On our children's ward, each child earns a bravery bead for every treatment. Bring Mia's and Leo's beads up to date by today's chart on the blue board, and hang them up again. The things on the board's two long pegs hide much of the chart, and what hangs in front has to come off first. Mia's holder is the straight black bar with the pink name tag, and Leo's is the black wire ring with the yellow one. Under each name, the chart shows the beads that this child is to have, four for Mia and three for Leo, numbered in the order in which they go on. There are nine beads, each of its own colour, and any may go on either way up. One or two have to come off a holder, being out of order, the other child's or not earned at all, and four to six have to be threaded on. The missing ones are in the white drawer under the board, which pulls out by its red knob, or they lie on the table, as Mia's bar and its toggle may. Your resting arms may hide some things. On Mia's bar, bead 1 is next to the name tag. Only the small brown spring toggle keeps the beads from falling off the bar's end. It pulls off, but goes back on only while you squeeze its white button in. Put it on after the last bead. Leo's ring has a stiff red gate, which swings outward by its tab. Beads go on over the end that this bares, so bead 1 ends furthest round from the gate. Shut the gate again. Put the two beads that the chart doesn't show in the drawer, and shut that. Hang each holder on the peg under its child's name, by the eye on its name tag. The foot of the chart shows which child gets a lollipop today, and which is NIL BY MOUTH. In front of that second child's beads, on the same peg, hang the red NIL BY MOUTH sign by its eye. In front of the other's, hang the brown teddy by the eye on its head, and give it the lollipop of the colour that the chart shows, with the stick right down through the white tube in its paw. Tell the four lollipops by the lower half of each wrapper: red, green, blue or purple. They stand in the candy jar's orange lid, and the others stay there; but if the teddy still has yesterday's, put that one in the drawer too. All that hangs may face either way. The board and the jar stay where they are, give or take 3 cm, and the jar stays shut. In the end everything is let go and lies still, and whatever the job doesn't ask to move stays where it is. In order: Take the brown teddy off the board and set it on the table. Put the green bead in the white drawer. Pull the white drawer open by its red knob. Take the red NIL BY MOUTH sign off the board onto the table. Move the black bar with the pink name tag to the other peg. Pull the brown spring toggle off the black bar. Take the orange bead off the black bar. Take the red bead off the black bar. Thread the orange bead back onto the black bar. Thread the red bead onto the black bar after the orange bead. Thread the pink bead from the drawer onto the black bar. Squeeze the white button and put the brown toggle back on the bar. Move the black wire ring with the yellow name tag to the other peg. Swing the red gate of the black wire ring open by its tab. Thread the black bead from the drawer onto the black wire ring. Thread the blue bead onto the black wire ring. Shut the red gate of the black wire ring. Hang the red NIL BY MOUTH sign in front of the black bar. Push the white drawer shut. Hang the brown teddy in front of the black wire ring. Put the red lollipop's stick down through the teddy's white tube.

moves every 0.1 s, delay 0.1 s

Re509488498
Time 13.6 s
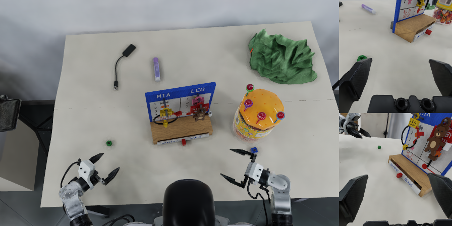C565 R542735312410512543540479589082e581735246 L444753317565526571576487436083e439738246

Re518476498
Re517476499
R499497501
R499497501
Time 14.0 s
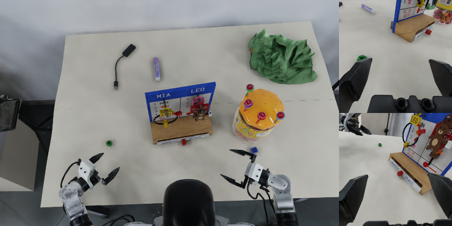C565 R542736311410514542539479590082e584729246 L444753317565526571576487436083e439738246

R501497501
R501498501
R501498501
hold
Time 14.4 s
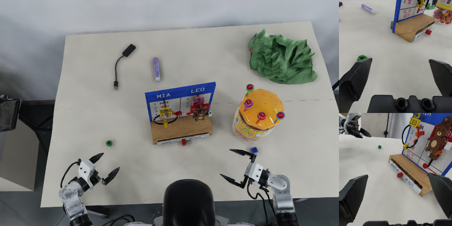C565 R542735311410512542540479589082e585729246 L444753317565526571576487436083e439738246

hold
hold
hold
R494482509502504502500
R487463519503508505500
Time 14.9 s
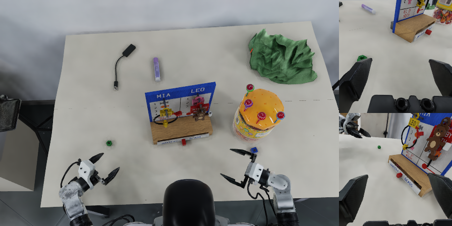C565 R542735312411512543541479589082e585728247 L444753317565526571576487436083e439738246

R481449525504510507500
R481446527504511508500
R482456527505513509492
R483465527505515510492
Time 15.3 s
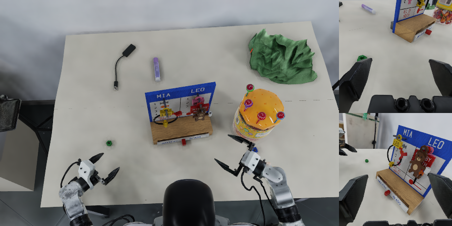C565 R536718321416502554552477582081e587726252 L444753317565526571576487436083e439738246

R485483524505516511490
R486496521505517511494
R488506519506517511493
R488510517507517509500
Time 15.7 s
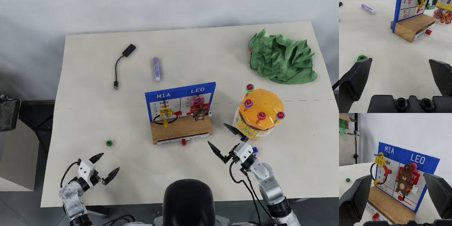C565 R532711329429487569571482569069e583731258 L444753317565526571576487436083e439738246

R489513515508517509494
R489515514509517508500
R489517514509517508491
R487518513509516508493
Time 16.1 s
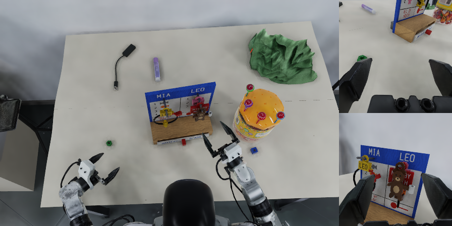C565 R529716336449473581586488550062e574741259 L444753317565526571576487436083e439738246

R487517511508515508490
R487514508508512506493
R488510506507510504500
R489504502505505502500
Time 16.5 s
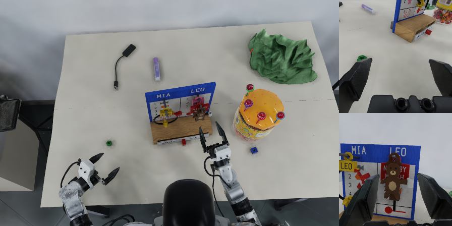C565 R527722340469462587595495532051e563747260 L444753317565526571576487436083e439738246

R489502501505503502493
R489501501505503502493
R488502502505504503500
R488502501504504502500
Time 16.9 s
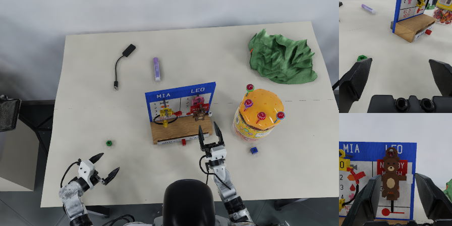C565 R527725342478458588597498524044e558749261 L444753317565526571576487436083e439738246

R488502501504503502500
R487501501504502502500
R487499499504500501500
R488497497503499500500
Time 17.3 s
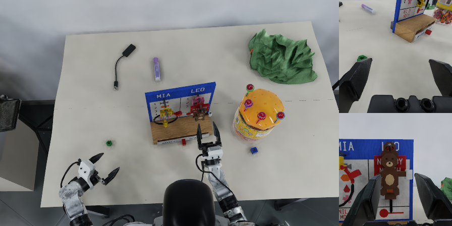C565 R527727344485456588599500517044e554749262 L444753317565526571576487436083e439738246

R488495496503498500500
R488494497503497500500
R488494497502497500500
R488494497502497499500
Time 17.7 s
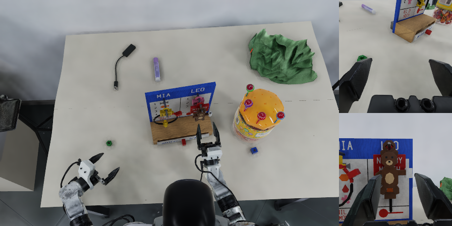C565 R526727344486455588599501516044e553750262 L444753317565526571576487436083e439738246

R491495497502498499500
R494497498
R497498499
hold
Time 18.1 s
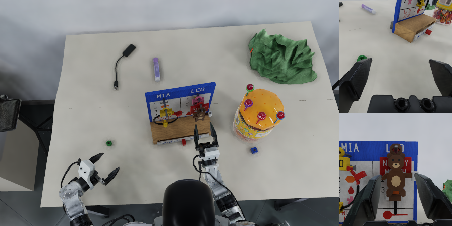C565 R524726343484454587598499518044e552750263 L444753317565526571576487436083e439738246

hold
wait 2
R499495508498504500500
R497490515496508500500
R496489519495509499500
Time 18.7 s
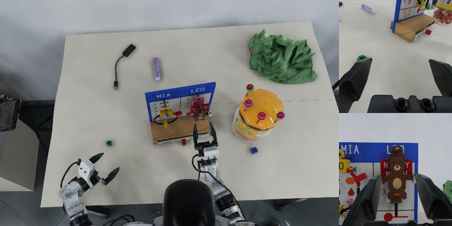C565 R523725344486454588599500516044e552749264 L444753317565526571576487436083e439738246

R500496513496506499500e497497511 Le500500500
R502497513497505499500
R501498511498503500500
R501499511497502500500
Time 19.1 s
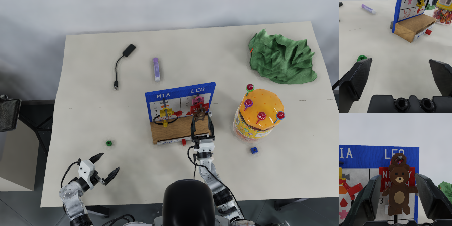C565 R522721349491456589600499509044e549749268 L444753317565526571576487436083e439738246

R502501510
R503501508
R503502505
R503504503
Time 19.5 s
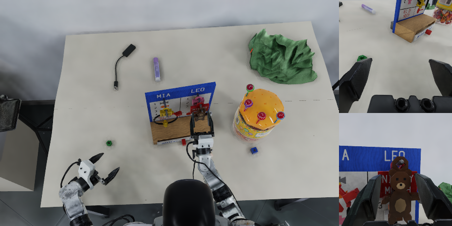C565 R521720351492457590600499508044e549748270 L444753317565526571576487436083e439738246

R502503502499500501460
R502503502499500501460
R502502502499500500470
R502502501499501500473
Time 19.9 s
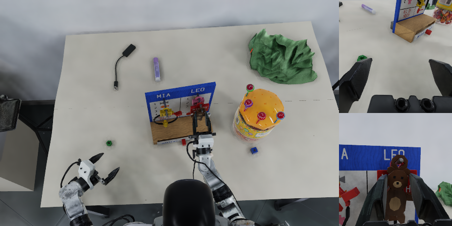C565 R522720351492457590600499508028e549748270 L444753317565526571576487436083e439738246

R502502501499501500473
R501502501499501500473
R501501501
R501501501
hold
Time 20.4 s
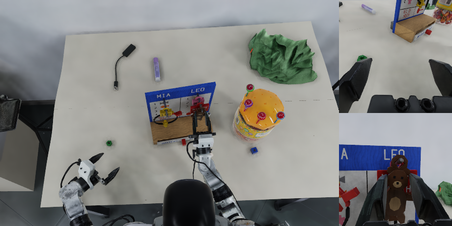C565 R522720352492457590600499508028e549748271 L444753317565526571576487436083e439738246

hold
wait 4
R503498491 L499502500495494503500
R504496483 L497504500491488505500
R509500472499499500490 L498503501488485507500
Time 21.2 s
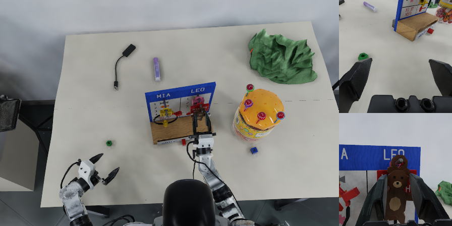C565 R522720350493458590600500508028e549748269 L443755317561531573579486440083e439737244

R512506466498498498490 L498500503489485507500
R507503473499497498490 L499500502492490505500
R506502478500495499490 L498500501493491504500
R511512482496495498490 L497501501493491504500
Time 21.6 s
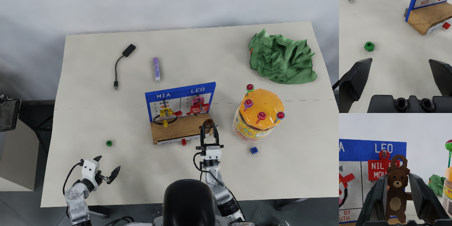C565 R528724342494463593600499506028e554750259 L443756317547544577588486454083e439735240

R518522479494494497490 L497501500492490505500
R513510485497495499490 L498500500495493504500
R513510486498495499490 L498501500494492503500
R516513484496495499490 L497502500493491504500
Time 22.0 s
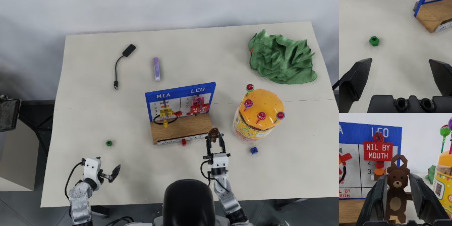C565 R534732336488472595599496511028e560748250 L442757318536553577593487466083e439735240

R522521480494496497490 L498503500492489505500
R515511486497497499490 L499501500494493504500
R514511486497496499490 L498502501494493503500
R518516484496496498490 L497503501493491503500
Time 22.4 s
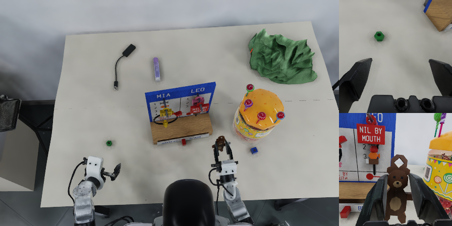C565 R540739331486480597599494514028e565746243 L441757318526560576596489475083e438735241

R524524480493496497490 L497503502492489505500
R516514486496497499490 L498503500493493504500
R516514487496496498490 L497507511492493503480
R519518485494496497490 L495508524492491504480
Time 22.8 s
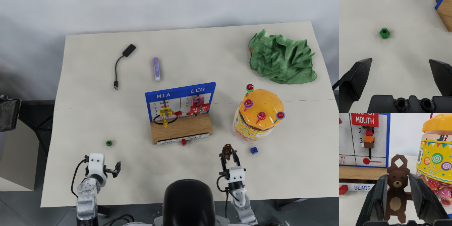C565 R547747326482489598598493517028e569742238 L441758319516566573599492485079e439737247

R523522482492496496490 L494510529491490504488
R515513487491496497490 L493515525489491504478
R507505493492496497490 L493516522489492504479
R502501497492496497490 L493514521491492504488
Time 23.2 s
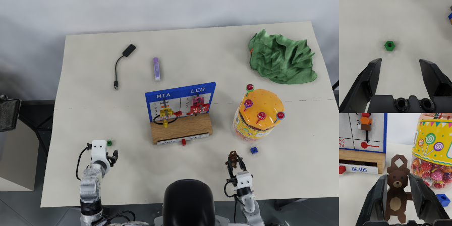C565 R553754322478501598597491522028e572738235 L440759330508572569600494495050e439737260

R501500497493496497490 L493512517493493504500e501492521
R501500497494497498490 L495510513494495503500e500492516
R501498497497498499490 L499505510496498501500
R501499497492496497490 L502502507
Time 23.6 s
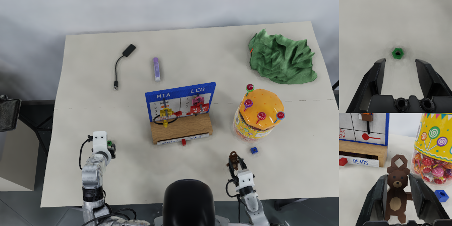C565 R553755321475511596596490526028e577734235 L437762336499577563600499503043e440735268

R501501496486494494490 L501501503
R500502496481493492490 L500499502
R500502496480494493490 L501498502
R501502496480494493490 L501497503e495495498
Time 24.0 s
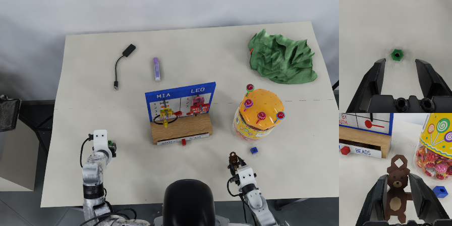C565 R554756320471528591593488534028e582729237 L437763336499578562600499503043e440734269

R501502496480494493490 L501497503e494494497
R500501497480494493490 L502499502
R500501497479494493490 L502501500
R501502496479494493490
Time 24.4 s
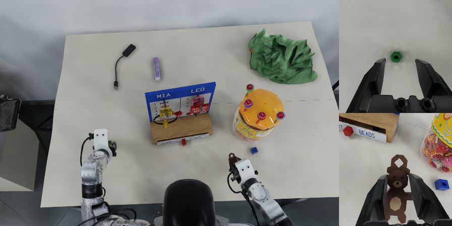C565 R553757319468553579589488544028e588721243 L438763337499578563600499503043e439733269

R502503495479494493490
R502503495479494493490
R503504496478495493490
R504507493477495493490 Le495495496
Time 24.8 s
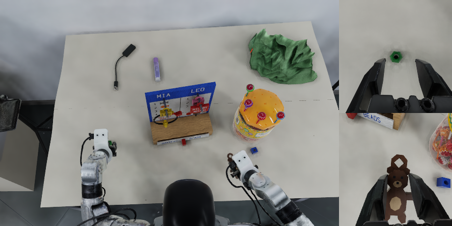C565 R553757318468572562584491554028e591714254 L438762337499578563600499503043e439733269

R505509492476496492490 Le495494496
R506509491476496492490
R507509491475496492490 L502501501
R507509492482498495490
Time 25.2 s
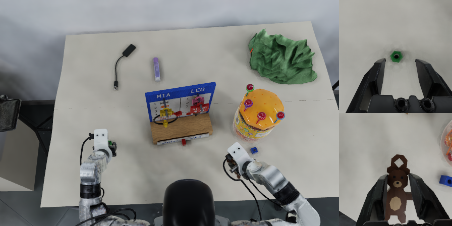C565 R553758317472587540578497562028e589711267 L438763337499578563600499503043e438732268

R507507494490501497490
R506503498497502499490
R503498504
R502497504
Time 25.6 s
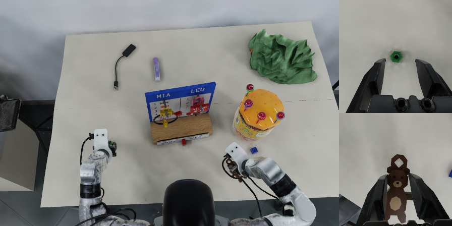C565 R553760314475593526577502564028e588710271 L438763337499578563600499503043e438732268

R502496506502502501490
R502496506502502501490
R502496505
R501497503
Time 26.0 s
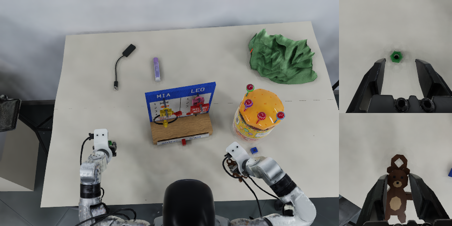C565 R554760315475593527577503563028e588710271 L438763337499578563600499503043e438731268

R501498502
hold
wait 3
R500510500 L499503502500492500500
R500521500 L498506504500484500500
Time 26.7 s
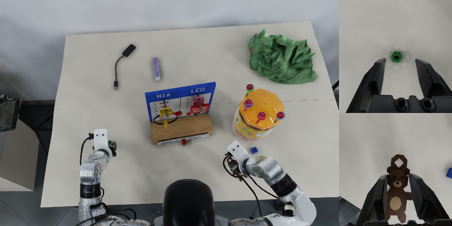C565 R554760315475593528578502563028e588711271 L437763337498578563600500504043e439732268

R499527499 L498507505500479499494
R498527498 L495507504500478500494
R499521498 L494511504500478501493
R499519497 L495514505500478501500
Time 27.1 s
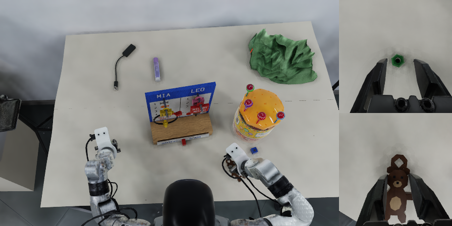C565 R554767316475592529578502562027e587714271 L437765339484578561596499527038e445738272

R499513497 L495517505500485501500e510507503
R498508497 L494518504500492502500e502502499
R498504497499499500515 L497513503
R497503496499499501515 L504508502
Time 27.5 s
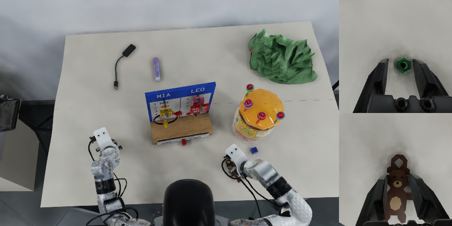C565 R555770316475592529578501562028e587716270 L435771341473578557590499543035e449741273

R497504496499499500513 L502502501
R497504496 L503501500
R498503497 L503501500
R500502497 L503501500
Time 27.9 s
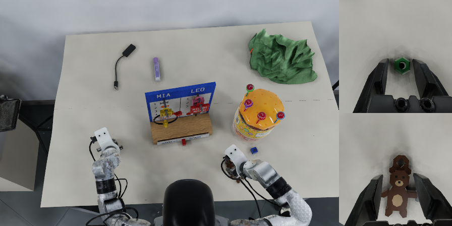C565 R554770316475592529578502563041e587716270 L435772341473578557590499544035e449741273

R500501498 L502501500
L501500500499500500466
L501500500500500500466
L501500501500500500480
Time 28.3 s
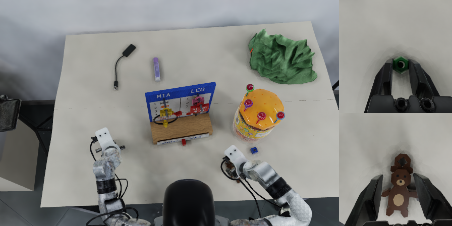C565 R554771315475592528578502563041e587716270 L435772341473578557590500543021e450741273

L500500501500500500481
L500500500500500500481
L500500500500500500481
R501485498
R503470496
R501471497
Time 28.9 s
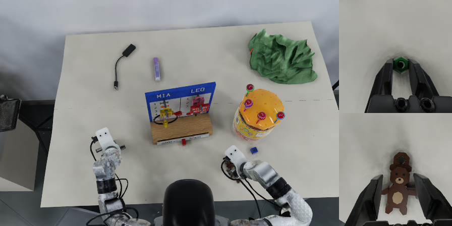C565 R555769315476593528578501563041e587715270 L435772341473578557590500543021e450741273

R484480505507505505500
R470488512512509507500
R473491510510508507500
R473493511511508506500
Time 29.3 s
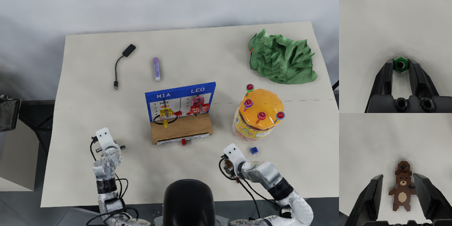C565 R549763316474589537581499559041e587716270 L435772341473578557590500543021e450741273

R471497514513510506500
R470498512511508507500
R472498513511509506500
R469500513512510506500
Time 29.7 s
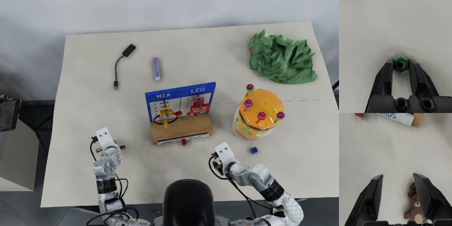C565 R540762321474581552587496550041e583724271 L435772341473578557590500543021e450741273

R471500510510508506500
R473500512512509505500
R471500515514510505500
R473500511512508505500
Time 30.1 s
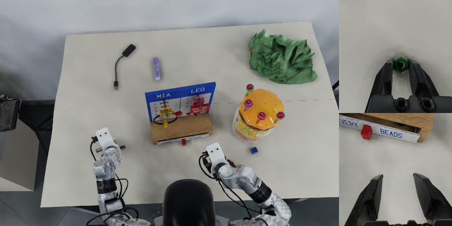C565 R530762325474572565592497540041e577732272 L435772341473578557590500543021e450741273

R476499512512508504500
R477500511511508503500
R473500511511508505500
R484501507508505502500
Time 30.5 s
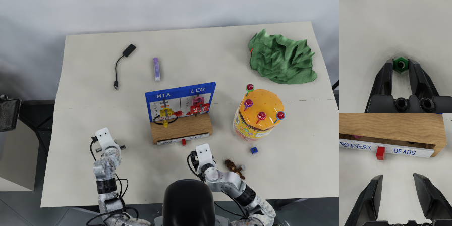C565 R520762329477561576595499530041e569740272 L435772341473578557590500543021e450741273

R486500506507504502500
R486500505506503502500
R483499505506503503500
R485499504505502502500
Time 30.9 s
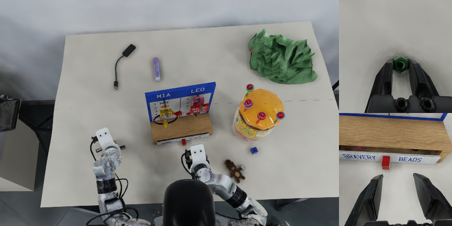C565 R516762332480554582597499524041e564743272 L435772341473578557590500543021e450741273

R487498503505502502500
R487498503505502502500
R487497503505501502500
R488498503504501502500
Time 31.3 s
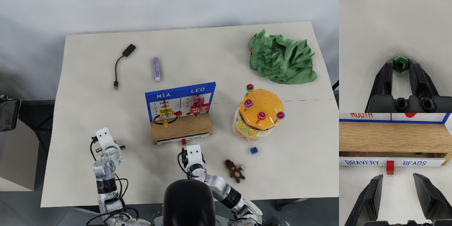C565 R513763334484550585598500519041e560745272 L435772341473578557590500543021e450741273

R489497502504500502500
R491496500503500501500
R493496499
R493496499
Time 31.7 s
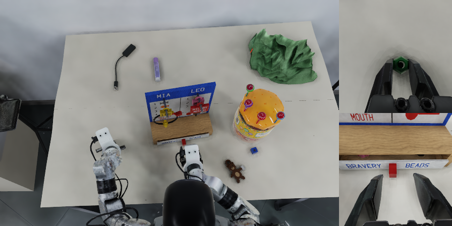C565 R512763334485548586599500517041e559745272 L435772341473578557590500543021e450741273

R493496499
R493497499
R495498499
R497498499
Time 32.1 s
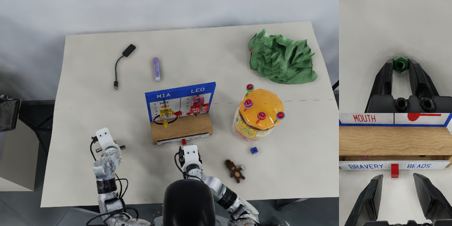C565 R511763334485547587598500518041e558745272 L435772341473578557590500543021e450741273

R498498500
R498498500
hold
hold
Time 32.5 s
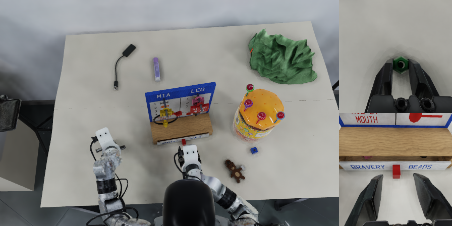C565 R510762334484547587598500518041e558745272 L435772341473578557590500543021e450741273

hold
hold
R499508505500500501490 L500494500
R498513510500500501490 L500488500502500500490
R498517513500501500494 L501485500
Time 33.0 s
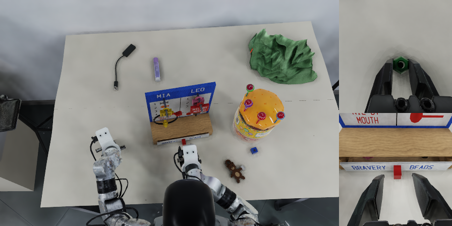C565 R510764335483547587598501518032e557745272 L435771341472578557590501543021e450741273

R499514511 L501486501
R499511509 L501488500503500501490
R500509507 L502488500505500502490
R500507506 L502488500506500502490
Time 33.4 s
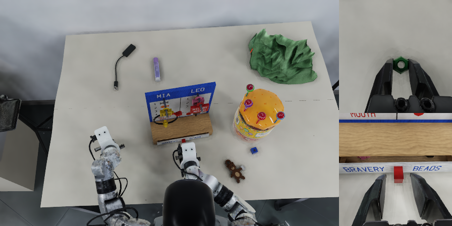C565 R509767338484547587598501518032e555745273 L435767341471576559590501543021e450741273

R500506506 L503490499505501501490
R500506506 L502490499505500501490
R500506506 L502491500505500501490
R501505505 L502493500504500501490
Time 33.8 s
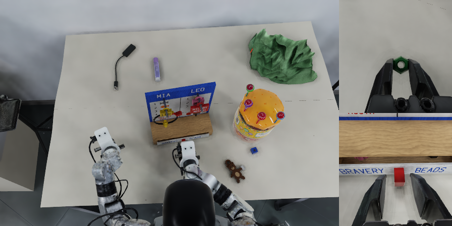C565 R509769340484547587598501517032e554745274 L435764341469571563590501543021e450742272

R500503503 L502496500
hold
R500500501500500500477
R500500501500500500477
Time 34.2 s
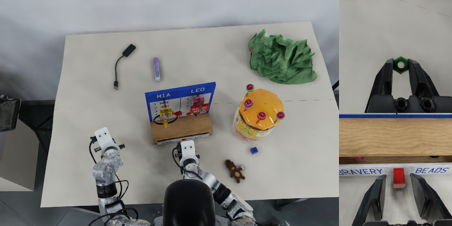C565 R509770341484547587598501517027e554745274 L435762341468569565590501543021e450742271

R500500501500500500487
hold
hold
hold
R499500500500499501505
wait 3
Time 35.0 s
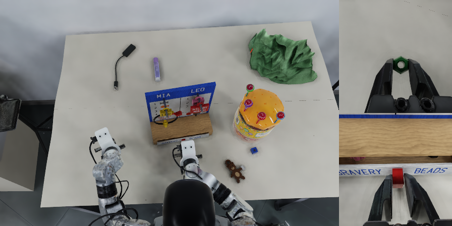C565 R509770341485547587599500517014e554745274 L436762341469569565590500543021e450743271

R501500493
R502500485
R503500474
R504500470
R502499476
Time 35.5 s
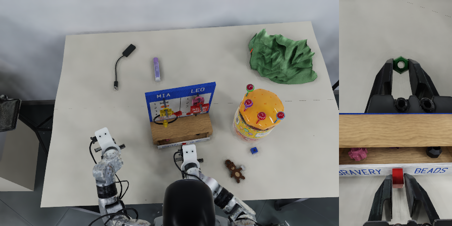C565 R510770336484546587598501517014e556746271 L436762341469569565590500543021e450743271

R502499479
R502500481
R501499482
R501499485
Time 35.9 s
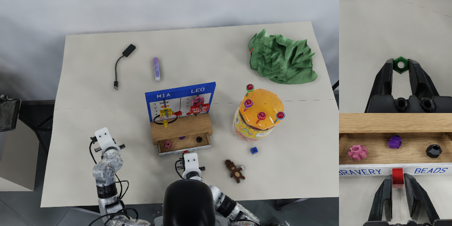C565 R511770329484547587598501517014e559747266 L436762341469569565590500543021e450743271

R501499487
R500499491
R500499491
R500499491
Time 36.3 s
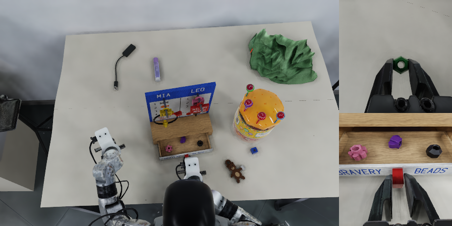C565 R512770326484547587598501517014e560747263 L436762341469569565590500543021e450743271

R500499489
R500499490
R500499493
R499499496
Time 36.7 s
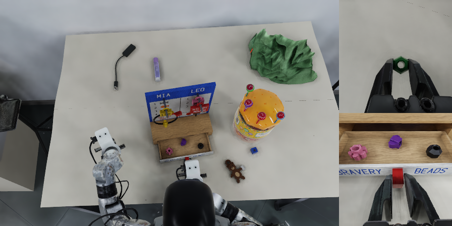C565 R512770323484547587598501517014e561748262 L436762341469569565590500543021e450743271

R499500497500500500518
R499500498500500500518
R500501498500500500512
R500501498
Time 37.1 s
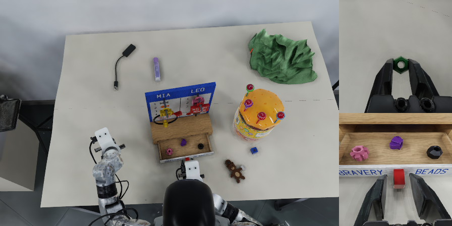C565 R512770323484546587598501518030e561748261 L436762341469569565590500543021e450743271

R500501498
R501501498
hold
hold
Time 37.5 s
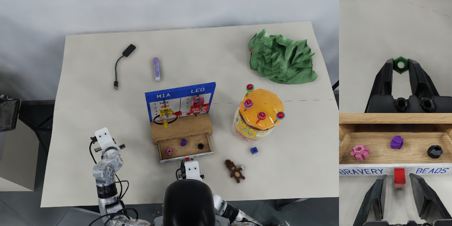C565 R512770322483546587598501518031e561748261 L436762341469569565590500543021e450743271

hold
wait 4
R501487493 L506498498499508502490
R503474486 L512496496498516504490
R501477487 L511496496497514504490
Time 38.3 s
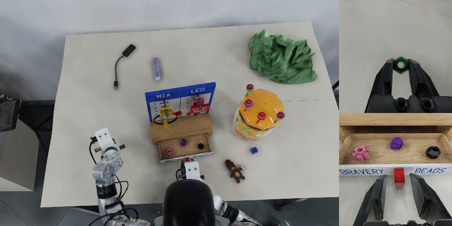C565 R512766320484545588598501518031e562747261 L437762340472569566593502537021e449742270

R504476500507500502508 L514496496497516504490
R507473513514500503508 L516496495497518504490
R509468521521501504512 L519493494497523506490
R508467525523501504508 L522494494496524505490e480482493
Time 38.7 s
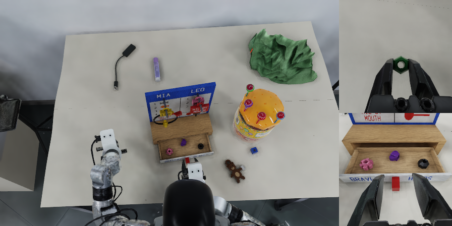C565 R514759321483537591598501518039e564747261 L441760339481570569598507520021e445739269

R509468528524501505511 L529495493497524504490e482482495
R510470528524500504508 L535497493498524501490
R510473525522501504512 L543498495500520497490
R509475522519501503508 L542498497501516496490
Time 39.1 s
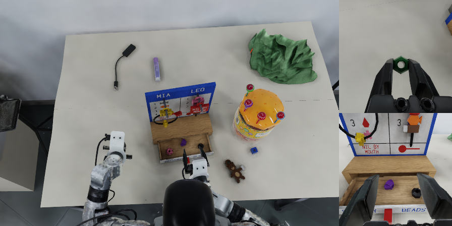C565 R516749329481511598598502519053e566745262 L451758336498571570599511491021e440735267

R508478519517501502500 L544499497501513495490
R506483514512501502500 L529499498501509497490
R507484514512501502508 L529499497501509496490e501499503
R507482515513501502508 L532499498501510496490e501499504
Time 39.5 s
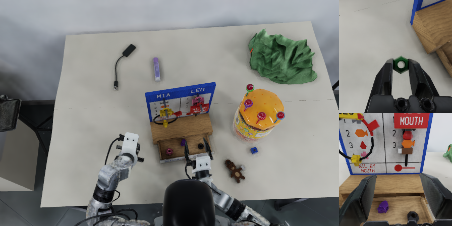C565 R518743335482494598598501518060e566745264 L465758335513570570597506476021e441736268

R508479518516501503505 L541498498502512494490
R506484514512501502500 L530498499501508496490
R507484514512501502507 L530499498501509496490
R507483514513501502507 L533499499501510496490
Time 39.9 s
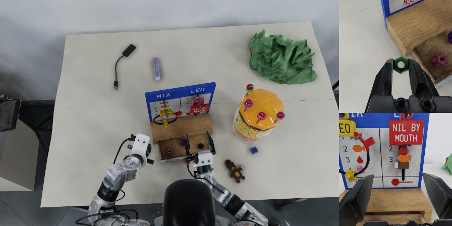C565 R519738340482479596598501519069e564745267 L477757334526568569593501464021e443737270

R509480517515501503500 L541499498502512494490
R507485513511501502500 L528499500502508497490
R516487507506499501508 L528500500501509499490
R526488501502497499508 L532500500499513500490
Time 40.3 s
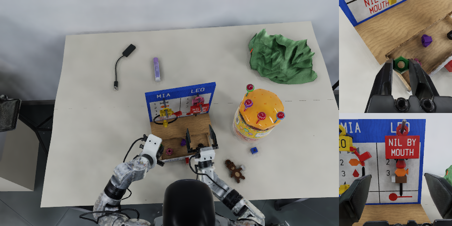C565 R521734343482467593598500519074e563744269 L489757333538565565588497452021e446738273

R526489500501497500505 L529501500498512500490
R526496492493496500500 L518506500494512506490
R526503484486495499500 L513507501492513510490
R531508478481495496500 L511507501489515514490
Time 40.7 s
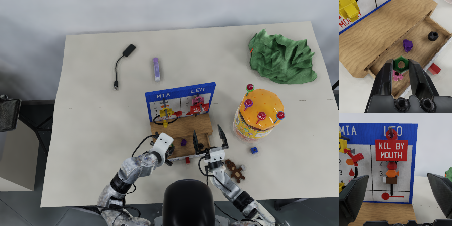C565 R529734341476471593597497524080e571741265 L499756333547567557579497439021e449736280

R527506478480494497500 L508510499488515515490
R526505480481494497500 L505511499488514514490e507469526
R523503483484495498500 L502511500490511512490e506470521
R519501487488497499500 L501509501491508510490
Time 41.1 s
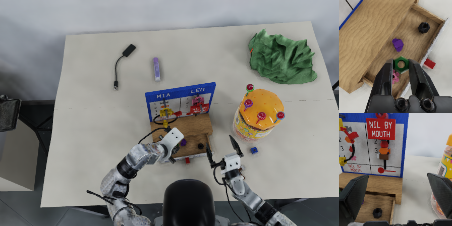C565 R539739332468497595595497532080e584729256 L503757333545580539565501424021e453727289

R513498494493499500500 L501506500494505506490
R512497496495499500500 L500503503496503505490
R512498497496499500500 L499502504497503505490
R513499496495499499500 L500500506498503505490
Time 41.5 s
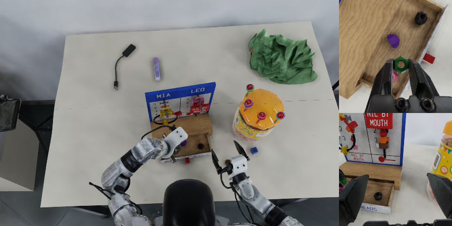C565 R543740327464509593593500536080e589721253 L505760332542586529559499419021e454721293

R511497498497500499500 L499500505498503504490e504484507
R510497498497500499500 L499499505498502504490e504485506
R510497499497500499500 L500499504498502503490
R510497499497500499500 L502500503498502502490
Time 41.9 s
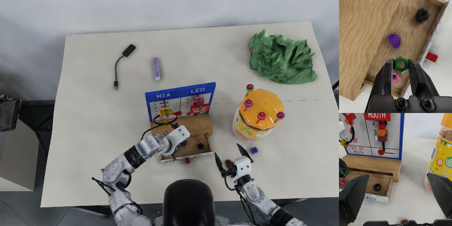C565 R545742325463516591593501538080e590716251 L504760333538589524555500416021e456717296

R510497499498500499500e502490495 L502498504499502502490
R508496501 L500496507
R506494503 L499496507
R504495504 L499496507
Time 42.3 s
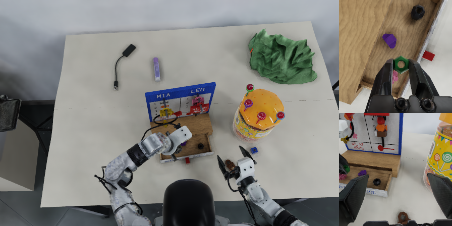C565 R547742323462519590592501539080e591713250 L505761332537591520552498414021e458715297

R504497504 L499495507
R505497504 L499495507
R505497504 L500495505
R504497504 L500496504
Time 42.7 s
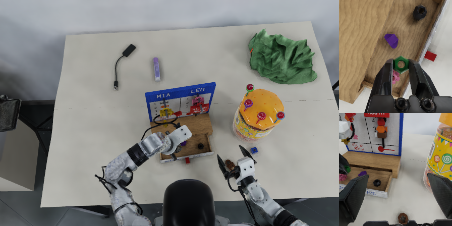C565 R547741324462519590592501539080e591713250 L505761332536591521552499415021e458715297

R503499502 L500498502
R502500501
hold
hold
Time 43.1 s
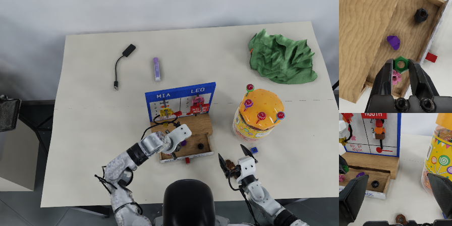C565 R548741324463518591593501538080e591713250 L505760333537590522553499415021e458715297

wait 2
L500508500
L500514501
L500518502
L499516501
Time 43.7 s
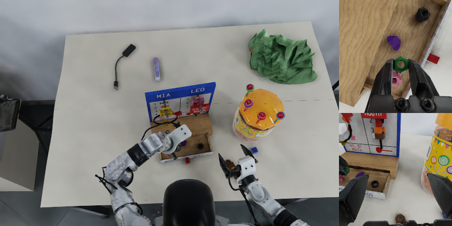C565 R548741324463518591593501538080e591713250 L505763334537590522553499415021e458716297

L500513501
L500509500
L500509499
L499509499
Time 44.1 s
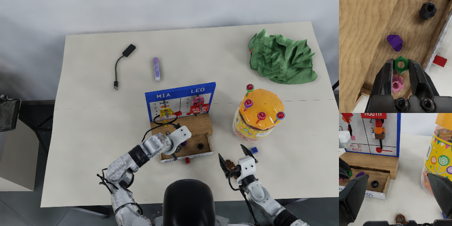C565 R548741324463518591593501538080e591713250 L505766334537590522553499415021e458717297

L499511499
L499511499
L500508499
L500505499
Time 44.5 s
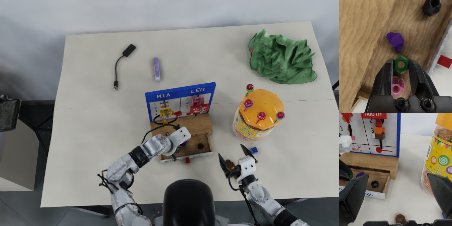C565 R548741324463518591593501538080e591713250 L505768334537590522553499415021e458719296

L500503499
L499503499499500500514
L499503498499500500512
L500502498499500500510
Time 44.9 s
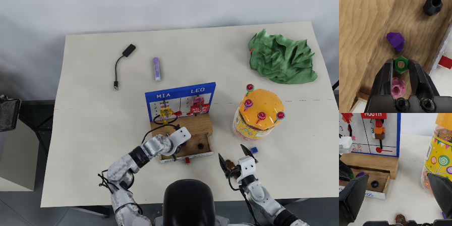C565 R548741324463518591593501538080e591713250 L505769334537590522553499415026e458719296

L500502499
hold
hold
hold
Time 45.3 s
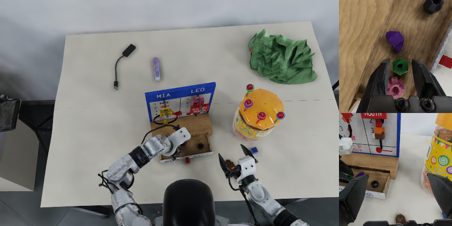C565 R548741324463518591593501538080e591713250 L505769334537591521553499415031e458719296

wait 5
R490495509507502502500 L497485498
R481490518514504504500 L495470497501499500500
R481494515512503503500 L496471496
R480498515511504501500 L492475493506496494500
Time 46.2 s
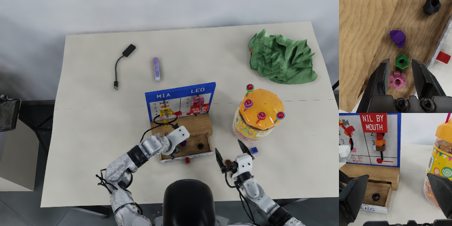C565 R544738329465506593594502535080e589721252 L504764334536591523554500416031e456718295

R477494519515505502500 L485479491510491491500
R470489524519506504500 L481476490515489487500
R470491524520506503500 L486475490516489486500
R469489524521506503500 L485475493518489486500
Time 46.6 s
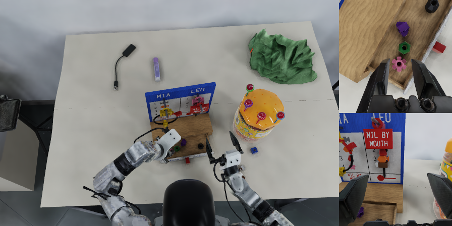C565 R535734338473484595596502528080e578735260 L496759330540583539565505424031e446721287

R469488524521506503500 L486475493518489485500
R468487523521506503500 L485475494519488486500
R467487523522506504500 L485474494519488486500
R477492514515503502500 L485473495519488486500e479493457
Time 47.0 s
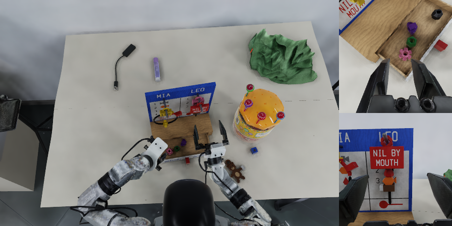C565 R527729346483462591598502520080e566743269 L490755327543570557575507434031e437724274

R487498504507500499500 L482473496520488486500e482491457
R495498498502499498500 L482473497521488487500
R494496498 L482472497521488487500
R493496498 L483472498521488489500
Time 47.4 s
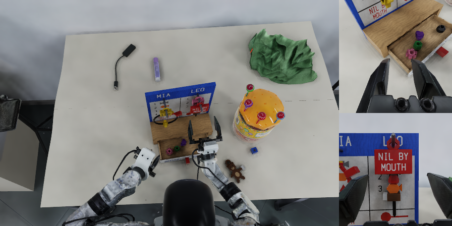C565 R524729349485455588599501517080e559744273 L483751324542552575586504449031e431723258

R493496498 L484475498518490490500
R493496498 L488479498515492492500
R494497499 L493486498510496496500
R496498500 L495489497508497497500
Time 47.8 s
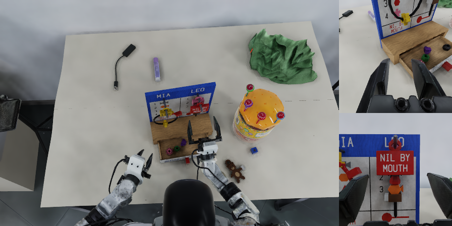C565 R523728349484454587598500518080e559744273 L477745323536533587592503461031e431724248

R498499500 L495493496506497497500
L494494495505496496500
L495494495505497497500
L495495495505497497500
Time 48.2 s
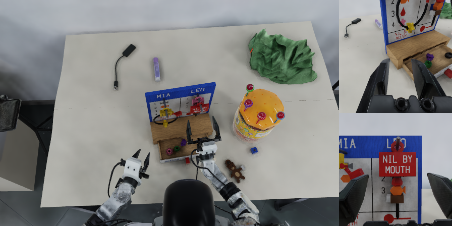C565 R522728348484454587598500518080e558744274 L474742323532525591594501466031e432725244

L495495494505497497500
L497497496503498498500e500497494
L498499497e498495498
L501501497
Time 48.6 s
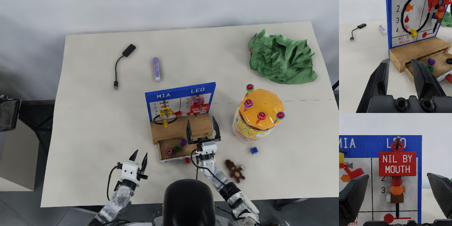C565 R522728349484454587598500518080e558744274 L473740322530518594595500470031e433726241

L501503497
L501504497
L501504496
L501503497
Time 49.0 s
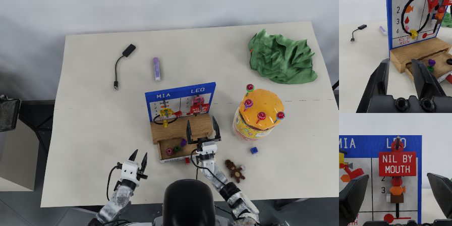C565 R522728349484454587598501518080e558744274 L473740322530518594595500470031e433725241

L502501498
L502499499
hold
hold
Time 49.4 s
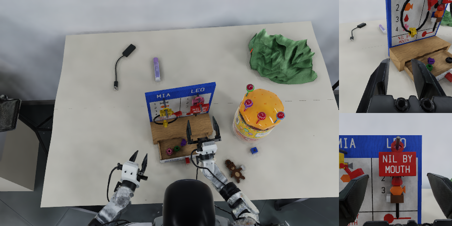C565 R522728349484454587598501518080e558744274 L473741321530519593595500469031e432725241

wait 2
R499493511499496500500
R497486522498492500500
R500488523497494500500
R505496517496499501500
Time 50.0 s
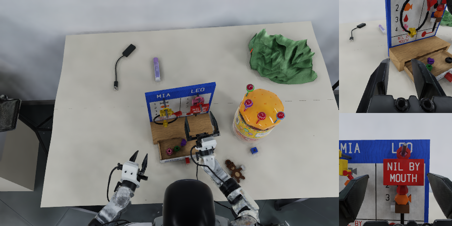C565 R520724352478453585597499525080e558743277 L473741321530519593595500469031e432725241

R505499511
R504497510
R503497509
R503499507
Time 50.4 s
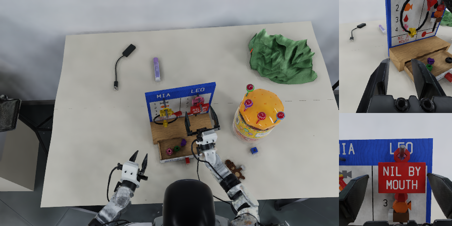C565 R520723356477455586597500526080e558741280 L473740321530519593595500469031e432725241

R503500504
R504500503499501501460
R504499502500500501460
R503499502500500501460
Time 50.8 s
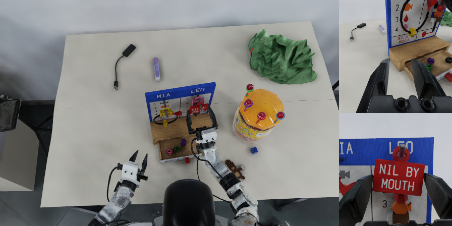C565 R520723356477456586597500526067e557741280 L473741321530519593595500469031e432725241

R503499502500501501460
R503498502500501501460
R502499501500500500460
hold
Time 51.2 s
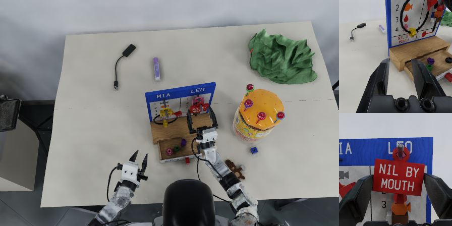C565 R520723357477455587597500526066e557741280 L473741321530519593595500469031e432725241

hold
hold
hold
hold
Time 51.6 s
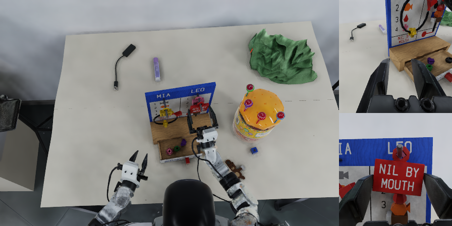C565 R520723357477456586597500526066e558741280 L473741321530519593595500469031e432725241

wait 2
R501499490
R501498481
R502497470
R504497466
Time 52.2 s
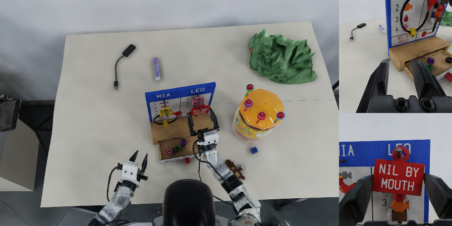C565 R521723353477456587596501526066e561741277 L473741321530519593595500469031e432725241

R508500466495500498490
R511504469490500497490
R512507475484498496490
R514511481480498496490
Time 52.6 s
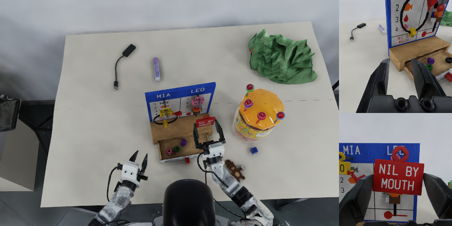C565 R526723343476463590597499525065e570741269 L473741321530519593595500469031e432725241

R517513485478499495490
R518513486478500495490
R519514487477500495490
R520514487477500495490
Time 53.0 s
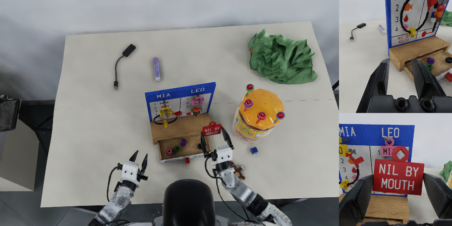C565 R532728337473489596596498527065e580734263 L473741321530519593595500469031e432725241

R521515486477500495490e520473486
R521515486478500495490e517471487
R521515486478500495490
R522514486478499495490
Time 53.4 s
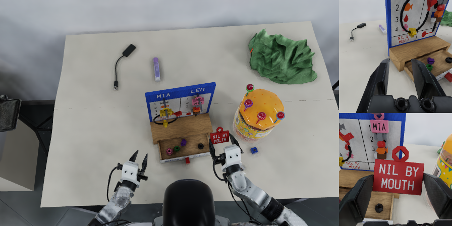C565 R540734332473520594596497528065e588721259 L473741321530519593595500469031e432725241

R524515485478500495490
R526515485478500495490
R527515484479501495490
R529515484479501495490
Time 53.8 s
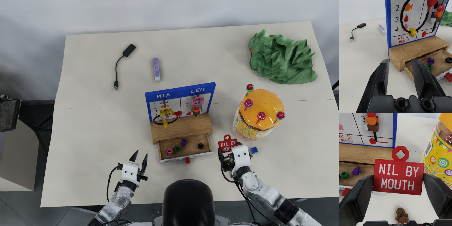C565 R548740325475548584595498530065e591707255 L473741321530519593595500469031e432725241

R532514485481501495490
R533512486482501495490
R526506493489501497490
R527507492490500496490
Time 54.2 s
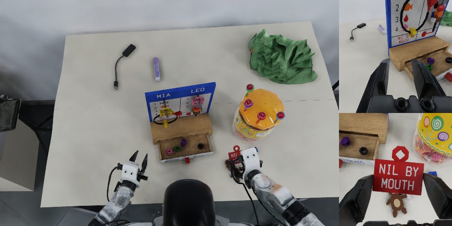C565 R557747318477568570595500531065e592699251 L473741321530519593595500469031e432725241

R531513487489501496490
R536517484488502495490
R538516484489501494490
R538517484490501494490
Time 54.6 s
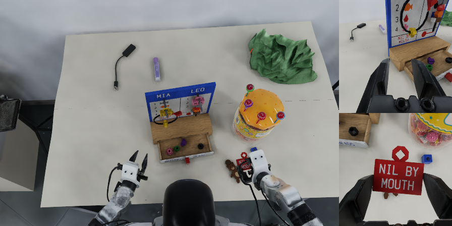C565 R564751313478577560595502532065e592699248 L473741321530519593595500469031e432725241

R537517484491502494490
R528511490494502496490
R525509491495502496490
R523509491495502497490
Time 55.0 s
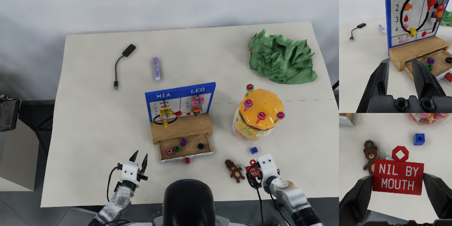C565 R572756308480583552595502532065e591699246 L473741321530519593595500469031e432725241

R523510491495502496490
R521508492496502497490
R519508492496502497490
R517507492496502497490
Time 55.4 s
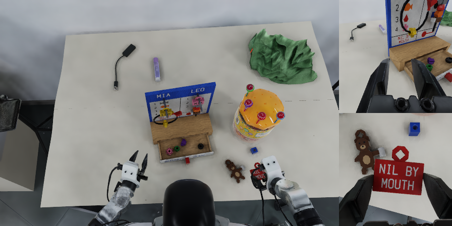C565 R577758306482585549594502533065e591699245 L473741321530519593595500469031e432725241

R516507493497502497490
R515507493497502498490
R515507494497502498490
R515506494497503498490
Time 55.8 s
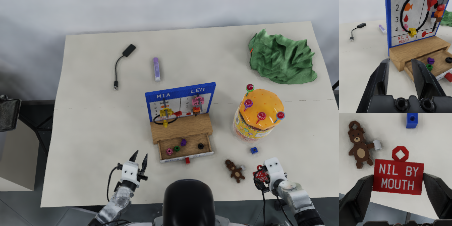C565 R579759305482587546594502533065e591699245 L473741321530519593595500469031e432725241

R512505495498502498490
R510503497498502498490
R509502497499502498490
R509502497499502498490
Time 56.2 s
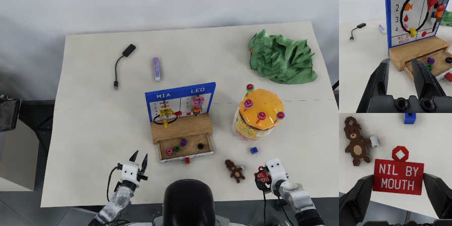C565 R581760304483588545595502532065e591699245 L473741321530519593595500469031e432725241

R508502498
R508501498
R506501499
R504500500
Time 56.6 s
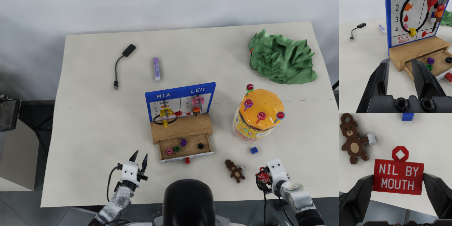C565 R582761303484588544595501532065e591699245 L473741321530519593595500469031e432725241

R503500500
hold
hold
hold
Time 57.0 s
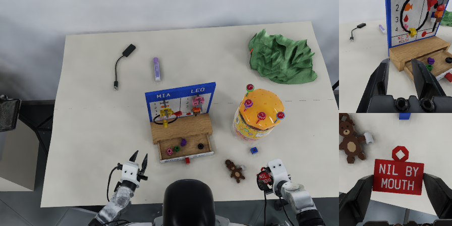C565 R583761303485588544595501531065e591699245 L473741321530519593595500469031e432725241

hold
R499510500
R499521500
R500527498
R501528496
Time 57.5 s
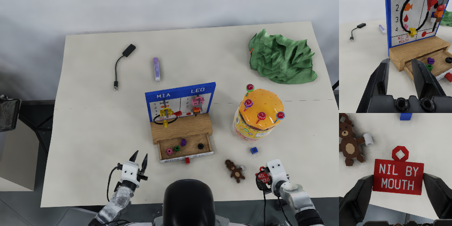C565 R582764304484587546595501531065e591700246 L473741321530519593595500469031e432725241

R501523495
R501520495
R501514494
R501508496
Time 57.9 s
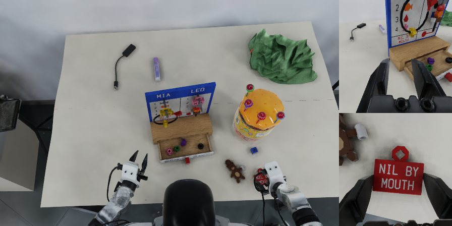C565 R582771304484588546595501531065e592703247 L473741321530519593595500469031e432725241

R500504497498500499514
R499502499499500500514
R499501499499500500512
R499501498
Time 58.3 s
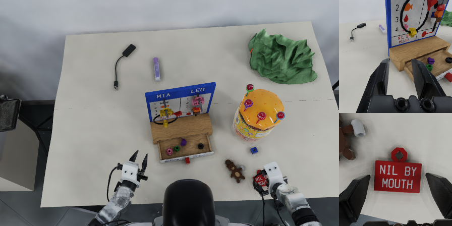C565 R583772304485588545595501531077e592704248 L473741321530519593595500469031e432725241

R499501498
hold
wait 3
R501484497
R501468494501500500500
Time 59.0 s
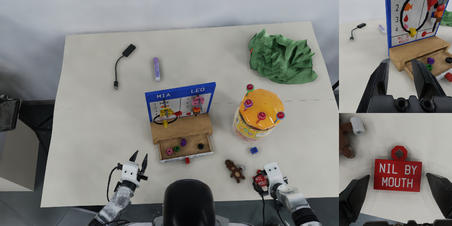C565 R584772302486589543595500530077e592703246 L473741321530519593595500469031e432725241

R488461511511500503500
R476462533523501506500
R470473538527503507500
R469481534526503507500
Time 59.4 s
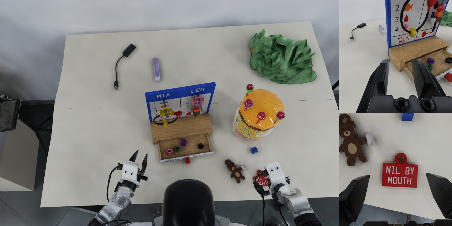C565 R580762305485583554596499529077e591700243 L473741321530519593595500469031e432725241

R468485531522503507500
R468486527519503506500
R474489521515502505500
R473487518512501504500
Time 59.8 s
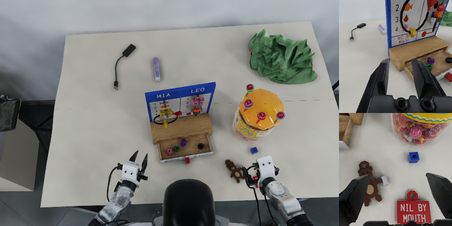C565 R570756317481564574597499525077e591707243 L473741321530519593595500469031e432725241

R473484520511501503500
R469480522511501503500
R464477523510502504493
R459475525509502505493
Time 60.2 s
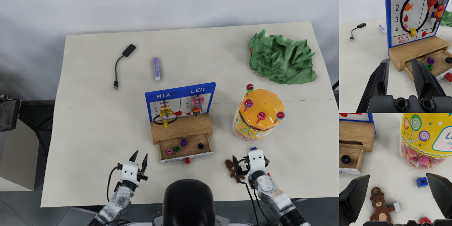C565 R561749325482551584597497523077e591713249 L473741321530519593595500469031e432725241

R455473526509501505492
R455475525508501504500
R456476525508501503494
R456476526508501503500
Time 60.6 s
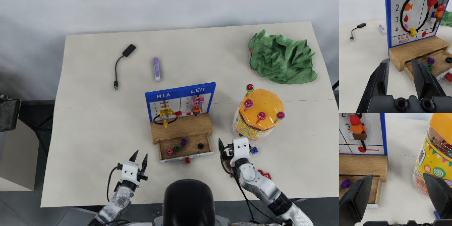C565 R546737336481537591598499521067e587721263 L473741321530519593595500469031e432725241

R458476528509501502494
R458474529509501502495
R459472530510502501494
R459469531511503501500
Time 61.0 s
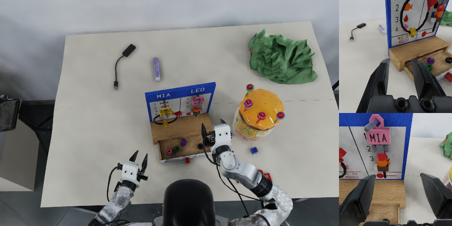C565 R530727347480526594598502520060e578726279 L473741321530519593595500469031e432725241

R474480521508502500500
R489491510505501499500
R499495502
R496493500503499501500
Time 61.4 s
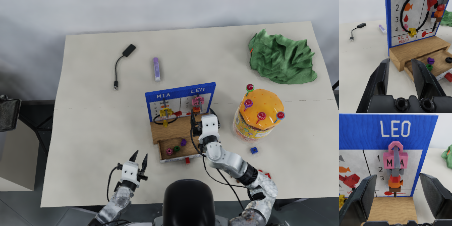C565 R522723353483520597598500518058e569726288 L473741321530519593595500469031e432725241

R496492500
R496492500
R496493500
R497494500
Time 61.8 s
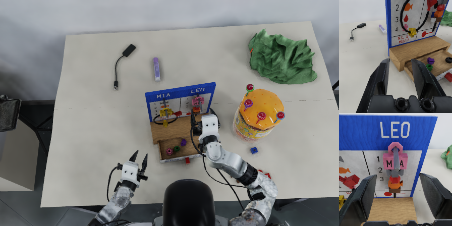C565 R522722353483519597598500518058e569726288 L473741321530519593595500469031e432725241

R497496500
R498497499
hold
hold
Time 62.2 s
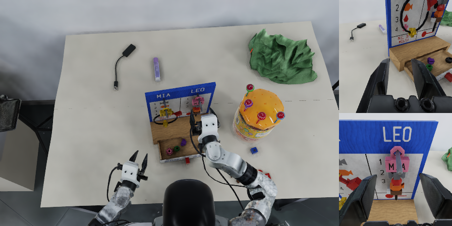C565 R521721353481517597598500519058e569726288 L473741321530519593595500469031e432725241

hold
hold
R499502509
R498503516500500501500
R499504518
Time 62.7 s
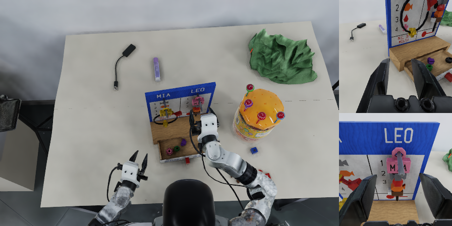C565 R521721354481517597598501519058e568726289 L473741321530519593595500469031e432725241

R500505515
R500504512501500500500
R499503511
R499503510
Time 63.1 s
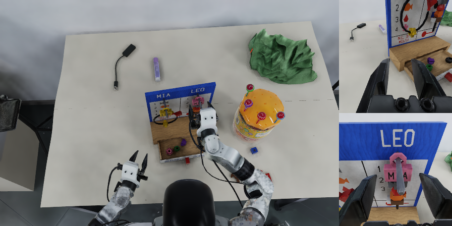C565 R520722359481516597598502519058e566726290 L473741321530519593595500469031e432725241

R499503509
R499503509
R499502509
R499502506
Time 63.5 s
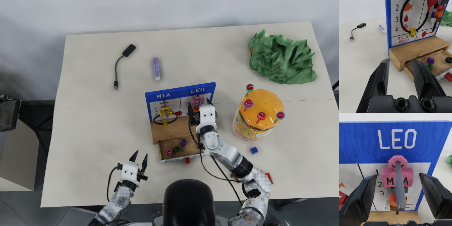C565 R520722362481516597598502519058e565725291 L473741321530519593595500469031e432725241

R500502504
hold
R500501501500500500460
R499500500500500500460
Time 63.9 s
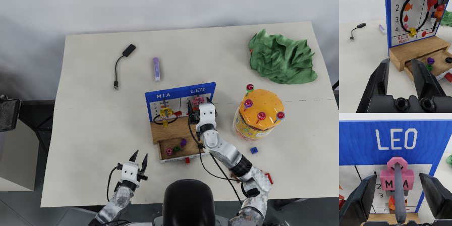C565 R520723364481516597598502519051e564725291 L473741321530519593595500469031e432725241

R499500500500500500460
R500500500500500500461
R499500500500500500461
R500500500500500500461
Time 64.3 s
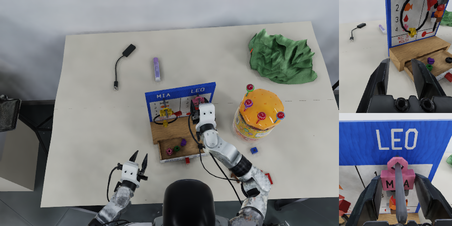C565 R520723364481516597598502519040e564725291 L473741321530519593595500469031e432725241

hold
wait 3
R501498490
R503496481
R504495471
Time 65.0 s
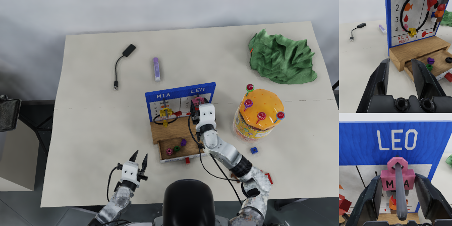C565 R520722362481516597598502519040e565725291 L473741321530519593595500469031e432725241

R506495467
R506495464
R506495463
R505495468501498507490
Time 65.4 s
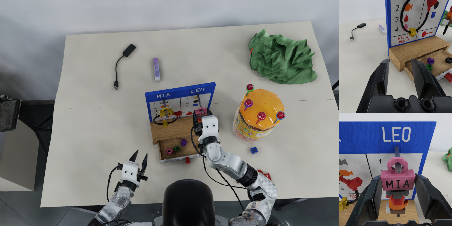C565 R522721351481516597598501519040e570727286 L473741321530519593595500469031e432725241

R506496474503497512490
R506497484504496519490
R505495490506495521490
R506493495508496522490
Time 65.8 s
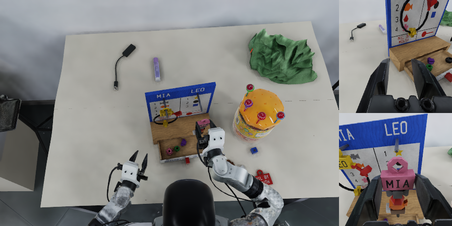C565 R524722343475512596596516523040e574731279 L473741321530519593595500469031e432725241

R505493496508495523490
R505493496507495523490
R507495497506496523490 Le497495504
R506496497506497520490 L514497506498499494500e499504515
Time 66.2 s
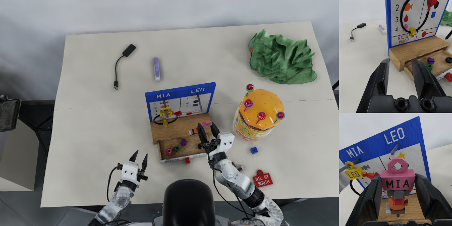C565 R525721341468498595587539530040e574737270 L473740321530519593595501469031e433725242

R506498497505497518490 L527494511496499489500
R505499497505497515490 L535495512493499485500
R505500496504497515490 L537500509489499486500
R505500496503497515490 L538501510489499486500
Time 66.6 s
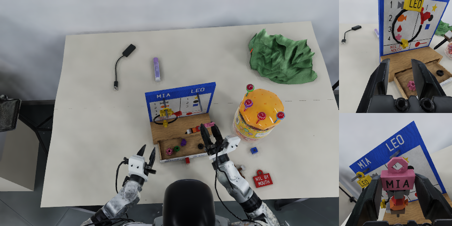C565 R526720340466485593575555537040e572741265 L481736326530516594595488471031e434730250

R505501496503497515490 L538501510489500487500
R504501496503496518490 L537500506489504486500
R505502495504495521490 L534498504488508485500
R506502494504494523490 L528495498489512484500
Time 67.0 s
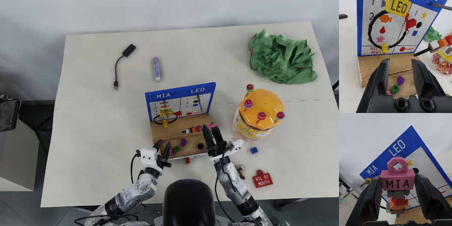C565 R527719339466474590562565543040e569744261 L494733330535519592591468472031e441738262

R506503494504494523490 L523493494491515485500
R506502494504494523490 L517491490492517485500
R505503494504495523490 L514487490494518485500
R506503494503495523490 L512486491495518484500
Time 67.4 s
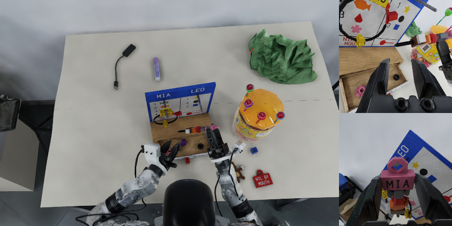C565 R529718338469459586540576551040e564747258 L501731328554520582577450462031e441738265

R505504494503494523490 L512486491497517483500
R505504494504493523490 L511486494500513481507
R505504494504493523490 L509485496502511479507
R505504493503494523490 L507484500505507477508
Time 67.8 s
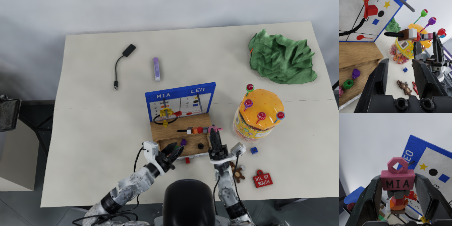C565 R531718336476447581516580557040e559749257 L506727324572510569557435450035e440737263

R504504493503494523490 L505484502506505478500
R501505495502495516490 L503489502505502485500
R500505495501495514490 L503492502505501488505e514514496
R500503495502494515490e485503494 L504492501505501487505e517515496
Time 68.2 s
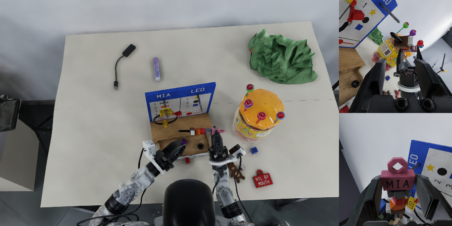C565 R533718335486439578495579561040e555750256 L507722324575489565537426444042e444741261

R500502495502494515490e482504494 L504492502506501487500
R499504496501496510490 L503493502506501487506
R498503496500497504490 L504492502506502486506
R497503497499498502490 L505492500505502486500
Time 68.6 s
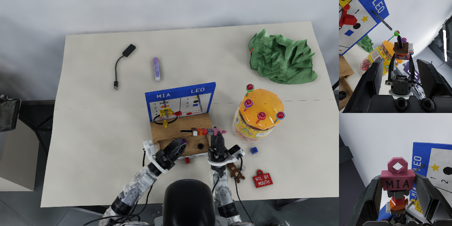C565 R534718334491435575484576563040e551751256 L508720325572472564524424440049e449746260

R496503497 L504495500504502492500
R496502497 L504496499503501496500
R496502497 L503499499
R496501498 L503498498
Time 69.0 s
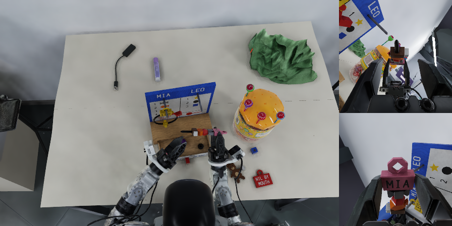C565 R535719334492435576483576563040e551751255 L508719326569464562517424437051e452748260

R497500499 L504498498
R497501499 L504498498
L503498499
L501498500
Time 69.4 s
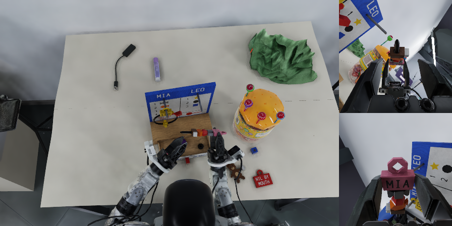C565 R534719334492436576482576562040e551751255 L509718325570463562516424437051e452748260

L501499500
hold
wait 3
L506498505500501500500
L511496509500502499500
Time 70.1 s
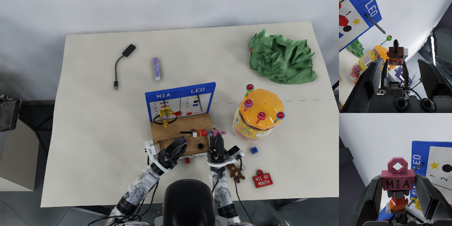C565 R534719334492436576482576562040e551751255 L509718325570462561516425436051e453748261

L513496511
L511500510
L508501507
L507501506
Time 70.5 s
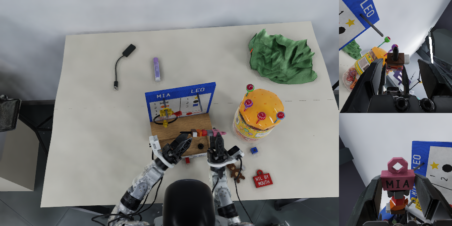C565 R534719334492436576482576562040e551751255 L513716329570461560513425435051e456748265

L506500505
L506498505
L506498505499501500500
L507498505
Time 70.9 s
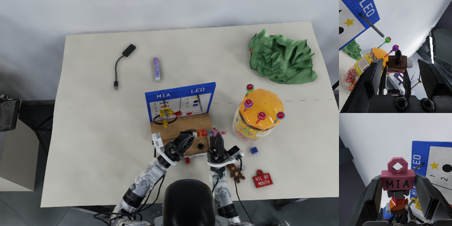C565 R534719334492436576482576562040e551751255 L515715331570462560514425436051e457748267

L505499503
L503500501
hold
L501500500500501500460
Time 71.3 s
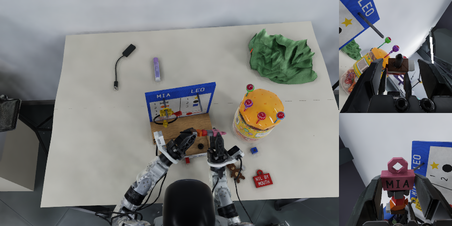C565 R534719334492436576482576562040e551751255 L516715332571462560513424436051e458748269

L501500500500501500460
L501500500500501500463
L500500500500500500469
L500500500500500500469
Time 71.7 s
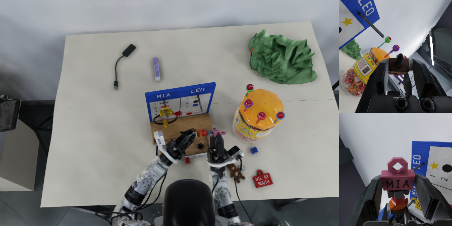C565 R534719334492435576482576562040e551751255 L516715332571462559513424436032e458748269

L500500500500500500469
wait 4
L490498500
L479496500
L471494500
L469493500
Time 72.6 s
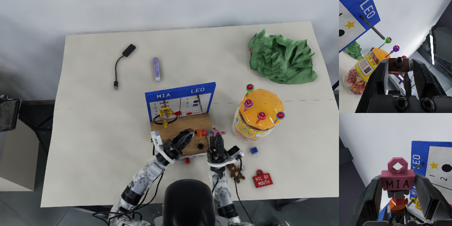C565 R534719334491436576482576562040e551751255 L513715332572463559514425435032e455747268

L469493500
L469493500
L470496500500499500490e489496491
L471497500500499502490e490496491
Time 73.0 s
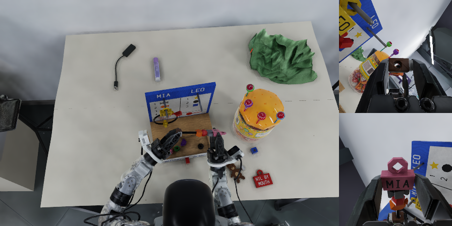C565 R534719334492436576482576562040e551751255 L503713331572463559514425436032e449744266

L476507500500499509490
L481517500499498517490
L484524499498498521490
L485525499499497522490
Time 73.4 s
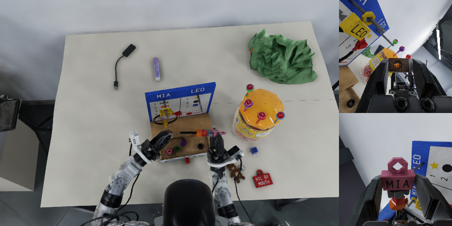C565 R534719334492435576482576562040e551751255 L496717331576473560524426437032e444741263

L485525499499497522490e489490493
L485525500499497523490e491491494
L484525500499497524490
L484526500499497524490
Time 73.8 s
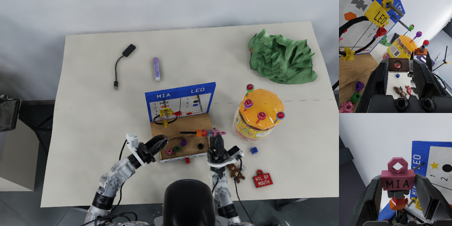C565 R534719334492435576482576562040e551751255 L492726330579495561543434439032e440737260

L484526499499497523490
L484525499500497523490
L483525500500497524490
L483525500500497524490
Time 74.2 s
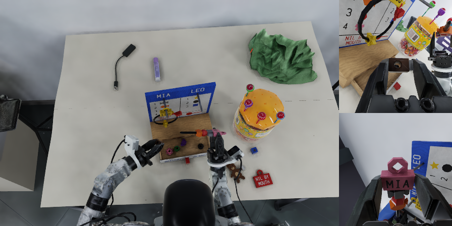C565 R534719334492436576482576562040e551751255 L488736329576518562561447441032e436733259

L483526500499498524490
L483527499498498524490
L483527499499497524490
L483525500499497524490
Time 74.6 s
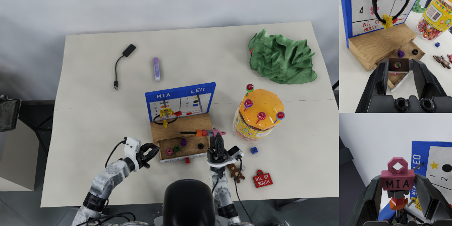C565 R534719334492436576482576562040e551751255 L484745328568539562574465442032e434729259

L483525500500497524490
L482526500499497525490
L482529500499498524490
L483530500499498521490
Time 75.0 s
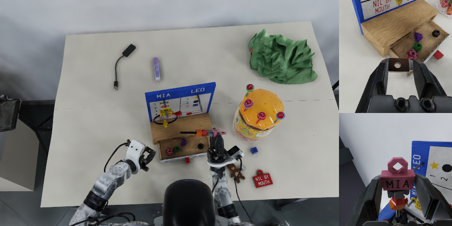C565 R534719334492436576482576562040e551751255 L480754327554557563582485444032e433727260

L486524500500498516490
L490520501501498509490
L493516502501498504490
L494515503
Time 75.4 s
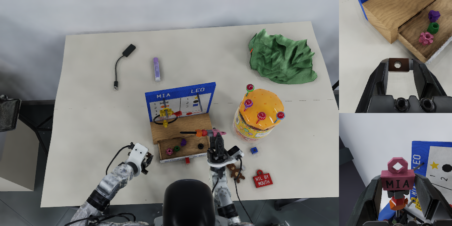C565 R534719334492436576482576562040e551751255 L477763326544565562583497444032e433727261

L493513503
L494511503
L494506503
L494506503
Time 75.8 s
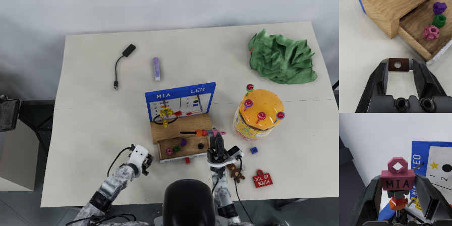C565 R534719334492436576482576562040e551751255 L477767327543565562583497445032e434730260

L494506503
L494508503
L494508502
L494505502
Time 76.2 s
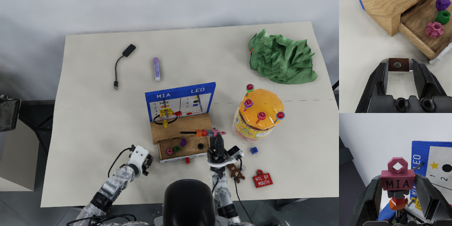C565 R534719334492436576482576562040e551751255 L477769327543565562583497445032e435731260

L495502502
L495500502501499502514
L495500502501499502512
L495499503501499502510
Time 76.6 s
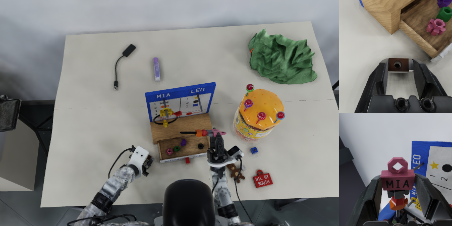C565 R534719334492436576482576562040e551751255 L477771327543565562583498445038e435731260

L495499503
L495499503
L496499502
L497499501
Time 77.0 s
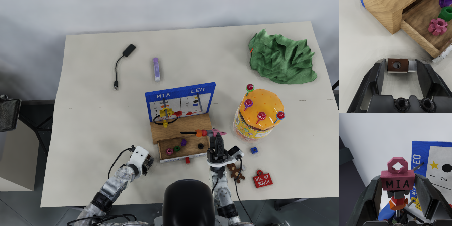C565 R534719334492436576482576562040e551751255 L476770327542565563583499445042e435731260

hold
hold
hold
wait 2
L499485495
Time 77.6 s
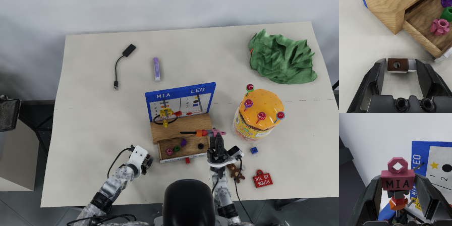C565 R534719334492436576482576562040e551751255 L476770327542565563584499445042e435730260

L497470491500500499500
L514456484500501490500
L532452481501501482500
L544452480501501476500
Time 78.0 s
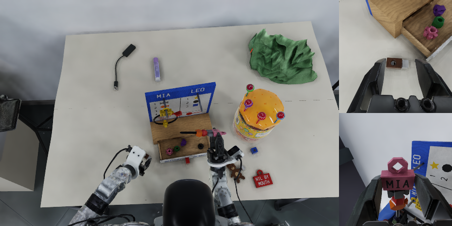C565 R534719334492436576482576562040e551751255 L476761324543564564584497446042e432726258

L545454482501501476500
L540461486500502475500
L535467490500502475500
L529471496500501474500
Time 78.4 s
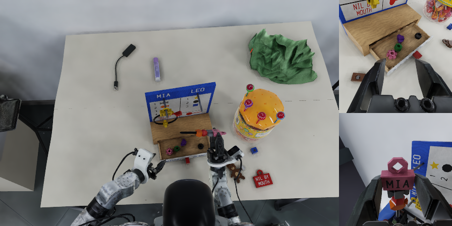C565 R534719334492436576482576562040e551751255 L490747319559549564580476445042e433729256

L527474499500501474500
L523476502500501475500
L522479502500502475500
L520482504500502475500
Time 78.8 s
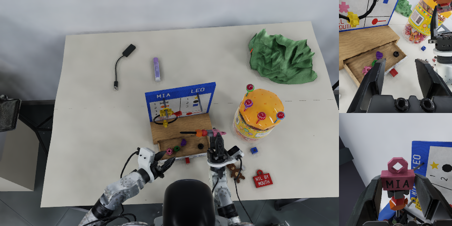C565 R534719334492436576482576562040e551751255 L498737319571529565570456444042e437735256

L519483505500502475500
L518484507500501476500
L517484507500501476500
L517484506500502476500
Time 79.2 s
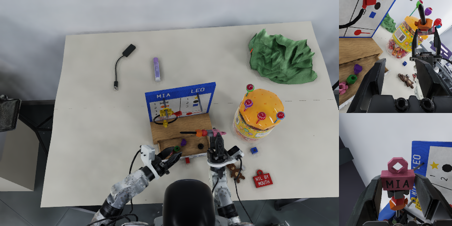C565 R534719334492436576482576562040e551751255 L504731321576506564553438443042e443742257

L517485506500502476500
L518485506501502477500
L518485506501502476500
L518485506501502477500
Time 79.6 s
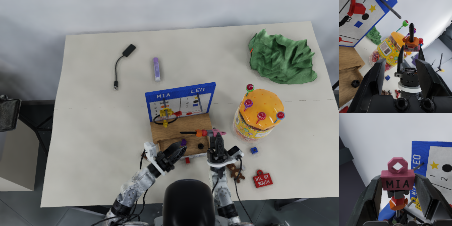C565 R534719334492436576482576562040e551751255 L509725325575484564533426442042e452747258

L519484505501502476500
L514489502501502485500
L510495499500502493500
L507498497500503498500
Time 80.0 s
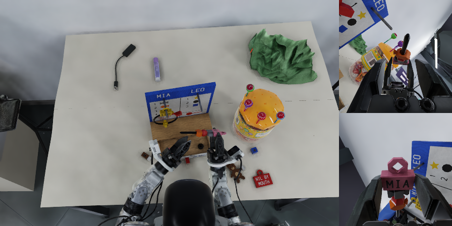C565 R534719334492436576482576562040e551751255 L512721327569467564516421441042e460751259

L507498496500503498500
L506498496500503498500
L506497495501503498500
L505497496
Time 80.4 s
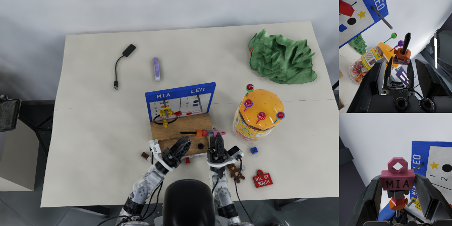C565 R534719334492436576482576562040e551751255 L513721327570467564516421441042e460751260

L504498498
L502499499
hold
hold
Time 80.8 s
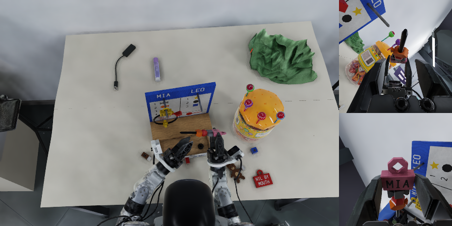C565 R534719334492436576482576562040e551751255 L514720326570465562514421440042e460751260

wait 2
L503498504507500500500
L507496508514500500500
L510496512517500501500
L510498511514500501500
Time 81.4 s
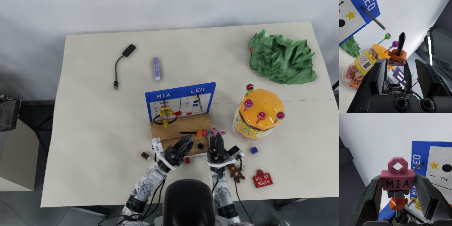C565 R534719334492436576482576562040e551751255 L515719328570458558512427433042e462751262

L508499509511500501500
L505499505507500501500
L504499504504500501500
L505497504
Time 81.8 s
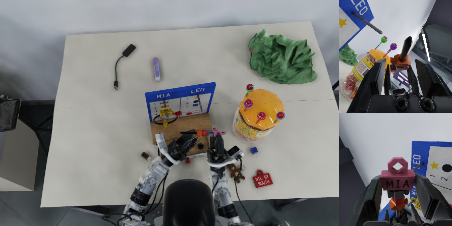C565 R534719334492436576482576562040e551751255 L518718331571452552512436424042e465751267

L506495505
L506495505
L506497504
L504498502
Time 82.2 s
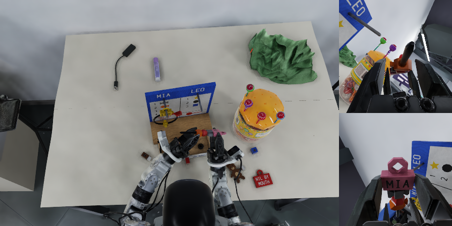C565 R534719334492436576482576562040e551751255 L519717332571452552512436424042e466750269

L502499501
L501499501500500501460
L501499500500500501460
L501499501500500501471
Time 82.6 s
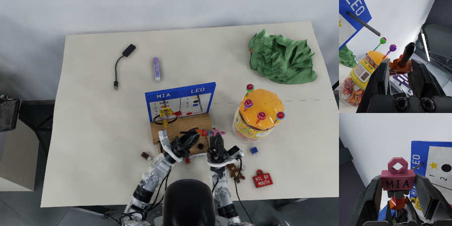C565 R534719334492436576482576562040e551751255 L520717333571452552512436424031e466750269

L501499500500500501471
L500499500500500500471
hold
hold
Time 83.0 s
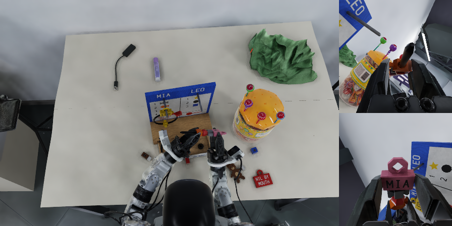C565 R534719334492436576482576562040e551751255 L520716333571452552512436424031e466750269

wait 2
L490498500
L479497499
L470496499
L468495500
L468494500
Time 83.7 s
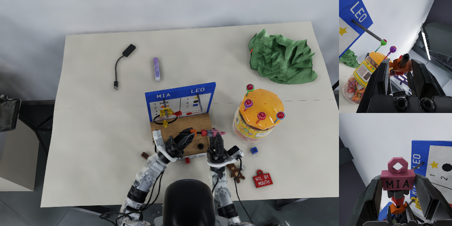C565 R534719334491436576481576562040e551751255 L514716332572453551513437423031e462749268

L468494500
L468495500
L469495500
L470499499499499502490
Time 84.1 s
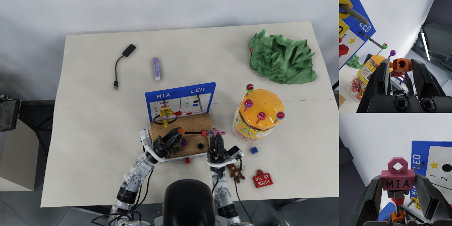C565 R534719334492436576481576562040e551751255 L503714332572453551513437424031e454747266

L471502498499498505490
L475509495498498511490
L478515493498497516490
L480520492497497519490
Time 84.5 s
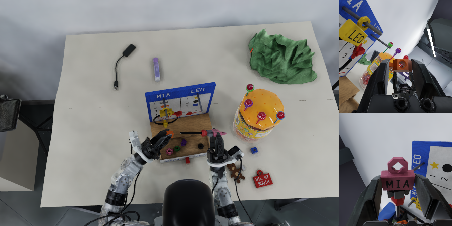C565 R534719334492435576481576563040e551751255 L495718330576464554523437426031e447743262

L480521492497496520490
L480522492498496522490
L480522492498495522490
L480522493498495522490
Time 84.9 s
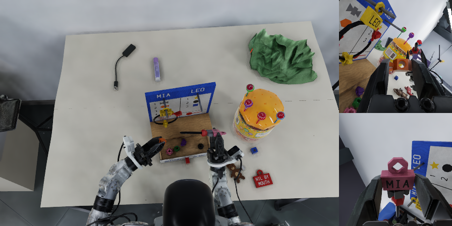C565 R534719334492436576481576562040e551751255 L490726327580484557538440430031e441739257

L479522493498495522490
L479522494498496523490
L478522494498496523490
L478522494498495523490
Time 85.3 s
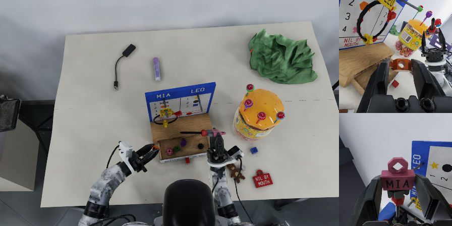C565 R534719334492436576481576562040e551751255 L485735324579508560555450434031e436733252

L478522494498495523490
L478521494498495523490
L478521495498496524490
L477521494498495524490
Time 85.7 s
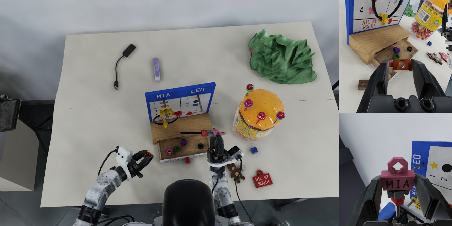C565 R534719334492436576481576562040e551751255 L479743321572531562570463438031e433727248

L477522494498495524490
L477522494498495524490
L476522495498496524490
L477526495498496523490
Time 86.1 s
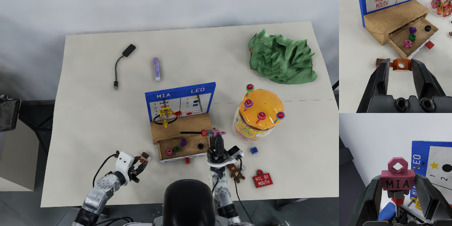C565 R534719334492436576481576562040e551751255 L473752317558551563580481442031e431723246

L478527496498496521490
L483522496498497515490
L488520497498498509490
L492518499499499505490
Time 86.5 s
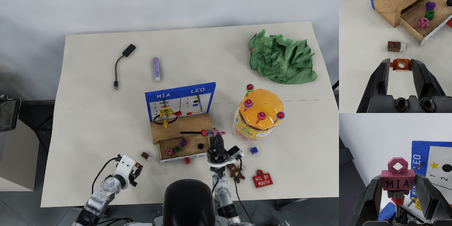C565 R534719334492436576481576562040e551751255 L468760315545563563583496445031e431722246

L493518501500499503490
L492515502
L493513501
L493508501
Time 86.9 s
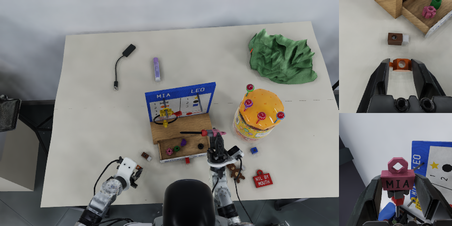C565 R534719334492436576481576562040e551751255 L468766315543565563583498445031e431724246

L494507501
L493507501
L494509502
L494509501
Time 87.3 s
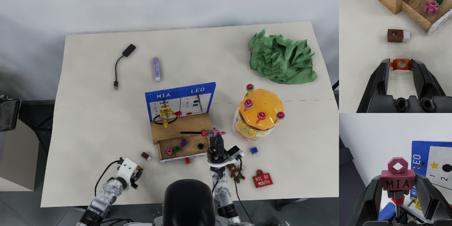C565 R534719334492436576481576562040e551751255 L468768315543565563583498445031e432725246

L494507501
L493504501
L493502501500499502514
L494501501500499502512
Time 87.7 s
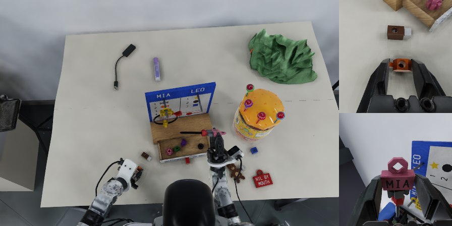C565 R534719334492436576481576562040e551751255 L468770315543565563583498445031e432726246

L494500501500499501510
L494500501
L494500501
L496500501
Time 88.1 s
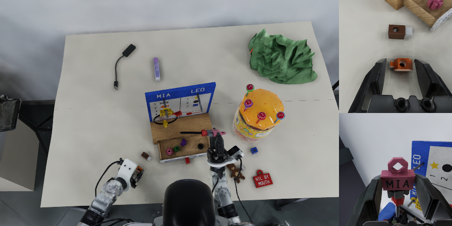C565 R534719334492436576481576562040e551751255 L467770315543565563584498445041e432726246

L498500501
hold
hold
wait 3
L498484496
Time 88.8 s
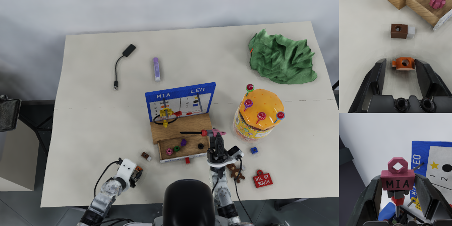C565 R534719334492436576481576562040e551751255 L466770316542565563584499446041e432725245

L497469492500500499500
L511462495501500490500
L524462503503500481500
L532469507503501476500
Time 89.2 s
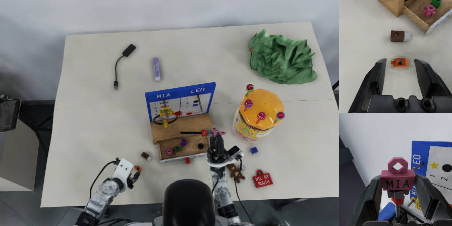C565 R534719334492436576481576562040e551751255 L466762314544563564584496445041e431721244

L533474505501501475500
L534477505500501474500
L535479503499502474500
L535479503500502475500
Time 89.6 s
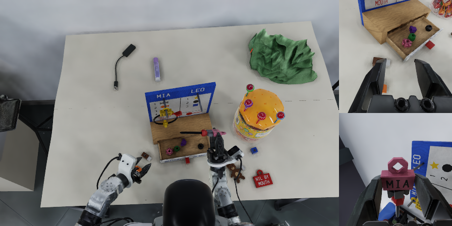C565 R534719334492436576481576562040e551751255 L477752317560546565579476444041e432726245

L533479504500502475500
L533479504500501475500
L533479504499502475500
L533480504499502475500
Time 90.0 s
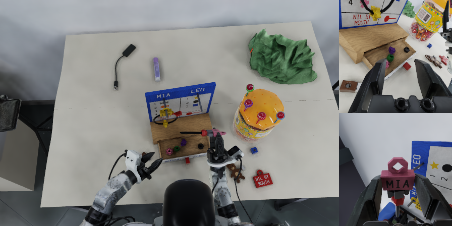C565 R534719334492436576481576562040e551751255 L488743320571525565569457442041e436733249

L533479504499502475500
L533479504499502475500
L534479503500503475500
L534479503500503475500
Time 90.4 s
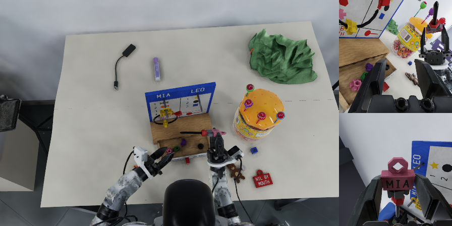C565 R534719334492436576481576562040e551751255 L498735323576503565553440440041e443741253

L534479504500503476500
L534479504501503477500
L534479504501503477500
L534479503501503477500
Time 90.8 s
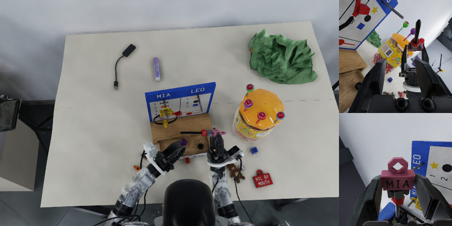C565 R534719334492436576481576562040e551751255 L509727325574480564533428439041e453748257

L535478502502503477500
L525485500501503485500
L516493497501503493500
L509497495501503499500
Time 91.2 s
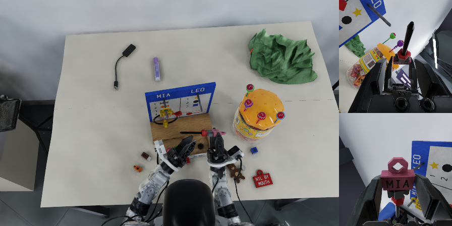C565 R534719334492436576481576562040e551751255 L516722328568463564517424438041e464752260

L508496494501503499500
L507496494501503499500
L507495494501503499500
L506495495501503499500
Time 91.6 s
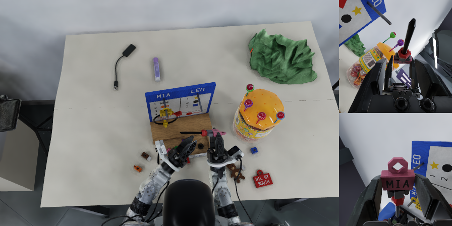C565 R534719334492436576481576562040e551751255 L517722328568463563516424437041e464752260

L504496497
L502499498
hold
hold
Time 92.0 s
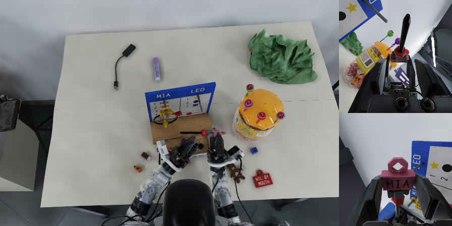C565 R534719334492436576481576562040e551751255 L518721327569462561515424436041e464752261

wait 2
L505496505500499499495
L508494509500499498495
L510493512
L508497511500498500500
L505499508
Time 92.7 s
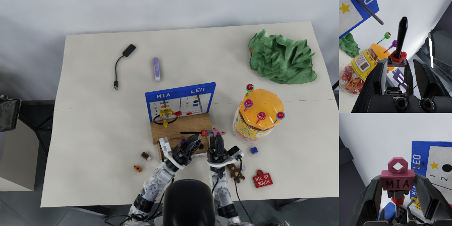C565 R534719334492436576481576562040e551751255 L521718329568460561513424436037e467752263

L504500507
L505499507
L506498507
L506498507
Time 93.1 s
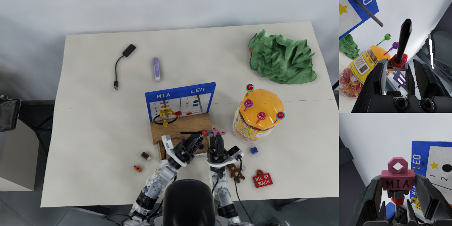C565 R534719334492436576481576562040e551751255 L523717331568460561513424436037e469752265

L505499507
L504500505
L502501503
L501501502500499501464
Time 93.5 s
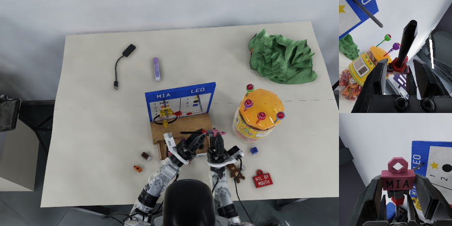C565 R534719334492436576481576562040e551751255 L524717332568460562513424436037e470751267

L500500502500499501464
L500500502500499501478
L500500501500499501480
L501500501500499501480
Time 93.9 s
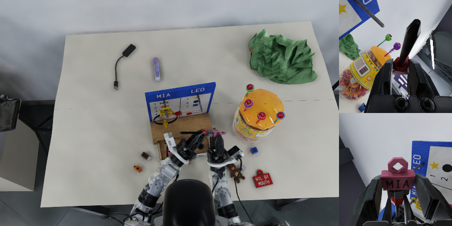C565 R534719334492436576481576562040e551751255 L524717332568460562514424436022e470751267

L500499501500499500480
hold
hold
hold
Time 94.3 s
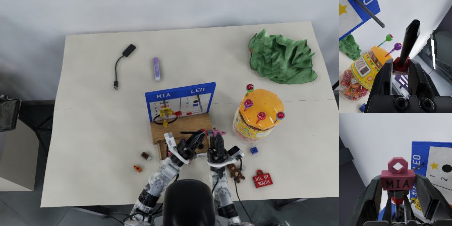C565 R534719334492436576482576562040e551751255 L524717333567461563515424437022e470751267

hold
L489498499
L478497499
L469495498
L468494498
L467494498
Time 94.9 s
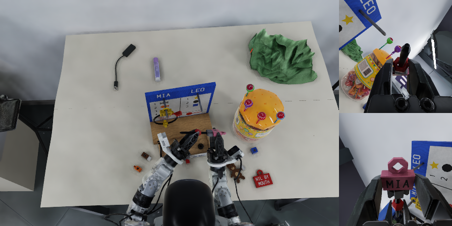C565 R534719334491436576481576562040e551751255 L518716332567461563516425436022e465751266

L467494498
L467495498
L466494498
L468495498
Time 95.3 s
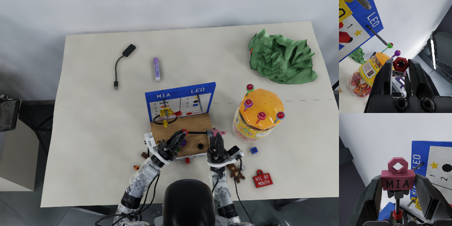C565 R534719334491436576481576562040e551751255 L507715332567461563516425436022e458749264

L471495499
L471504501499500506490
L470512502499500513490
L470521505498499519490e476485496
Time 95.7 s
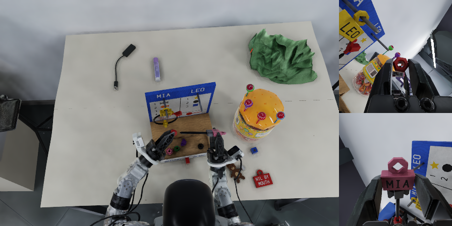C565 R534719334491436576481576562040e551751255 L498714331570464562519426436022e451746262

L472524506497499520490e481486497
L473526507497498522490
L472529508497497524490
L471528508497497524490
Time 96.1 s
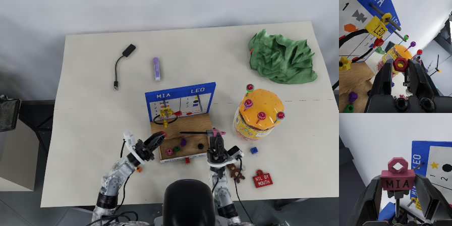C565 R534719334491436576481576562040e551751255 L491723332576483562536431438022e444741261

L471528508497497524490
L470527507497497524490
L470526507498497524490
L470526507498497524490
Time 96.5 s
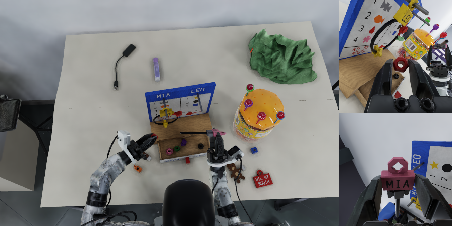C565 R534719334491436576481576562040e551751255 L483733334577508563555442440022e438735262

L471527508498497524490
L470526508498497525490
L469526508498497525490
L468526507498497525490
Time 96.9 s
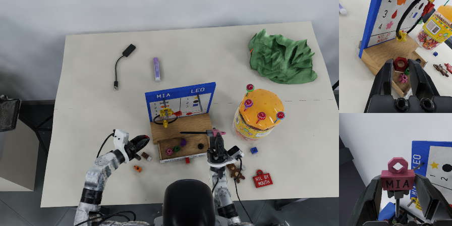C565 R534719334491436576481576562040e551751255 L476742336571530563570458442022e435730263

L468526508498497525490
L468525508498496525490
L467524508499496525490
L467527507499496525490
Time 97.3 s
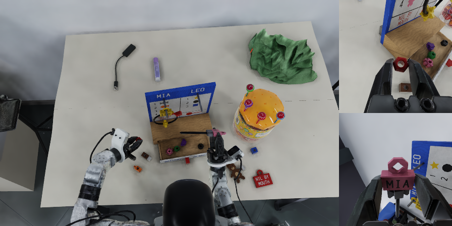C565 R534719334491436576481576562040e551751255 L468752337559551562579478443022e434726264

L468527508499496523490
L474519507499497517490
L480517505500497510490
L486515503501497505490
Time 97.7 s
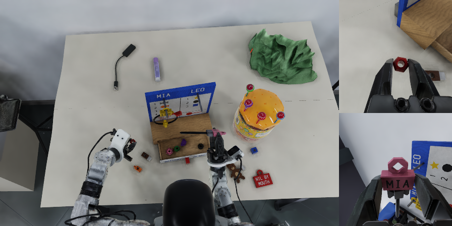C565 R534719334491436576481576562040e551751255 L462761339546564561582496443022e434726266

L488514503501497502490
L488511503501497502490
L488508503501497502490
L489504503501497502490
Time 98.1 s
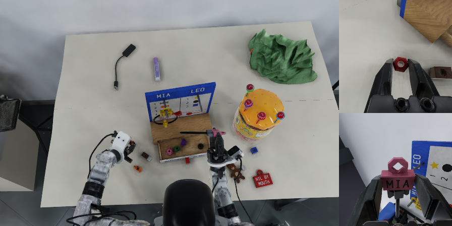C565 R534719334491436576481576562040e551751255 L461767339544565562583498444022e435728266

L490504503501497501490
L490504503501497501490
L490505503501497501490
L489506502500497501490
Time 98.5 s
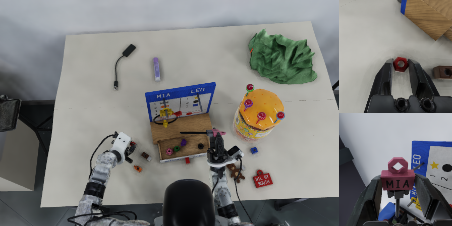C565 R534719334491436576481576562040e551751255 L461769339544565562583498444022e436729266

L489504502
L489503501500497501490
L489502500499497502490
L489502500499497502514
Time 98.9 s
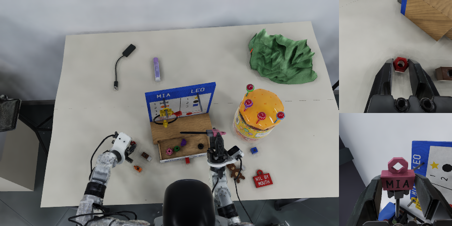C565 R534719334491436576481576562040e551751255 L461770340545564563582498443022e436730267

L489503499498497502512
L489502499498497501510
L491497502
L493496502
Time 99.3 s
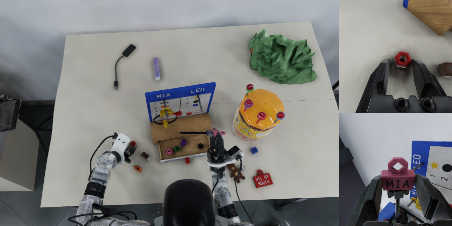C565 R534719334491436576481576562040e551751255 L460772339543566562583498444032e436730266

L496497502
L499498501
hold
hold
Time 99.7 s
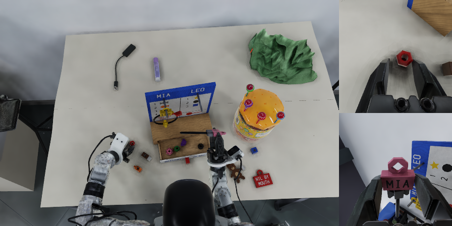C565 R534719334491436576481576562040e551751255 L458771339542566563584498446032e436729266

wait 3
L498486496
L496474492
L501474478498500501500
L510482468496500501500
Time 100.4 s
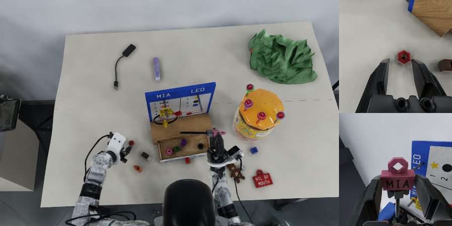C565 R534719334491436576481576562040e551751255 L456766337540567563584500446032e434726264

L512488472496500501500
L514490473496500501508
L513494472496500501508
L512497469495500502505
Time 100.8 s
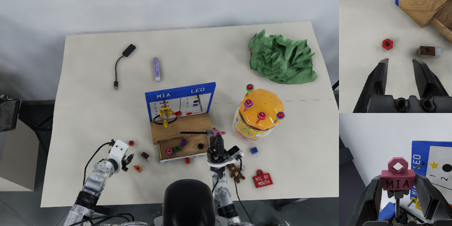C565 R534719334491436576481576562040e551751255 L459763327538571559584500446037e430721257

L509496482
L507496485498500501505
L506499485498500501505
L506500483497500501500
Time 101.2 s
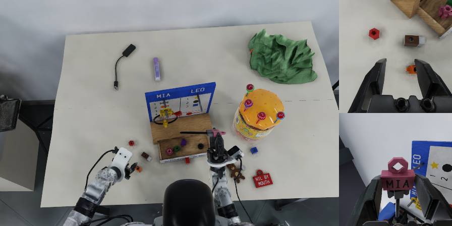C565 R534719334491436576481576562040e551751255 L462762318536575556584500445043e429718253

L505500487
L503500489498500500500
L503501490497499500500
L503501490
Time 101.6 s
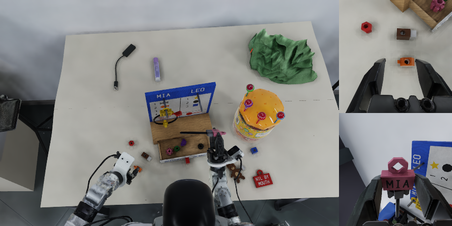C565 R534719334491436576481576562040e551751255 L463762315536575555584500445044e429717250

L503502489497499500500
L502502489
L502502492498500500500
L501502495
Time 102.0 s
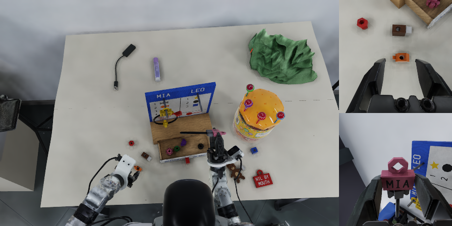C565 R534719334492436576481576562040e551751255 L464761312535577554584500445044e429717249

L500503497
L500503498
L500503497
L500503497
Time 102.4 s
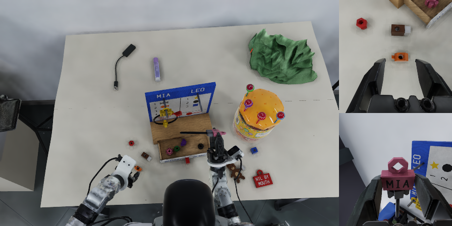C565 R534719334492436576481576562040e551751255 L464761312535577554584501445044e429716249

L500503497
L500502499
hold
hold
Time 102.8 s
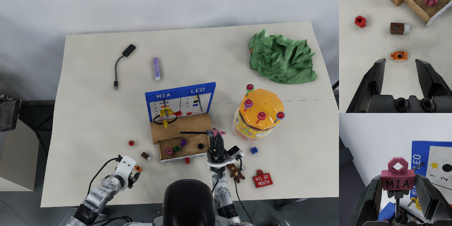C565 R534719334492436576481576562040e551751255 L464762311535577553584500445044e429717249

hold
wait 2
L502507504
L504512507
L504516508500499501500
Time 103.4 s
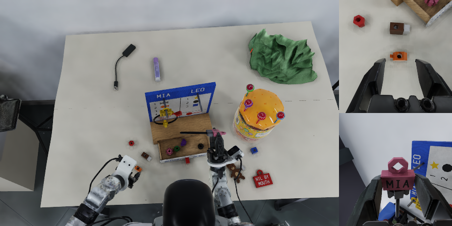C565 R534719334492436576481576562040e551751255 L465763312536577553584498445044e429717249

L502516506
L501513504
L499511502
L499510501
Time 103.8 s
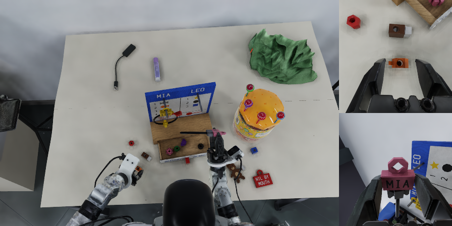C565 R534719334492436576481576562040e551751255 L467767314535577553584498446044e430721252

L499508502
L500507503
L500508503
L500506502
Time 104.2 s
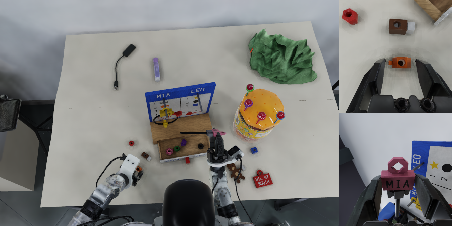C565 R534719334492436576481576562040e551751255 L467771315535578553585498447044e431723253

L499503501
hold
L500499501501500501460
L499500501501500501460
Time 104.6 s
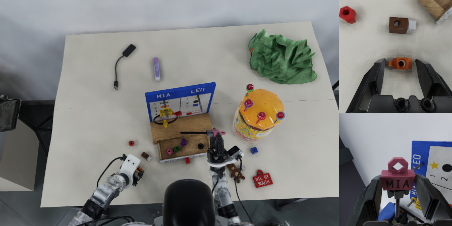C565 R534719334492436576481576562040e551751255 L467771315535578553585498447037e431724253

L500500501501500500470
L500500501500501500470
L500500500500501500470
hold
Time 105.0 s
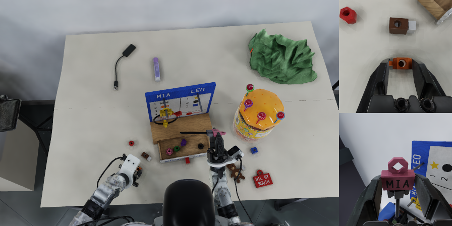C565 R534719334492436576481576562040e551751255 L467771315535577553585499447031e431724253

hold
hold
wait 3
L499485499
L499470499
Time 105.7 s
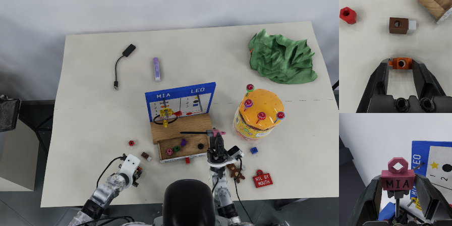C565 R534719334492436576481576562040e551751255 L466771315534578553584499446031e431723253

L508461500502501491490
L517461503503502482490
L522466506505503477490
L523467509506504475490
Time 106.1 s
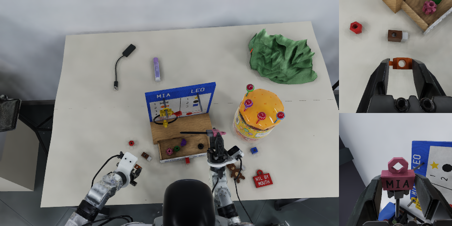C565 R534719334492436576481576562040e551751255 L468761315542573553583492445031e430719252

L521472508506503475490
L520473508505503475490
L521473507505503475490
L521473508505503474490
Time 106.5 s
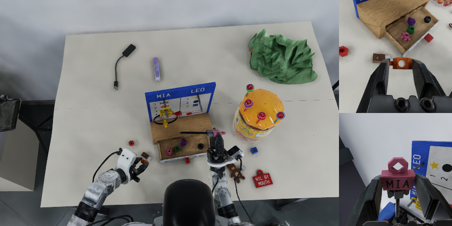C565 R534719334492436576481576562040e551751255 L475752317563555555576474440031e430722251

L521473507505504474490
L521474506504504474490
L521474505504504475490
L521474505504504474490
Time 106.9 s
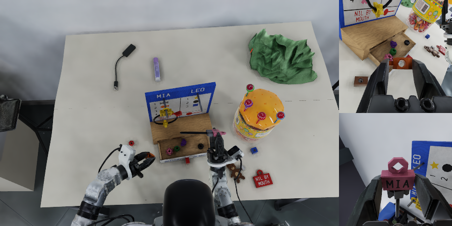C565 R534719334492436576481576562040e551751255 L482743320577532555563458435031e433728252

L520474505504504474490
L520474505504504474490
L520474505504504475490
L520473504504505475490
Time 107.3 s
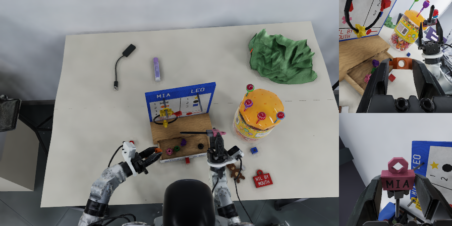C565 R534719334492436576481576562040e551751255 L489735322585505553547446430031e437735255

L520473504504505475490
L520474504504505474490
L520474504504505474490
L520474504505505475490
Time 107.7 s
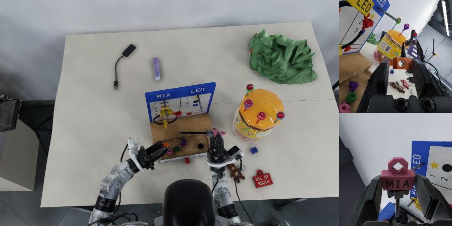C565 R534719334492436576481576562040e551751255 L495726324585478548527440425031e443741258

L514481502503504483490
L508490500501503491490
L503495498500502497490
L503494498501502497490
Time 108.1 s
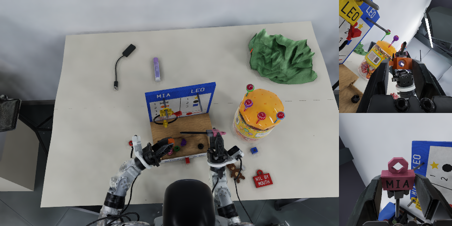C565 R534719334492436576481576562040e551751255 L499722326581464546516438423031e448745261

L503494498501502497490
L503494498501502497490
L502496498
L501498499
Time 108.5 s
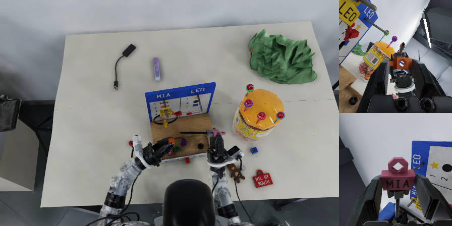C565 R534719334492436576481576562040e551751255 L499721325581462545514439422031e448745262

L501498499
hold
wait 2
L502491506500500501490
L504483512500500502490
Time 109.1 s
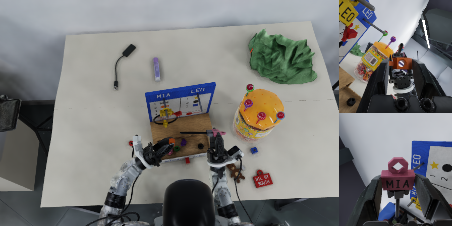C565 R534719334492436576481576562040e551751255 L499720326581461544513439422031e448745263

L507481514499501503490
L508485514498501503490
L504494509498500502490
L502500504
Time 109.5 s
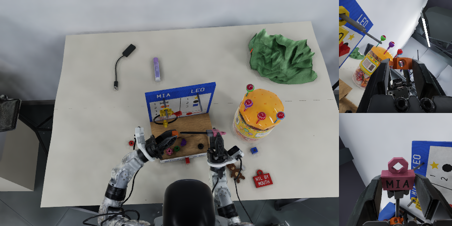C565 R534719334492436576481576562040e551751255 L502713330582462543513440421031e448743268

L499503502
L499503501
L499502501
L499502501
L499502501
L499501501
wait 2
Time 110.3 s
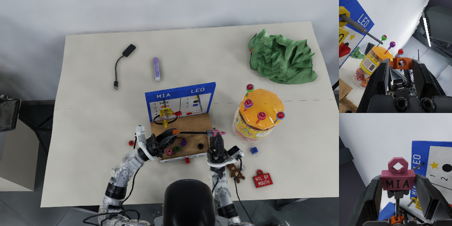C565 R534719334492436576481576562040e551751255 L502714330582464543514439422031e449742269

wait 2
L502501501
L505502502
L506502501
L508502501
L509501501
L509500500
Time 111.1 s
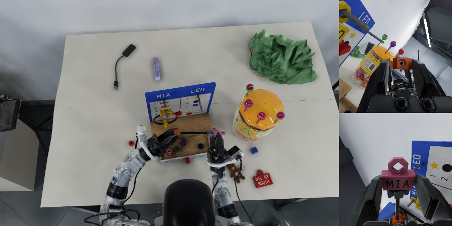C565 R534719334492436576481576562040e551751255 L504714331582463544513438423031e450743270

L509501500
L510501500
L510501500
L510502500
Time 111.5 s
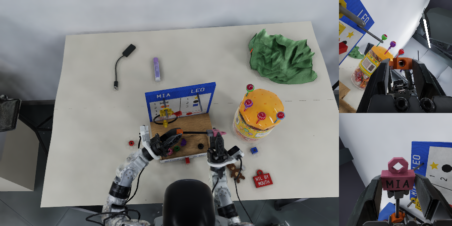C565 R534719334492436576482576562040e551751255 L506715331582463544513438423031e451744270

L510502500
L509501500
L510501500
L510502500
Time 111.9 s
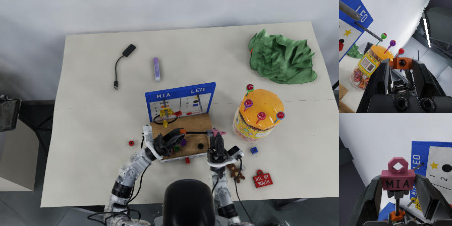C565 R534719334492436576481576562040e551751255 L508715331582463544513438423031e452744271

L510502500
L509502500
L510502500
L509502500
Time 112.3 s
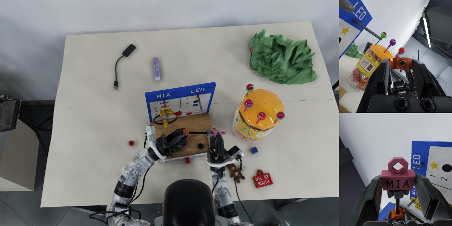C565 R534719334492436576481576562040e551751255 L510715331582463544513438423031e454745271

L510502500
L510502500
L510502500
L510502500
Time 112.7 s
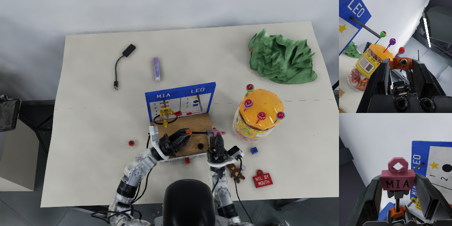C565 R534719334492436576481576562040e551751255 L513716331582463544513438423031e455745272

L511502500
L510502500
L507501500
L504501500
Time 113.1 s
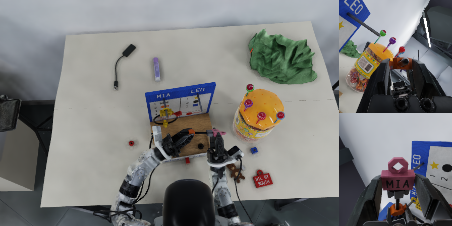C565 R534719334492436576481576562040e551751255 L515716331582463544513438423031e457746272

L503501500501500501514
L503501500501500501513
L503500499501500501511
L503499499
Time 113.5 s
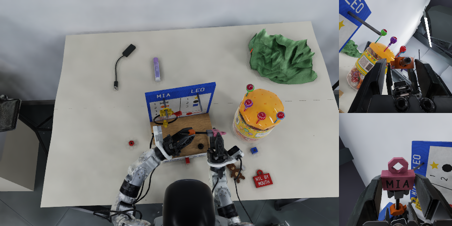C565 R534719334492436576481576562040e551751255 L515717332582464544514438423042e457746273

L502498499
L501498499
hold
hold
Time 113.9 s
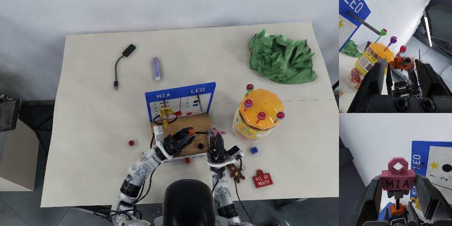C565 R534719334492436576481576562040e551751255 L516716332582464544514439422042e457746272

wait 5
L488506494499500501500
L476512488499499502500
L475511488
L475511490497498507500
L473516492495496514500
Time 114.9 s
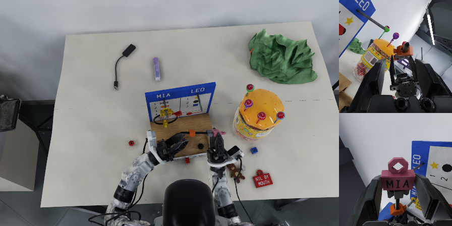C565 R534719334492436576481576562040e551751255 L510720328583467545518439423042e452745267

L469522492493494520500
L471521493493493520500
L472520495493493520500
L471521496493493520500
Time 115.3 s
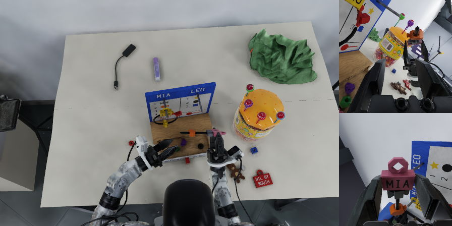C565 R534719334492436576481576562040e551751255 L500729325585491552537440429042e443740261

L470521497493493520500
L470522498493492520500
L470521501493492520500
L469521503493492521500
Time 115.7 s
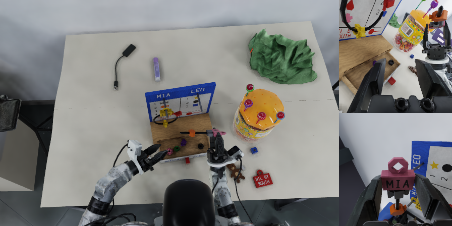C565 R534719334492436576481576562040e551751255 L491737324580517558557447437042e436733256

L468522506493492521500
L467524507492492521500
L466525511492491521500
L463525514492490523500
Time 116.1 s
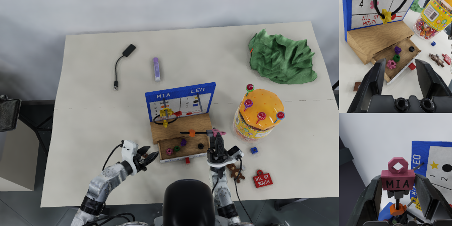C565 R534719334492436576481576562040e551751255 L480745326566542562575460447042e433727257

L463527516492490523500
L462528516492491523500
L464528515492491522500
L467525512492492520500
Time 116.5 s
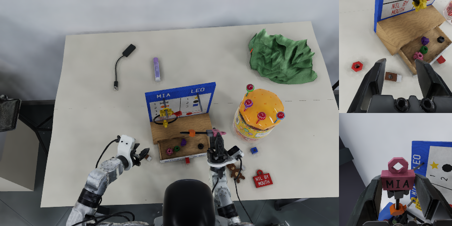C565 R534719334492436576481576562040e551751255 L472751331551559562585475454042e432724261

L471522509493492517500
L477515506495494511500
L480512505496495509500
L482509506497495508500
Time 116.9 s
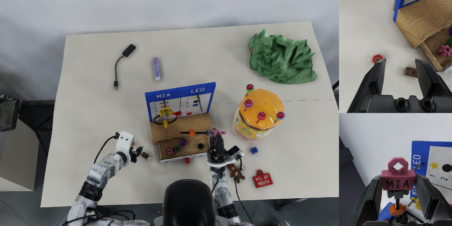C565 R534719334492436576481576562040e551751255 L466758333537571561591487460042e433722265

L483508506498495508500
L484508505498495507500
L485507505498496506500
L485506505498496506500
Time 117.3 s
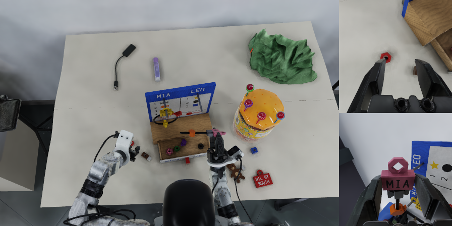C565 R534719334492436576481576562040e551751255 L463760335530575560592493462042e433722267

L485506504498496506500
L486505504498496505500
L488503503499496504500
L490502503499497502500
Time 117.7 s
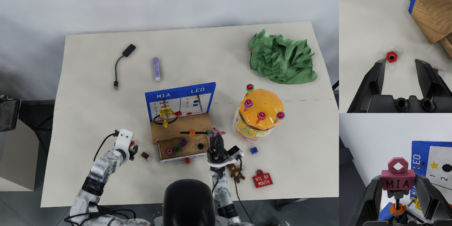C565 R534719334492436576481576562040e551751255 L461762336525577558593498463042e434722269

L492500502500497502500
L492500502
L493499502
L494499501
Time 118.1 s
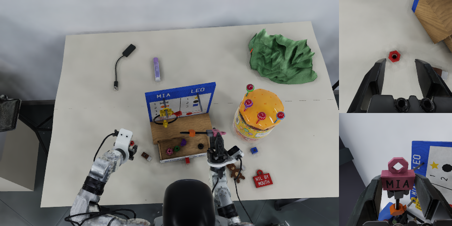C565 R534719334492436576481576562040e551751255 L460762336523578558593499464042e434723269

L494499501
L495499501
L497499501
L498500500
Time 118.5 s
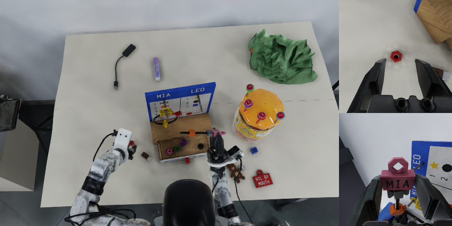C565 R534719334492436576481576562040e551751255 L459762336522578559594499466042e434723269

hold
hold
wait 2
L500504504500508499495
L501508508500515499495
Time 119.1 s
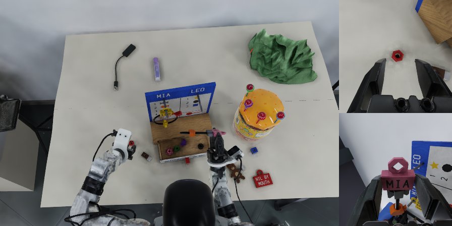C565 R534719334492436576481576562040e551751255 L459762336523578559594499465042e434722270

L499514510500517501492
L499517507499515502495
L500516505499512501500
L502512503499508500500
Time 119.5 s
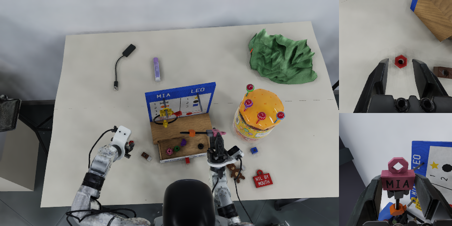C565 R534719334492436576481576562040e551751255 L458766340533578553586499448034e435722272

L502510502500504500500
L503509501
L503509502
L503510501
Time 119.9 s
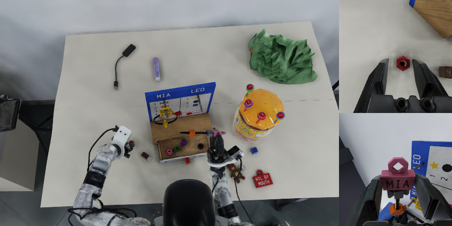C565 R534719334492436576481576562040e551751255 L458769340535577553584499446034e436723273

L502510500
L502506500
L502504499
L503502499499501500466
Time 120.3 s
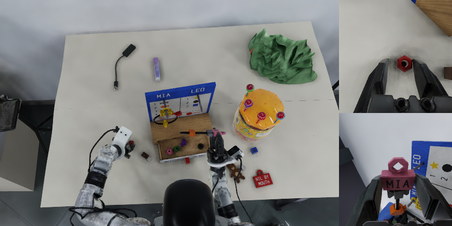C565 R534719334492436576481576562040e551751255 L458771341535577553584499446034e436724274

L503502500499501500466
L503502500499501500480
L503502500500501500482
L502502499500501500482
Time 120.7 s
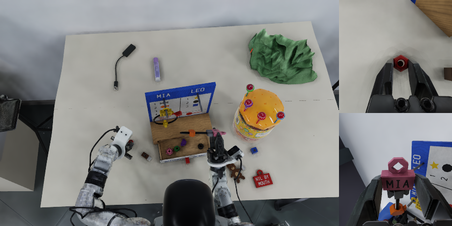C565 R534719334492436576481576562040e551751255 L459771341535577553584499446019e436724274

L502501499500501500482
L502501498
L501501498
hold
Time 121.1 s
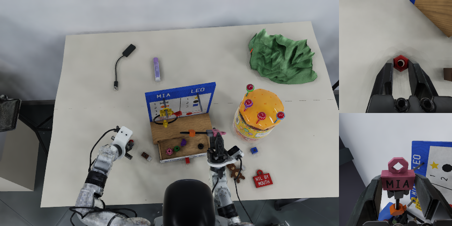C565 R534719334492436576481576562040e551751255 L459771341535577553583500445019e436724274

hold
hold
L499486498
L499472498
L507462496501500491490
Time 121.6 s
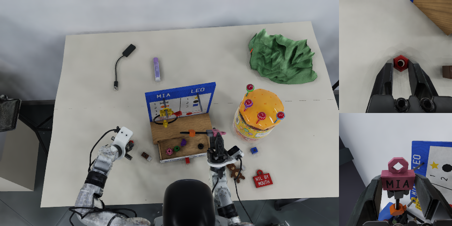C565 R534719334492436576481576562040e551751255 L458770340534579551583500444019e436723273

L518458497505502483490
L524462495506503477490
L527464496507503475490
L528464497508503475490
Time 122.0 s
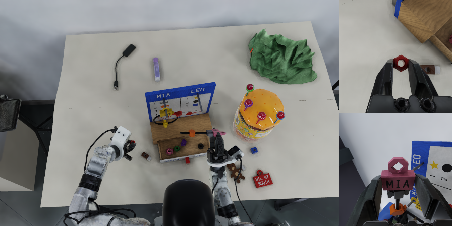C565 R534719334492436576481576562040e551751255 L463760336548571551581486443019e433720270

L527464497508503475490
L526463497509503475490
L525463497509503474490
L526464496509503474490
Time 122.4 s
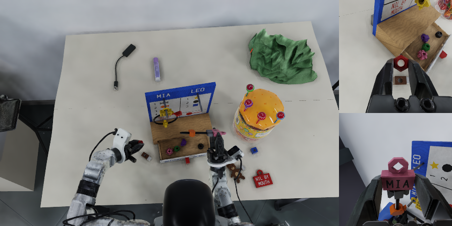C565 R534719334492436576481576562040e551751255 L473751333569549553571466439019e433722266

L526464496508503474490
L525464496508503474490
L524464495508503475490
L523466494507503475490
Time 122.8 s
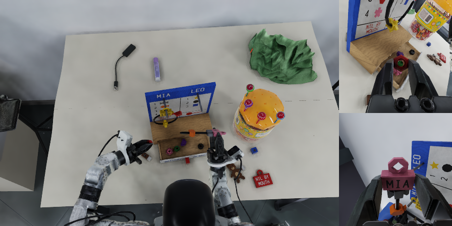C565 R534719334492436576481576562040e551751255 L481743331580527553559453434019e434726263

L523466493507503475490
L523467493507503474490
L522467492507503475490
L522467492507503475490
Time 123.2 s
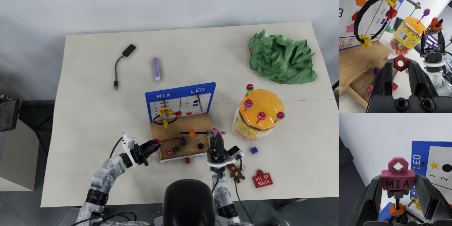C565 R534719334492436576481576562040e551751255 L489734329586500551542443429019e437733262

L522468491506503475490
L522469490506503475490
L522471489505503476490
L514480493504502484490
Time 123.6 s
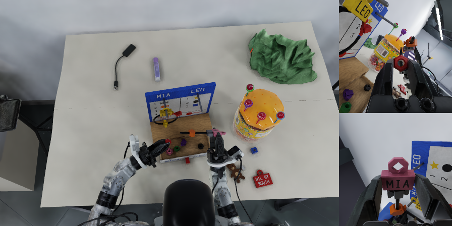C565 R534719334492436576481576562040e551751255 L497724326584472547522439424019e442740261

L507489496502501492490
L502495498501501497490
L501495498
L501495499
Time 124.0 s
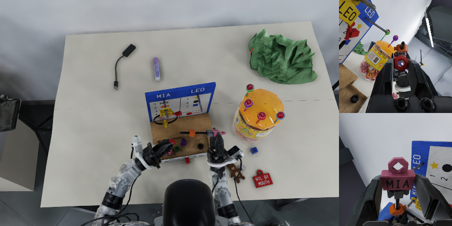C565 R534719334492436576481576562040e551751255 L499721325581464546516439423019e445742261

L501495499
L501496499
L501497499
hold
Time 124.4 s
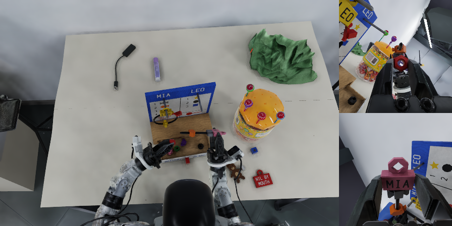C565 R534719334492436576481576562040e551751255 L499721325581462545515439422019e445742261

hold
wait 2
L502492507500499499490
L503484513500498499490
L506482516500498498490
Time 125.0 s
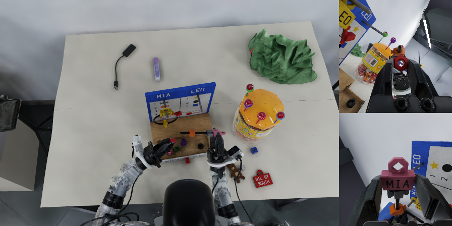C565 R534719334492436576481576562040e551751255 L500718326580461545515439422019e446742263

L507487515499497499490
L505495510
L502500505
L500502502
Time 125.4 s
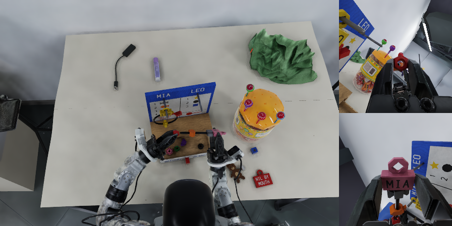C565 R534719334492436576481576562040e551751255 L502713330579459547515440422019e447742267

L500502502
L500501501
L500501501
hold
L502502501
L505503502
L506503501
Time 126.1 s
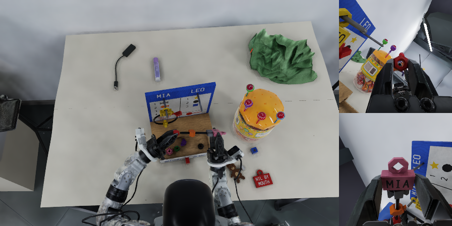C565 R534719334492436576481576562040e551751255 L502714330578460547515439422020e448743268

L507503501
L507502501
L507502501
L507502501
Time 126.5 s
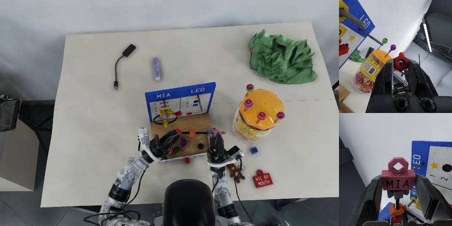C565 R534719334492436576481576562040e551751255 L505714330578459547515438423020e449743268

L508502501
L507502500
L507502500
L508502500
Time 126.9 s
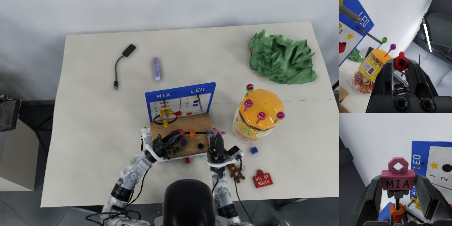C565 R534719334492436576481576562040e551751255 L507714331578459547515438423020e451744269

L508502500
L508502500
L508502501
L507502501
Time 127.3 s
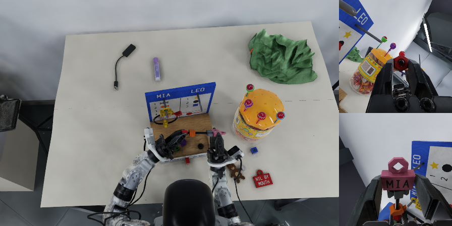C565 R534719334492436576481576562040e551751255 L509715331578460547515438423020e452745270

L508502501
L508502500
L508502500
L507502500
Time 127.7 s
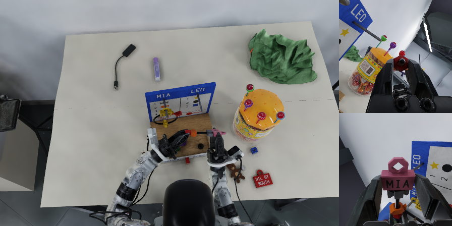C565 R534719334492436576481576562040e551751255 L512715331578460547515438423020e454745270

L509502501
L508502501
L508502500
L508502500
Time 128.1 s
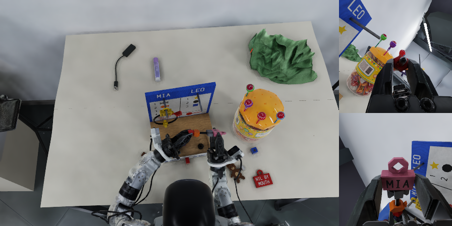C565 R534719334492436576481576562040e551751255 L514715331578460547515438423020e455746271

L507502500
L505501500
L503501500
L502501500501500501514
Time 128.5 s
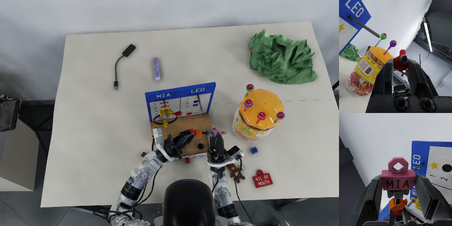C565 R534719334492436576481576562040e551751255 L516716331578460547515438423020e456746271

L501500500501500501513
L501500500501500501511
hold
hold
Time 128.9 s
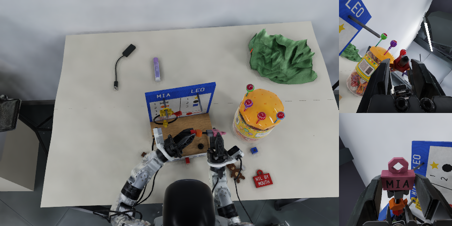C565 R534719334492436576481576562040e551751255 L516716332578460547516439423031e457746271

hold
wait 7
L489507493500501501500
L478514486500501503500
L479512487
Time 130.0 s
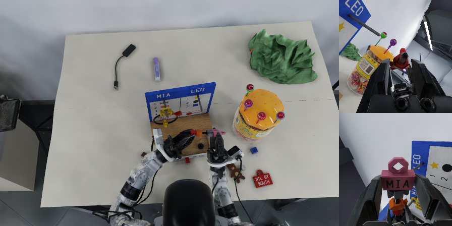C565 R534719334492436576481576562040e551751255 L514718330580461547516439422031e455746270

L484510489502503507500
L488512489502506513500
L488519490502507519500
L491519491502507520500
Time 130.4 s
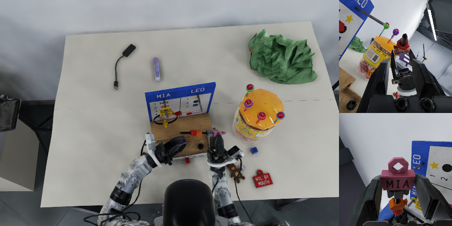C565 R534719334492436576481576562040e551751255 L509723326586471542520443420031e448743266

L492519492503507520500
L492519493503507521500
L492520494503507521500
L492521495502507521500
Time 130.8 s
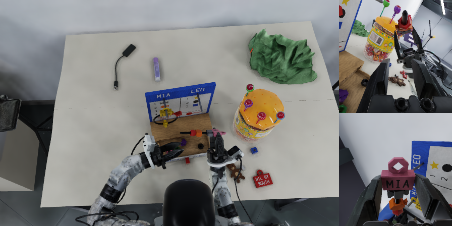C565 R534719334492436576481576562040e551751255 L507729322594492533525452416031e442737267

L491521496502506521500
L490522498502506522500
L489522500502506522500
L489522501502506522500
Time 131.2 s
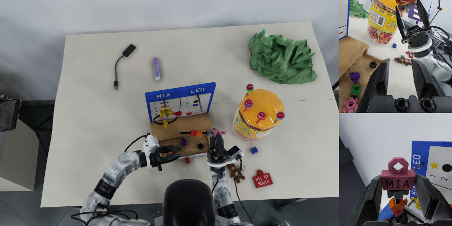C565 R534719334492436576481576562040e551751255 L505736320596515523527463411031e438731270

L488523503502505522500
L488523505502505522500
L487523508502505522505
L487523509502505522505
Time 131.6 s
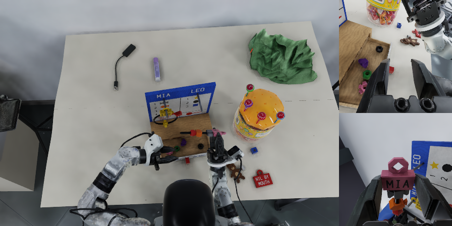C565 R534719334492436576481576562040e551751255 L503742320591538515527474407032e438726274

L486523511502504523500
L485523512502504523500
L485523513502504523500
L486524514502505522500
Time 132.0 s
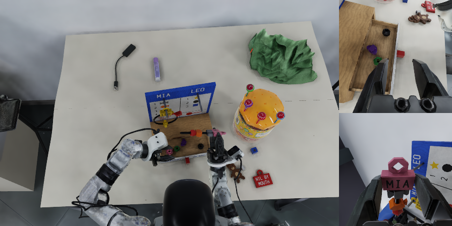C565 R534719334492436576481576562040e551751255 L500749323579560510524484404035e439721280

L489516510502502514500
L489514510502501513505
L490511510502501513505
L490511512502502514500
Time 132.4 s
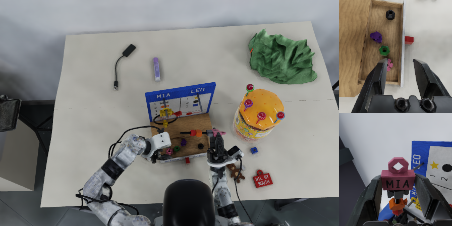C565 R534719334492436576481576562040e551751255 L497755325567574507520491402038e442719284

L492508509501501509500
L492507508501500507500
L493505508502500507500
L494505509503501508500
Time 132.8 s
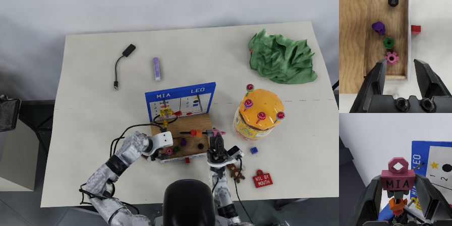C565 R534719334492436576481576562040e551751255 L495759327558581505517494402039e444718287

L494505510502500508500
L493506510502500508500
L494503508502499506500
L495501507502499503500
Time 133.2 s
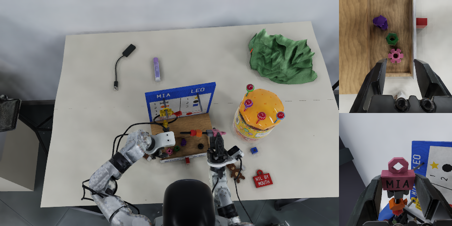C565 R534719334492436576481576562040e551751255 L494761328549587505514497401039e446717289

L497498506
L498497506
L498496506
L498496506
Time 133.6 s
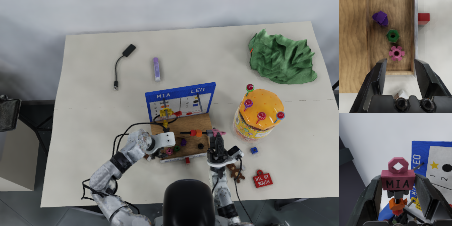C565 R534719334492436576481576562040e551751255 L494762328548587505514498401039e446717290

L499497505
L499497503
L500498502
hold
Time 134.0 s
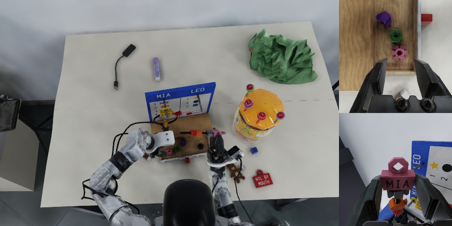C565 R534719334492436576481576562040e551751255 L493761329549587506515498401039e446717290

hold
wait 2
L503503501500499496500
L506506501501499493500
L508507501501499491500
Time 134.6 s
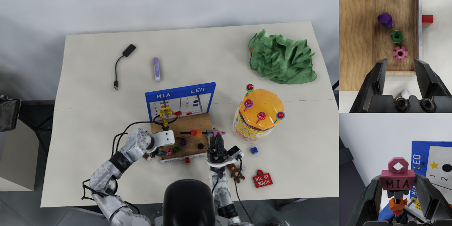C565 R534719334492436576481576562040e551751255 L493761330550586507516499401039e446717289

L507504500500500493500
L507503500500500493500
L507505500500500493500
L508506499500500491500
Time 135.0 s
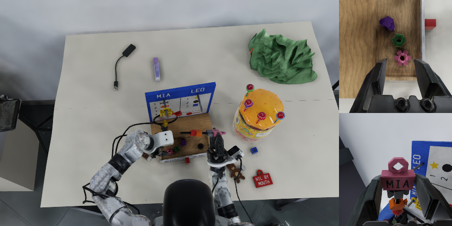C565 R534719334492436576481576562040e551751255 L495763331556582509516500401039e446720288

L508505500500500492500
L506502499500500494500
L505501499500500497500
L503501498
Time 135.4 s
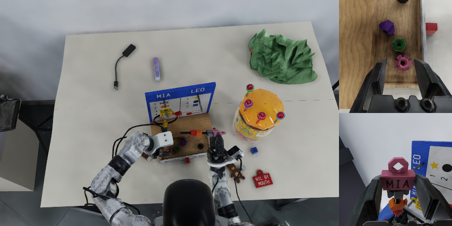C565 R534719334492436576481576562040e551751255 L497765331561578510517500401039e446722287

L502501497
L502501497
L502501497
L502500498
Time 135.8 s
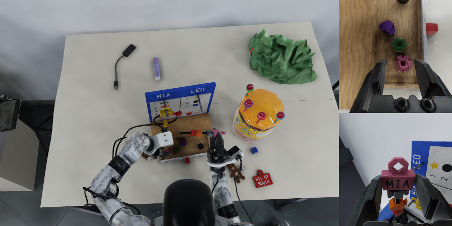C565 R534719334492436576481576562040e551751255 L497765331562578510517500401039e446723287

L502500498
hold
hold
hold
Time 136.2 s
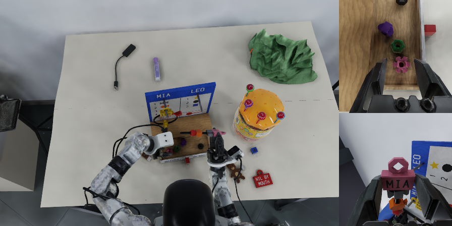C565 R534719334492436576481576562040e551751255 L497765331562578510517499401039e446723287

hold
L500505500
L500508500
L500509500
L498509501
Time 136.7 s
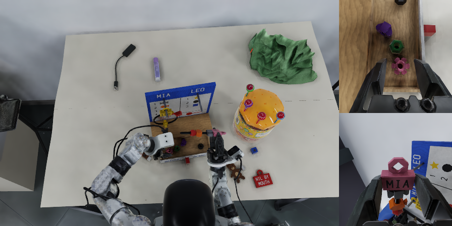C565 R534719334492436576481576562040e551751255 L498766330563577509517498401039e447723287

L498509501
L497510502
L497509502
L498506501
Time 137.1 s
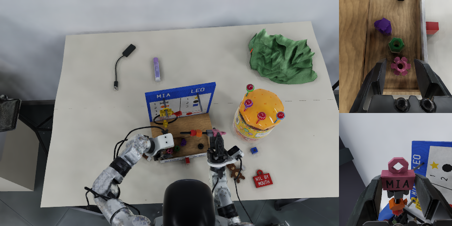C565 R534719334492436576481576562040e551751255 L498768330564577509517498401039e447725287

L498504501
L498503501500500501461
L498502501500500501461
L498502501500500501475
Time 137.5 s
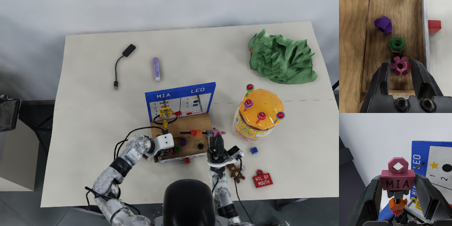C565 R534719334492436576481576562040e551751255 L498769331564577509517498401027e447725287

L498502501501500501475
L497502501501500501475
L498502500
L498502500
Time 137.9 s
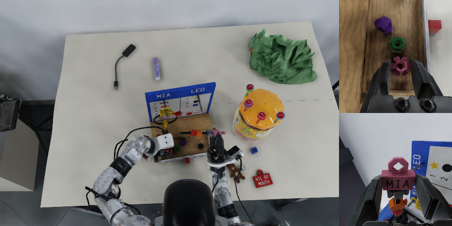C565 R534719334492436576481576562040e551751255 L498769331564577509516499401027e447725287

L498502500
L498502500
L498501500
L498501500
L498501500
L498501500
hold
L498486500
L497471499
L501463495499499491490
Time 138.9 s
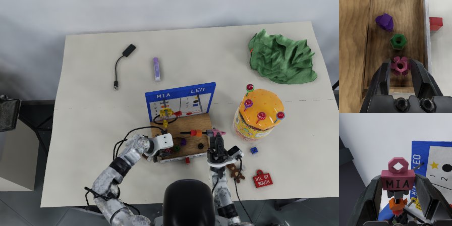C565 R534719334492436576481576562040e551751255 L496769331561579510518499402027e446725286

L511460492499499480490
L512467490499498474490
L512469491499498472490
L512469492501498471490
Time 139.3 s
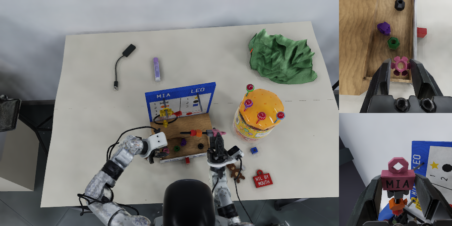C565 R534719334492436576481576562040e551751255 L495761328572568511523492403027e442723282

L511468494501497471490
L510468494502497472490
L509468494502497472490
L508468493502496472490
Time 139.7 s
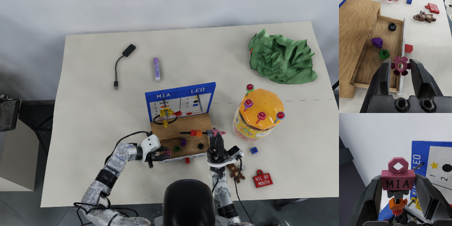C565 R534719334492436576481576562040e551751255 L497756324588545514525482405027e439727276

L507467493502496472490
L508466494502496471490
L507466495502496471490
L506465496502496471490
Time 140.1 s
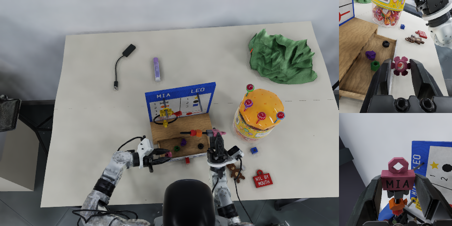C565 R534719334492436576481576562040e551751255 L498750322596520520525473407027e439732269

L504464496502496472490
L504462498501496472490
L503461500501496472490
L502456505501496472490
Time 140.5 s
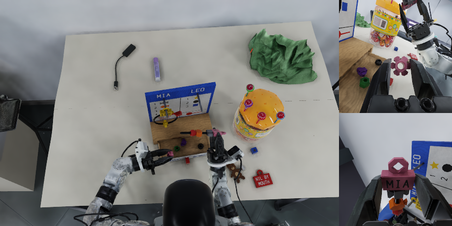C565 R534719334492436576481576562040e551751255 L499742321596492527522464409027e441736265

L501454508501495472490
L500450512500495472490e515514503
L500447514500495472490
L499462509501497481490
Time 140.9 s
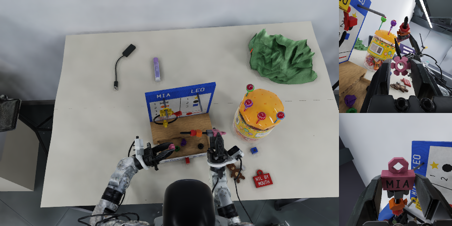C565 R534719334492436576481576562040e551751255 L499729324588466534517457411027e444741265

L499476503502499490490
L500488499502501495490
L501489498502501496490
L500490498502501496490
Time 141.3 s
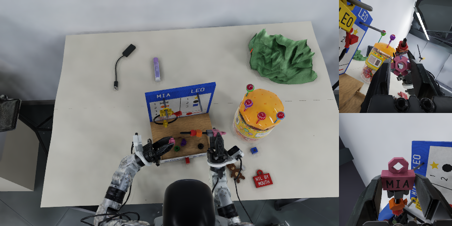C565 R534719334492436576481576562040e551751255 L499724326583458536516455412027e446742266

L500490497502501496490
L500492498502501497490
L500494498502501498490
L500497499
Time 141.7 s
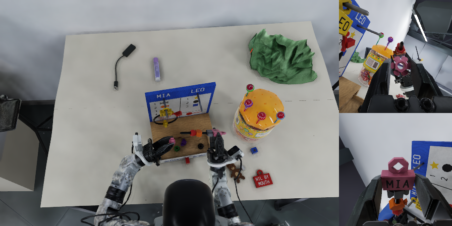C565 R534719334492436576481576562040e551751255 L499721326582455535513456411027e447742266

hold
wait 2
L502490505500499498490
L505479510500497497490
L508476512500497497490
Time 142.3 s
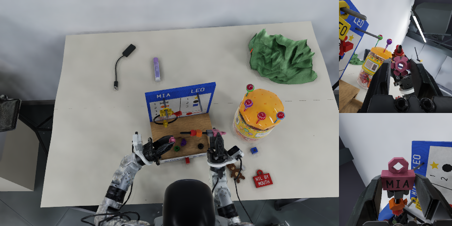C565 R534719334492436576481576562040e551751255 L499719327581454535513456411027e447742267

L510479510500497498490
L507489507
L503496503
hold
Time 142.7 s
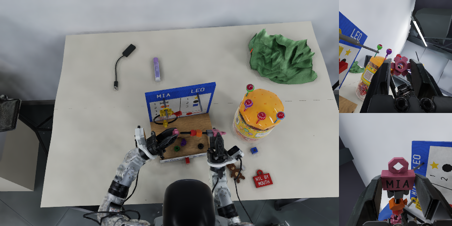C565 R534719334492436576481576562040e551751255 L502712330579451537515457411027e449742270

hold
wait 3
L504502500
L506503500
L507503500
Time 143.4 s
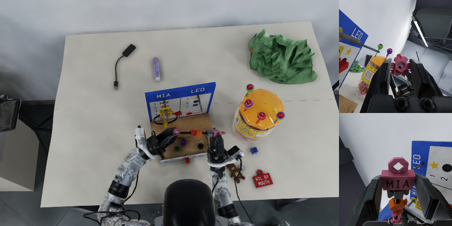C565 R534719334492436576481576562040e551751255 L502712330579451537515456411027e449742271

L507502500
L508503501
L508502501
L508503501
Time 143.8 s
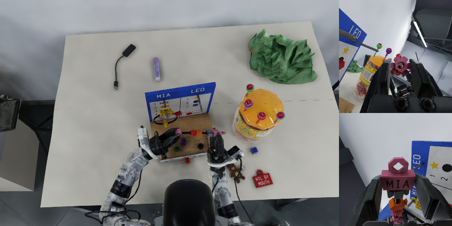C565 R534719334492436576481576562040e551751255 L504713330579451537514456412027e450743271

L509503501
L508502501
L508503501
L508503500
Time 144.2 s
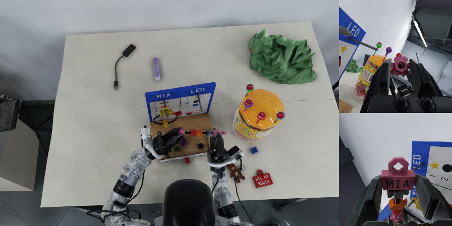C565 R534719334492435576481576562040e551751255 L507713330579451537514456412027e452743272

L508503500
L508502500
L509503500
L509503500
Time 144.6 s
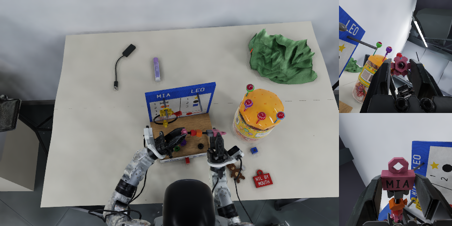C565 R534719334492436576481576562040e551751255 L509713331579451538515456412027e453744272

L509502500
L510503500
L509502500
L509502500
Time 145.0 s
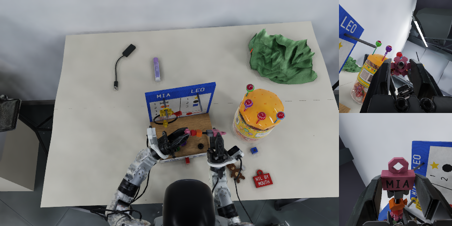C565 R534719334492436576481576562040e551751255 L511714331579451538515455412027e454744273

L509502500
L508502500
L509502500
L510502500
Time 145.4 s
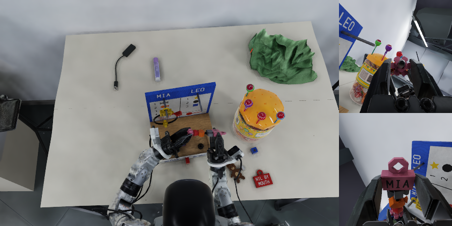C565 R534719334492436576481576562040e551751255 L514714331579451538515455412027e456745274

L509502500
L506502500
L503501500
L502501500501500501514
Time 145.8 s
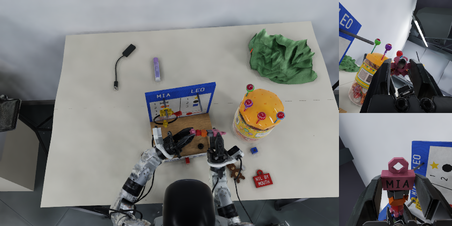C565 R534719334492436576481576562040e551751255 L516715331579451538515455412027e457745274

L502501500501500501513
L502501500501500500511
L502501499
hold
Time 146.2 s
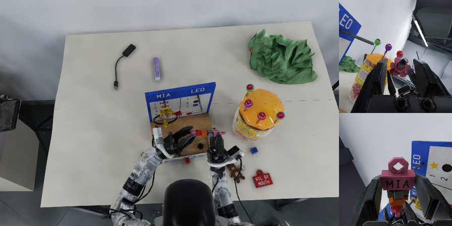C565 R534719334492436576481576562040e551751255 L516715331579451537515456411038e457745274

hold
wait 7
L488508495499500501500
L477516490499500502500
L479512491
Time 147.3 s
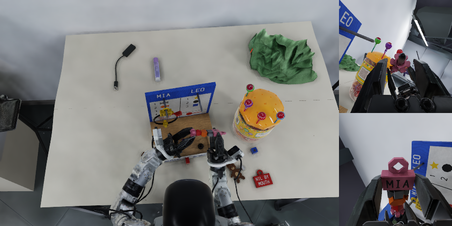C565 R534719334492436576481576562040e551751255 L514717330579453538516456412038e456745273

L480511495498498507500
L479514496496496513500
L476521497493495518500
L480518498493495518500
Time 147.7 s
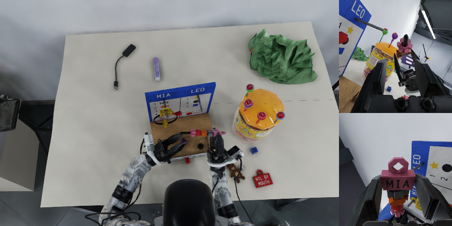C565 R534719334492436576481576562040e551751255 L507724327584464542524455414038e449743267

L481517500493495518500
L481518500493495519500
L480519500493495519505
L480519500493494519505
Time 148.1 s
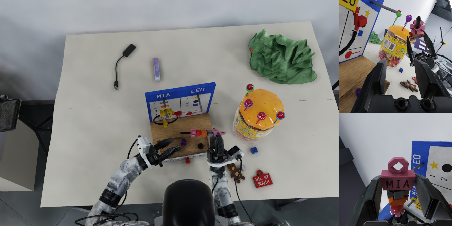C565 R534719334492436576481576562040e551751255 L501731326587489548539456419039e441737263

L479519500493494519505
L479519500493494519500
L479519500493494520500
L479519500493494520500
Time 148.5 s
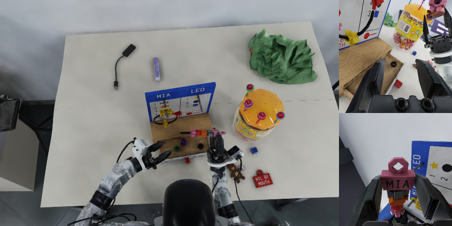C565 R534719334492436576481576562040e551751255 L495739326584514553554461425044e435731261

L478519500493493520500
L478519500493493520500
L478520500492493520500
L478520500492494520500
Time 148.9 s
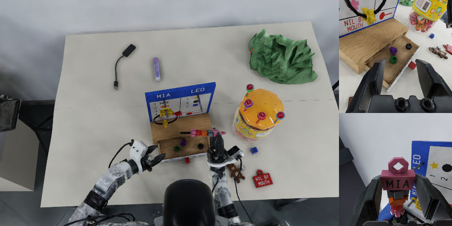C565 R534719334492436576481576562040e551751255 L488747325573538556567471432044e432724260

L477520500492494520505
L477522499492493520505
L478521499493493519500
L480518498494494517500
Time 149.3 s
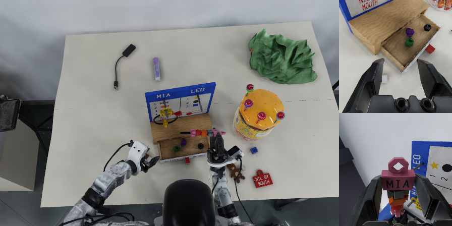C565 R534719334492436576481576562040e551751255 L482754324558559556577482438048e431720261

L482515499494495514500
L487509500496497509500
L489507500496497507500
L488507501497496507500
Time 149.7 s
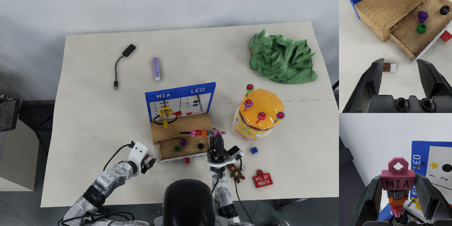C565 R534719334492436576481576562040e551751255 L479758323548569554580491441048e431719263

L488507501497496508500
L488507501497496507500
L489507500497497507500
L489507500497497507500
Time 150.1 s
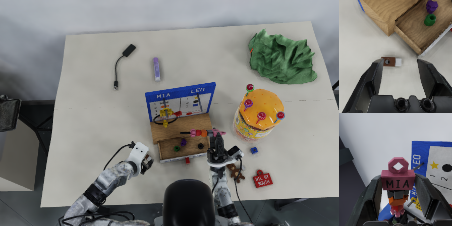C565 R534719334492436576481576562040e551751255 L476761323540575553582496443048e431719264

L491504501498497505500
L493502502499497502500
L495500502
L495499502
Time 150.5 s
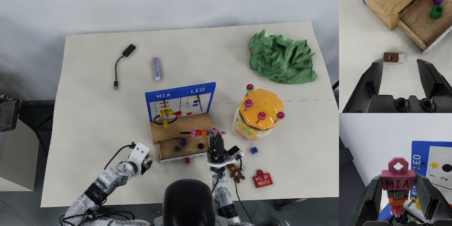C565 R534719334492436576481576562040e551751255 L475762323536577552583500444048e431719265

L495499502
L496499503
L496498503
L497499502
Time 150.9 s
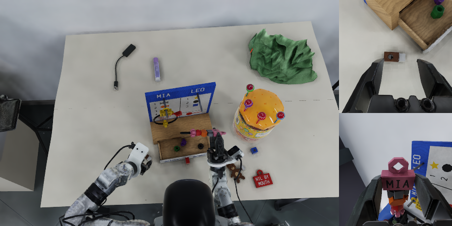C565 R534719334492436576481576562040e551751255 L474762323535578552583499445048e431719265

L498499501
hold
hold
hold
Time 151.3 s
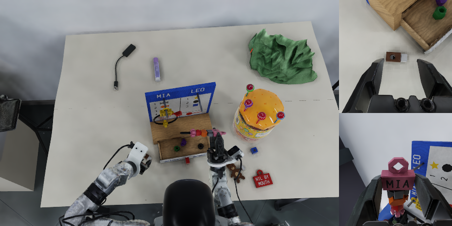C565 R534719334492436576481576562040e551751255 L474762323535577553584499445048e431719265

hold
L500507504500501500500
L501513507500502500500
L501516509
L500515508500502501500
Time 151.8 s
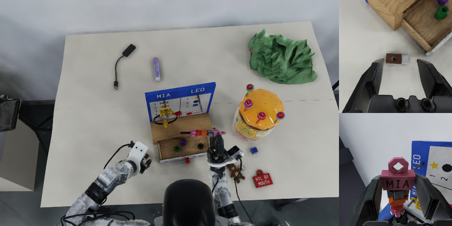C565 R534719334492436576481576562040e551751255 L474764324536577552583498445048e432720266

L500510506
L500509504
L501508502
L502509502
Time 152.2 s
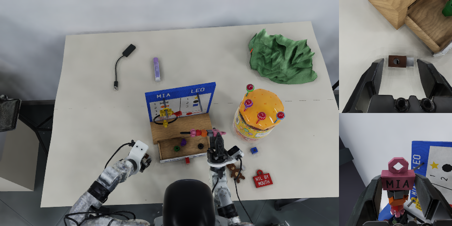C565 R534719334492436576481576562040e551751255 L474768326536578551583498444048e433723267

L502509502
L502510501
L502507501
L502504500
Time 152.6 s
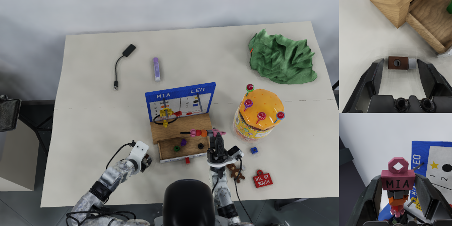C565 R534719334492436576481576562040e551751255 L474771327536577552583498444048e434724267

L502502499
L502501500500502501460
L502501500500502501460
L502501500500501501465
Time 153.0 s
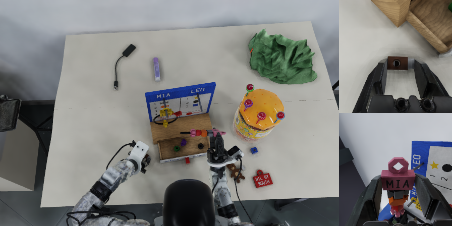C565 R534719334492436576481576562040e551751255 L474771327536578552583499444034e434725267

L501501499500500500469
L501501499500500500469
L501500499500501500469
hold
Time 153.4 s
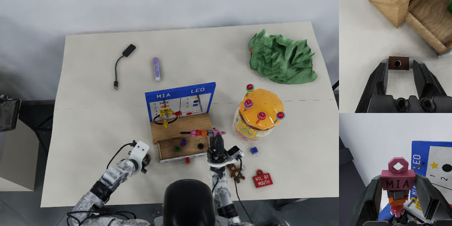C565 R534719334492436576481576562040e551751255 L474771327536577552583499444032e434725268

hold
hold
hold
L499486499
L499471498
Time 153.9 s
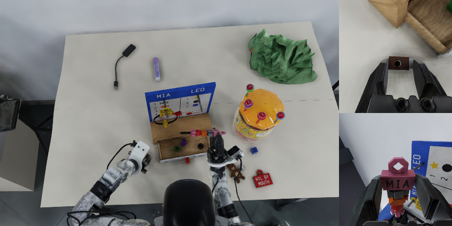C565 R534719334492436576481576562040e551751255 L474771327536578551582499443032e434724267

L505461498502500491490
L512459499504501483490
L516464500505502477490
L518464503506503475490
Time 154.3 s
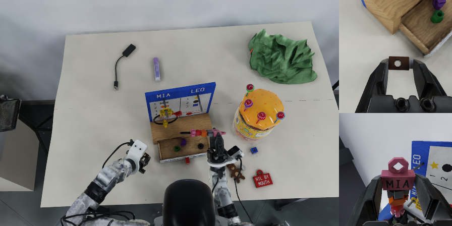C565 R534719334492436576481576562040e551751255 L476760325546572551581490442032e432720265

L518466504507503474490
L516466504507502475490
L515467504507502475490
L516467503507502474490
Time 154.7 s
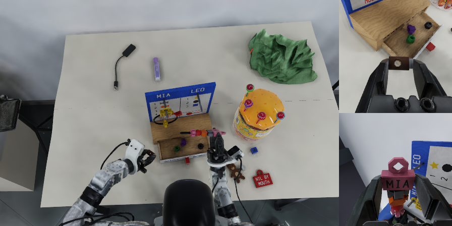C565 R534719334492436576481576562040e551751255 L481753324564556552574473438032e431720261

L515467503507502474490
L514467503506501475490
L513468503506501475490
L513469502506502475490
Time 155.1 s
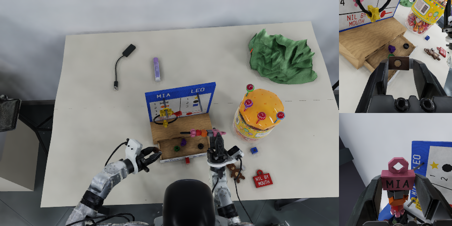C565 R534719334492436576481576562040e551751255 L487743324579532553562458434032e432724259

L512470501506502475490
L512470501505502475490
L512470500505502475490
L512471500504502475490
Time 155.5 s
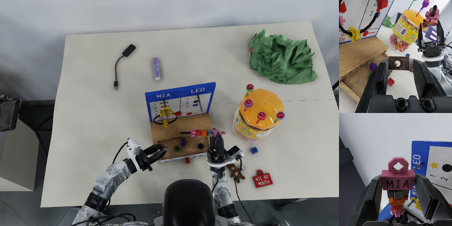C565 R534719334492436576481576562040e551751255 L492734324586505551546446429032e434730259

L512471499505502475490
L512472499504503475490
L512472499505503475490
L512473499504503476490e522522505
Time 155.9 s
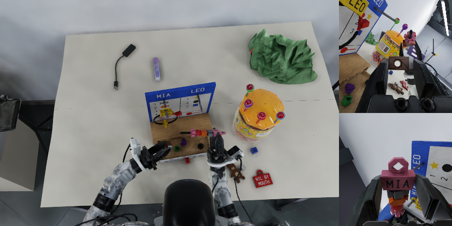C565 R534719334492436576481576562040e551751255 L497725324585478548527440425032e439737259

L508482499503502484490
L503490499501501492490
L500497500
L500497500
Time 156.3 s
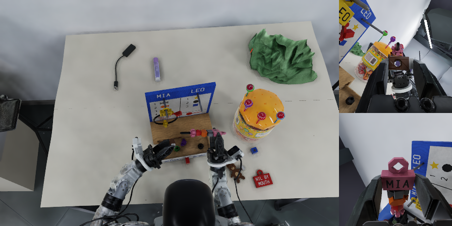C565 R534719334492436576481576562040e551751255 L499720323580462546515439423032e444742261

L500498500
L500498500
L500498500
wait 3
L501491506500499499490
L503483513
L506481516500498499490
L507485515
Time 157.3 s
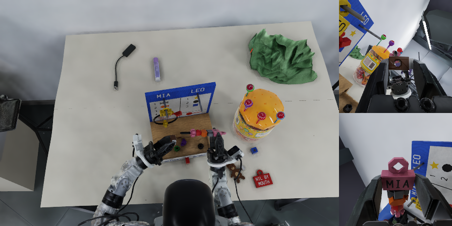C565 R534719334492436576481576562040e551751255 L500715326580460546515440422032e445741263

L505493509
L503499504
L501502501
hold
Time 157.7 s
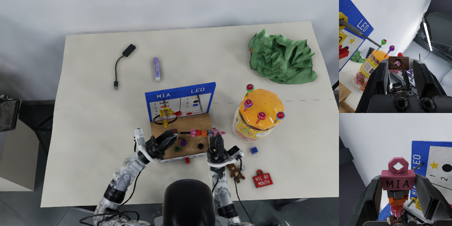C565 R534719334492436576481576562040e551751255 L501712329579460547516439422032e446741267

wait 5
L503501501
L505502501
L506503501
L506503501
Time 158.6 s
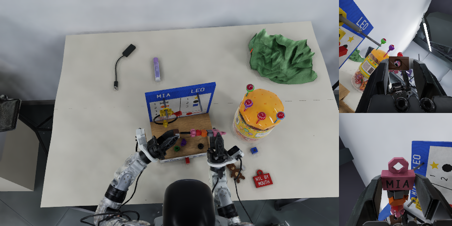C565 R534719334492436576481576562040e551751255 L503713329579460547514438423032e446741268

L507502502
L507502501
L507502501
L508502501
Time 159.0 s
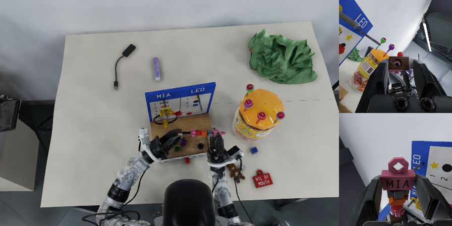C565 R534719334492436576481576562040e551751255 L505713329579460547514438423032e448742268

L507501501
L507502501
L508502500
L508502500
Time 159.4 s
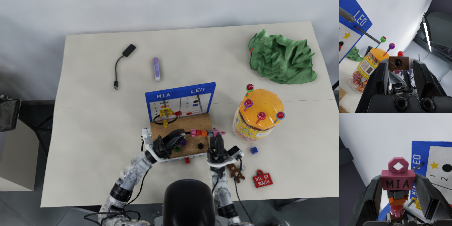C565 R534719334492436576481576562040e551751255 L508713330579460547514438423032e449743269

L508501500
L508501500
L507501500
L508501500
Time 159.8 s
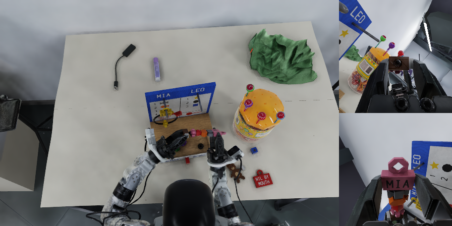C565 R534719334492436576481576562040e551751255 L510714330579460547515438423032e451744270

L508501501
L508501501
L505501500
L502500500
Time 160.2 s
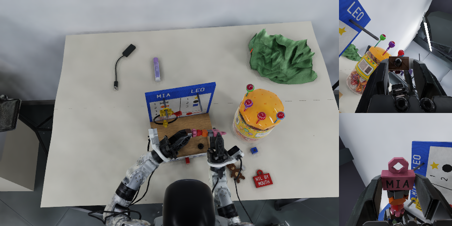C565 R534719334492436576481576562040e551751255 L512714330579460547515438423032e452744271

L501500499501499501517
L501500499501499501517
L501500499501499500515
L502500499
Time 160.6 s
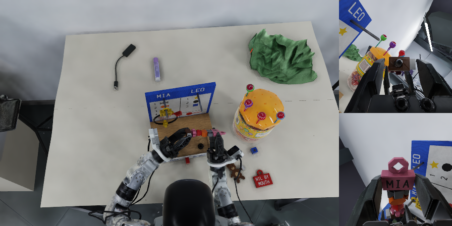C565 R534719334491436576481576562040e551751255 L512714330579461548516438423047e453744271

hold
hold
hold
hold
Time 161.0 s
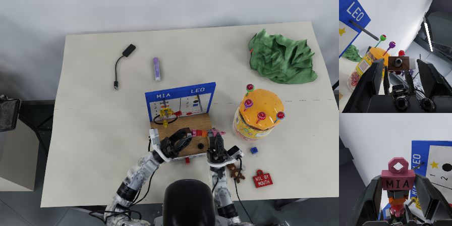C565 R534719334491436576481576562040e551751254 L513714330578460548516438423048e453745270

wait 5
R513499492499501492490 L488506494500498502500
R525498485499503484490 L477511489501496503500
R522497486499502486490 L480507490502496502500
R523494487500503486490 L486499497504490504500
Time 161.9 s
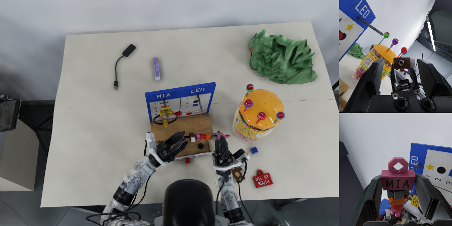C565 R538720331486438577490579561040e556750251 L509718328578463550519438424048e450745266

R526495485499504483490e519491480 L489499503503485507500
R527496486499506478490e522489479 L489501506503481510500
R521495490499506477490 L490500508504480511500
R511496496499505476490 L491499509504479511500
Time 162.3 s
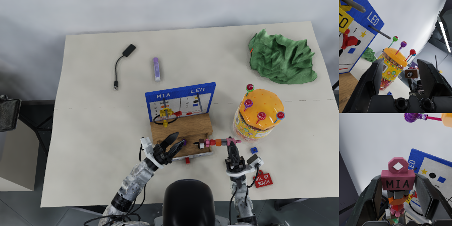C565 R545719326477443579508580560040e563747245 L505719329572467562537442427048e449745262

R507497499498506476490 L492500509503479511500
R503498502498506476490 L493500508503479511500
R501499504499507475490 L494501508503479512500
R498499506499507475490 L494501508503479512505
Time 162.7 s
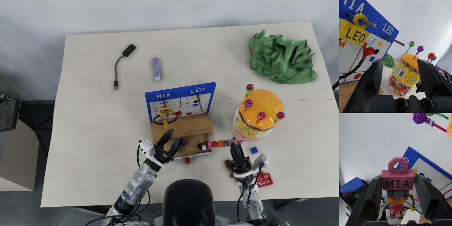C565 R546719326466453581532576557040e569743243 L503719332558474577561451437048e451747261

R496499508499507476490 L494502508503480512505
R494497509499507476490 L494501508503480512500
R493498510499507476490 L495501507503480512500
R491499511498507475490 L495501507502480512500
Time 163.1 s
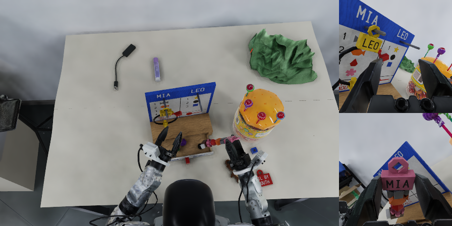C565 R543719328459465584555564553040e573741245 L500719335541478589580462454052e454748262

R490500511498506475490 L495502507502480512500
R490500511498506475490 L495502507502480512500
R491500512498506476490 L495503507503479512500
R491500512498507476490 L494504508502479513500
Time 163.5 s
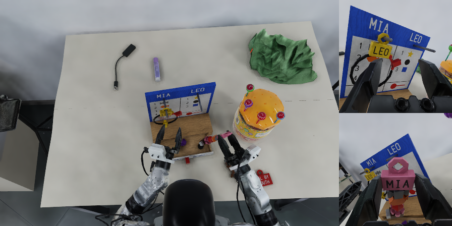C565 R538719332455480587574547549040e577738251 L498719338521479595593474473052e458749265

R492500512498507476490 L494504508502479513500
R497501508499505483490 L497503505501487509500
R498501508499505485490 L497504505501488508500
R499500508499506486490 L497503505501488508500
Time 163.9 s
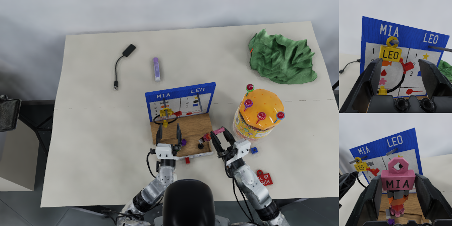C565 R534720335455493589585529545040e580735258 L496720340504478598599485493052e463750268

R497498509500505485490 L498502505501487508500
R501499506500504490490 L499502503500492506500
R503499506500505490490 L499502502500492506505
R502498507500505489490 L498501503501492506505
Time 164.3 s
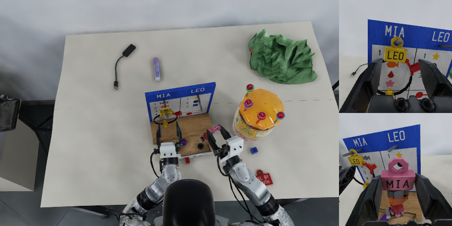C565 R531721336458501591589517542040e581733263 L495720342492477597600493506054e466750270

R500496508501505488490 L498501503501490507500
R500498508500505488490 L498502503501490507500e511501503
R503499506500504492490 L500501502501493505500
R505499505500503496490 L500500501501496503500
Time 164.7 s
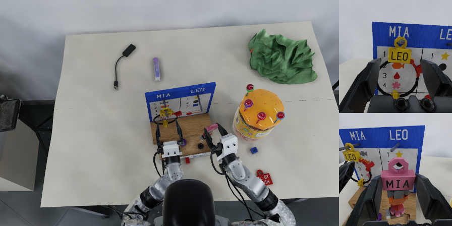C565 R529720338460505591591505540040e581731267 L494720343485476596599498515056e468750271

R507498504500503499490
R508496504501503499490
R508495504501503500490
R507495504502503500490
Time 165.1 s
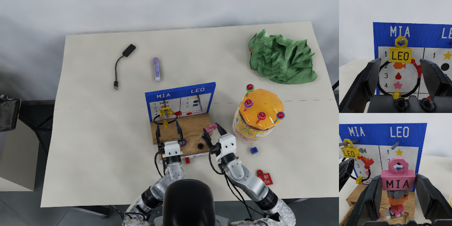C565 R529721338460507591592503540040e581731268 L494720343483475595598500517056e469750271

R506495504502503500490
R505496503
R503497502
R502498501
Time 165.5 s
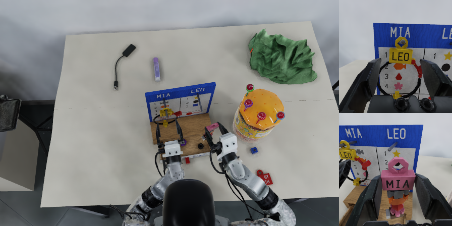C565 R530720339462506592592503538040e581730268 L494720343483475595598500518056e469750271

hold
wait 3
L499493511499501502500
L498486521497502504500
L496491521497501503500
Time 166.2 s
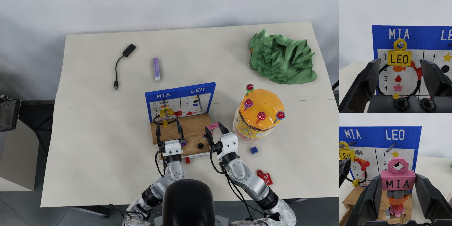C565 R530720339462506592593503538040e581730268 L494717346484473595599502517056e469749273

L495501516496500501500
L496505511
L497502510
L497501508
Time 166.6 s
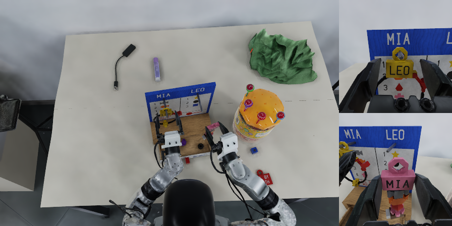C565 R530720339462506592593503538040e581730268 L493717350484476596598505517056e469747277

L497501506
L498500503
L499500502
hold
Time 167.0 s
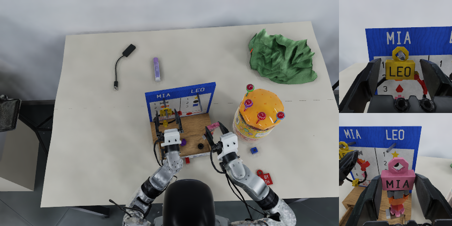C565 R531720339462506592593503538040e581730268 L493717351484476596598505517056e470747277

L499500501500501499460
L499499501500501499460
L499500500500501499460
L499500500500500500462
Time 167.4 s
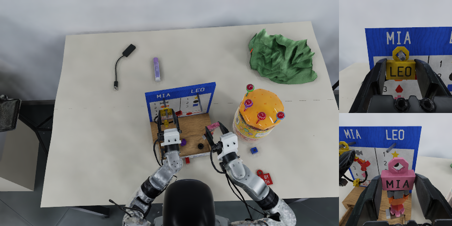C565 R531720339462506592593503538040e581730268 L493717351485477596599504517040e469747278

L500499500500500500462
L500499500500500500462
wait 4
L501498490
L502497481
L505497472
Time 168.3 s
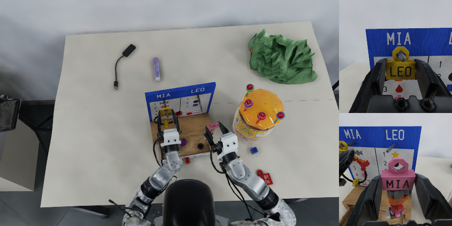C565 R531720339462506592593503538040e581730268 L493717350485477596599504516040e469747277

L506498470
L497501470
L489504471501501501490
R487500500499500500490 L476510481
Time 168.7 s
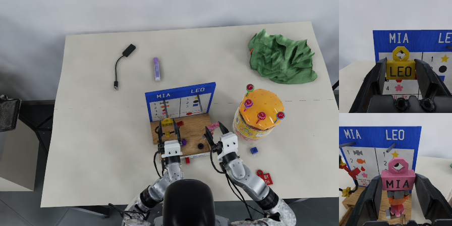C565 R531720339462506592593503538040e581730269 L493717340486478596599504516040e467749272

R474500501498500500490 L469512491501502500490
R465504501496499499490 L466512498
R464510500494500498490 L465513499501503498490
R463512500493500498490 L464514499501503498490
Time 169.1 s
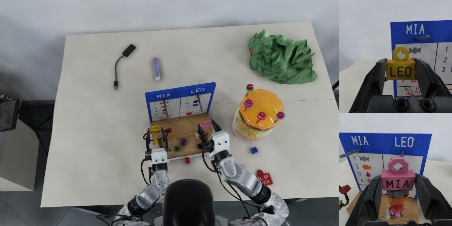C565 R523717340463504593593502537040e576732275 L483722337488477597599505514040e457749263

R465512500493500498490 L463515500
R463512500494500497490 L462506501501503498490
R464511501494500497490 L461499501501503498490
R465509501495500497490 L463495501500503499490e485490484
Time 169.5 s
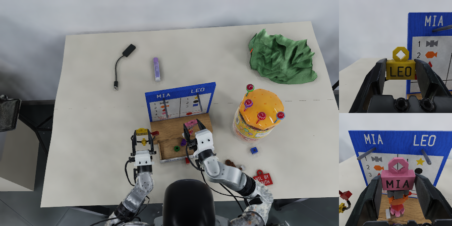C565 R510718340464508593593503536040e566733284 L471726337492477597599505510040e450747255

R479509500496500497490 L475496500e494496490
R482508499497500497490 L482492501500501499490
R484506500497500498490 L486490500
R481504500 L486489500
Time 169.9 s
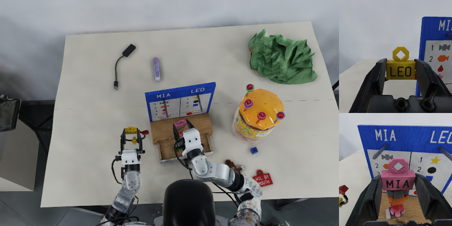C565 R502719341465512593594502535040e558733288 L463722337495477597600503506040e446744252

R484504500 L488491500499501500490
R487503500 L489493500
R488502499 L490495500
R488502499499499498490 L491495499
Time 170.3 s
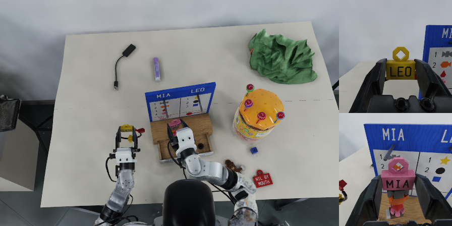C565 R499720341465513593594502535040e554733290 L460719337496477597600503505040e443742252

R488502499 L491496499499500500490
R488502499 L491495499
R490503498 L492497500
R493502498 L494499500
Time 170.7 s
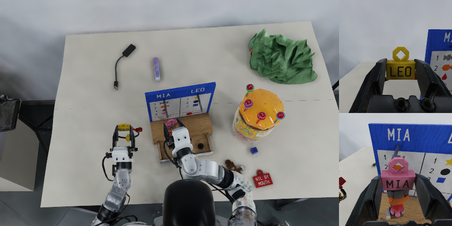C565 R496720341466514593594502534040e552732291 L459717337497477597600502504040e442741252

R495501498 L496501500
R495500498 L496501500
R495500498 L497502500
R495501498 L497501499
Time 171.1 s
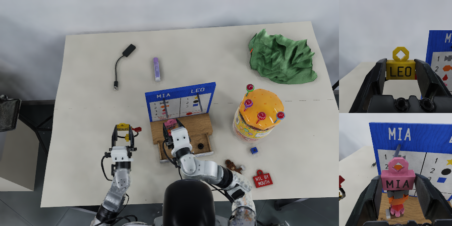C565 R496720341466515593594501534040e551732291 L458717337497477597600502504040e442741252

R497501498 L498502500
R498501499 L498501500
hold
hold
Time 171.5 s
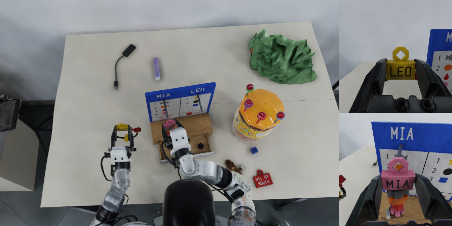C565 R495720341465515593594501535040e551732291 L458717337496477597600503504040e442741251

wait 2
R498500502499500500490
R497500504497500500490
R498501504
R500501502
hold
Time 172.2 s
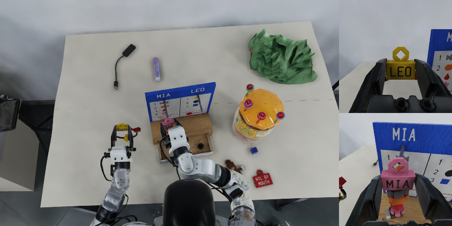C565 R494720342466516592594500535040e550732292 L457717337496477597600502504040e442741251

hold
hold
R500500503
R500500506
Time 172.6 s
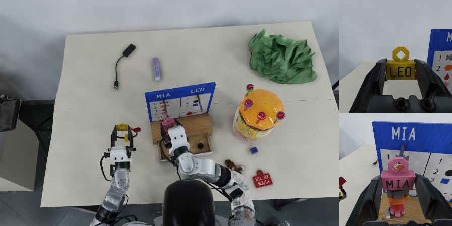C565 R494720342465517592594501535040e550732292 L457717337496477597600502504040e442741251

R499501507
R499500508
R499500509
R500499508
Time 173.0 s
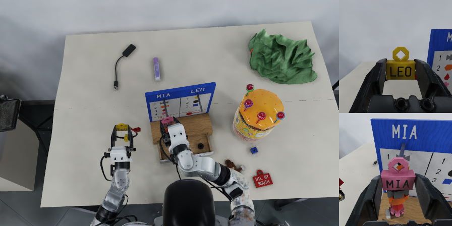C565 R493721344465518592593501536040e550731292 L457717337496477597600502504040e442741251

R500499508
R500499509501501501490
R500499509
R500499509501503501490
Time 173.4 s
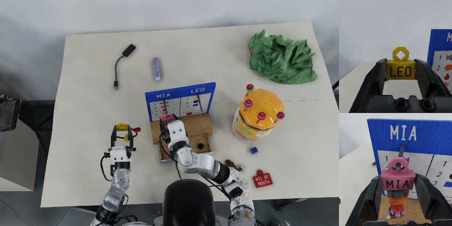C565 R493721347465518592594502535040e549730293 L457717337496477597600502504040e442741251

R499499508501503500490
R500499508501503500490
R500499508501503500490
R499500508501503500490
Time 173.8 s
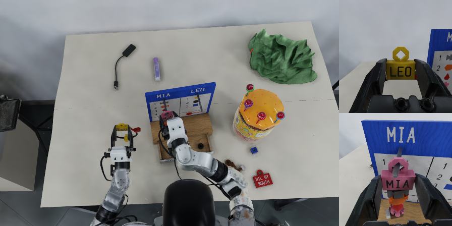C565 R493721349468518593595502532040e548730294 L457717337496477597600502504040e442741251

R499500507501503500490
R499500508501503500490
R499499508501503500490
R499500508501503500490
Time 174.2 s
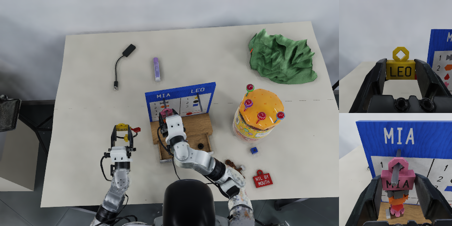C565 R493722352471518594596502529040e546729294 L457717337496477597600502504040e442741251

R499499508501503500490
R499499508501503499490
R500499507501503499490
R499500507
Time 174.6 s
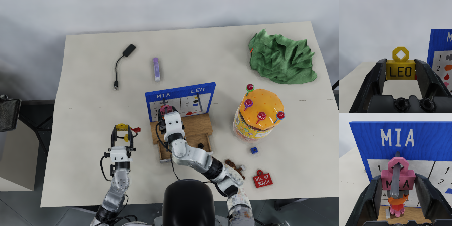C565 R492722355474518595597502526040e544728295 L457717337496477597600502504040e442741251

R499501508
R499501508501502500490
R499500504
R501499502
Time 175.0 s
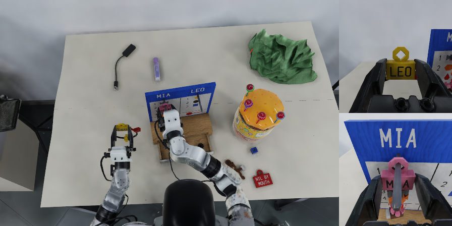C565 R491722357475518595597503525040e543728295 L457717337496477597600502504040e442741251

hold
hold
R500499500501500500514
R500499500501500500513
R499499500501500500511
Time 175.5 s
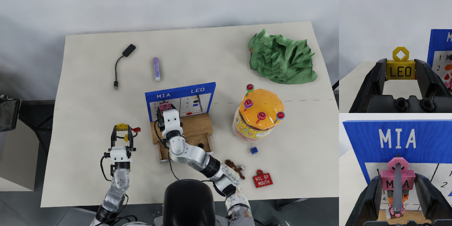C565 R491722357476518595597503524045e542728295 L457717337496477597600502504040e442741251

hold
hold
hold
hold
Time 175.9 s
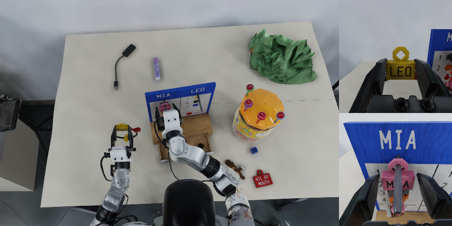C565 R491722357476517596597502524051e542728295 L457717337496477597600502504040e442741251

hold
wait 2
R503499485
R505497470
R503497467
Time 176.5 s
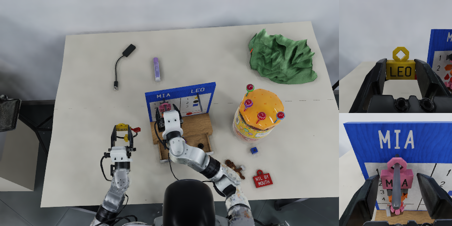C565 R492722355477516596597502523051e543729294 L457717337496477597600502504040e442741251

R505496466
R507497463500498500500
R507498466
R514491472504493502500
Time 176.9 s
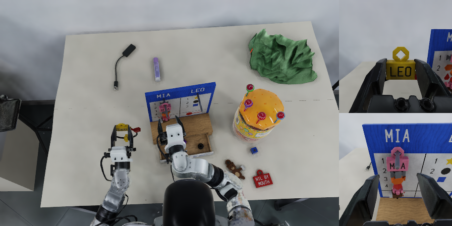C565 R494720343476515596597503524051e546733291 L457717337496477597600502504040e442741251

R521485476508489504500
R520486482507490505500
R515484486508489507500 L512505492500504500490
R516484491508489507500 L524510484500507500490
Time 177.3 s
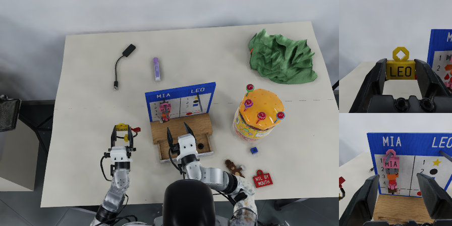C565 R501716336467506594594504533051e556735288 L457718337496478597600502504040e442741251

R521484494509489507500 L534512480500510500490
R521482494510489508500 L539506481502511501490
R523483494511489508500 L542504483502512501490
R522484495511490508500 L540502485501511500490
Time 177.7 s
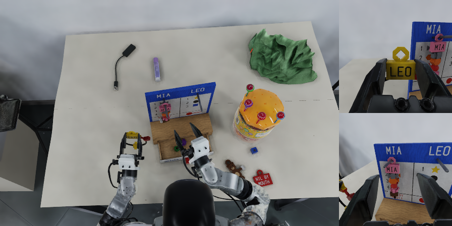C565 R507712334454495589588507547051e567735281 L467722331506479598600502494040e443742247

R523486495511489508495 L541496492500511500490
R524489494512488508495 L542490498500512500490
R524493496511491507500 L539489501500511501490
R524495496512491507500 L538489503498511500490
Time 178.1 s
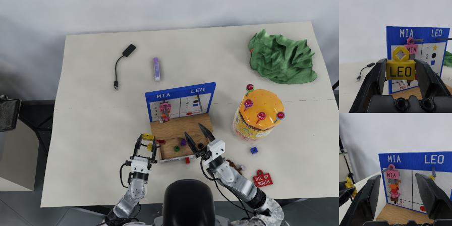C565 R514709331443481580580510559047e575736271 L481719329519476595598504481040e445743251

R525499495512490507500 L539488505497511500490
R525503496510490506500 L536489505497511499490
R525505495511490506492 L536491505497511500490
R526507494511489507492 L538490506497511500490
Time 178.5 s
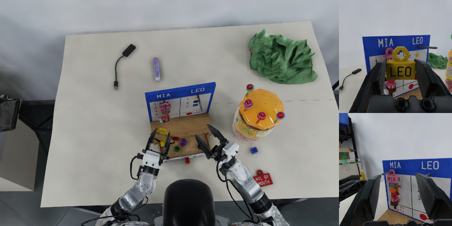C565 R521709330435466568571508570045e577737263 L492713332530476592595504470040e448744262

R526509495509491507495 L536490506497510500490
R527510495509491507494 L536492507496510501490
R526511495509490508494 L535492507497510501490
R526511495508491508500 L534491507498510501490
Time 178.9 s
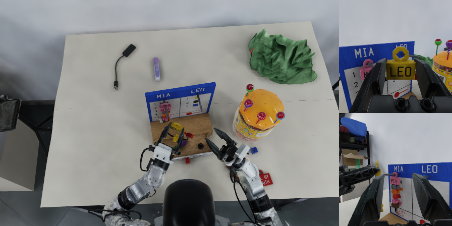C565 R528712328430453554560503580036e575740260 L504707334541476588591503459040e453743273

R519507497505495505500 L523497504497507501490
R512503499502498503500 L520498503498506501490
R507500499 L519496503498506501490
R505500500 L519494503499506501490
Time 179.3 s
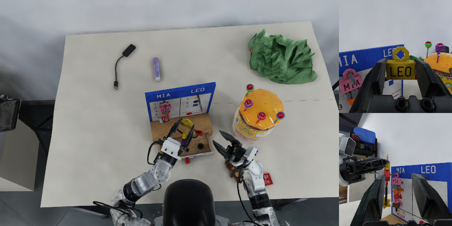C565 R533714327429447546554500584034e573741261 L512705336547478585588503452040e457741279

R505499500 L517496502499505501490
R505500500 L514497501499504500490
R504500500 L513497501499504500490
R502501500 L512496501500503500490
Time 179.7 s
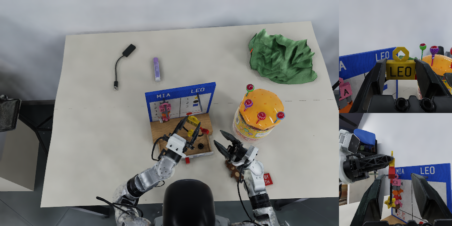C565 R533714327430446546554501584034e573741261 L516703337551479583586503448040e460740283

L512496501500503500490
L512496501500504500490
L510497500500503501490
L508498499
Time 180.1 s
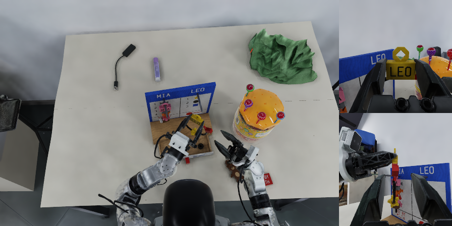C565 R534714327430446546554501584034e573741261 L518702338553479582584503446040e461739284

L506499498
L505499499
L504499499
L505498498
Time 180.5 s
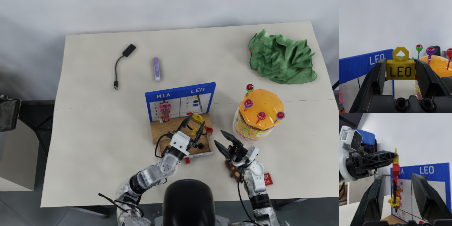C565 R534714327430446546554501584034e573741261 L519702338554479582584504446040e461739285

L504498498
L502499499
hold
hold
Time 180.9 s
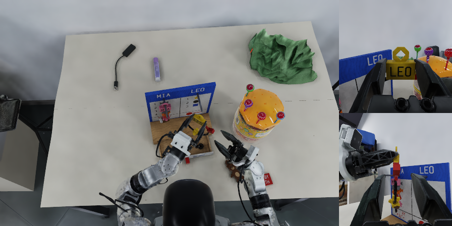C565 R534714327430446546554501584034e573741261 L520701337555479581583504445040e462739285

hold
R494498503498500501493
R489496506498500502493
R485495507497500502500
R485496505
R488498503
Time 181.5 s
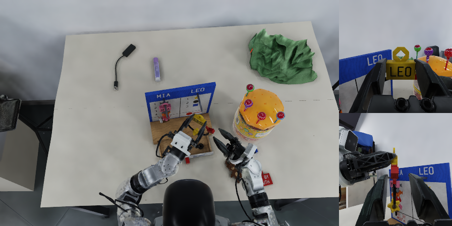C565 R532713329432445549555505583028e573741262 L520701337555479581583504445040e462739285

R487496504
R485493506500498500500
R487494505
R491497502
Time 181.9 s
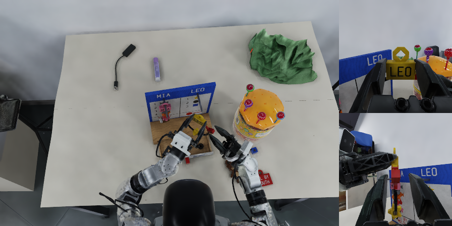C565 R529711331432446549555506583028e572741264 L520701337555479581583504445040e462739285

R495500500500499500472
R495500499500500500472
R496499499500500500485
R497499500500500500489
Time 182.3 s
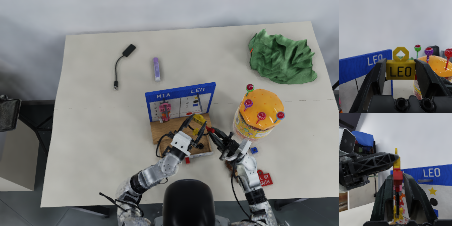C565 R528711331431446548554506584011e571741265 L520701337554479581584504445040e462739285

R497500500500500500489
R498500500500500500489
R498500500
hold
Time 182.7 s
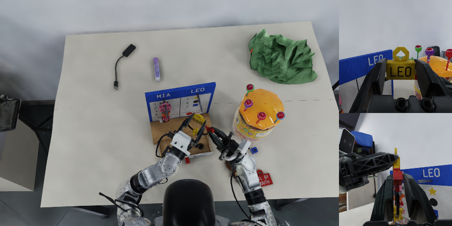C565 R527711331432446549555506584011e571741265 L520701337554479582584504446040e462739286

hold
hold
R500499499497499494490 L503501498502501503490
R502499497493499489490 L504501497504501506490
R503499497490498486490 L507501496505501509490
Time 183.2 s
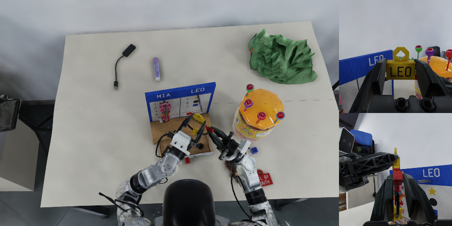C565 R527710331430449550555505583011e573740265 L520701337554479582584505446040e462738286

R504499496489498486490 L508501495506501510490
R504498496489498486490 L508501495507501510490
R504499496489498486490 L508501494507501510490
R504498496490498487490 L508500494507501509490
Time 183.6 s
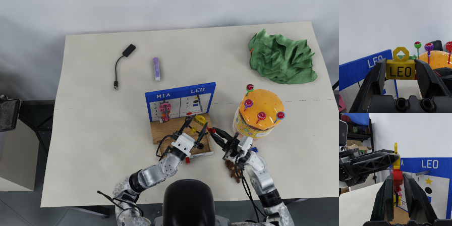C565 R529711330422470554556505583011e581732263 L521702337556480580583517446040e460736287

R504497496489498487490 L507500494507501509490
R504497496489498487490 L507500495507501509490
R503497496489499487490 L508500494507501510490
R503496497490498487490 L507499495508501509490
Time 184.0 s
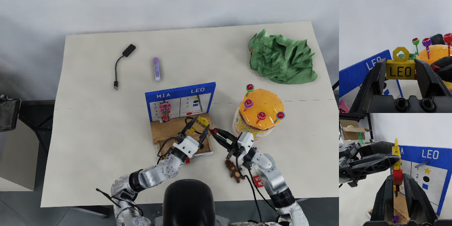C565 R530711330418492556556505583011e587722263 L523703336559482579580530448040e459734288

R502496497490498487490 L506499495508501509490
R502496497490498487490 L506499495508501508490
R502495496489499487490 L507498494508501508490
R502496497489499487490 L506498494508501509490
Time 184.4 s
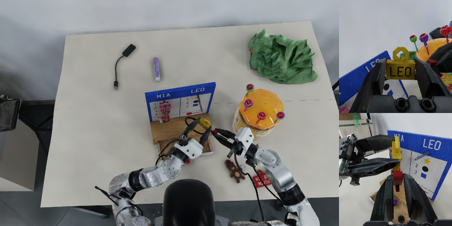C565 R531712329418514555556504583011e590712264 L525704335561483577576542450040e458732289

R502496497489498488490 L506499495508501509490
R501497498492498494490 L504499496505501506490
R502498498495499499490 L503499497503501502490
R501497498498499503515 L502497498
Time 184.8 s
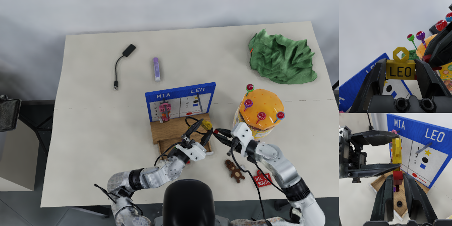C565 R531712329421531552556504583011e590704267 L526705334563484576571552453040e457730290

R500494498499499503515 L501495498
R500493499500499503512 L500494499
R502493501 L498495502
R501493501 L498496502
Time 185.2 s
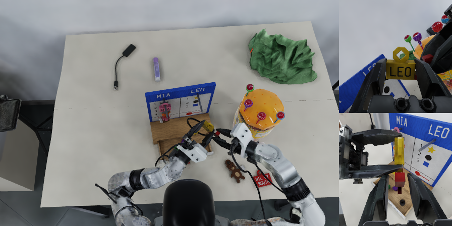C565 R531712328420532550555506583024e590704267 L527705332564483575570552451040e457730290

R501493501 L498497501
R501496501 L499499501
R501498501
hold
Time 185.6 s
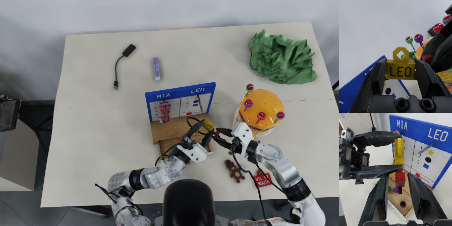C565 R531711328419530551555506584025e590703266 L527704333564482575571553453040e457730290

hold
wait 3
R513498493500501499500 L499491505
R526496485 L499481510
R521492486 L499483510
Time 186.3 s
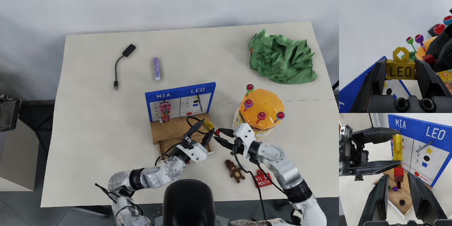C565 R534712327420532551556508582025e590703265 L527702333564481575570553453040e458729291

R508499495502501499500 L499487510
R502517503499504496500 L499487510
R505539504494507493500 L499483511
R505548505492508493500 L498490508
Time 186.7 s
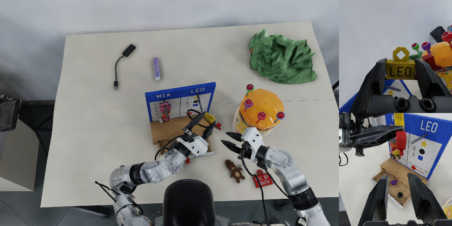C565 R538714325423534554559507580025e591701260 L527696336564481575570554453040e459726294

R505549505492508493500 L498497504
R504549506492508493500 L499500502
R503535503494505494500
R501536502494505494500
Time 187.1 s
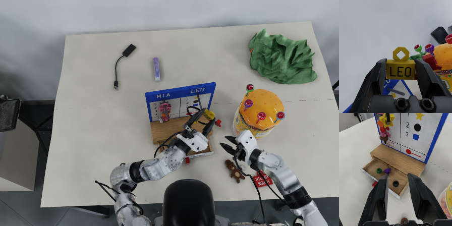C565 R540728328431543558567509574025e591705261 L527694338564482575570553453040e460724295

R501541503493507493500
R500547504491508492500
R494549504489509490507
R489549505488511489507
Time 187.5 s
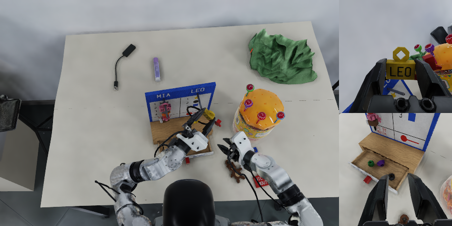C565 R540739330439551560573508567026e590710264 L527694338564482575571553453040e460724295

R488542502489509490500
R485538501488509489505
R483531501489509490505
R479528500489508491500
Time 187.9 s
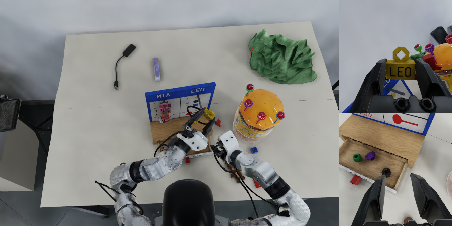C565 R535750333453563562582505557034e586718272 L527694338564482575571553453040e460724295

R489522497492505493500
R490518497493503494506
R490514498494503494506
R485513498494502495500
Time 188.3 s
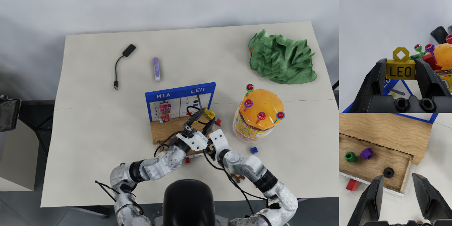C565 R531756334463571560587503549039e580722278 L527694338564482575571553453040e460724295

R489512498495502496500
R490510498496501496500
R490508498497501497500
R490508498497500497500
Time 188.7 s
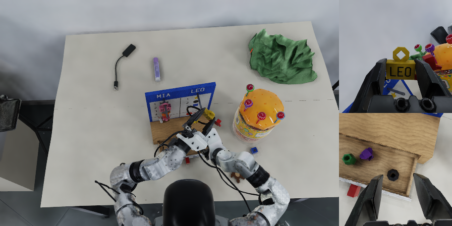C565 R528759335468575559589502545041e576724282 L527694338564482575571553453040e460724295

R490508498497500497500
R491506498498500497500
R492504497
R494502496
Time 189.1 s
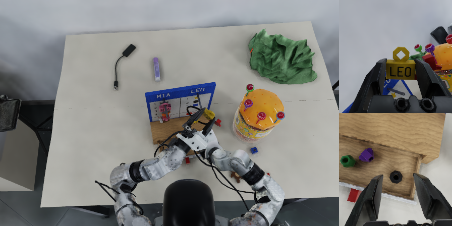C565 R526761336472577558591501542041e574726284 L527694338564482575571553453040e460724295

R494500497499497499500
R493500497500497500500
R493500496500497500500
R495500497
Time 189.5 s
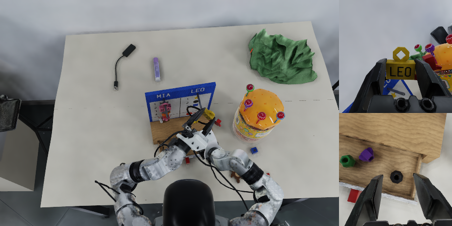C565 R526762335473577557591501543041e573726285 L527694338564482575571553453040e460724295

R497501498
hold
hold
hold
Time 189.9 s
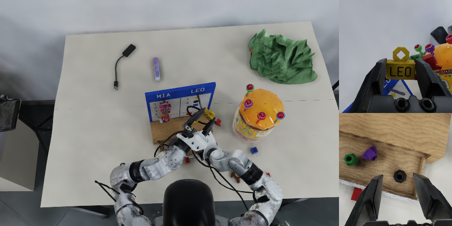C565 R525762335472577557590501544041e572726285 L527694338564482575571553453040e460724295

hold
R502504501500508500500
R503508503500516499500
R503511505500520500493
R503511506500519501493
R505511505500516500495
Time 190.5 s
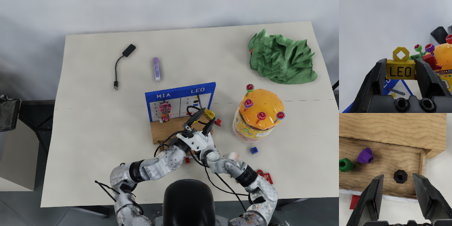C565 R525765335481577561596500530037e570730284 L527694338564482575571553453040e460724295

R503509505500510500500
R503509504500505499500
R503509503
R502510502
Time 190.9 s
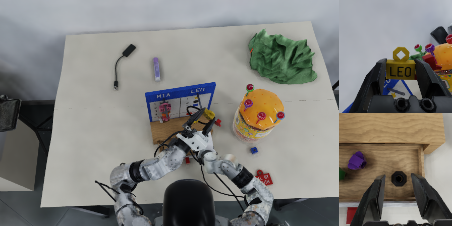C565 R525768337488578562598501519034e567733283 L527694338564482575571553453040e460724295

R501509502
R500507502
R500504501
hold
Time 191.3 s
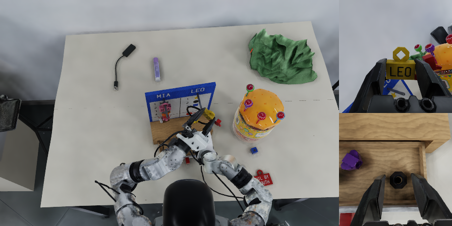C565 R525770337488578562598501518034e567734283 L527694338564482575571553453040e460724295

R501501500500500500466
R501501500500500500466
R501501500500500500479
R501501500500500499479
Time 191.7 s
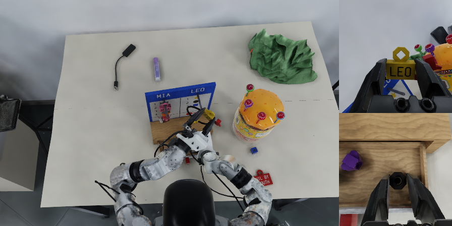C565 R525770337488577562598501518022e567734283 L527694338564482575571553453040e460724295

R501501499500500499479
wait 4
R500488499503500500490
R501475499506500501490
R501463494511496504490
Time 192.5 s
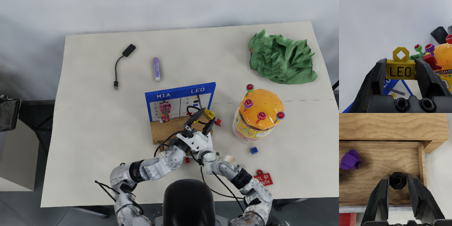C565 R526768337489576564598498518022e569733282 L527694338564482575571553453040e460724295

R502457490514492507490
R504458484514486509490
R503459482512482510490
R503459482511480510490
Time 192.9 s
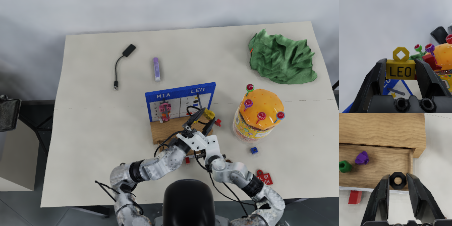C565 R529759332479568571596501528022e576730277 L527694338564482575571553453040e460724295

R503459483510480510490
R503458488511480510490 L500510495
R505457495512480509490 L500520490
R505457502512480509490 L501528485
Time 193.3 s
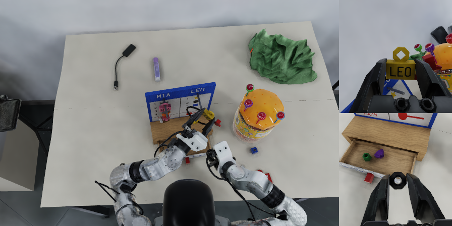C565 R531748325455559567586508551022e586721267 L527696337564483575571552452040e459725294

R507457506512481509490 L502526484
R509461511511483508490 L502515488
R510465513510486506490 L502506493
R509471512509488505490 L500500497
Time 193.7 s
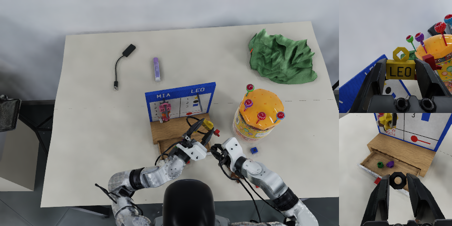C565 R533737325435547559571510570022e590715263 L527704333564483575571552452040e457730290

R507480509507493503490
R506483508506495503490
R506483508505496502490
R506482508505496502490
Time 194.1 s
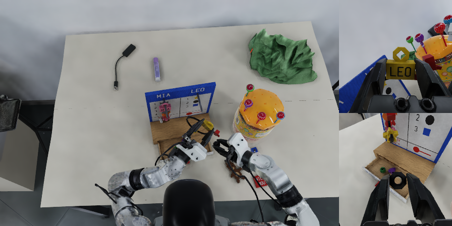C565 R534732327427541554563510577022e590713263 L527704333564482575571552452040e457730290

R506484507505496502490
R506485507505496502490
R506485507505496502490
R505486507504496502490
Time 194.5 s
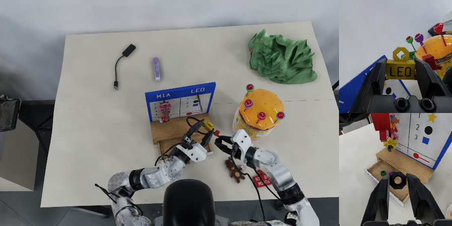C565 R535728328423538551558508581022e590713264 L527704333564482575571553452040e457730290

R504490505503498502490
R504492504
R502494503
R502494503
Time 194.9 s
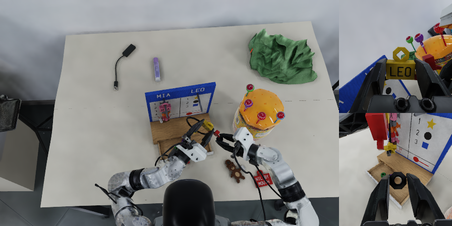C565 R536727329421536549555508583022e589713265 L527704333564482575571553452040e457730290

R502494503
R502494503
R502494503
R501495502
R501497501
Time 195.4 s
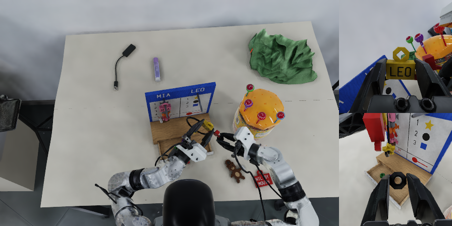C565 R537726330421535550556507583022e589713265 L527704333564482575571553452040e457730290

hold
hold
hold
hold
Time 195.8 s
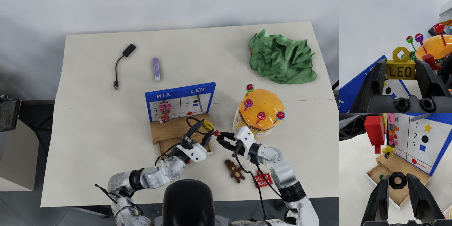C565 R537725330421534550556507583022e589712266 L527704333564482575571553452040e457730290

R492496498502501498490
R485493497504502496490
R485493496504501496490
R485493497502500498490
R488494500501501498490
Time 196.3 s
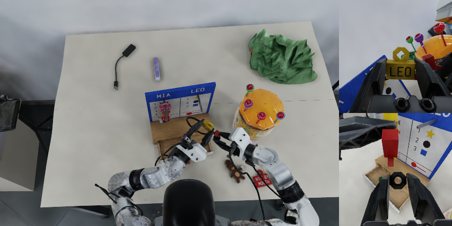C565 R533723330423535553557500582022e589712266 L527704333564482575571553452040e457730290

R487495500
R491501499
R492502500
R492501501
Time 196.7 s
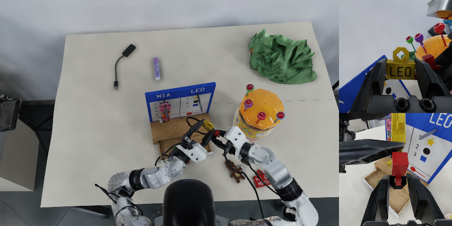C565 R530720330424536555558497582022e589711269 L527704333564482575571553452040e457730290

R492500502
R493500503
R494501503
R496503501
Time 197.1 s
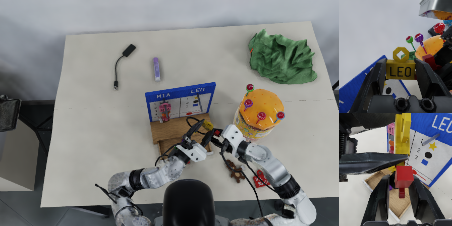C565 R527719331424535554557497582022e588711271 L527704333564482575571553452040e457730290

R498504500
R498504499
R498503499
R498503499
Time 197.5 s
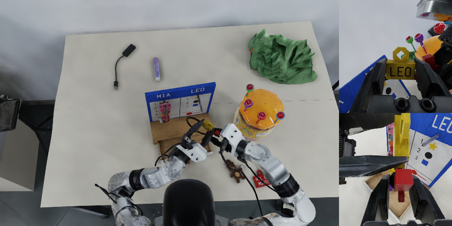C565 R527719332424536554557497582022e588711272 L527704333564482575571553452040e457730290

R499502499
hold
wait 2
R498503501
R496505502
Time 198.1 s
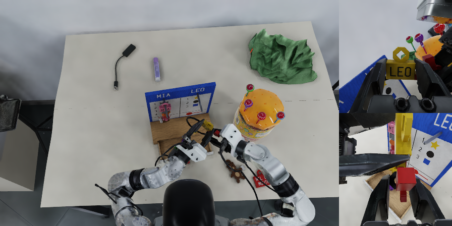C565 R527720331424536554557499582022e587711272 L527704333564482575571553452040e457730290

R497506502
R498506503
R498507503
R497507503
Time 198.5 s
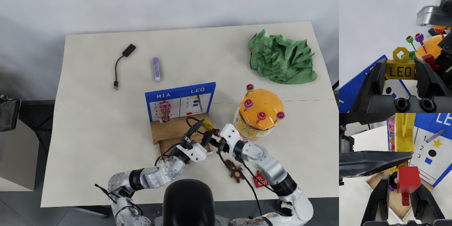C565 R525722332424536553558500582022e587713273 L527704333564482575571553453040e457730290

R497506503
R497506503
R497505503
R497505503
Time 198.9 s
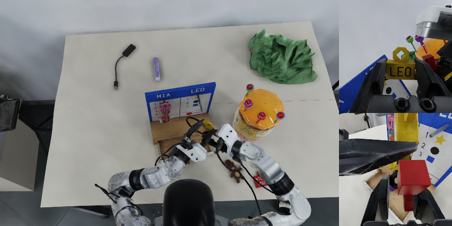C565 R524724333424537553558501582022e586714274 L527704333564482575571553453040e457730290

R497505503
R497505503
R498503502
R499502501
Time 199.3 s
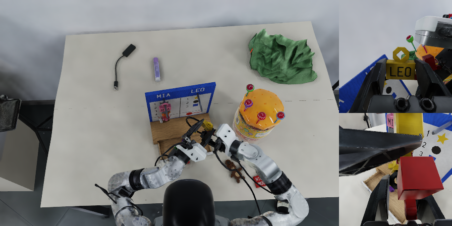C565 R523726334424536554558500582022e585716274 L527704333563483575571553453040e457730290

R500501500502500499514 L501499499
R500501500502500499512 L501499499
R500501499501500499510 L501499499
R499501499
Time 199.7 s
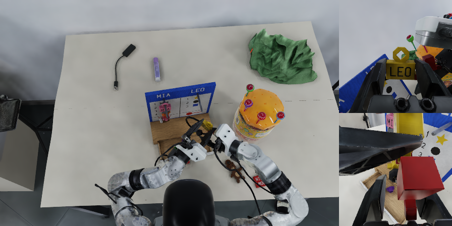C565 R523726334424536554558499582032e585716274 L526704333563483576571553453040e457730290

R499501499
hold
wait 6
R512502491
R524505482
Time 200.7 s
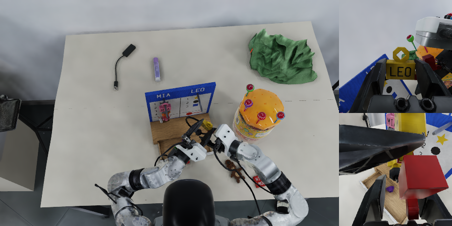C565 R524727333424536554558499582032e586716273 L527704333563483575571553453040e457730290

R521500486
R520494492504503501500 L498504503499498502490
R525501491502506499500 L498504503499498502490
R530508489499508498500 L498502502
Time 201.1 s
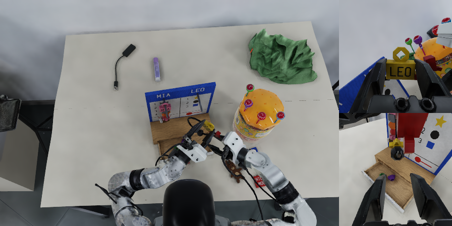C565 R533733327427541555561502579032e589714264 L527704332564482574570552452040e457730290

R529505491500509498500 L499501501
R529507492500510498500
R532512491498512496500
R533512495499512495500
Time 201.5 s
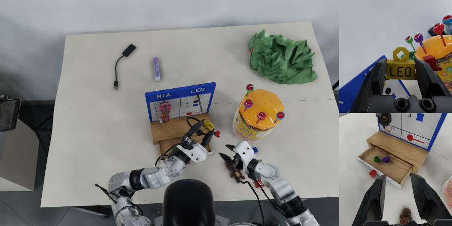C565 R542739322434546560569505572032e591712254 L527704333564482575570553452040e457730290

R534514499499512495500
R534515500498512495500
R536519503497513495500
R537521506496514495500
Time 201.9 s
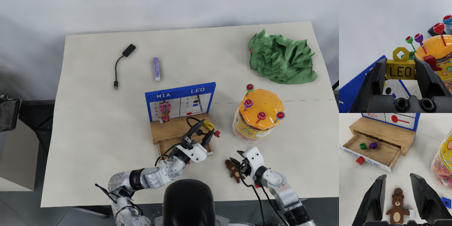C565 R553745320445552565579506562032e591712248 L527704333564482575570553452040e457730290

R536521508496513495500
R536524509494513495506
R535524511494513495506
R533524510494512495500
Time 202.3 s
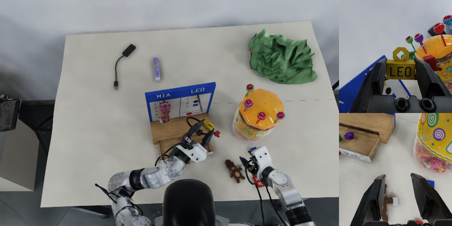C565 R564752323458558570587505549036e591713248 L527704333564482575570553452040e457730290

R524518505495509496500
R521515504496507496500
R519512505497506497500
R519511506497506497500
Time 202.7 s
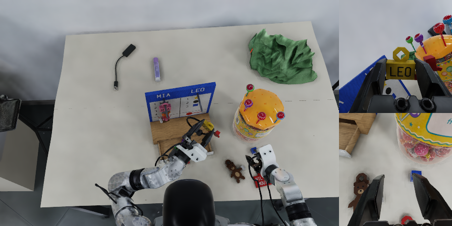C565 R571758326466563570591504540037e591715251 L527704333564482575570553452040e457730290

R517510504497506497500
R514508503498505497500
R513507503498504498500
R512505503499503498500
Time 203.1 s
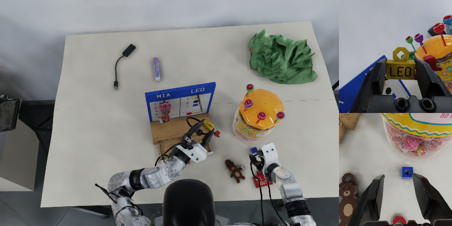C565 R575762327471566570594504535037e590717253 L527704333564482575570553452040e457730290

R512505503499503498500
R511505503499503498500
R510503503499503498500
R507502501
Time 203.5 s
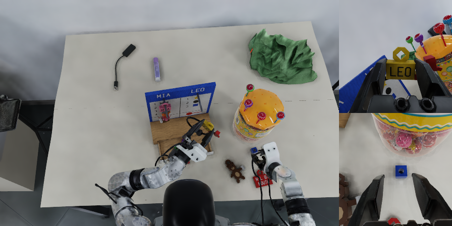C565 R578764329474568569595504532037e590718254 L527704333564482575570553452040e457730290

R505500500
R504498501
R504498501
R504498501
R504498501
R503498501
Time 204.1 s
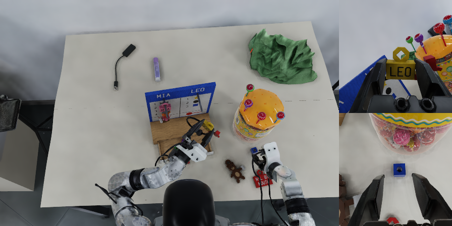C565 R578765328475568569595504531037e590718255 L527704333564482575570553452040e457730290

R503498501
R502498501
R501499501
R501499500
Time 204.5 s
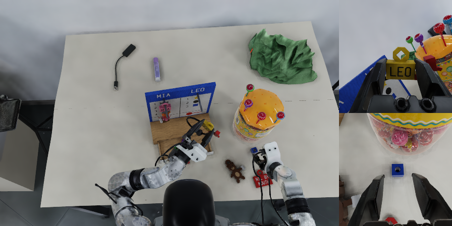C565 R579764329476568569595503531037e590718255 L527704333564482575570553452040e457730290

hold
hold
hold
hold
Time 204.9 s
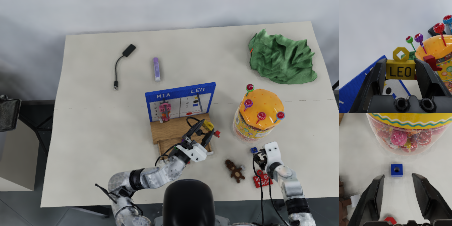C565 R579764329476568569595502530037e590718255 L527704333564482575570553452040e457730290

R497506506501499500495
R496511510502499500495
R495515511502499501500
R496517507
R496512505500499501500
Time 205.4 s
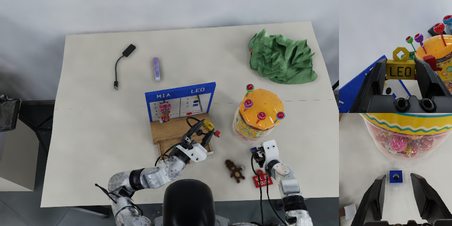C565 R578766332476566571595502531033e589721257 L527704333564482575570553452040e457730290

R496511502
R496511500
R496511501
R496511502
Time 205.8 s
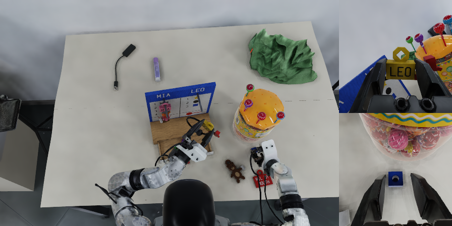C565 R578769333476566571595501531033e588723258 L527704333564482575570553452040e457730290

R496511502
R496509501
R496506500
R496504499
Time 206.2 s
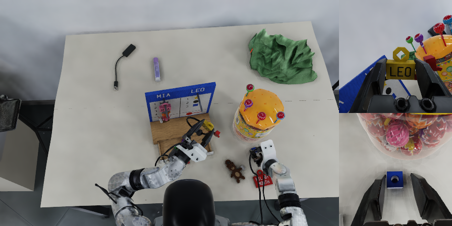C565 R578772334476566572595501531033e587725259 L527704333564482575570553452040e457730290

R495502500500499501467
R495502500500499501467
R496502499500499501480
R497502499500500500481
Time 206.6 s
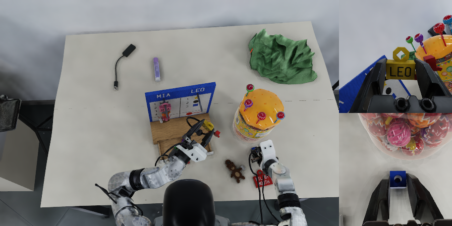C565 R578772334475565572595502531020e587725259 L527704333564482575570553452040e457730290

R498502499500500500481
R498502499
R500502499
R500501499
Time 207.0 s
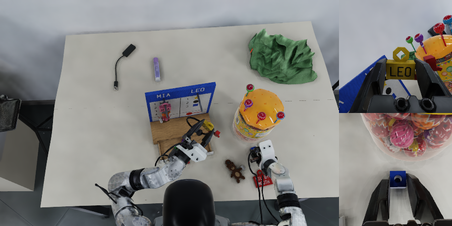C565 R577772334475565572595502532020e587725259 L527704333564482575570553452040e457730290

R500501499
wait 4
R501486498
R501471497
R496465487504495503490
R489462481510490506490
R487470484511490507490
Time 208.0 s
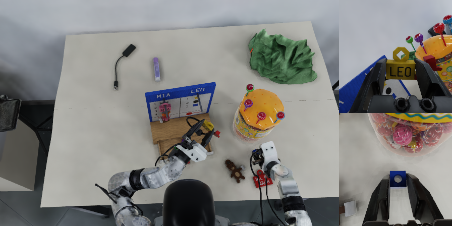C565 R577768329473567569594503534020e589720256 L527704333564482575570553452040e457730290

R479463494515487508490
R472460496516485509490
R464454501517482509490
R457447510517482509490
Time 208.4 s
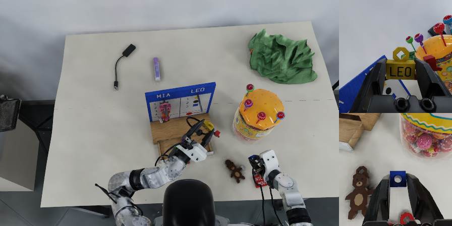C565 R570760323456556571587507548020e590717248 L527704333564482575570553452040e457730290

R454445515516482509490
R454447514515482510490
R454449512514483510490
R455452510513483509490
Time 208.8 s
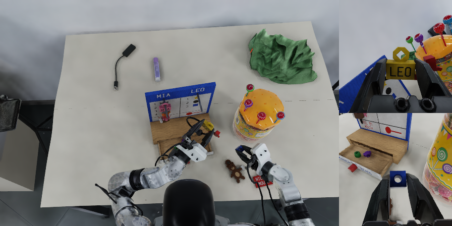C565 R552740328434534567572505569020e590717253 L527704333564482575570553452040e457730290

R454455508512483509490
R455455509512483509490
R471472505507489507490
R487488501502495504490
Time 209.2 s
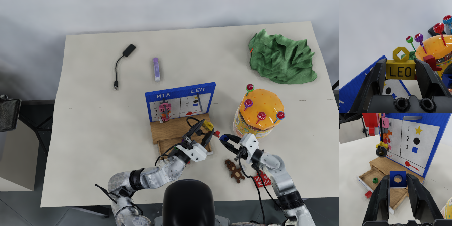C565 R539727330421520557559501581020e589718260 L527704333564482575570553452040e457730290

R499498500
R500495501
R501495501
R501495501
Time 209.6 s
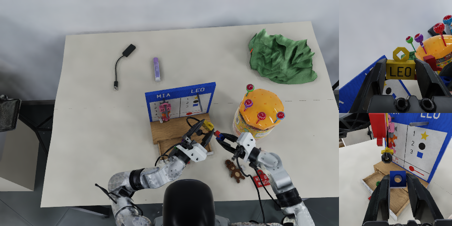C565 R537726330419519555556502583020e589719262 L527704333564482575570553452040e457730290

R501495502
R501496502
R500496501
R500497500
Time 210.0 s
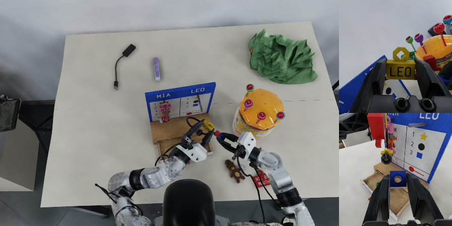C565 R537726330419519555557502582020e589719262 L527704333564482575570553452040e457730290

R500497500
hold
hold
hold
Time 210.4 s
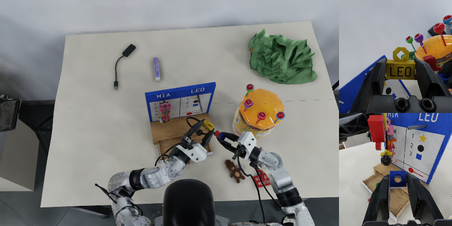C565 R537725331419518555557502582020e589718262 L527704333564482575570553452040e457730290

R492495498501500500490
R484490495502501500490
R480488496
R480488499502501499490
R486492503
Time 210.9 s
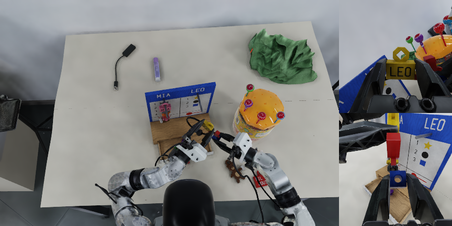C565 R532721330419516556557499582020e589718263 L527704333564482575570553452040e457730290

R490499503
R493502503
R493501503
R494502503
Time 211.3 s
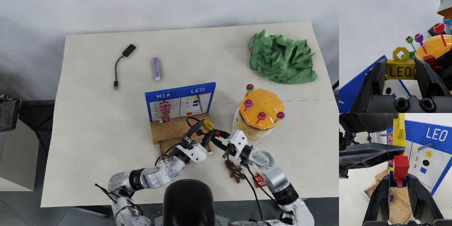C565 R528718331419516557557497582020e588717266 L527704333564482575570553452040e457730290

R496503502
R499504501
R500504501
R500504501
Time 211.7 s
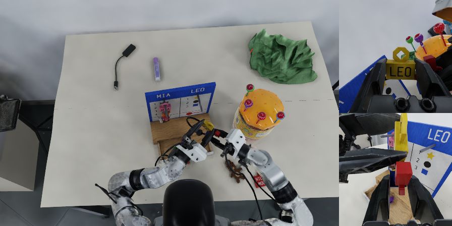C565 R527718331419516557557498582020e588717267 L527704333564482575570553452040e457730290

R500504501
R500503500
R500503500
hold
hold
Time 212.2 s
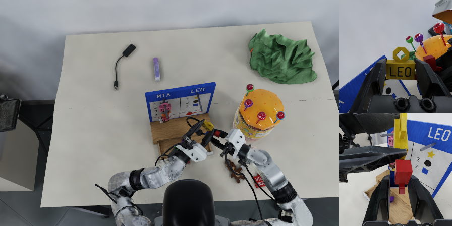C565 R527719331419516557557499582020e588718267 L527704333564482575570553452040e457730290

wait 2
R499503501
R498506502
R498506503
R498505503
R498505503
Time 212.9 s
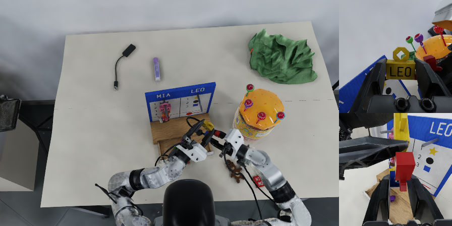C565 R526721332419517556557500582020e587719267 L527704333564482575570553452040e457730290

R497505502
R497504503
R496504503
R497504503
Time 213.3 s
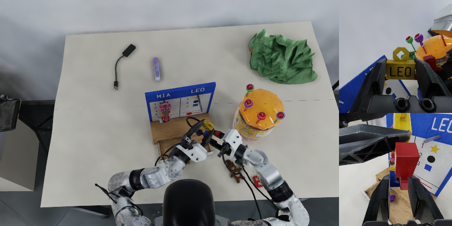C565 R525723332419517556557500582020e586720268 L527704333564482575570553452040e457730290

R497505503
R496505503
R496504502
R498502501
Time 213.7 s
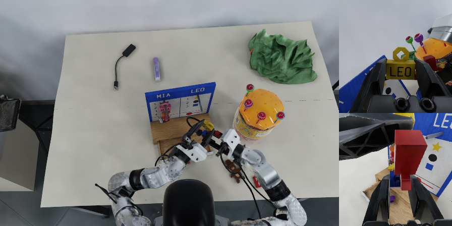C565 R524725333419516556557500582020e586722269 L527704333564483575570553452040e457730290

hold
R500500501500500500514
R500500501500500500512
R500500501500500500510
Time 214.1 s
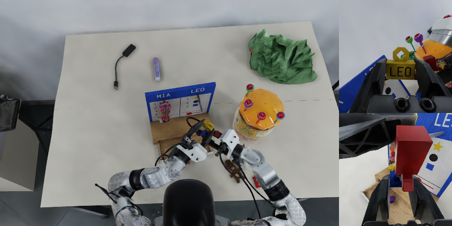C565 R524726333419516557557500582025e585722269 L527704333564483575570553452040e457730290

hold
hold
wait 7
R512503491
R523506483
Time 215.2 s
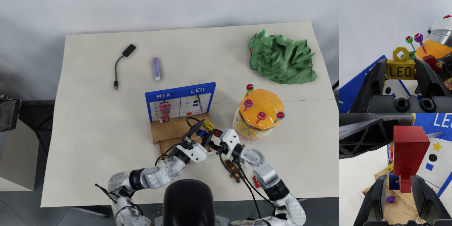C565 R524726333419517557558500582030e586722268 L527704333564483575570553452040e457730290

R522502484
R519476486501498498500
R521459484497498495500
R522445482494498494500
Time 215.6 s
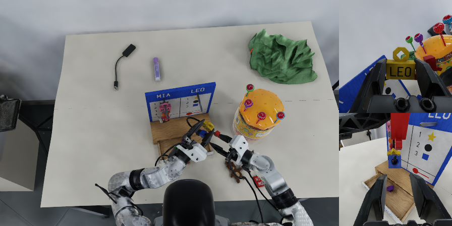C565 R533726328420521557558500582030e589718261 L527704333564483575570553452040e457730290

R517438483494498497500
R509454490
R504474496
R501491499
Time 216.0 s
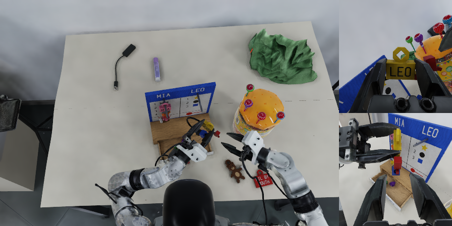C565 R538710323420529553556501583030e592703258 L527704333564483575570553452040e457730290

R502497500
R502497501
R502498501
hold
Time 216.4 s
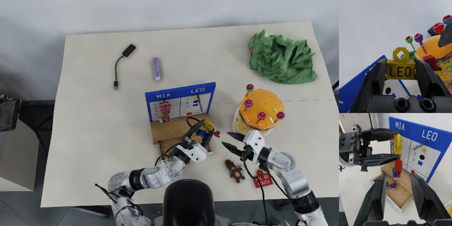C565 R539709323420528553556502583030e592702258 L527704333564483575570553452040e457730290

hold
hold
hold
R495502503
R491503506499500499500
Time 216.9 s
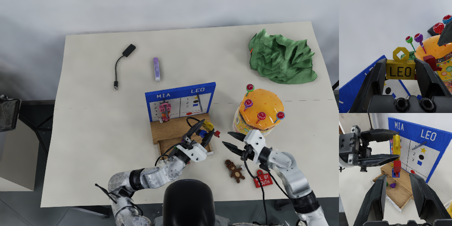C565 R539709323420528553556502583030e591702258 L527704333564483575570553452040e457730290

R488505508498501499500
R490507507496501499500
R495507504496501500500
R496507504497501500495
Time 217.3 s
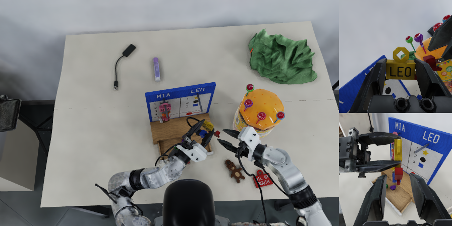C565 R535709325421530553556502583030e591699261 L527704333564483575570553452040e457730290

R496506505499501500495
R494504505
R494506505
R496506503
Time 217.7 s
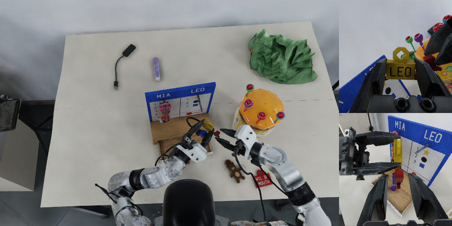C565 R533709327421530553556502583026e590698263 L527704333564483575570553452040e457730290

R498506502
R500504501
R499502501500500500474
R499502501500500500474
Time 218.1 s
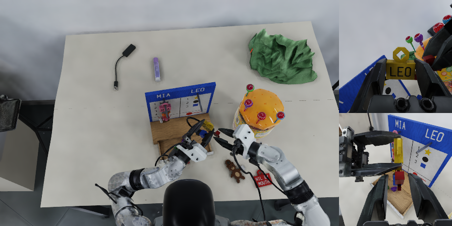C565 R533710328421531554557503582013e590699264 L527704333564483575570553452040e457730290

R499501500500499500487
R499501499500499500489
R499501499500499500489
R499501499500499500489
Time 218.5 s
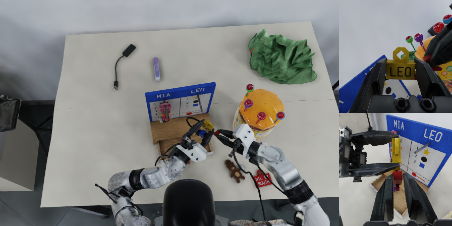C565 R533711328421530554557503582012e590700264 L527704333564483575570553452040e457730290

hold
hold
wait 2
R499500500504500506490 L498499501498500497490
R499500500508500512490 L497498502496500494490
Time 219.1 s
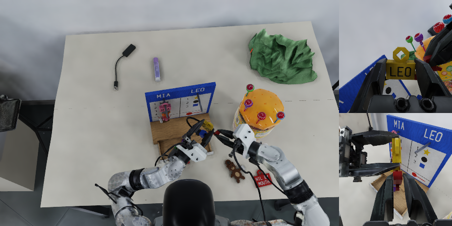C565 R533711328421530553557504582011e590701264 L527704333564483575570553452040e457731290

R499498500511501516490 L495496503494500491490
R498495501513501516490 L494493504494500489490
R498495502514501515490 L494493504494500489490
R498497502514501515490 L494494504494499489490
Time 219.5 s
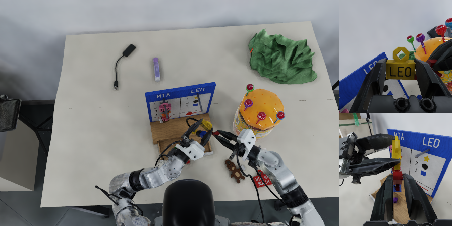C565 R532711328417505556556505583011e590712262 L525703334562482576575542449040e458733289

R498500502513501515490 L495497503494500490490
R498501501512501516490 L495499503493500490490
R497501502512501516490 L495499503493500491490
R497501502512501516490 L495499504493500491490
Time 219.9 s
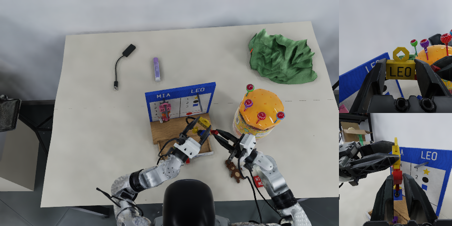C565 R531711329419483556556504583011e587723261 L524702335560480578579531447040e459735288

R496502502512501515490 L495500504493500491490
R496501502512501515490 L495500504493501490490
R496501502512501515490 L495500503493500490490
R496502503512501515490 L495500503493500491490
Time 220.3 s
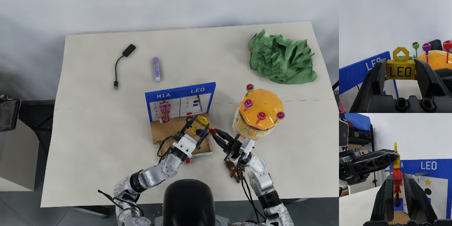C565 R530711330425459552556505583011e579734263 L522701336557479579582518446040e461737287

R495502503512501516490 L495501503493500491490
R495502503512501515490 L495501504493501491490
R497502502508501510490 L497502503495501494490
R498500500504501504490 L499500500498501496490
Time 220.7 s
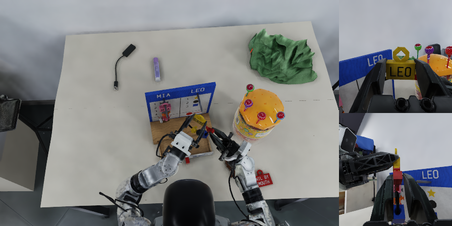C565 R528712331435439545555504583012e570742266 L520702337555480581584507445040e462738286

R499500499501501501515
R498499499500500500515 L500498499
R498499499500500501512 L501499499
R498499498 L503502498
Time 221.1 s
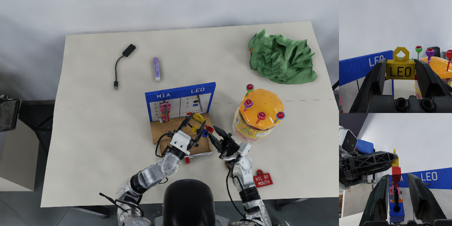C565 R528712331437437545556503583024e568743267 L520701338554478582584504446040e462739285

R498498498 L503502498
R498499498 L502502499
R499499499 L502502499
L501501499
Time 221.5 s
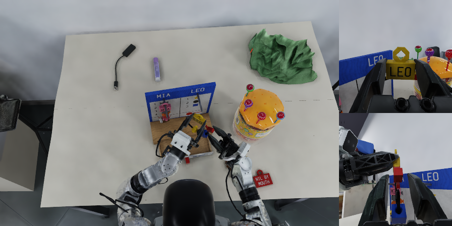C565 R528712331437436545556503583025e568743267 L520701338554479581584504445040e462739285

hold
hold
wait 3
R510509494498500499500
R519519488497501498500
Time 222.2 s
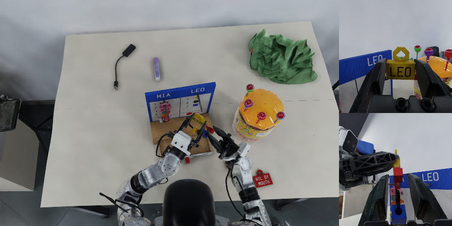C565 R528712331437437545556503583025e568743266 L520701337554479581583503445040e462739285

R518515489498501498500
R519508494494504496500 L503510504500492500490
R518508497488505492500 L505519508500483499490
R519508498483506489500 L506525511501476500490
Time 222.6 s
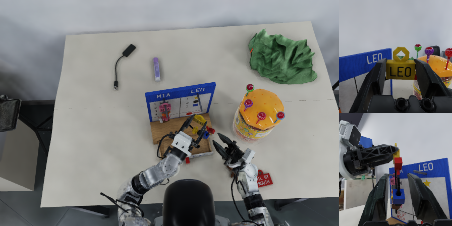C565 R533718327434443550558505582025e571742260 L521703338551480583585502448040e464740285

R516505499483506489500 L505526512502474501490
R515504500482507489500 L505526511503474501490
R515504501482507489500 L506526510503475501490
R515503501482507489500 L504516506503483502490
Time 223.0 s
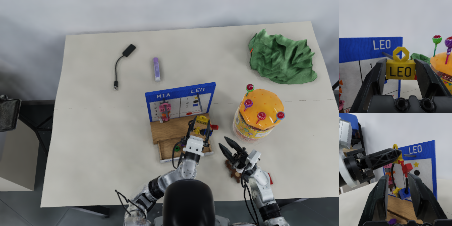C565 R539722326431467565565513575025e581734252 L523713342525480595597501475040e474744282

R516503501483507490500 L501507502503492502490
R516504501483507490500 L499500500503497502490
R516504501483508489500 L501497499
R517504501483508488500 L500498499
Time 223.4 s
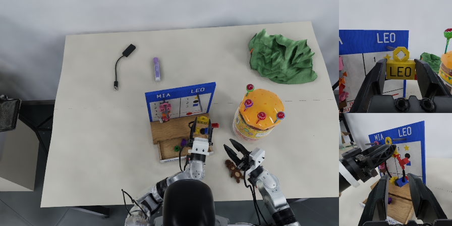C565 R544726326434496575574519565025e588721248 L524716343515479597599503486040e478744281

R517503501483508488500 L501497498
R518503501483507489500 L501497499
R517503501483507489500 L500498499
R518503500483508489506
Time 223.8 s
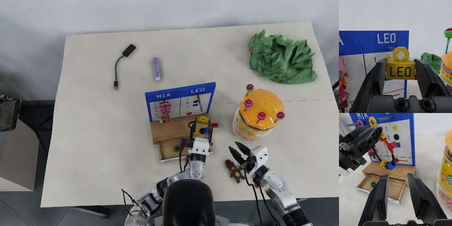C565 R549730325441520578580521556025e591710247 L524716343515478596599504486040e478744281

R518503500484508488506
R519504499484508488507
R520505498484507488500
R522508496483507488505
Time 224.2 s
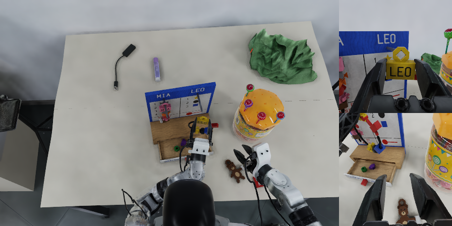C565 R554733323451545575587519545032e592701247 L524716343515477596599504486040e478744281

R524510494483507488500
R528514490483508487507
R530518486483508487506
R531522483485507489516
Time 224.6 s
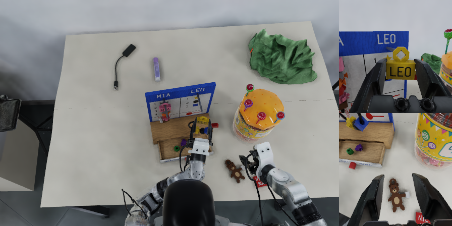C565 R561739319464567565592515536039e591697248 L524716343515477596599504486040e478744281

R530523482488506491513
R529521483491506492508
R530522482491506491515
R529523482491505492514
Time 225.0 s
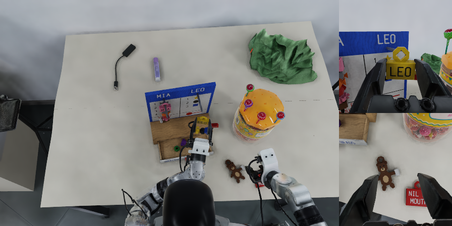C565 R569748311475579556595510528056e591697246 L524716343515477596599503486040e478744281

R528522482491505492508
R522515488494504494500
R519512490495504495514
R518511491496503496514
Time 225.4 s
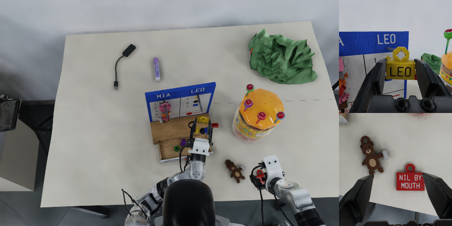C565 R575755306482585549597506525070e591697245 L524716343515477596599503486040e478744281

R518512491495504496508
R516510493496503496500
R514508494497503496500
R513506496498503496500
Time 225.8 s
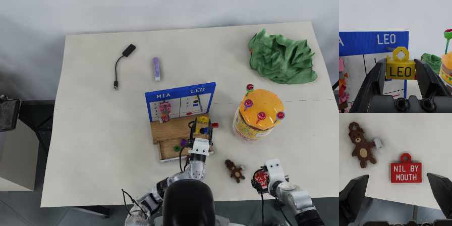C565 R579759302486588544597504523080e591698244 L524716343515477596599503486040e478744281

R512505496498503497500
R512505496498503497500
R513504497498502497500
R512504497498502497500
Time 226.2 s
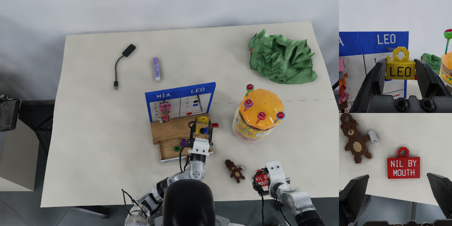C565 R580761301488590542598503522080e591697244 L524716343515477596599503486040e478744281

R510502499499502498500
R507500500
R507499501
R507499501
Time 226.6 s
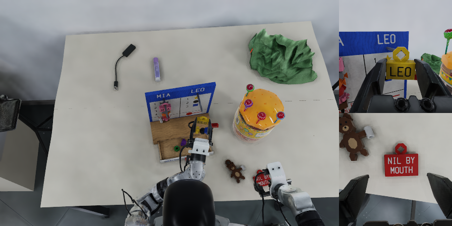C565 R582762300489590541598503521080e591698244 L524716343515477596599503486040e478744281

R507499501
R507499501
R505498502
R503498502
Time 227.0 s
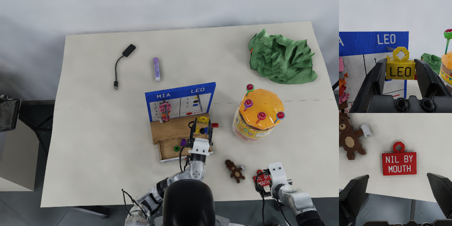C565 R583762300490591541598502520080e591697244 L524716343515477596599503486040e478744281

R501499502
hold
hold
hold
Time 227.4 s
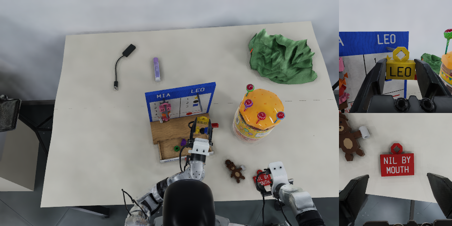C565 R583761300491591541598501520080e591697244 L524716343515477596599503486040e478744281

hold
L500499503498500499490
L500499506497500499490
L500499509495499498490
L501501508495499498490
L501503505496499499490
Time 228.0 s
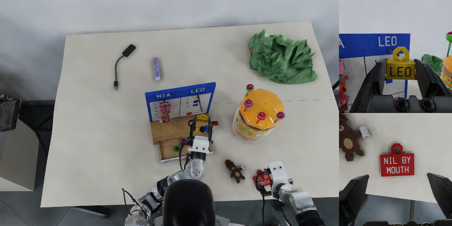C565 R583761300491591541598501520080e591697244 L524714345513478597599502487040e479744282

L500504503
L500503501
L501502501
L501502501
hold
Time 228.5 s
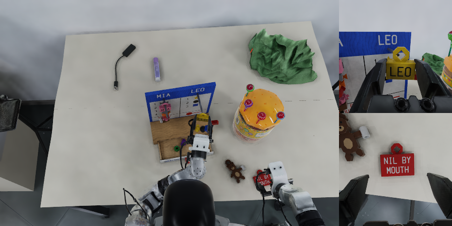C565 R583761300491591541598501520080e591697244 L524715345513480597599501487040e480743282

hold
hold
hold
L499501503
L499501506
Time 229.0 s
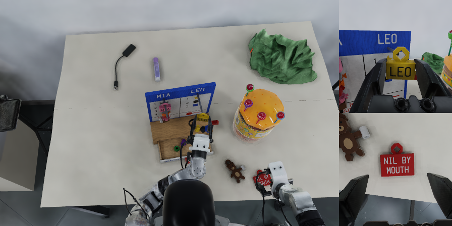C565 R583761300491591541598501520080e591697244 L524715346513481597599501487040e480743282

L499501506
L498501507
L498501507
L498500507
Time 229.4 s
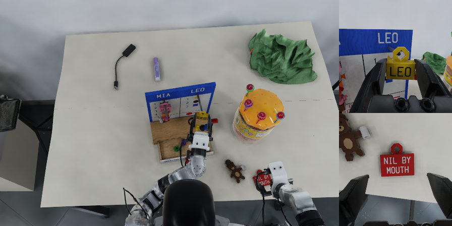C565 R583761300491591541598501520080e591697244 L523716348513482597599501487040e480743283

L498500508
L497500508500498500490
L497501508
L497501507500496500490
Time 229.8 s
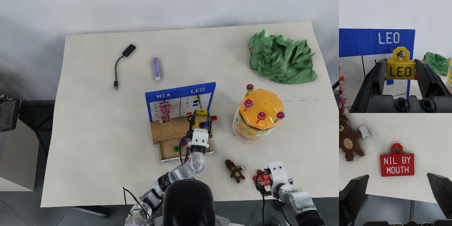C565 R583761300491591541598501520080e591697244 L523716350512482598599501488040e480742284

L498500508501495500490
L499500507501495500490
L498500507501495500490
L497500507501495500490
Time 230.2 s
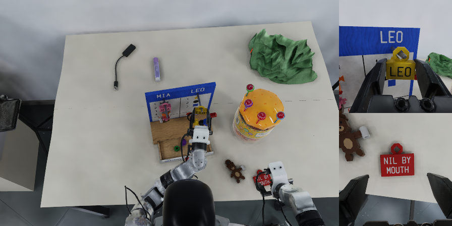C565 R583761300491591541598501520080e591697244 L522717353506483598600500494040e482741285

L498499507501495501490
L498499507501495501490
L498499507501495501490
L498499507501495501490
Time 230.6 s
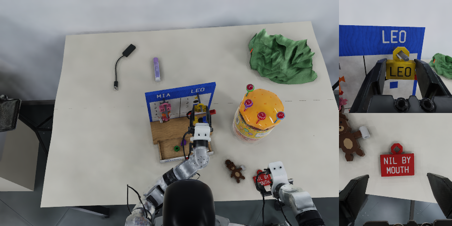C565 R583761300491591541598501520080e591697244 L522717355501483599600500499040e484740286

L498499507502495501490
L498499507502495501490
L498499506502495501490
L498500506501496501490
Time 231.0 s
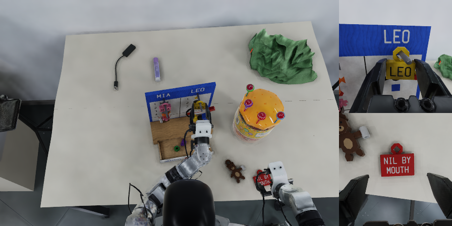C565 R583761300491591541598501520080e591697244 L521717358496483598600500504040e487738287

L498500507501497501490
L498500506
L499500504
hold
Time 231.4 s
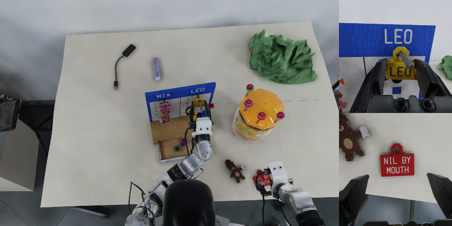C565 R583761300491591541598501520080e591697244 L521718360493483598600500507040e488737287

hold
hold
hold
R500510504 L500500500501500501514
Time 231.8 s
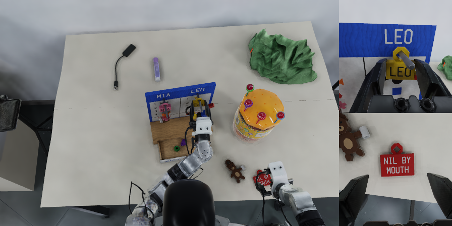C565 R583761300491591541598501520080e591697245 L521718360493482598600500507040e488736287

R499520509501498500500 L500500500501500500513
R499526509 L500500499501500500511
R500528503
R501526498497501501500
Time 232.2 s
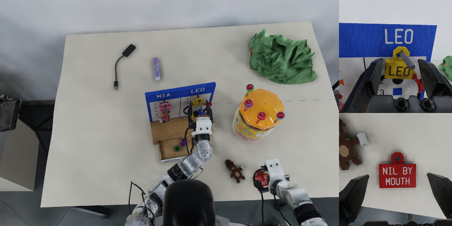C565 R582766305490589544597500523080e591698250 L521718360492482598600501508051e488736287

R501525495496502501500
R502518491496501501500 L502497485
R503512490496500500500 L505496470
R502505494 L505495471
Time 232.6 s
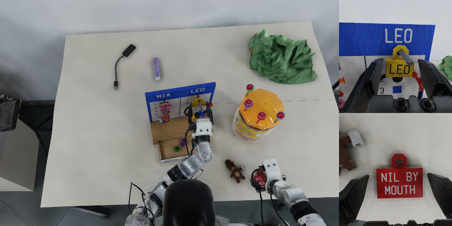C565 R582772305488589543598502522080e592701252 L521718358493482598600501508051e488738286

R501503497498500499460 L506494469
R501503496498500499460 L507494465
R500503496499500500460 L506496470
R500502496499500500460 L494498473499503501500
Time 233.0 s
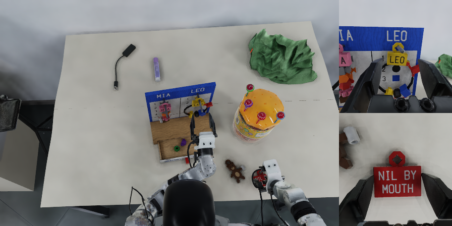C565 R583772305489590543598501522063e592701252 L523716345493481598600501507051e486743281

R500502497499500500460 L481504474498506501500
R500502497498500500460 L481504477497507500500
R500502496 L479505483497509499500
R500502497 L474507488496510500500
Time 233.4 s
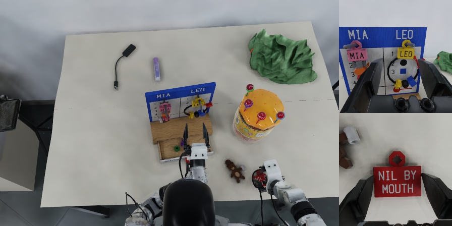C565 R583772305489590543598502522063e592701252 L517717339497482598600502503051e479747277

R500502497 L468510490495510500500
R500502497 L468508490495511499500
R500502498 L466509491495511499500
R500502498 L467509491496510499500
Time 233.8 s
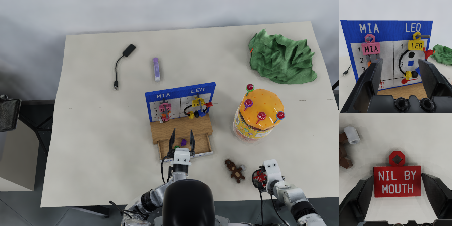C565 R583772305489590543598501522063e592701252 L505721335509487599600504492051e466749271

R500502498 L467506491497510498500e462496469
R499501498 L465507491497510498500
R499501498 L465506492497509498500
R500501498 L464504492498509498500
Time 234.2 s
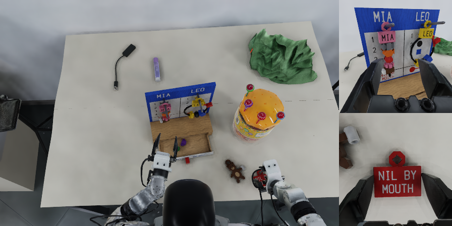C565 R583772305489590543598501522063e592701252 L494726331520493598598505480051e452747260

R500501498 L463504492498509497500
R500501498 L463504493498508498500
L461504494498508498500
L461504494498508499500
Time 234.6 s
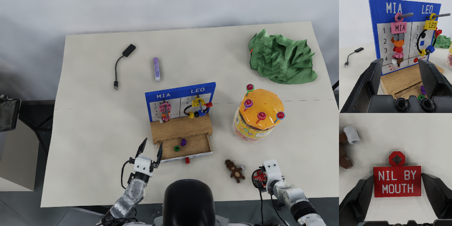C565 R583772305489590543598501522063e592701252 L482729328532497595595503468051e442740248

L461504494498507499500
L472500497499504499500
L475500498499502499500
L478502498499502500500
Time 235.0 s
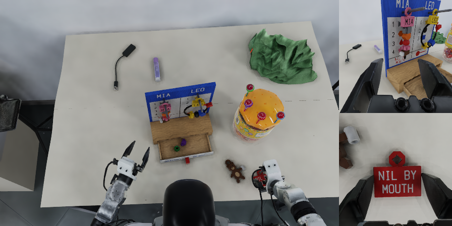C565 R583772305489590543598501522063e592701252 L473731325540499591591501460051e438734240

L476504497498502500500
L479503498499502500500
L481502498
L483501499499501500500
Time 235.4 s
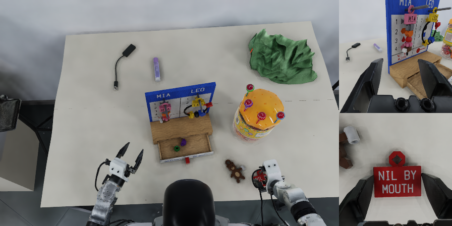C565 R583772305489590543598501522063e592701252 L467732324545500589589501455051e437731238

L484501499e495491497
L485501499498500500500
L485502498498500500500
L486501499
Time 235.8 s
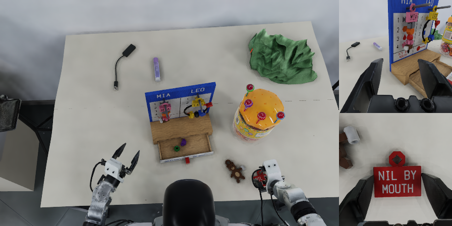C565 R583772305489590543598501522063e592701252 L465733323547501588588501453051e436730237

L488500500
L491499501
L493499501
L493499501
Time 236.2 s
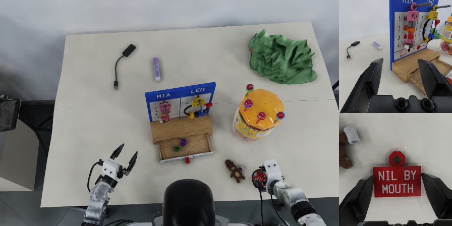C565 R583772305489590543598501522063e592701252 L463733323548501588588500452051e436729237

L493499500
L494500500
L496500500
L498500501
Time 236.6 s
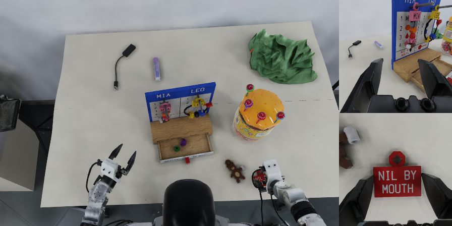C565 R583772305489590543598501522063e592701252 L462733323547502588588500453051e435729237

hold
hold
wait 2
R499486499
R499471500501500500490
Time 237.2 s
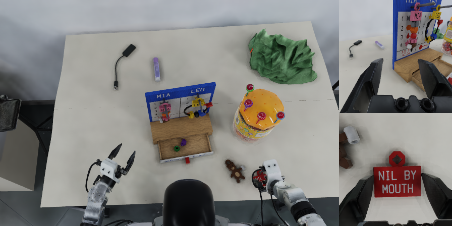C565 R583772304489590542598501522063e592701252 L462733323546502589589500454051e435728237

R486463512510500502490
R471457538525499505490
R463463545530498506490
R466475533527499504490
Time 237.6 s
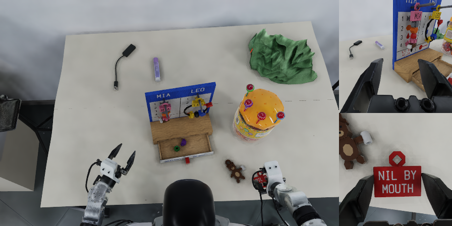C565 R579765304488587548598502520063e591697248 L462733323546502589589500454051e435728237

R464480530526500504490
R464482525525500504490
R462481522524500504490
R461480519523500505490
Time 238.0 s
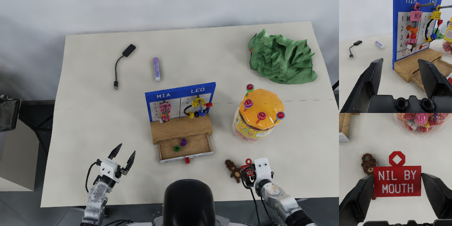C565 R568759313485570570598500521063e591702246 L462733323546502589589500454051e435729237

R470484513517500504490
R470483511515500503490
R468481512517500502490
R467480512516499503490
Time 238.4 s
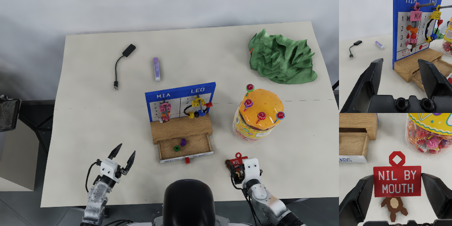C565 R557755318483554582598500520063e591711246 L462733323546502589589500454051e435729237

R467481510516499503490
R465479510517499503490
R467479510516499503490
R467479509516499502490
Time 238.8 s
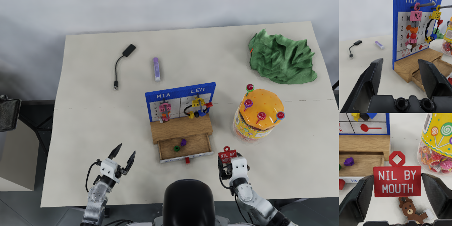C565 R546749322482538591598501519063e588723249 L462733323546502589589500454051e435729237

R466478510518500502490
R468478509517499503490
R468478509517499502490
R467478510518500502490
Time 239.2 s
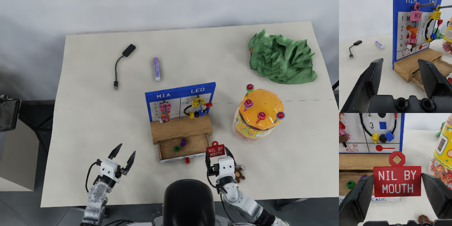C565 R535744326481521596598500519063e582733254 L462733323546502589589500454051e435729237

R468478509517500503490
R469479508517500503490
R466476509518500503490
R468476508517499504490
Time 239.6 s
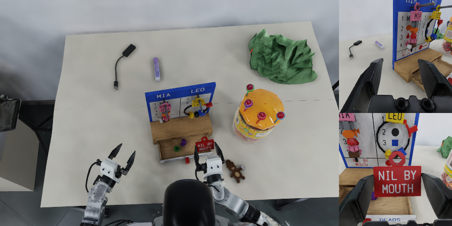C565 R523738330482502598598499518063e572741260 L462733323546502589589500454051e435729237

R468476508518499503490
R467474508519500504490
R468475507518499505490
R468475507518499504490
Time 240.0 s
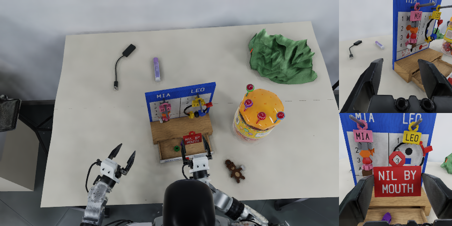C565 R514734333482486597598498518063e564745266 L462733323546502589589500454051e435729237

R469475506518499504490
R468474506518499505490
R480481502512499504490
R483483501511498504490
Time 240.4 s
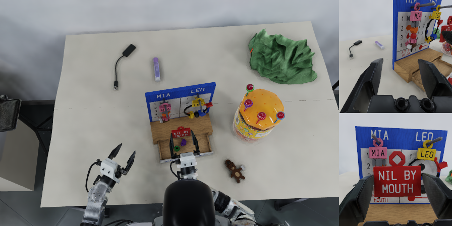C565 R505729337484470594599497516063e554747271 L462733323546502589589500454051e435729237

R484482500510498504490
R481480500511498504490
R484481499510498504490
R486482499509498504490
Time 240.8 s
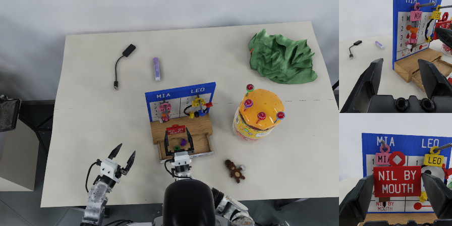C565 R501727338484463592599497515063e550746274 L462733323546502589589500454051e435729237

R487483498508497504490
R487483498508497504490
R488483498508498504490
R487483498508498504490
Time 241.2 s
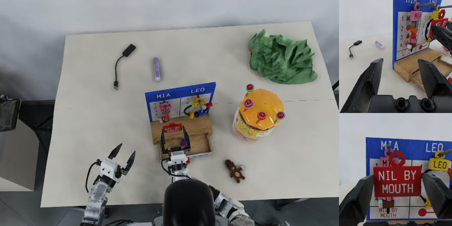C565 R498726339485458590599497515063e547746276 L462733323546502589589500454051e435729237

R490484497506498503490
R493485496505497503490
R495486495504497503490
R495486495504497503490
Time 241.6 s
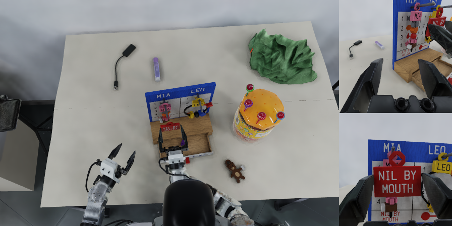C565 R496725340485456589599496515063e545745277 L462733323546502589589500454051e435729237

R495486495504497503490
R495486495504497503490
R496489496504498503490
R497492497503499502490
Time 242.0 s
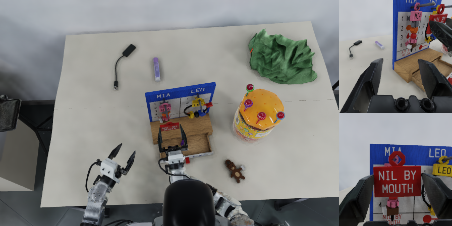C565 R496723339485454588599498516063e545745277 L462733323546502589589500454051e435729237

R498496499
hold
hold
hold
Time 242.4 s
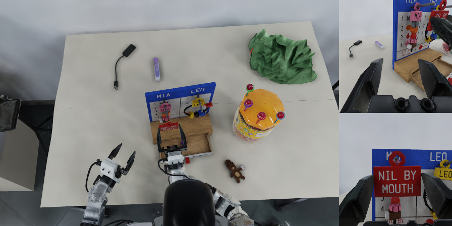C565 R495721339485452586599498517063e544745277 L462733323546502589589500454051e435729237

hold
R499497503501500502490
R498495506502501503490
R499496506502501503490
R502499505
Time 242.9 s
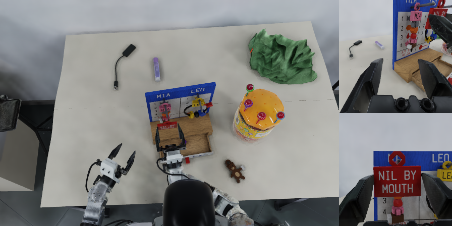C565 R494720339485451586599500517063e543744278 L462733323546502589589500454051e435729237

R503501502
R502500502
R502499501
R502500502
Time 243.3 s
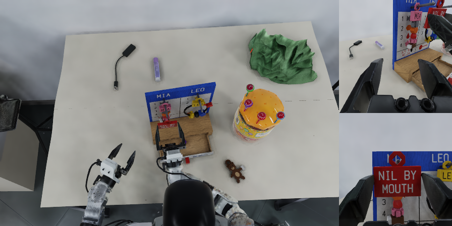C565 R494720340486450585599501517063e542744279 L462733323546502589589500454051e435729237

hold
hold
hold
hold
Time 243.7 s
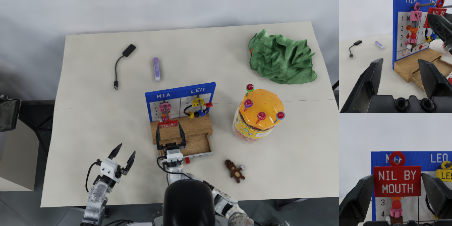C565 R495720340487450586599501516063e542744279 L462733323546502589589500454051e435729237

R499500503
R499500506
R500500507
R500502508
R500502508
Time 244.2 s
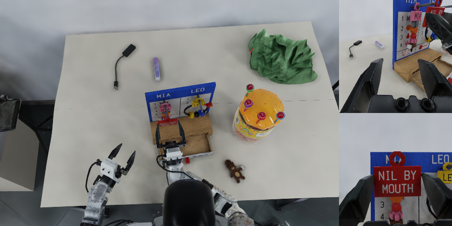C565 R494720342487449585599500516063e541743280 L462733323546502589589500454051e435729237

R499502508
R500502508
R499502509
R500502508
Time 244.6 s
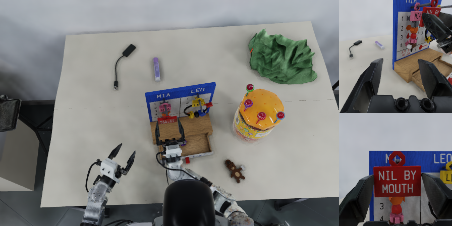C565 R494720344487449585599500516063e540742281 L462733323546502589589500454051e435729237

R499503508
R500503508
R499503508
R500503505
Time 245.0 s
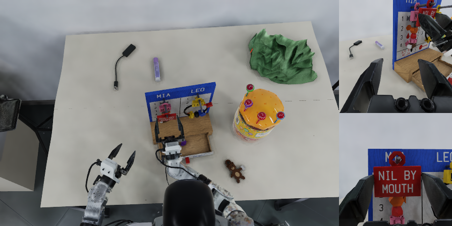C565 R493721347487449585599500516063e539741282 L462733323546502589589500454051e435729237

R500502503
R501501501
hold
hold
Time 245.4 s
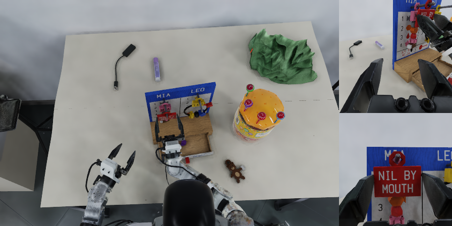C565 R493721348487449585599500516063e538740283 L462733323546502589589500454051e435729237

R500500501499500500514
R500501501499500500513
R500501501500500500511
hold
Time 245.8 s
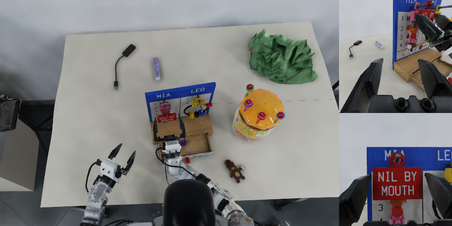C565 R493721348487450585599501516074e538740283 L462733323546502589589500454051e435729237

hold
hold
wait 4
R503498485
R505498470
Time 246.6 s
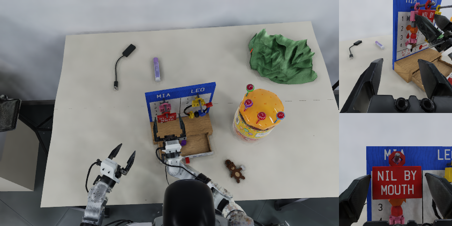C565 R494721348487450586599501516075e539741282 L462733323546502589589500454051e435729237

R504496467
R505503468494499498500
R509514469487499497500
R507513477489499497500
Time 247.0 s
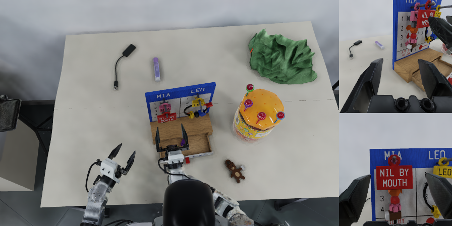C565 R496723338487454588599502515075e544745276 L462733323546502589589500454051e435729237

R505516485486498497492
R507524490482499496492
R511534489476499496491
R511534488476499496495
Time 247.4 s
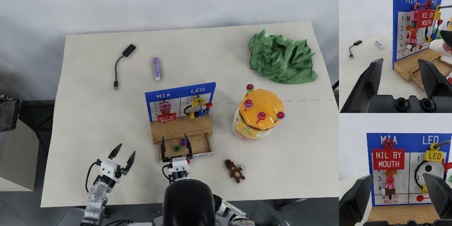C565 R500729332486472595599501515067e549748269 L462733323546502589589500454051e435729237

R511534488476499496492
R512535488476499495494
R513535488475499496493
R514536488475499495495
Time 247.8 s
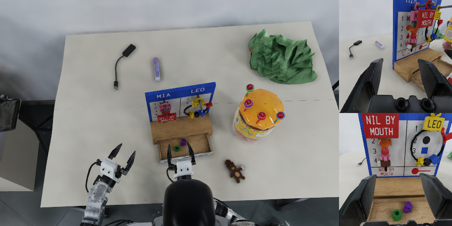C565 R504740329484500599599501516058e552749263 L462733323546502589589500454051e435729237

R514536487475499496493
R514536487475499495495
R514536486475499495492
R514537486475499495494
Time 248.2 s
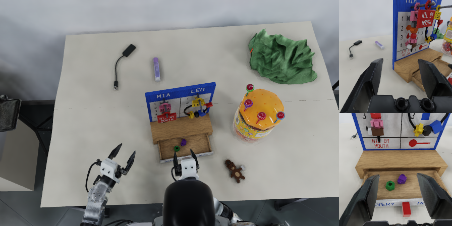C565 R508752325484528595599500517050e554750260 L462733323546502589589500454051e435729237

R512540487476499496494
R511542489478499497500
R506538501485500498500
R501534511492500499500e495500504
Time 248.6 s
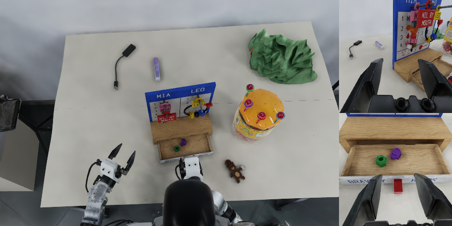C565 R512763323485551585599500517043e553750259 L462733323546502589589500454051e435729237

R497521522497500499500
R497511526
R499505525
R501505514
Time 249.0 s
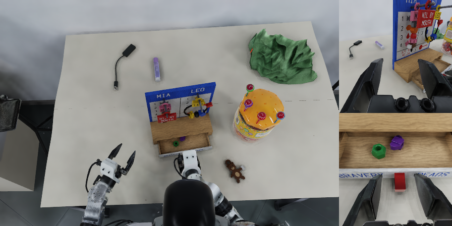C565 R510770330485555582598501518043e551750263 L462733323546502589589500454051e435729237

R501505511
R500503511
R499502512
R500502510
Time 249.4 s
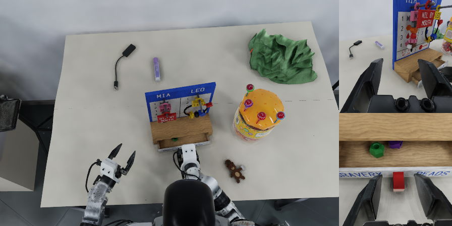C565 R510770336485555582598500517043e549749268 L462733323546502589589500454051e435729237

R500502508
R501502508
R501501508
R501501508
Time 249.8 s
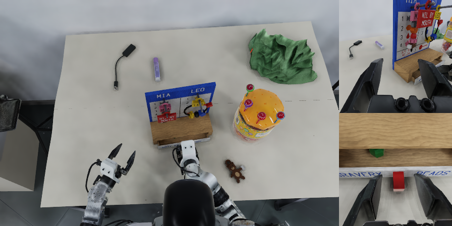C565 R509771338485556582598501517043e549748270 L462733323546502589589500454051e435729237

R501501505
R501501502
hold
hold
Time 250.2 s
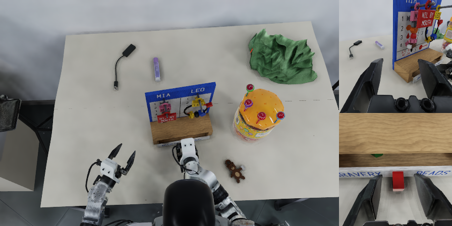C565 R509771340485556582599501517043e548747271 L462733323546502589589500454051e435729237

hold
R501500503
R500500506
R500500508
R500500508
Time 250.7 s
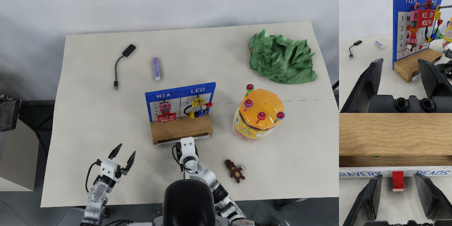C565 R509771341486556582599500517043e548747272 L462733323546502589589500454051e435729237

R500500508
R500500509
R500500500
R500500500500500500500
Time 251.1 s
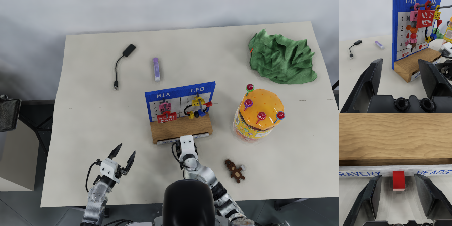C565 R509772343486557581599500517043e547747274 L462733323546502589589500454051e435729237

hold
hold
hold
hold
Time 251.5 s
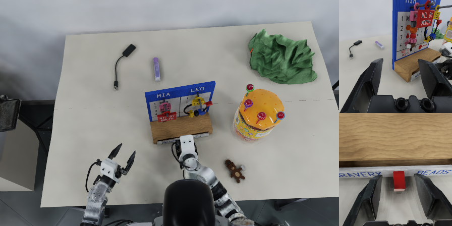C565 R509771343486556582599500517043e547747274 L462733323546502589589500454051e435728237

hold
hold
hold
hold
hold
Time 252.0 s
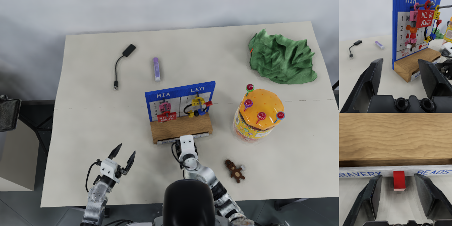C565 R509771343486556581599500517043e547747273 L462733323546502589589500454051e435728237

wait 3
R502493488
R505487477
R515481473500498501500
R524480475499497500500
R525483481498497500500
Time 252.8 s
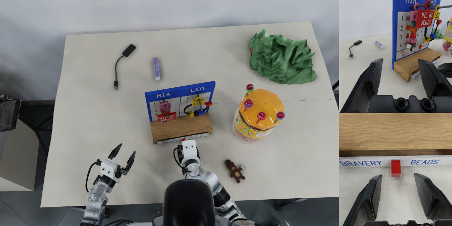C565 R512767336485556581598500518043e550748269 L462733323546502589589500454051e435728237

R529489484497497499500
R534495486496497499500
R541498487495497499500
R528498490496498501500
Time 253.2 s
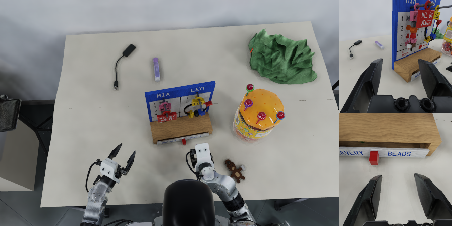C565 R523764331484559579598498521043e558747266 L462733323546502589589500454051e435728237

R528498491496498501500
R532499490496497500500
R542499488495497498500
R529498491497498500500
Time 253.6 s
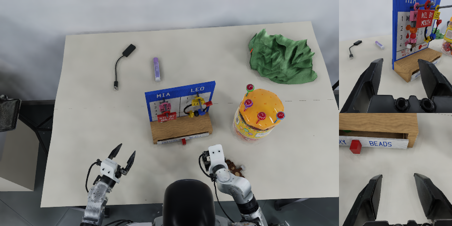C565 R535763328482563576597498524043e567744263 L462733323546502589589500454051e435728237

R528497489494496500500
R531498486491494498500
R534498485490494496500
R525499483487492497500
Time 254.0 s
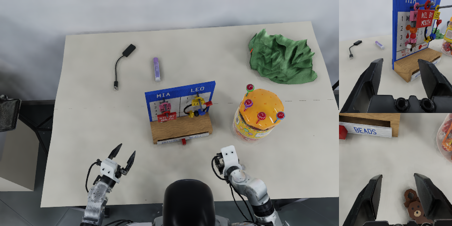C565 R545762324480569570595497531043e576739260 L462733323546502589589500454051e435728237

R521500482484491496500
R516500486487493496500e520472504
R513500486488494497500e519470504
R510500486488494497500
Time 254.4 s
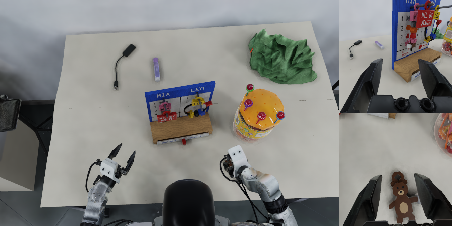C565 R551762319477579556591497541043e583730262 L462733323546502589589500454051e435728237

R508500487487493498500
R507501491491496498500
R509502492492498498500e509478501
R508501492493498498500e509476501
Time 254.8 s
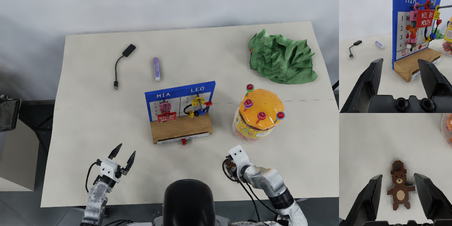C565 R553761316476586545587499549043e587723264 L462733323546502589589500454051e435728237

R509499493492497498500
R505500493492496499500
R509499493492497498500
R510500494495499497500e504482501
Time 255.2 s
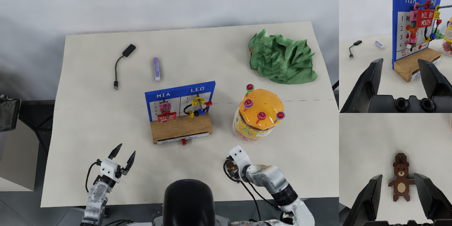C565 R554761313474590535584502555043e589717265 L462733323546502589589500454051e435728237

R510500498498501497500e503486499
R506500501
R502499502
R503498502
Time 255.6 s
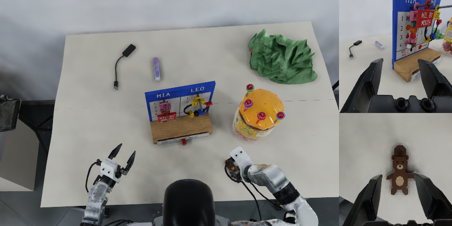C565 R556762311477592532583501556043e589713266 L462733323546502589589500454051e435728237

R503498503
R503498502
R503498502
R502498501
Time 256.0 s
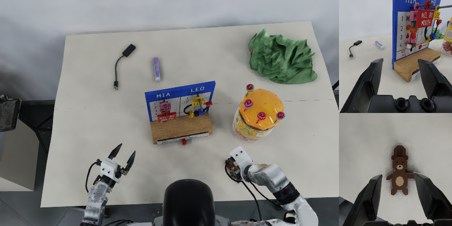C565 R556761312477592532583502555043e589713266 L462733323546502589589500454051e435728237

hold
hold
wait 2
R499509504501500501500
R497517507
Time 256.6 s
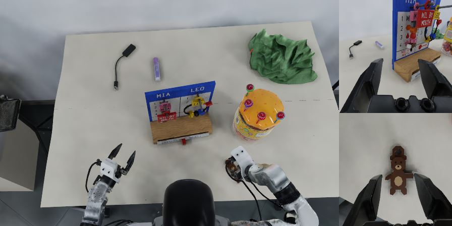C565 R556761312477592533584502555043e589713266 L462733323546502589589500454051e435728237

R498519508502500501500
R499518506
R499514506
R498514504
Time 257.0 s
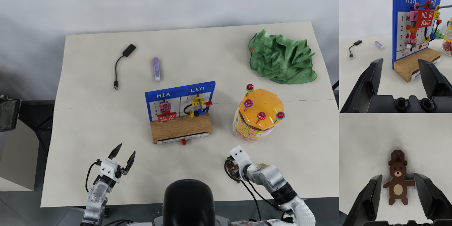C565 R555767314475591534584503554043e588716266 L462733323546502589589500454051e435728237

R498511504502500499500
R498507503
R498507502
R498508501
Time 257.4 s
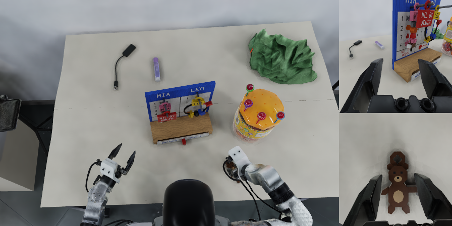C565 R555770315475590535584502554043e588719266 L462733323546502589589500454051e435728237

R498510501
R498510501
R498507501
R498504500
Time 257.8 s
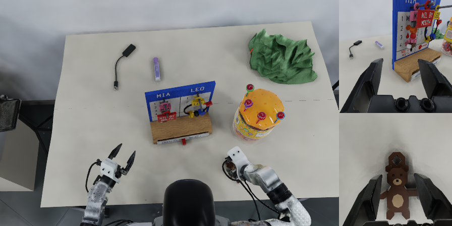C565 R555772316476590536585502553043e587720266 L462733323546502589589500454051e435728237

R499502500500499500460
R499502499500499500460
R498502499499498500471
R498502499499499500474
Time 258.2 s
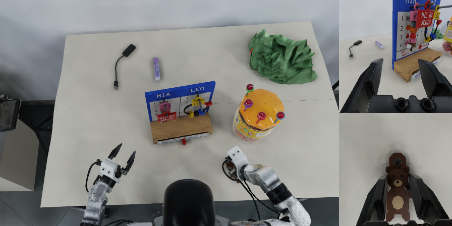C565 R555772316475590536584502553027e587720266 L462733323546502589589500454051e435728237

R499502498499499500474
R499502498500500500474
R499501498
hold
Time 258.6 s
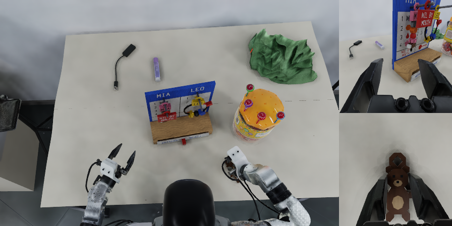C565 R555772316475590536584501554027e587720266 L462733323546502589589500454051e435728237

R499501498
R499501498
R499501498
R500501499
R500501499
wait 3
R499485499
R498469500
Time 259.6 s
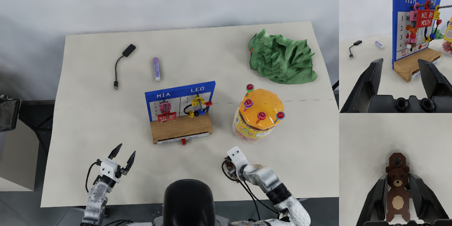C565 R555772316476590536584501554027e587720266 L462733323546502589589500454051e435728237

R492459507508501504490
R487456516518503507490
R483462519523504509490
R482464523526504509490
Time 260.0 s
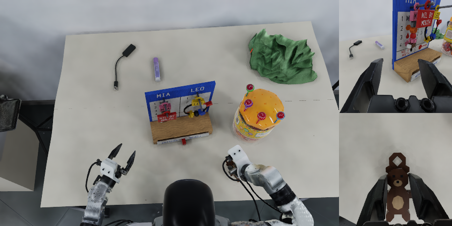C565 R552762317472585545586500552027e588719264 L462733323546502589589500454051e435728237

R481466525526505509490
R482467524526505509490
R484466524527505509490
R485468522527505508490
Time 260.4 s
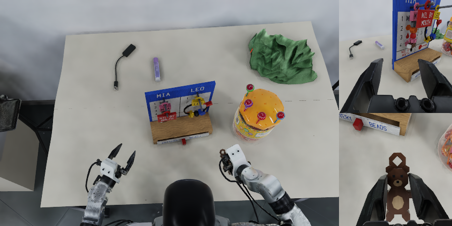C565 R546755322467570564588499548027e587723260 L462733323546502589589500454051e435728237

R485467523527506508490
R485467522526506508490
R484470519525505508490
R484471517525505507490
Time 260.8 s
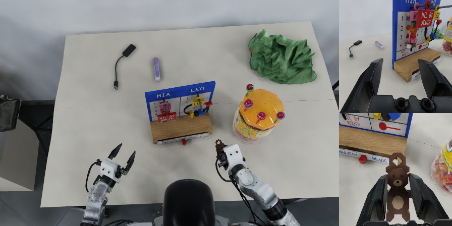C565 R540746328466546582592497540027e584730258 L462733323546502589589500454051e435728237

R484470517525505507490
R483470516525504507490
R482470516525504508490
R483470516525504508490
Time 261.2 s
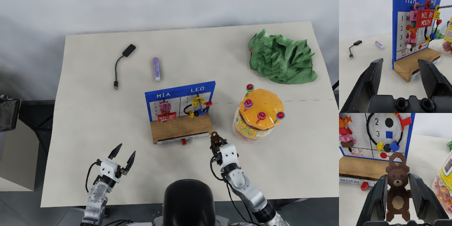C565 R535739334468520593594496533027e578737257 L462733323546502589589500454051e435728237

R482470515525504508490
R482469514525504507490
R481470512525504508490
R481470512526504508490
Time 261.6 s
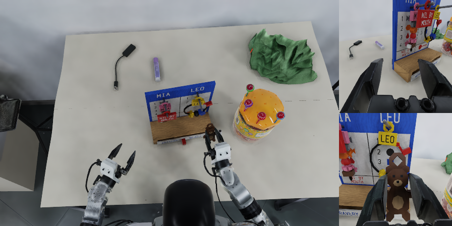C565 R530731340474492596597499526027e570743260 L462733323546502589589500454051e435728237

R481470511526504508490
R481470510525504507490
R486478505517502504490
R491486500510500502490
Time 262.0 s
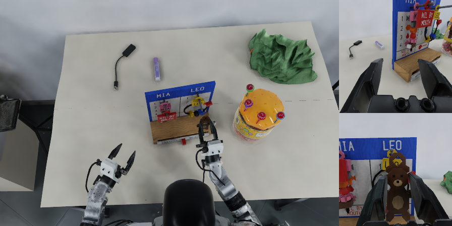C565 R525723345483466593598502519027e561747265 L462733323546502589589500454051e435728237

R495490497505498501490
R494489496505498501490
R494489496504498501490
R494490497504498501490
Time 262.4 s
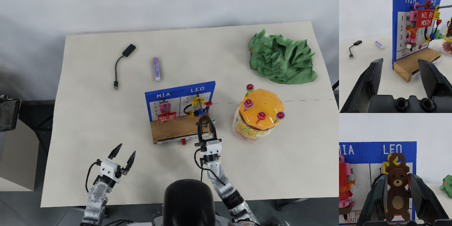C565 R525723346484463591598502518027e559747266 L462733323546502589589500454051e435728237

R495492497503498501490
R497494498
R498497499
R499498499
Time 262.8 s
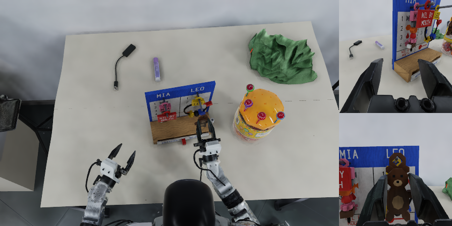C565 R523721345482460590598502520027e559747267 L462733323546502589589500454051e435728237

hold
hold
hold
hold
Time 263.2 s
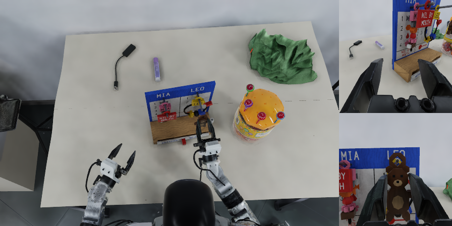C565 R523720345482460590598502520027e559747267 L462733323546502589589500454051e435728237

R500499503499500499490
R500498506498499499490
R500498508497499498490
R502500506497499499490
R504501504
R503501502
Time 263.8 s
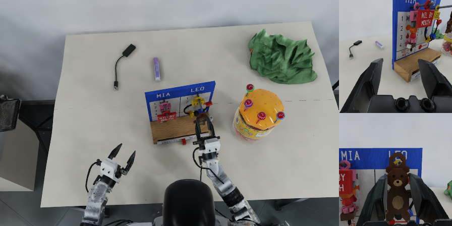C565 R522719346480461590598500522027e559746268 L462733323546502589589500454051e435728237

R503500502
R503500502
R503500502
R503500501
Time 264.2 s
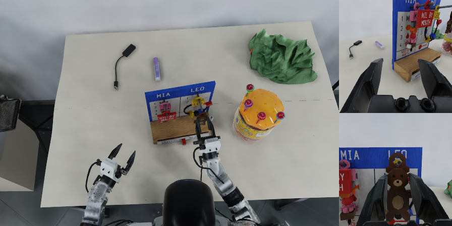C565 R523720347480462590598501522027e559746268 L462733323546502589589500454051e435728237

hold
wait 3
R499501503
R499501506
R499501507
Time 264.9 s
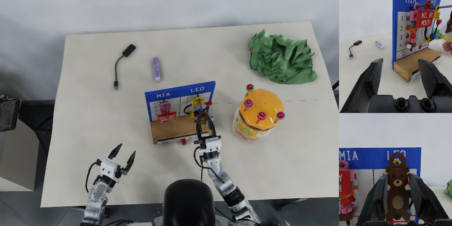C565 R523719347480462590598500522027e559746269 L462733323546502589589500454051e435728237

R499501507
R498501508
R498501507
R499502507
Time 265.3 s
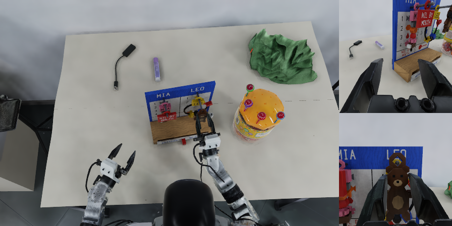C565 R523720350480462591598500521027e559746271 L462733323546502589589500454051e435728237

R499502508
R498501507
R498502507
R498502507
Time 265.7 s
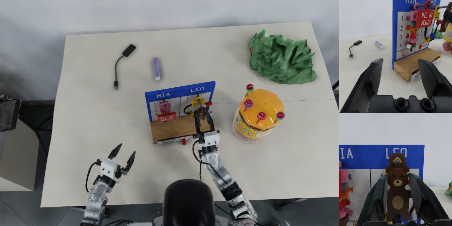C565 R522720352480463591598500521027e558745273 L462733323546502589589500454051e435728237

R498502507
R499501504
R499501502
hold
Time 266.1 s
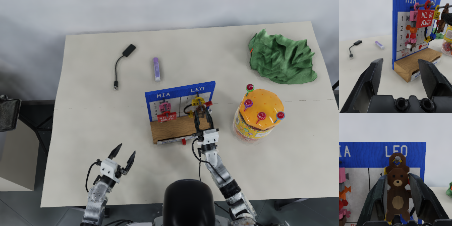C565 R522721354480463591598500521027e557745274 L462733323546502589589500454051e435728237

hold
hold
hold
hold
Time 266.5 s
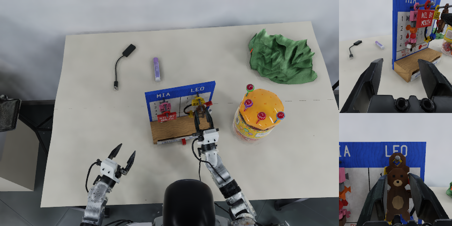C565 R522721354480463591598500521027e556745274 L462733323546502589589500454051e435728237

hold
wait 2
R500500500500500500514
R500500500500500500513
R500500500500500500511
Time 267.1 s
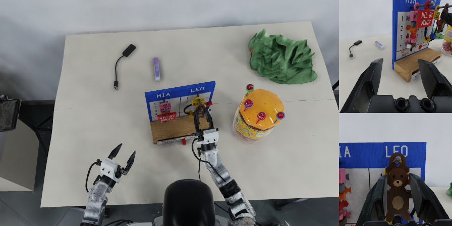C565 R522721354480462591598501521032e556745274 L462733323546502589589500454051e435728237

hold
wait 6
R503499485
R506497471
R505495468
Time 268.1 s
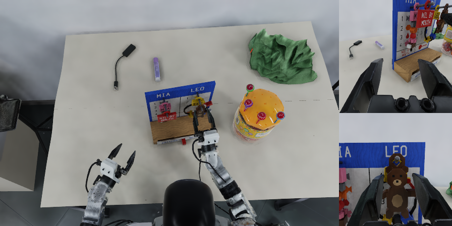C565 R523721352481463591598501521038e558745272 L462733323546502589589500454051e435728237

R510489471497499499500
R519486474493499498500
R524485475491499498500
R528482480489500498500
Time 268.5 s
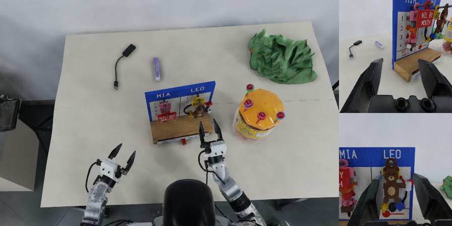C565 R528718342480468593598500521038e565745264 L462733323546502589589500454051e435728237

R532482484487500498500
R536481486485500497500
R524489491489500498500
R525489491489500498500
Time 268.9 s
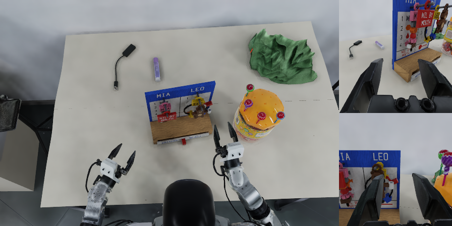C565 R538712337478482596598500522038e576739261 L462733323546502589589500454051e435728237

R530489491487501498500
R538484488485501496500
R526489492489501499500
R529490493489501499500
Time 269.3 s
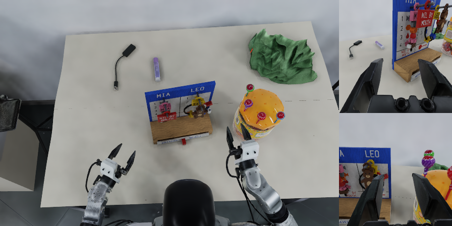C565 R547707333477497597597499523038e584730259 L462733323546502589589500454051e435728237

R535492495487501499500
R540490495486501497500
R529490497491502500500
R525495500493502500500
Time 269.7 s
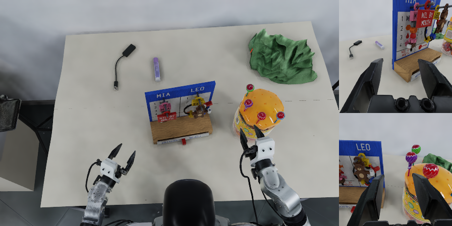C565 R556705331477512597597499524038e589721255 L462733323546502589589500454051e435728237

R524500502493502500500
R526502504492502499500
R523501504493502499500
R520501503495502499500
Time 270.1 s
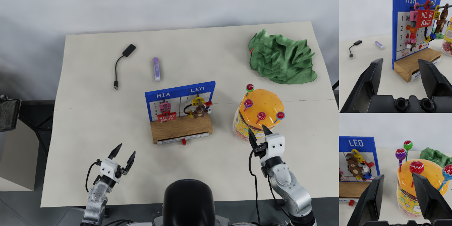C565 R563705331476521595597501524038e590717254 L462733323546502589589500454051e435728237

R518501503496502499500
R517500502497503499500
R517500503497503498500
R517500503497503498500
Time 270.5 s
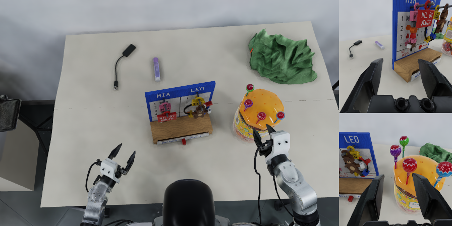C565 R565706332475524594597502525038e591715254 L462733323546502589589500454051e435728237

R516500503497503498500
R513499502498503498500
R510498501499503499500
R508497501
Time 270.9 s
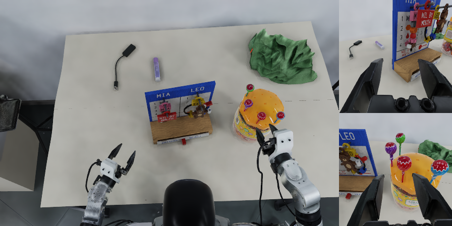C565 R568707332476528593597502525038e591713254 L462733323546502589589500454051e435728237

R508498501
R507498501
R506498500
R504498500
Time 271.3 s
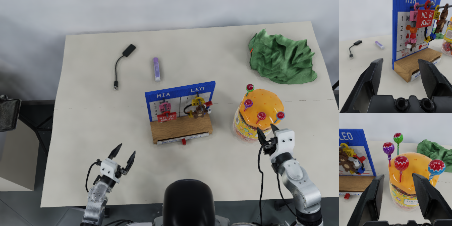C565 R569707332477528593597502524038e591713254 L462733323546502589589500454051e435728237

R502499500
hold
hold
R500503509
R500505516
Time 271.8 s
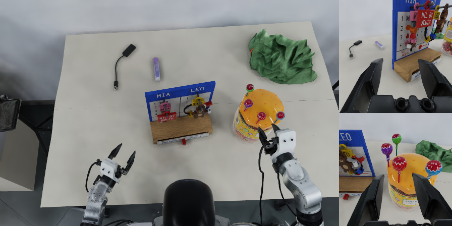C565 R570706333478528593597501523038e591712254 L462733323546502589589500454051e435728237

R499505517500500499500
R498506514
R498505512
R497504511
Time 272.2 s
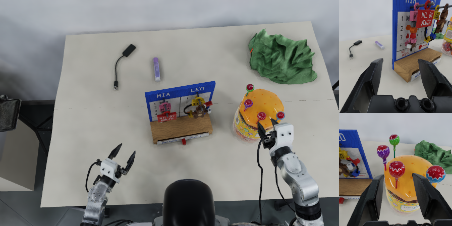C565 R570708338479528594598500522038e591711257 L462733323546502589589500454051e435728237

R498503509
R497503508
R498502508
R497502508
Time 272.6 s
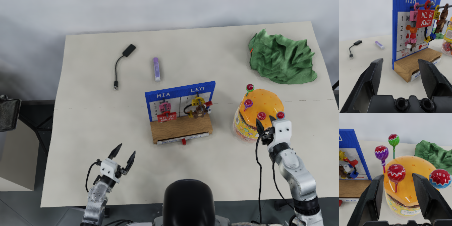C565 R569709341479528594598500522038e591710259 L462733323546502589589500454051e435728237

R497502508
R497501505
R498500502
R498498501501499500461
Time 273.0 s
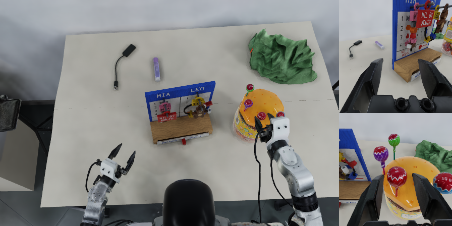C565 R569710343479529593598501522038e591710261 L462733323546502589589500454051e435728237

R498497501501499500461
R499498501501499500476
R498498500501499500476
R499498500501500500476
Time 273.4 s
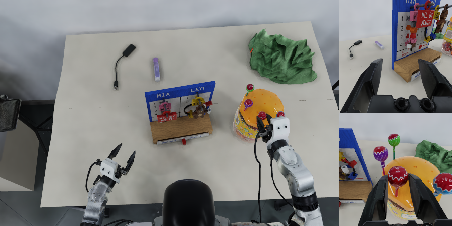C565 R569710343478529593597500522025e591710261 L462733323546502589589500454051e435728237

R499498500
hold
hold
hold
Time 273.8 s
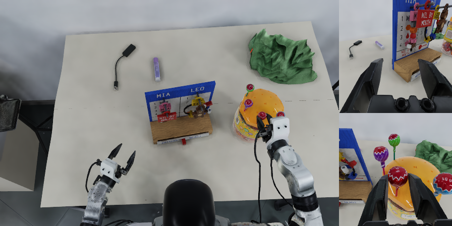C565 R569710343479529593597500522025e591710261 L462733323546502589589500454051e435729237

R500493500 L514496503501503499500
R500488500 L529491506502505498500
R500485500 L540490507502507498500
R500490500 L529495503500505499500
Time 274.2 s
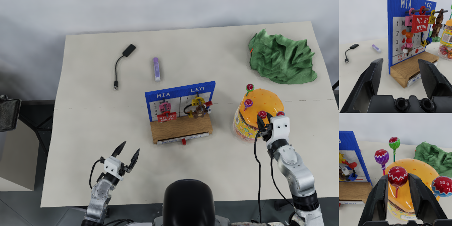C565 R569707343479528594598499522025e591709261 L467730325549498587587499451051e435730240

R500490500 L529497503499505500500
R500488500 L533495505500506500500
R500484500 L541491507501508499500
R500493499 L528498503500505500500
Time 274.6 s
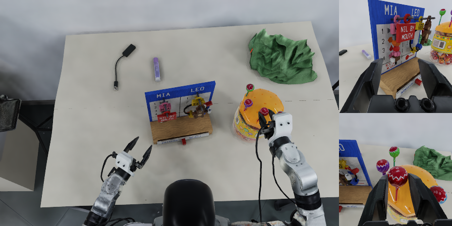C565 R568701344479526594598499522025e591705262 L480726328556495583583499444051e435732247

R499491499498499501490 L529499503499505500500
R498485500498498501490 L533496505500506499500
R498478501499498500490 L542491507501508499500
R499489500 L528498503500505500500
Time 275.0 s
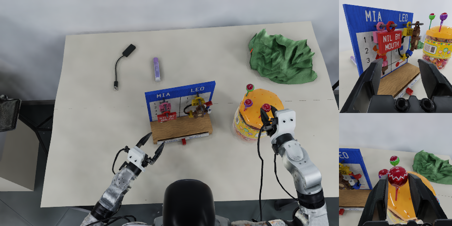C565 R568695344478525594597498523025e591701263 L489723330560493580580499440051e437734254

R495487503501495501490 L527501505500507500500
R490478506505491500490e497493510 L530500509502510498500
R488469508508489500490e495491513 L536497513503512497500
R490472509507490499490 L533502514502513498500
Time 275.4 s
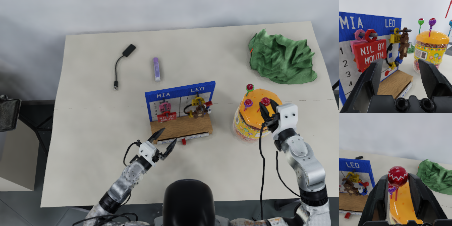C565 R564685344470518594595497531025e590696265 L499721332567489573574498432051e441737263

R491479511505490498490 L530504514503514499500
R491477511506490498490 L527504515503514498500
R483486515504491499490 L518503509503509499500
R476492517502492499490 L509502504501504500500
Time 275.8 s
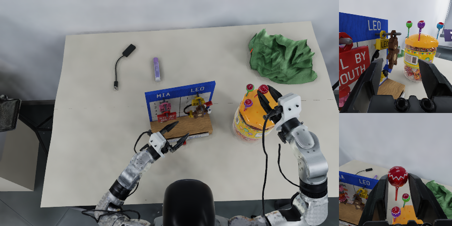C565 R559671347457506590590492544025e587694272 L509721337577485562562498422051e447740272

R474497516501494498490 L503500500
R476514514496499498490 L503497499
R476529512493503499490 L503497499
R475533508492504499490 L503497499
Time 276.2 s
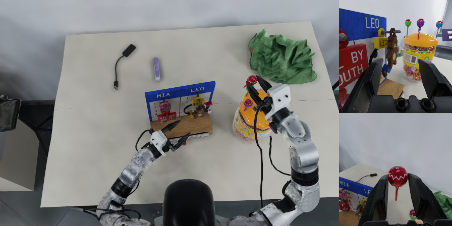C565 R551669352453504588587490547025e584694279 L509722338578485561561498421051e448740273

R473534504491503500490 L503497499
R475534504491505501490 L502498499
R477533503491504501490
R477534503492505500490
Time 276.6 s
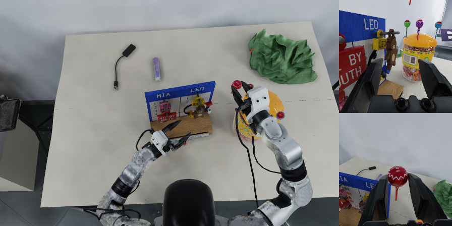C565 R543681354459512590590494542025e582698283 L510722338579485560561499420051e448740273

R478533503492505500490
R477535503492504500490
R485523502494503500490
R488519501495502500490
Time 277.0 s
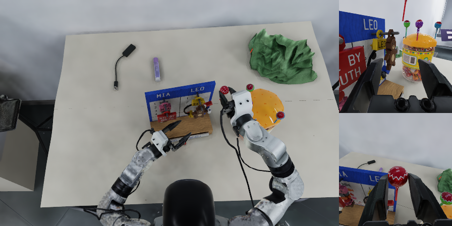C565 R536691355465519592593497536025e579703287 L510722338579485560560499420051e448740273

R488517501495502500490
R486517501496501500490
R488516501496501499490
R490513500497500500490e491510507
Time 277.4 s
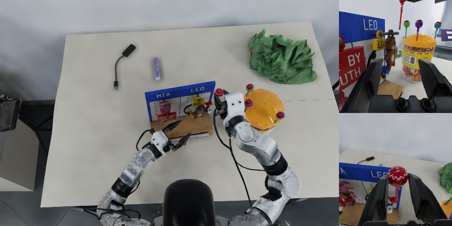C565 R533696356469522592595499533025e577705289 L510722338579484560560499420051e448740273

R491512500497500500490e491510507
R492509500
R496506501499502499490
R494508500
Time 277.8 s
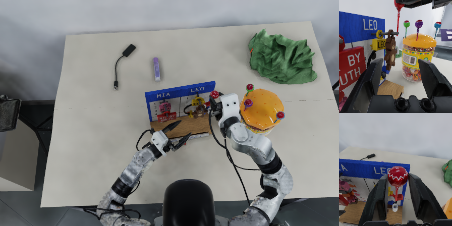C565 R531699356469525592595501532025e575708291 L510722338579484560560499420051e448740273

R494507500
R495506499
R496504500
R496503500
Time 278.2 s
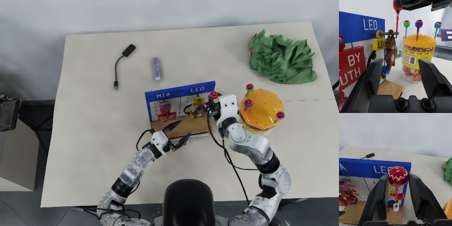C565 R530701356470526592595501531025e574709291 L510722338579484560560499420051e448740273

R496502500
R496502499
R498501499
hold
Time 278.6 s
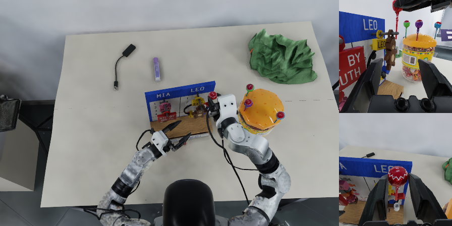C565 R530701356470526592595501531025e574709291 L510722338579484560560499420051e448740273

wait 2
R500503499498500498490
R500506499498500496490
R500506499498500497490
R501507500
R501507500
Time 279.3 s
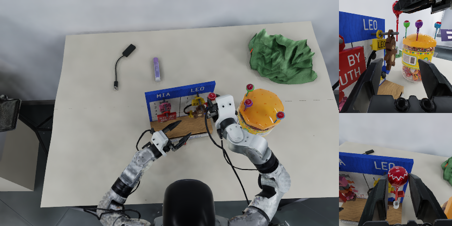C565 R529703356470528591595498531025e574709291 L510722338579484560560499420051e448740273

R501508500
R501508500
R500505500
R500502500
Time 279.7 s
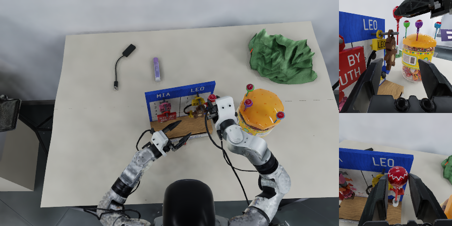C565 R530705356471529591595497531025e574710291 L510722338579484560560499420051e448740273

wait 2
R500502500
R500503500
R500504501
R500504501
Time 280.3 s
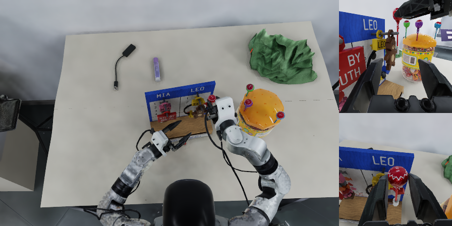C565 R530706356471529591595497531025e574711291 L510722338579484560560499420051e448740273

R500504500
R500505500
R500505500
R500505500
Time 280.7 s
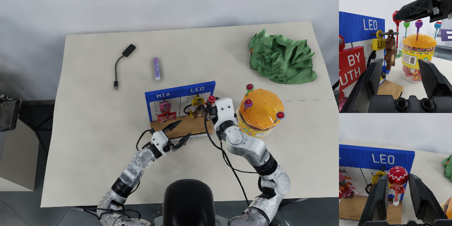C565 R530708356471529591595498531025e574712290 L510722338579484560560499420051e448740273

R500504500
R500504500
R500503500
hold
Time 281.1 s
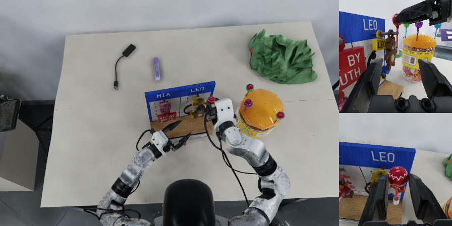C565 R530709356471529591595498531025e574713290 L510722338579484560560499420051e448740273

hold
hold
R500504500
R500506500
R500507500
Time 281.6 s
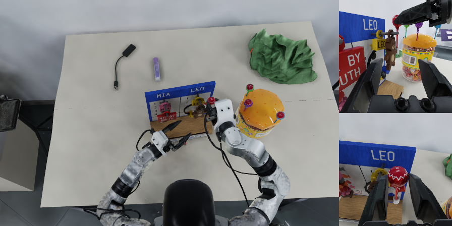C565 R530710356471529591595498531025e574714290 L510722338579484560560499420051e448740273

R500507500
R499507500
R499506500
R499506500
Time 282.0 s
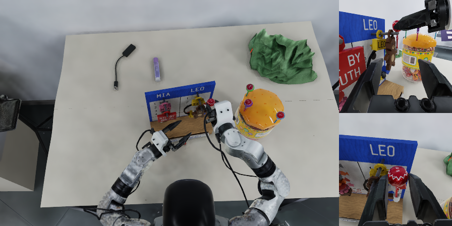C565 R529713356471529591595498531025e575715289 L510722338579484560560499420051e448740273

R500507500
R500507500
R500507500
R500507500
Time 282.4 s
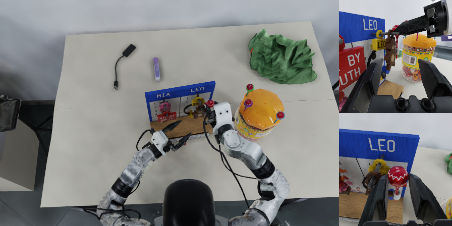C565 R529715356471529591595498531025e575717288 L510722338579484560560499420051e448740273

R500506500
R500503500
hold
hold
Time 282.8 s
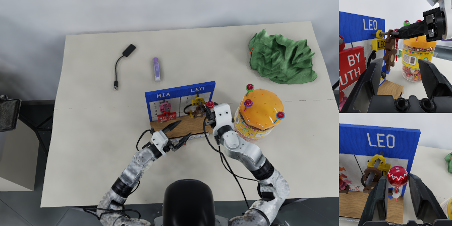C565 R530717356471529591595498531025e575718287 L510722338579484560560499420051e448740273

hold
R501500500500500500514
R502500500500500500510
R502500500500500500508
R502500501
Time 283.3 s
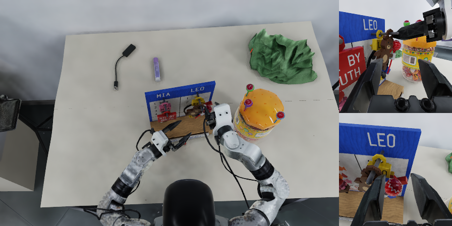C565 R529718356471529591595498531034e575718287 L510722338579484560560499420051e448740273

R503499501
R502499501
R505497492
R507495484
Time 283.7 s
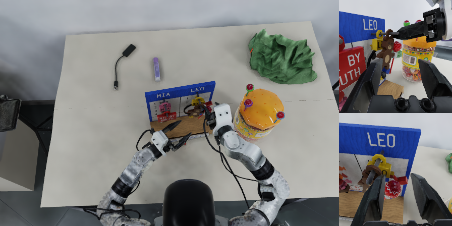C565 R530717356471529591595498531034e576718287 L510722338579484560560499420051e448740273

R510492476
R510491475
R510492478
R508492482
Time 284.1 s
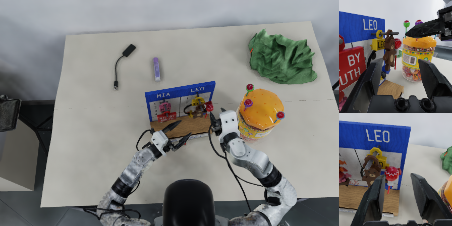C565 R534716349472529592595497530034e580717282 L510722338579484560560499420051e448740273

R508494486
R508495488
R506496490
R504496492
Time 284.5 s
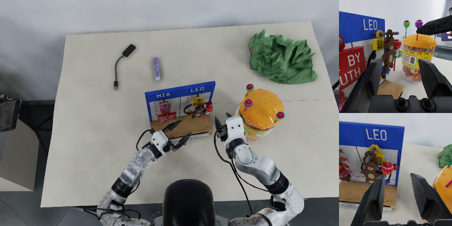C565 R538714344472528592595497530034e583716278 L510722338579484560560499420051e448740273

R504497493
R505498493
R505498493
R504499494
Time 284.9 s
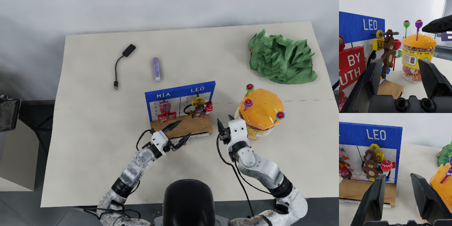C565 R539713342472528592595497530034e585716275 L510722338579484560560499420051e448740273

R502499497e499504499
Re498505501
hold
hold
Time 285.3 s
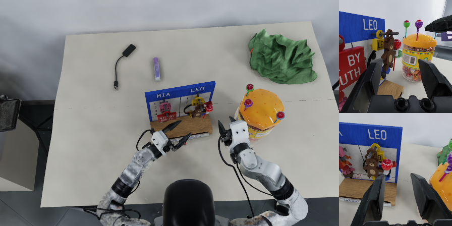C565 R540713341471528591595497531034e585716275 L510722338579484560560499420051e448740273

hold
hold
hold
hold
hold
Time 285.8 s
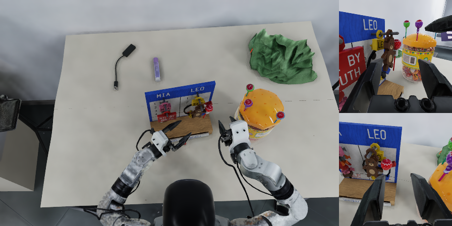C565 R540713341471528591595497531034e585716275 L510722338579484560560499420051e448740273

hold
hold
hold
hold
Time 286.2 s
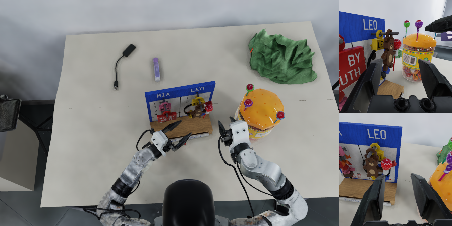C565 R540713341471528591595498531034e585716275 L510722338579484560560499420051e448740273

hold
hold
hold
hold
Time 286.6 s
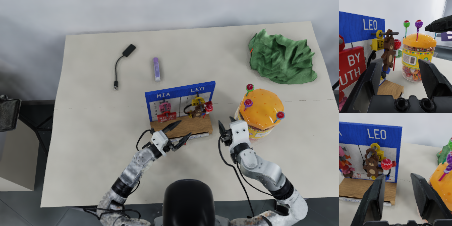C565 R540713341471528591595498531034e585716275 L510722338579484560560499420051e448740273

done
